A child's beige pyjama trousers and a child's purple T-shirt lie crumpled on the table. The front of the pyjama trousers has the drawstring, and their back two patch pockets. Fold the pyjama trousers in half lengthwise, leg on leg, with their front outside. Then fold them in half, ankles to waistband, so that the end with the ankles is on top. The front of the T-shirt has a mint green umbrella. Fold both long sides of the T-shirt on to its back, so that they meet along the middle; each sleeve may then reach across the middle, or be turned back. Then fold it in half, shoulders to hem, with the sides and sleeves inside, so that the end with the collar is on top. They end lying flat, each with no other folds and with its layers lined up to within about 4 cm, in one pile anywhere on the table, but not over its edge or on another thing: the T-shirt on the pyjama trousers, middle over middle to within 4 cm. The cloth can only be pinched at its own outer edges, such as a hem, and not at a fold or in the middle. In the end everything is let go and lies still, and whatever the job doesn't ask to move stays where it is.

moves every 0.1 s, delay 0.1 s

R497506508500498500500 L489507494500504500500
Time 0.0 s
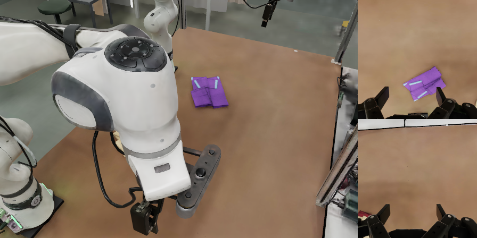C543 R491631320507600497456501410087e383585376 L599648567493600499456497410087e494584617

R495512515500496500500 L477515487500508500500
R492518522500494500500 L467521481500512499500
R492514520500494500500 L470517483499511499500
R488513521499494500494 L467517484499512498493
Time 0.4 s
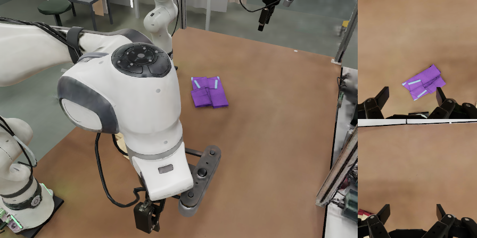C543 R491635324505600499458501409087e381585377 L593653563492600501450496414087e492584617

R486513522499493499494 L465517486498513497493
R485516524498492499495 L462520484498514497495
R486512519498493499500 L468516488499511498500
R485513520498493499500 L466517487499511498500
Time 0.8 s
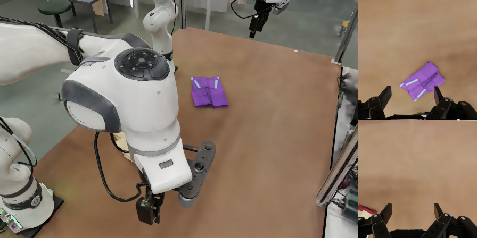C543 R489640331505600500463502407081e377584379 L584659558492600501440496420080e487583619

R485514520498493499500 L466518485498512498500
R484517522498492500500 L463521483498514497500
R486513517498493500500 L469516486498511498500
R486514518498493499493 L467516486498512498494
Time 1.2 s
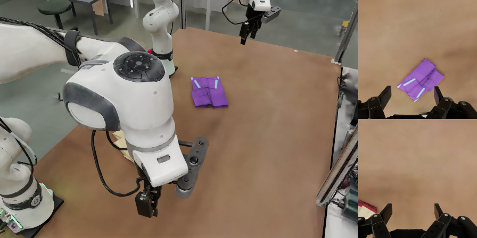C543 R487645337504600501468502405081e373583381 L575665553493600502432497427081e482582620

R487515519497493499493 L466517485497513498494
R485517522497492499495 L462520482497514498495
R487512517497493499500 L469516485497511498500
R486513518498493499500 L467517484497511499500
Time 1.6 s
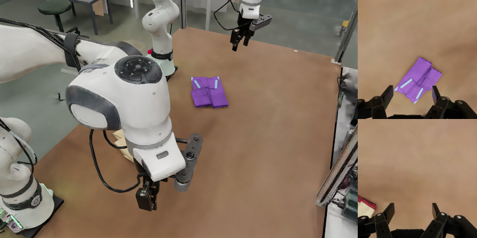C543 R485650343504600500474501404075e369582383 L566670548494600503424497435074e478581621

R486513518498493499500 L466517483497512499500
R486516521498492499500 L462520481497514499500
R488512517498493499500 L469515484497511499500
R488513518498493499493 L468516484497511499493
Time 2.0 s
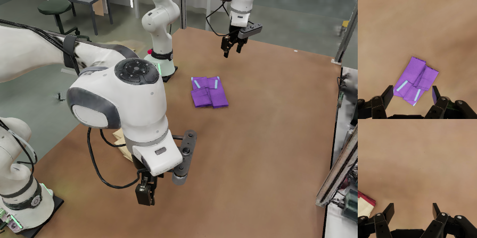C543 R483655349503600501479501402075e366582384 L557676543494600503417497444074e475581622

R487514518498493499493 L467517483497512499493
R486516521498492499494 L463520481497514499495
R488512516498493499500 L469515484497511499500
R488512517498493499500 L468516484497511499500
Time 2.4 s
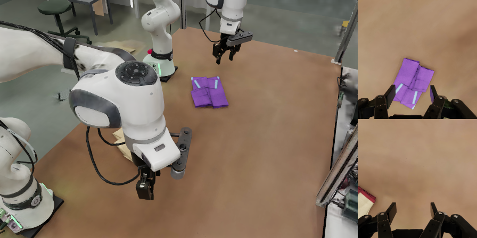C543 R480660355502600501485501401068e363582385 L548682538495600503411497454067e474581622

R488513518498493498500 L467516483497512499500
R487515521498492498500 L463519481497514499500
R489512517498493498500 L469515484497511499500
R488512518498493499494 L468516484497511499494
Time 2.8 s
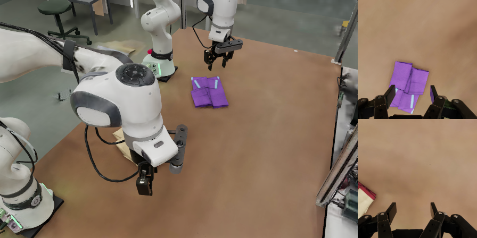C543 R478665361502600501490501400068e361582386 L539688533496600503407497464068e473581622

R488513518499493499494 L467517483497512499494
R487515521499492499495 L463520480497513500495
R489512516499494498500 L470515484498511500500
R489512518499493498500 L469517483498511500500
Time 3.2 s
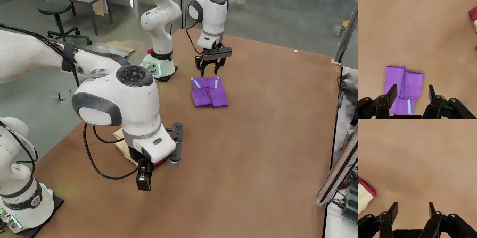C543 R476669367501600500496500400062e359582387 L530693529497600503403498474062e472581622

R489512520499493498500 L469519480498512500500
R488515523499492498500 L465523477497514500500
R490511518499494498500 L471519481498511501500
R490512519500494498493 L469520481498511501493
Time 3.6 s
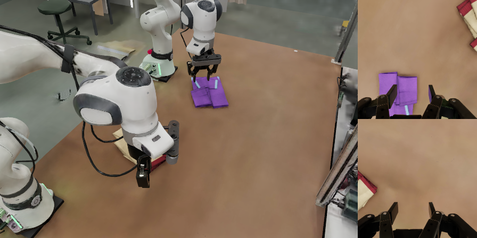C543 R474674373501600500501500400062e357582388 L521699524498600503401499486062e472581620

R490512520500493498493 L469521479498512501493
R489515523500492498495 L464523477498514501495
R490511519500494498500 L471519481498511501500
R490512520501494498500 L470520480498511501500
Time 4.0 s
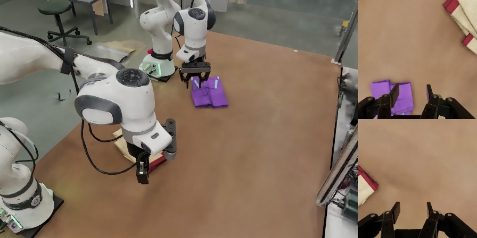C543 R472679378501600499507499400055e356582388 L512704519498600502400498497055e473582617

R490512521501493498500 L469521479498512500500
R489514524501493499500 L465524477498514500500
R491511521501494499500 L472520482499512500500
R491511522501494498493 L472521482499512499493
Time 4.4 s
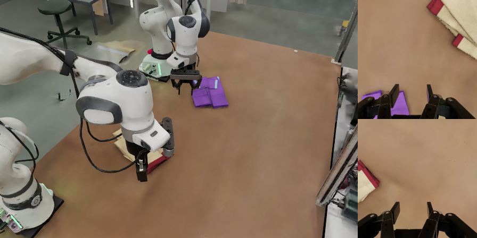C543 R470684384500600499513499401056e355582389 L503710514497600501400497507055e475582613

R491512523502494498493 L472521480499513499493
R490515525502493498494 L468523477499514499495
R491511520502494498500 L474519480499512499500
R490511521501494498500 L472519478499512500500
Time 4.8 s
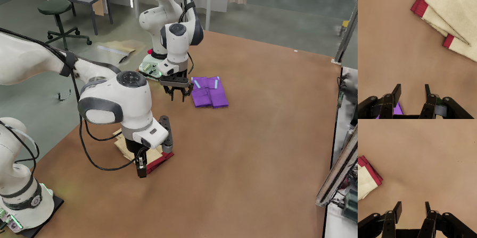C543 R468689390500600499518499402048e355582389 L494717510498600501402498519048e477583608

R490512522501493499500 L471520475499512499500
R490514525502493499500 L467522472499513499500
R492511520502494499500 L473518475499510500500
R492512521502494498494 L471519474499510500494
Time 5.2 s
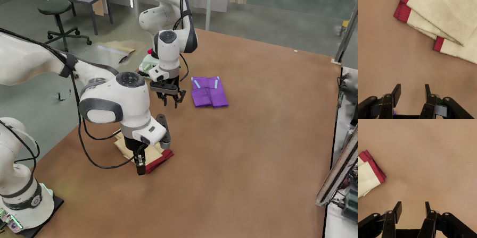C543 R465693396499600499523499403048e355582389 L486722506499600501405499531048e479585602

R492514522502493499494 L470520473499510500494
R492515524502493499495 L467521471499511500495
R493513521501494499500 L470518474499509500500
R495512519501495499500 L473517476499508500500
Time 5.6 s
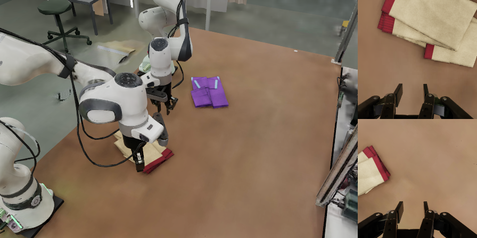C543 R463698402499600499529499404042e355582390 L478728501499600501409499542042e482588595

R496511516502495499500 L477515478499507500500
R497510515502496499500 L480513479499506500500
R498509513502496500500 L482511481499505500500
R498508512502497500500 L484509482499504500500
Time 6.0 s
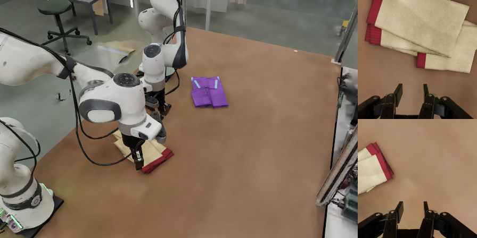C543 R462701405499600499532499405042e355582390 L472732498499600501412499548042e483590589

R499506511502497500500 L487507484499503499500
R500505510502497499500 L489506485
R500505509502497499500 L490505486499502499500
R499505509 L490505487
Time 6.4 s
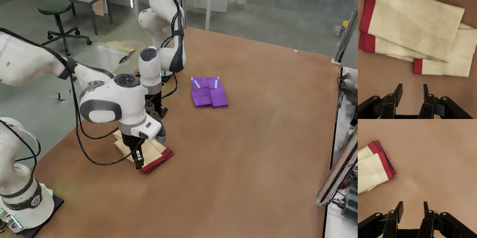C543 R461702407499600499534499406042e356582390 L469734496499600501414499551042e484592586

R499505509 L491506487499502500500
R500504508 L493504488
R500502507 L495503489
R501501505 L497501490
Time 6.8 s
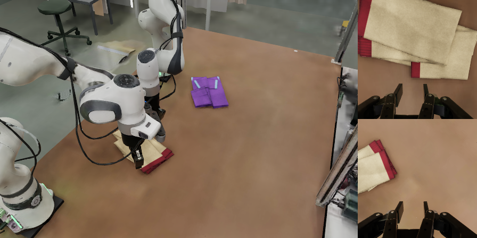C543 R461703408499600499535499406042e356582390 L467735495499600502415498553042e484593584

R501500505 L498500491
R501500504 L498500491
R501500504 L498500492
R501501503 L498500493
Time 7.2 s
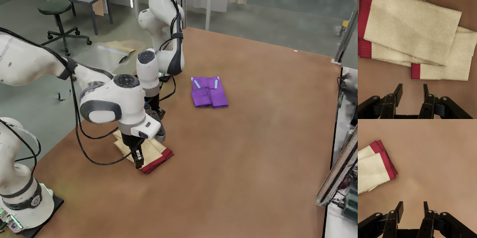C543 R461703409499600500535500406042e356582390 L467735494499600501415499553042e484593584

R500501502 L498501495
L500501497
hold
hold
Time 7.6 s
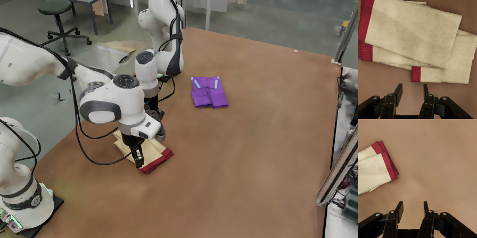C543 R461703409500600501536501407042e356582390 L466735492499600500415499553042e485594583

hold
hold
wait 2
R498504514500505500500 L508492511
R496509527500510500500 L517485522
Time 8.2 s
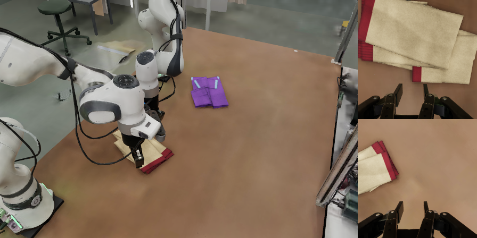C543 R461704410500600501535501406042e357582390 L466735492499600500415499553042e485593584

R494513539499515500500 L525479532
R494512533499513501500 L523479533
R494513534499515501500 L525477539
R495514534499517500500 L525478544
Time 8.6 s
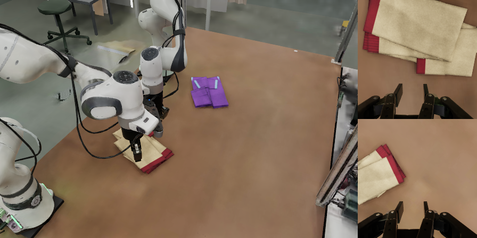C543 R459707420500600501525501403042e359582392 L473732496500600500414500552042e484591589

R495515539500519500500 L527478549
R496512532500515500500 L522482542
R496512534500515501500 L524484544
R497512535500517501500 L525487545
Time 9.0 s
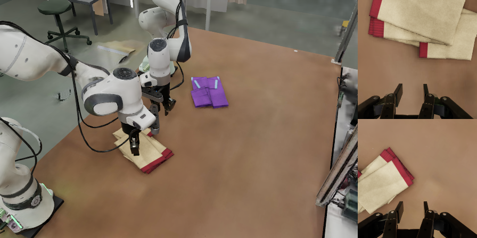C543 R457711430500600501511501401042e362582394 L480727505500600500414499552042e480586598

R497514541500519501500 L528489549
R498511535500515501500 L524491542
R498512537500515501500 L526491543
R499512538499516501500 L527491544
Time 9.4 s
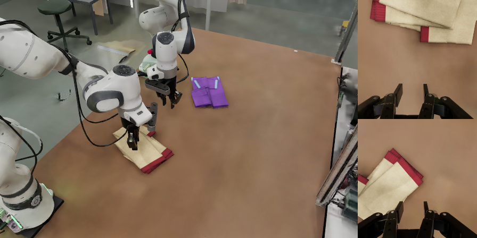C543 R454715441500600501496501400042e366582396 L487725515499600501414499552042e476583607

R499514542499518501500 L530491547
R500511533499515501500 L525492541
R501514534499515500500 L516494531
R501515536498516500500 L507496521
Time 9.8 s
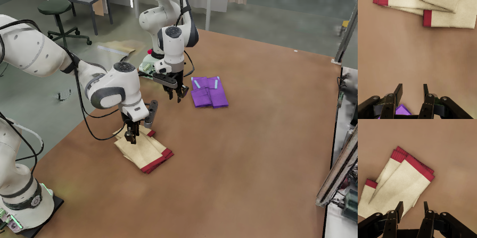C543 R452718452500600502481502402042e372583398 L495723523500600501414499552042e473582613

R500518541498518500500 L501498514
R501514533498514501500 L500500512
R501516534499514501500 L500500510
R503518536499516500500 L500500507
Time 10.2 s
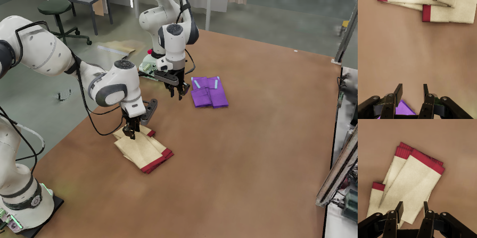C543 R451723462500600502467501406042e379585401 L495722526499600500415499553042e471582616

R502520541498518500500 L500499503
R502517533498514500500
R501518535499514501500
R503519536499516500500
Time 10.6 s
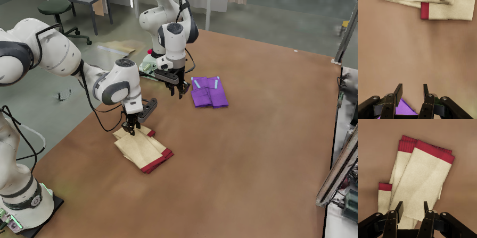C543 R449728472499600501454501411042e387588404 L495722527500600500415500553042e470582618

R504521538499517500500
R504518531498514500500
R505517528498513500500
R507515523498512499500
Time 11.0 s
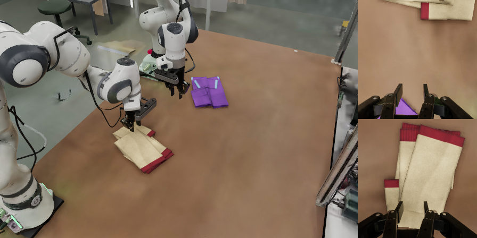C543 R448732482499600502442501419042e393591408 L495722527500600500415500553042e470582618

R508513521498511499500
R507511518498509499500
R507509516498508499500
R507508513498507498500
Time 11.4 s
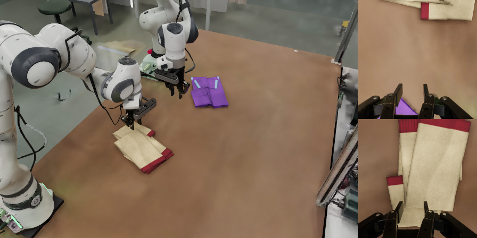C543 R447736488498600502435500424042e397594411 L495722527500600500415500553042e470582618

R508507510498506498500
R507506509498505498500
R507506509498505498500
R507505509498505498500
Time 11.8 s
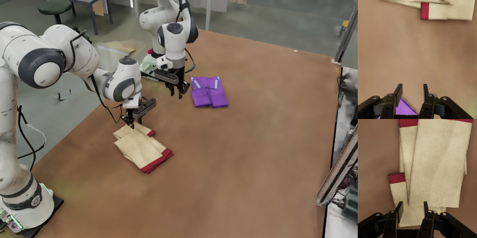C543 R447737491498600501432500427042e399596413 L495722527500600500415500553042e470582618

R508504506498504498500
R508503504499503498500
R508502501498502498500
R508501500498502498500
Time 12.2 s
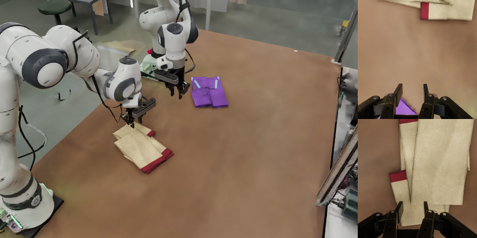C543 R447738492498600502431500428042e400597414 L495722527500600500415499553042e470582617

R508501500498502498500
R507500500498502498500
R506501499
R503501499
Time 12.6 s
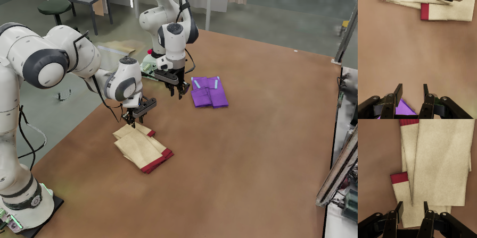C543 R449738493500600501430501429042e400597414 L495722527499600500415499553042e470582617

hold
hold
hold
hold
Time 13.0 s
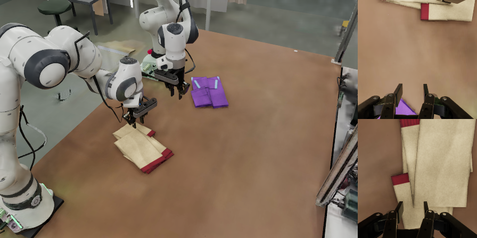C543 R449739493500600500429500429042e400597415 L495722527499600500415499553042e470582617

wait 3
R500502500
R501505500
R501508500
R501510500
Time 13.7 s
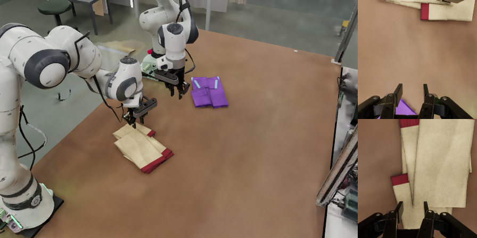C543 R449739492500600499429500429042e401598415 L495722527499600500415499553042e470582617

R501512501
R502512502
R503512503
R503512504
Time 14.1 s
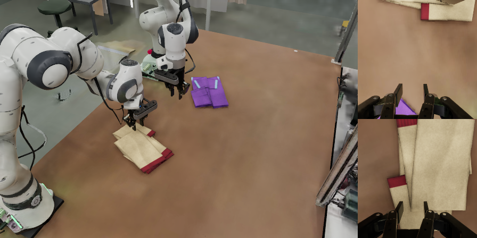C543 R449742491500600498429498429042e402599416 L495722527499600500415499553042e470582617

R503512505
R503513505
R503513505
R503510505
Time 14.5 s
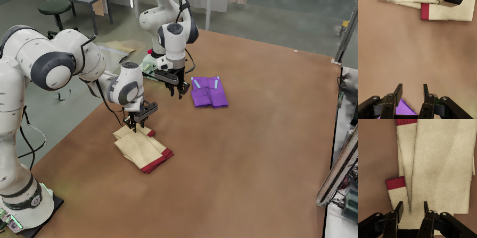C543 R449745491499600498429498429042e403600417 L495722527499600500415499553042e470582617

R502509505
R502509506
R502510506
R502512505
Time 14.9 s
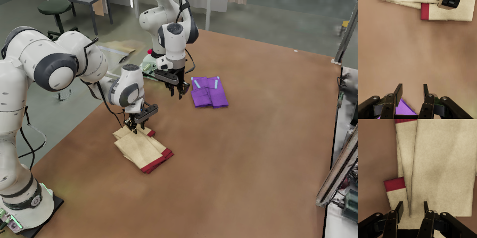C543 R450747491499600498429498429042e405602418 L495722527499600500415499553042e470582617

R502513505
R502513505
R502513505
R502513505
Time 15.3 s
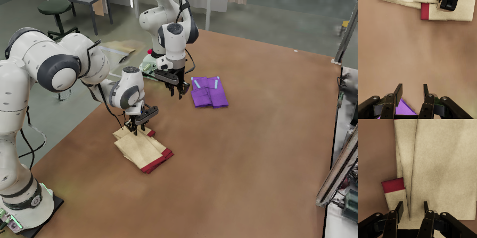C543 R450750491500600498429498429042e406603419 L495722527499600500415499553042e470582617

R500500500500500500500
hold
hold
hold
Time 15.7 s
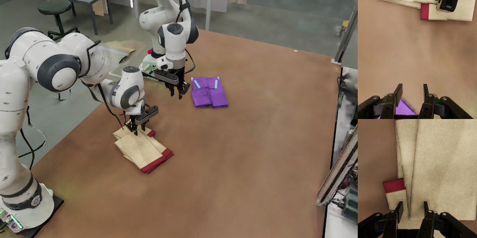C543 R450749491500600498429498429042e406603419 L495722527499600500415499553042e470582617

R499501500500500500460
R499501500500500500460
R499501500500500500460
R498502499500500500470
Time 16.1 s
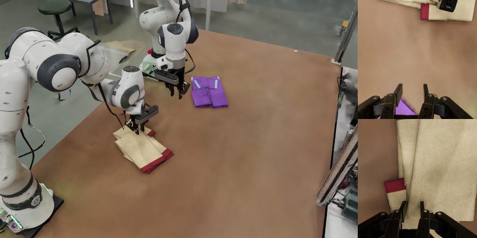C543 R451749492500600498429499429019e405603419 L495722527499600500415499553042e470582617

R498503498500500501480
R498503497500500501487
R498502498500500501487
R498502498500500501487
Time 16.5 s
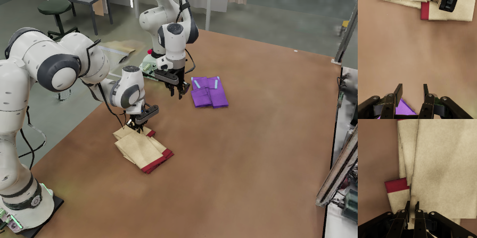C543 R451749491500600498429499429012e405603419 L495722527499600500415499553042e470582617

R498502498
R498502498
R498502498
R498502499
R498502499
R498502499
R498502499
R498502499
R498502499
R498502499
R498502499
R498502499
R498502499
R498502499
R498502499
R498502499
R498502499
R498502499
R495480494
R491458490
R484439481
R480423473
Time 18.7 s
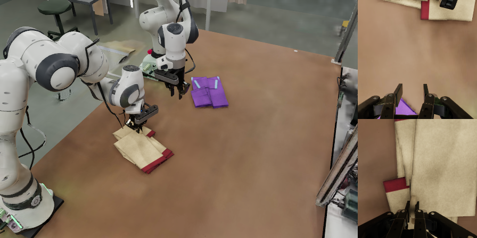C543 R449745491498600497429497430012e402600417 L495722527500600500415499553042e470582617

R484435475
R478438466501499497490
R472443460502499497490
R465445451503499496490
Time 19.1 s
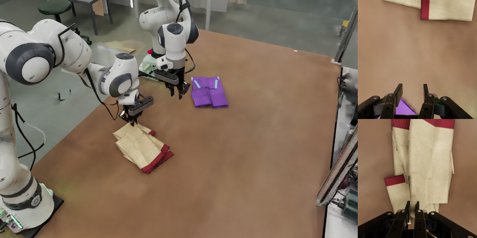C543 R443729485498600498428498430012e388590409 L495722527500600500415499553042e470582617

R462445444504498494490
R471457453503498494490
R482469466502499494490
R492481479501499495490
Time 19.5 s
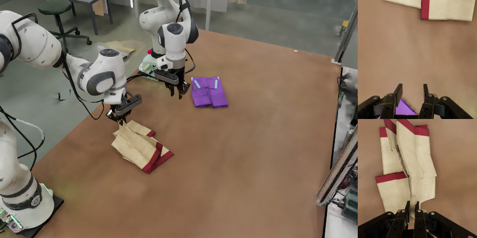C543 R434718473501600501429502430012e371584401 L495722527500600500415499553042e470582617

R497489489
R500493495
R501493499
R502493499
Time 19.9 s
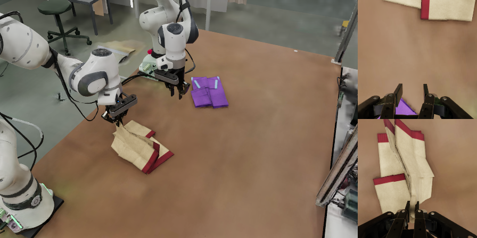C543 R433716471502600501429502430012e364583399 L495722527500600500415499553042e470582617

R502494499
R502496499
R501498499
hold
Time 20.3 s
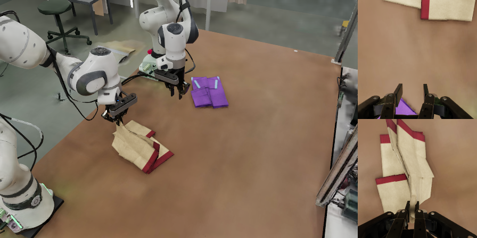C543 R434715471504600502429504429012e363582398 L495722527500600500415499553042e470582617

hold
hold
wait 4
R493492492500503501490 L491501488
R486483483500506501490 L482502477
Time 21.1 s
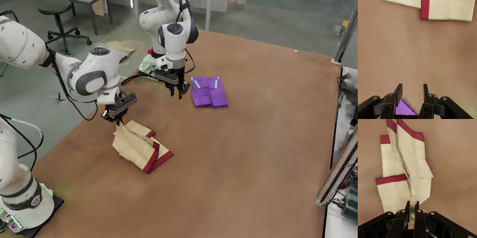C543 R433715470504600502429504430012e360582397 L495722527500600500415500553042e470582617

R479474474500508501490 L473502465
R481474474499506500490 L474504467
R477478469499507499490 L472508463
R472485465499507500490 L472512461
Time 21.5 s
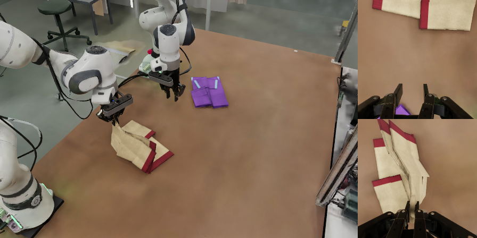C543 R429709465502600502424503435012e352583394 L488721520502600499415502553042e472582613

R467491460498509501490 L469515457
R472493467499507500490 L474514463
R474501469498504501490 L472518463501501503500
R474510469497501502490 L472521462500501503500
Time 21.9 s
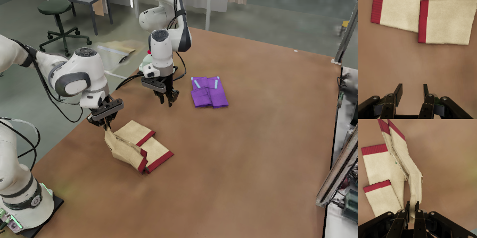C543 R422709455502600500420502440012e341584389 L481724511502600500415502553042e476584605

R472518467496500503490 L468524458500501503500
R477515474497499503490 L472521464500501503500
R478518476497497504490 L471523461500501504500
R479521477497495504490 L471524460500500504500
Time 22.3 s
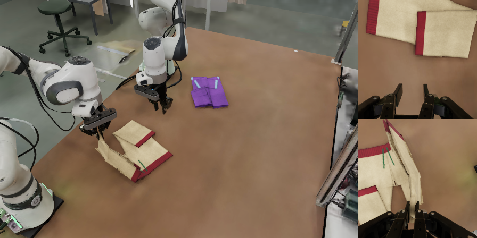C543 R416714446500600496420497440012e336586386 L474728503503600500416502555042e480587596

R479525476496494505490 L470525457500500503500
R482522481497495504490 L475522463500500503500
R486522485497495504490 L477521466500500503500
R489522490497495504490 L481519470
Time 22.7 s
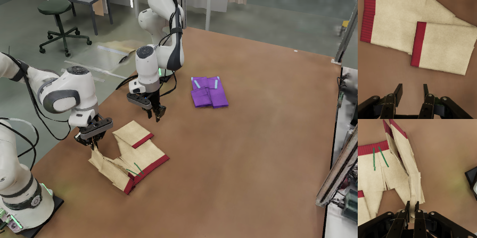C543 R411721439496600491423491437012e336586386 L467733495502600500417502555042e483592586

R491521493497494505490 L484517473
R492520495497494505490 L485515476
R494518496497495504490 L487514479
R496516497497495503490 L489512481501501502500
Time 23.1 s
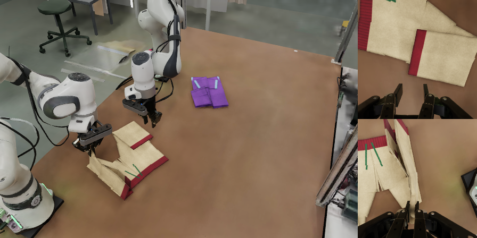C543 R408726436492599489426487434012e339585387 L463736490501600500417501555042e484595581

R498514496497496502490 L491511483
R498512496497496502490 L491510484
R499512496496496502490 L492509484
R499511496496496502490 L491509485
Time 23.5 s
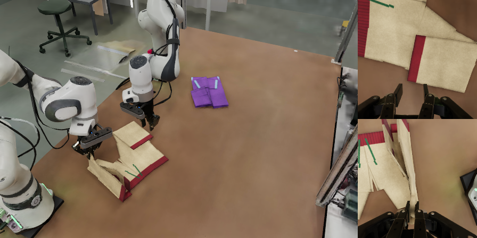C543 R407729435490599487428484432012e343584389 L461738487501600500417501556042e485598578

R501509497497496501490 L493508487
R502507498498497501490 L494507489
R503505499 L496507491
R503504499 L497506492
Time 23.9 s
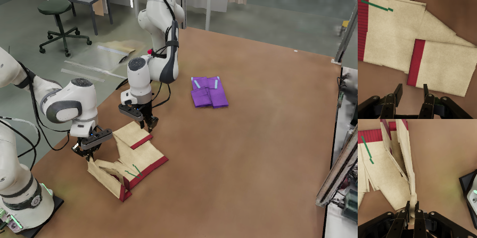C543 R406731434489598486429482431012e345583390 L460738485501600500417501556042e485599576

R504503499 L498505493
R504503499 L498505493
R503502500 L498505494
R502501501 L498504496
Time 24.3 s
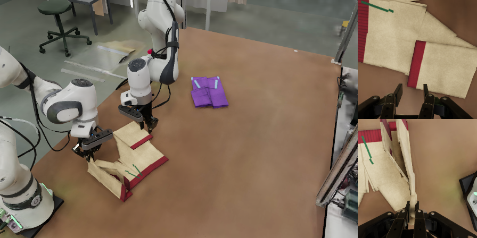C543 R407731434490598485431482430012e346583390 L460739484500600500417500556042e485600575

R501500502 L499502498
L499500499
hold
hold
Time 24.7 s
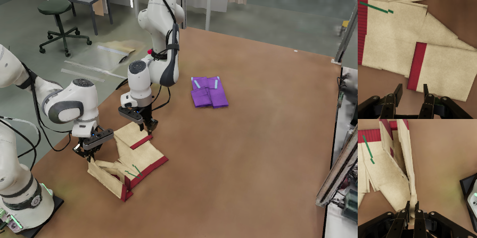C543 R407731434489598485431481430012e347583391 L459740483500600501417499556042e485601574

hold
hold
hold
hold
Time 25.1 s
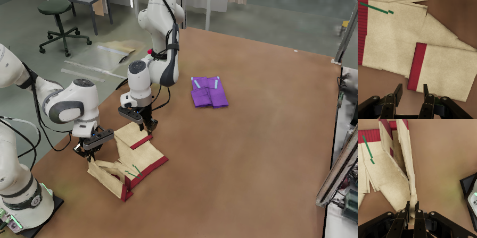C543 R407731434489598485431481430012e348583391 L459740483500600501417499556042e485601574

hold
hold
hold
hold
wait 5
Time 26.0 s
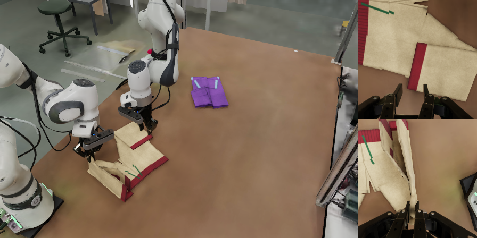C543 R407731434489598485431481431012e347583391 L459740483500600500417500556042e485600574

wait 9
L499502498499501500500
L498504496499503500500
L496506494499504500500
L494508492499505501500
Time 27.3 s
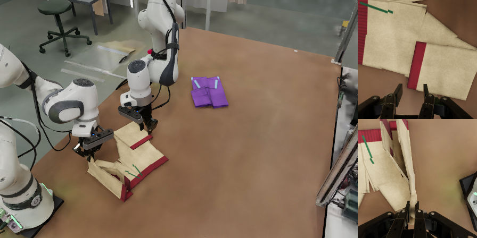C543 R407731434489598484431481430012e347583391 L459740484501600501418500557042e485600574

L493510490500505501500
L493512488500506501500
L492513486500506501500
L492514483499506502500
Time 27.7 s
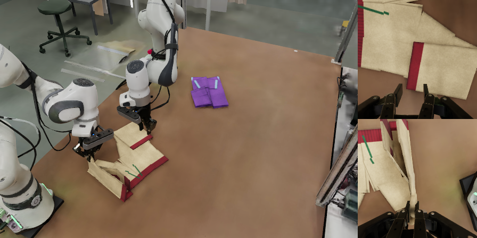C543 R407731434489598484431481430012e347583391 L458741484501600501420501561042e485601574

L493512483499504502500
L494513482499504502500
L494513482499505502500
L493514481499506501500
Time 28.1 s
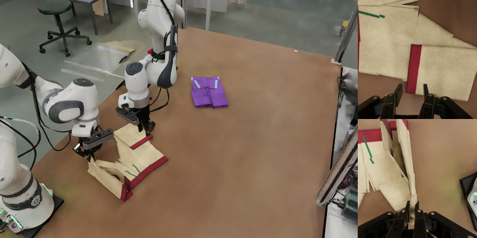C543 R407731434489598484431481430012e347583391 L457742483501600501423500563042e485602572

L492515481499506501500
L492515480500506501500
L492515480500505502500
L493515480500505502500
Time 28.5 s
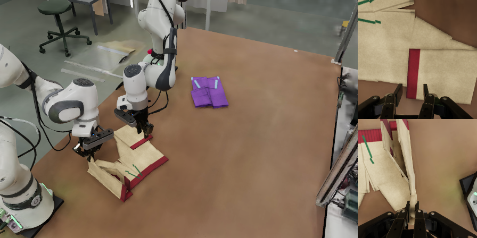C543 R407731434489598484431481430012e347583391 L455744481501600500426500567042e485604570

L495515481500505501500
L496514484500505501500
L497515486500504501500
L498516487
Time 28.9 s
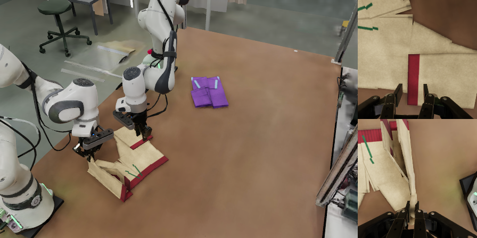C543 R407731434489598484431481430012e347583391 L454745479500600500429500570042e486606568

L499518488
L499519487
L498519487
L498519486
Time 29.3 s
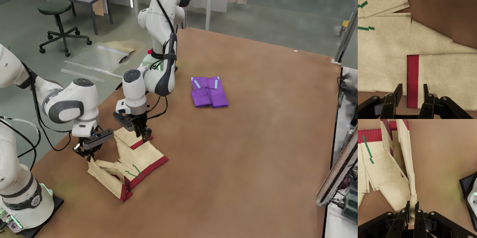C543 R407731434489598484431481430012e347583391 L454748479500600501429499571042e486608566

L498519486
L498520486
L498520486
L497520486498501501500
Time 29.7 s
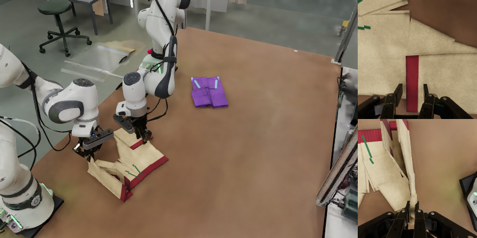C543 R407731434489598484431481430012e347583391 L454751479500600502430499571042e486609565

L497517486
L500500500500500500500
hold
hold
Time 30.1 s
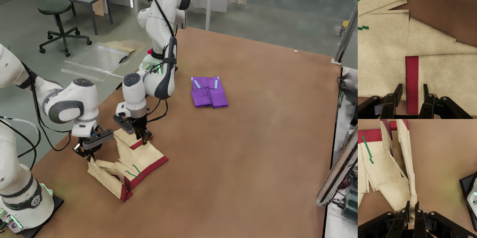C543 R407731434489598484431481430012e347583391 L454751478501600501430500572042e486609565

hold
L500501501500500500460
L500501501500500500460
L500501500500500500460
L501503500500500500470
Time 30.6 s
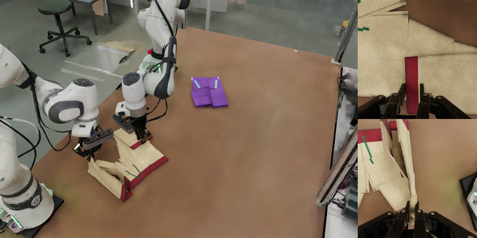C543 R407731434489598484431481430012e347583391 L454750478501600501431500572019e486609565

L501504500501500500481
L500503500500500500488
L500503500500500500488
L499503499500500500488
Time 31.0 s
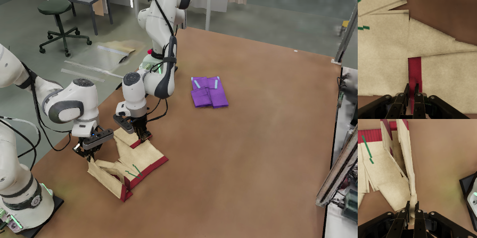C543 R407731434489598484431481430012e347583391 L454751479501600501431500572012e486609565

L499502499
L499502499
L499502499
L499502499
L499502499
L499502499
L499502499
L499502499
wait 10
R496504492496500503490 L497488503
R492507483492500506490 L494473507
R488510476488500510490 L491459511
R491509480489501508490 L492461512
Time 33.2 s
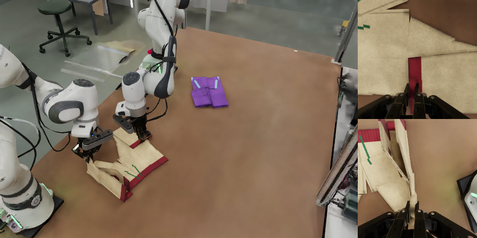C543 R405732431486597480432476431012e348583391 L453748479500600501430500571012e485607567

R490516480488501510490 L491457519
R489523480487501511490 L490457526499501498490
R485531477485501513490 L487455532
R487528484488502512490 L492464528
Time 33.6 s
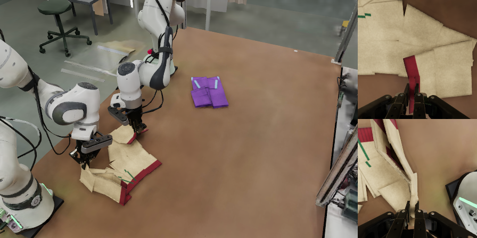C543 R402735424481593469434465434012e354583394 L448738482500600499430501572012e482601573

R489523492492502510490 L492463531499500497490
R492516498496502508490 L493464535499500497490
R494511498497502506490 L490463541500499496490
R497507498497501504490 L495470535500499497490
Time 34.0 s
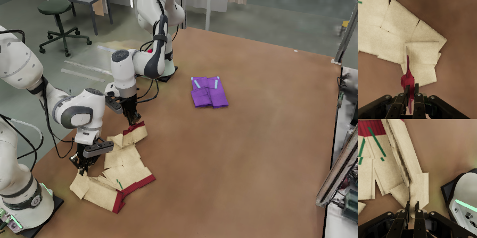C543 R400739422475590465436458436012e363582398 L443729487501600497431503572012e479595581

R499505499498501502490 L495468535500499496490
R498504498498501502490 L496467538500498496490
R498503498 L493464541500498495490
R499502498 L497472536501499495490
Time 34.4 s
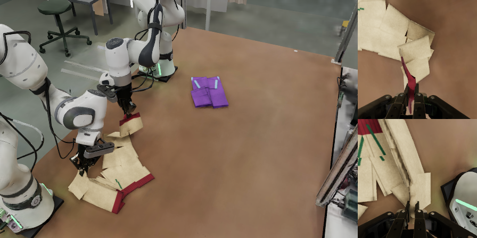C543 R400741422473590464436456437012e366583399 L438720493501600494430505572012e475589591

L496472537499500494490
L495471538498499494490
R501498502 L491468540496499493490
R502497503 L495473531496499494490
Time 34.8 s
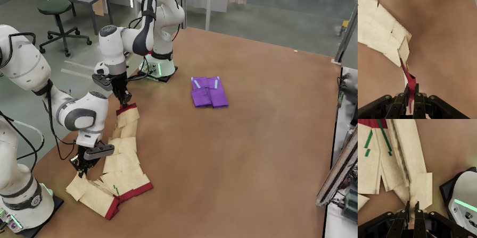C543 R399741421472589464436454438012e368583400 L434712501504600492431508572012e469585602

R502497503 L492477534494500492490
R502497502 L488482538492499491490
R501498501 L483486542490498490490
R500498500 L481499543489498490490
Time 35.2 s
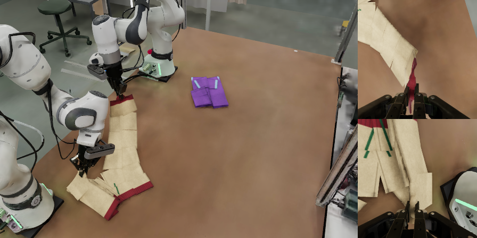C543 R400741422472589464436455438012e368583400 L428707510510599487432516572012e464583614

R499498499 L482510541488498490490
R498499497 L487521539489498490490
R497500496 L491530536490498490490
R496500496 L491535532491498491490
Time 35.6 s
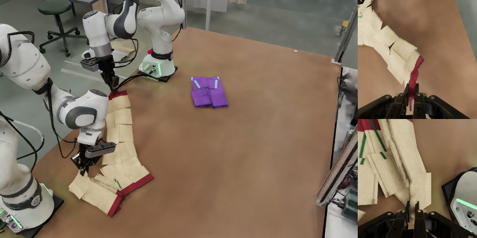C543 R401740423473589464436456437012e367583400 L420711520517596477434529569012e459583622

R496501496 L491538529491498492490
R497501496 L494530521494498495490
R497502496 L491532521495498496490
R498502497 L488535522495498497490
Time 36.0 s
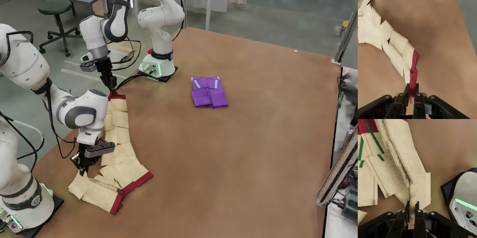C543 R400740422473589463436455437012e367583400 L418719527525592469436540566012e458583620

L484537524495498497490
L483532522498498499490
L481528521499497500490
L480524517499497501490
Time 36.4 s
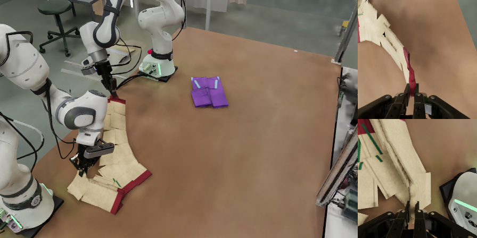C543 R400740422473589463436455437012e366583399 L416727533529588462439547563012e461584608

L479521517499498500490
L480519517499499500490
L482517516499499500490
R499502500 L485515515499499500490
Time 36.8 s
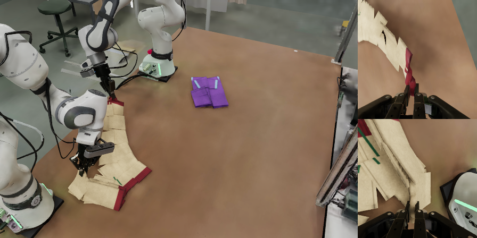C543 R400740422474589463436455437012e366583399 L413732535531586460439550562012e465587598

R499502499 L486513514
R498503499 L487512514499499500490
R498503499 L487512514
R498503499 L486511514499499500490
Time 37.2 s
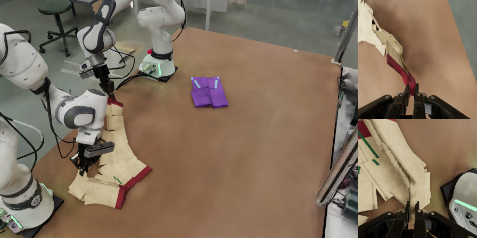C543 R400740422474589463436456437012e366583399 L412734537532585459440552561012e464589593

R498503499 L487509512
R498503499 L488508511
R498503498 L490506510
R498503498 L491506509
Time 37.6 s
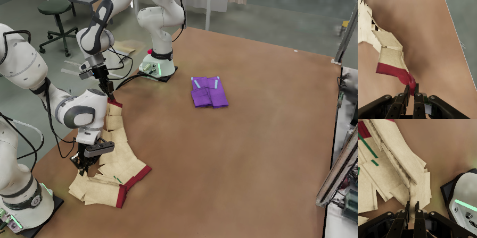C543 R400740422474589463436456437012e365583399 L411735538533585458440553560012e464590590

R498503498 L491505509
R498503498 L491505509
R498503498 L491504509
R498503498 L491504509
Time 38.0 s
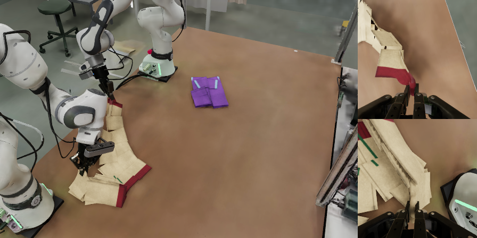C543 R400740422474589463436456437012e365583399 L411736538533585458440553560012e464590590

R498503498 L491504509
R498503498 L491504509
R498503498 L491504508
R498503498 L491503508
R498503498 L491503508
R498503498 L491503508500499502525
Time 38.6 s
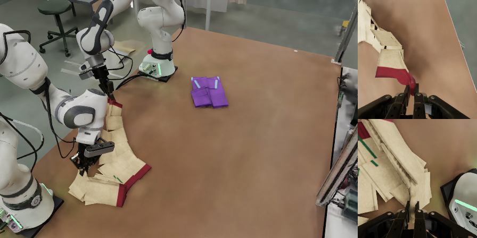C543 R400740422474589463436456437012e365583399 L411736538533585459440553560012e464590590

R498503498 L491503508500499502525
R498503498 L491503508500499502524
R500503502 L492502506499500501515
R503501507 L495499501499500501506
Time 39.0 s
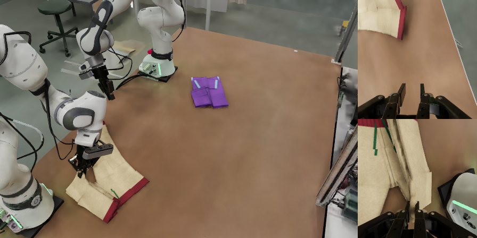C543 R399740420473589462436454438012e365583399 L410737541532586460439551561036e464591589

R504501509 L497497497
R504501509 L499496495
R504501508 L500496494
R502501506 L500496494
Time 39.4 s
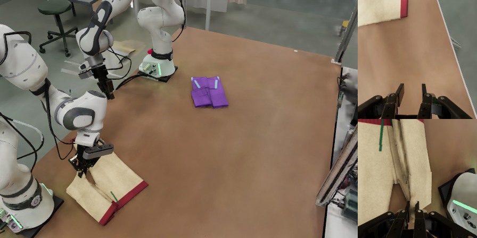C543 R399740421473589463436455438012e366583399 L409737541532586459439551560036e464591588

R501502503 L500497495
R500502501 L501498496
L501499498
R499495501500502499490 L502484501
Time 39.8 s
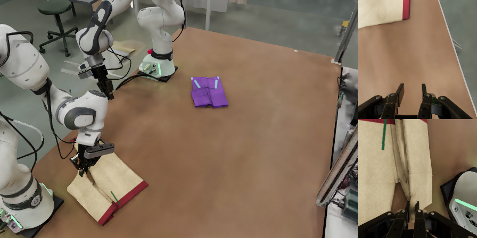C543 R400741422473589464436455438012e367583399 L409737540532585459439552560036e464590590

R499490502501504497490 L503470504501500501500
R499487502501504496490 L504465506
R500484501500504495490 L520469495500501502500
R499481499500504494490 L535478485499501502500
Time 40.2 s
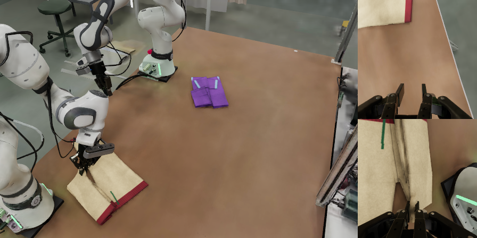C543 R400740424472590467432457440012e365583399 L407729541529588463436547561036e463587599

R497480497499504494490 L548484477499500502500
R496482495498503495490 L543488478
R494482494498503495490 L541487476498501502500
R494482495498504494490 L537487477499501504500
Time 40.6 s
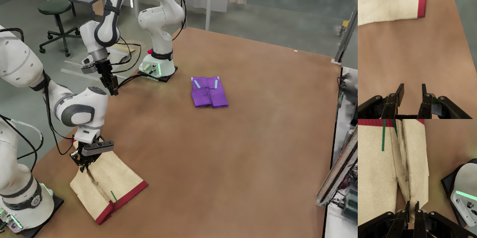C543 R400736425473591470428459443012e360582397 L419726535529589464435546560036e458583618

R493481496499505494490 L539488476501501506500
R494483495499503494490 L529491482501501505500
R494482495499503494490 L528491482501501506500
R494482495499504494490 L527492481502501506500
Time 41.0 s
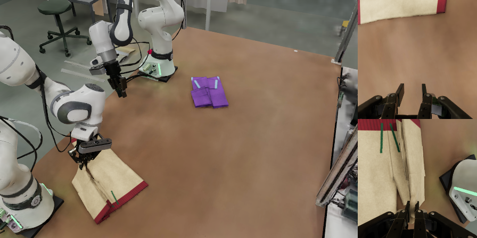C543 R400733426474592471424462446012e354583395 L430723528526590465433543560036e457583622

R493481495499505494490 L531491477502500507500
R494484495499504495490 L524493482501500506500
R494484495499504495490 L523495479502500507500
R493483495499504495490 L522498475502501507500
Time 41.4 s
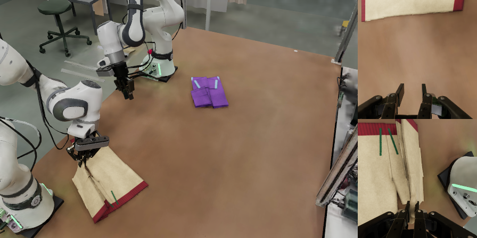C543 R400730427476593473421465450012e347583393 L439721521523591467430539560036e459583621

R493482496499505495490 L525499469503500508500
R493484496499504495490 L519501473503500508500
R493484496500504495490 L516504468503500508500
R493484496500504495490 L513506463504501509500
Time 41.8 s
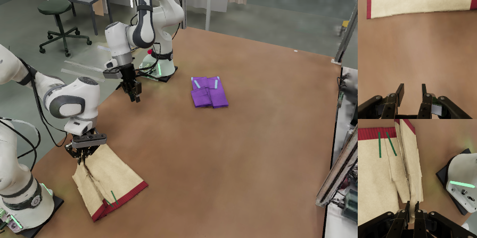C543 R400727427478594474417468454012e342584391 L448720514520593469428536560036e463583616

R493483496500505495490 L515506457504501509500
R493485495500504495490 L511506463503501508500
R494488495499503496490 L513508461503501508500
R494492494499501497490 L513510459503501507500
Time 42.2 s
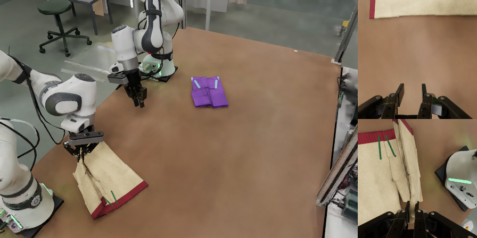C543 R399724428480595476415471457012e337585388 L453721504515595471426530560036e470583608

R493494494 L516509455503501507500
R493496494 L514509462503501506500
R493496495 L516510461504501506500
R494496496e484506495 L517510459504501506500
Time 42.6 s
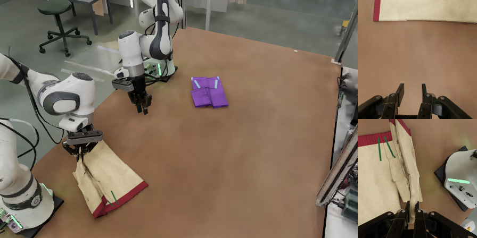C543 R399723427480595475414471458012e334586387 L458722494510596473424525560036e477586598

R497497497e486505497 L519510454504500506500
R499498498 L515509462503500506500
L511513460504500506500
L509516458504500507500
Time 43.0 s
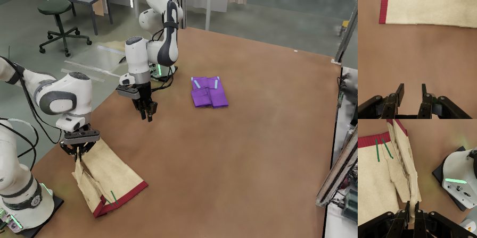C543 R398722426482595475413472458012e331587385 L463723483507597475422521560036e484590590

L508517453505500507500
L506515461504500506500
L502519459504500507500
L498522458504500507500
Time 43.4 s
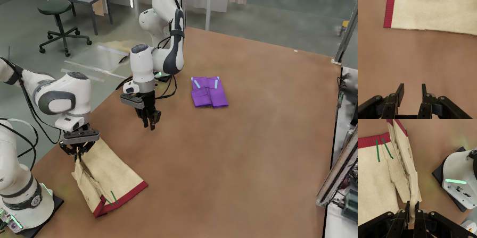C543 R397722426482595475414472458012e330588385 L466726472503597477421516559036e490596581

L495524453505500507500
L494521461504500506500
L491524459504500506500
L489526458504500506500
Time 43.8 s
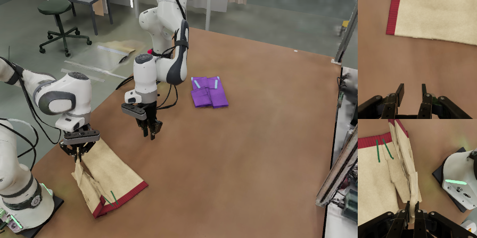C543 R398722426482595475414472458012e330588386 L465730462498598480420510559036e495605572

L489527455505500506500
R500500502 L490524461504501505500
R501500502 L490523464504501505500
R501499502 L492521468503501504500
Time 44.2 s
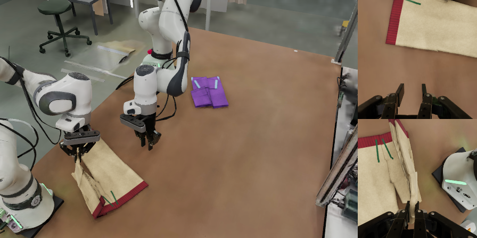C543 R398723426481595475414472458012e331588386 L463735452493598482419505558036e497613565

Re497501504 L493519471503500503500
Re496501504 L493516475502501503500
L494514478502501502500
L494513482502501502500
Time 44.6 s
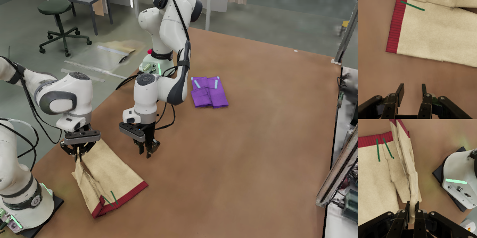C543 R398723426481595475414472458012e331588387 L461739445491598484418502558036e497620560

L496511484
L496511486
L496510487502501502500
L496510487502501502500
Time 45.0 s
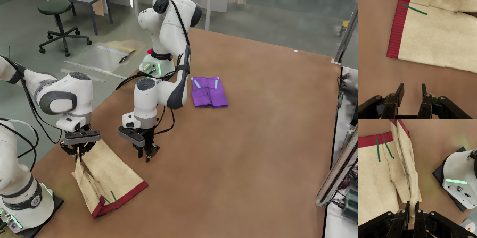C543 R398723426481595475414472458012e331588387 L461740442490598484418501557036e496624557

L496509489
L496508492
L496507495
L497506497
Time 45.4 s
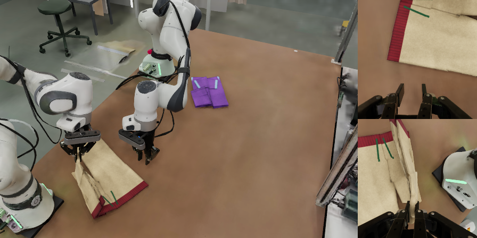C543 R398723426481595475414471458012e331588387 L461741440489598484418500557036e496626556

L497505497
L497505498
L498504498
L498503498
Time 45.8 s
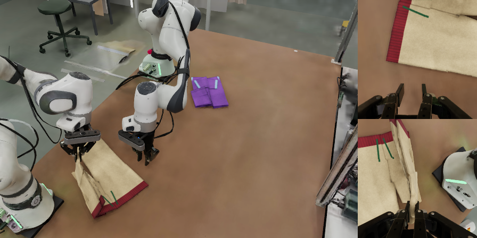C543 R398722426481595475414472458012e330588387 L460742440488598485418499558036e495627555

L500502499
hold
hold
hold
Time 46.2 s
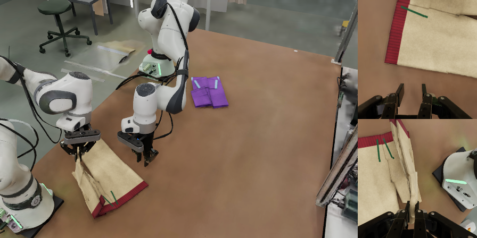C543 R398722426481595475414472458012e330588387 L460743439488598486419499558036e494628555

hold
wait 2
L501500486498503502500
L501500471496506503500
L501501469496506504500
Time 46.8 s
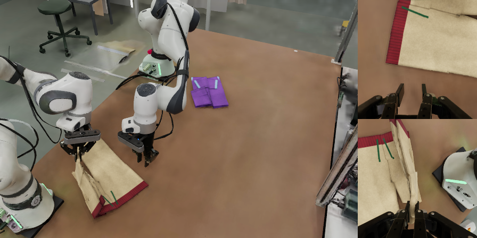C543 R398722426481595475414472458012e330588387 L461742437488598485420499560036e494629554

L499503463495506505500
L497505462495506505500
L496504462495506505500
L496503471496504504500
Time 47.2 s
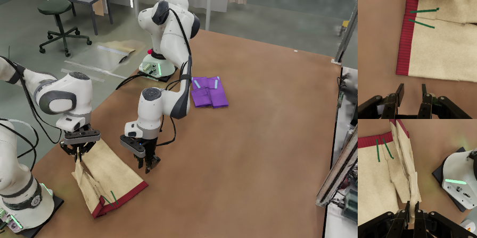C543 R398722426481595475414472458012e330588387 L462743428483597481424500565036e495636551

L496503474496504504500
L496502477497503504500
L497500478497503504500
L497500480497503503500
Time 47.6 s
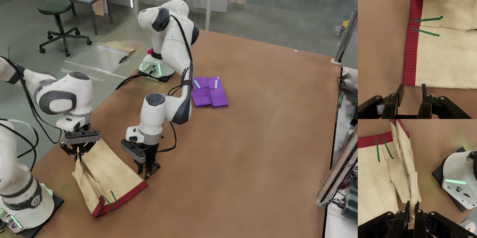C543 R398722426481595475414472458012e330588387 L462743422480596479427500568036e494642549

L497500482498502503500
L497500483498502503500
L497499484498502503500
L497499484498502502500
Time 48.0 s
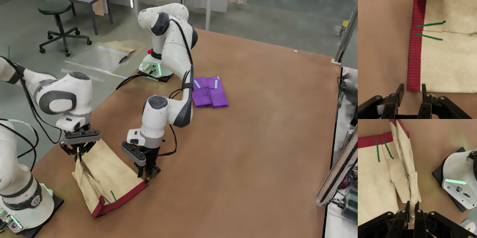C543 R398722426481595475414472458012e330588387 L462744418478595478428500570036e493647548

L497499486498501502500
L497499489
L497499492
L497499495
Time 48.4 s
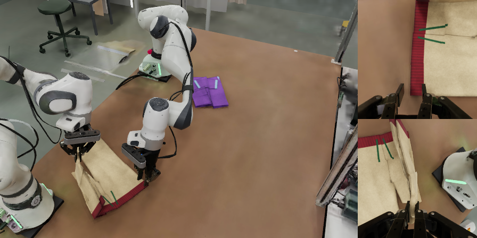C543 R398722426481595475414472458012e330588387 L462744416477595477429500571036e492649547

L498499496
L498499497
L499499498
hold
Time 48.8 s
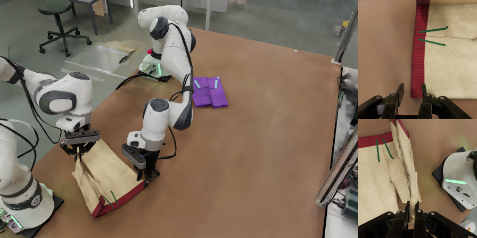C543 R398722426481595475414472458012e330588387 L461743415476594476429500571036e492650547

hold
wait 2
L500503500
L500506499
L500509499
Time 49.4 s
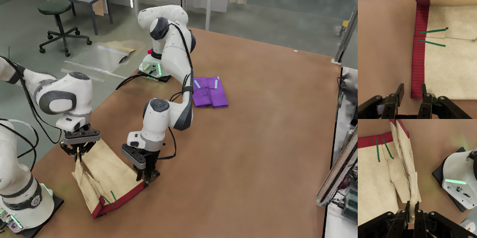C543 R398722426481595475414472458012e330588387 L461744415475594476429499571036e491651546

L501510498
L502511497
L502511497
L502511496
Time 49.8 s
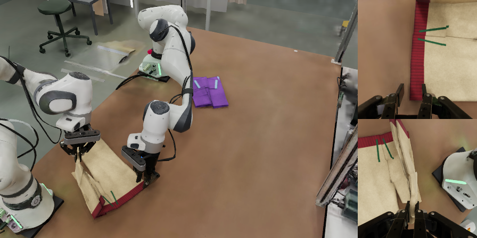C543 R398722426481595475414472458012e330588387 L460747415475594477429499571036e491653546

L502511496
L503509496
L503509497
L504509497
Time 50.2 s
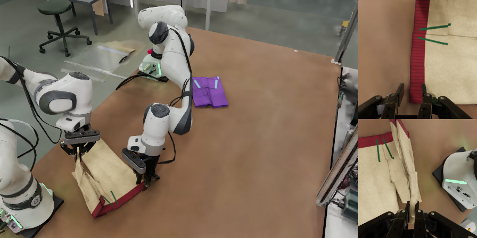C543 R398722426481595475414472458012e330588387 L460749414474594477429498571036e490656546

L504509498
L504510498
L504511498
L504511498
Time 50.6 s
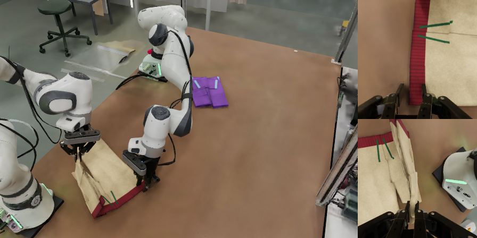C543 R398722426481595475414472458012e330588387 L460751414474594477429498571036e490658545

L500500500500500500500
L500500500
hold
hold
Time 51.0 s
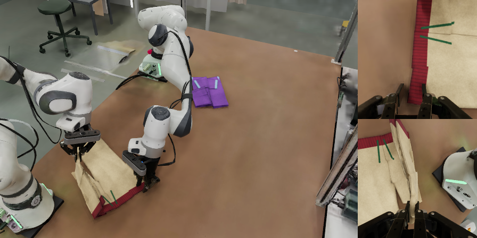C543 R398722426481595475414472458012e330588387 L460751414474594477429498571036e489658545

L500500500500500500463
L500501500500500500463
L500501500500500500465
L501502501500500500476
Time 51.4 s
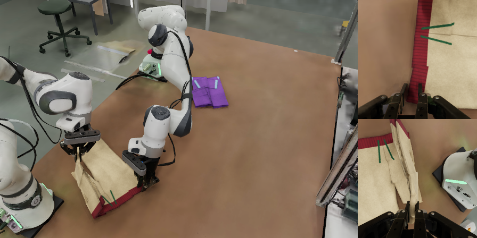C543 R398722426481595475414472458012e330588387 L460751413474594477429498571013e489658545

L500502501500500500486
L501502501500500500488
L501502501500500499488
L501502501500500499488
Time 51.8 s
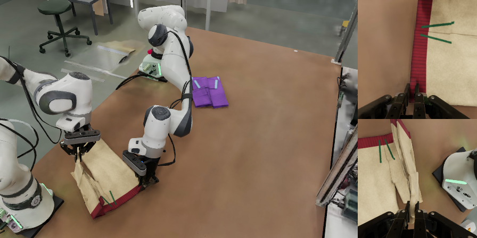C543 R398722426481595475414472458012e330588387 L460751413474594477429498571012e490658546

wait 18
R505501503503499499490 L509497512
R510502505505497498490 L518492523
R514503506507496498490 L527488534
R511502504506497499490 L527487535
R515502507507497498490 L531485541
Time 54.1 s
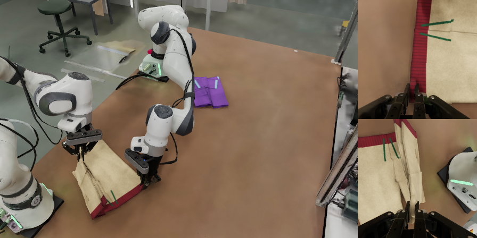C543 R401723428485597479415476453012e330588387 L465751417474593476429498571012e494653547

R519502510508496497490 L531484544
R523503513509496496490 L531483547500499499490
R517503510507497498490 L523484540
R519505511507497497490 L523484541
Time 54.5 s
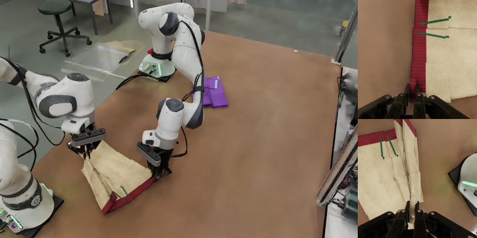C543 R407723431491599486416485448012e331587387 L475750425474594476428498570012e504644552

R522506513508497497490 L524485542
R526507516509497496490 L527485544499500500490
R520506512507498498490 L521486537
R521507513507497497490e522493513 L522486538499500500490
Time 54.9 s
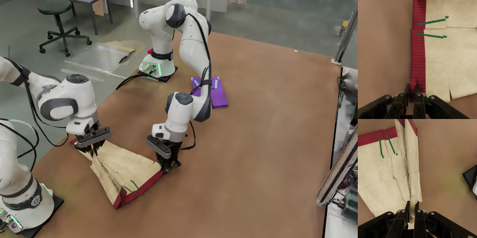C543 R414724435497600494417494444012e334586388 L484749434475594477427498569012e510637557

R524507514507497497490e525493514 L523486539
R528507516508496496490 L525486541499500500490
R522506513506497497490 L519486535
R522507515506497497490 L521485536499500500490
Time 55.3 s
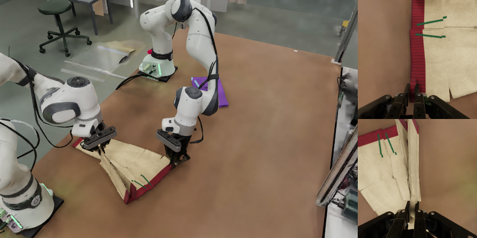C543 R420725438504600502420504441012e339585390 L493749442475594477426497568012e516632563

R524507518507497497490 L522485538498499500490
R528507521509496496490 L525485540
R523507517507497498490 L519486535
R524510520508497498490 L520487536
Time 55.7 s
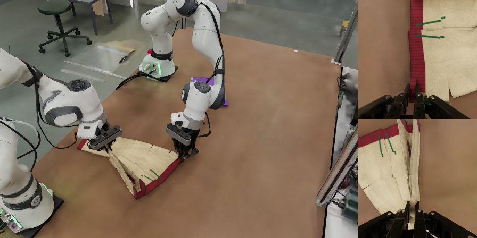C543 R427726442510599509422514438012e346583392 L503748450476594476425497566012e521628569

R527512524508497496490 L521487537499500500490
R530513528509496495490 L524487539
R523513524507496497490 L518487533
R524516526507496497490 L519487534498500500490
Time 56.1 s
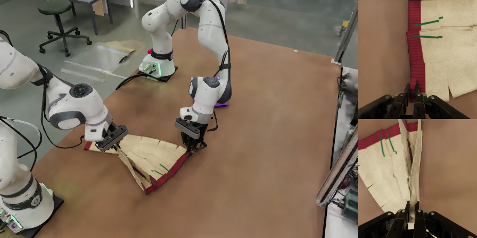C543 R435727447517597517426524437012e356582394 L512748458475594476425497566012e526625575

R528517528508496496490 L520488536
R532518530508495494490 L523489539498499499490
R527517525506496495490 L518489533
R531519527506496494490e554514536 L519488534
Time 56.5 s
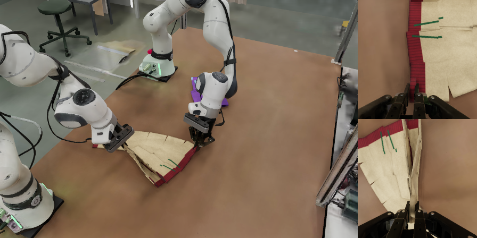C543 R442729452522594526430534438012e368583399 L521749466476594476423497564012e529622581

R531519526505496494490 L519488534
R530517525505496495490e547516529 L512488527
R532517527505496494490e546517526 L514488528499500499490
R529515521504497495490 L506488521
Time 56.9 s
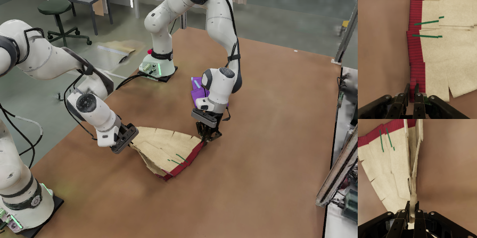C543 R446732457526591532434541437012e377585405 L528749473476594476423497564012e532621586

R527513517503498496490 L502488518
R527513517503497496490 L504488519
R524512519504497496490 L507489521
R522511520504497496490 L509489522498500499490
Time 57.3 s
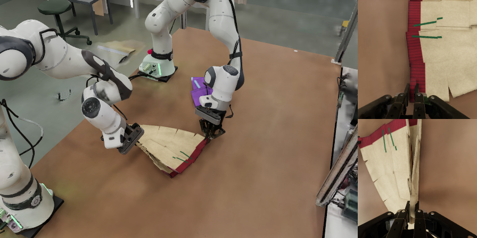C543 R453734461530588536437546437012e384588408 L532749477476594476423497563012e533620590

R521511518504497496490 L509489521
R519510515503498497490 L506489519
R516509513503498497490 L502489516
R514508511502499498490 L500489513
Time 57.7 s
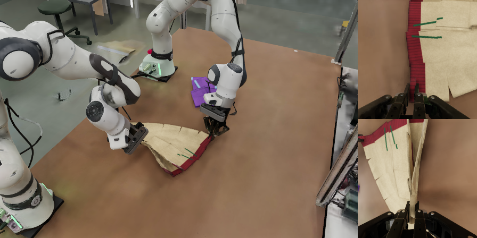C543 R457735464532586540440551438012e387590410 L537749481476594475422497562012e535619593

R513508511502499498490 L499489512
R512508510502499498490 L499488512
R512508510502499498490 L499488512
R511507508 L498488511
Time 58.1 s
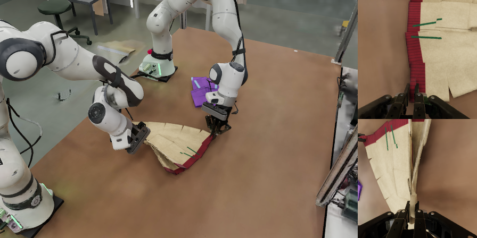C543 R459736466533585542442553438012e389591412 L539749483476594475422497562012e535619594

R509506507 L496489509
R507506506 L494489508
R506505505 L493489506
R505505504 L492489506
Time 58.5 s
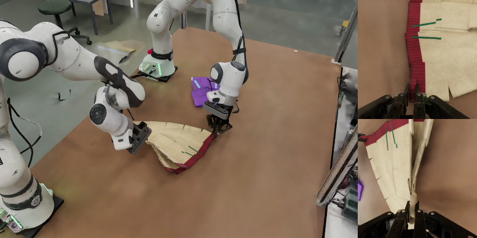C543 R460736466534584542443554438012e389591412 L539749484476594475422497562012e536618596

R505505504 L493489506
R504505503 L494490506
R503505502 L496493506
R501504501 L498496504
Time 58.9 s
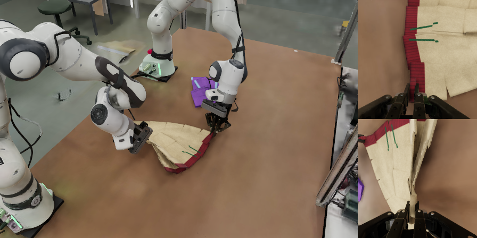C543 R461737467534584542443554438012e390592413 L538746485477594474423498563012e535616597

R500503500
R498502499
R498502499 L500502497
R498502498 L500502497
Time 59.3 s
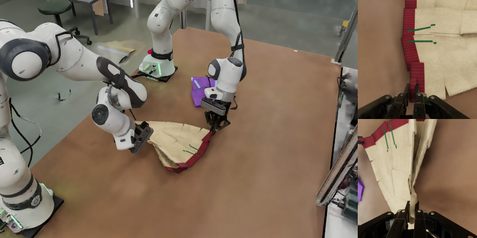C543 R462737468534584543443554438012e390592414 L537746486477594474423498563012e534615597

R498502498 L500502497
R498502498 L500502497
R498501498 L500502497
R498501498 L500502497
R498501498 L500502497
R498501498 L500502497
R498501498 L500502497
R498501499 L501501497
R498501499 L501501497
L502500497
L502500498
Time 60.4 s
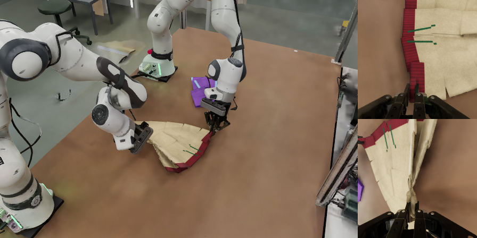C543 R461738468534584542443554438012e390592414 L537746486477594474422498563012e534615597

hold
hold
hold
hold
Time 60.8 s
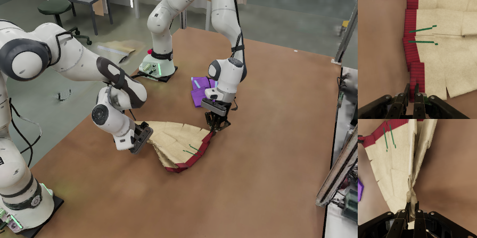C543 R461738468534584542443554438012e390592414 L538746485477594473422498563012e534616597

hold
hold
hold
R499500499500500500525
R499500499500500500525
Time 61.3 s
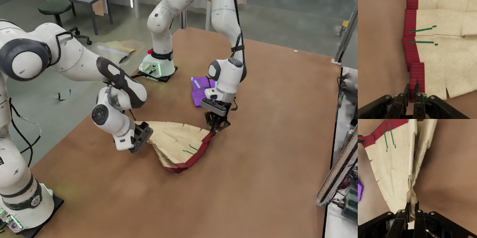C543 R461738468534584542443554438012e391592414 L538746485477594473422499563012e534616597

R499500499500500500525
R501497502501500499516
R504493504502500499506
R505492505
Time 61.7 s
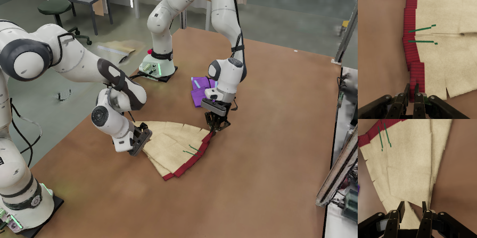C543 R460740466533585541442553438037e391592414 L538746485477594474422498563012e534616597

R505492504
R504492503
R503493501
R502495500
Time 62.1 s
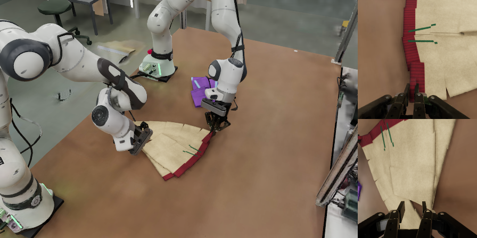C543 R461739468534584543443554439037e391592414 L538746485477594474422498563012e534616597

R501497499
hold
R494483488500498499500 L501480501
R488466477500497498500 L503461501
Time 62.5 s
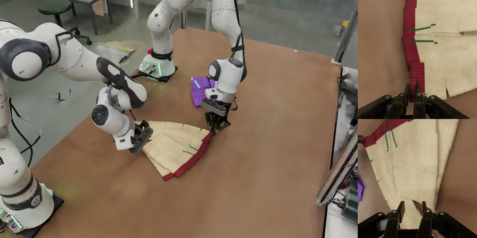C543 R462737467534584543443555438037e389591412 L538746485477594474423498563012e534615598

R491457470500492493500 L504443502
R494452466500488488500 L506431505
R498454465501484484506 L507427508501498499490
R501458465501481482506 L506428511502496499490
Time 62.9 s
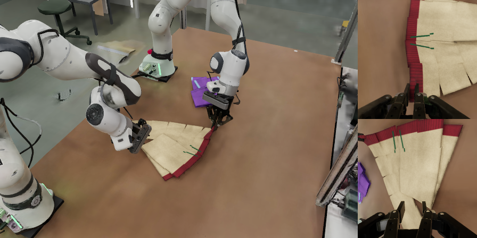C543 R462726460537581546455559433038e381586404 L539730483476593473423498563012e530609602

R503462464501479481509 L505431511504494498490
R504464465501479481500 L504433511505493498490
R504464466501479481506 L503433511506491498490
R504464467500479480500 L502433510506489498490
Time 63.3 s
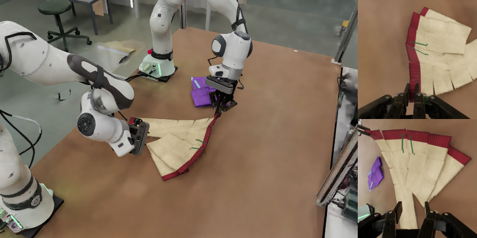C543 R464716450541573554480565427047e371583393 L541710484479594475420498560012e522600606

R505463467500479480505 L499433510506488497490
R505463467500479480500 L497434510506488497490
R505463467500479480500 L493435511506488497490
R506463467500479480500 L491436511506488497490
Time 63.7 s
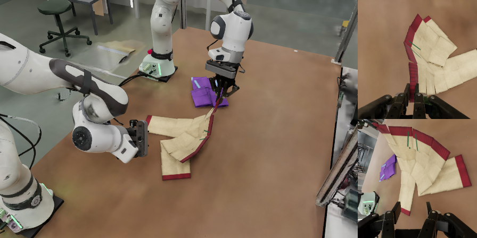C543 R467705440542565563509566426052e362582384 L540690484483596478415497553012e510592608

R507464468500479480500 L490437511506487497490
R508464469500479480500 L490437511507487497490
R511464471500480480500 L490438511506487497490
R514464473500480480500 L490438510506487497490
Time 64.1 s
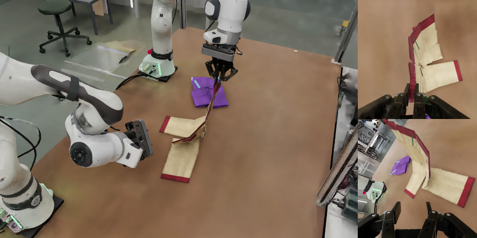C543 R469695431539557572537563431052e355582378 L536671485487597482411497546012e498587608

R520463476500480480500 L490438510506487498490
R525463477499480480500 L490438509506487498490
R529464478499480480500 L488439508505487498490
R531466478498480480500 L485440506504488499490
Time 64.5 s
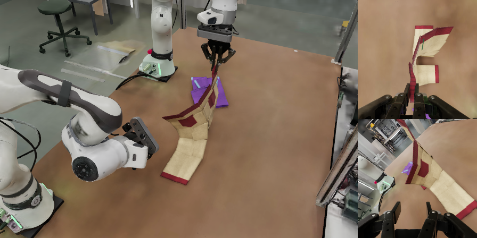C543 R473682426534548581561554442052e353583376 L532651487492599486407498537012e489585608

R533470478498480480500 L480442506504488499490
R534473477497480481500 L476444507505488499490
R535474477496480481500 L471447509505487499490
R536475477496479481500 L469450510505487498490
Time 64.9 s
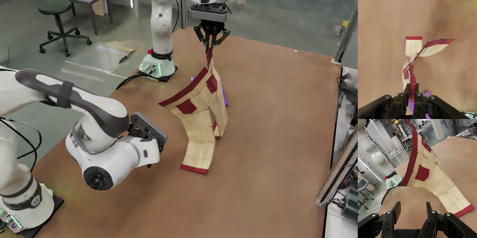C543 R479670421527540587581539456052e358583375 L524634489494599490404497528012e485584607

R536475477496479481500 L466454511505488498490
R536476477496479482500 L465456512505488497490
R537477477496479482500 L464457512505488497490
R537477477496479481500 L464457511504488497490
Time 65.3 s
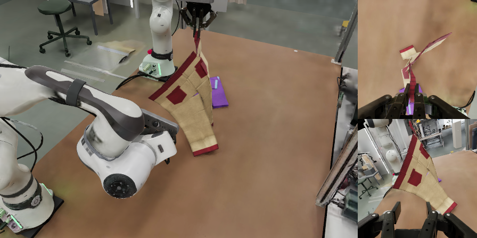C543 R485658415517536592594522474052e368583377 L511620493498600495402499519012e483584606

R537478477495478481500 L463457510504488498490
R537478477495478481500 L463457508504488500490
R530489483495484487500 L477471503502491502490
R524501489495489493500 L490486496500494504490
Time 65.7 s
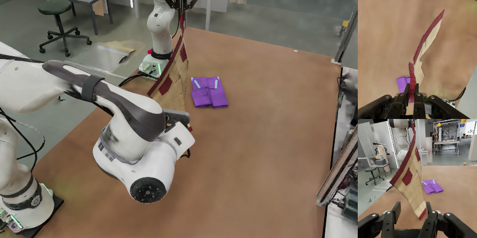C543 R492648409507534594600504491052e379584380 L498606498505600500401504510012e483585604

R517509495496494497500 L503498493499496505490
R512511497496496498500 L507503493500497504490
R510509497497497498500 L506503494500497503490
R508507497497497498500 L503502495500497502490
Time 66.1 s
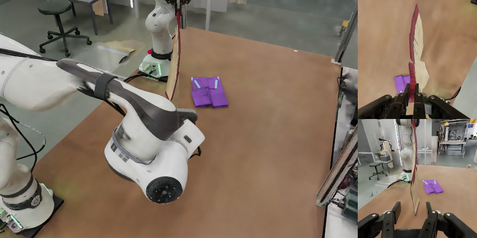C543 R494649409504536593600501495052e386586381 L499605498502600501400502509012e487586601

R507506498 L501501495
R506505499 L500501497
R504503500
hold
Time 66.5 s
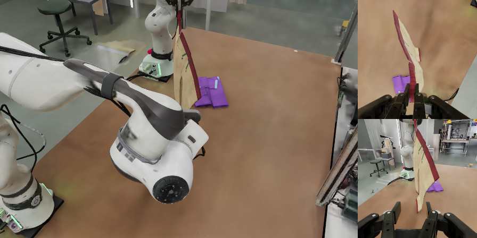C543 R496650408503538593600500497052e388586382 L499606496500600500400499507012e489587600

hold
R498498500
R498498500
R498498501
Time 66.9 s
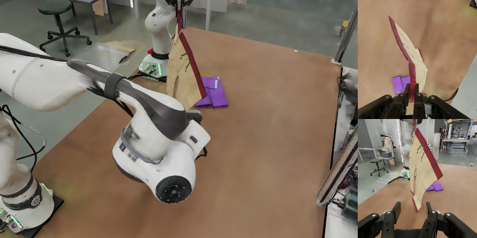C543 R497651408502538592600500497052e389587382 L498605496499600500400499507012e489587600

R498498501
R498499502
R498499502
R498499501
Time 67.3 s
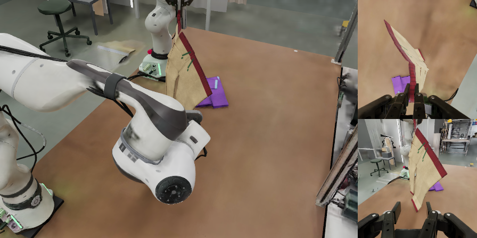C543 R497651408502538593600500497052e389587382 L498605496499600500400499507012e489587600

R498499501
R498499500
R498499500
L502501501
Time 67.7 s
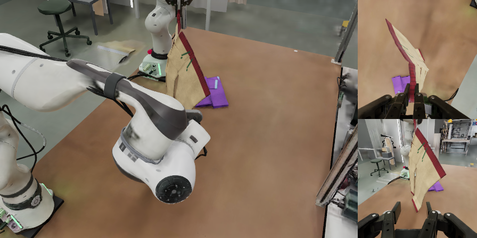C543 R497650408502538593600500497052e389587382 L498605496500600500400500507012e489587600

L502501501
L502501501
hold
hold
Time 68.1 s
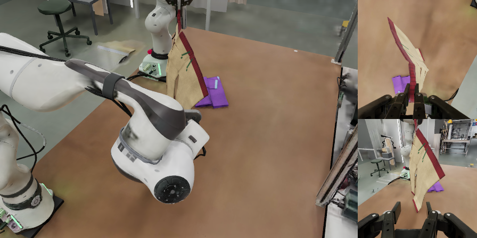C543 R496650408502537593600500497052e388586382 L499605496500600500400500506012e489587600

hold
hold
hold
hold
hold
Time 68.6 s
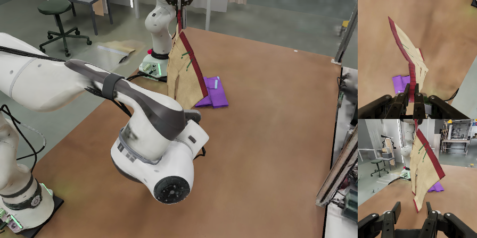C543 R496650408502537593600500497052e388586382 L499605497500600501400500506012e489587600

hold
hold
hold
hold
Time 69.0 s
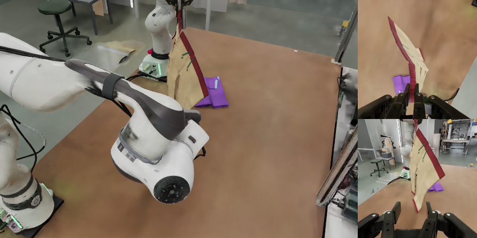C543 R496650408503538593600500497052e388586382 L499605497501600501400501506012e489587600

hold
hold
hold
hold
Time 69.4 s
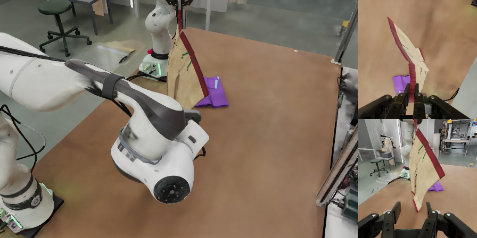C543 R496650408503538593600500497052e388586382 L499605497501600501400501507012e489587600

hold
hold
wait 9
R500496511494501503500 L500500499499508500490
R500493523488501506500 L500500499499516500490
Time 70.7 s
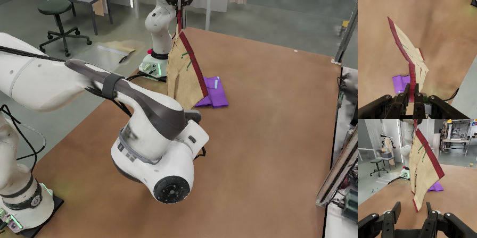C543 R496651408503538592600500497052e387586382 L499605497500600500400500508012e489587600

R499489533483502509508 L500500499500522500490
R498485539480502509508 L500500499500525499490
R498483539479502510510 L499501499500525499490
R498484537479502510500 L500501499500525499490
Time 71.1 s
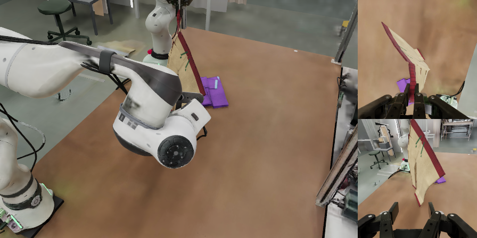C543 R496648419500555584600508495060e382584383 L498605497500600500405500531012e488586601

R499487534479502510507 L501501499500520499490
R501491530481503509500 L502501499500515499490
R503494523485503508500 L502501499500510499490
R504496519489502506500 L502501499500507499490
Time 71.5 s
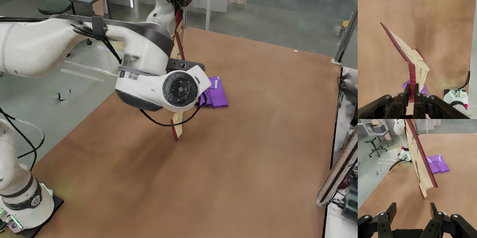C543 R494643429496570572599514492068e378584384 L498605497499600500412499547012e488586601

R504498514492502505500 L502501499500506499490
R504499512494502504500 L502501498500505499490
R505500511495501504500 L501501498500504499490
R505501511496501503500 L501501498500503499490
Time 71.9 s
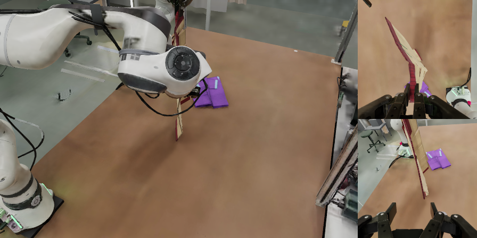C543 R494641433495574568598517490068e378583386 L498605497499600500414499551012e488586601

R505501510496501503500 L502501498
R505502510496501503500 L502501498500503499490
R506502510496501503500 L502501498
R506502508496501503500 L502501498
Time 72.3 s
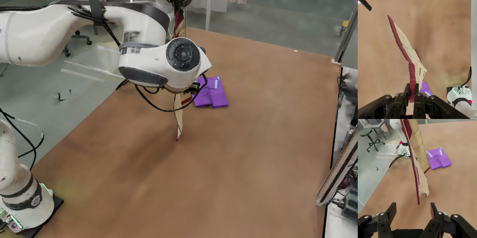C543 R494640436494575566598517489068e378583386 L498605497500600500415500553012e489586601

R506503506497501502500 L502501498500504499490
R507504503497501502500 L502501499500507500490
R507505502498501502500 L501500499500506500490
R506505502 L501500499500503501490
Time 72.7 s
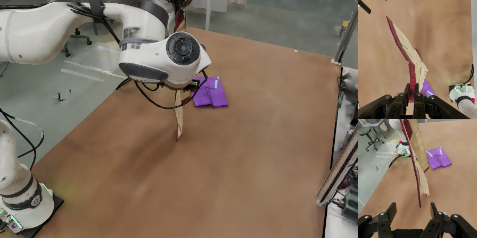C543 R494640437494576565598517489068e379584386 L498605497501600500418500557012e489586601

R506505502
R506505502
R505504501
R503503500
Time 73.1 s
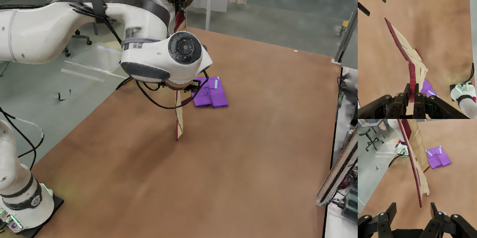C543 R495641438494576564597518488068e380584387 L499606496500600501418500557012e489586601

R501501499
R499499498
R498498498 L499498500
R497498499 L499498500
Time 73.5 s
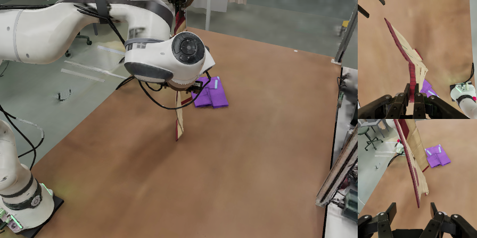C543 R496642437494577564597518487068e381584388 L499606496500600501418500558012e489587601

R496499500 L499498500
R496499500
R497499500
R497499500
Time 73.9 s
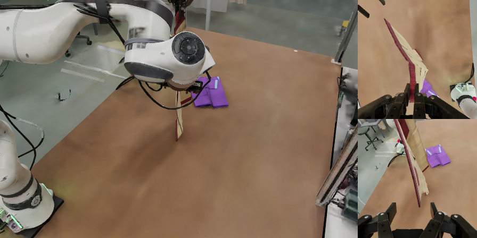C543 R496641437493577564597519487068e381584388 L499605496500600500418500558012e490587601

R498499500
hold
hold
hold
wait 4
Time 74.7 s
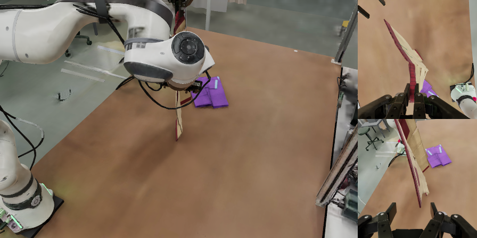C543 R495641437493577564597519488068e381584387 L499605496500600500418500558012e490587601

hold
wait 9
R501504502502497494500
R502509504504495487500
R503514507504494484500
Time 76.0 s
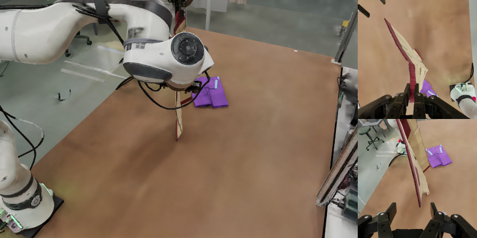C543 R495642437494576564598516490068e380584387 L499605496500600500418500558012e490587601

R502515510505494484500
R501514515505496489500
R501513517504498493500
R503513518503500496500
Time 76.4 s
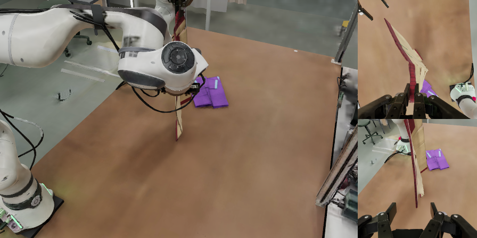C543 R495647439499575566600505496068e377583386 L499605496500600500418500558012e490587601

R504513518503500497500
R505508514503501497500
R506507513503501497500
R506506512502501498500
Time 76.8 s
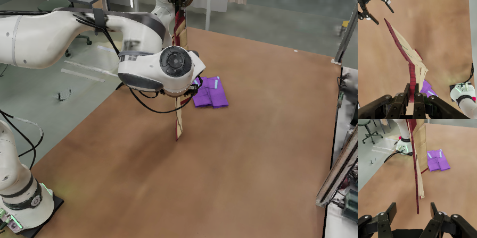C543 R494651443499575566600504496068e376583386 L499605496500600500418500558012e490587601

R506506512502501498500
R507505510502501498500
R507505510502501498500
R508506510503501498500
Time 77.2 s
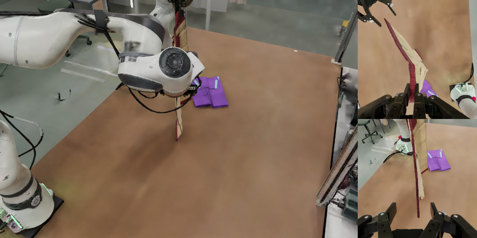C543 R494652444499575566600504496068e376583387 L499605496500600500418500558012e490587601

R508507511503501498500
R508507511502501498500
R509506510502501498460
R509504508502501498460
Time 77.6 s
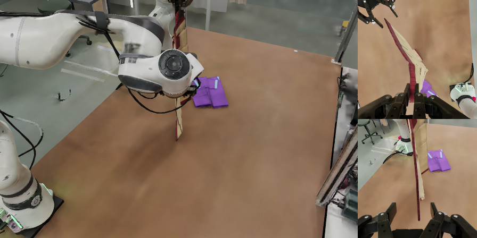C543 R494654446499575566600504496065e376583387 L499605496500600500418500558012e490587601

R510502507502501498460
R510502505502501498460
R510502505502501498460
R510502505502501498465
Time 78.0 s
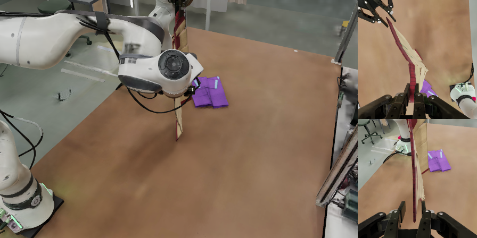C543 R494654446500575567600504495024e377583387 L499605496500600500418500558012e490587601

R508502504501500498476
R506502503501500499486
R504501502500500500487
R503500501500500500487
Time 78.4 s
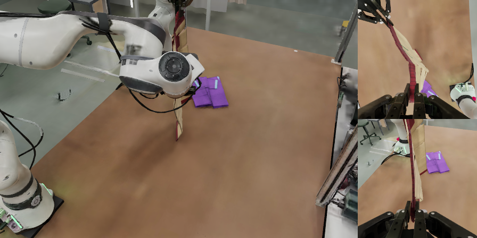C543 R495655448501574568600503495013e377583388 L499605496500600500418500558012e490587601

R502498500500500500487
R502497500
R501498499
R501499499
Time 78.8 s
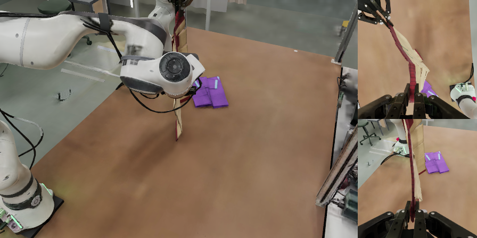C543 R496655448502574568600502495013e378583388 L499605496500600500418500558012e490587601

hold
hold
hold
hold
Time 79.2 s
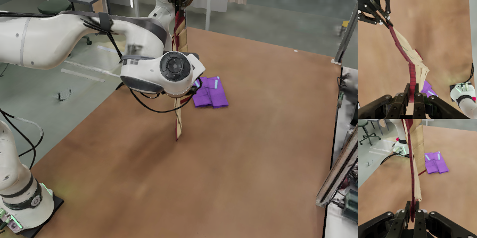C543 R496655448502574568600502495013e378583388 L499605496500600500418500558012e490587601

hold
hold
hold
hold
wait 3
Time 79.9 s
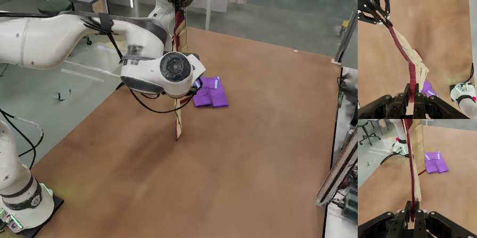C543 R496655447502574568600503495013e378583388 L499605496500600500418500558012e490587601

hold
R502486496493503500490 L512503502497499498490
R506473492485507500490 L523505503495497497490
R510463486479511499490 L536508504493495494490
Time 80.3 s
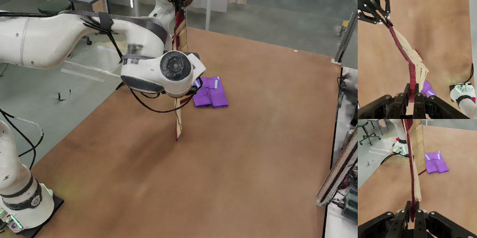C543 R497653447502576564600503493013e378583388 L500605497498600498418500557012e486586602

R512456483477513497490 L545513504493494490490
R515456480477514496490 L552517502493493486490
R518458477477515494490 L555519500493493484490
R523464477478514492490 L556519497492494484490
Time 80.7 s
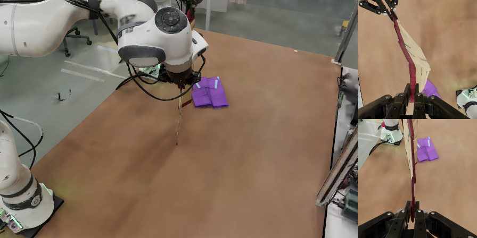C543 R502640442512589545598496481013e376583388 L512605497505599490415510551012e473583607

R528468478480514490490 L557518494492495485490
R525475483484511491490 L548518494493497488490
R530477484485511490490 L547518492493497489490
R535477483485511489490 L548517490493497489490
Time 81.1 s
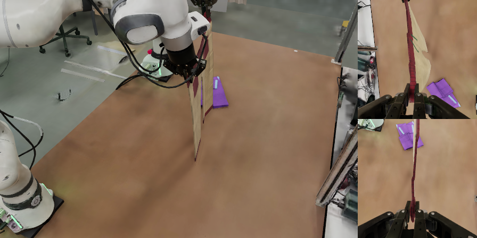C543 R508632436523593527595485473013e377583390 L526607496519597482414525545012e464584609

R534480486487510489490 L543516491494498491490
R537478487487510487490 L545516491494498489490
R540477487486509485490 L550516490493499487490
R535480490488508486490 L544515492494499488490
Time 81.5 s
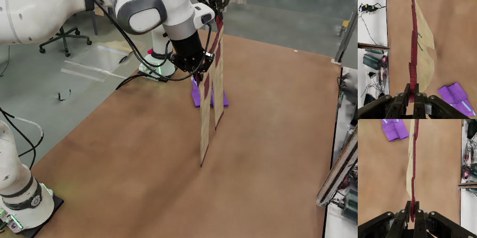C543 R516627431534593512590472468013e379584391 L537608492528593474416536540012e461584609

R537479490488507484490 L546515492495499486490
R539478489487507482490 L549514491494499483490
R533480492489506484490 L542513493496500485490
R535480493489506483490 L544515493495500485490
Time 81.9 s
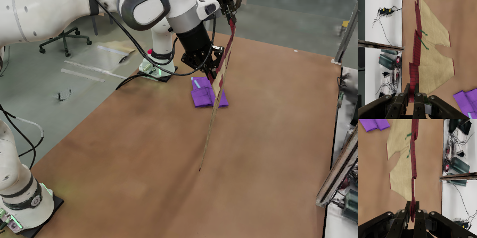C543 R526622426546589498583456466013e382584393 L548609487539586467421549536012e460584609

R538479492488506481490 L548514492495500483490
R532481494490505484490 L542513494496499486490
R535485494491504485490 L543516493497499487490
R539486493492503486490 L545516489496499488490
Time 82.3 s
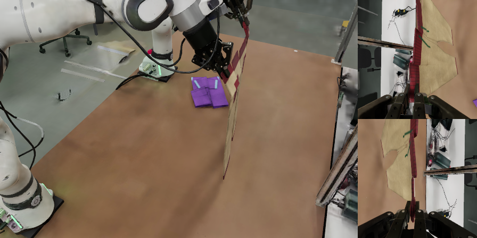C543 R534619422557581487575443468013e384585395 L559610485549578462428561532012e460584609

R538487493493503486490 L542516488496500489490
R543493490494502489490 L542518485497500493490
R546498488496501491490 L543519483498500496490
R548499487497500493490 L543518480
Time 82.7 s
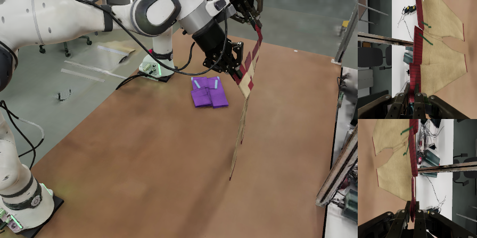C543 R544619418562576481570435469013e389587397 L570612483558572461434569530012e465584607

R541498490498499494490 L535513481
R537497494498498495490 L530507481496502501490
R533496498499498495490 L526502483496502501490
R529495499499498495490 L523502484496502501490
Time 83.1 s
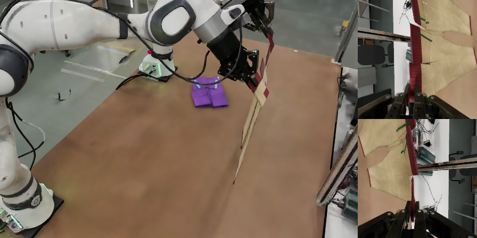C543 R554621413564574479567433469013e396591398 L580616479561570463437571530012e478584607

R526495500499497496490 L518502486495502503490
R523495501499497496490 L515504487496503505490
R520494502499497496490 L511506489497502505490
R518493503500497496490 L507507490498502504490
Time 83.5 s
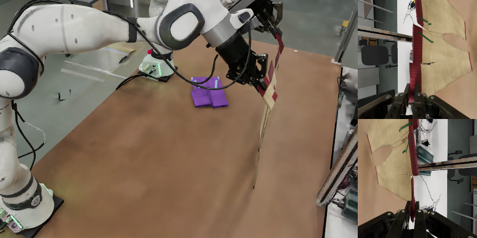C543 R559623411564573478567432469013e401593399 L585615477560569460437572529012e492585610

R516493503500497496490 L505506491
R516493503500497496490 L506505492
R516493503499497496490 L506504493
R513492505499497496490 L505503494
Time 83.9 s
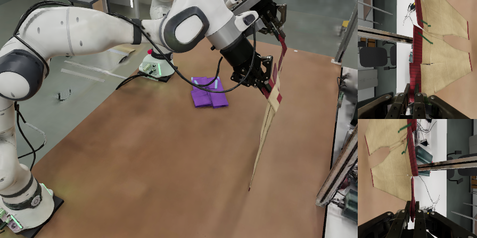C543 R562623410565573478566432469013e403594400 L587616475559569459436571529012e498586611

R511492506499497496490 L503503495
R508491507500497497490 L501503496
R507491507500497497490 L500503496
R506490507500497497490 L500503497
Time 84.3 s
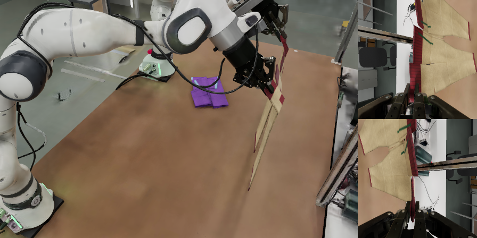C543 R563624410565573478566432469013e404595400 L588617474559570459436571529012e500587611

R505491506499497497490 L500502497
R504493506500498497490 L500502498
R503496505
R501498503
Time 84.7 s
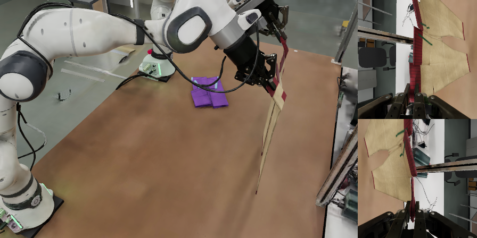C543 R564622411567571479565430470013e404595400 L588617474558570459435571529012e501587611

R500500503
R499500502
hold
hold
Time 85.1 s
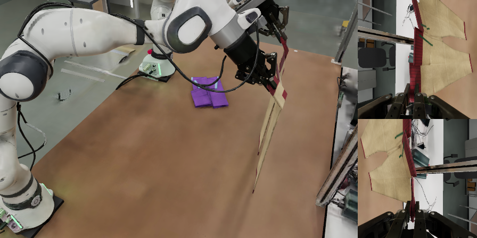C543 R564621412568571480565430471012e405595400 L588617474558570458435571529012e502587611

hold
hold
hold
hold
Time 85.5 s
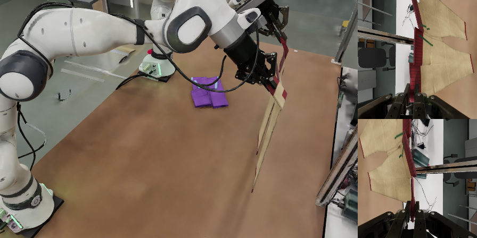C543 R564621411568571480565430471012e404595400 L588617474558570458435571529012e502587611

hold
hold
hold
hold
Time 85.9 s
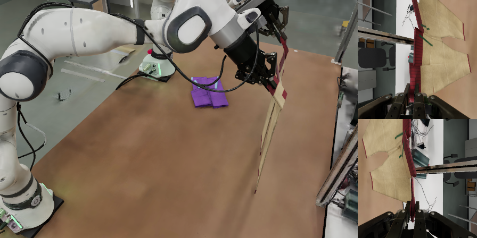C543 R564621411568571480565430471012e404595400 L588617474558570458435571529012e502587611

hold
hold
hold
hold
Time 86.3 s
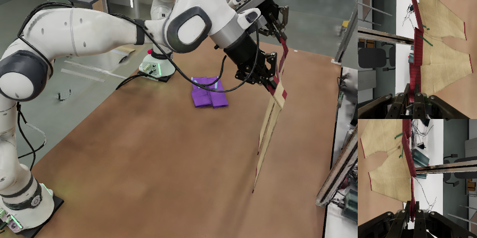C543 R564621411568571480565430471012e404595400 L588617473558570458435571529012e502587611

hold
hold
hold
hold
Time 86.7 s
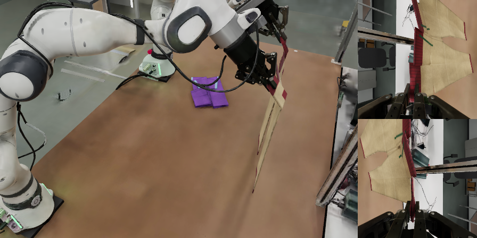C543 R564621411568571480565430471012e404595400 L588617474558570458435571529012e501587611

hold
hold
hold
hold
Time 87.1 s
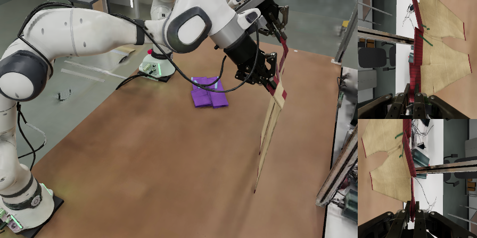C543 R564621411568571479565430471012e404595400 L588617474558570459435571529012e501587611

hold
hold
hold
hold
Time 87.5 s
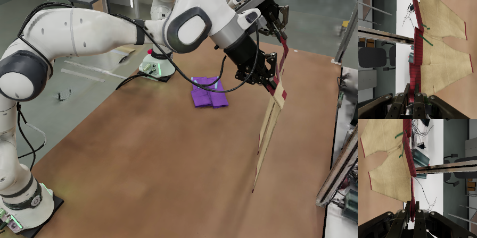C543 R564621411568571479565430471012e404595400 L588617474558570459435571529012e501587611

hold
hold
hold
hold
hold
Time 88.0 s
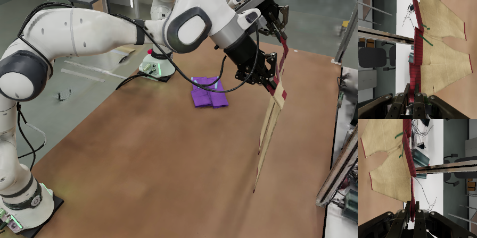C543 R564621411568571479565430471012e404595400 L588617474558570459435571529012e501587611

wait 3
R498501500 L499501500
R498502501 L498502501
R495504502 L495504502
R492506504 L492507503
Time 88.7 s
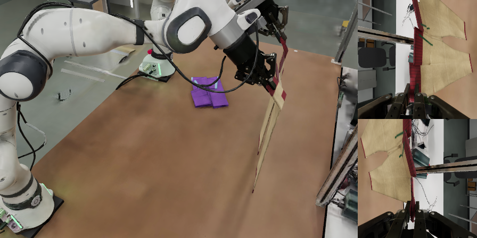C543 R564622411567571480565430470012e404595400 L588618474558570459435571529012e500587611

R487509505 L487510504
R484512506 L483512504
R479515505 L480516506
R475517505 L477518508
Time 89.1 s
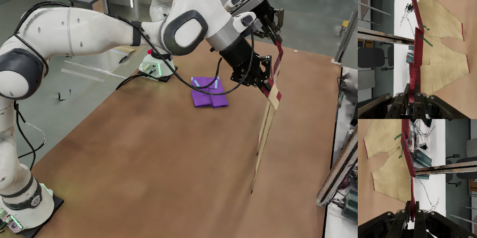C543 R560626414567572481565431469013e400593400 L583621475556571458434569529012e493585610

R469522507 L474523512501499497490
R464525508 L473525515502498494490
R460527508 L471522518501498492490
R469519504 L478508513500499493490
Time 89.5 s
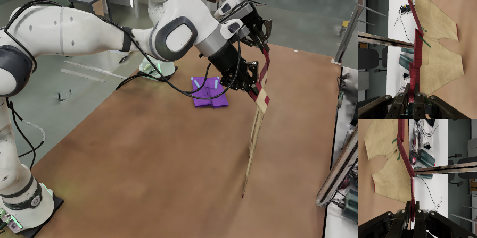C543 R552633418567572480565431470013e394589398 L574632478555573460432567529012e476584607

R469519504 L477507513499500494490
R468520504 L474511512498501496490
R465524506 L469518512498502497490
R473518504 L475514508498503498490
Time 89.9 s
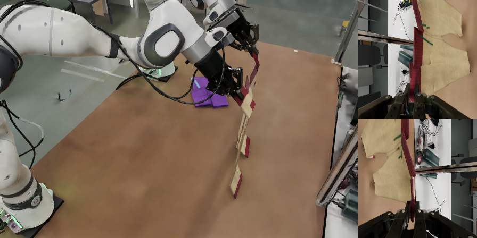C543 R543640420566572480566431470013e387586396 L566638482558571462434569528012e462585606

R472518505 L473514509498503498490
R471518505 L470515509498503498490
R467521507 L465520510498503499490
R474515506 L472514507498503499490
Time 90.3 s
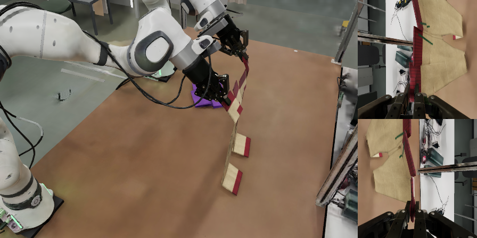C543 R534648423566572480566431470013e382585394 L559645485559571462434570529012e454586607

R473516507 L470515508497502499490
R472516507 L469515508497501499490
R468520508 L463520509497501499490
R476514506 L470514507497501499490
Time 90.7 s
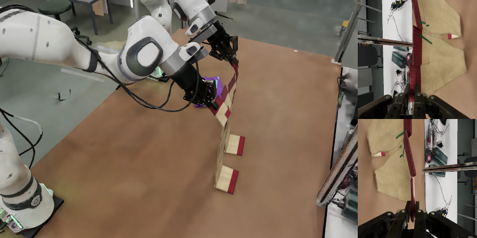C543 R525655426566572480566431470013e377583391 L551652488559571462435570530012e447587610

R475515506 L469514508496501499490
R474515506 L468515508496501500490
R470519508 L463520509496502500490
R477513506 L470514506496502500490
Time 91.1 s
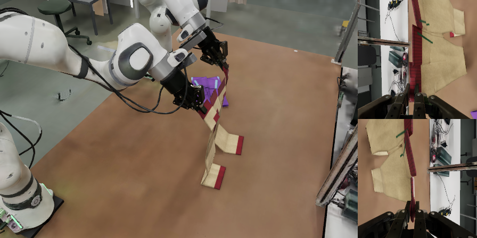C543 R517662429566572480566431470013e373583390 L543659491559571462435570530012e441590612

R476514507 L468515506496502500490
R475515507 L466516507496502500490
R471518508 L461521507496502500490
R479512506 L467515504497502500490
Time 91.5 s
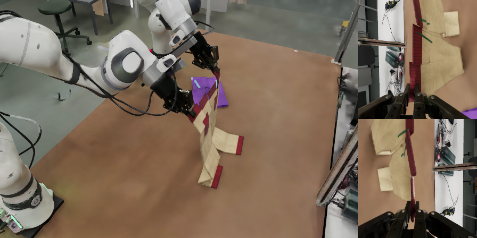C543 R508669432566572480566431470012e370582388 L535666495559571462435570530012e436592615

R478513507 L466516505497502500490
R477514507 L464517505496502500490
R472518509 L459522506496502500490
R479512506 L466517503496502500490
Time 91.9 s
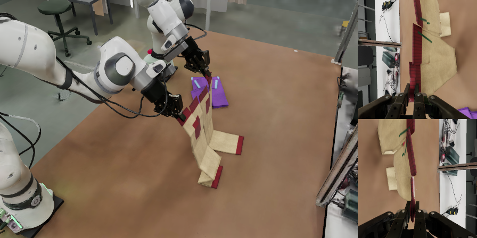C543 R499676435566573480566431470012e367582388 L527673498559571462435570530012e431594619

R479512507 L465517504497502500490
R478512507499500497490 L464518505497502500490
R474516508498500497490 L459522505497502501490
R481511506498500497490 L465516503496502501490
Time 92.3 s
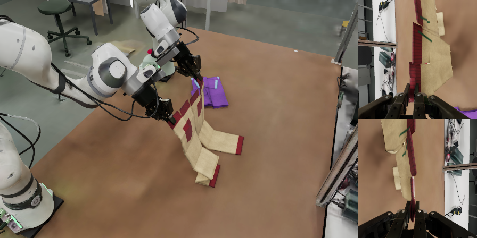C543 R491683438566573480566432470012e365582387 L519680501560571463435570530012e426597622

R480512506498500497490 L464516503496502500490
R479512506498500497490 L462518504496503500490
R474516507498500497490 L457523505496503500490
R482509505498500497490 L465516503497503501490
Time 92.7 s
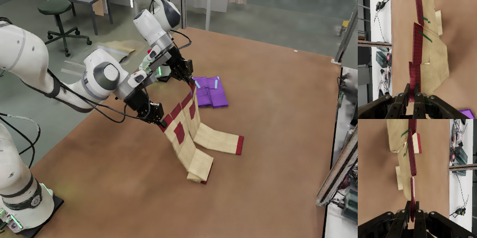C543 R482691441565573481567432470012e364582388 L510687504560571462435570529012e422600625

R481510505498501497490 L464517504497503501490
R480511506498501496490 L462518504496502501490
R476515508498501496490 L456523505497502501490
R483509506498500496490 L463517503497503501490
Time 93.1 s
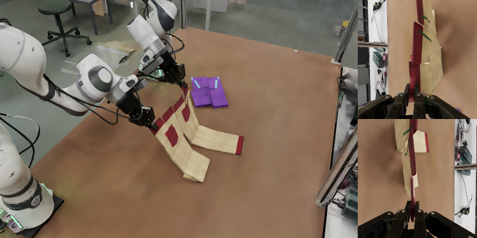C543 R473697444565573481567432470012e363582388 L502694507560571462435570529012e419603629

R482510507498500496490 L462517504497503500490
R482512508498500496490 L461519505497503501490
R477516510498500496490 L455524507497503501490
R485511508498500496490 L463517504497503501490
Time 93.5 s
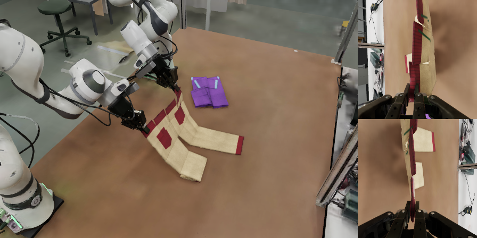C543 R464704446565573481567432470012e362582389 L494701509560570462436571529012e416606632

R484513509498500497490 L461518505497502501490
R484516511498501497490 L460519506497502501490
R479521513498501497490 L455525508498502502490
R486516512498500497490 L462518506498502502490
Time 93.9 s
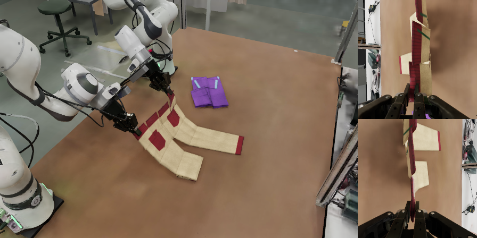C543 R456709448566573480567432470012e362582391 L486708512560570461436571528012e414609635

R485518513498500497490 L461519507
R484520514499500497490 L459521508
R479523516499500497490 L454526510
R486518514498500497490 L460519507
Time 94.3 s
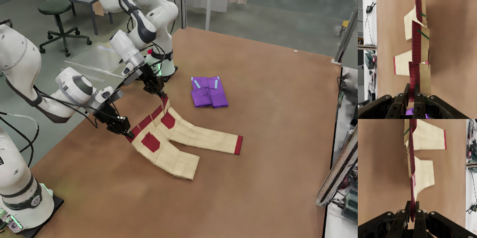C543 R448716451566573480567432470012e363582394 L478715515560570461436571528012e412611637

R484519515498499497490 L458519506
R483521516499500497490 L456520506
R478525517499500497490 L450525507
R485519515499500497490 L457519504
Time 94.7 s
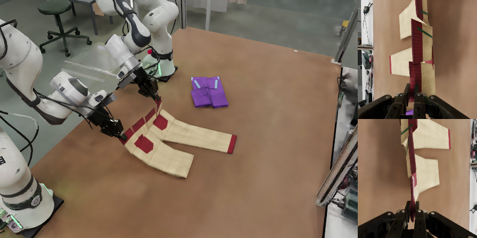C543 R439722454566573480566432470012e366583399 L471722518560569460436572528012e410614640

R484521516498499497490 L456520505
R482522517499499497490 L454521506
R478526520 L449526509
R485520518 L456520506
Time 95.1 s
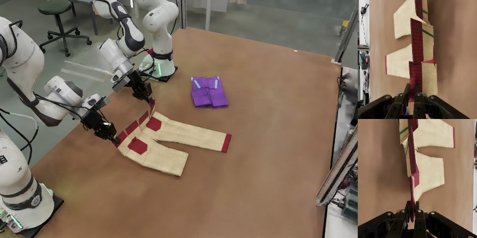C543 R431729456566572480566431470012e368584404 L462729521560569460436572528012e408617641

R484522520 L455521507
R483524521 L454523508
R480527522 L451526509
R484523520 L456521507
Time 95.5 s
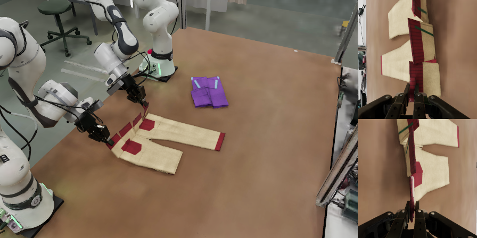C543 R423735458566572480566431470012e371586410 L454736524560569460436572528012e407621643

R486522520 L458519506
R489519519 L461517505
R491517518 L462517505501502502490
R492516517 L463516505501502502490
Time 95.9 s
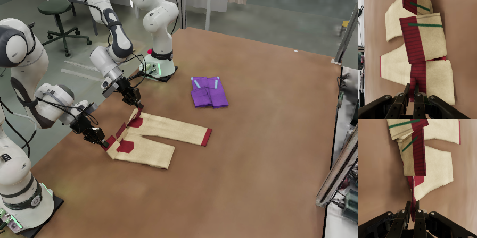C543 R417740461567572480566431471012e373588416 L449740526561568459437573527012e405624645

R494515515 L466514505501502503490
R495514513 L468512504501501503490
R496514511 L470512505501501503490
R495516510 L471512505501501503490
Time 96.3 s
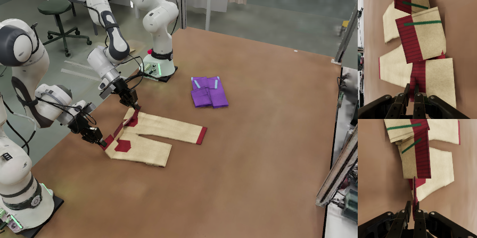C543 R415741463568571480565430470012e374589419 L445743526561567459438573527012e404626646

R494517510 L471512505502501504490
R493519509 L471512506502501504490
R494518508 L473511506502501504490e500502503
R495518506 L474510506502501504490e500501504
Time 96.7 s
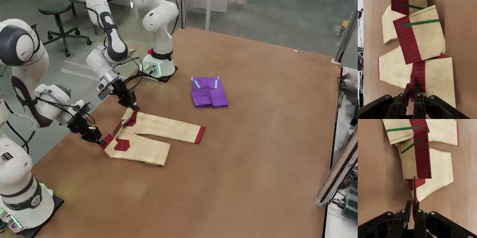C543 R414742464569570481564429470012e374590420 L443744526561567458438573527012e403628646

R496518505 L476509505502501503490
R497518504 L477508505503502503490
R497518504 L477507506503502503490
R497518504 L477507506503502503490
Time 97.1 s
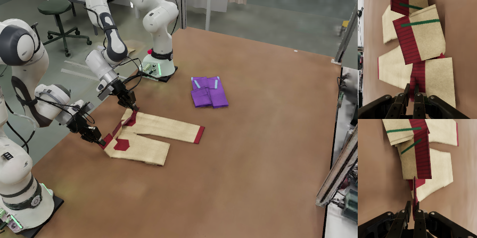C543 R414742464569570481564429470012e374590421 L442745526561567458437573526012e403629646

R497518504 L480506506503502503490
R497518504 L485504506503502502490
R497518504 L490503506503502501490
R497518504 L492503506503502501490
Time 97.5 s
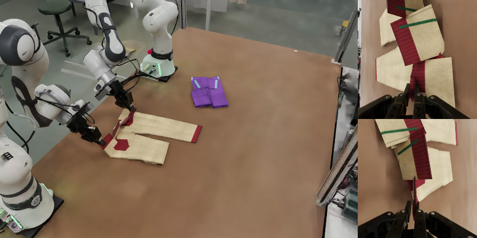C543 R414742464569570481564429470012e374590420 L439745526560568458436572526012e403628647

R497518504 L492503506503502501490
R497518504 L492503506503502501490
R501495504499501504490 L496480505503502503490
R505473505499501505490 L500457504504502504490
R509451505500500506490 L503436504504502505490
R515430506501499506490 L505425507505502507490
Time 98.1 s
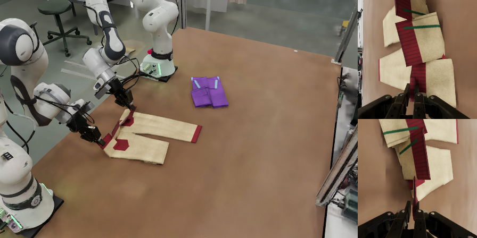C543 R413739464566572478566431470012e371588416 L440737524560568458436572526012e406625649

R519417506503498505490 L508423509505502508490
R519411504504498504490 L510425510506502508490
R519411503504497503490 L512428509506502507490
R519413501504497503490 L513429506505503507490
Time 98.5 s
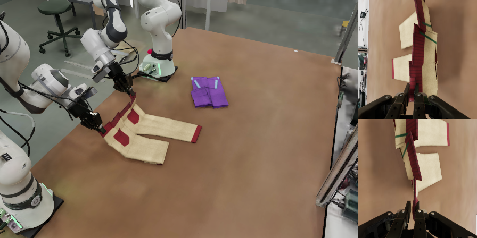C543 R418717466562576479569435468012e359583398 L443713525556573461431568527012e417615658

R523416499503497504490 L517430503505503506490
R526418497502498504490 L521430501504503506490
R531421495502498505490 L527431498504503506490
R534423495502498505490 L532431495503503505490e531484513
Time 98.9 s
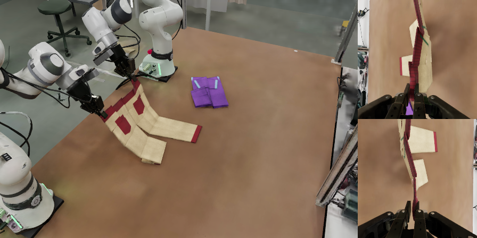C543 R424695465558579483572439466012e348583380 L448692525550578464427561530012e427608664

R537425495501499506490 L535430493503503505490
R538426495501499506490 L535429492502502505490
R543429494500499506490 L538432490502502504490
R548432492500499505490 L543435488502502503490
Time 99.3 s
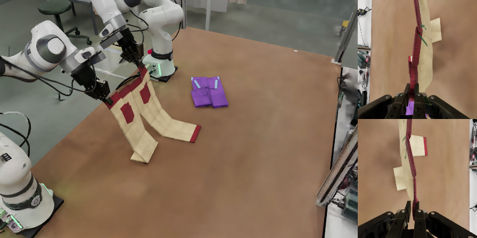C543 R434675463554583485575444465012e344585371 L459672522545582465423556531012e433605665

R555439489499500503490 L550441485
R560444486 L556445481
R563448485 L561449478
R565450485 L563452477
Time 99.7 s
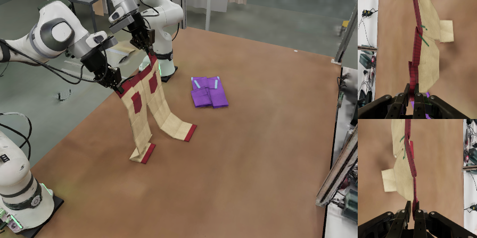C543 R449660458553584487576446464012e344585370 L473655519544582464422555531012e435602663

R567451485497500502490 L563453475502500500490
R569452486497500502490 L563454474
R564458488497500502490 L558459475
R559463490497500501490 L553465477
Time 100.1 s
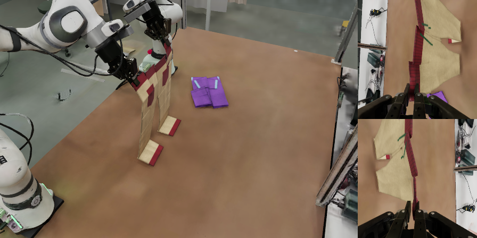C543 R465647451553584487576446464012e347584373 L490642513545582464422555530012e436597655

R554468492497500501490 L548469479502501499490
R541476496497500501490 L535478484
R541478494496500501490 L536480484501502498490
R544478492496500500490 L540480483501502497490
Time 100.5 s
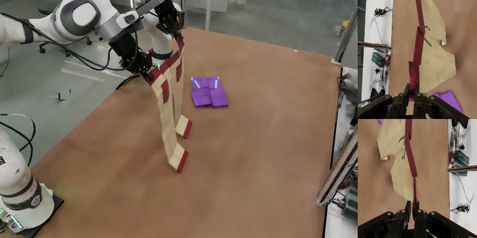C543 R476640449554583486575445464012e352583377 L501635509545582465422555530012e439593649

R550476489495500499490 L547477482500502496490
R543479491496500499490 L540481483500502496490
R546479490495500498490 L542481480499502496490
R549478490495499497490 L544481478499503495490
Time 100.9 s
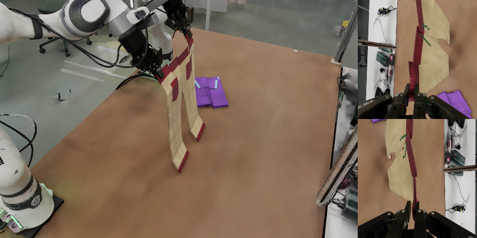C543 R485636445554583485575444464012e355582380 L510630506547581465424557530012e442590644

R554476487495499496490 L550478477499503495490
R548479490495499496490 L542482480499502496490
R550478489495499495490 L544482480499502496490
R553477489495499495490 L546481478499503495490
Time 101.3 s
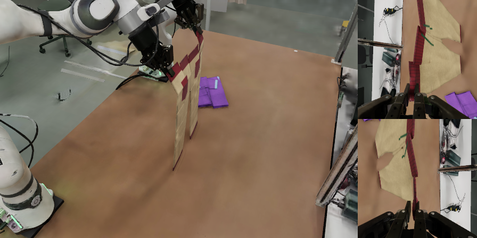C543 R494632442556581484574442465012e359582383 L520626502549579464425560530012e445588639

R558475487495499494490 L551478477498503494490
R550479489495499495490 L543482481499502495490
R552479488495499495490 L544482480499502495490
R553478488494498495490 L546481479499503495490e532489479
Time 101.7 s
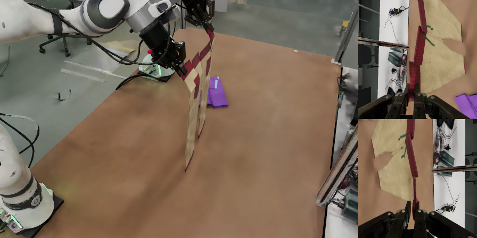C543 R504628438559579483572439466012e364582386 L530621498552577463428563529012e449586634

R558476486494498495490 L551479477498503494490e535489478
R550479488495499496490 L544483480499503496490
R552483487495499496490 L545488478499503496490
R555486486495499496490 L548490476499503496490
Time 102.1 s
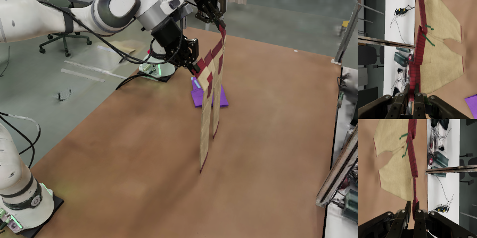C543 R514623434561577481570437468012e369582389 L540616495554575462430566529012e455584629

R560487484495499496490 L553490475499502496490
R551489487496499497490 L545492479499502496490
R552493487496499497490 L546495478500502497490
R554497487497499498490 L547498477500502497490
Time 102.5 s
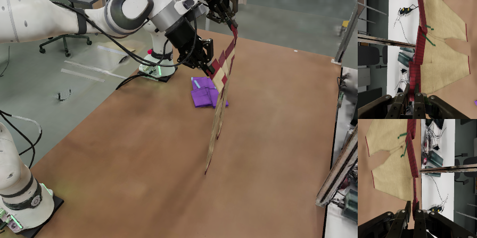C543 R525622430563575480568434469012e376583392 L550615490556573461431567528012e462582624

R558499485498499498490 L552499475500502497490
R550499487 L544500478499502497490
R552500486498499498490 L546501477499502497490
R553500486497499498490 L548502476500502497490
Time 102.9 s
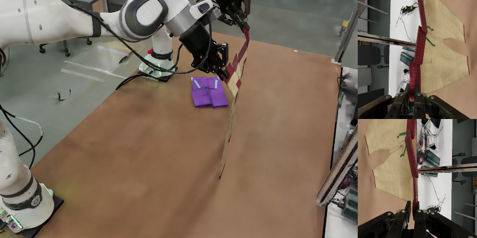C543 R536623425564574479568433469012e383585395 L560615486556573461432568528012e469582619

R558500484497498498490 L552501475500502497490
R549500488497498499490 L544501478499502497490
R552501487497499499490 L546502476499503497490
R554501486498499498490 L548503476499503497490
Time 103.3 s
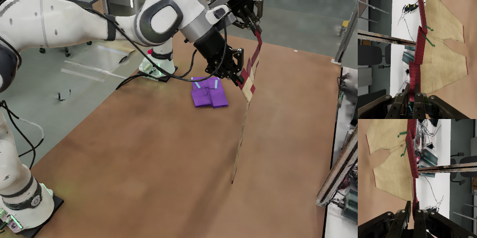C543 R546625420564574479567433470012e390588398 L570616481557572461432568528012e477582614

R557501485498499498490 L551502476500502496490
R550500486498498498490 L545502478500502496490
R547500488497498498490 L542502479500502497490
R543500490497498498490 L538502480500502497490
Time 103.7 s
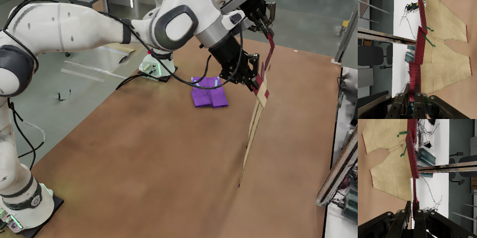C543 R556626416565573479567432469012e398592400 L580616477557572460433569528012e485584609

R540499492497498498490 L535502483500502497490
R537499492498499498490 L532502485500502497490
R533499493498499498490 L529502487500502497490
R530499494498499499490 L526502489501502496490
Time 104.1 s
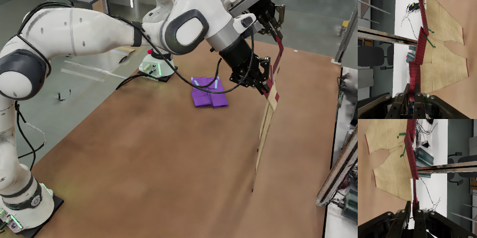C543 R563627414565573479566432470012e404595401 L586617474557572459433569527012e490585606

R527499495497498499490 L524502490501502496490
R525499495497498499490 L523502491501502496490
R523500495497498499490 L522502491501501497490
R522500494 L522503491501501497490
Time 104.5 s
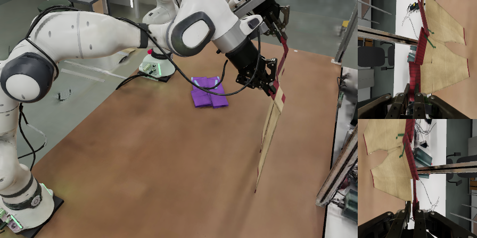C543 R566627413566572478566431470012e407597401 L589617472557571459433569527012e493586604

R520500495 L520503492501501497490
R517499496 L517504494501501497490
R515499497 L515503495502501497490
R513499498 L513503496502501497490
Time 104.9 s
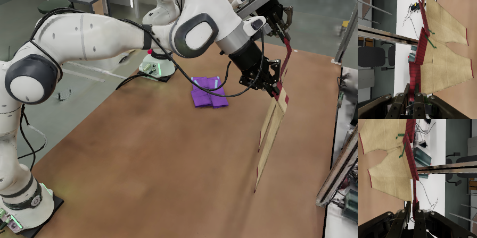C543 R568627412566572478566431471012e409599401 L591617471557571459433569527012e494587603

R513499498 L512503497502501497490
R512500498 L512503497502501497490
R511499498 L510503497501501497490
R508497499 L507503496
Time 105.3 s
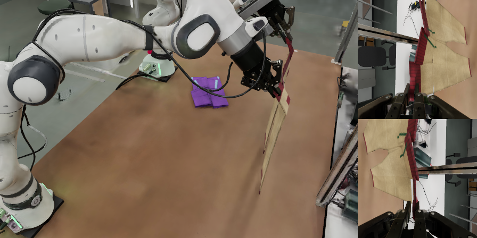C543 R570628411566572478566431472012e411600402 L593617471558570460435570528012e495588602

R505495500 L503501496
R501495500 L500499497
R498496500 L499498498
R497498500 L499498500
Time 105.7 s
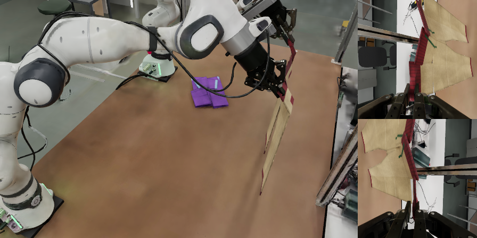C543 R572627411567571478566430473012e413602402 L594618470559570459436571529012e496588601

R497500500
R497501500
R498502500 L499500502
R498501500 L499500502
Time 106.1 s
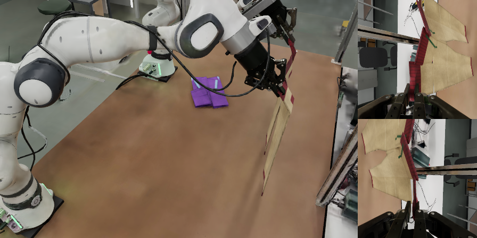C543 R572626411567571478566430473012e413602402 L594617470559569459436571528012e496588601

R498501500 L499500502
R498501500 L499500502
R498501500 L499500502
R498501500 L499500502
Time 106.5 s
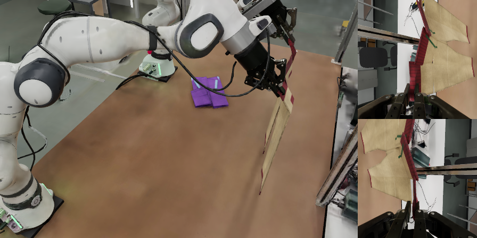C543 R572627411567571478566430473012e413602402 L594617470559569459436571528012e496588601

R498501500 L499500502
R498501500 L499500502
R498501500 L499500502
R498500500 L499501502
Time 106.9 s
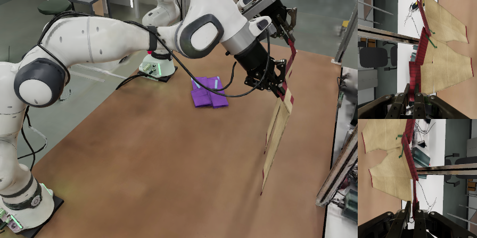C543 R572627411566571478566430473012e413602402 L594617470559569459436571528012e496588601

R498499500 L499501502
R498499500 L499502502
R498499501 L499502502
L499502502
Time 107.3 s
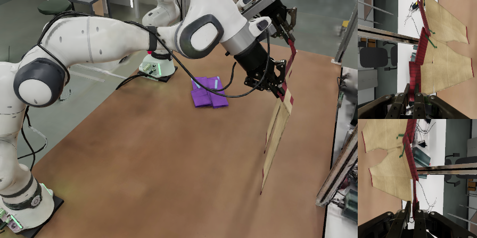C543 R571627411566572478566430473012e412601402 L594617470559569459436571528012e496588601

hold
hold
hold
hold
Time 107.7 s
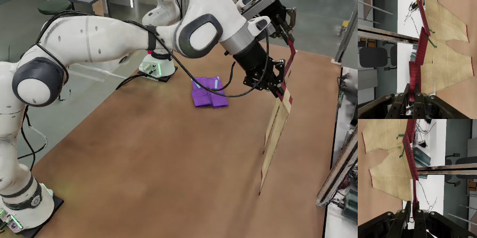C543 R571627411566572478566430473012e412601402 L593617470559570459436571529012e496588602

hold
R502499500
R502499500
hold
hold
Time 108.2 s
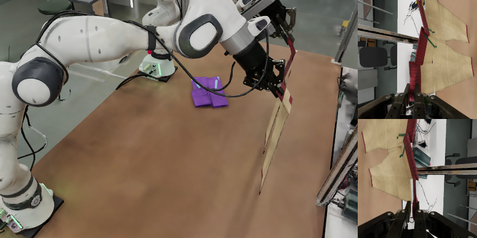C543 R571627411566572478566430473012e412601402 L594617471559570459436571529012e496588602

hold
hold
hold
hold
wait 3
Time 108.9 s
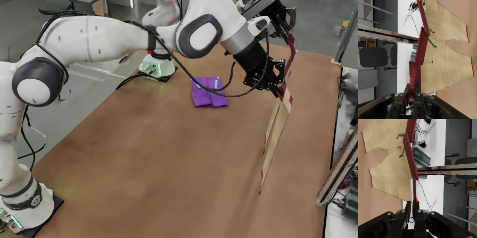C543 R571627411566571478566430473012e412601402 L594617471559569459436571528012e496588602

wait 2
R500501500502501499490 L499501499
R499502501503500498490 L498502500
R495505502 L495505501
R490508502 L492507502
R483511503 L487510505
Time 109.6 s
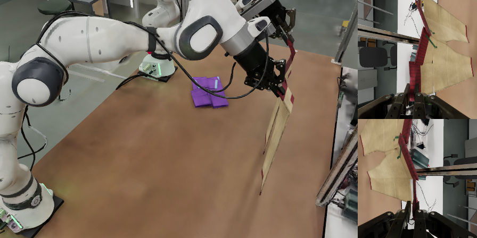C543 R572628412568570479564429471012e411600402 L593619470559570459436571528012e495588602

R477512504 L483512507
R471514505 L478515510
R467516506 L475518512
R460521507 L469523515
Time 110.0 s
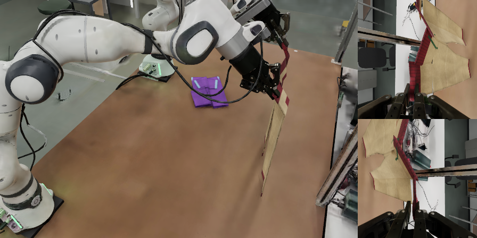C543 R568632414568571480564430470012e407597402 L588623471558570458435571528012e492586604

R455525508 L465526517
R451528509 L463529519
R459521506 L472520516
R458521506 L472520517
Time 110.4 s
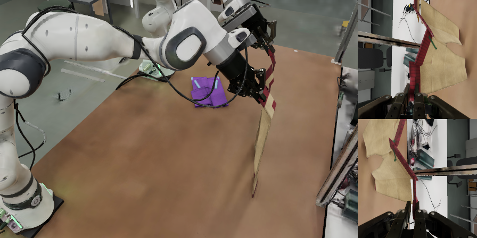C543 R559639418568571480564430470012e400593401 L578632474557571458434570528012e486584608

R458521506 L471521516
R455524508 L467525517
R463519506 L474518513
R461519507 L473518514
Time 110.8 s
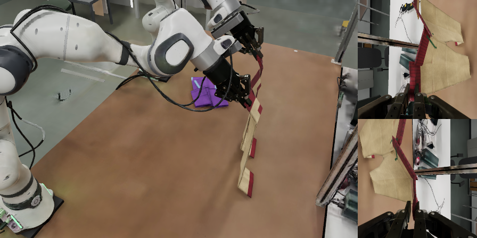C543 R550646420567571480565430470012e393589399 L570639478557571459434570528012e480583612

R460519507 L471519514
R456522509 L466523514
R464517507 L473517511
R463517507 L471517511
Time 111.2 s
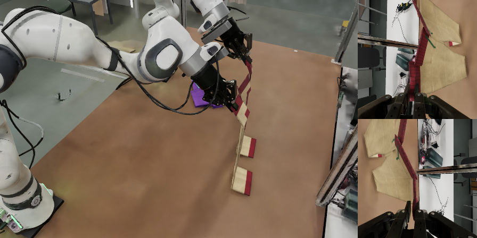C543 R541653423567571480565430470012e388587397 L562647481558571459434570528012e475582614

R462518507 L470518512
R458521509 L466522513
R466515507 L473516510
R464516508 L472516511
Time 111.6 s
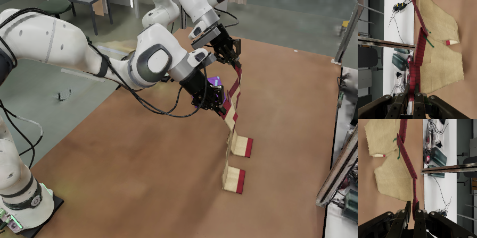C543 R532660426567571479565430470012e383585395 L553654485558571459434570528012e470582617

R463516509 L471516511
R458520510 L466520511
R466514508 L473514508
R465515508 L471515509
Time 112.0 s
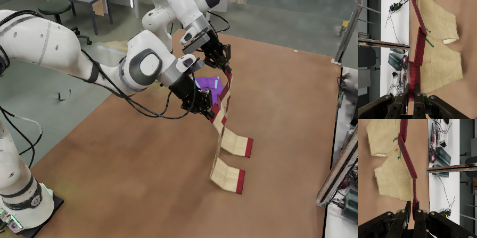C543 R523666429567572480565431469012e380584393 L545661488558571460434570528012e466582619

R464515508 L470516510
R460518510 L466520511
R468513508 L473514508
R467513508 L472514508
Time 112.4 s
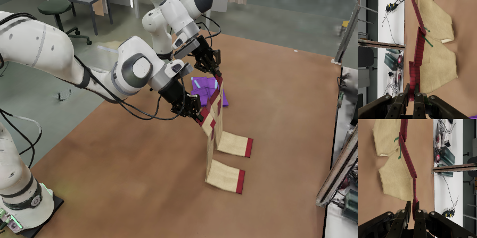C543 R515673432566572480565431469012e376583392 L536669491558571460434570528012e462582621

R466514507 L471515508
R461518509 L466519509
R469512506 L474513506
R468512506 L473513507
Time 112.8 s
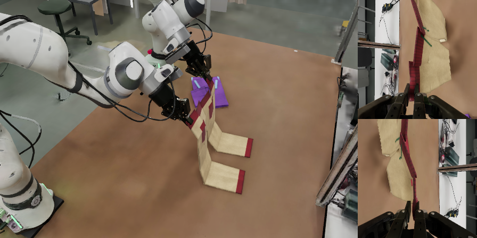C543 R506680435566572480566431469012e374583391 L528676495558571460434569528012e458583622

R467512506 L472514507
R463516507498500498490 L467518508
R470511505498500498490 L474512505
R469511504497500498490 L473513505
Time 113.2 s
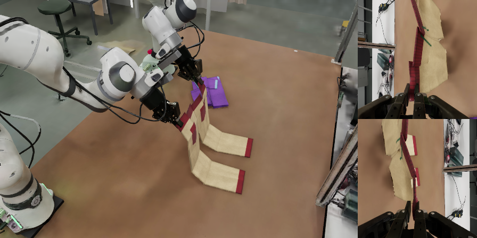C543 R497687438566573481566432469012e372582390 L519683498558571460434569528012e454584623

R468512504497500497490 L472514505
R464515505497500497490 L467518506
R472509503497500497490 L475512504
R471510503497500497490 L474512504499502498490
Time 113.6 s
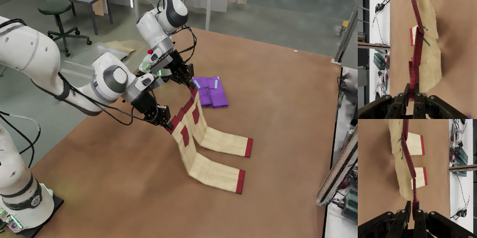C543 R488694441566573481567432469012e370582391 L511690501558571461434569529012e451585624

R470510503497500497490 L473513504499502498490
R466514505497500497490 L467518505499502498490
R474508503497500497490 L473512502498502498490
R473509503497499496490 L472513502498502498490
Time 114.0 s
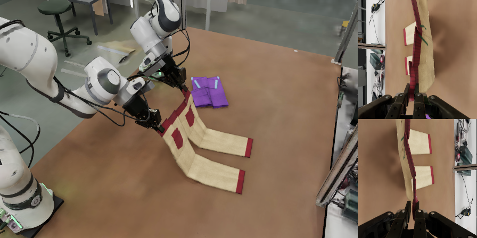C543 R479700444565574481567433468012e369582391 L503697505558572461434569529012e448586625

R472510504497499496490 L472514503498501497490e494502500
R468514505497499496490 L467518504498502497490e495502498
R475509503497500496490 L474512501499501497490
R475510504497500496490 L473514501
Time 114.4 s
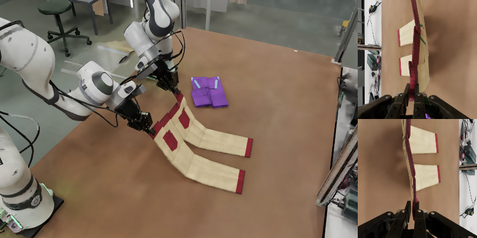C543 R470706447565573481567433469012e368582392 L495704508558571460434570529012e445586625

R474512505497500496490 L470516501
R470516507497499496490 L465521503
R478512506497499496490 L472516500
R477514506497499496490 L471517500
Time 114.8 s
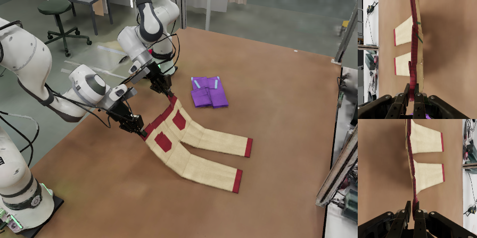C543 R461711449565573481566432469012e368582394 L487710511559570460435570529012e443587624

R477517507497499497490 L469518500
R472521509497499497490 L464523501
R480515507497499497490 L470515498
R478517508497499496490 L467515496
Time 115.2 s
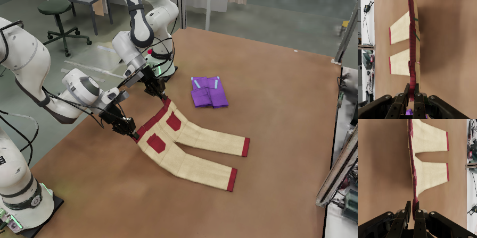C543 R453718452565573480567432469012e368583397 L479718515560570461436571529012e442588621

R477518509498499496490 L465515495
R472521510498499496490 L459519496
R480516508498499497490 L466511493
R479517509497499497490 L464511493498502501490
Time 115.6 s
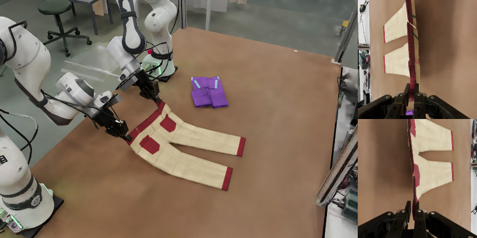C543 R444724454565573480566432469012e370583401 L472726519560570461436571530012e439589617

R477518509498499497490 L462513493
R472522511498499496490 L457517496
R479517509498499497490 L465511493497501500490
R476513511498499497490 L462505494497501499490
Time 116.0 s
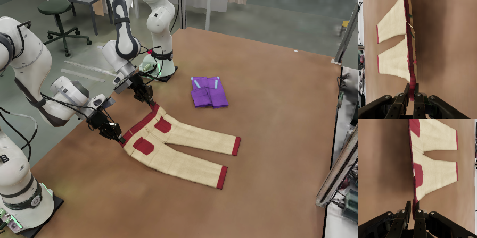C543 R436730457566573480566432469012e371584406 L464733522558572462435569530012e436592615

R474508514498499497490 L458502496496501499490
R468506517498499497490 L451501499497501499490
R464506519498500497490 L449500501497501499490
R473504515498500497490 L458497498497501499490
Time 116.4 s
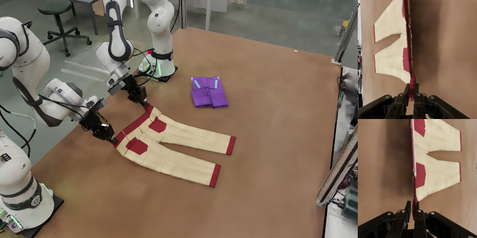C543 R426733460566573481566432469012e371586410 L454736525559571462435570530012e431594616

R478507513498500497490 L462499497497501499490
R482509511498500498490 L466500496497501499490
R484511510498501498490 L467501496497501499490
R489508508498501498490 L472499493497501499490
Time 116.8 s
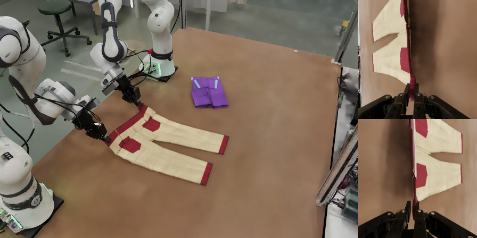C543 R420736463566572481566431470012e371587413 L448739528558571461435570530012e428596618

R490507508498501498490 L474498492497501499490
R491505507498500498490 L475498491
R491504507498500498490 L475498492
R491504507498500498490 L475497492
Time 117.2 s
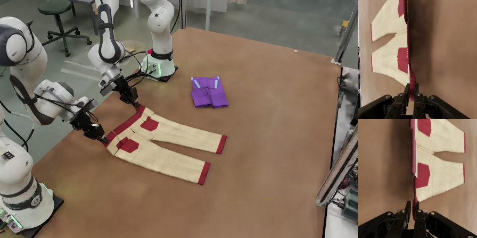C543 R417739465566572481566431470012e372588417 L445741529559571461436570530012e425598619

R492503507498500497490 L475497492
R492503507498500497490 L475497492
R492503507 L475497492
R493502506 L477495491
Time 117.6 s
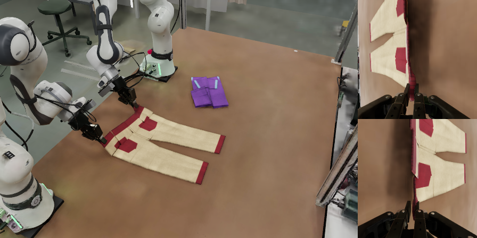C543 R414740466567572480566431470012e372589419 L442743530559570461436571530012e423599619

R496501505 L479494490
R498499504 L480493490
R499498503 L481493490
R499497503 L481492491
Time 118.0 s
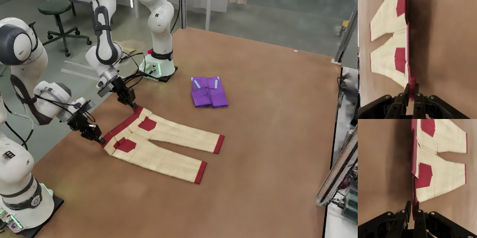C543 R413741466567572480566431470012e373590420 L442743530559570460436571530012e422600619

R500497503 L481492491
R499498503 L483493492
R499499502 L489495495
L495497498
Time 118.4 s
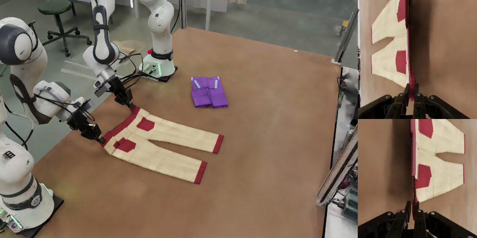C543 R413740467568570479565429471012e373590421 L437742528559570459436571529012e422600619

hold
hold
hold
hold
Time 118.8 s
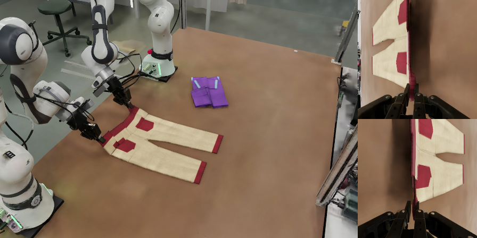C543 R413740467568570479564429471012e373590421 L437741527559569459436571529012e422600619

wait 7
R501500500501500500524 L501500501501500500525
R501500500501500500524 L500500501500500501525
R501500500500500500524 L500500500500500500525
R501500500500500501515 L500500500500500500515
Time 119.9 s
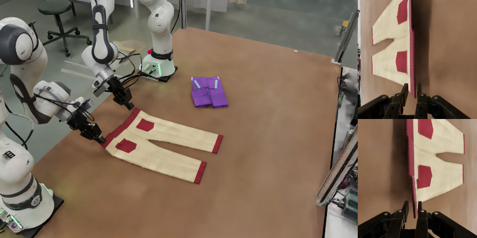C543 R413740467568570479564429471031e373590421 L437741528559570459436571529030e422600619

R501500500500500501505 L500500499500500500506
hold
hold
hold
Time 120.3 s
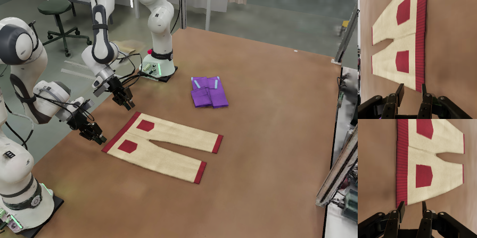C543 R413740467568570479564429471037e373590421 L437741528559570459436571529036e422600619

hold
hold
hold
hold
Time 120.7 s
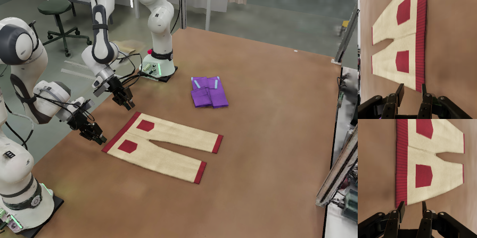C543 R413740467568571479564429471037e373590421 L437741528559570459436571528036e423600619

R491487501501502501500 L494486503500498501500
R482475502502504501500 L488472506499496502500
R485474501505508502500 L499471497497492504500
R491477500507511502500 L510476487496489507500
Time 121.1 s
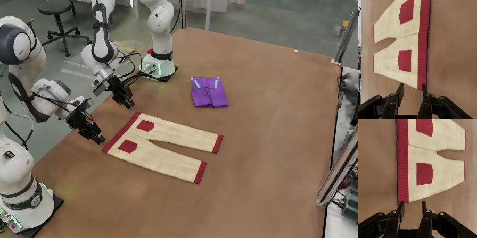C543 R410738468565573477565432466037e371589419 L437737528560570460434571525036e425598619

R498484495508512502500 L523485479496487508500
R503492490507514503500 L533490473495485508500
R507497487508515503500 L535495471494485508500
R509499486508516503500 L533497469494486509500
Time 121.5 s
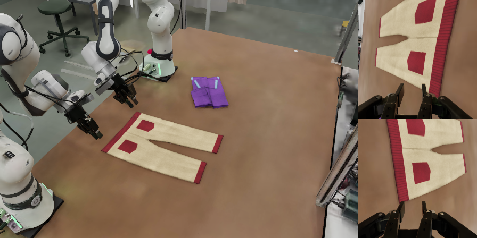C543 R410734468559577474561437453037e369587414 L446733521560573467427567513036e430595616

R509500486509516503500 L531497468493486509500
R508500486509517503500 L531496466492486508500
R507500486509517503500 L530495464492486508500
R506499486509517503500 L530495462492487507500
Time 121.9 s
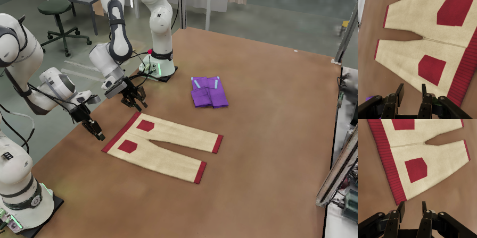C543 R413734465551581472555444438037e370586411 L457732514558577473420560498036e433594610

R506499486509517503500 L531495460492487507500
R506499485508517503500 L532495460492487506500
R507500485508517503500 L532496458492487506500
R507500485508517503500 L531497457493487506500
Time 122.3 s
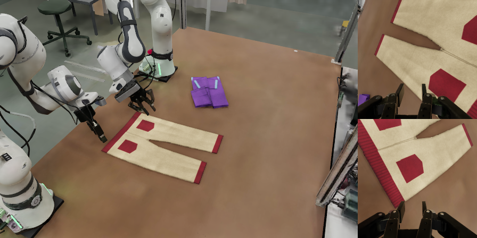C543 R416734463543586471547452426037e370585409 L468730505555580477417552481036e435595603

R506500486508517503500 L529499457493488505500
R506500486508517503500 L527501455493488505500e493518468
R506501486508518503500 L525503453493488505500
R506501486508517503500 L523505453493488504500
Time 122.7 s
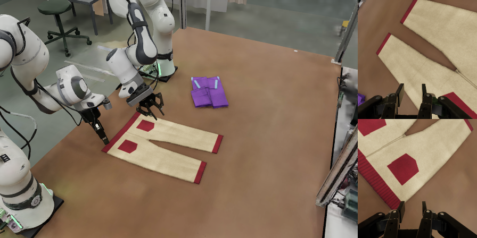C543 R419734461534590473536461415037e371585406 L478729495551584481417543465037e438597595

R506502487508517503500 L522508450493488504500
R505502487508518503500 L520510448494488504500
R505502487507517503500 L519511447494488504500
R505502488507517503500 L518512446494488504500
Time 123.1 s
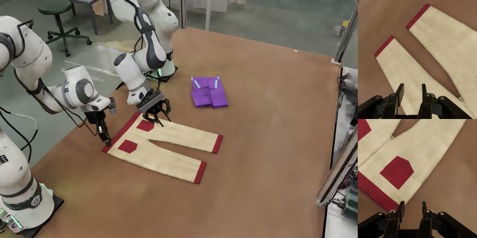C543 R422735459526594476523470407037e372584404 L485729483547587483420534451037e440601586

R505503489507517503500 L518514446495487504500
R505504489507517503500 L516515447495487504500
R505504489507517504500 L516516447496487505500
R505505490507518504500 L516516446496487505500
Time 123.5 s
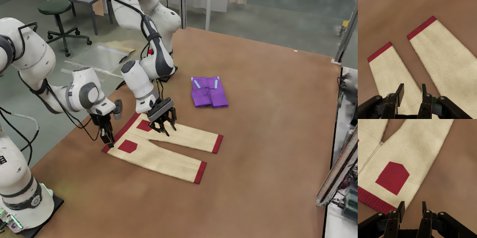C543 R426735458519596481508479403037e373584403 L492731470543589484426525438037e443607575

R504505490507517504500 L516517447497486505500
R504506491506516504500 L517517446497486505500
R504507491506516505500 L516518446496486505500
R504508492506515505500 L516519446496486505500
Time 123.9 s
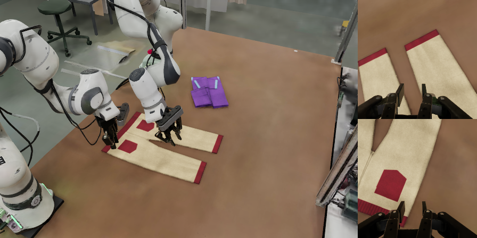C543 R429736457512598487491488401037e374584402 L498733457539591486434517426037e448614566

R505509492506515505500 L515520446496486506500
R505511493506515506500 L515521446496485506500
R504512493506514506500 L514520448496485506500e518555464
R501512494504510505500 L509519458497488504500e512548472
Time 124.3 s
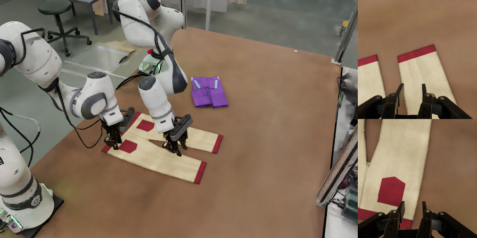C543 R432736456507600494475496403037e375584402 L504735444533593487444509418037e453623558

R500512494502509504500 L506519462497490503500
R498512495502508504500 L504518467498491502500
R498511496502507504500 L504516469498492501500
R498511495501506504500 L504515472498492501500
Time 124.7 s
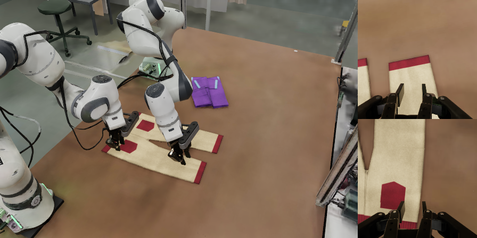C543 R434737456504600498467500406037e376584402 L507737436530594487451504413037e457631552

R497511495500505504500 L503514476498493501500
R496510495500504503500 L501514479499494502500
R496510496500503503500 L500514482499495502500
R496510496500503503500 L500514483499495502500
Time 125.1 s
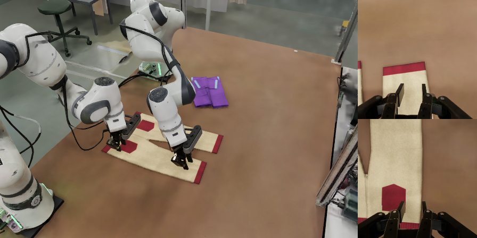C543 R435737456503600501462502407037e377585402 L509737431529595487455502411037e460636549

R496510496500503503500 L500514484499495501500
R496510496500503503500 L499514485499495501500
R495510496499502503500 L497513488499496501500
R494510495498501503500 L496513490499497500500
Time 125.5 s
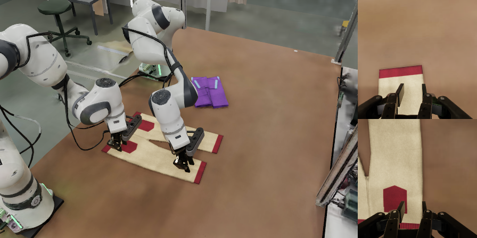C543 R436737456502600502459503409037e377585402 L510738429529595487457501410037e462639548

R493510496498500503500 L496512493e501518495
R493509496498500503500 L495512494
R493509496498500503500 L496511495
R494508497498499502500 L497510496
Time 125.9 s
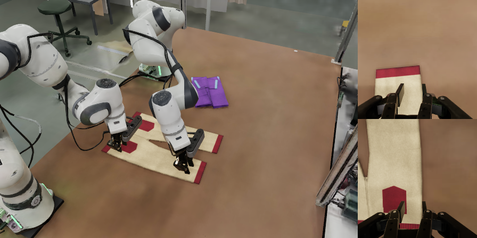C543 R435738455501600502459502409037e378585403 L509739428528595487458499409037e463641547

R495506498 L498509497
R497503499 L499506498
L500502499
R500498501 L501499500
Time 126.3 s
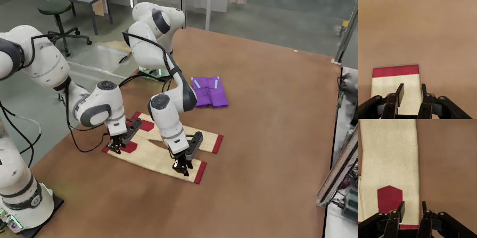C543 R434740455500600501459501409037e379585403 L509741427529595487459500409037e463644547

R500498502 L500497500
R500498501 L500497501
R501498501 L499499501
R501498500 L499500502
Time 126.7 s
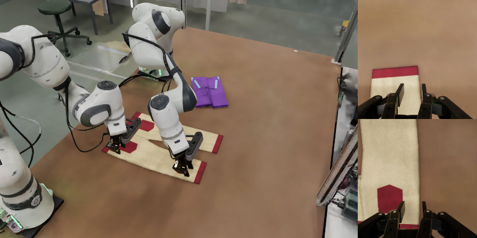C543 R434740455500600501459501409037e379585404 L509741426529595487459500409037e463644547

R501498500 L499500502
L499500502
L500500502
L500500502
L500500502
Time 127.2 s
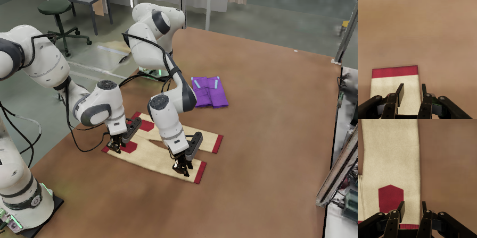C543 R434740455500600501460501408037e379585404 L509741426529595487459500409037e463644547

L500500502
L500500502
L500500502
L500500502
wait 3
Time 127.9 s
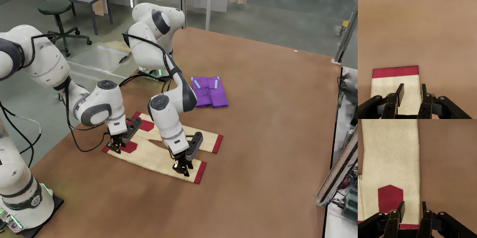C543 R434740455500600501460500408037e379585403 L509741427529595487459501409037e463644547

hold
hold
hold
hold
hold
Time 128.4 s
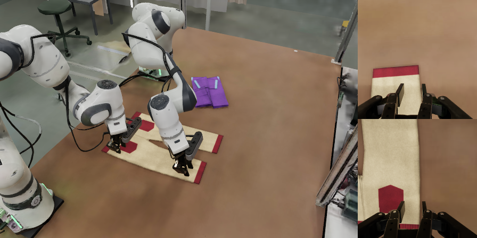C543 R434740455500600500459501409037e379585403 L509741427529595487459500409037e463644547

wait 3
R499503500 L500503498
R499506500 L499506497
R499509500 L499509497
R499512501 L499511496
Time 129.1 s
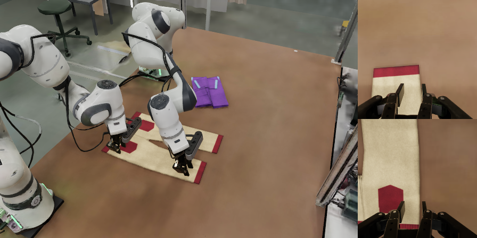C543 R434740455500600500459500409037e379585403 L509741427529595488459501409037e463644547

R500515502 L499513495
R501517503 L499515493
R502518504 L500516492
R502519505 L500516490
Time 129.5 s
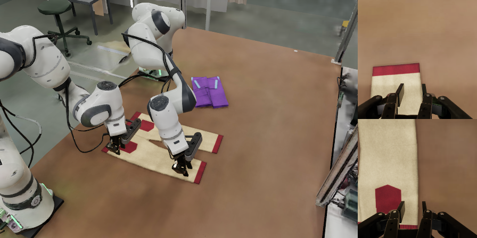C543 R433742454499600500459499409037e380586404 L508743428529595489459501409037e462645547

R503519506 L500516488
R503519506 L500515486
R503516506 L501512486
R503516506 L502513486
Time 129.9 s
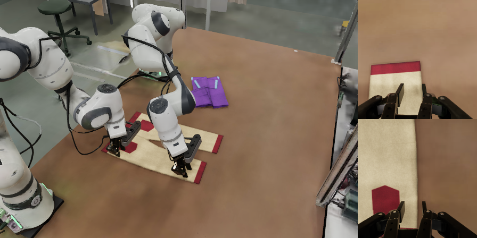C543 R433745454499600500459499409037e382587406 L507746428529595489459502409037e462646546

R504516507 L503514486
R504517507 L503515486
R504518507 L503516486
R505519507 L503517486
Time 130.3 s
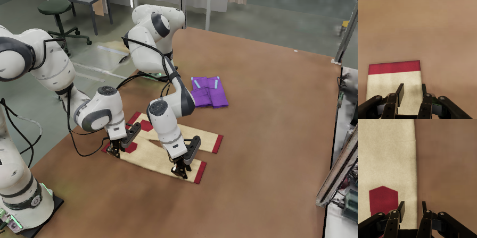C543 R433747454499600500459499409037e384588408 L507748428529595490459502409037e462648546

R505519507 L502517486
R505519507 L502517486
R505519507 L502516486
R505519507 L502516486
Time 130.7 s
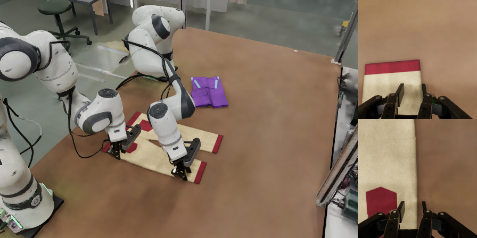C543 R433750454499600500459499409036e387589410 L507751428529595490459502409037e463650546

R505519506 L503516486e509528496
R505516506 L503514486e508526496
R505514506501500499463 L503514487498500500463
R505511506501500499463 L503514489499501499463
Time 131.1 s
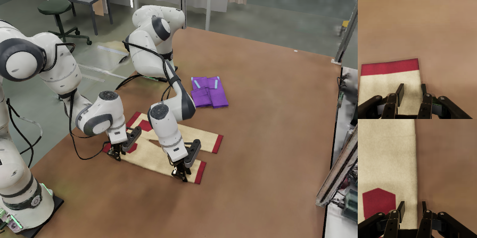C543 R433752455499600500459500409034e388590411 L507752427528595488461500408035e463651545

R500500500500500500465 L500500500500500500465
R500500500500500500476 L500500500500500500476
R502500503501500499486 L501501501500500500486
R502501503501500500488 L501500501500500500488
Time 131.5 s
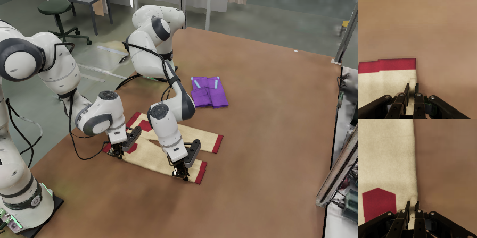C543 R433751454499600500459499409012e388590410 L507751426527595488461499408012e463651545

R504479509501500500488 L504479506501501499488
R507457514501500500488 L506457511501501499488
R512441527 L510442522
R516433538 L513436532502501501490
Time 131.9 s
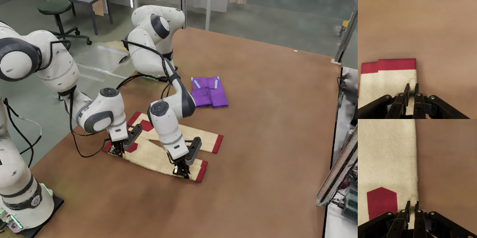C543 R435745456499600499459499409012e384588408 L508744427529595486462498408012e461645547

R516433546 L516439543503501502490
R516439551 L517444549503502503490
R516444553 L517448552503502503490
R518448554500500502490 L517449552502502503490e490441534
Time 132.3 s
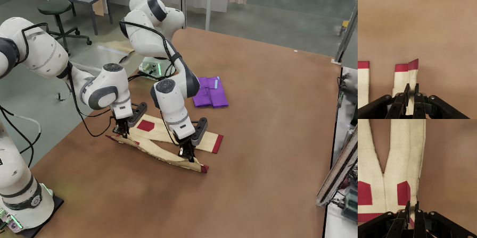C543 R441724468501600500460500409012e376585402 L514725436526596487463498407012e459629553

R520452556497500503490 L518450552500503504490e493442538
R522454558496500504490 L518450551498503505490
R524471559495500504490 L517466548496503506490
R525490560494500504490 L517480545495503506490
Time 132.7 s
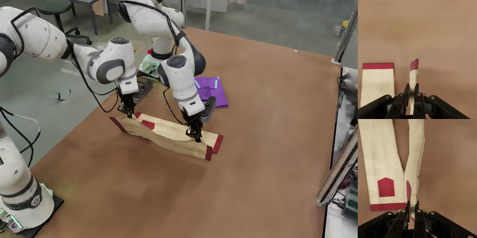C543 R447706481500600497459497409012e377585404 L521711450523596487463497407012e458614562

R525506559494499504490 L516492542495503506490
R524524558494499505490 L515505539494503505490
R522534557494499505490 L514512535493503505490
R521539556494499505490 L514516533492503504490
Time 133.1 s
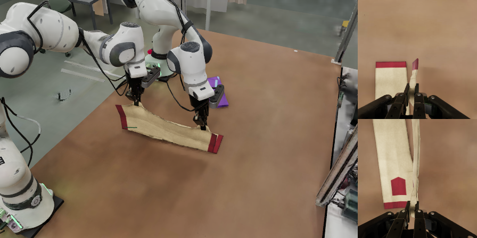C543 R454705493497600492459491409012e385590413 L526712463517597483463490408012e461604570

R520543555494499504490 L513520530492503504490
R518545553495499504490 L513522527491503504490
R517546551495499504490 L513523525491503505490
R515546546495499503490 L516524524490503505490
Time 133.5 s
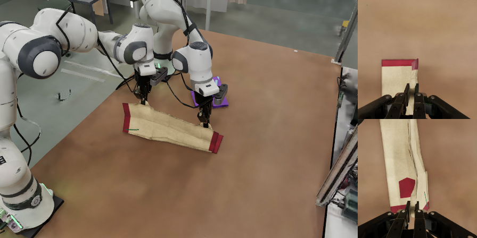C543 R459715504494599486459485410012e395600425 L529721474511597478463483408012e465600574

R514544541496499503490 L517524524490503505490e524494505
R511542537497499502490 L518522521490503504490e523496503
R508534530497499502490 L515514514492502502490
R507532527 L514510510493502502490
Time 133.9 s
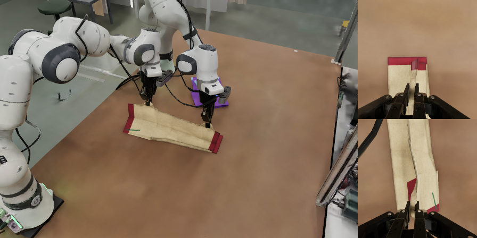C543 R462723512492598483459481411012e401610433 L533731484505595471465474410012e470599575

R505529525e514534522 L513506506493503502490
R505528524e512532520 L512506506493503502490
R502527523 L514505505494503501490
R500526521 L513504504495502501490
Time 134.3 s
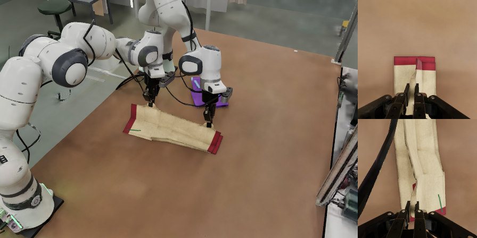C543 R465728515492598481459480411012e404615437 L534734487501594465465468412012e474598576

R499524519 L511504504496502500490e504503497
R498523518 L510506503496502500490e501504495
R498522517 L509507503497502500490
R497521517 L509508503
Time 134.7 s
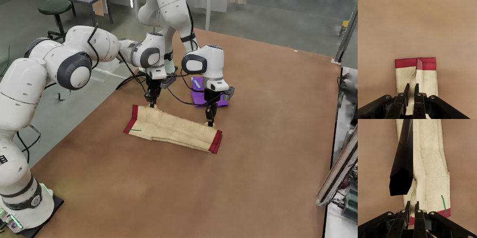C543 R466731517492598481459480411012e406619439 L536734489500592461466463414012e476598576

R497521517 L509509504499502500490
R496519516 L509508502
R495518514 L508507502
R494516513 L507507501
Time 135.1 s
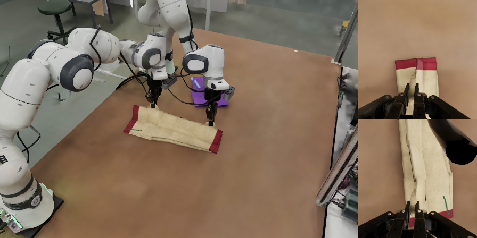C543 R467732518492598482459480411012e407621440 L536735490499592460466462414012e476598576

R494515512 L507507500
R493514511 L507507500
R493514511 L507506499
R494514510 L507506499
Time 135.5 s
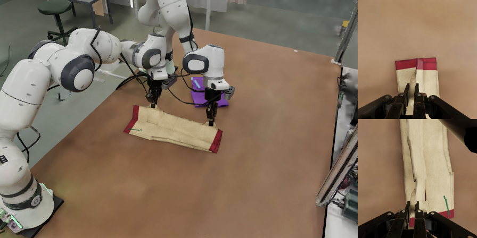C543 R466733519492598481460480411012e407622441 L537735490499592460465462414012e477598576

R496510508 L506506499
R499506504 L505506498
R501501501 L503506497
L503506497
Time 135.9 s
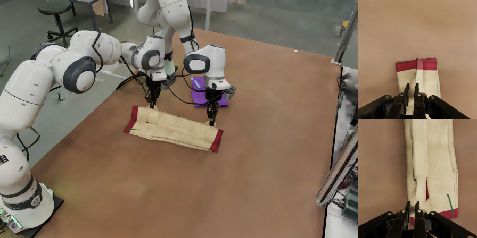C543 R465736522492598481461480410012e407625442 L537735491499592460465462414012e477598576

R501501498 L503505497
R500501498 L503505497
L503505497
L504505497
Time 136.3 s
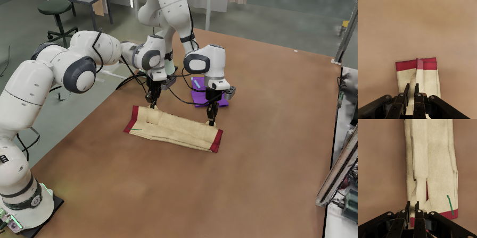C543 R466736522492598481461479410012e407625442 L537735491499592460465462415012e477598576

L504505497
L504505497
R498501500500500501525 L504505497501501499525
R498501500500500501525 L504505496501501499525
R499501499500500501525 L504505496501501499524
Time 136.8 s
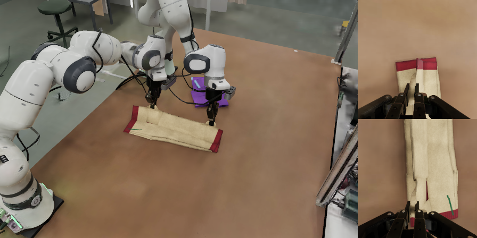C543 R465736521491598481460479411021e407625442 L537736492498592461464463414021e477598576

R500499500500500500516 L505501494500500499515
R501497500500500500506 L504495491498500499506
R501495501 L503492490
R501495501 L502493493
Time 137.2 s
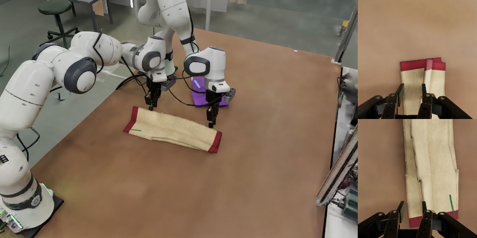C543 R465737521491598481460479411037e407625442 L538738491499592461464464414036e477599574

R501496501 L501495497
R500497500 L500498500
R499498499 L499499501
R499498499 L498499501
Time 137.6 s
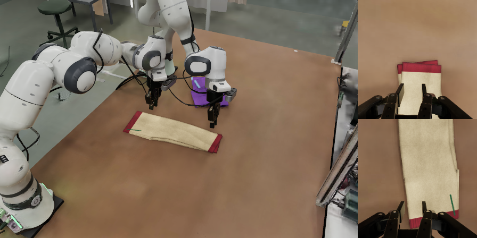C543 R465736522491598481460479411037e407625442 L539737490499592460464463415036e477599574

R499499499 L498499501
R500479499 L498484505501503500500
R500459500500499500500 L499469509501505499500
R497451489502496500505 L500470509503511498500
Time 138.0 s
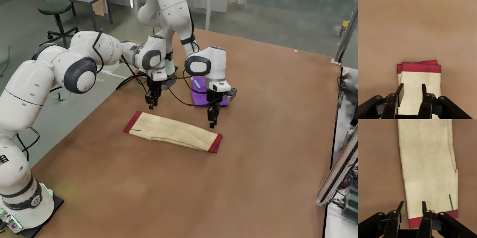C543 R466733522491598481460479411037e406623441 L539735489499592460461463416036e477598576

R493451479503492500505 L497477509504514499500
R490460470503491500500 L493488509505514499500
R486467460502491500500 L493498507506516498500
R484471456503490500500 L494502504506518496500
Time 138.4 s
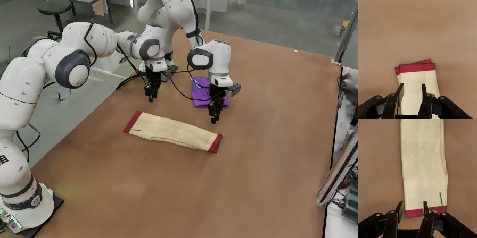C543 R465719517493598482466480408042e403615436 L539729490496593462449466421036e478596579

R483474458504490500500 L497503501506517496500
R482474457504490500509 L500503498505518496500
R482473456505489500509 L503504496506519495500
R483475459505490499507 L505506495506518495500e493511484
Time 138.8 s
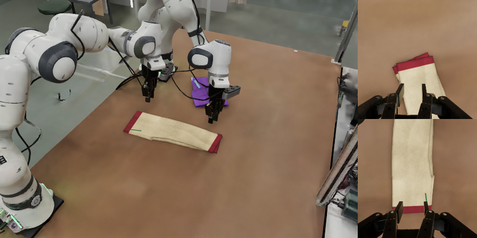C543 R463711506493598483475481405051e398604428 L537729489492594466435469431036e478596579

R484475457505490499500 L507508495507518495500e493513482
R485475456505489499500 L507509494507518494500
R486477458505489499500 L506509494507518494500
R488478457505489498500 L505508493507518493500
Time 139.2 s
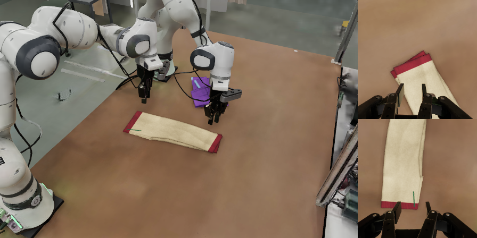C543 R460703495494599485484484403050e392595418 L538730487490595470423474442036e478598576

R489479455505489498500 L506508494507519494500
R489481457505490498500 L506508495507518494500
R490481456505490498500 L507508495507518494500
R491481455505489497500 L508508495508519494500
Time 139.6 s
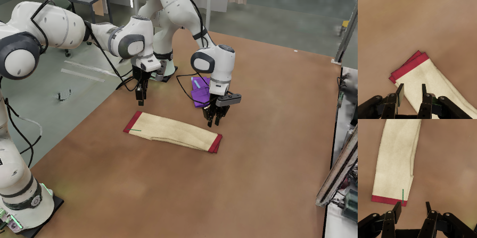C543 R458696483495599487493487401050e384588409 L537731484490596475412479456036e478600573

R493482457505490497500 L508507495507518494500
R493481455505490497500 L509507495507518494500
R494481454505489497500 L508508494507518494500
R494482457505490497500 L507508495507518494500
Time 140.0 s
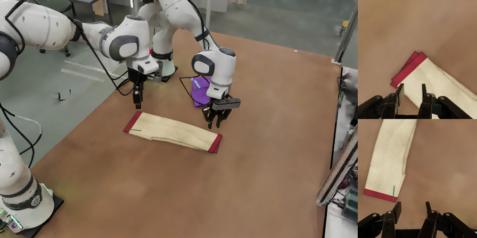C543 R457690471496599490503490401050e376584401 L538732482490598481405485472036e477603570

R494482456505490497500 L507508494507518494505
R494481455504489497500 L507508494507519494505e496517483
R494482457504490497500 L507508494507518495500e496516484
R494482456504490497500 L507508494507518494500
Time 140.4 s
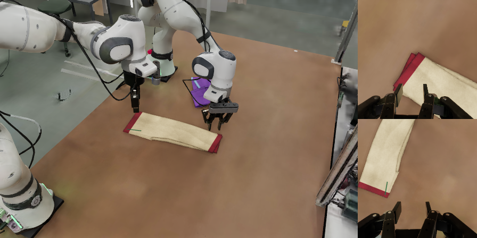C543 R456684459497600493512494401050e367582393 L538733480491599486401489489042e477605568

R493481454504489498500 L509508495508518494500
R492482456503490498500 L509507495508518494500
R492481455503490498500 L509506495508518494500
R492481456503490498500 L509506495507518493500
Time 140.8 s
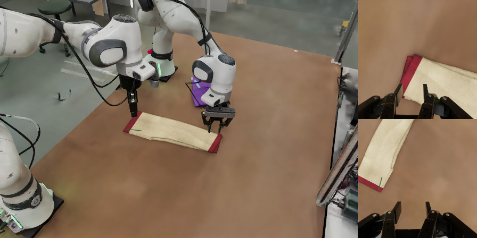C543 R455678447498600496521497402050e359582385 L538734478493599491400493507042e477608565

R493482458503490498500 L508506495507517494500
R494488468502492498500 L507506497506513495500
R495490472501494498500 L506505497506511496500
R496493476500494498500 L506505498505510496500
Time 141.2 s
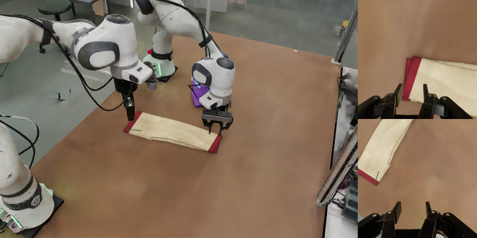C543 R453673437498600500528500404050e352582379 L539735476496600495402497521042e476611563

R498494477500495498500 L506504499505509496500
R499494478500495498500 L506504499505508496500
R500495480499496497500 L506504500505507496500
R500496482499496497500e485503498 L506503500505506497500
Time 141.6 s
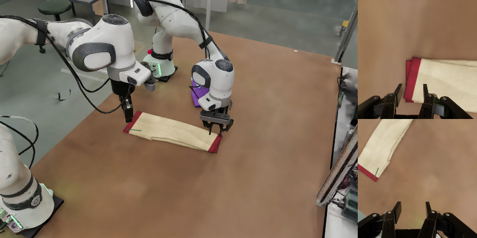C543 R453670433498600501532502405050e349583377 L539736475497600496404499528042e476612562

R500497483499496497500 L505503500504505497500
R500497483499497497500 L505503500504505497500
R500497485499497498500 L505503501504505497500
R500498487499497498500 L505503501504504497500
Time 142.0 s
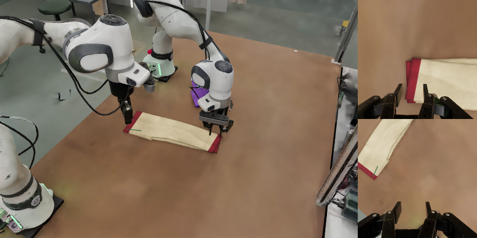C543 R452669430498600502534503406050e347584376 L539736474498600497405499532042e476613561

R500499490498498498500 L505503501504503497500
R500501492 L505502502504502498500
R501501493 L505502502504502498500
R501502493 L505502502504501498500
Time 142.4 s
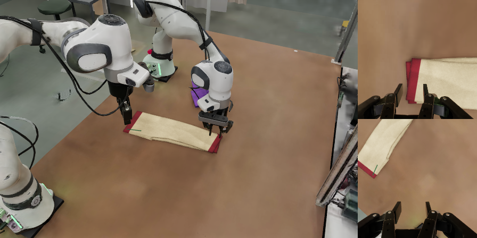C543 R452668429498600502535503407050e346584376 L540736474499600498406499534042e476613561

R501502493 L505502501503501498500
R502502493 L503501501
R502501494499499497500
R502500496
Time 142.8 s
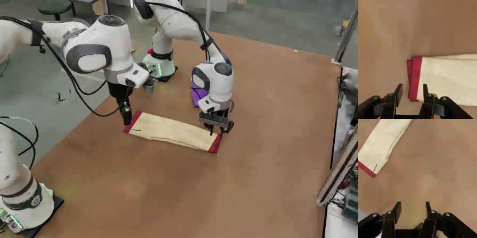C543 R452669428498600502536502407050e346584376 L541737475500600501407500536042e476614560

R503500497
R503500499
R503501500
R502501501
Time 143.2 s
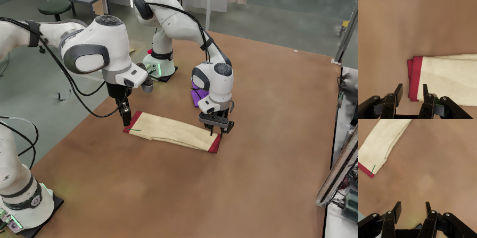C543 R452668427500600501536501407050e344584375 L541737475501600501406500535042e476614560

R502501501
hold
hold
hold
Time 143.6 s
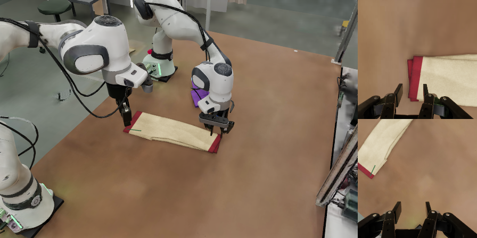C543 R452669427501600501537501407050e344584375 L541737475501600501406500535042e476614560

L500502501
L501505502
L502508503500502500500
L503510504
L504512504500503500500
L505513504499504500500
L506513503499505500500
L506513502498505500500
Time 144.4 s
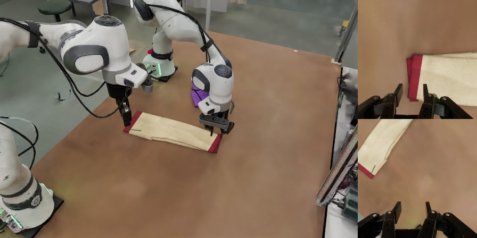C543 R452669427501600501537501407050e344584375 L542740476500600503407499536042e477615559

L507513501498505500500
L507513501497505500500
L506513500497505500500
L506512500497505500500e499506496
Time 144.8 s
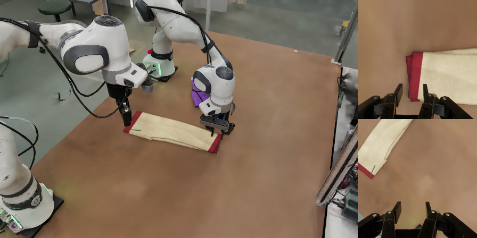C543 R452669427501600501537501407050e344584375 L543742477500600503408499538042e478616558

L504513499497504500500e497507495
L504514498497503500500
L504514498497503499500
L505514497497503499500
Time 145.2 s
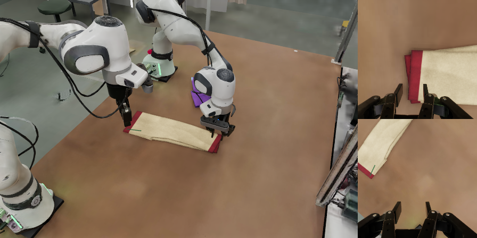C543 R452669427500600501537501407050e344584375 L543745478499600504408498540042e478618558

L505513497497503499500
L504513496497503499500
L504513496496503499500
L504514495496502499500
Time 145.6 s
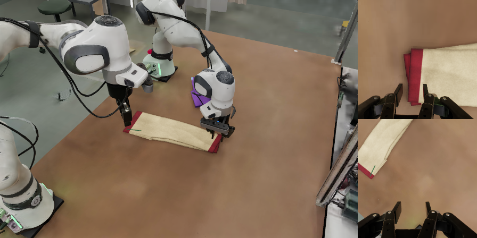C543 R453669427501600501537501407050e345584375 L544748479500600504409498541042e478619557

L503514495496502499500
L503515495497502500500
L503515496497503500500
L503513495496503500500
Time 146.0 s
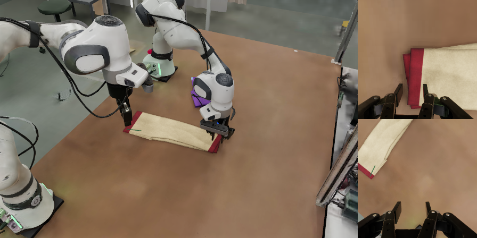C543 R453669427501600501537501407050e345584376 L544751479500600504409499541042e478620556

L504510494496502500460e497509495
L504508494496502500460e497508495
L500500500500500500460
L500500500500500500471
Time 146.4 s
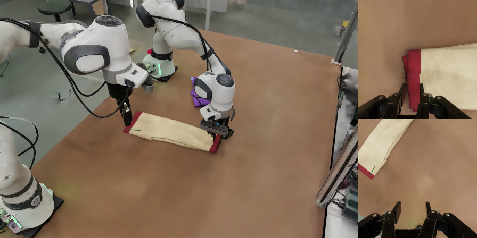C543 R453669427501600501537501407050e345584376 L544751479499600503409498541018e478621555

L499501501500500500482
L499501499500500500488
L494479502500500500488
L489456504499500500488
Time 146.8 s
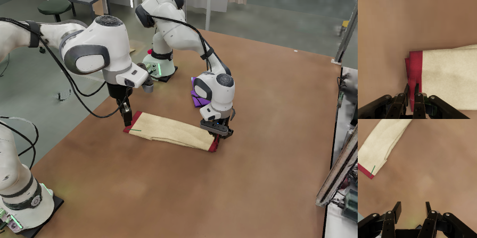C543 R453669427501600501536501407050e345584376 L543750479499600504409498541012e476619556

L476439507499500499490
L464430513498500499490
L450432522498499498490
L442438529497499498490
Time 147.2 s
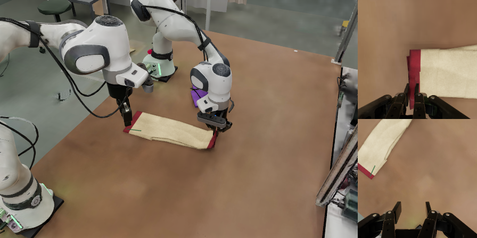C543 R453669427501600501536501407050e345584376 L538732478503600503409501542012e470611563

L438444534497499498490
L437447536497500499490e476447569
L438449535496500499490e486450573
L438450534496500499490
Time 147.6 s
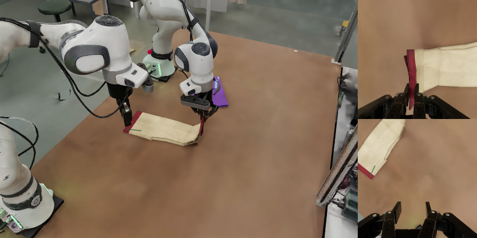C543 R453669427501600501536501407050e345584376 L522714484509600502409507541012e463598579

L437452533496500499490
L436453532496500501490
L439461531496500502490
L448474526496501504490
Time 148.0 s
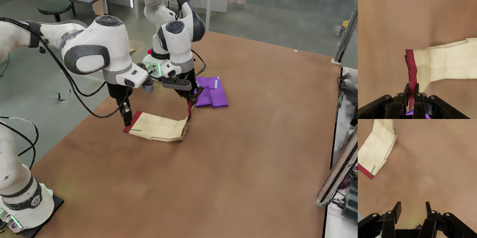C543 R453669427501600501536501407050e345584376 L508696490520598500410519540012e467588597

L445476525495501504490
L443481524494502503490
L440479523493502499490
L444481520493502497490
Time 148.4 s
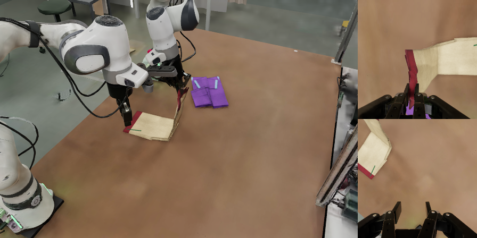C543 R453669427501600501536501407050e345584376 L496688495525597496411524539012e486583611

L447495521493502494490
L449509521494502491490
L453519522495502490490
L457530521497502492490e492499498
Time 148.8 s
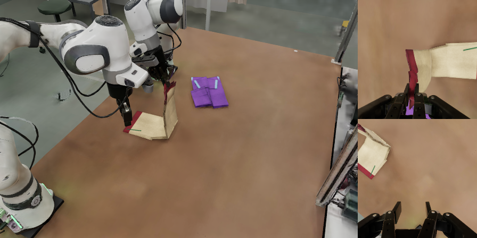C543 R453669427501600501536501407050e345584376 L482685499534593488414536537012e491584617

L461536520498502493490e487498492
L463541517498502494490
L469534512499502497490
L467536510498503497490
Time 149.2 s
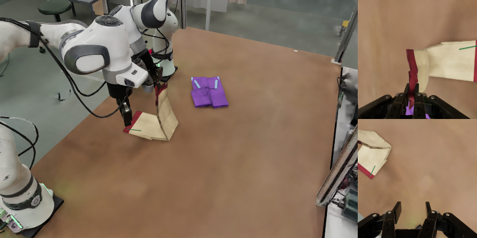C543 R453669427501600501536501407050e345584376 L474693504541590486417544535012e487583615

L465538510498503497490
L462542511498503496490
L468536510499503497490
L467537510498503496490
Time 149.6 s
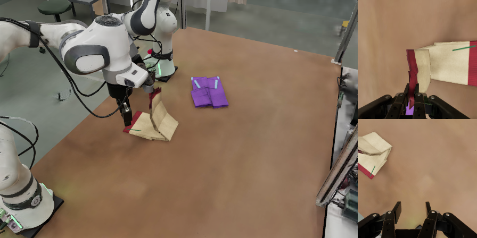C543 R453669427501600501536501407050e345584375 L466701507545588484419548535012e480583612

L466539510498502496490
L463543512498502495490
L469536511499502496490
L468538512499502496490
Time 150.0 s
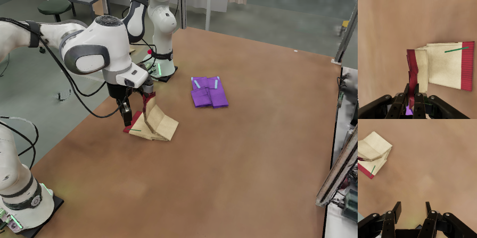C543 R452669427500600501536501407050e345584375 L458709509550584481423554533012e470583609

L467540512499501497490
L463544514499501497490
L469537512
L468538513499501496490
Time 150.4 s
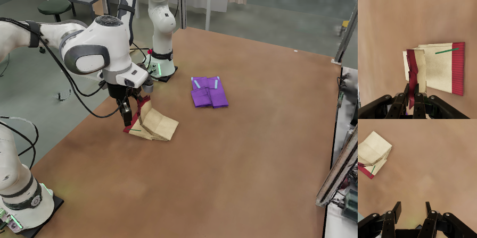C543 R452669427500600501536501407050e345584375 L451717512554581479426558533012e458585606

L466538512499500495490
L463538511498500494490
L467533508498501495490e444522499
L471532507499501496490e447523500
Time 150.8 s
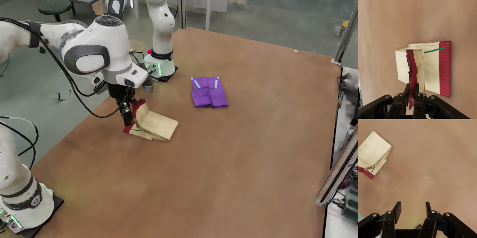C543 R452669427500600501536501407050e345584375 L443725515559577477430564531012e446589605

L475529506499500497490
L479526504499500497490
L481523503
L483521503499500499490
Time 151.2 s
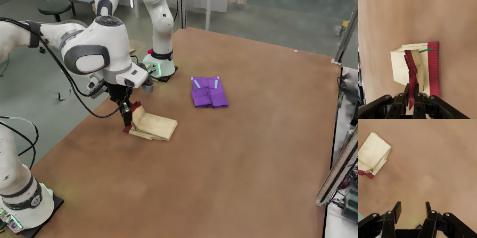C543 R452669427500600501536501407050e345584375 L438731517563573475433568530012e435594605

L484519504
L485518505500500500490
L485517506
L486517507
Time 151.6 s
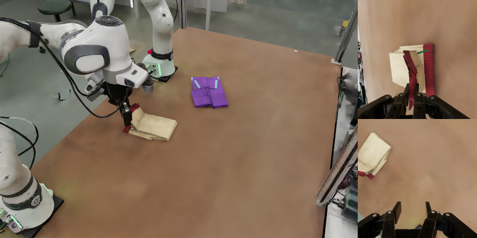C543 R452669427500600501536501407050e345584375 L435733517565572474435570529012e430597605

L486517507501500500490
L488515507
L490512506
L493510506
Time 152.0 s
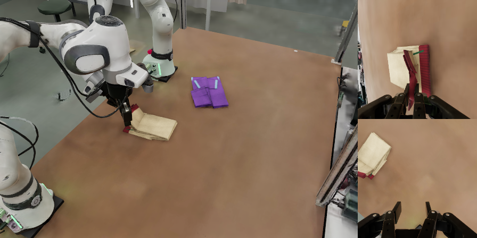C543 R452669427500600501536501407050e345584375 L433735517565571473436571529012e428599605

L494509506
L494508506
L494508506
L495507505
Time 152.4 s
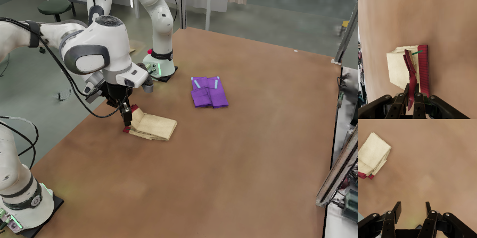C543 R452669427500600501536501407050e345584375 L433736518566571474435571528012e427599605

L496506503
L497504501
L499502500
hold
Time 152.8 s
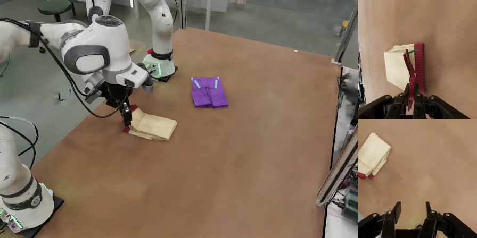C543 R452669427500600501536501407050e345584375 L432738519565571474435570529012e426600605

hold
hold
hold
hold
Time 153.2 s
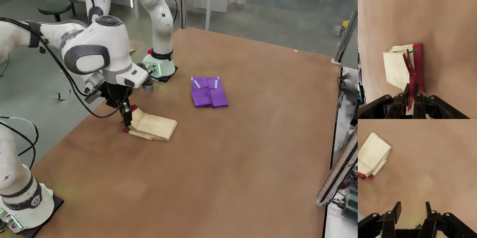C543 R452669427500600501536501407050e345584375 L432738519565572474435570530012e426600605

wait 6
L502500499
L505501498
L505501498
L507501498
L509502498
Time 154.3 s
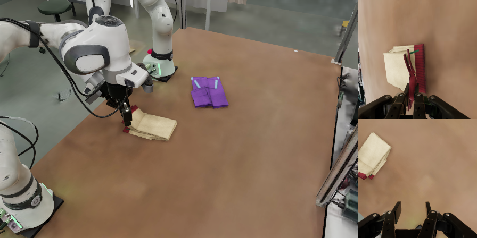C543 R452669427500600501536501407050e345584375 L433738518565572474435570530012e426600605

L508502499
L507502500
L506503501
L505503502
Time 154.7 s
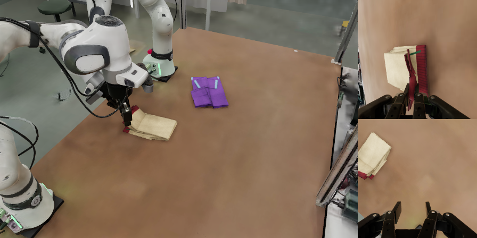C543 R452669427500600501536501407050e345584375 L434738517565572475434569529012e426600604

L504502502
L503501501
hold
hold
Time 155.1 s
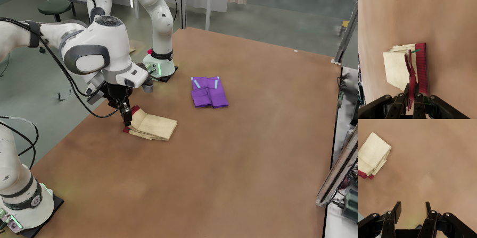C543 R452669427500600501536501407050e345584375 L435738518565572475435569530012e426600604

L500499499499500500525
L500499499499500500525
L500499500499499501524
L500499500499499501515
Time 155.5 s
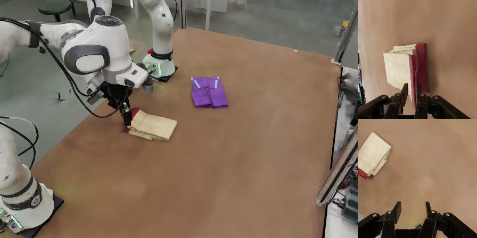C543 R452669427501600501536501407050e345584375 L435738517565572474435570531031e426600604

L500499501499499501506
hold
hold
hold
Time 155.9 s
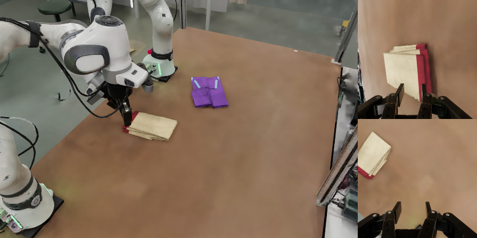C543 R452669427501600501536501407050e345584375 L435738517565572474434570530036e426600604

hold
hold
hold
hold
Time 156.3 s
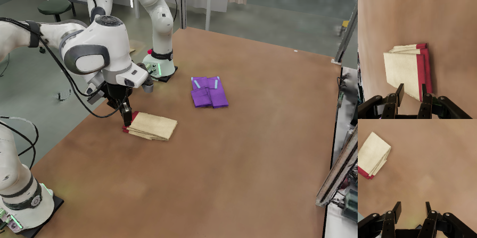C543 R452669427501600501536501407050e345584375 L435738517564572474434569529036e427599605

L488482505
L476464509
L483452514502499502500
L495446517504497505500
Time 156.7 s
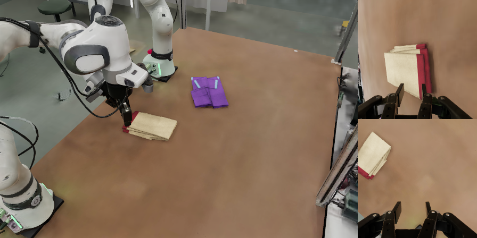C543 R452669427501600501536501407050e345584375 L431733519563573474433568529036e432596606

L516459522507494510500
L533475527510492514500
L534488528510494513500
L536495531511494514500
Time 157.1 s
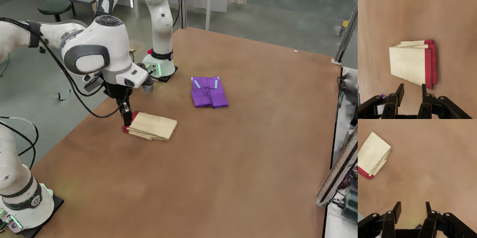C543 R452669427501600501536501407050e345584375 L436723524557580482424560526036e447588608

L534498532511494517500
L526499526510496515500
L528499526510495517500
L529498527510495518500
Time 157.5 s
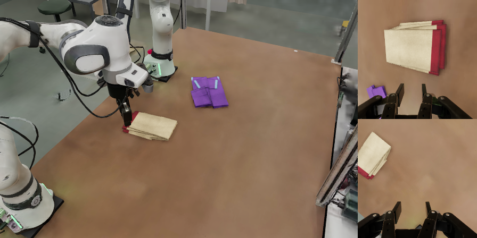C543 R452669427501600501536501407050e345584375 L446723531547588493415547525036e465584609

L524499522509496516500
L526498524509496517500e578503512
L528498525509495519500e584508517
L523498522508496516500
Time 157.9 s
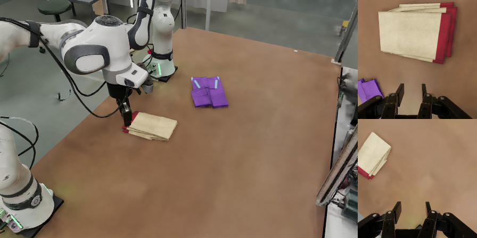C543 R452669427500600501536501407050e345584375 L456723537534594503408533521036e483583612

L525497526509495518500
L529496528510495518500
L526495523509496515500
L529496524509495516500
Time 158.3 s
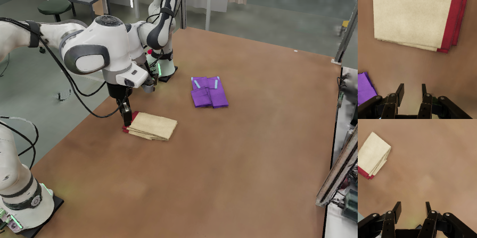C543 R452669427500600501536501407050e345584375 L464724544518598512403515516036e502587618

L532496525509494517500
L527497521508496514500
L530499523507495513500e540524535
L533500525507495511500e534524538
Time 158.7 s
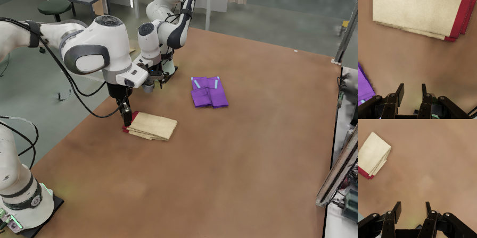C543 R452669427500600501536501407050e345584375 L472724551502598520400500509036e515592628

L532501524506496509500
L536503525505495506500
L538505526503495503500
L542506528503495500500
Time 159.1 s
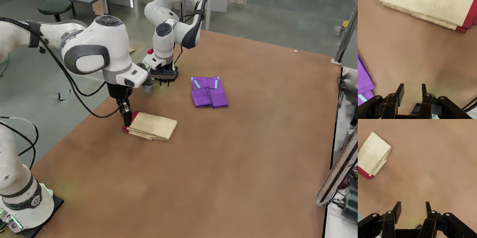C543 R452669427500600501536501407050e345584375 L482725557494597523400493502036e521598638

L531505521502497500500
L532506522502497499500
L535507523503496499500
L541509527503495498500e497510531
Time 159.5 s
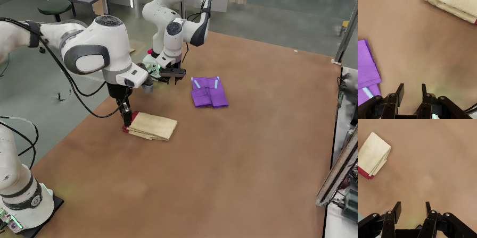C543 R452669427500600501536501407050e345584375 L490727563494597522400494496036e522601648

L533507522503497499500e499509524
L534507523503497500500
L535508525503496500500
L542510528503495499500
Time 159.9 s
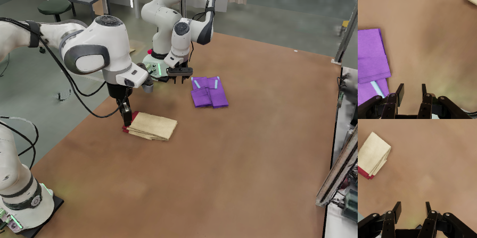C543 R452669427500600501536501407050e345584375 L499730569494597522401496491036e520603656

L534507523503496500500
L535507525503496500500e492506521
L537508527503496499500e492506520
L539509528503496499500
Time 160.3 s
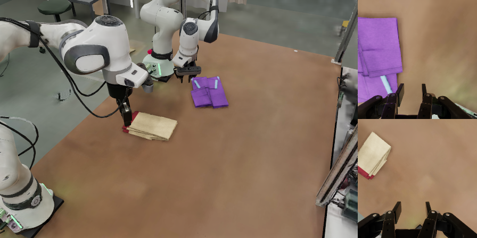C543 R452669427500600501536501407050e345584375 L509733574494597522401498484036e518605663

L532508525503497500500
L529507523503497500500
L527506521504498500500
L526505520504498499500
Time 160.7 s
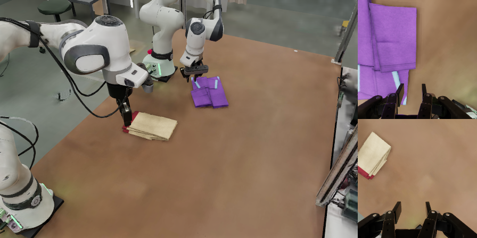C543 R452669427500600501536501407050e345584375 L516735580494597521402498479036e516607668

L525504518504499500500e497502505
L524503517504499500500e498502504
L523502515504499500500
L522501514504499500500
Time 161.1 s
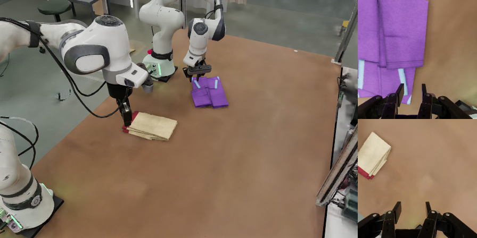C543 R452669427500600501536501407050e345584375 L519737582494597522403499477036e515607669

L522501513504500500500
L522501514504500500500
L522501514504500500500
L520500513504500500500
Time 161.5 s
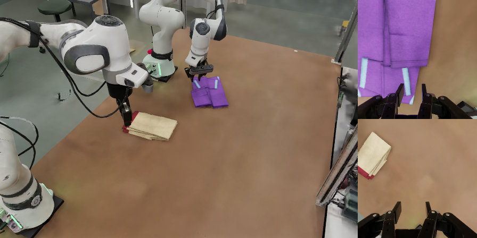C543 R452669427500600501536501407050e345584375 L522737584493597522403499475036e514608671

L518499512504501500500e500500501
L516499510504501500500e500500500
L515499510503501500500
L514499509503501500500
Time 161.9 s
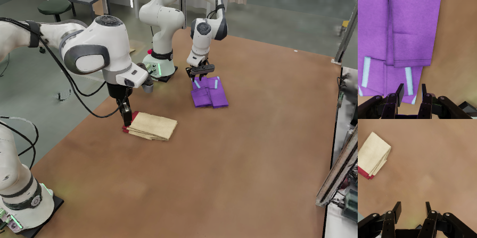C543 R452669427500600501536501407050e345584375 L523738584494597522403499475036e514608671

L514499509504501500500
L512499508503501501500
L508499505
L504499502
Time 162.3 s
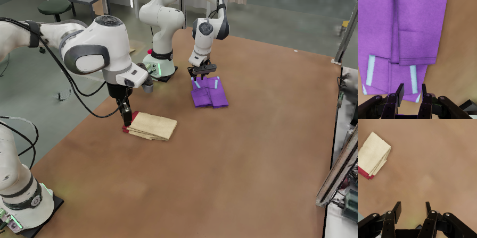C543 R452669427500600501536501407050e345584375 L526737586494597524403500476036e514609672

hold
L498500500
L497500500
L497500500
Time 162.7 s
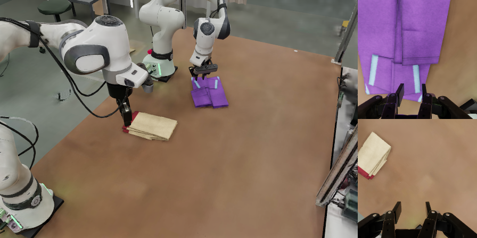C543 R452669427500600501536501407050e345584375 L527737587494597524403500476036e514609672

L497500500
L497500500
hold
hold
hold
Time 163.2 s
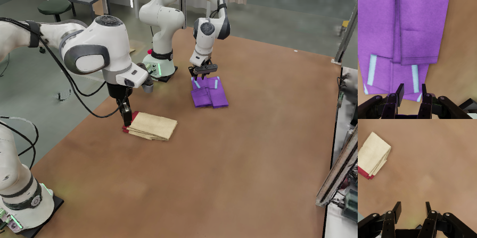C543 R452669427500600501536501407050e345584375 L526737586493597524403499476036e514609671

hold
hold
hold
hold
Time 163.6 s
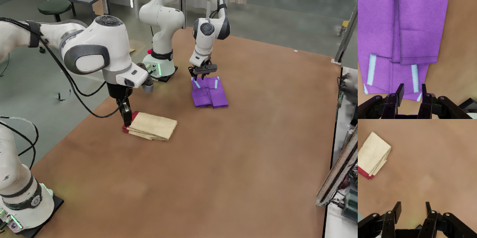C543 R452669427500600501536501407050e345584375 L526737587493597525403499476036e514608671

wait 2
L500502500501499499500
L499505500
L499508501502499500500
L499511501503498500500
L500512500503497500500
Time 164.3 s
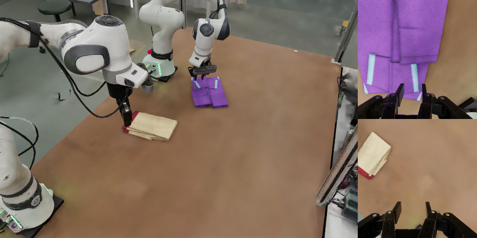C543 R452669427500600501536501407050e345584375 L525738588493596527403499477036e515608669

L502512499502496500500
L503512498502496500500e514502487
L504512498502496500500e514503488
L504513498501497500500
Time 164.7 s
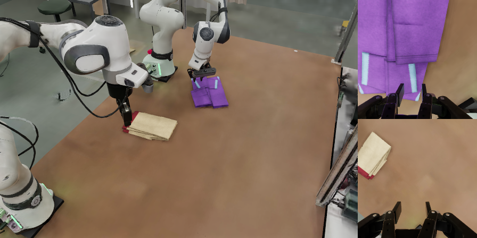C543 R452669427500600501536501407050e345584375 L524741589491595530403499475036e519607665

L504513498501497499500
L504511498501497499500
L505512498500498498500
L506513497
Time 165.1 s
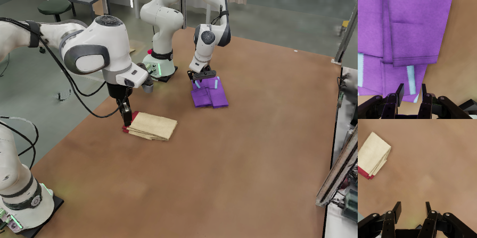C543 R452669427500600501536501407050e345584375 L524744589489594533404498474036e522608663

L506514497
L505514497
L505514497
L505514497499498498500
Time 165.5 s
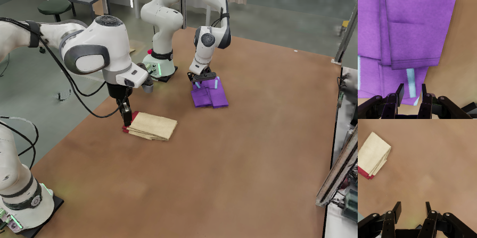C543 R452669427500600501536501407050e345584375 L524746589489594533404498474036e524608661

L505515496
L505515496
L505515496
L504515496
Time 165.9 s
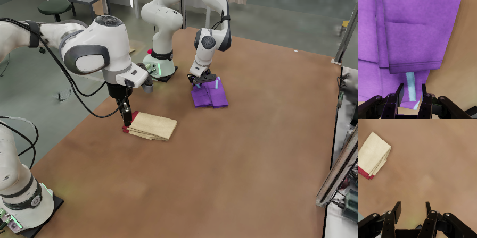C543 R452669427500600501536501407050e345584375 L524749589489593534404498473036e526609659

L504514496e511510498
L500500500500500500500
hold
hold
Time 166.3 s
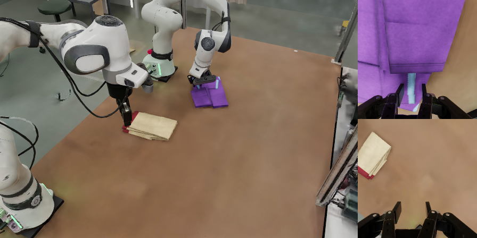C543 R452669427500600501536501407050e345584375 L524750589490593535404499473036e527609658

hold
L500501500500500500463
L500501500500500500463e500500501
L499501500499500501465
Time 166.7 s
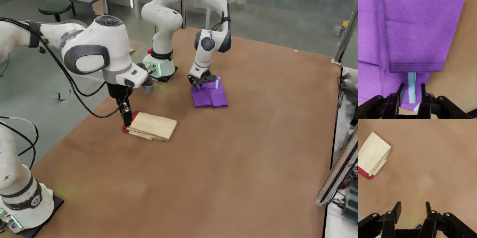C543 R452669427500600501536501407050e345584375 L525749589490593535404500473023e527609658

L496502499499500501476
L498502498498500501486
L499502498498500500488
L499502498498500500488
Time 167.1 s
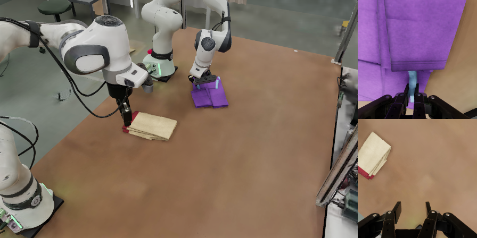C543 R452669427500600501536501407050e345584375 L524749590490593535404500472012e526609658

L499502498498500500488
L499502498
L499502498
L499502498
L499502498
L499502498
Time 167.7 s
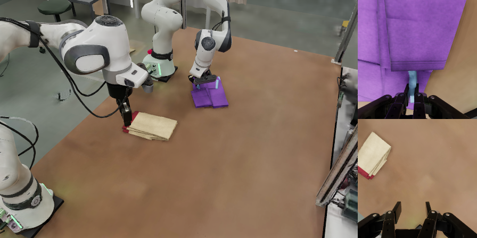C543 R452669427500600501536501407050e345584375 L524749589489593535404499472012e526609659

L499501498
L499501498
L499501498
L499501498
L499501498
L499501498
L499501498
L499501498
L499501498
L499501498
L499501498
L499501498
L499501498
R507498499502498499500 L501487495
R514497499504495497500 L504473491
R520495500507493495500 L507459488
R519496501507494496500 L506463493
R519496502507493495500 L507460495
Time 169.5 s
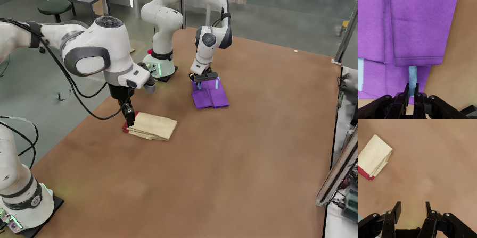C543 R456668426503600505540503409050e345584375 L526742585490594531404499473012e523608661

R521496503508492495500 L507457495503501501490
R523495504509492494500 L509451492
R519497504507493495500 L508459493
R519497504507493495500 L509458491502500501490
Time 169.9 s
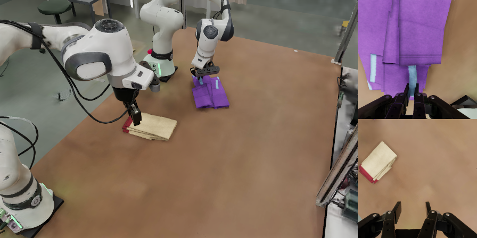C543 R461666426508599512547508412050e345584374 L528731583491594532403500474012e519607664

R521497505507492495500 L509456490502500501490
R524497505508491494500 L510451488501501501490
R520498504507493495500 L509459490
R522499503507493495500 L510459488501502501490
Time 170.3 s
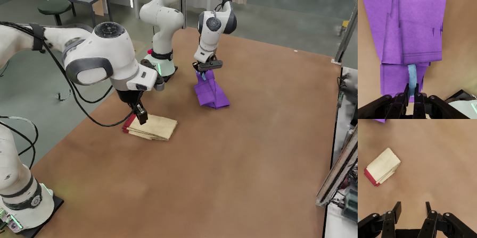C543 R466665426512597520553511416050e346584372 L531721578492595530403500475012e518607666

R524499504507493495500 L511458487501502502490
R527499504508492495500 L512453483500503502490
R523500504506493496500 L510460486501502502490
R525499504506493495500 L510459484501503501490
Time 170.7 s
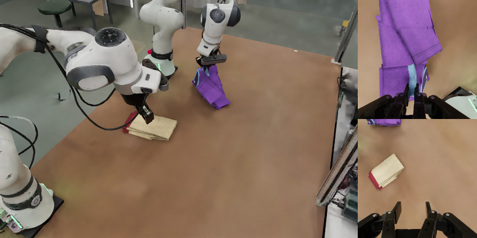C543 R471664426514595528559515421050e348584371 L535711574493596527403499477012e518607666

R527497505506492495500 L509459481501503501490
R530496505507491494500 L510455477501504501490
R527497503506493495500 L507461481501503502490
R528497503506493495500 L509460481501504502490
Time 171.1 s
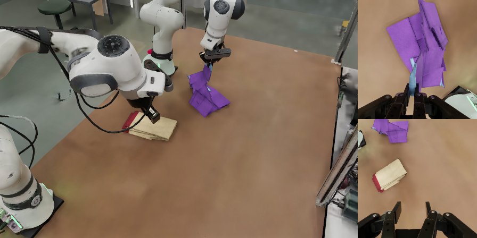C543 R475663426516592536565517426050e350584370 L539702568494597525402499481012e518607665

R530496503506493495500 L510458480501504502490
R532495504506492494500 L511454477501504501490
R529497503505494495500 L508460481502503501490
R530497503505494494500 L507459479502503501490
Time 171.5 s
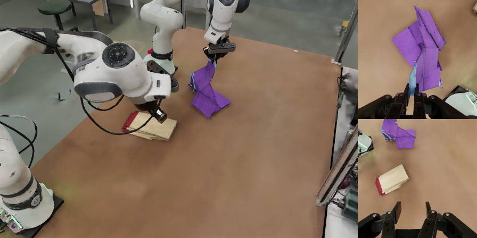C543 R480661426518588544571519432050e353584369 L543693562495598521401498484012e520606662

R531497503505493494500 L508459477502503501490
R533496502506492493500 L510455474502504501490
R529497502504493495500 L507461479503503500490
R530497501504493494500 L507461477503503500490
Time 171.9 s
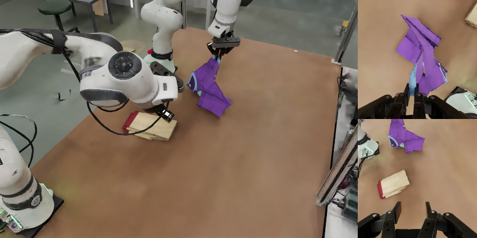C543 R486660426519584551576520439050e357584369 L547684555495598518401497487012e522606658

R531496502505493494500 L507460474503504500490
R533496502506492493500 L508457471502504500490
R529497501504494495500 L506464476503503501490
R529497501504493495500 L506464474503503501490
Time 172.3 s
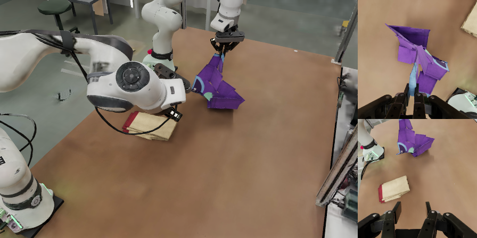C543 R491659426520579558581520445050e362583370 L550675547497599515400498491012e523603652

R528497502504492495500 L507464472503503501490
R530496502505491494500 L508460468502503501490
R526497501503493495500 L505465475503502501490
R528497500503493495500 L503462474503503501490
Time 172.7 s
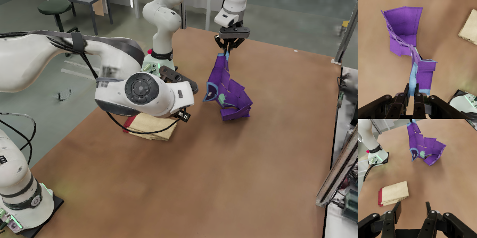C543 R497657427520573565585519452050e367583373 L554668539497599513400498495012e524601645

R528497501504492495500 L502460473503503501490
R531496501505491494500 L503456469502504501490
R528498500503493495500 L501462476502503500490
R529499500503493495500 L496457478502503500490
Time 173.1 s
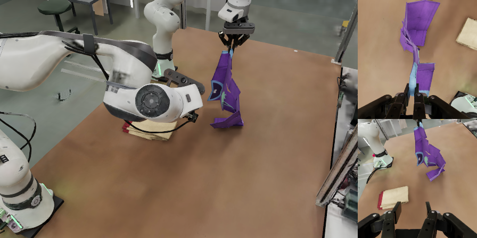C543 R502656426519567571589518459050e372583377 L556660530498599511400498498012e524600637

R529498502503492494500 L492453480502503500490
R532498502504491494500 L489448478501504501490
R528500501502493495500 L489455483501503501490
R529501500502493495500 L484454486501503501490
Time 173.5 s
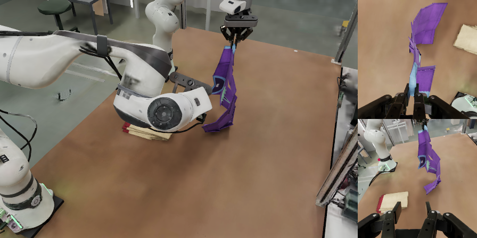C543 R507653427517561578593517466050e379584383 L556650524499600508400499502012e523598631

R530502500502492494500 L479452490501503501490
R532501498503491493500 L475447491501504501490
R528504496502493495500 L477454494501503500490
R529505496502493495500 L475452494501503500490
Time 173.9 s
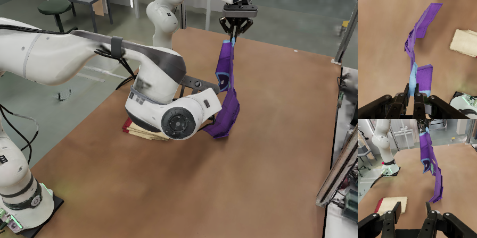C543 R512651427515555582596513473050e387586389 L553640520499600506400499505012e521596627

R529504497503492495500 L472451495501504500490
R531503498504491494500 L469447494500504501490
R527505498502493495500 L472454496500504501490
R528507499502493495500 L471453496500504501490e477487481
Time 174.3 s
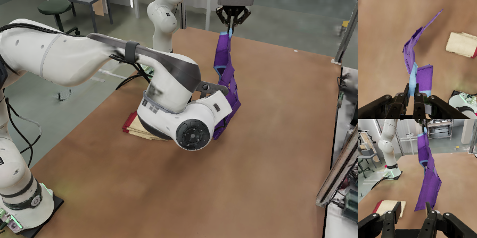C543 R518650427513549586598509480050e395590394 L548629517500600503400500508012e518594624

R528507500503492495500 L470451497500504501490e475487480
R529505500504491495500 L469448497500504501490
R526507499503492496500 L473454498501503500490
R525509499502493496500 L474458498501503500490
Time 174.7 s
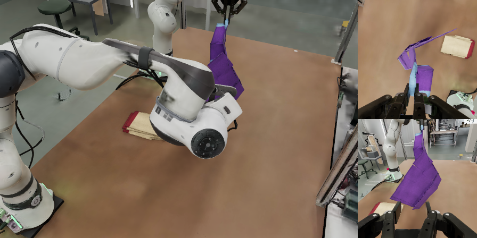C543 R523648427510543590599505487050e403594396 L543618515500600501401500511012e514592620

R522509500502493497500 L476463498501503500490
R520508500502494497500 L477466499
R518508500502494498500 L478469500501502501490
R516508499501495498500 L479472502
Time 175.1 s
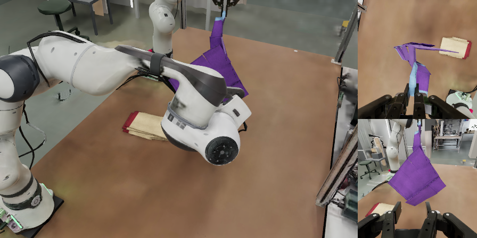C543 R527648427507540592600502491050e409598396 L540611513501600500401501513012e511591616

R514508499501495498500 L480475503501502501490
R513508499501496498500 L481477504
R512508500501496499500 L481479504
R512509500501496499500 L481480504501502502490
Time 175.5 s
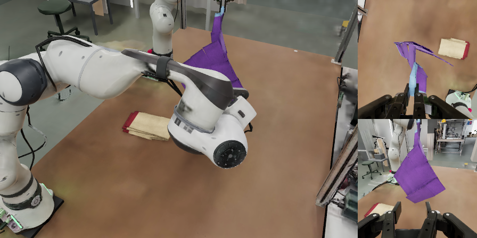C543 R529647427505538592600501494050e413601396 L539607513501600499401501514012e509590614

R512509500501496499500 L481480503
R510509499500497499500 L482482504
R509510499 L483485505
R507509500 L484487505
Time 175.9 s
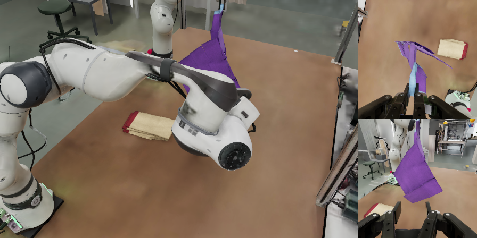C543 R530647426504537593600500495050e415602395 L538605512501600498401501515012e508590612

R506509500 L485489506
R506509500 L485490506
R506509500 L485490506
R505509499 L487491505
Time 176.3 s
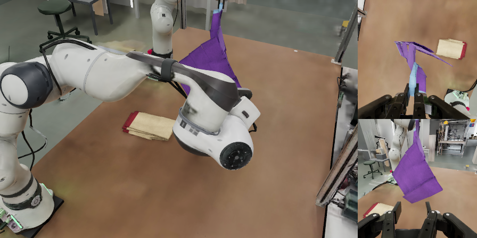C543 R531648427504537593600499496050e416603395 L536604513500600499401500515012e508590611

R504507499 L492493503
R503503500 L496496502
hold
R500498501 L501502500
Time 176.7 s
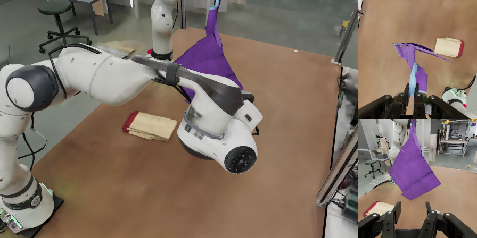C543 R532650426503537593600500497050e418605395 L533602514500600500401500516012e506589610

R499497500 L502503500
R498498500 L501503499
R498499500 L500502499
R498499500 L500502499
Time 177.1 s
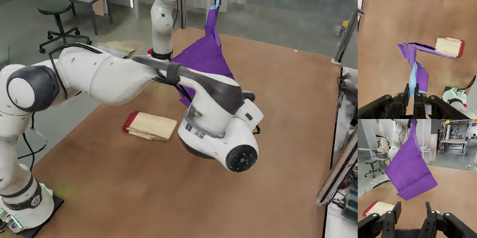C543 R532650427503537593600499497050e418605395 L534602514500600500401500515012e506589610

R498499500 L500502499
R498499500 L500502499
R498499500 L499502499
R498499500 L499501499
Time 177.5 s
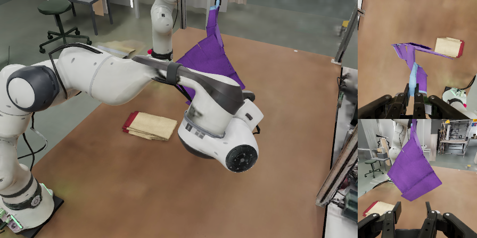C543 R532650427503537593600499497050e418605395 L534602514500600500401500515012e506589610

R498499500 L499501499
R498499500 L498501499
R498499500 L498501499
R498499500
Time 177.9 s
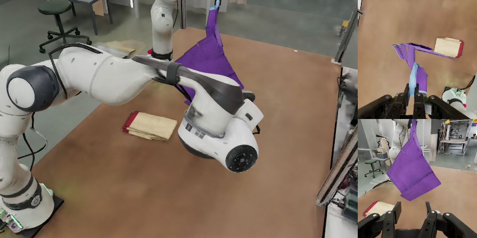C543 R532650427503537593600499497050e418605395 L534602514499600500401499516012e506589610

hold
hold
L502500500
L502500500
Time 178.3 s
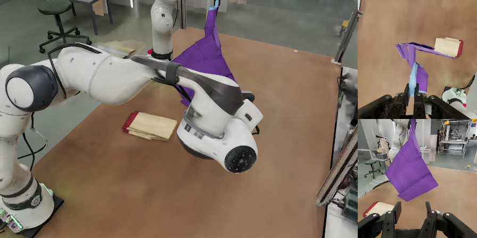C543 R532649426503537593600499497050e417605395 L533602514499600500401499517012e506589610

L502500500
hold
hold
hold
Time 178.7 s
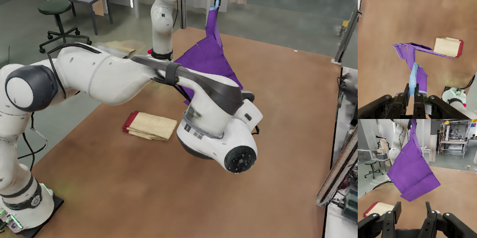C543 R532649426503537593600500497050e417605395 L534602514499600500401499516012e507589610

hold
hold
hold
hold
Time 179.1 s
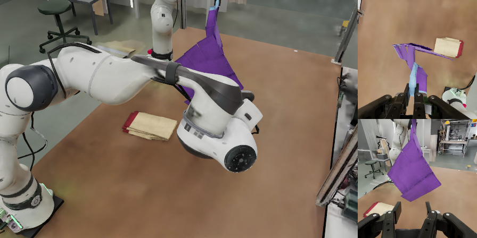C543 R531649427503537593600500497050e417605395 L534602514499600500401499516012e507589611

hold
hold
hold
hold
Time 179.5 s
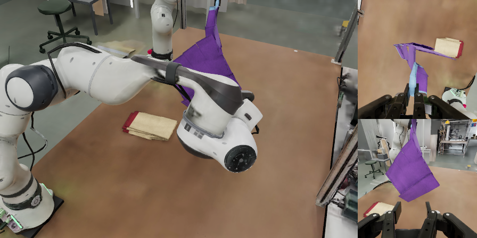C543 R531649427503537593600500497050e417605395 L534602514499600500401499516012e507589611

hold
hold
hold
hold
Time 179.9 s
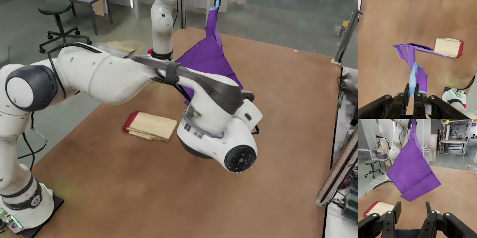C543 R532650427503537593600500497050e417605395 L534602514499600500401499516011e507589611

hold
hold
hold
hold
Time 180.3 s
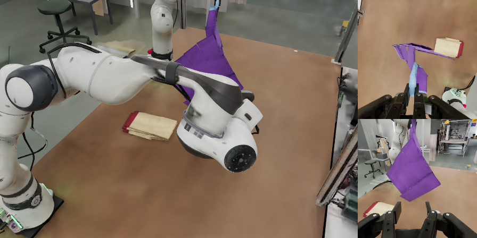C543 R532650427503537593600500497050e417605395 L534602514499600500401499516011e507589611

hold
hold
hold
hold
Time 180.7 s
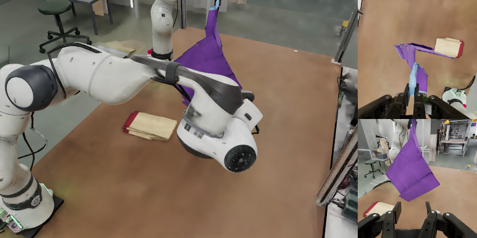C543 R532650427503537593600500497050e417605395 L534602514499600500401499516011e507589611

hold
hold
hold
hold
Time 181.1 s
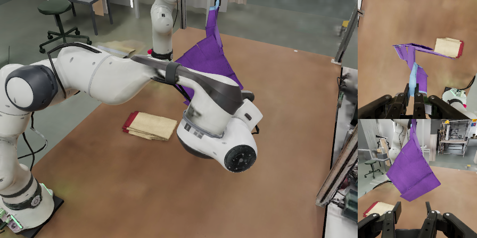C543 R532650427503537593600500497050e417605395 L534602514499600500401499516011e507589611

hold
hold
hold
hold
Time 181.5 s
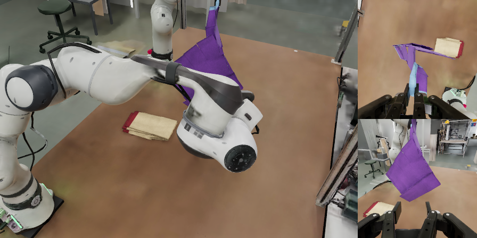C543 R532650427503537593600500497050e417605395 L534602514499600500401499516011e507589611

hold
hold
hold
hold
hold
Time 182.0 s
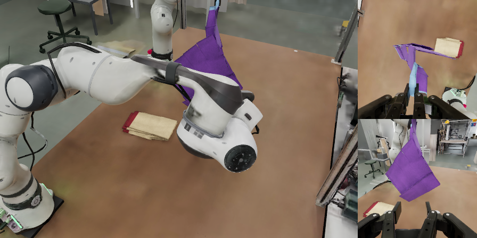C543 R532650427503537593600500497050e417604396 L534602514499600500401499516011e506589611

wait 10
R491501510498507501500 L500500500500492500490
R481501520495514502500 L500500500500484500490
R470500530494519503507 L499500500500477500490
R459495536494522504507 L498500499500474500490
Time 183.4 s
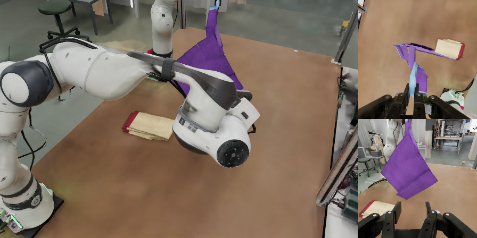C543 R532652430512544589599499486051e409599397 L534602514500600500400500505011e506589610

R452494536495523504508 L497500499500473501490
R448495534497523505500 L496501499500472501490
R447496532498523505500 L496500500499472501490
R447497530498522504500 L496500500499471501490
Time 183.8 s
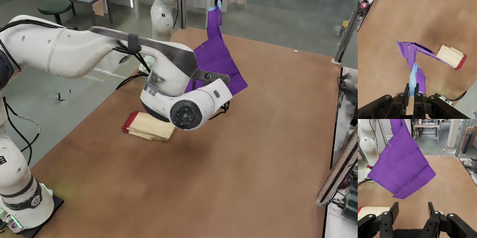C543 R523652441532553579592500462059e387587393 L534602514501600500402501478011e504588610

R449496530497522504500 L496500500499471502490
R451496530496522504500 L496501499500471502490
R455496529495522504506 L496501499500471502490
R458497528495523504506 L495500498499471502490
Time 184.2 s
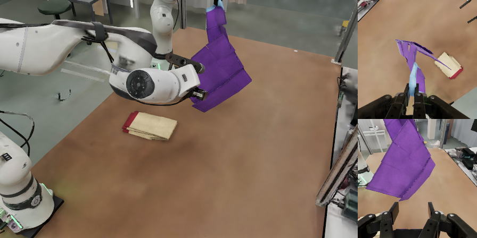C543 R510652452548559565581499442060e371583382 L534602515501600500412501452011e501587610

R462500526494523504508 L494499497499474502490e484496497
R467502521494522504500 L494499497499476501490
R478505511496518503500 L496499498499483501490
R485508507496518504500 L495499498499487501490
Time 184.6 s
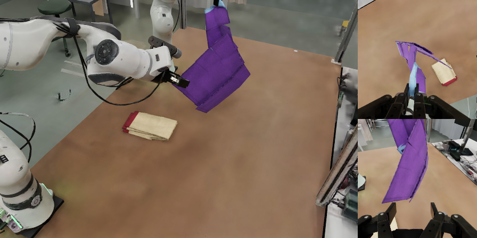C543 R498650464558563551568496427068e363582382 L534602515501600500426501433011e498586610

R494510499497515504500 L496499498499492501490
R494512502495517505500 L497500498499492502490
R498511499497514504500 L497501497499494502490
R506515499498511504500 L496501497499494502490
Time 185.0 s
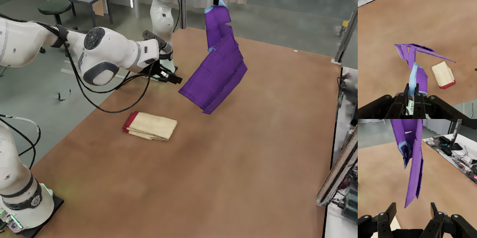C543 R495651468563566540558494419068e358582387 L534602515502600501431502428011e496586609

R513518497499508503500 L495501496499495503490
R518519496499507503500 L495500496499495503490
R521520498499506503500 L494500496498496503490
R521520500500505503500 L494499496498497503490
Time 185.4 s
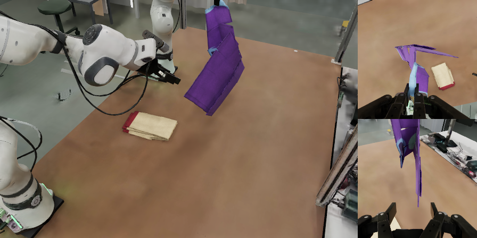C543 R495654469565567536554492416068e358582391 L534603515502600501434502425011e496586609

R521517501501505503500 L494499496498497502490
R522514501501504503500 L495499497499497502490
R522513501501504503500 L496499498499497502490
R522512500501504503500 L498499498
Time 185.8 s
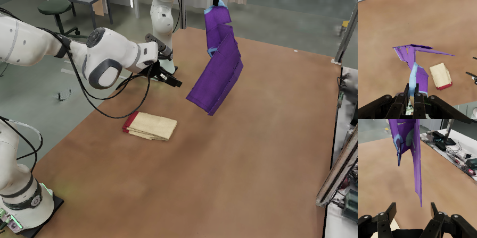C543 R496658470565568535553492416068e361582393 L533602514501600500436501423011e495586609

R521511500501504503500 L498499498
R519509499501504503500 L499499498
R517507498501503503500 L499498499
R516506497501503502500 L499498499
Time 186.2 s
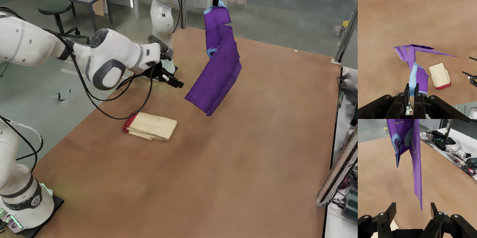C543 R498659471565568534553492415068e363582394 L533603514500600500437500423011e495586609

R515505496501503502500
R515505496501503502500
R514505495501503503500
R513505496501503503500
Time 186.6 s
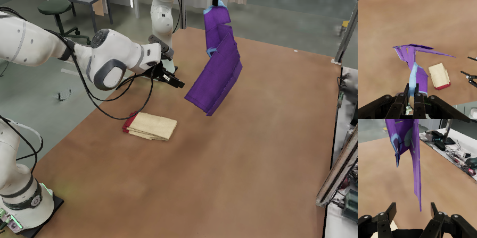C543 R499660470565568534552493415068e364582395 L533602514500600499437500423011e495586609

R509504498
R504503500
hold
R497500500
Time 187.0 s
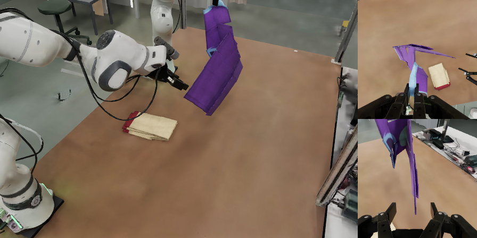C543 R502661470565569533550495414068e367582395 L533602514500600499437499423011e495586609

R497499499
R497499498
R497499498
R497499498
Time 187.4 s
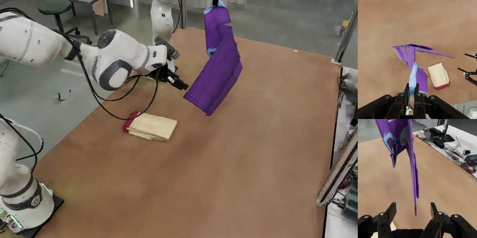C543 R502661470564569533550495414068e367582395 L533602514499600499436499423011e496586609

R497499498
R498498498
R498499498
R498499498
R498500498
R498501499
R498501499
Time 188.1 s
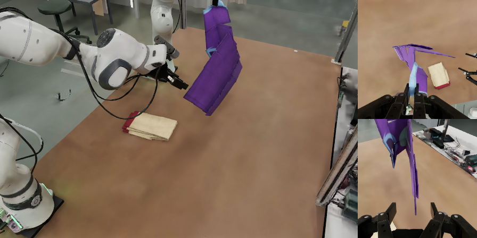C543 R502660470564569533550494414068e366582395 L533602514499600500436499423011e496586609

R499502499
hold
hold
hold
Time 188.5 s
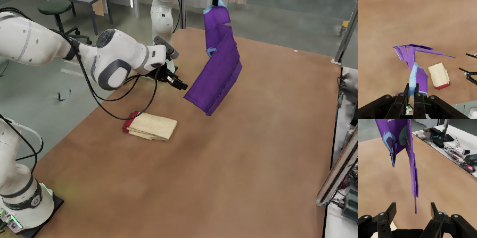C543 R501661470564569533550494414068e366582395 L533602514500600500436499423011e496586609

hold
hold
hold
hold
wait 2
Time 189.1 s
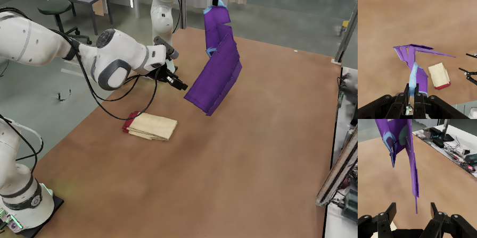C543 R501661470564569533550494414068e366582395 L533602514500600500436500423011e496586609

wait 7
R505505503
R511512506
R516517508
R521523511
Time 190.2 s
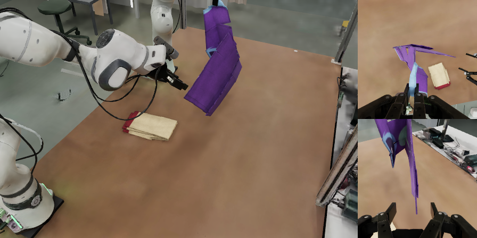C543 R502662470565569532550493414068e368582396 L533602514500600500436499423011e496586609

R524523514
R525521516
R524516515
R522513514
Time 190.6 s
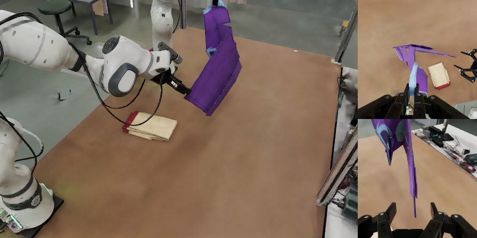C543 R506668471565569531550492414068e375583396 L533602514500600500436499423011e496586609

R519510513
R517508513
R516507512
R516507510
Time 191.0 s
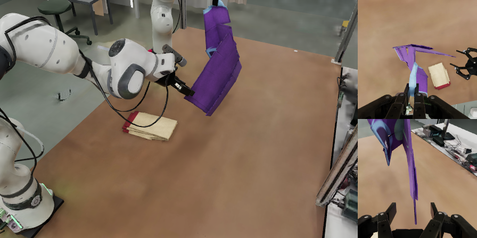C543 R509671473565569532550493414068e380585396 L533602514500600500436499423011e496586609

R515507509
R513506509501499500460
R511504509501499500460
R508502509501499500460
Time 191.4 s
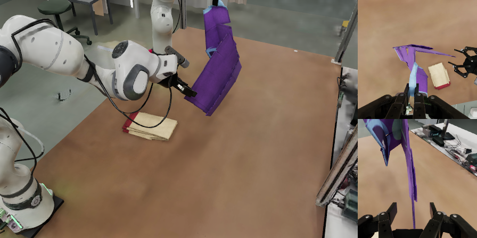C543 R511672473565569531550492414055e383585396 L533602514500600500436499423011e496586609

R507501509502499500460
R506501509502499500460
R506501509501499501465
R506502507501499501475
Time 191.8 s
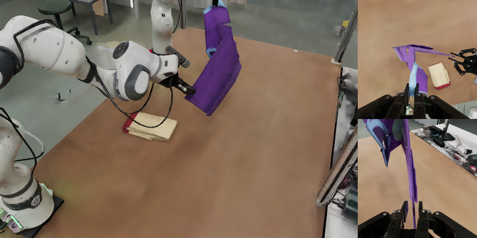C543 R512672474565569532550493414014e384586396 L533602514500600500436499423011e496586609

R505502505501500501486
R503501503500500501488
R501501502500500500488
R499500500500500500488
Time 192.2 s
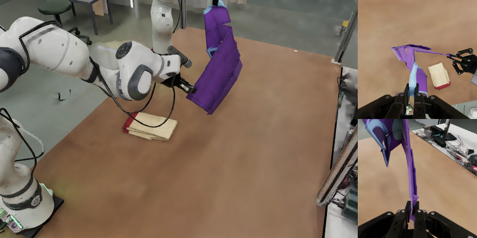C543 R513673476565569533551494414012e386586397 L533602514500600500436499423011e496586609

R499499498
R499499498
R499499497
R499499498
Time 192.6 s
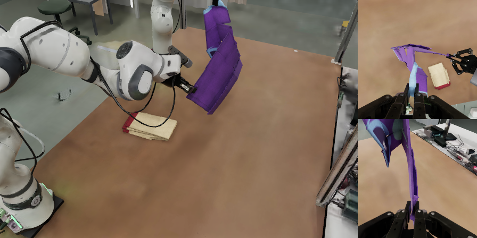C543 R513673476564569533551494414012e387586397 L533602514500600500436499423011e496586609

R499499498
R498499498
R498499498
R498499498
R498499498
R498499498
R498499498
R498500498
R498500498
R498501498
hold
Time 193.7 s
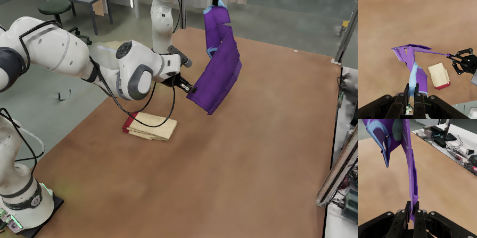C543 R513673476565569533551494414012e386586397 L533602514500600500436499423011e496586609

hold
hold
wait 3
R493500499499503502490 L499502494498507500490
R485500498499505505490 L498503487497515500490
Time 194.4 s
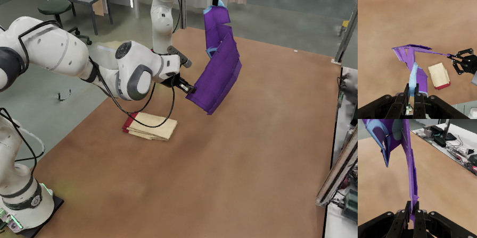C543 R513673475565569533550494414012e385586397 L533602514499600499436499423011e496586609

R478500497498508507490 L497505481495522500490
R472499498498509508490 L498508475494526501490
R469498498497509508490 L499510472493528501490
R468498497498510508490 L500510471493529501490
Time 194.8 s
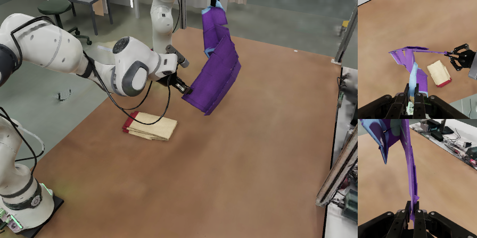C543 R507673475562574527545496411012e380585397 L531602510498600496422496438011e498586609

R469498496498511508490 L499510469492529500490
R469498495498511508490 L497510467492530500490
R470497495498511508490 L496511465492530499490
R470496496499511508490 L496511464492530499490
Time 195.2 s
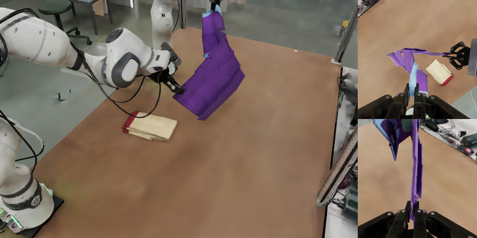C543 R499672473558579520537497407012e373583397 L531604503496599490408493461011e501588609

R470495497499511508490 L496511464492529499490
R470495497499511508490 L495511464492529499490
R471495497498511508490 L495511464492529499490
R471495497498511508490 L495511464492530499490
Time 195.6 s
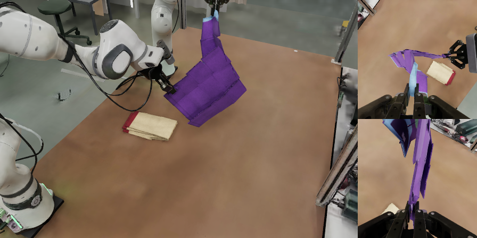C543 R491671472553583514528498404012e366582397 L530606495494599485401492487011e505590607

R471494497498511508490 L494512463491530498490
R472494498499511508490 L493512462491529498490e512508490
R473493498499511508490 L492513461491529497490e511508491
R473493499499511508490 L492515461491529495490
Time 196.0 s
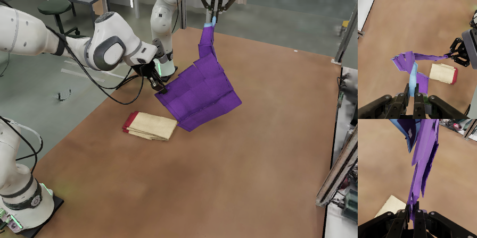C543 R482670470547588507519498402012e360582396 L528608487491597479401494515011e509592605

R474492500498511508490 L493516461491528494490
R474491501498511508490 L493518461490528494490
R475491501499511508490 L492518462490528494490
R475491501499511507490 L491518462491528495490
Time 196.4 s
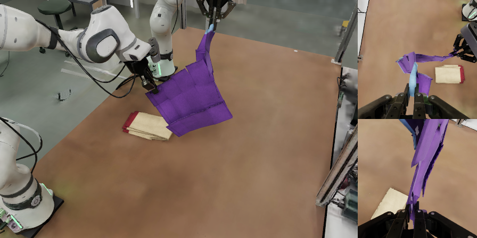C543 R474669469541591501510497401012e356582396 L527612478490596474408501540011e512594603

R476492501499511507490 L489519463491528495490
R475493501498511507490 L488519462491529495490
R475494501498511508490 L487521462491529494490
R475495501498511508490 L486522463491529494490
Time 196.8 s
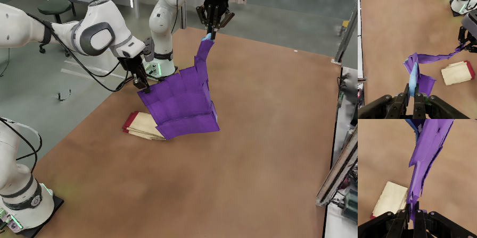C543 R466668467534594496501495400012e353583395 L524616469487594469422510562011e516598600

R475496502499511508490 L484525463491528493490
R476497502499512508490 L482528463492528492490
R475498501498512508490 L480531464493528491490
R475499501498512508490 L479532464493528491490
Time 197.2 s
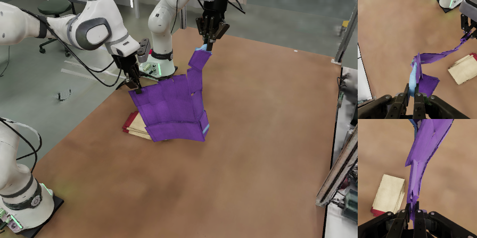C543 R458669466525596492492494401012e351583395 L521622461485593466442520579011e519602596

R475500502498511508490 L479533464493528491490
R475500502498511507490 L479534465493528490490
R476501501498511507490 L480535466493528490490e502512481
R476502501498512507490 L479535466493527490490
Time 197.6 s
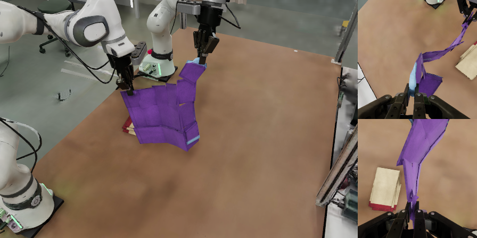C543 R450670465516598488483491402012e350583395 L515630452484592464466529589011e522606592

R476503501498512507490 L480536468493527489490
R476505501498512508490 L479536469493527489490
R476508501498511507490 L478539470494527489490
R476510501498511507490 L476542471494526489490
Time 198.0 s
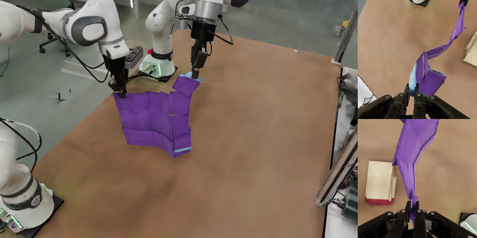C543 R443673464507599485475487404012e350583395 L510639445483591463492536593011e523610587

R482509502498509505490 L480535476496520491490
R482512501498509505490 L480535479496519492490
R483513501498508505490 L482533481496519492490
R484513501498508505490 L483532482496518491490
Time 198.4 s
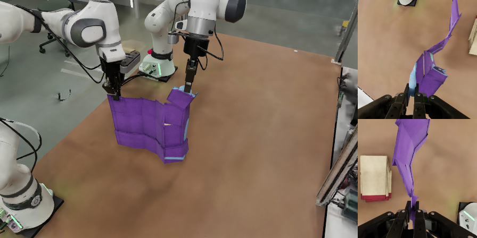C543 R437676464501599484469485406012e350583395 L504649439482591464511539591011e523614583

R489509502498507504490 L487525486496514493490
R491508502498506503490 L488523487497512494490
R492507503498506503490 L489520488497511494490
R492507503499505503490 L490519489497510494490
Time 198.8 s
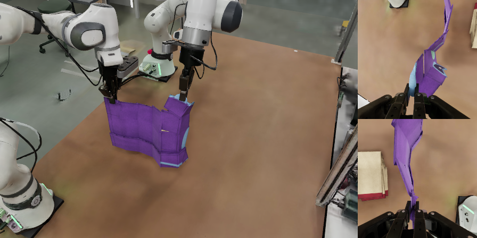C543 R433679463497598483465483408012e350583395 L501654437482591463523540589011e524616580

R493507504499505503490 L490518489497509494490
R494506504499505502490 L490517490498509495490
R495505504498504502490 L491516491498508495490
R495505504498504502490 L492516491498508495490
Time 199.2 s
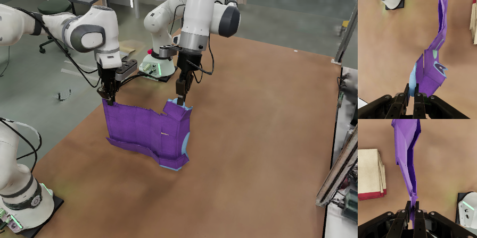C543 R431681463494598483463482409012e350583395 L499657435482591464530540587011e524618579

R495505505498504502490 L492515490498507495490
R496505505499504502490 L493514491498507496490
R497503505499504502490 L494512492498506496490
R499502505499503501490 L495510493498505497490
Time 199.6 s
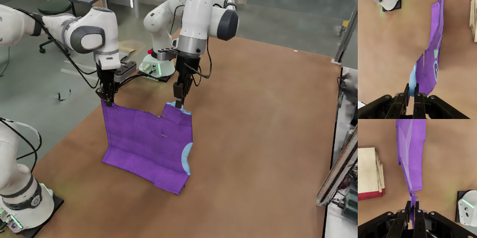C543 R430682462493598483462481409012e350583395 L498660434482591464534541585011e524619578

R500501505499503501490 L496508494498504497490
R500501505 L496508495498503497490
R500501505 L496507495499503497490
R500500505 L496507496499503497490
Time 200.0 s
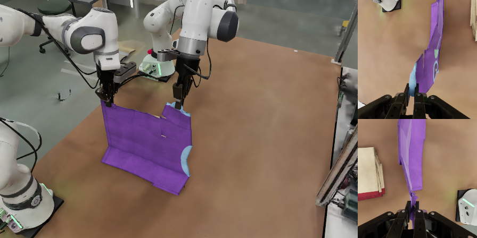C543 R430682463493598482461481410012e350583395 L498660434482591463535541584011e524619578

R501499505 L497507496499502497490
R502498504 L498504497
R502498502
R502498501 L502499501
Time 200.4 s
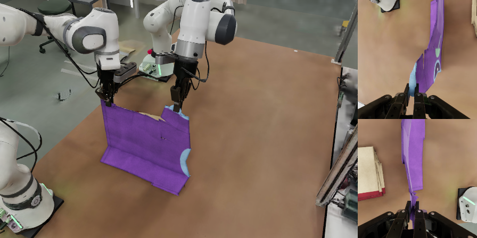C543 R430682464491598482460480410012e351583396 L497662433482591463537542583011e523619577

R502499499 L503498502
R501499498 L503498502
R501500498 L502498502
R501500497 L502499502
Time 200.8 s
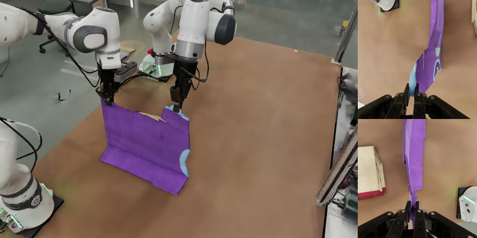C543 R430682464491598482460480410012e352583396 L497662432483591462538541583011e523619577

R501500498 L501500502
R501500498
R501500498
hold
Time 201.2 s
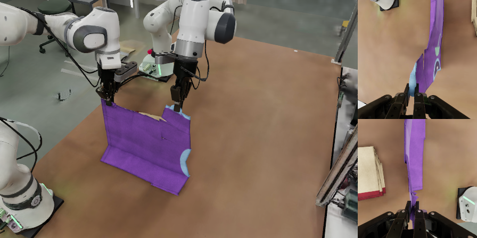C543 R430682464491598482460480410012e352583396 L497662433484591462538541583011e523619577

hold
hold
hold
hold
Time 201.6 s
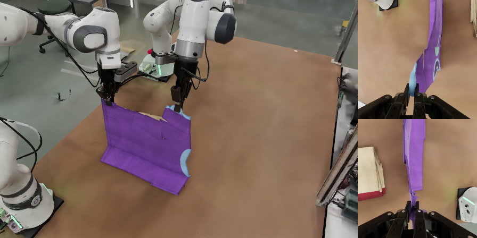C543 R430682464492598482460480410012e353583396 L498662433484591463538541583011e524619578

L498499500
L498498500
L499498500
R505508508 L505507511
R511516517499500500490 L511516521
R517524526 L517524531
R516522526 L515520527
R518524532500500502490 L514519531
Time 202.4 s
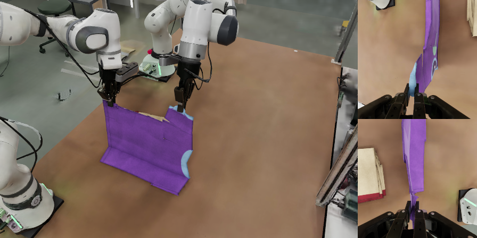C543 R432686467493598480460478411012e357583398 L502667439484591463537541583011e528618583

R520524535 L511518533
R522524541 L510520537
R518520535 L508515529
R518521536501500503490 L509515531500500499490
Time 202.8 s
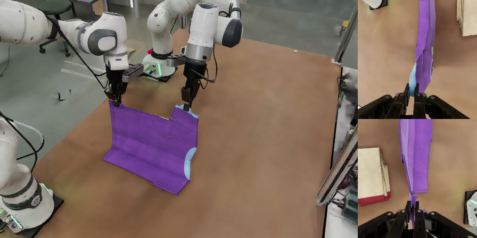C543 R436692474493597478460477411012e369584402 L507674448482591464537540584011e533618593

R518521538 L510515532e509493531
R519523543 L512516535
R514520537 L510511527
R514521539 L511510530500501498490
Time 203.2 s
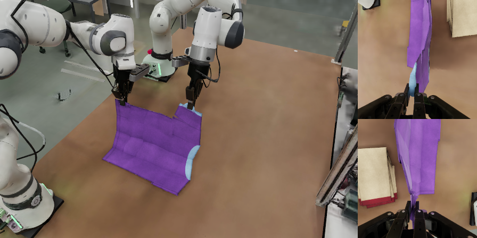C543 R440697482492597477461476411012e380586406 L511680458482592465536540584011e537617602

R516521541 L512510531
R518521545501501502490 L513511535499501497490
R514518538 L511507527498502497490
R515519538 L513507528498502497490
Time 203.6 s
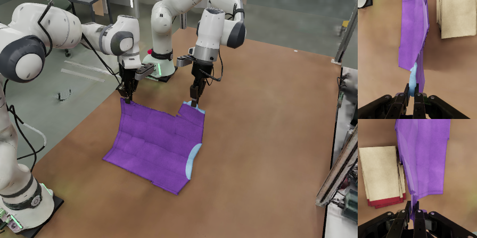C543 R444701492492597478461477411012e391591410 L515686468482592466535538586011e539616610

R516519537 L514507530498503497490
R518519541499500502490 L515508533498503497490
R514516533 L512504525498503497490
R514517534 L512504526497503497490
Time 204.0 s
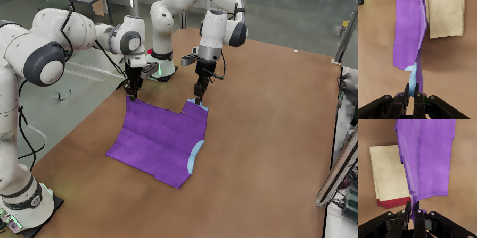C543 R448705501492597478461476411012e399597416 L519691479483593468535536587011e540616620

R515518535 L512505527497503498490
R517519538 L514507531496503498490
R514516532 L511503523496503498490
R514519532 L511504523495503499490
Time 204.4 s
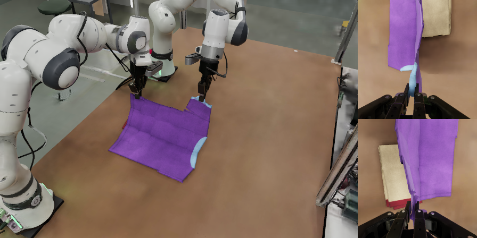C543 R452709509492597478461476411012e405604422 L524696489485594469535534587011e541616629

R514521533 L511505524495504499490
R516523536 L512508527495504499490
R513519530 L509503519495504499490e502511528
R512523530 L509506519495504499490
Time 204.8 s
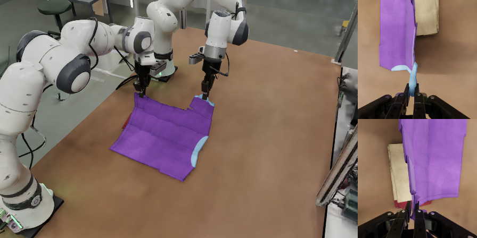C543 R455714517491597478461476411012e409612429 L528701499485594469535534587011e540617637

R513526530 L510509519495504499490
R514527531 L511513520495504499490
R511524527 L510511514495503499490
R510525523 L508511510495503499490
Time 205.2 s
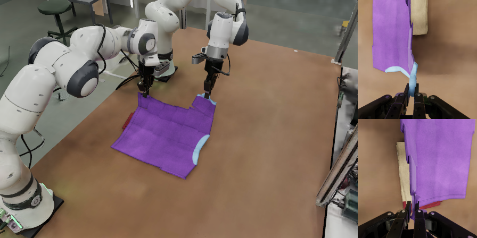C543 R458720523491597477461476411012e412621435 L531707507485594469535534587011e540618644

R508523519 L506510505495503499490
R508521516 L505509502495504499490
R506519514 L505507500495504499490
R505517512 L506504498495504498490
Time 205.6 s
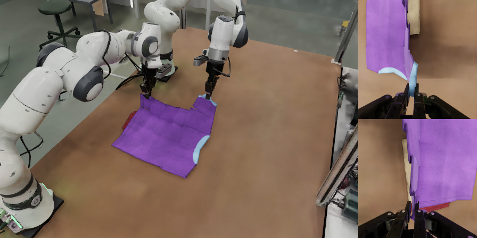C543 R460725527490597477461475411012e413628439 L532713512484594469535535587011e540620648

R505514510 L506501496495503498490
R504513509 L505500495495503498490
R504512508 L505499494495503498490
R504512508 L505499494495504498490
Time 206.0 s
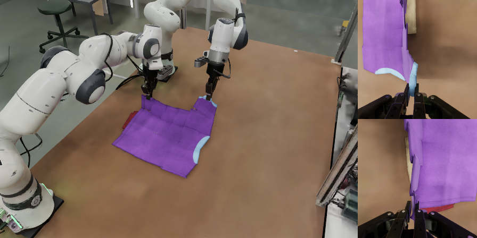C543 R461728529490597478460475412012e413632441 L533716514484594469535535587011e540621650

R503512507 L505499495495504498490
R503510506 L504497493496504498490
R502508505 L504495492496503498490
R502506504 L503493490495503498490
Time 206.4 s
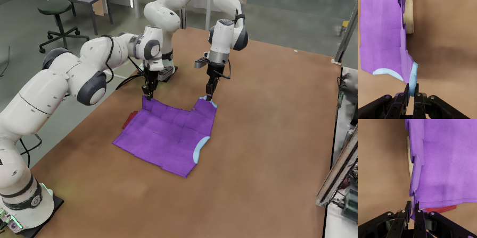C543 R461730530490597478460475412012e413634442 L534717515484594469535535587011e540621651

R502504503 L503493489495503498490
R501504503 L503493490495503498490
R501504502 L503493490496503498490
R500504502 L503493491497503499490
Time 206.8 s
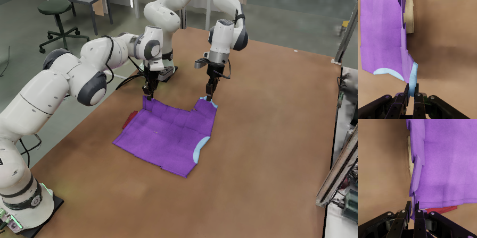C543 R461730531490597477460475412012e413635443 L534717514485593467536536586011e540622651

R500502501 L502494493498502500490
L503495494
L503496496
L503497497
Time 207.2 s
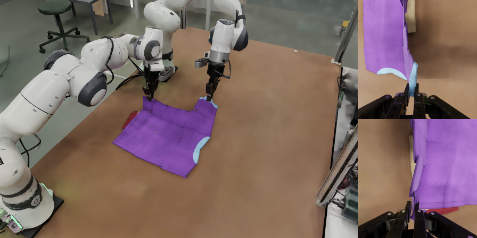C543 R462731531491597477461475411012e413636444 L534716513484592465538539584011e541624651

L501499499
hold
hold
L500502501
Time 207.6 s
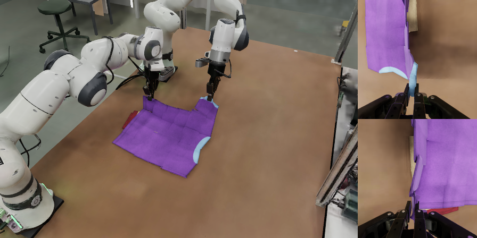C543 R462731531491597477461475411012e413636444 L534715512484592465538539584011e541624651

hold
hold
hold
hold
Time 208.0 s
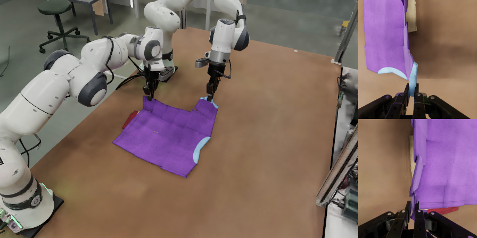C543 R462731531490597477461475411012e413636444 L534716512484593466538538584011e541624651

hold
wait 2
R500498499505500498490 L504496513502499499490
R500495500510500496490 L508493525503499498490
R499495496514501494490 L502490511508499496490
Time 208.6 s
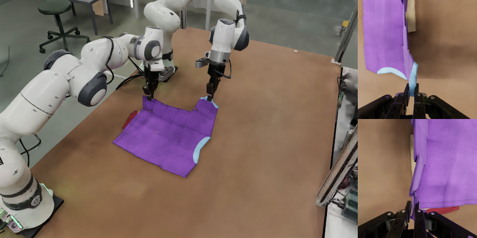C543 R462732533491598481461479410012e413634442 L535715513485593467538536585011e541623650

R496494490515501494490 L492488494512500495490
R492494485513501494490 L483490480514500494490
R488495482512501494490 L480490466516500492490
R486496483513501494490 L481490459517499491490
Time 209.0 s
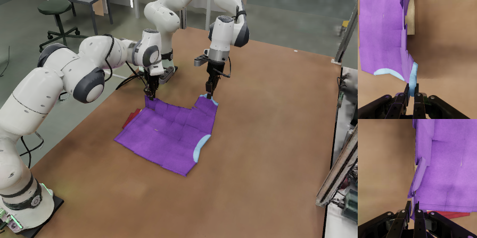C543 R464731532497600495461494408012e414624435 L532712511488597477540526588011e540619643

R485496484513501494490 L485490459517499490490
R485497483515502493490 L489496459518498490490
R485496483517502492490 L491502460519498490490
R485496484514501493490 L496505468516498492490
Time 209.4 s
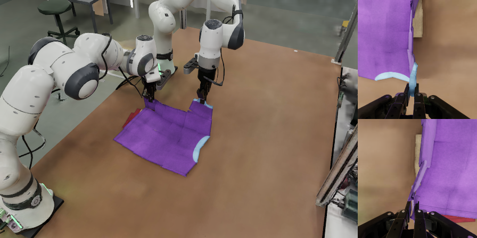C543 R463732530503600509460510409012e413615427 L524710499497600494543507590011e538613621

R484495483515501493490 L495509468517497492490
R484495484517501492490 L494512468518497492490
R486494487515501492490 L497512475515497494490
R486496485516500492490 L493514471516498494490
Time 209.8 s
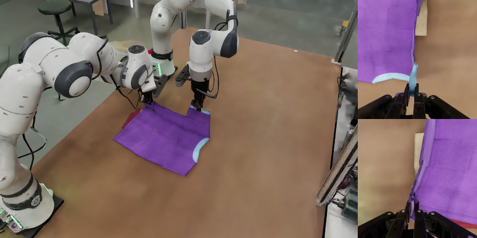C543 R461733526509597525460526412012e411609422 L520712488506599509542489590011e532613599

R487495486517500491490 L492517470517498494490
R488495488514500492490 L494517476515497496490
R487496488515500492490 L490526475516497497490
R486495491515500492490 L491533477516497498490
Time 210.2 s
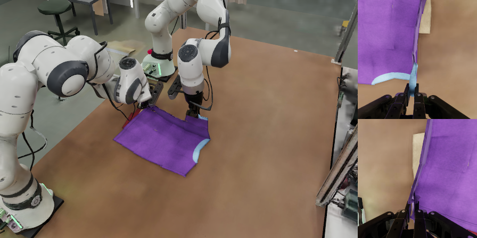C543 R461735523516591539462542417012e410606419 L517713480515596522541473587011e524617581

R486495493515499493490 L493537478516497498490
R484494497510499495490 L496533484512497500490
R484494499509499496490 L499533486510498500490
R485492501508499496490 L503530489509498500490
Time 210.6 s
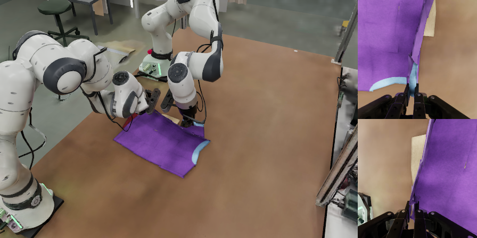C543 R460736520522585549465553423012e408606421 L512719474518593533538462585011e517625567

R485492502508499497490 L506528491509499499490
R485493501507499498490 L505527492508500499490
R486494502507499499490 L504526493508501499490
R487495502506499499490 L504525495507501500490
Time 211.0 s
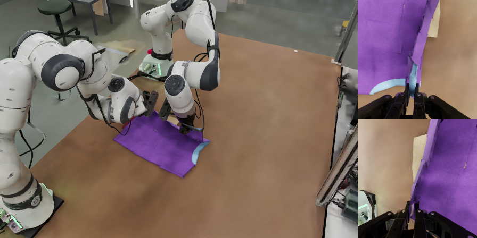C543 R460735519525581554468559426012e407606423 L511722471519590538535457583011e512631561

R487496503506499499490 L505523496507501500490
R487497504506499499490 L507523496507501500490
R487498504506499499490 L507523497507501500490
R487499505505499499490 L508521498506502500490
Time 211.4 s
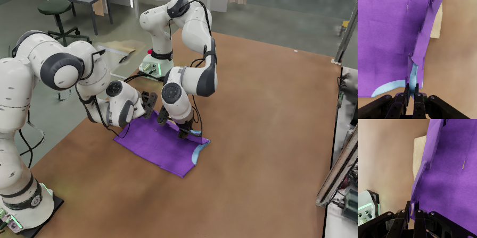C543 R459734518527578557468563429012e406606424 L510724470520589542534454582011e508636556

R488500506503498500490 L508520500505502500490
R488500507502498500490 L509518502504502501490
R489500507502498500490 L510516503504501501490
R489500507502498500490 L510515504504501501490
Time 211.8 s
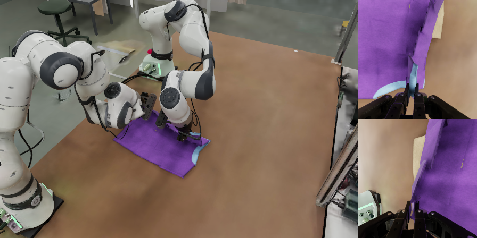C543 R459734518527577558468564430012e405606425 L509726468520588543534452581011e506639554

R490500506 L510515504503502501490
R493501504 L507515503503502501490
R497501502 L504511502
L502505501
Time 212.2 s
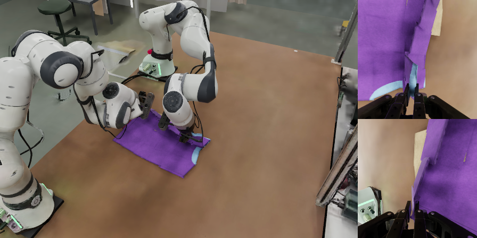C543 R456734520526576559469564430012e405606426 L512729470520587546536450579011e506641554

hold
L500496500
L500496500
L500497500
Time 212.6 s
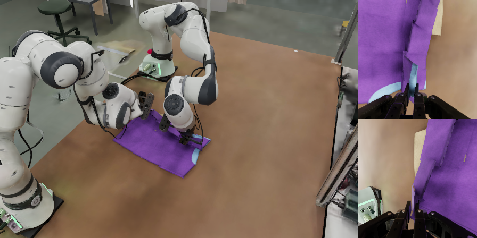C543 R456735519526576559469565430012e405607426 L512730469520587546536450579011e506642553

L500497501
L501497501
L501498501
L501498501
L500498501
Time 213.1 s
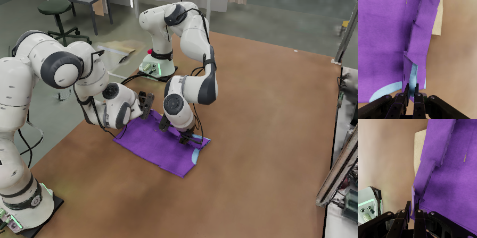C543 R456735519526576559469565430012e405607426 L512730469520587546536450579011e506642553

hold
hold
hold
hold
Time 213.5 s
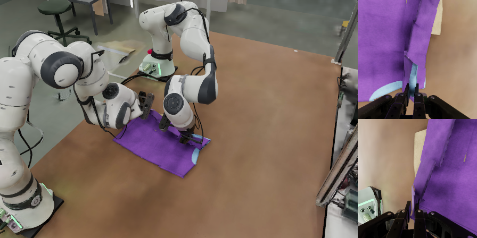C543 R456735519526576559469565430012e405607426 L512729469520587546536450579011e506642553

L500501502
L500501502
L500501502
hold
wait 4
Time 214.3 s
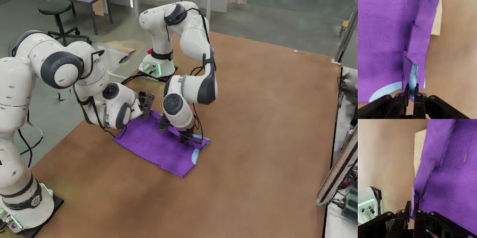C543 R456735520526576559469565430012e405607426 L512729470520586546536450579011e506642553

hold
hold
L499501499
L498501499
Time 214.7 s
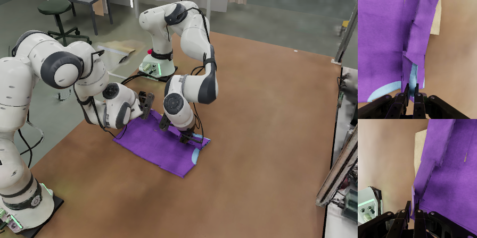C543 R456734520526576559469565430012e405607426 L512729470521586546536450578011e506641554

L498501498
L499501498
L499500498
L495503492495499501490
L491506485492499503490
L488508481489499505490
L487509481488499505490
R500500500500500500525 L491507487491498504525
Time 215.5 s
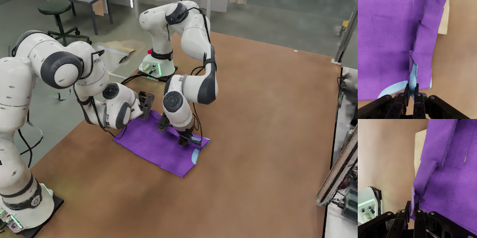C543 R456734520526576559469565430012e405607426 L509731464517591538539458582011e508641554

R500500500500500500525 L495504494495498502525
R500500500500500500525 L498501498497498501525
R500500500500500500516 L498500499498499500515
R500500500500500500506 L498500499499499500506
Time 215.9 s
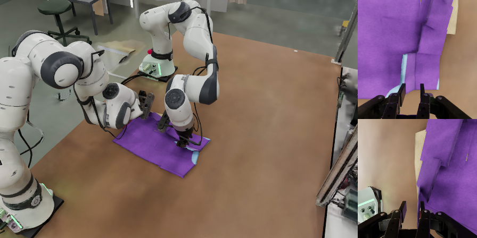C543 R456734520526576559469565430037e405607426 L509732463515593534539462584037e510640556

L498500500
hold
hold
hold
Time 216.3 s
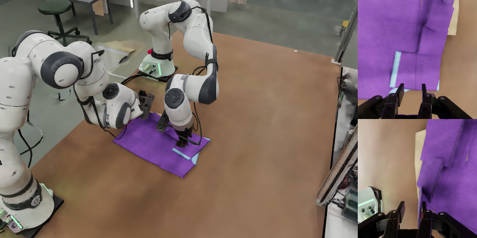C543 R456734520526576559469565430037e405607426 L508732463515593534539463584036e510640556

hold
hold
hold
R498494495 L500485496500498499500
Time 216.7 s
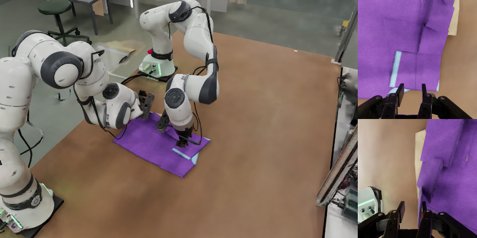C543 R456734520526576559469565430037e405607426 L508732463515593534538463585036e510640556

R496487490 L499471494499497499500
R495485488 L499466493499496499500
R492479480 L505467500499489499500
R490476473 L509474508499482498500
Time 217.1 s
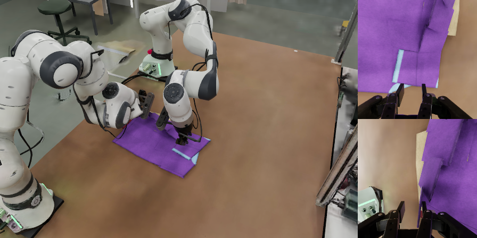C543 R456733519527576560469565431037e405605424 L508725461516594531535465587036e510637557

R488476466496500502500 L513482516499476499500
R487478461493500503500 L515486523499474500500
R488481457491501505500 L515488527498473500500
R489483455490502505500 L515488527497474499500e520473527
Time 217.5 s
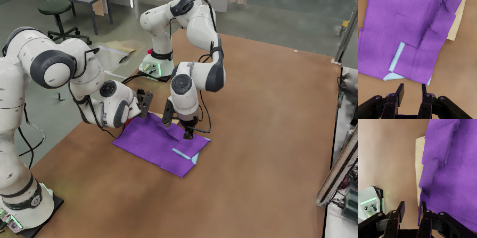C543 R455728512525578557468562428037e403600416 L514720465511594532511467594036e514633561

R490485454490502505500 L514488526496474498495e517470528
R490487453490502504500 L513487525496474498495
R492489453490503504500 L514487525497474497495
R494492453489503504500 L515487525497474497500
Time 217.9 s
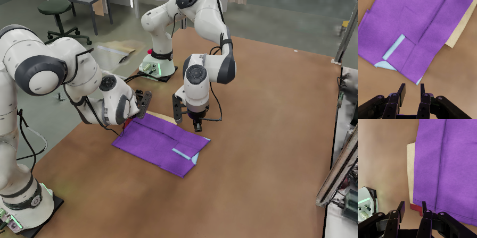C543 R453724502521584550465554424037e402595403 L519717471504596529485472595031e520626569

R497496454489503504500 L515488524496474497500
R499499455489502504500 L514487524495473497500
R501504457489501503500 L513488524495473497500
R503507460490501504500e496497473 L512488524495474497500
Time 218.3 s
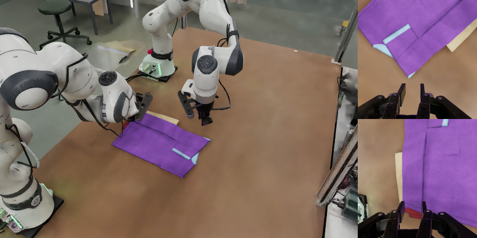C543 R454722490519590540461544419037e402592391 L525714477501597525459477588031e523620577

R505511464491501505500 L512492524495474498500
R506512467491501505500 L511494524495474498500
R508514469492500506500 L511498524495473498500e495472529
R510514470492500506500 L511500524495473498500e493473528
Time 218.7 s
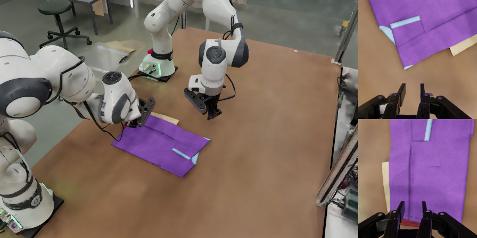C543 R456725480516594531458535416037e401592385 L530713484497598520436483575031e525613586

R512513472492501505500e510506487 L512502524495473497500
R514513473493501505500 L513502524495474496500
R515513473492501505500 L514502524495474496500
R516513472492501505500 L514501523495473496500
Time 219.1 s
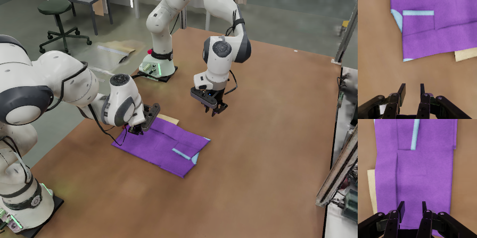C543 R459729472512597523456526414037e403594381 L534716491495599515418488556031e525607594

R517514472492501505500 L515501523495473496500
R517514472492501505500 L515500522495473496500
R517515471492501505500 L516500521495473496500
R517515472492501505500 L516499520495473496500
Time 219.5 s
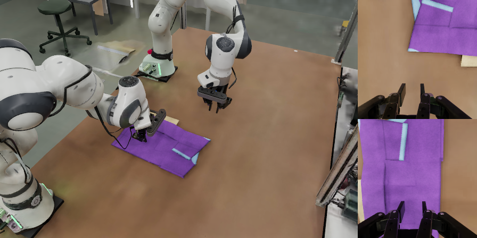C543 R464733463508599514454516413037e406595379 L539718499496599509406493533031e523602601

R516514474492501505500 L515499518495475496500
R514513478493501504500 L513498515495478496500
R512511483494500504500 L511496512495481497500
R509509489496500502500 L507494505496487498500
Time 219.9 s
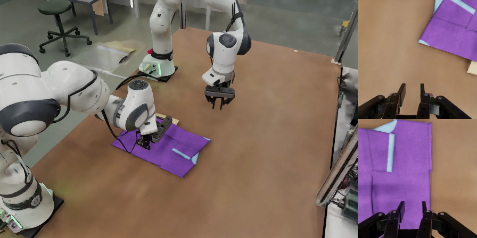C543 R468736456504600508452509413037e408597378 L544721505497600505401497510031e519598605

R508508490496500502500e506503506 L506493502496489498500
R507507491496500502500e505503506 L506493500497491498500
R507507490495500502500 L506494499497491498500
R507505490495500501500 L506494499497491499500
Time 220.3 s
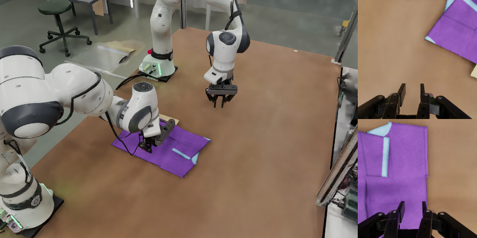C543 R469737453502600505452505412037e410598378 L545721508499600504400499500031e517596607

R507505490496500501500 L506494498496491499500
R507506490496500501500 L506493498496491499500
R506506491497500501500 L506493497496493499500
R505505493 L504492495497496499500
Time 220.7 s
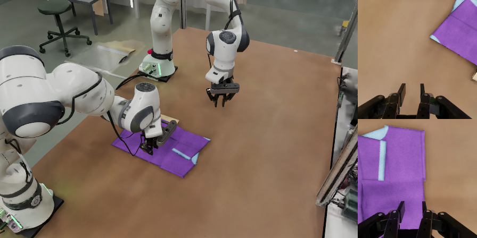C543 R470738451501600503452503413037e410599378 L547722510499600502400499492031e516595608

R504504495 L503492492497498499500
R503503496 L501491491
R503503497 L501491490
R503503497 L501491490
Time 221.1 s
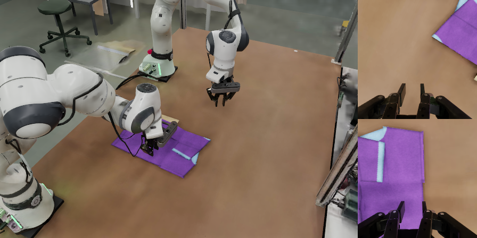C543 R471739451501600502452502413037e411599378 L547722511500600501400500490031e514594609

R503502498 L502492491
R502502499 L501494493
R501501499 L500496494
L500498495
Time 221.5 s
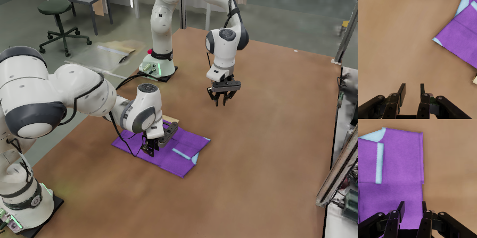C543 R471739450500600501452501413037e411599379 L547720509500600499401500489031e513593608

L500499496
L501500498
L502501499
hold
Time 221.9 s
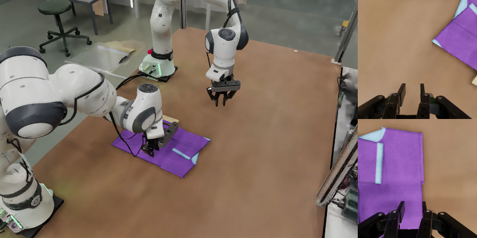C543 R471739450500600501452501413037e411599379 L547719508501600499401501490031e513593608

hold
L499502500
L498502500
L498502500
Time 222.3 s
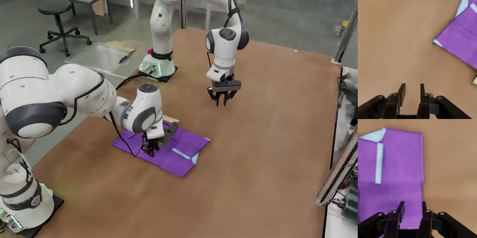C543 R471739450500600501452501412037e411599379 L547720509501600499400501490031e513593608

L498502500
hold
hold
hold
hold
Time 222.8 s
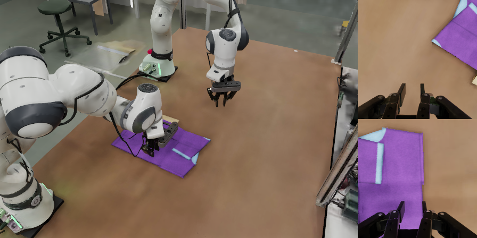C543 R471739450500600501452501412037e411599379 L547720508500600499400500490031e514594608

hold
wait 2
R499503499
R499506499
R498508499
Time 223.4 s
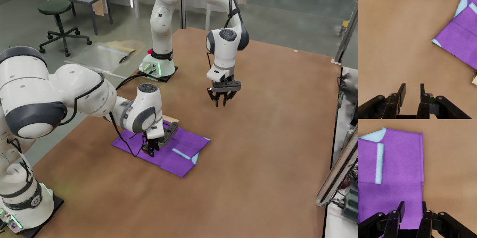C543 R471739450501600501452501412037e412600379 L547720509500600499400500490031e514594608

R496510500
R496511502500500500500
R495512503
R495512504
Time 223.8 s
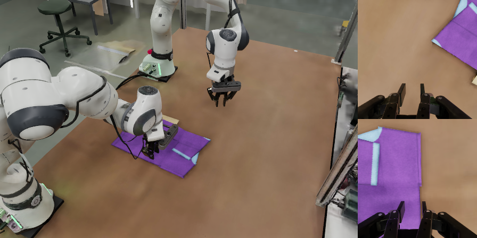C543 R471742448500600500453500412037e413601378 L547720509500600499400500490031e514594608

R496511505
R497511505
R497511505502500500500
R497509505
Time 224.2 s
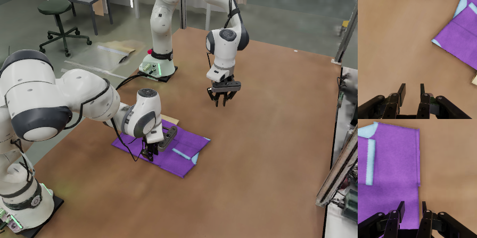C543 R470745448500600499453499411037e414602379 L547720508500600499400500490031e514594608

R498509505
R499509505
R499510506
R500511506
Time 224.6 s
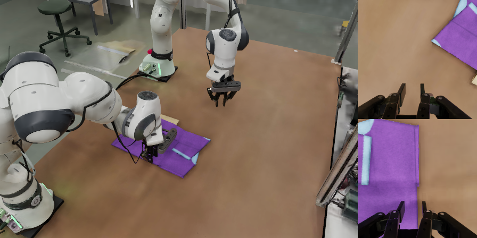C543 R469748448499600499454499411037e416603378 L547720508500600499400500490031e514594608

R500511507
R501511507
R502511507
R502511507
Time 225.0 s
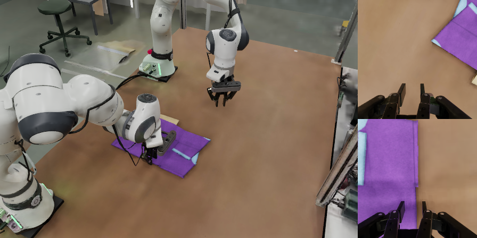C543 R468751447499600499454499411037e417605379 L547720508500600499400500490031e514594608

R502511507
R502511507
R502509507
R500500500500500500500
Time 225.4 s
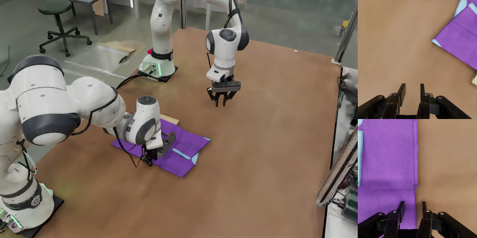C543 R469752447499600499454499411037e418606379 L547720508500600499400500490031e514594608

hold
R500499500
R499498500
R499497499
R499497499
R499497499500500500463
R499497499500500500463
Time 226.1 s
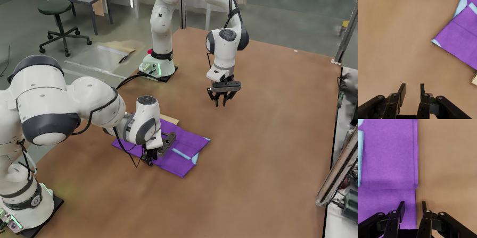C543 R469752447500600499454499411034e418605379 L547720508500600499400500490031e514594608

R498498499500500500465
R497499498500500500476
R498499501501500500486
R499500502501500501488
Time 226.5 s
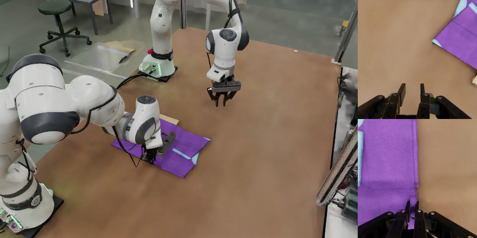C543 R469752447500600498455498411012e418605379 L547720508500600499400500490031e514594608

R499500502501500501488
R499500502501500501488
R499500502
hold
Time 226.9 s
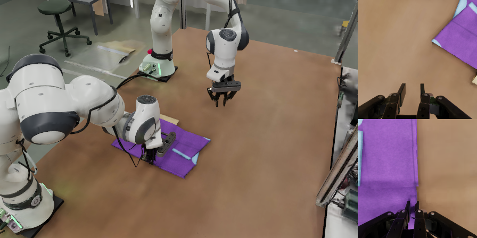C543 R468752447499600498454498411012e418605379 L547720508500600499400500490031e514594608

hold
hold
hold
hold
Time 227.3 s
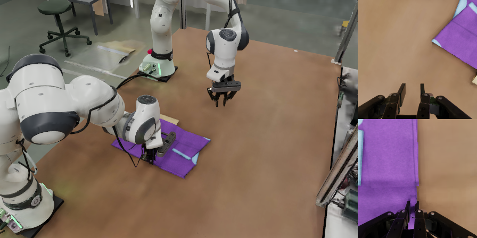C543 R468752447499600499455498411012e417604379 L547720508500600499400500490031e514594608

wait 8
R503479508
R507458515
R514442526
R520434530496498499490
R521444532491497500490
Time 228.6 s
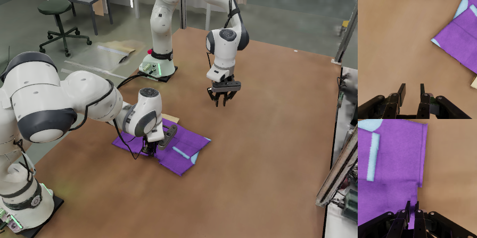C543 R470741455497600502454501411012e416603381 L547720508500600499400500490031e514594608

R521456533487497502490e503501531
R519469532486498503490
R520481535483499506490
R521491537480499509490
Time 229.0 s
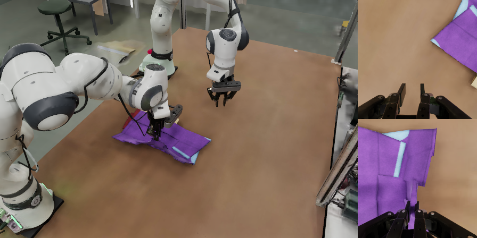C543 R475729465496599490458489410012e416603390 L547720508500600499400500490031e514594608

R523501538478501511490
R523508537480502511490
R522512532482503509490
R520512519487503506490
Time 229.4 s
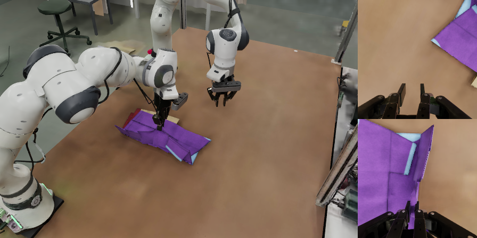C543 R477727476487595471463468413012e423613404 L547720508500600499400500490031e514594608

R521511513489503504490
R521507508489503503490
R520504507489502502490
R518502507490501501490
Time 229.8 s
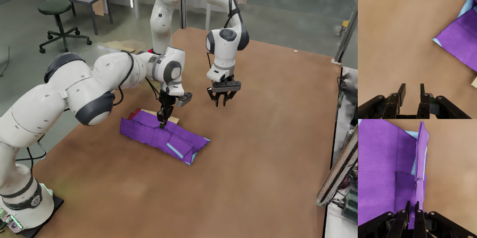C543 R480731481481591464464459416012e428625414 L547720508500600499400500490031e514594608

R517502507491501501490
R516502506491501500490
R516501504492501500490
R516502504492501500490
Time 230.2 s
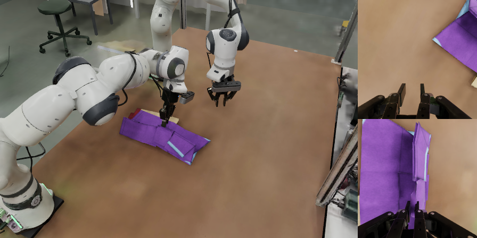C543 R481731484479589459465454419012e428633421 L547720509500600499400500490031e514594608

R514501501493501500490
R513500498494501499490
R512499495495501499490
R512498493496501499490
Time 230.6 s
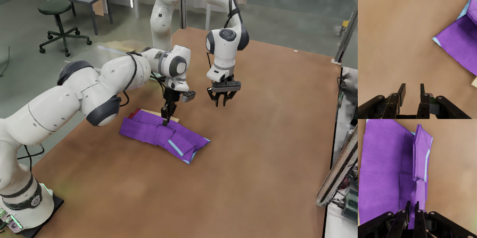C543 R482732487478587456466451420012e428638426 L547720509500600499400500490031e514594608

R511497492496501498490
R510497491496500498490
R508498493496500498490
R505499496
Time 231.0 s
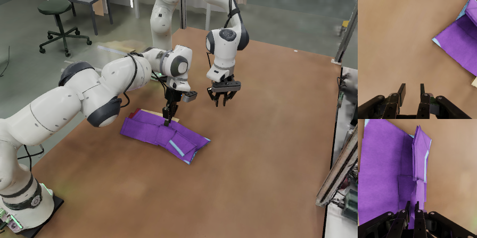C543 R484732485479586454465450421012e428640427 L547720509500600499400500490031e514594608

R502500499
hold
hold
hold
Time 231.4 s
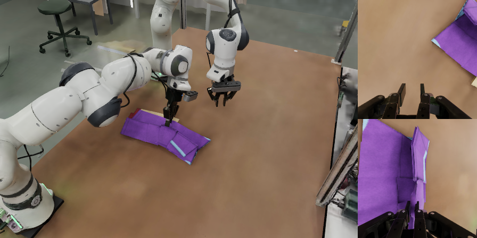C543 R485732485479586453465449422012e428641428 L547720509500600499400500490031e514594608

hold
hold
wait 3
R500498502502500500490 L510500495
R501498504503500499490 L518500492
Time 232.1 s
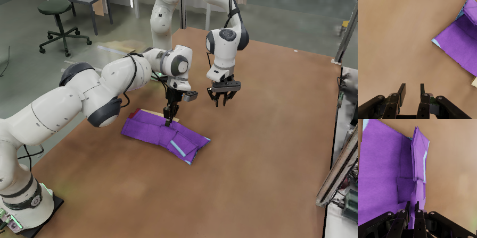C543 R485732485479586453465449422012e428641428 L547720509500600499400500490031e514594608

R502497506504500499490 L524500489
R502497507505500498490 L525500486
R502496507505500498490 L520503485
R501495509506500498490 L512505486500500503500
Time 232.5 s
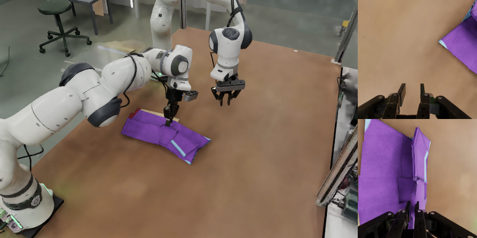C543 R486732486480587455464450421012e428641428 L554718508503600499401503489031e515594608

R501494510507500498490 L505506488500501503500
R500494510507500498490 L502506489500501503500
R499493509507500497490 L502505491
R499493509507500497490 L502504491
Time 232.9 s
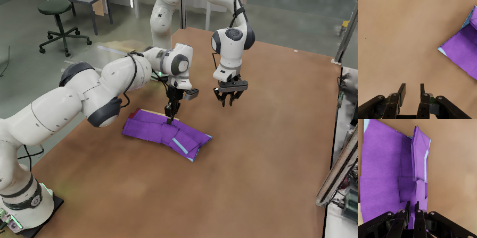C543 R487731489482589459464455418012e428640427 L555719507502600499401502489031e517596607

R498493509507501497490 L502504492
R497494506506501498490 L502504492
R495495503504501499490 L501504494
R494496501503501499490 L501503497
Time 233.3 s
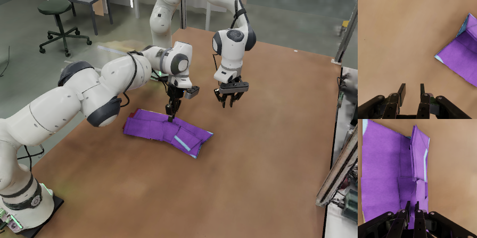C543 R488730491484591463464459416012e428638426 L555720505500600499401500489031e519597607

R494497501
R494497501
R494497501 L501498501
R494497500 L500497501
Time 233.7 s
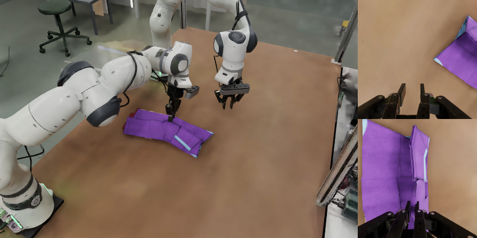C543 R489730492485592464463461416012e428637425 L555720505499600499401499490031e520598606

R493498499 L500498502
R493500499 L499498502
R495502500 L499498502
R497502501 L499498502
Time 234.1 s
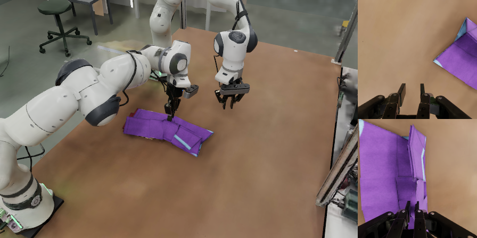C543 R487729491485592465462462416012e428635423 L555720504499600499401499490031e520598606

R499502501 L499498502
L499498502
L499498502
L499499502
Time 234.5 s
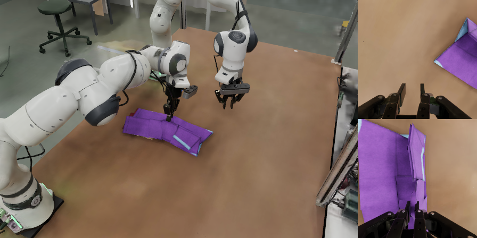C543 R486730491484592465463461416012e428634423 L556720505500600499401500490031e520598606

L498500502
L498501502
L498501502
L498501501
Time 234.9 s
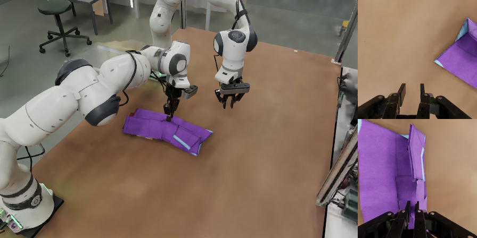C543 R486730491484592465462461416012e428634423 L555720505500600499400500490031e519598606

hold
hold
hold
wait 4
R500501501500500500525
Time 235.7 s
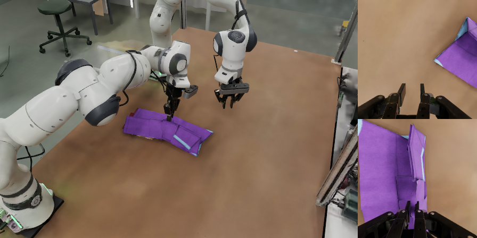C543 R487729491484592465462462416012e428634423 L555720505500600500400500490031e519598606

R500501501500500500525
R500501501500500500525
R500501501500500500516
R500501501500500500506
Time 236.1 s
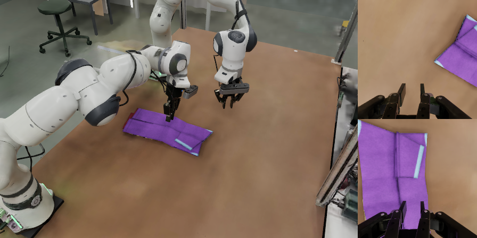C543 R487729491484592465462462416037e428634423 L555720505500600499400500490031e519598606

hold
hold
hold
hold
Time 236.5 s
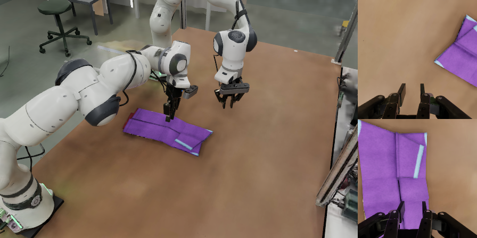C543 R487729491484592465462462416037e428634423 L555720505500600499401500490031e519598606

hold
hold
hold
R500485500500499500500 L497504496500504500500
R499470501501497500500 L494508493500508500500
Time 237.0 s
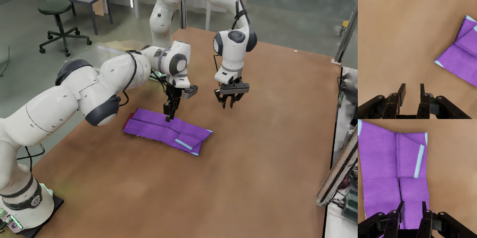C543 R487729492484592465462462416037e428634423 L555720505500600499400500490031e519598606

R498461500501496500500 L492510491500511500500
R488460486502492501506 L491513488500513500495
R480464471503489501506 L491515486500514500495
R472470457504487501505 L492517485500514500500
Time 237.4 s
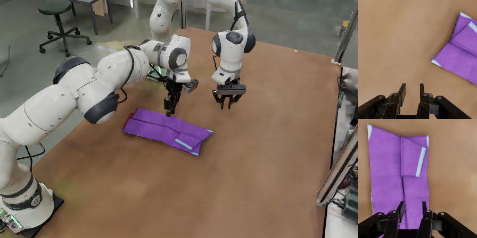C543 R487721493486594468466465413043e427629420 L552721504500600500400499499026e520598605

R476479458503489500500 L495515487500511500500
R472482452503488499504 L495515487500511500500
R468484450504487499500 L496515486500512499500
R464483448504485498500 L495516485500513499500
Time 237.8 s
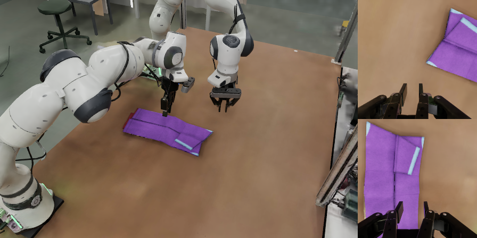C543 R482716485487596473475471408047e425617409 L549724502499600500400499509026e521600604

R469485454502488498500e462444461 L497514486500511499500
R469483451502488497505e453444466 L496515486500511500500
R467482451502487497505 L497516486500512500500
R464480448503485497500 L496517485499513500500
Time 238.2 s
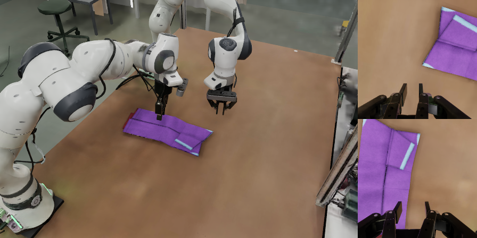C543 R476711477489597479485477404052e417605398 L546726500499600500402499519026e522601603

R470483454501488496500 L498515486499511500500
R471483451501488496500 L498516485500511499500
R469482451501487496500 L497517485500512499500
R467480449502485496500 L496518484500513499500
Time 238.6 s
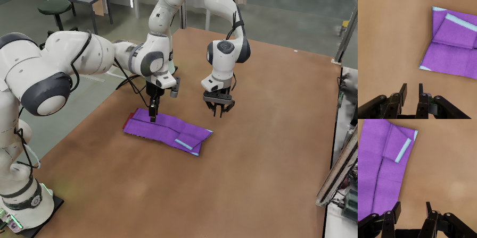C543 R470705469491599485496485401052e404594392 L543729499499600500404499528026e524603602

R474486453499488495500 L498515485500511499500
R476488449496489494500 L499516485500511499500
R481497456494492494500 L503513486500508499500
R480493453495491493500 L502514485500510499500
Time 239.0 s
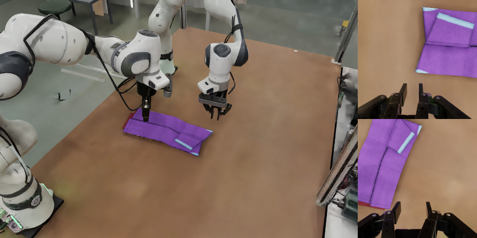C543 R463698463491599494506495400052e383586396 L541731497499600500407499536026e525604600

R479489447495489492500 L500515484500511499500
R484490451494491492500 L500514485500510500500
R483484450495490492500 L499516484500511500500
R477482451497489494500 L498517484500512499500
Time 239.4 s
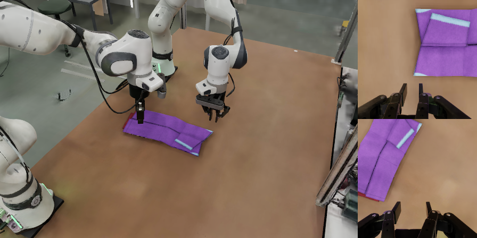C543 R459693455496600495515496401052e361584406 L539733496499600500410499544026e526606599

R472482451499488497500 L498518483500512499500
R474487456499491498500 L499517484500510499500
R474490460499492499500 L500516484500509499500
R475494464498493500500 L502515485500509499500
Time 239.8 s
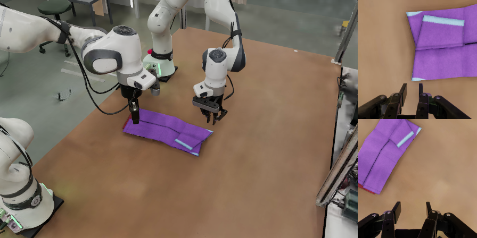C543 R455685447500600499525499403052e347586408 L536735494499600500414499552026e527608597

R475497466498494500500 L502514486500508499500
R477499469498495501500 L503514487500508499500
R479501472498495501500 L503513488500507499500
R481503474498496501500 L504512488500506499500
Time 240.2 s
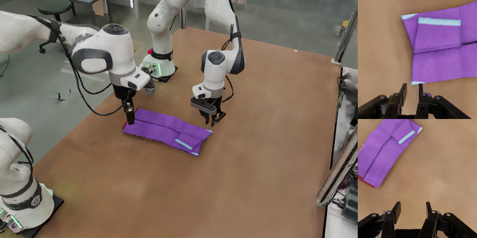C543 R452681442501600501531501405052e339588408 L535737493499600500418499557026e528609596

R482504476497497501500 L504512488500505499500
R483505477497498501500 L505512488500505499500
R483506478497498502500 L505512488500505499500
R483506479498498502500 L505512489500505499500
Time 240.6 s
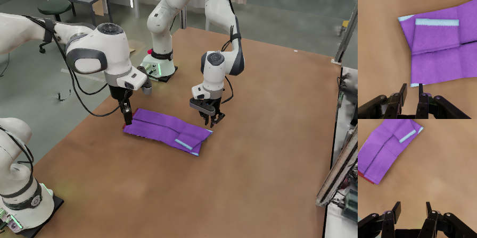C543 R450679439502600503534502406052e335589407 L534738492498600499419499559026e529610596

R484507481497498502500 L505511489500504499500
R486509482497499502500 L505510490500503498500
R487510484496500502500 L506510490500503498500
R487511485496500502500 L506509490500502498500
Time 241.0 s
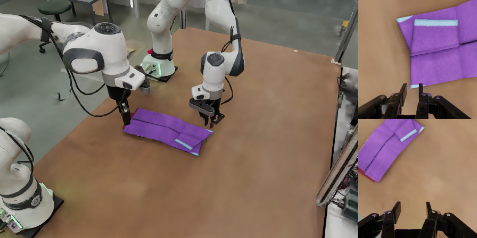C543 R449678438502600503536502407052e334589406 L534738492498600499420499560026e529610595

R488512485496500502500 L506509491
R488512485497500502500 L505508492
R490510487497501501500 L503506494
R494506490 L502504496
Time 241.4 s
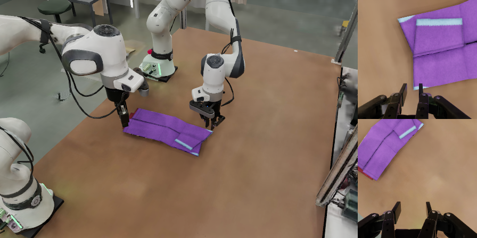C543 R447680436500600502536502407052e332590407 L535740490500600499421500562026e529612594

R498502494
R500500498
L500498502
R502500501 L500497503
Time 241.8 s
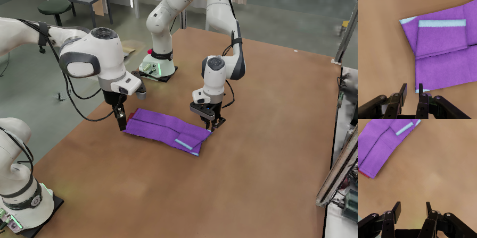C543 R446681434501600501535500407052e330590407 L535741489499600499421500562026e530613593

R502500501 L500498503
R502500500 L500498503
R502500500 L500498503
R502500501 L500498503
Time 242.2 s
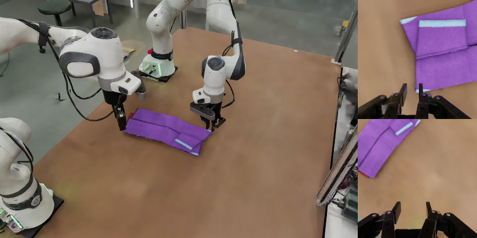C543 R446681434501600500535500406052e330591407 L535741489499600499421500562026e530613593

R502500501 L500498503
R502499502 L500498503
R502499502 L500497503
R502499502 L500497502
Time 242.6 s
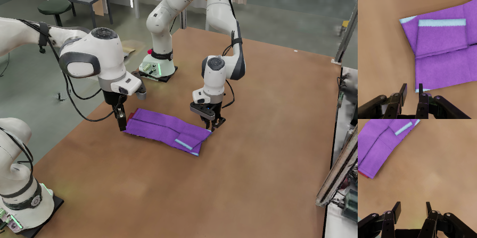C543 R446681434501600500535500406052e330591408 L535741489500600499421500562026e530613593

R501499502 L499498502
L498499502
L498500502
L498501502
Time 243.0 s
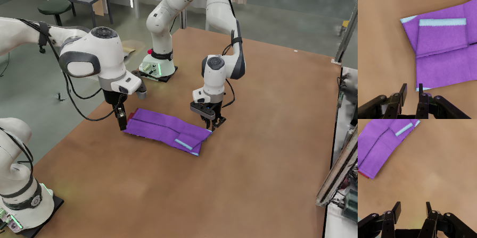C543 R446681434501600500535500406052e331591408 L536740489500600499421501562026e530613593

L498501502
L498501502
L499500501
hold
hold
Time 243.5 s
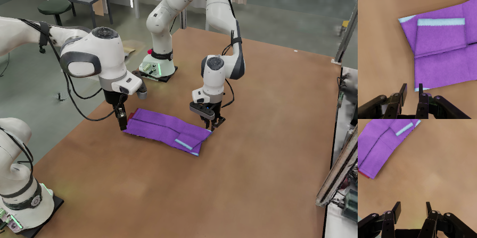C543 R446681435500600501535500407052e331590408 L535740490500600500421500562026e530613593

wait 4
L499503500500501501500
L498506500
L497509500
L497511499500502501500
L498513498
L499515497499503500500
L499517496499503500500
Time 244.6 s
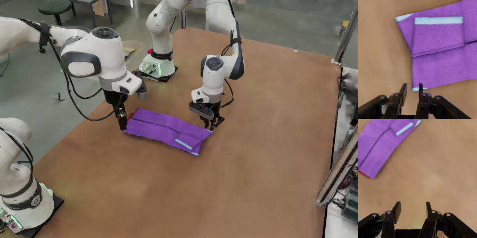C543 R446681435500600501535500407052e331590408 L534742491500600501422499562026e530613593

L499518495499504500500
L498519493498504500500
L499519492498503500500
L499520491498503500500
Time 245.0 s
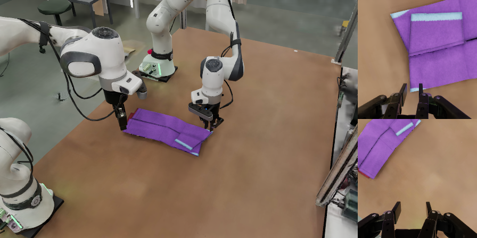C543 R446681435500600501535500407052e331590408 L534744492500600501423499563026e531614593

L500520491
L500520491
L500519491
L501519490
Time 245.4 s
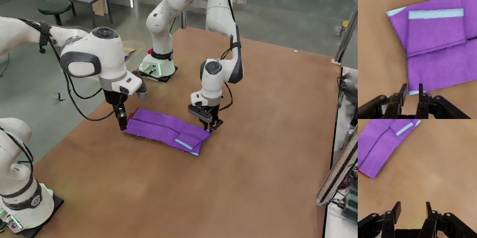C543 R446681435500600501535500407052e331590408 L534747492500600501423499564026e531615592

L501519490
L501519489
L501519489
L501517488498501500474
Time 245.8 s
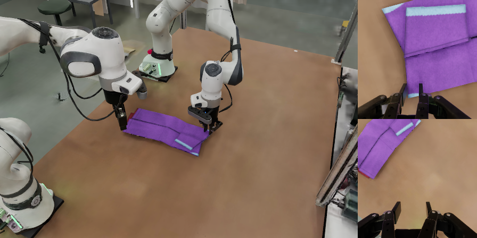C543 R446681435500600501535500407052e331590408 L533750493500600501424499565026e532616592

L502514488498500500474
L502512488498500500477
L501512489499501500487
L501512489499501500488
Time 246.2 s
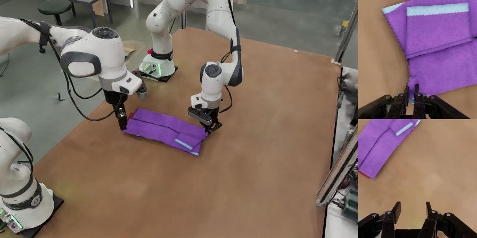C543 R446681435500600501535500407052e331590408 L533751493499600501423499564012e532617591

L501511489499501500488
L501511490
L500500500500500500490
hold
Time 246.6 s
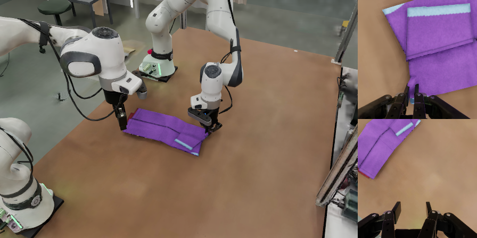C543 R446681435500600500535500407052e331590408 L534751492500600500424500565012e532617591

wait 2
L497487501
L494474503
L491462504
L489453509
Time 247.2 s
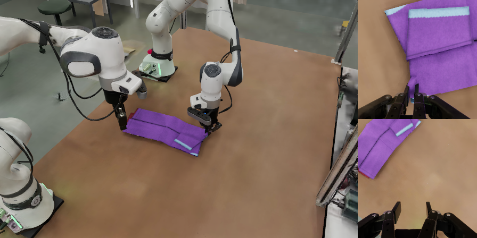C543 R446681435500600500535500406052e331590408 L532748490499600499424500565011e531616592

L492462513
L496474516503501499490
L498486516503501499490
L497493515503501500490
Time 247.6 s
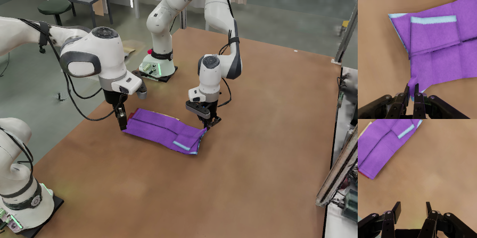C543 R446681435500600500535500406052e331590408 L531739490501600498423502564011e529611594

L497495514503501501490
L498495512
L499494510
L500494507
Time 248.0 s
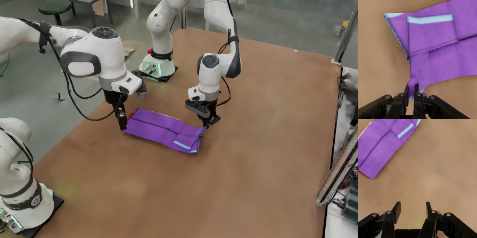C543 R446681435500600500535500406052e331590408 L531739492500600500423500564011e528610595

L500496504
L500498501
hold
hold
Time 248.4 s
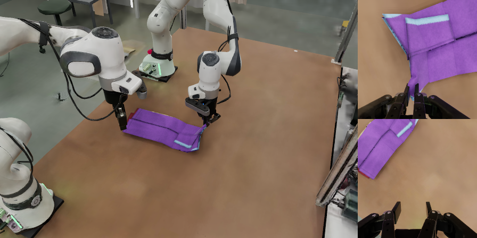C543 R446681435500600500535500406052e331590408 L531738493500600501424500565011e528609596

L499501498
L499501498
L499501498
L500501498
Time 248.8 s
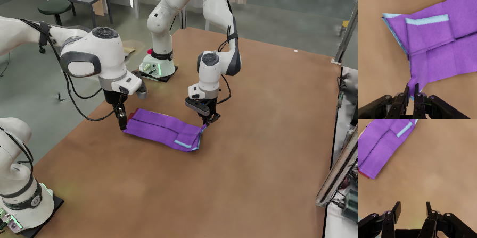C543 R446681435500600500535500406052e331590408 L531738493500600501424500565011e527608596

L500501498
L500501498
L500501498
L500501498
L500501498
L500501498
L500501498
L500501498
L500501498
L485485504499500499490
L470469510498500497490
L457454518498500495490
L454445528498499492490
L456442536499498489490
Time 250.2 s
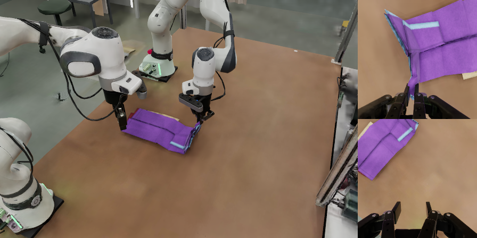C543 R446681435500600500535500406052e331590408 L518728492497600498425500566011e522603600

L460445540500497488490
L468453540500497487490
L481470536501497488490e425460528
L486478535501497488490
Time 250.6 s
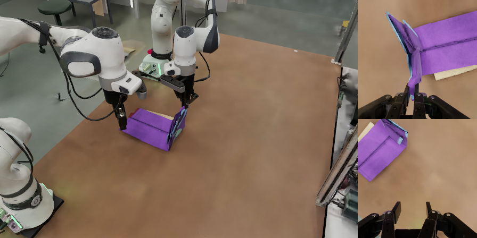C543 R446681435500600500535500406052e331590407 L502709498502600495425505566011e507590609

L493489528502498490490
L483480527500497490490
L473469526497497488490
L466468525495497486490
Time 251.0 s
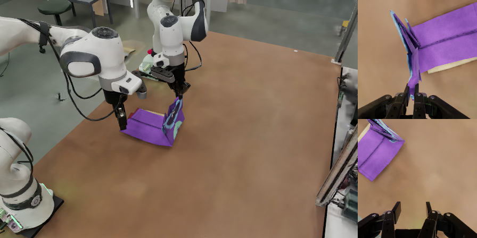C543 R446681435500600500535500406052e331590407 L496702505513599496426512566011e498585617

L463471523493498485490
L468480521493497487490
L470495522492497486490
L471508522492497485490
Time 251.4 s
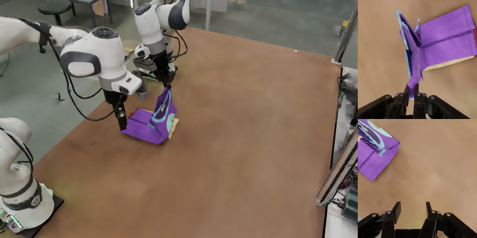C543 R446681435500600500535500406052e331590407 L483694510525596491428525565012e499585623

L473515521493498485490
L474524520494498487490
L476530517494498488490e479495487
L476536514494498489490
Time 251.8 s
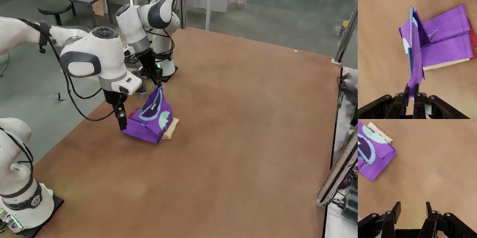C543 R446681435500600500535500406052e331590407 L473698516536592486431536563012e495584623

L483529508495499491490
L481531507495499492490
L479533506494499492490
L474537508494500491490
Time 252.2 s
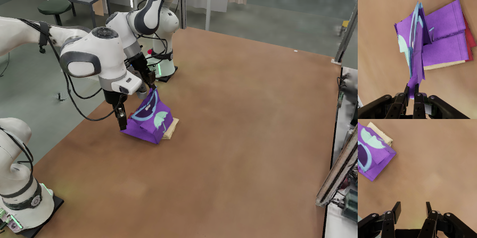C543 R446681435500600500535500406052e331590407 L467705520543589485434542562012e489583619

L480531506495500492490
L479533506495500492490
L478535506494500492490
L474539507494500492490
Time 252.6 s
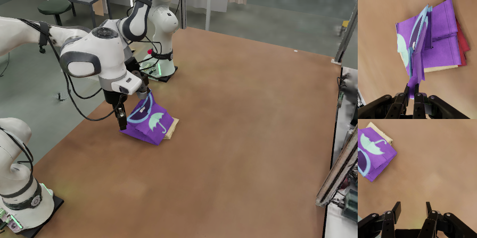C543 R446681435500600500535500406052e331590407 L459713523549586482437548561012e478582614

L480532506495500493490
L478534507495500492490
L476535507495499492490
L473536506495499492490
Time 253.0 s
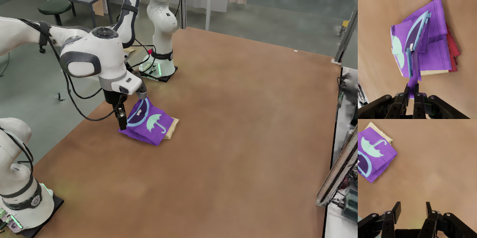C543 R446681435500600500535500406052e331590407 L452721527554581479441555559012e466583610

L477531503495499493490
L480529502495499493490
L483527501496499494490
L485525501496499495490
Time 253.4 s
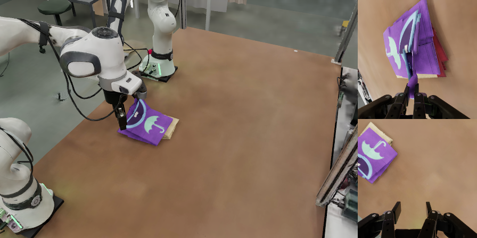C543 R446681435500600500535500406052e331590407 L446727529560577477445560558012e454586607

L487523501496499495490e456516497
L489521500496499496490e460515499
L491518500496499497490
L493516498496499497490
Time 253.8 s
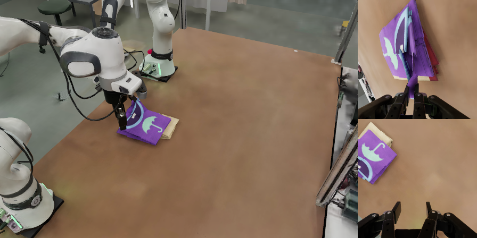C543 R446681435500600500535500406052e331590407 L442732531563573475448564557011e445589607

L495515498497498498490
L497515498497498498490
L497514498497498498490
L498512499497499498490
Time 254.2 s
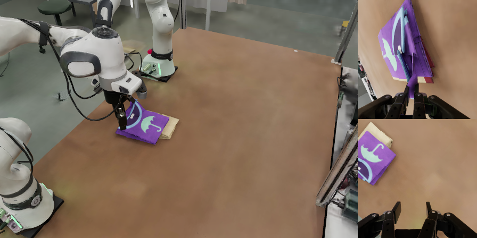C543 R446681435500600500535500406052e331590407 L440734531565572475450566556011e440591607

L499511499
L500509500
L500508500
L501508500
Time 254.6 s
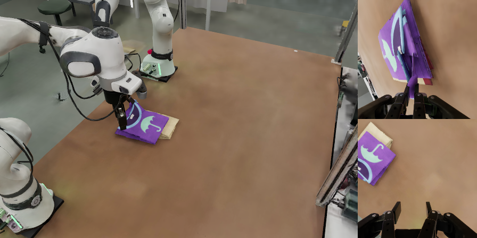C543 R446681435500600500535500406052e331590407 L439734530566571474451567556011e438592607

L501508500
L501507500
L500506500
L500505500
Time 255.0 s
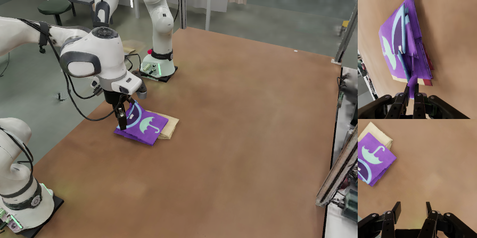C543 R446681435500600500535500406052e331590407 L439735530566570473450568554011e437593607

L500505501
L501504501
L501503501
L501503502
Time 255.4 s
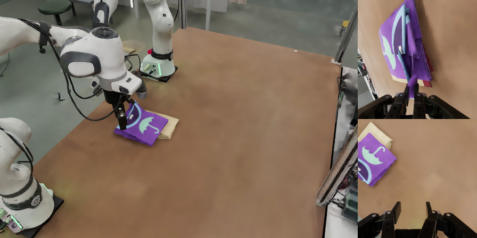C543 R446681435500600500535500406052e331590407 L439736530566570473450568553011e436593606

L501503502
R499513508500494500507 L501503502
R497525516500489500507 L501503502
R496536523500485501505 L501503502
R495543528500482501505 L501503502
R496545530500481501505 L501503502
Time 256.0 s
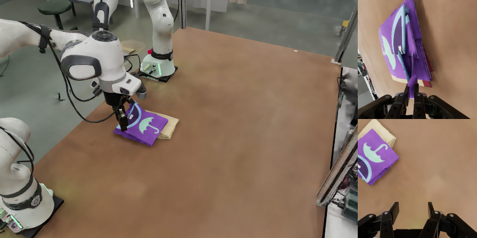C543 R445688439502600499545499411059e333589406 L439736530566570473450568553011e436593606

R496545530501481502505 L501503502
R496544530501481502506 L501503502
R497544530501481502506 L501503502
R497544529501481502506 L501503502
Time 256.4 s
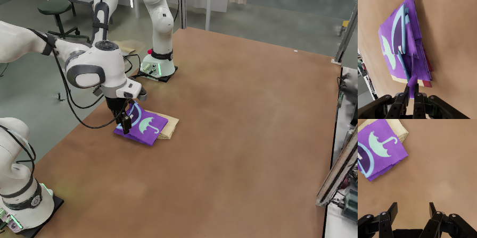C543 R443700447502600499559498420069e341587405 L439736530566570473450568553011e436593606

R497544530501481502507 L501503502
R496545531501481502506 L502503502
R496544532502481503505 L502503502
R496544532502481503506 L502503502
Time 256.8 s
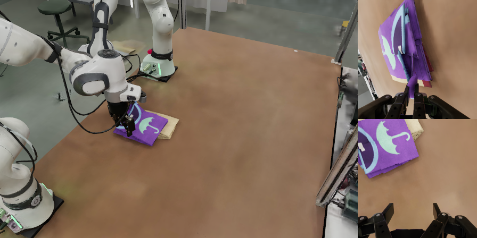C543 R442712455503600498573496432076e352584405 L439736530566570473450568553011e436593606

R497544532502482503506 L501503502
R499542530503484503506 L501502502
R499532526503489504500 L501502502
R500527525504491504505 L501502502
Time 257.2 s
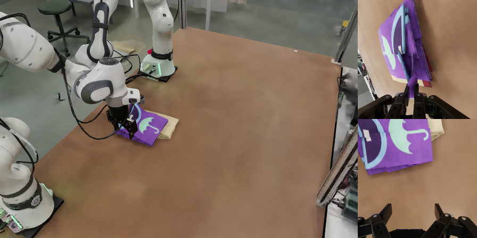C543 R440724461503600497584495446082e368584403 L439736530566570473450568553011e436593606

R502521524504493504505 L501502502
R502518523504494503500 L501502502
R502516521504495503500 L501502502
R503513518503496503500 L501502502
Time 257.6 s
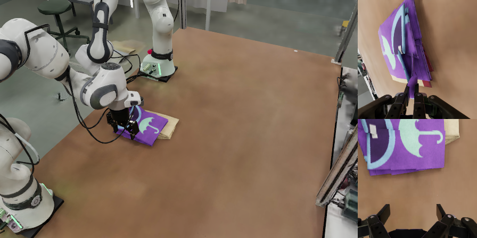C543 R439730466503600498589497454087e381585400 L439736530566570473450568553011e436593606

R503511515503497503500 L501502502
R503509514502497502500 L501502502
R503508514502497502500 L501502501
R503507514502498501500 L501502501
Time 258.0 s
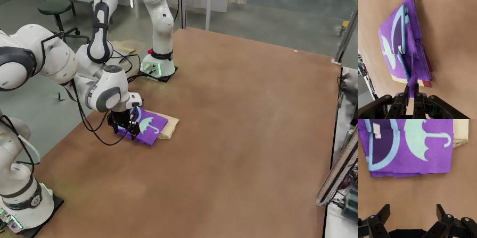C543 R439734468501600498591498458087e388587399 L439736530566570473450568553011e436593606

R503507513502498501500 L501502502
R503505511 L501502502
R504502509 L501502502
R504500507 L501502502
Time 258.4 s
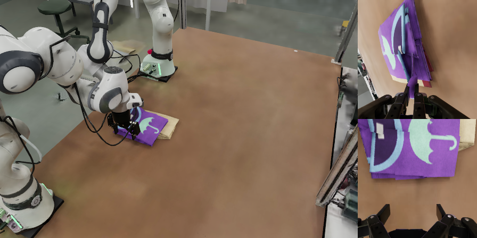C543 R438736469501600499592499460087e391588399 L439736530566570473450568553011e436593606

R505499506 L502502502
R505499505 L502502501
R505499505 L502502501
R504499505 L502502501
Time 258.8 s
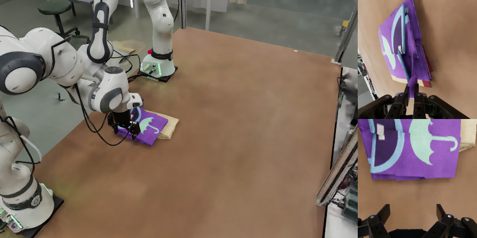C543 R439735470501600500592499460087e392589399 L439736530566570473450568553011e436593606

R503500504 L501502501
R501500502 L501502501
L501502501
L502502501
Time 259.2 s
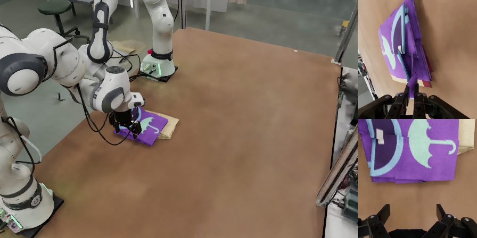C543 R440735471500600501591500459087e393589399 L439736530566570473450568553011e436593606

L502502502
L502502502
R501509501 L502501501
R501519503 L502500501
R501528506 L502499502
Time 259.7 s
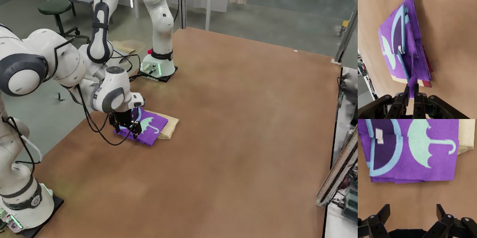C543 R440737471502600499591498459087e396590399 L439736530566570473450568553011e436593606

R500533510 L502498502
R501535512 L502497502
R502535513 L502496502
R503532514 L502495502
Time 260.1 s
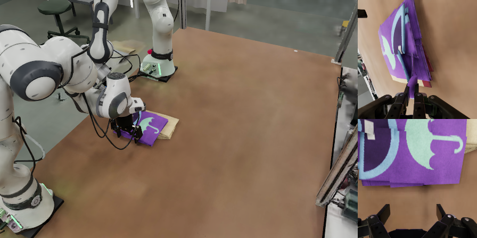C543 R440746472501600499591498460087e404595401 L439736530566570473450568553011e436593606

R504529515 L502494502
R505520516 L503494502
R507511518 L504493502
R510505518 L508493504
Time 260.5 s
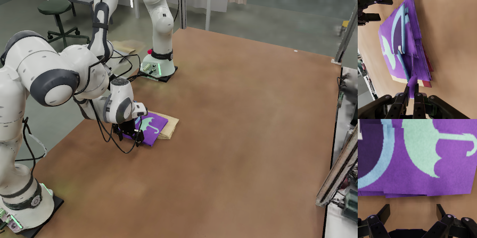C543 R441753475500600499591500459087e411601404 L439736530566570473450568553011e436593606

R512501517 L512493506e513492506
R513500514 L516493509e516490507
R512500512 L519494511
R509500508 L514494510
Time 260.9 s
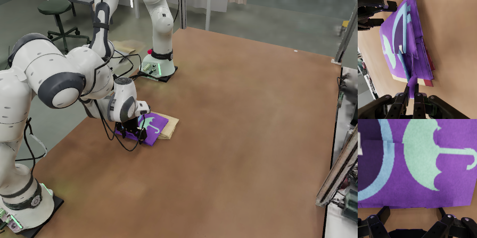C543 R444753480501600501591500459087e413603405 L442736531567569474450569553011e436593607

R508500508 L513494510
R507500508 L512494510
R508500509 L512495510
R508500509 L512495511
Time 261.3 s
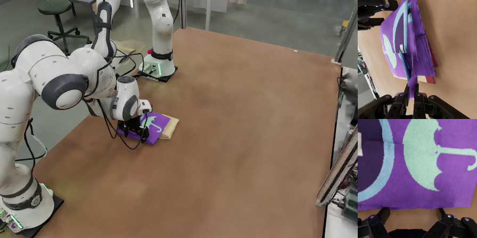C543 R446753482500600501591500459087e414604406 L445735532567569474451569554011e438592607

R509500510 L512495511
R509500510 L512495511
R508500509 L510495509
R505500507 L507495508
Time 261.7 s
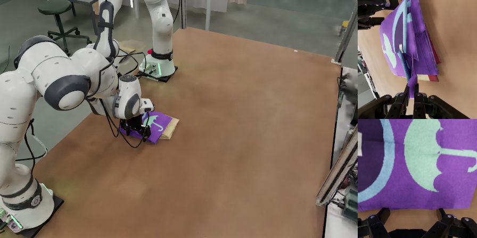C543 R448753484501600501591500458087e415606406 L448735533568569474451569554011e440591607

R503500504 L504495506
R501500502 L503495505
L502495504
L503495504
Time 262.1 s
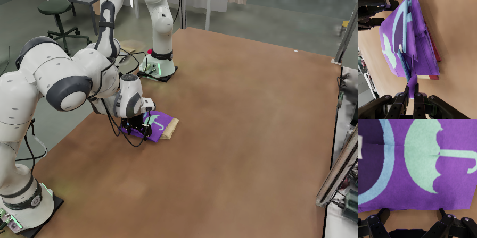C543 R449753485501600501591500458087e416606407 L448735534567569474451568554011e441590608

L502495504
L502496503
L501496502
L500497500
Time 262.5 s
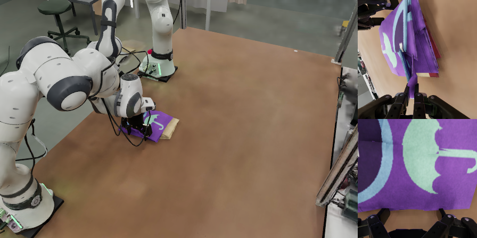C543 R449754485501600500591499459087e416606407 L449735535566571474450567555011e443589608

L500498499
L500499498
L500500498
L501500498
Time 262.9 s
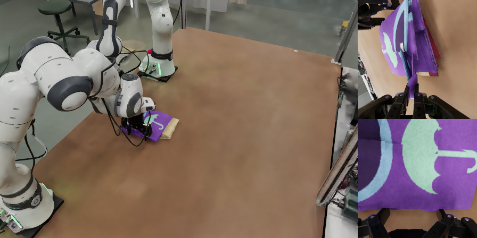C543 R449754485501600500591500460087e416607407 L449734536565571474449567555011e445589608

L501500498
L501500498
L501500498
L501500498
L501500498
L500499498
L500499498
L499499498
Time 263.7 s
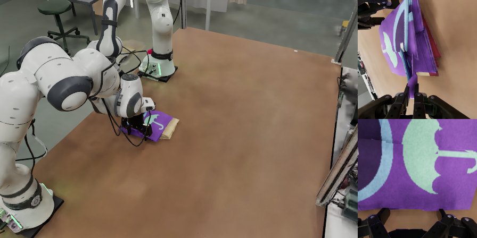C543 R449754485500600500591500459087e416607407 L449734536566571474450567554011e444589608

L499499498
L499499498
hold
hold
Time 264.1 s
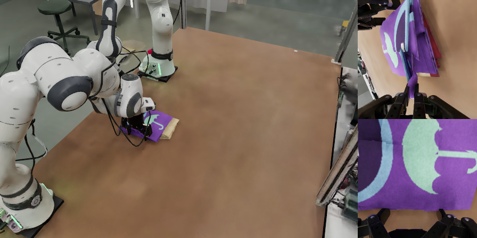C543 R449754485500600500591500459087e416607407 L449734535566570473450568554011e444589608

hold
hold
hold
hold
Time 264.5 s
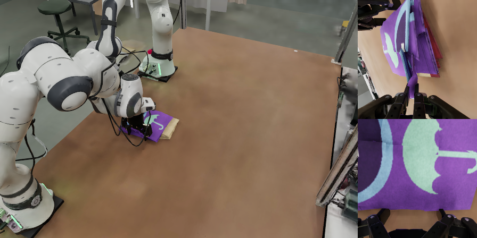C543 R449754485500600500591500459087e416607407 L449734535566570473450568554011e444589608

hold
hold
L500500501501500501525
L500500501501500501525
L500500501501500501525
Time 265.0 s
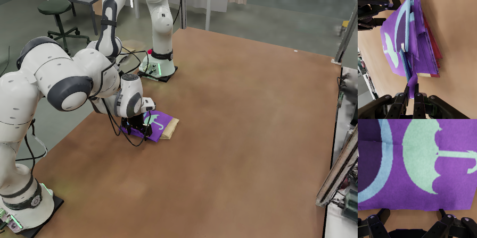C543 R449754485500600500591500459087e416607407 L449734535566570473450568554021e444589608

L500500501501500501516
L500500501501500501506
hold
hold
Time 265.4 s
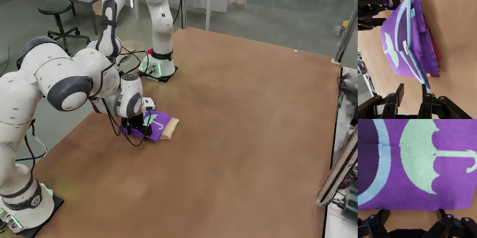C543 R449754485500600500591500459087e416607407 L449734535566570473450568554037e444589608

hold
hold
hold
hold
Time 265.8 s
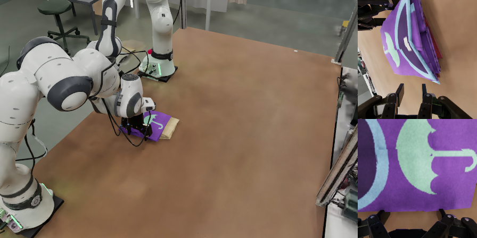C543 R449754485500600500591500459087e416606407 L449734535566570473450568554037e444589608

hold
R497492492 L492489504
R494485485 L484477508
R491479479 L477467511
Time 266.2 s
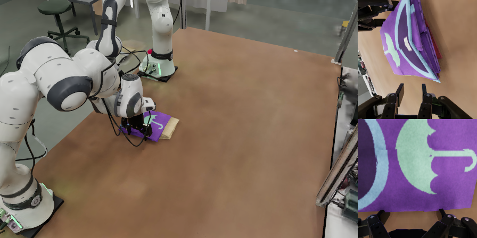C543 R449753484500600500591500459087e415605406 L448733535565571474450567555037e447588609

R491466476 L483454510500498503500
R492456476 L492447507501497505500
R493448476 L507450505503494512500
R494445475 L517456504504492518500
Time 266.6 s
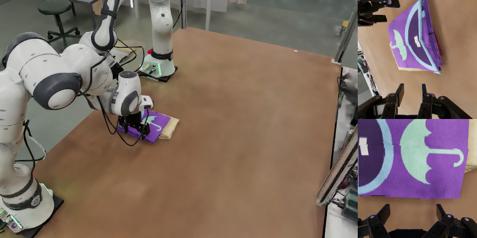C543 R446743479498600502591503459087e408598401 L444720536564573475446565553037e461584611

R495445475498500498500 L526463503505491523505
R495445474498500497500 L531468505505491525505
R497446475498500497500e412467510 L532471507505491526507e622519524
R499446475497499496500 L529471508504491526500e616529529
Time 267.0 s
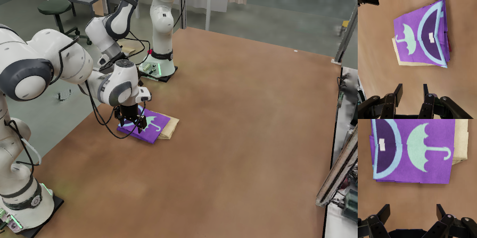C543 R444727475495600503591506458087e391589398 L452709535549586486428549549042e488584616

R502444475497499494500 L526472508504492526505
R504442477497499493500 L524472507504492526500
R505440478497499493500 L524472506503492525505
R505439478497499493500 L524473506504491525500
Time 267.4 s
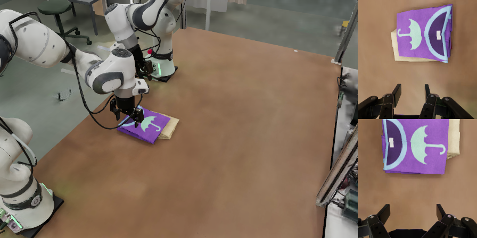C543 R443713469495600502591505459087e368584403 L461700534527596493414527543048e514593625

R504439481498500494500 L522473506505491525500
R503438484499500495500 L522473505505491525500
R503453491500500497500 L514480503504493518500
R503469497 L506487501502496510500
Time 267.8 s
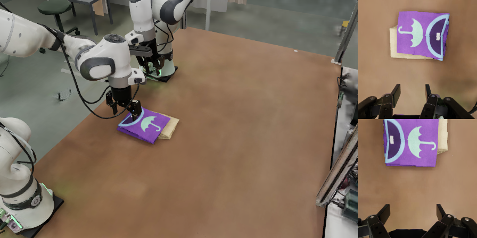C543 R443697463499600499591501459087e350585406 L469692535503600498407504535050e529603636

R502484501 L499495501502498504500
R502492504 L495499501
R503494504 L496501500503500498500
R503495504 L497502500503500498500
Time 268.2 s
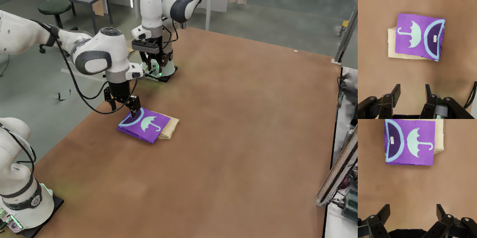C543 R443694462500600499591500459087e346586407 L470691536498600498406499534050e533608639

R502496504 L498502499
R501498504 L500501497
R500500503 L501500497
R500501502 L502499497
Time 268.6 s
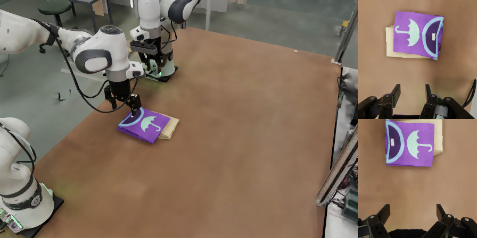C543 R444693463500600500591500459087e346586406 L469691536500600500406499535050e532607638

R500502501 L502499498
hold
hold
hold
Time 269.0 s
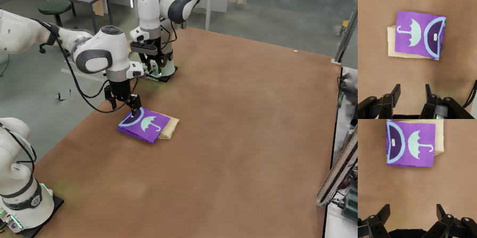C543 R443694463499600500591501459087e346585406 L469691535500600501406500534050e531606637

hold
hold
hold
hold
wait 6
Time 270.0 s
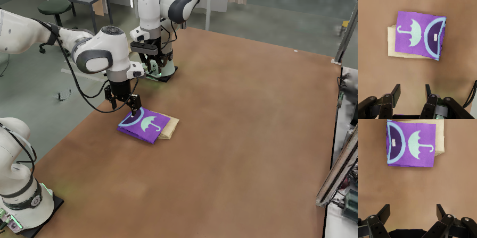C543 R443694464499600501591501459087e347585406 L469691535500600501406500534050e531606637

hold
hold
hold
hold
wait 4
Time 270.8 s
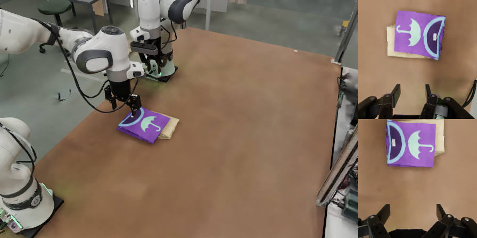C543 R443694463499600500591501459087e347585406 L469691536500600501406500534050e532606637

R496512507500503500500
R491524515501506500500
R486535522501507501500
R487532518501506502500
R487535518501506503500
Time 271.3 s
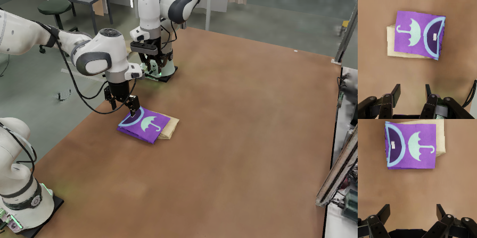C543 R440699468500600501589500454087e349585407 L469691536500600501406500534050e532606637

R489537519502508503500
R488541522502509504500
R491533517502507504500
R490534519503507504500
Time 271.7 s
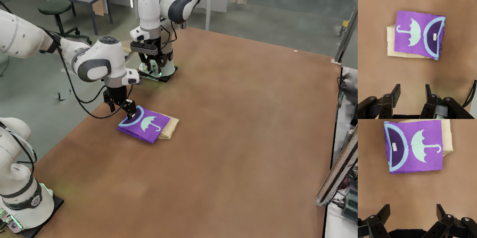C543 R436709473499600501585501448087e356584407 L469691536500600501406500534050e532606637

R489536521503507504500
R486541524503509504500
R487533521504507505500
R485534524506507507500
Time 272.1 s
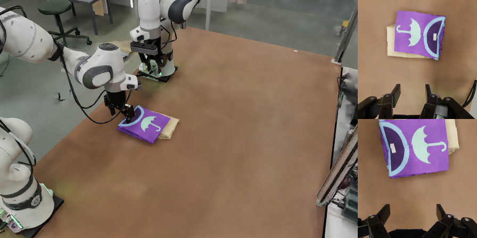C543 R434718478500600500581500442087e369584404 L469691536500600501406500534050e532606637

R484535526506508507500
R482540529506509507500
R482533525505507507500
R481535526504507507500
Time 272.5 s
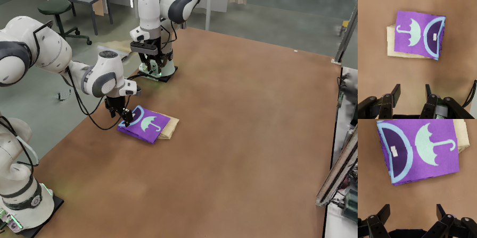C543 R431727483498600504577504436087e387587401 L469691536500600501406500534050e532606637

R484537526504507506500
R487536525503507505500
R489539520502505505500
R493540516501503504500
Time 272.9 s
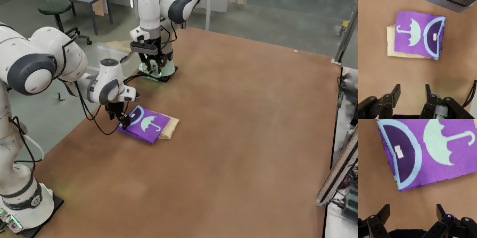C543 R427737488495600506573508432087e399593403 L469691536500600501406500534050e532606637

R497539512501502503500
R498538510
R499534507
R499530506
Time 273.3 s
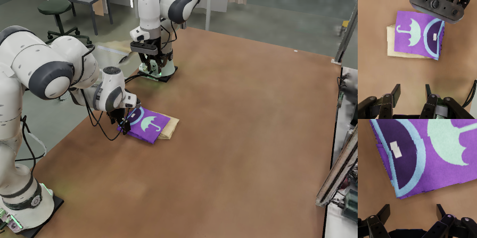C543 R427747490494600507572509431087e407598407 L469691536500600501406500534050e532606637

R503522507
R506515508
R510509510
R511506510
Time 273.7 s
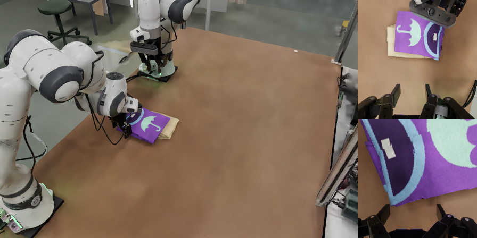C543 R428751491493599507571510431087e411602409 L469691536500600501406500534050e532606637

R512505509
R512505507
R512505506
R512505505
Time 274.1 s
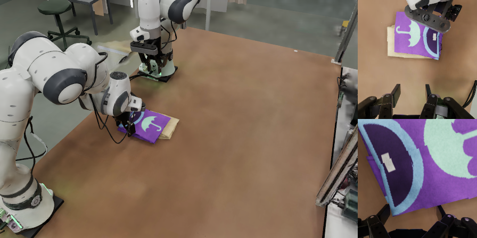C543 R432751494493599509570511430087e412604409 L469691536500600500406500534050e532606637

R508505504
R507506503498497501500
R506506503498497501500
R506506502498497501500
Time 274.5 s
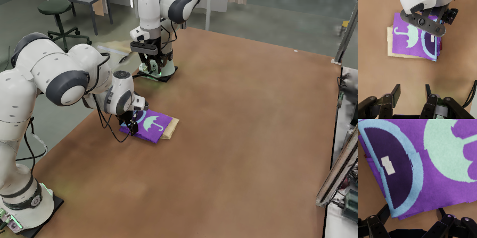C543 R435751495494599509570511429087e413605409 L469691536500600500406500534050e532606637

R507506503499498501500
R507506503
R507506503498498501500
R505506501498497501500
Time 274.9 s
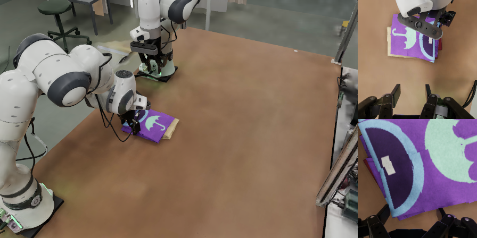C543 R438751496494599509570511429087e414606410 L469691536500600500406500534050e532606637

R502506501498497501500
R500506500498497501500
R499506499498497501500
R498506498498497502500
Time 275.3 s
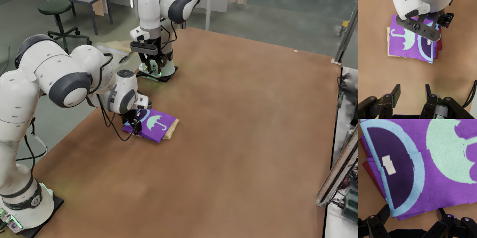C543 R439751497494599509570511429087e415606410 L469691536500600500406500534050e532606637

R498506498498497502500
R499506499
R499504500
R499503501
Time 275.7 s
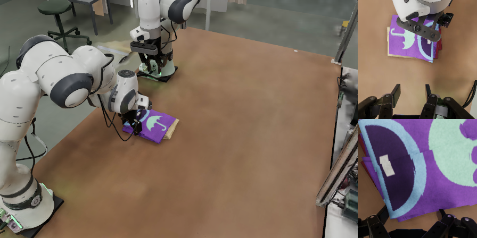C543 R439752496493599507572510431087e415607410 L469691536500600500406500534050e532606637

R498502501
R498501500
R498501500
hold
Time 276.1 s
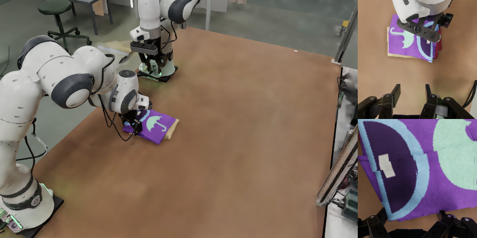C543 R439752496493599507572510431087e416607410 L469691536500600500406500534050e532606637

hold
hold
hold
hold
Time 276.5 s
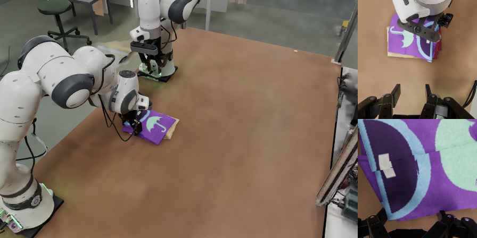C543 R438753496492599507572510431087e416607410 L469691536500600500406500534050e532606637

hold
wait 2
R495499497
R490499493
R485495489
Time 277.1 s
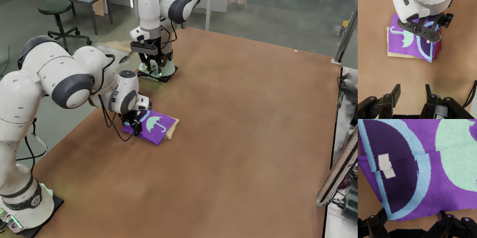C543 R438753496492599507572511431087e416607410 L469691536500600500406500534050e532606637

R481490486
R482469483
R486448479
R496431471500497496500
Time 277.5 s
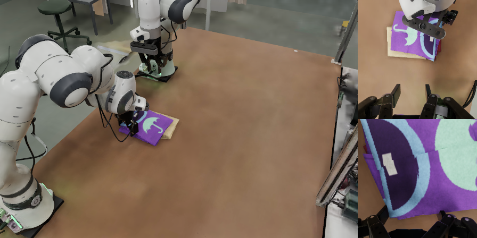C543 R432750496488599508571514431087e412604408 L469691536500600500406500534050e532606637

R505424459498494493500
R511426449495491491500
R509449453494493492500
R510454449493492491500
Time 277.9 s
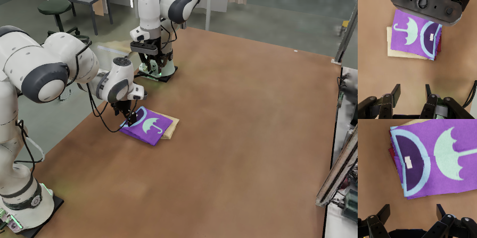C543 R434729491489599510576515437087e399593400 L469691536500600500406500534050e532606637

R510454448493491492500
R513447445493489491500
R519444439490488489500
R522442436488488485500
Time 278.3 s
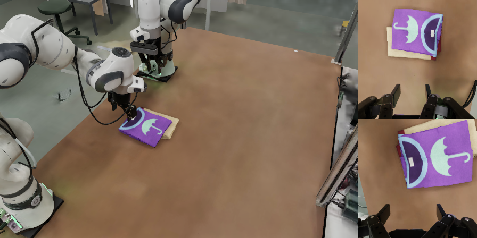C543 R435715483486598512582518445087e377586401 L469691536500600500406500534050e532606637

R519456448489492485500
R516453452491492487500
R513452452492492490500
R510466459494494493500
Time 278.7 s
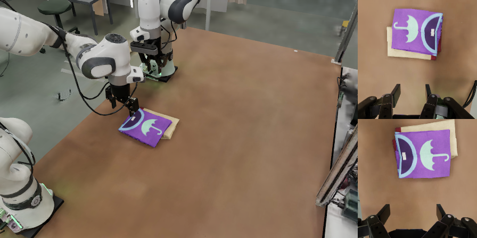C543 R440700472496600504589506454087e353585408 L469691536500600500406500534050e532606637

R507479469495498495500
R502492480496500496500
R499500484496501498500
R499502485496502498500
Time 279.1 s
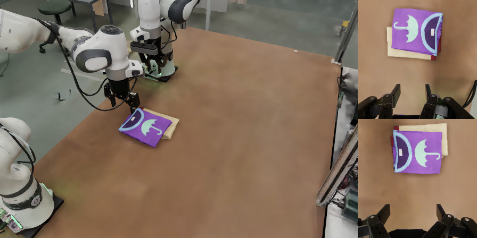C543 R441694468499600503591502458087e346586408 L469691536500600500406500534050e532606637

R499503485496502499500
R500502486497502498500
R501501489498502498500
R502500493
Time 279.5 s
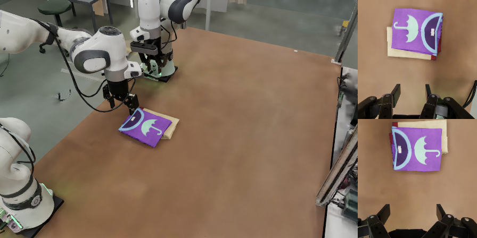C543 R441695465499600501590501457087e344586408 L469691536500600500406500534050e532606637

R502499497
R502499500
R502500501
R501501502
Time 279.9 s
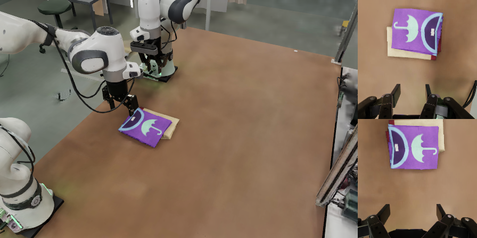C543 R441694464501600500590499456087e342587409 L469691536500600500406500534050e532606637

R500501502
R500501503
R500501503
R500501503
R500501503
R500501502
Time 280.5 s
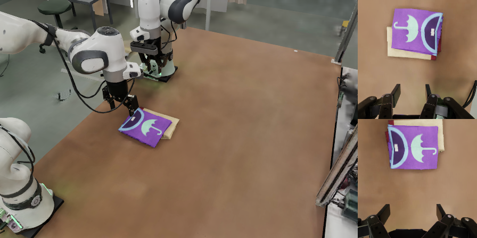C543 R441695464501600500590499456087e342587409 L469691536500600500406500534050e532606637

R501501502
R501500502
R501500502
R501499502
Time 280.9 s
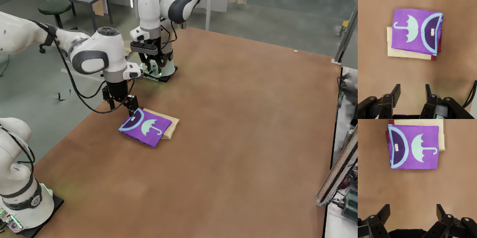C543 R441695464500600500590500456087e342587409 L469691536500600500406500534050e532606637

R501499502
hold
hold
hold
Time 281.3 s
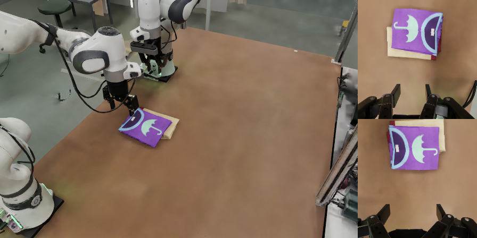C543 R441695465500600501590500456087e343587409 L469691536500600500406500534050e532606637

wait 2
R502513501 L495513505500507500508
R504525504 L490526510500514500508
R505527504 L490529511500515500506
R506534504 L487536514500519501505
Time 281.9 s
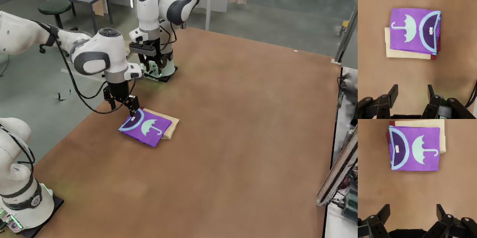C543 R442698466500600501590500457087e346586409 L468696538501600500409501541058e532606637

R507538503499502500500 L486539514500521502505
R506534502 L487532511501519502505
R506536504 L484534513501520502506
R506538505 L482536513501522502506
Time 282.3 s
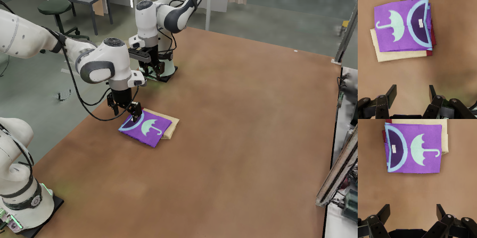C543 R444707467500600501590501456087e355585409 L465706542502600500417502556064e533607636

R505533505 L484531511501520502505e513511483
R504536506500502500500 L483535512501521502506e512510480
R504539508 L482537513501522502506
R502534509501503501500 L483531511501519502505
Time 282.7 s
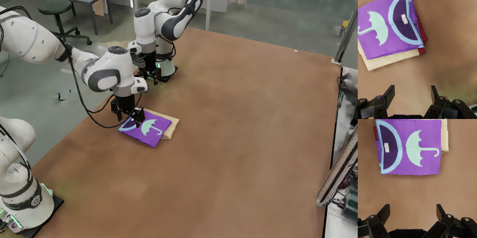C543 R447716467503600497590496456087e370585404 L461716545501600499430502571075e535609632

R499538514504503503500 L483534513501520501506
R498542516505503504500 L483537512501522501506
R497537515504502503500 L487533510501519500506e501501471
R496540516503501503500 L487538511502521500507e498498465
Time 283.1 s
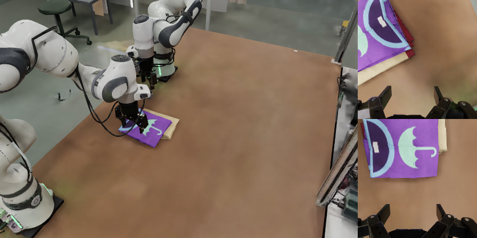C543 R449725468502600499589498454087e389587395 L457725550499600499444501583081e536610627

R497542516 L487540511501522499505
R497535514 L489535509501519499500
R497538512 L492537506501514498500
R497540511 L495538502501509498500
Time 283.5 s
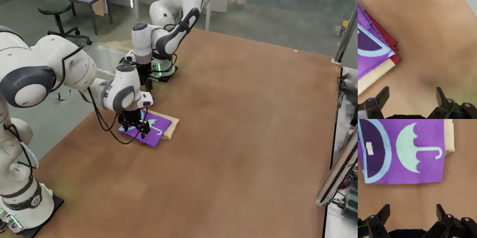C543 R449735470500600501589500454087e402593393 L453735553498600499459500591087e536610619

R498532509 L499530499501506498500e488494462
R496532509 L501529496501503497500e488496461
R496530508 L502526491
R497529507 L502526491
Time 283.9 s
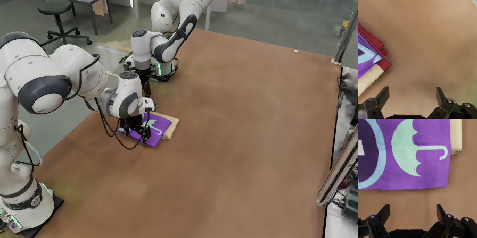C543 R450743471499600501588501453087e409598394 L452743555498600500465499593087e534609611

R496524507 L502521491
R495522506 L502518492
R495519505 L502516492
R495518505 L502516493
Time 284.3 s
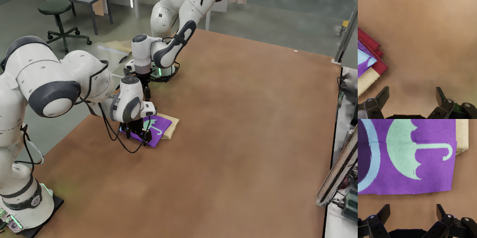C543 R450748472499600501588501453087e413601396 L452748554498600500465499594087e533610605

R495514504 L502513494
R495514504 L502512494
R495514504 L502512494
R495515503 L502513494
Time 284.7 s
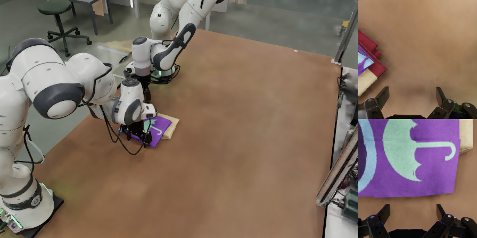C543 R450751472499600501588501453087e415603397 L452751554499600500465499594087e533611601

R495516503 L502514495
R495513504 L501511495
R494511504 L500508495
R494508504 L500506495
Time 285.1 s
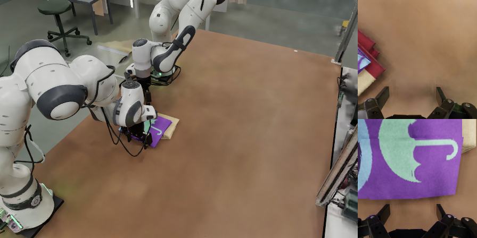C543 R450753472499600501588502453087e416604397 L452753554499600500465499594087e532612599

R494507503 L500505495
R495506503 L500505495
R495506503 L500504496
R495505502 L500502497
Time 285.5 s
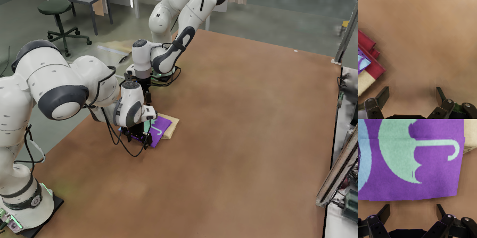C543 R450754473499600501588501453087e417604398 L452754553500600500464500593087e532612598

R496503501
R498502500
hold
L502500501
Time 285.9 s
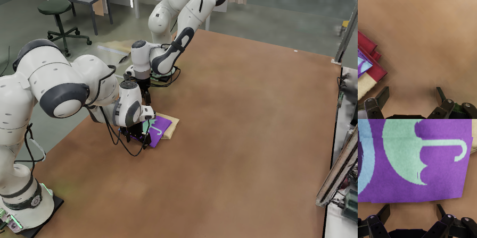C543 R449755473500600500589500454087e417605400 L452755552500600500464500593087e531612597

hold
hold
hold
hold
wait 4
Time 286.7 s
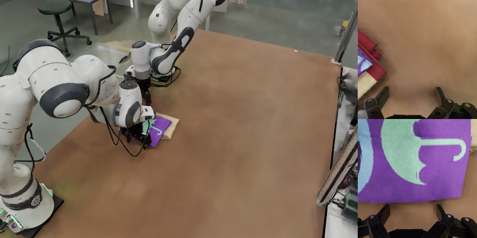C543 R449755473500600500589500454087e417605400 L452755552500600500464500593087e531612597

R502499502 L498499499
R505499505500498500500 L497499496
R508499507500497500500 L496500494
R511499510500496500500 L495500491
R513499512500495501500 L494500489
R513500513499494501500 L493500489
R512501513499493501500 L492500489
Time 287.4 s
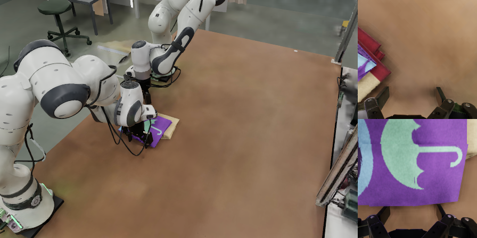C543 R452754475501600501590500456087e418606400 L452754550501600499464501593087e531612596

R512502512498493501500 L491501490
R512502512498493501500 L491501491
R512501512498494501500 L490502492
R512501512498494501500 L490502493503499501500
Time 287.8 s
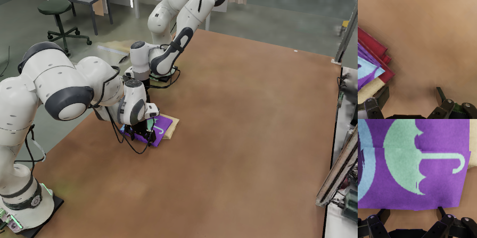C543 R455755478501600502592500460087e419607400 L452754547501600497465503594087e530612594

R511501512498494501500 L490502493503499502500
R509501510498494501500 L491502495503499502500
R509501510498495501500 L491502495503499501500
R509501510498495501500 L491503496503499501500
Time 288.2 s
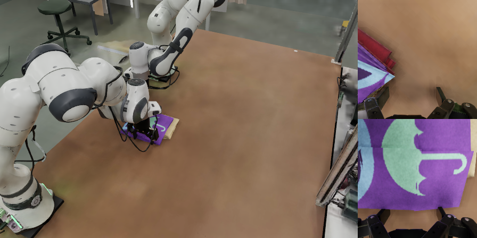C543 R457755480501600502593500463087e421609401 L451754545501600497465503594087e530613593

R509501510498495501500 L491503496503499501500
R507501508498496501500 L492503497504499501500
R504501506498497501500 L493503499504499501500
R503501504498497501500 L494503500504499501500
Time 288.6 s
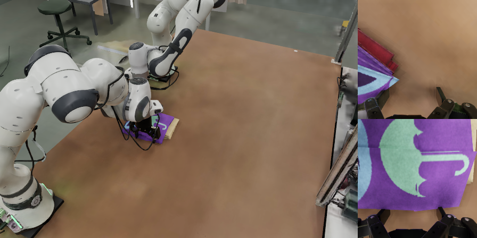C543 R459755481501600501594499465087e422610401 L450754544501600497465503594087e529613592

R502501503498497501500 L495503501503499501500
R502501503498497501500 L495503501503499501500
R502500503 L495503501503499501500
R501501503 L495502501503500500500
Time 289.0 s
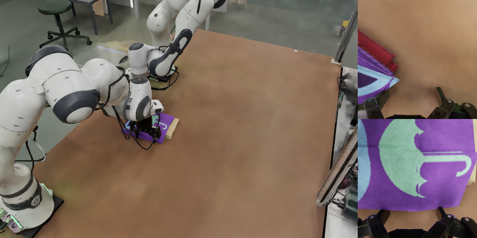C543 R459755482501600500594499467087e422611401 L449754544500600498464502593087e530614591

L496502501
L498501500
hold
R498501500
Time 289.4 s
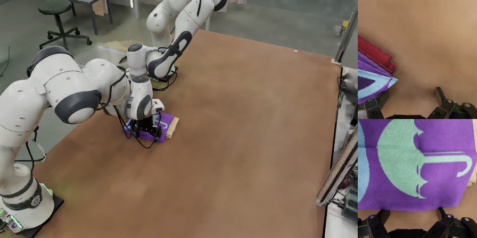C543 R460755482501600500595499468087e423612402 L448755544500600500464500593087e530615590

L502500500
L502500500
hold
hold
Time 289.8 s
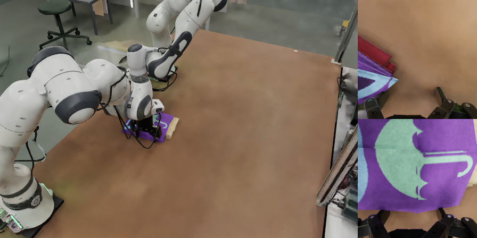C543 R460755482500600500595499468087e423612402 L448755544500600500464500593087e530616590

hold
hold
hold
hold
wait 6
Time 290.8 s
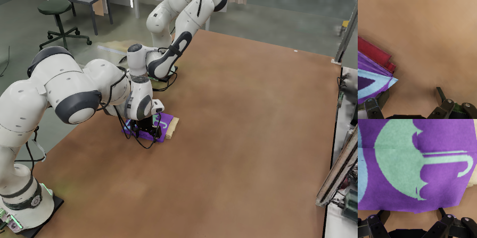C543 R459755482500600500595500467087e423612402 L448755544500600500464500593087e530616590

hold
hold
hold
hold
hold
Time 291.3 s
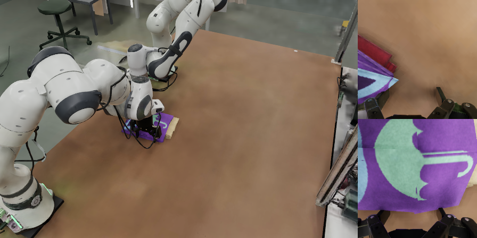C543 R459755482500600500595500467087e423612402 L449755544500600500464500593087e530616590

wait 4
L501499505
L502499508
L504498512
L504496514
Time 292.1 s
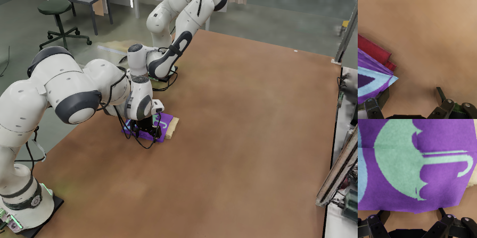C543 R459755482500600500595500467087e423612402 L449755545501600501464500593087e530615591

L504485512
L503475510
L503467509
L504464509
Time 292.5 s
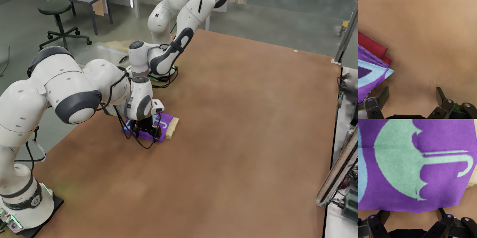C543 R459755482500600500595500467087e423612402 L450750547499600500464500593087e531612598

L509451509500492500500
L513439509500484499500
L516429507500479499500
L517424506500476500500
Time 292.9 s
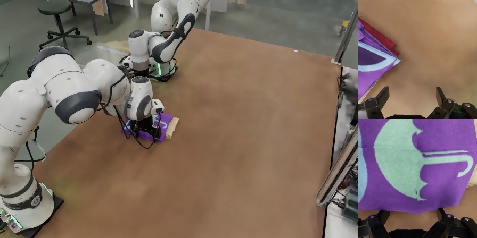C543 R459755483500600500595500467087e423612402 L453734549501600501454500589087e532607614

L514422505499475502500
L512419503499473503500
L507440502498480503500
L503461500498487503500
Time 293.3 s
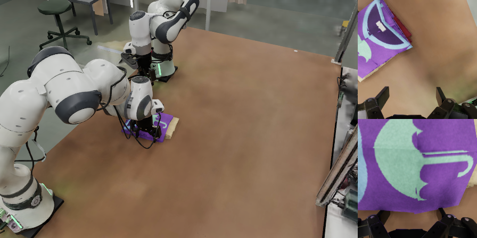C543 R459755483500600500595500467087e423612402 L458714551502600501436501576087e535609631

L500479499499492503500
L499488499499494502500
L499491498499496501500
L499492497499497501500
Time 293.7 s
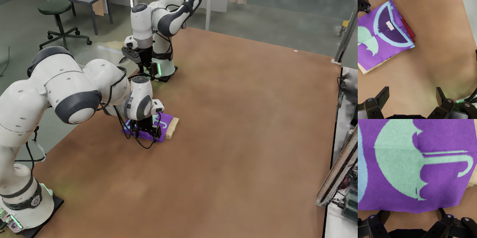C543 R459755483500600500595500468087e423612402 L458710551500600500432500573087e537613636

L499494497
L500496497
L500498498
hold
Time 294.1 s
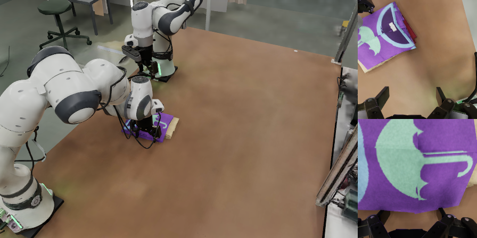C543 R459755482500600500595500468087e423612402 L458708550499600500430500572087e539614637

hold
hold
hold
hold
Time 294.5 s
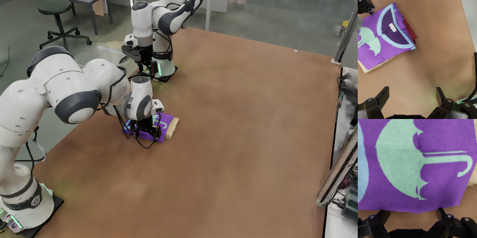C543 R459755482500600500595500467087e422611402 L457708550499600500430500572087e539614636

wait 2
R500500498
R499500496
R498500495
R498499494
R498499493
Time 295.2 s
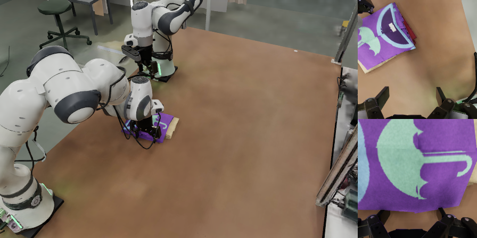C543 R459755482500600500595500468087e422611402 L457708550499600500431500572087e539614636

R498499493
R498499492
R498499492
R499499493
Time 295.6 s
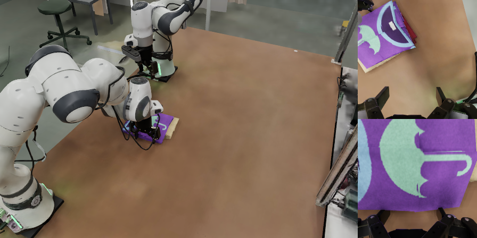C543 R458755480500600500595499468087e422610401 L458709550500600500430500572087e539614636

R500499495
R500499497
R500499498
R500499498
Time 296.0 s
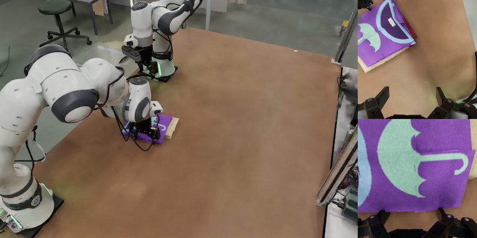C543 R458755479500600500595499467087e421610401 L458709550500600500430500572087e538614636

R501499498
R501499498
hold
hold
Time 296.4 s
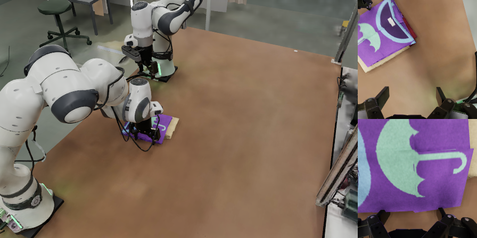C543 R458755479500600500594500467087e421610401 L458709550500600500430500572087e538614636

R499498501
R499499502
hold
hold
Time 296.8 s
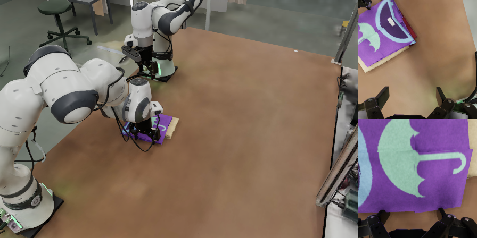C543 R458755479500600500595500467087e421610400 L458709550500600500430500572087e539614636

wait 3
R501499501
R501497502
R502496504
R503495505
R504495506
R505495506
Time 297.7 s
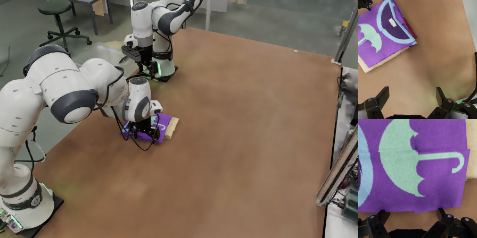C543 R458754480501600501595500468087e421610400 L458709550500600500430500572087e539614636

R505495507
R505496507
R505496507
R504497508
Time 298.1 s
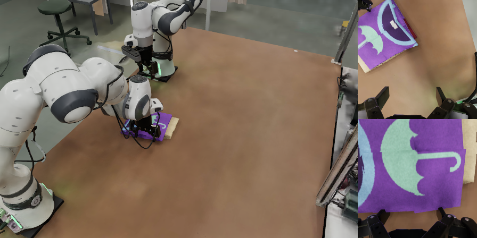C543 R459753482501600501595499468087e421610400 L458709550500600500430500572087e539614636

R503498507
R503499506
R502500504
R502501504
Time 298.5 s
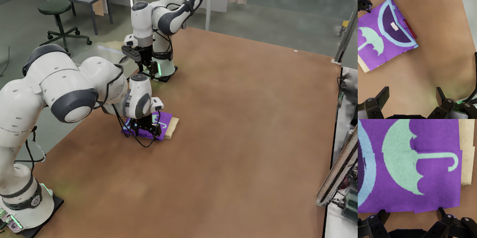C543 R460752482501600501595499468087e421609401 L458709550500600500430500572087e539614636

R501501504
R501501504
R501502504
R500502504
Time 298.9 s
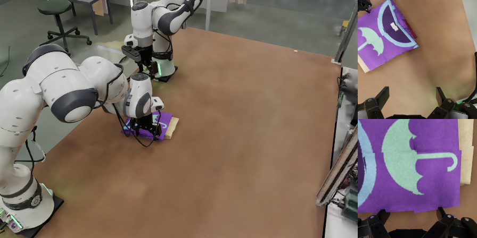C543 R460751483501600500595499468087e421609401 L458709550500600500430500572087e539614636

R500503503
R500504502
R501504501
R501504500
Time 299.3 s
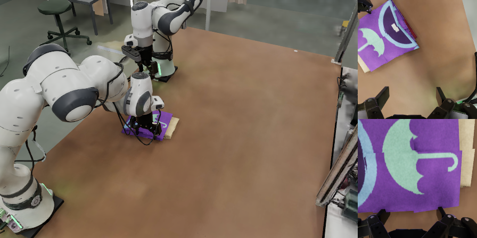C543 R460751484500600500595500468087e421610402 L458709550500600500430500572087e539614636

R501503499
hold
hold
hold
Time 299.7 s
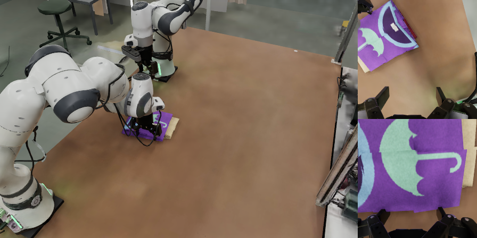C543 R460752483500600500595500467087e422611402 L458709550500600500430500572087e539614636

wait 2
R501496500
R501494500
R501492500
R500490500
R499488499
R498486499
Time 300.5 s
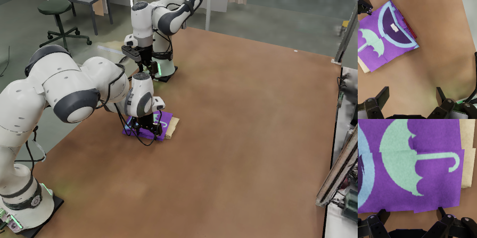C543 R460752484500600500595500468087e422610402 L458709550500600500430500572087e539614636

R498484498
R498483496
R498483495
R498483493
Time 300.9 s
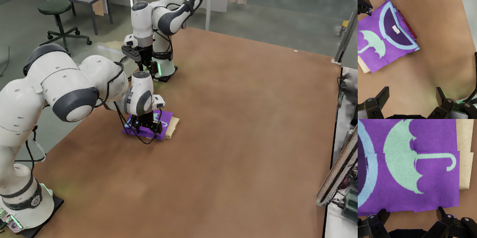C543 R460750485500600501595500468087e421610402 L458709550500600500430500572087e539614636

R498486492
R497489491
R497491491
R496492491
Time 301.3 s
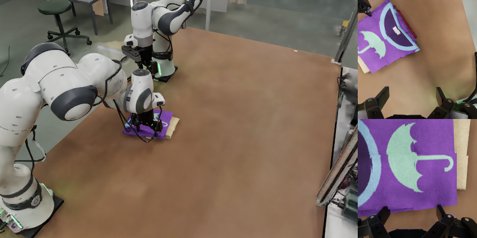C543 R461748486501600501595500468087e420609401 L458709550500600500430500572087e539614636

R496492491
R496492491
R497493491
R497495493
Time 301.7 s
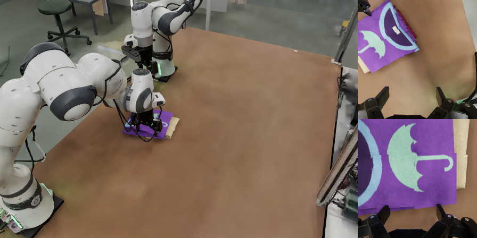C543 R460747485500600500595500467087e420608401 L458709550500600500430500572087e539614636

R497498495
R498499498
hold
hold
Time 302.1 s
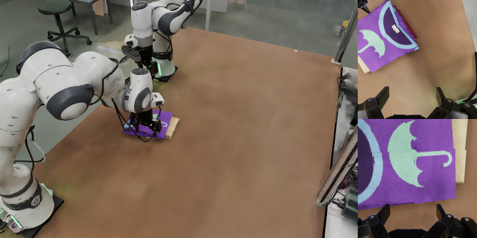C543 R460746483500600499595500468087e419607400 L458709550500600500430500572087e539614636

R501501501
R501501501
R501501501
R501501501
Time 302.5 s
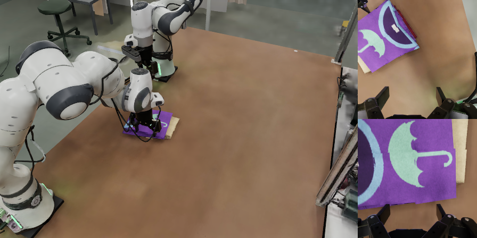C543 R460746483500600499595500468087e418606400 L458709550500600500431500572087e539614636

R501501501
R501501501
R501501501
R501501501
R501501502
R501501502
R501501502
R501501502
R501501502
R500487500
R500473499
R497456495
R495445488499500499500
R488436479498501499500
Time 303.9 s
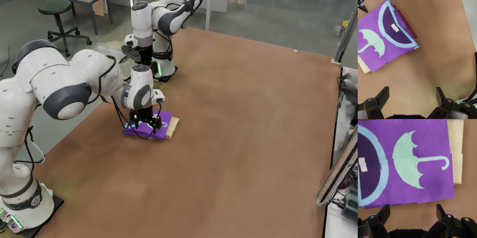C543 R460738485498600503594502466087e414603397 L458709550500600500431500572087e539614636

R482432471497501498500
R479431465496502498500
R478433461495502497500
R480438459493502496500
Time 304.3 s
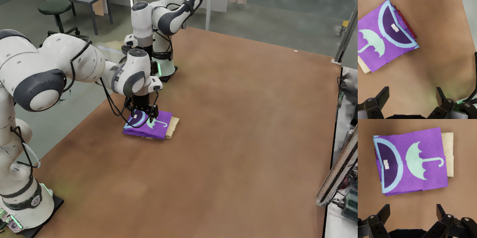C543 R455717482495600507593507464087e398592395 L458709550500600500431500572087e539614636

R485457462492501495500
R487459460490501493500
R493474466490501492500
R498481474492501492500
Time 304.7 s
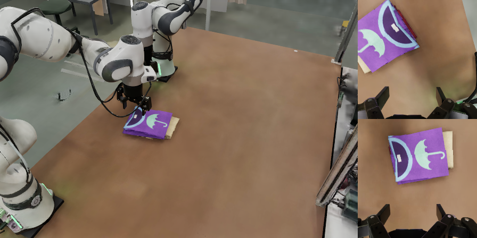C543 R450704476494600506592508463087e374585402 L458709550500600500430500572087e539614636

R502489482494500493500e458503520
R500495487496500496500e479502508
R499498490
R499500493
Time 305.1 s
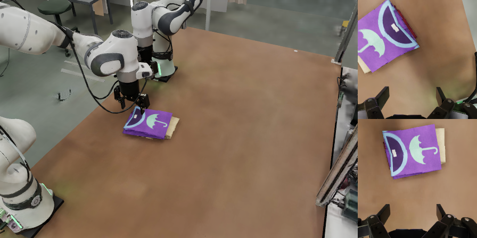C543 R450701473501600501593500462087e361585409 L458709550500600500430500572087e539614636

R499500495
R498500498
R498499500
hold
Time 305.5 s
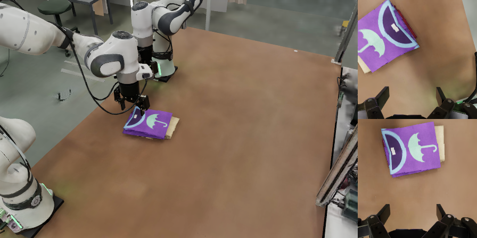C543 R450701472500600501593500462087e361585409 L458709550500600500430500572087e539614636

hold
hold
hold
hold
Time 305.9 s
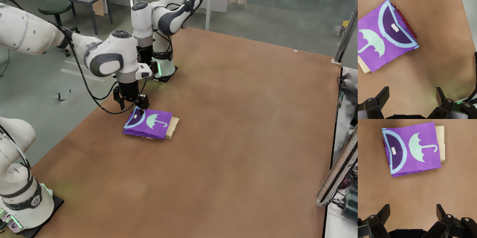C543 R450701472501600500593500463087e360585409 L458709550500600500430500572087e539614636

hold
hold
hold
hold
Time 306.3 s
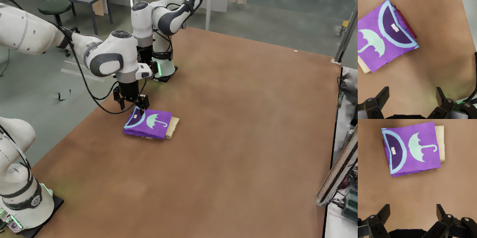C543 R450701472501600500593500462087e360585409 L458709550500600500430500572087e539614636

hold
hold
hold
hold
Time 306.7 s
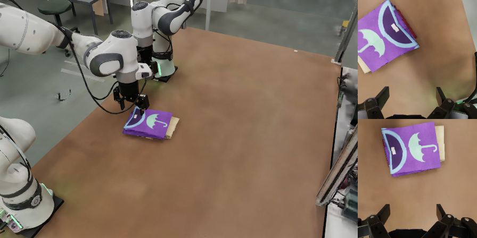C543 R450701472501600500593500462087e360585409 L458709550500600500430500572087e539614636

hold
hold
hold
hold
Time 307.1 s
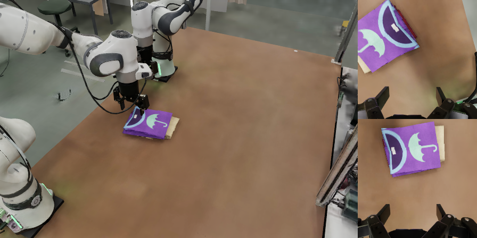C543 R450701472501600500593500462087e360585409 L458709550500600500430500572087e539614636

done
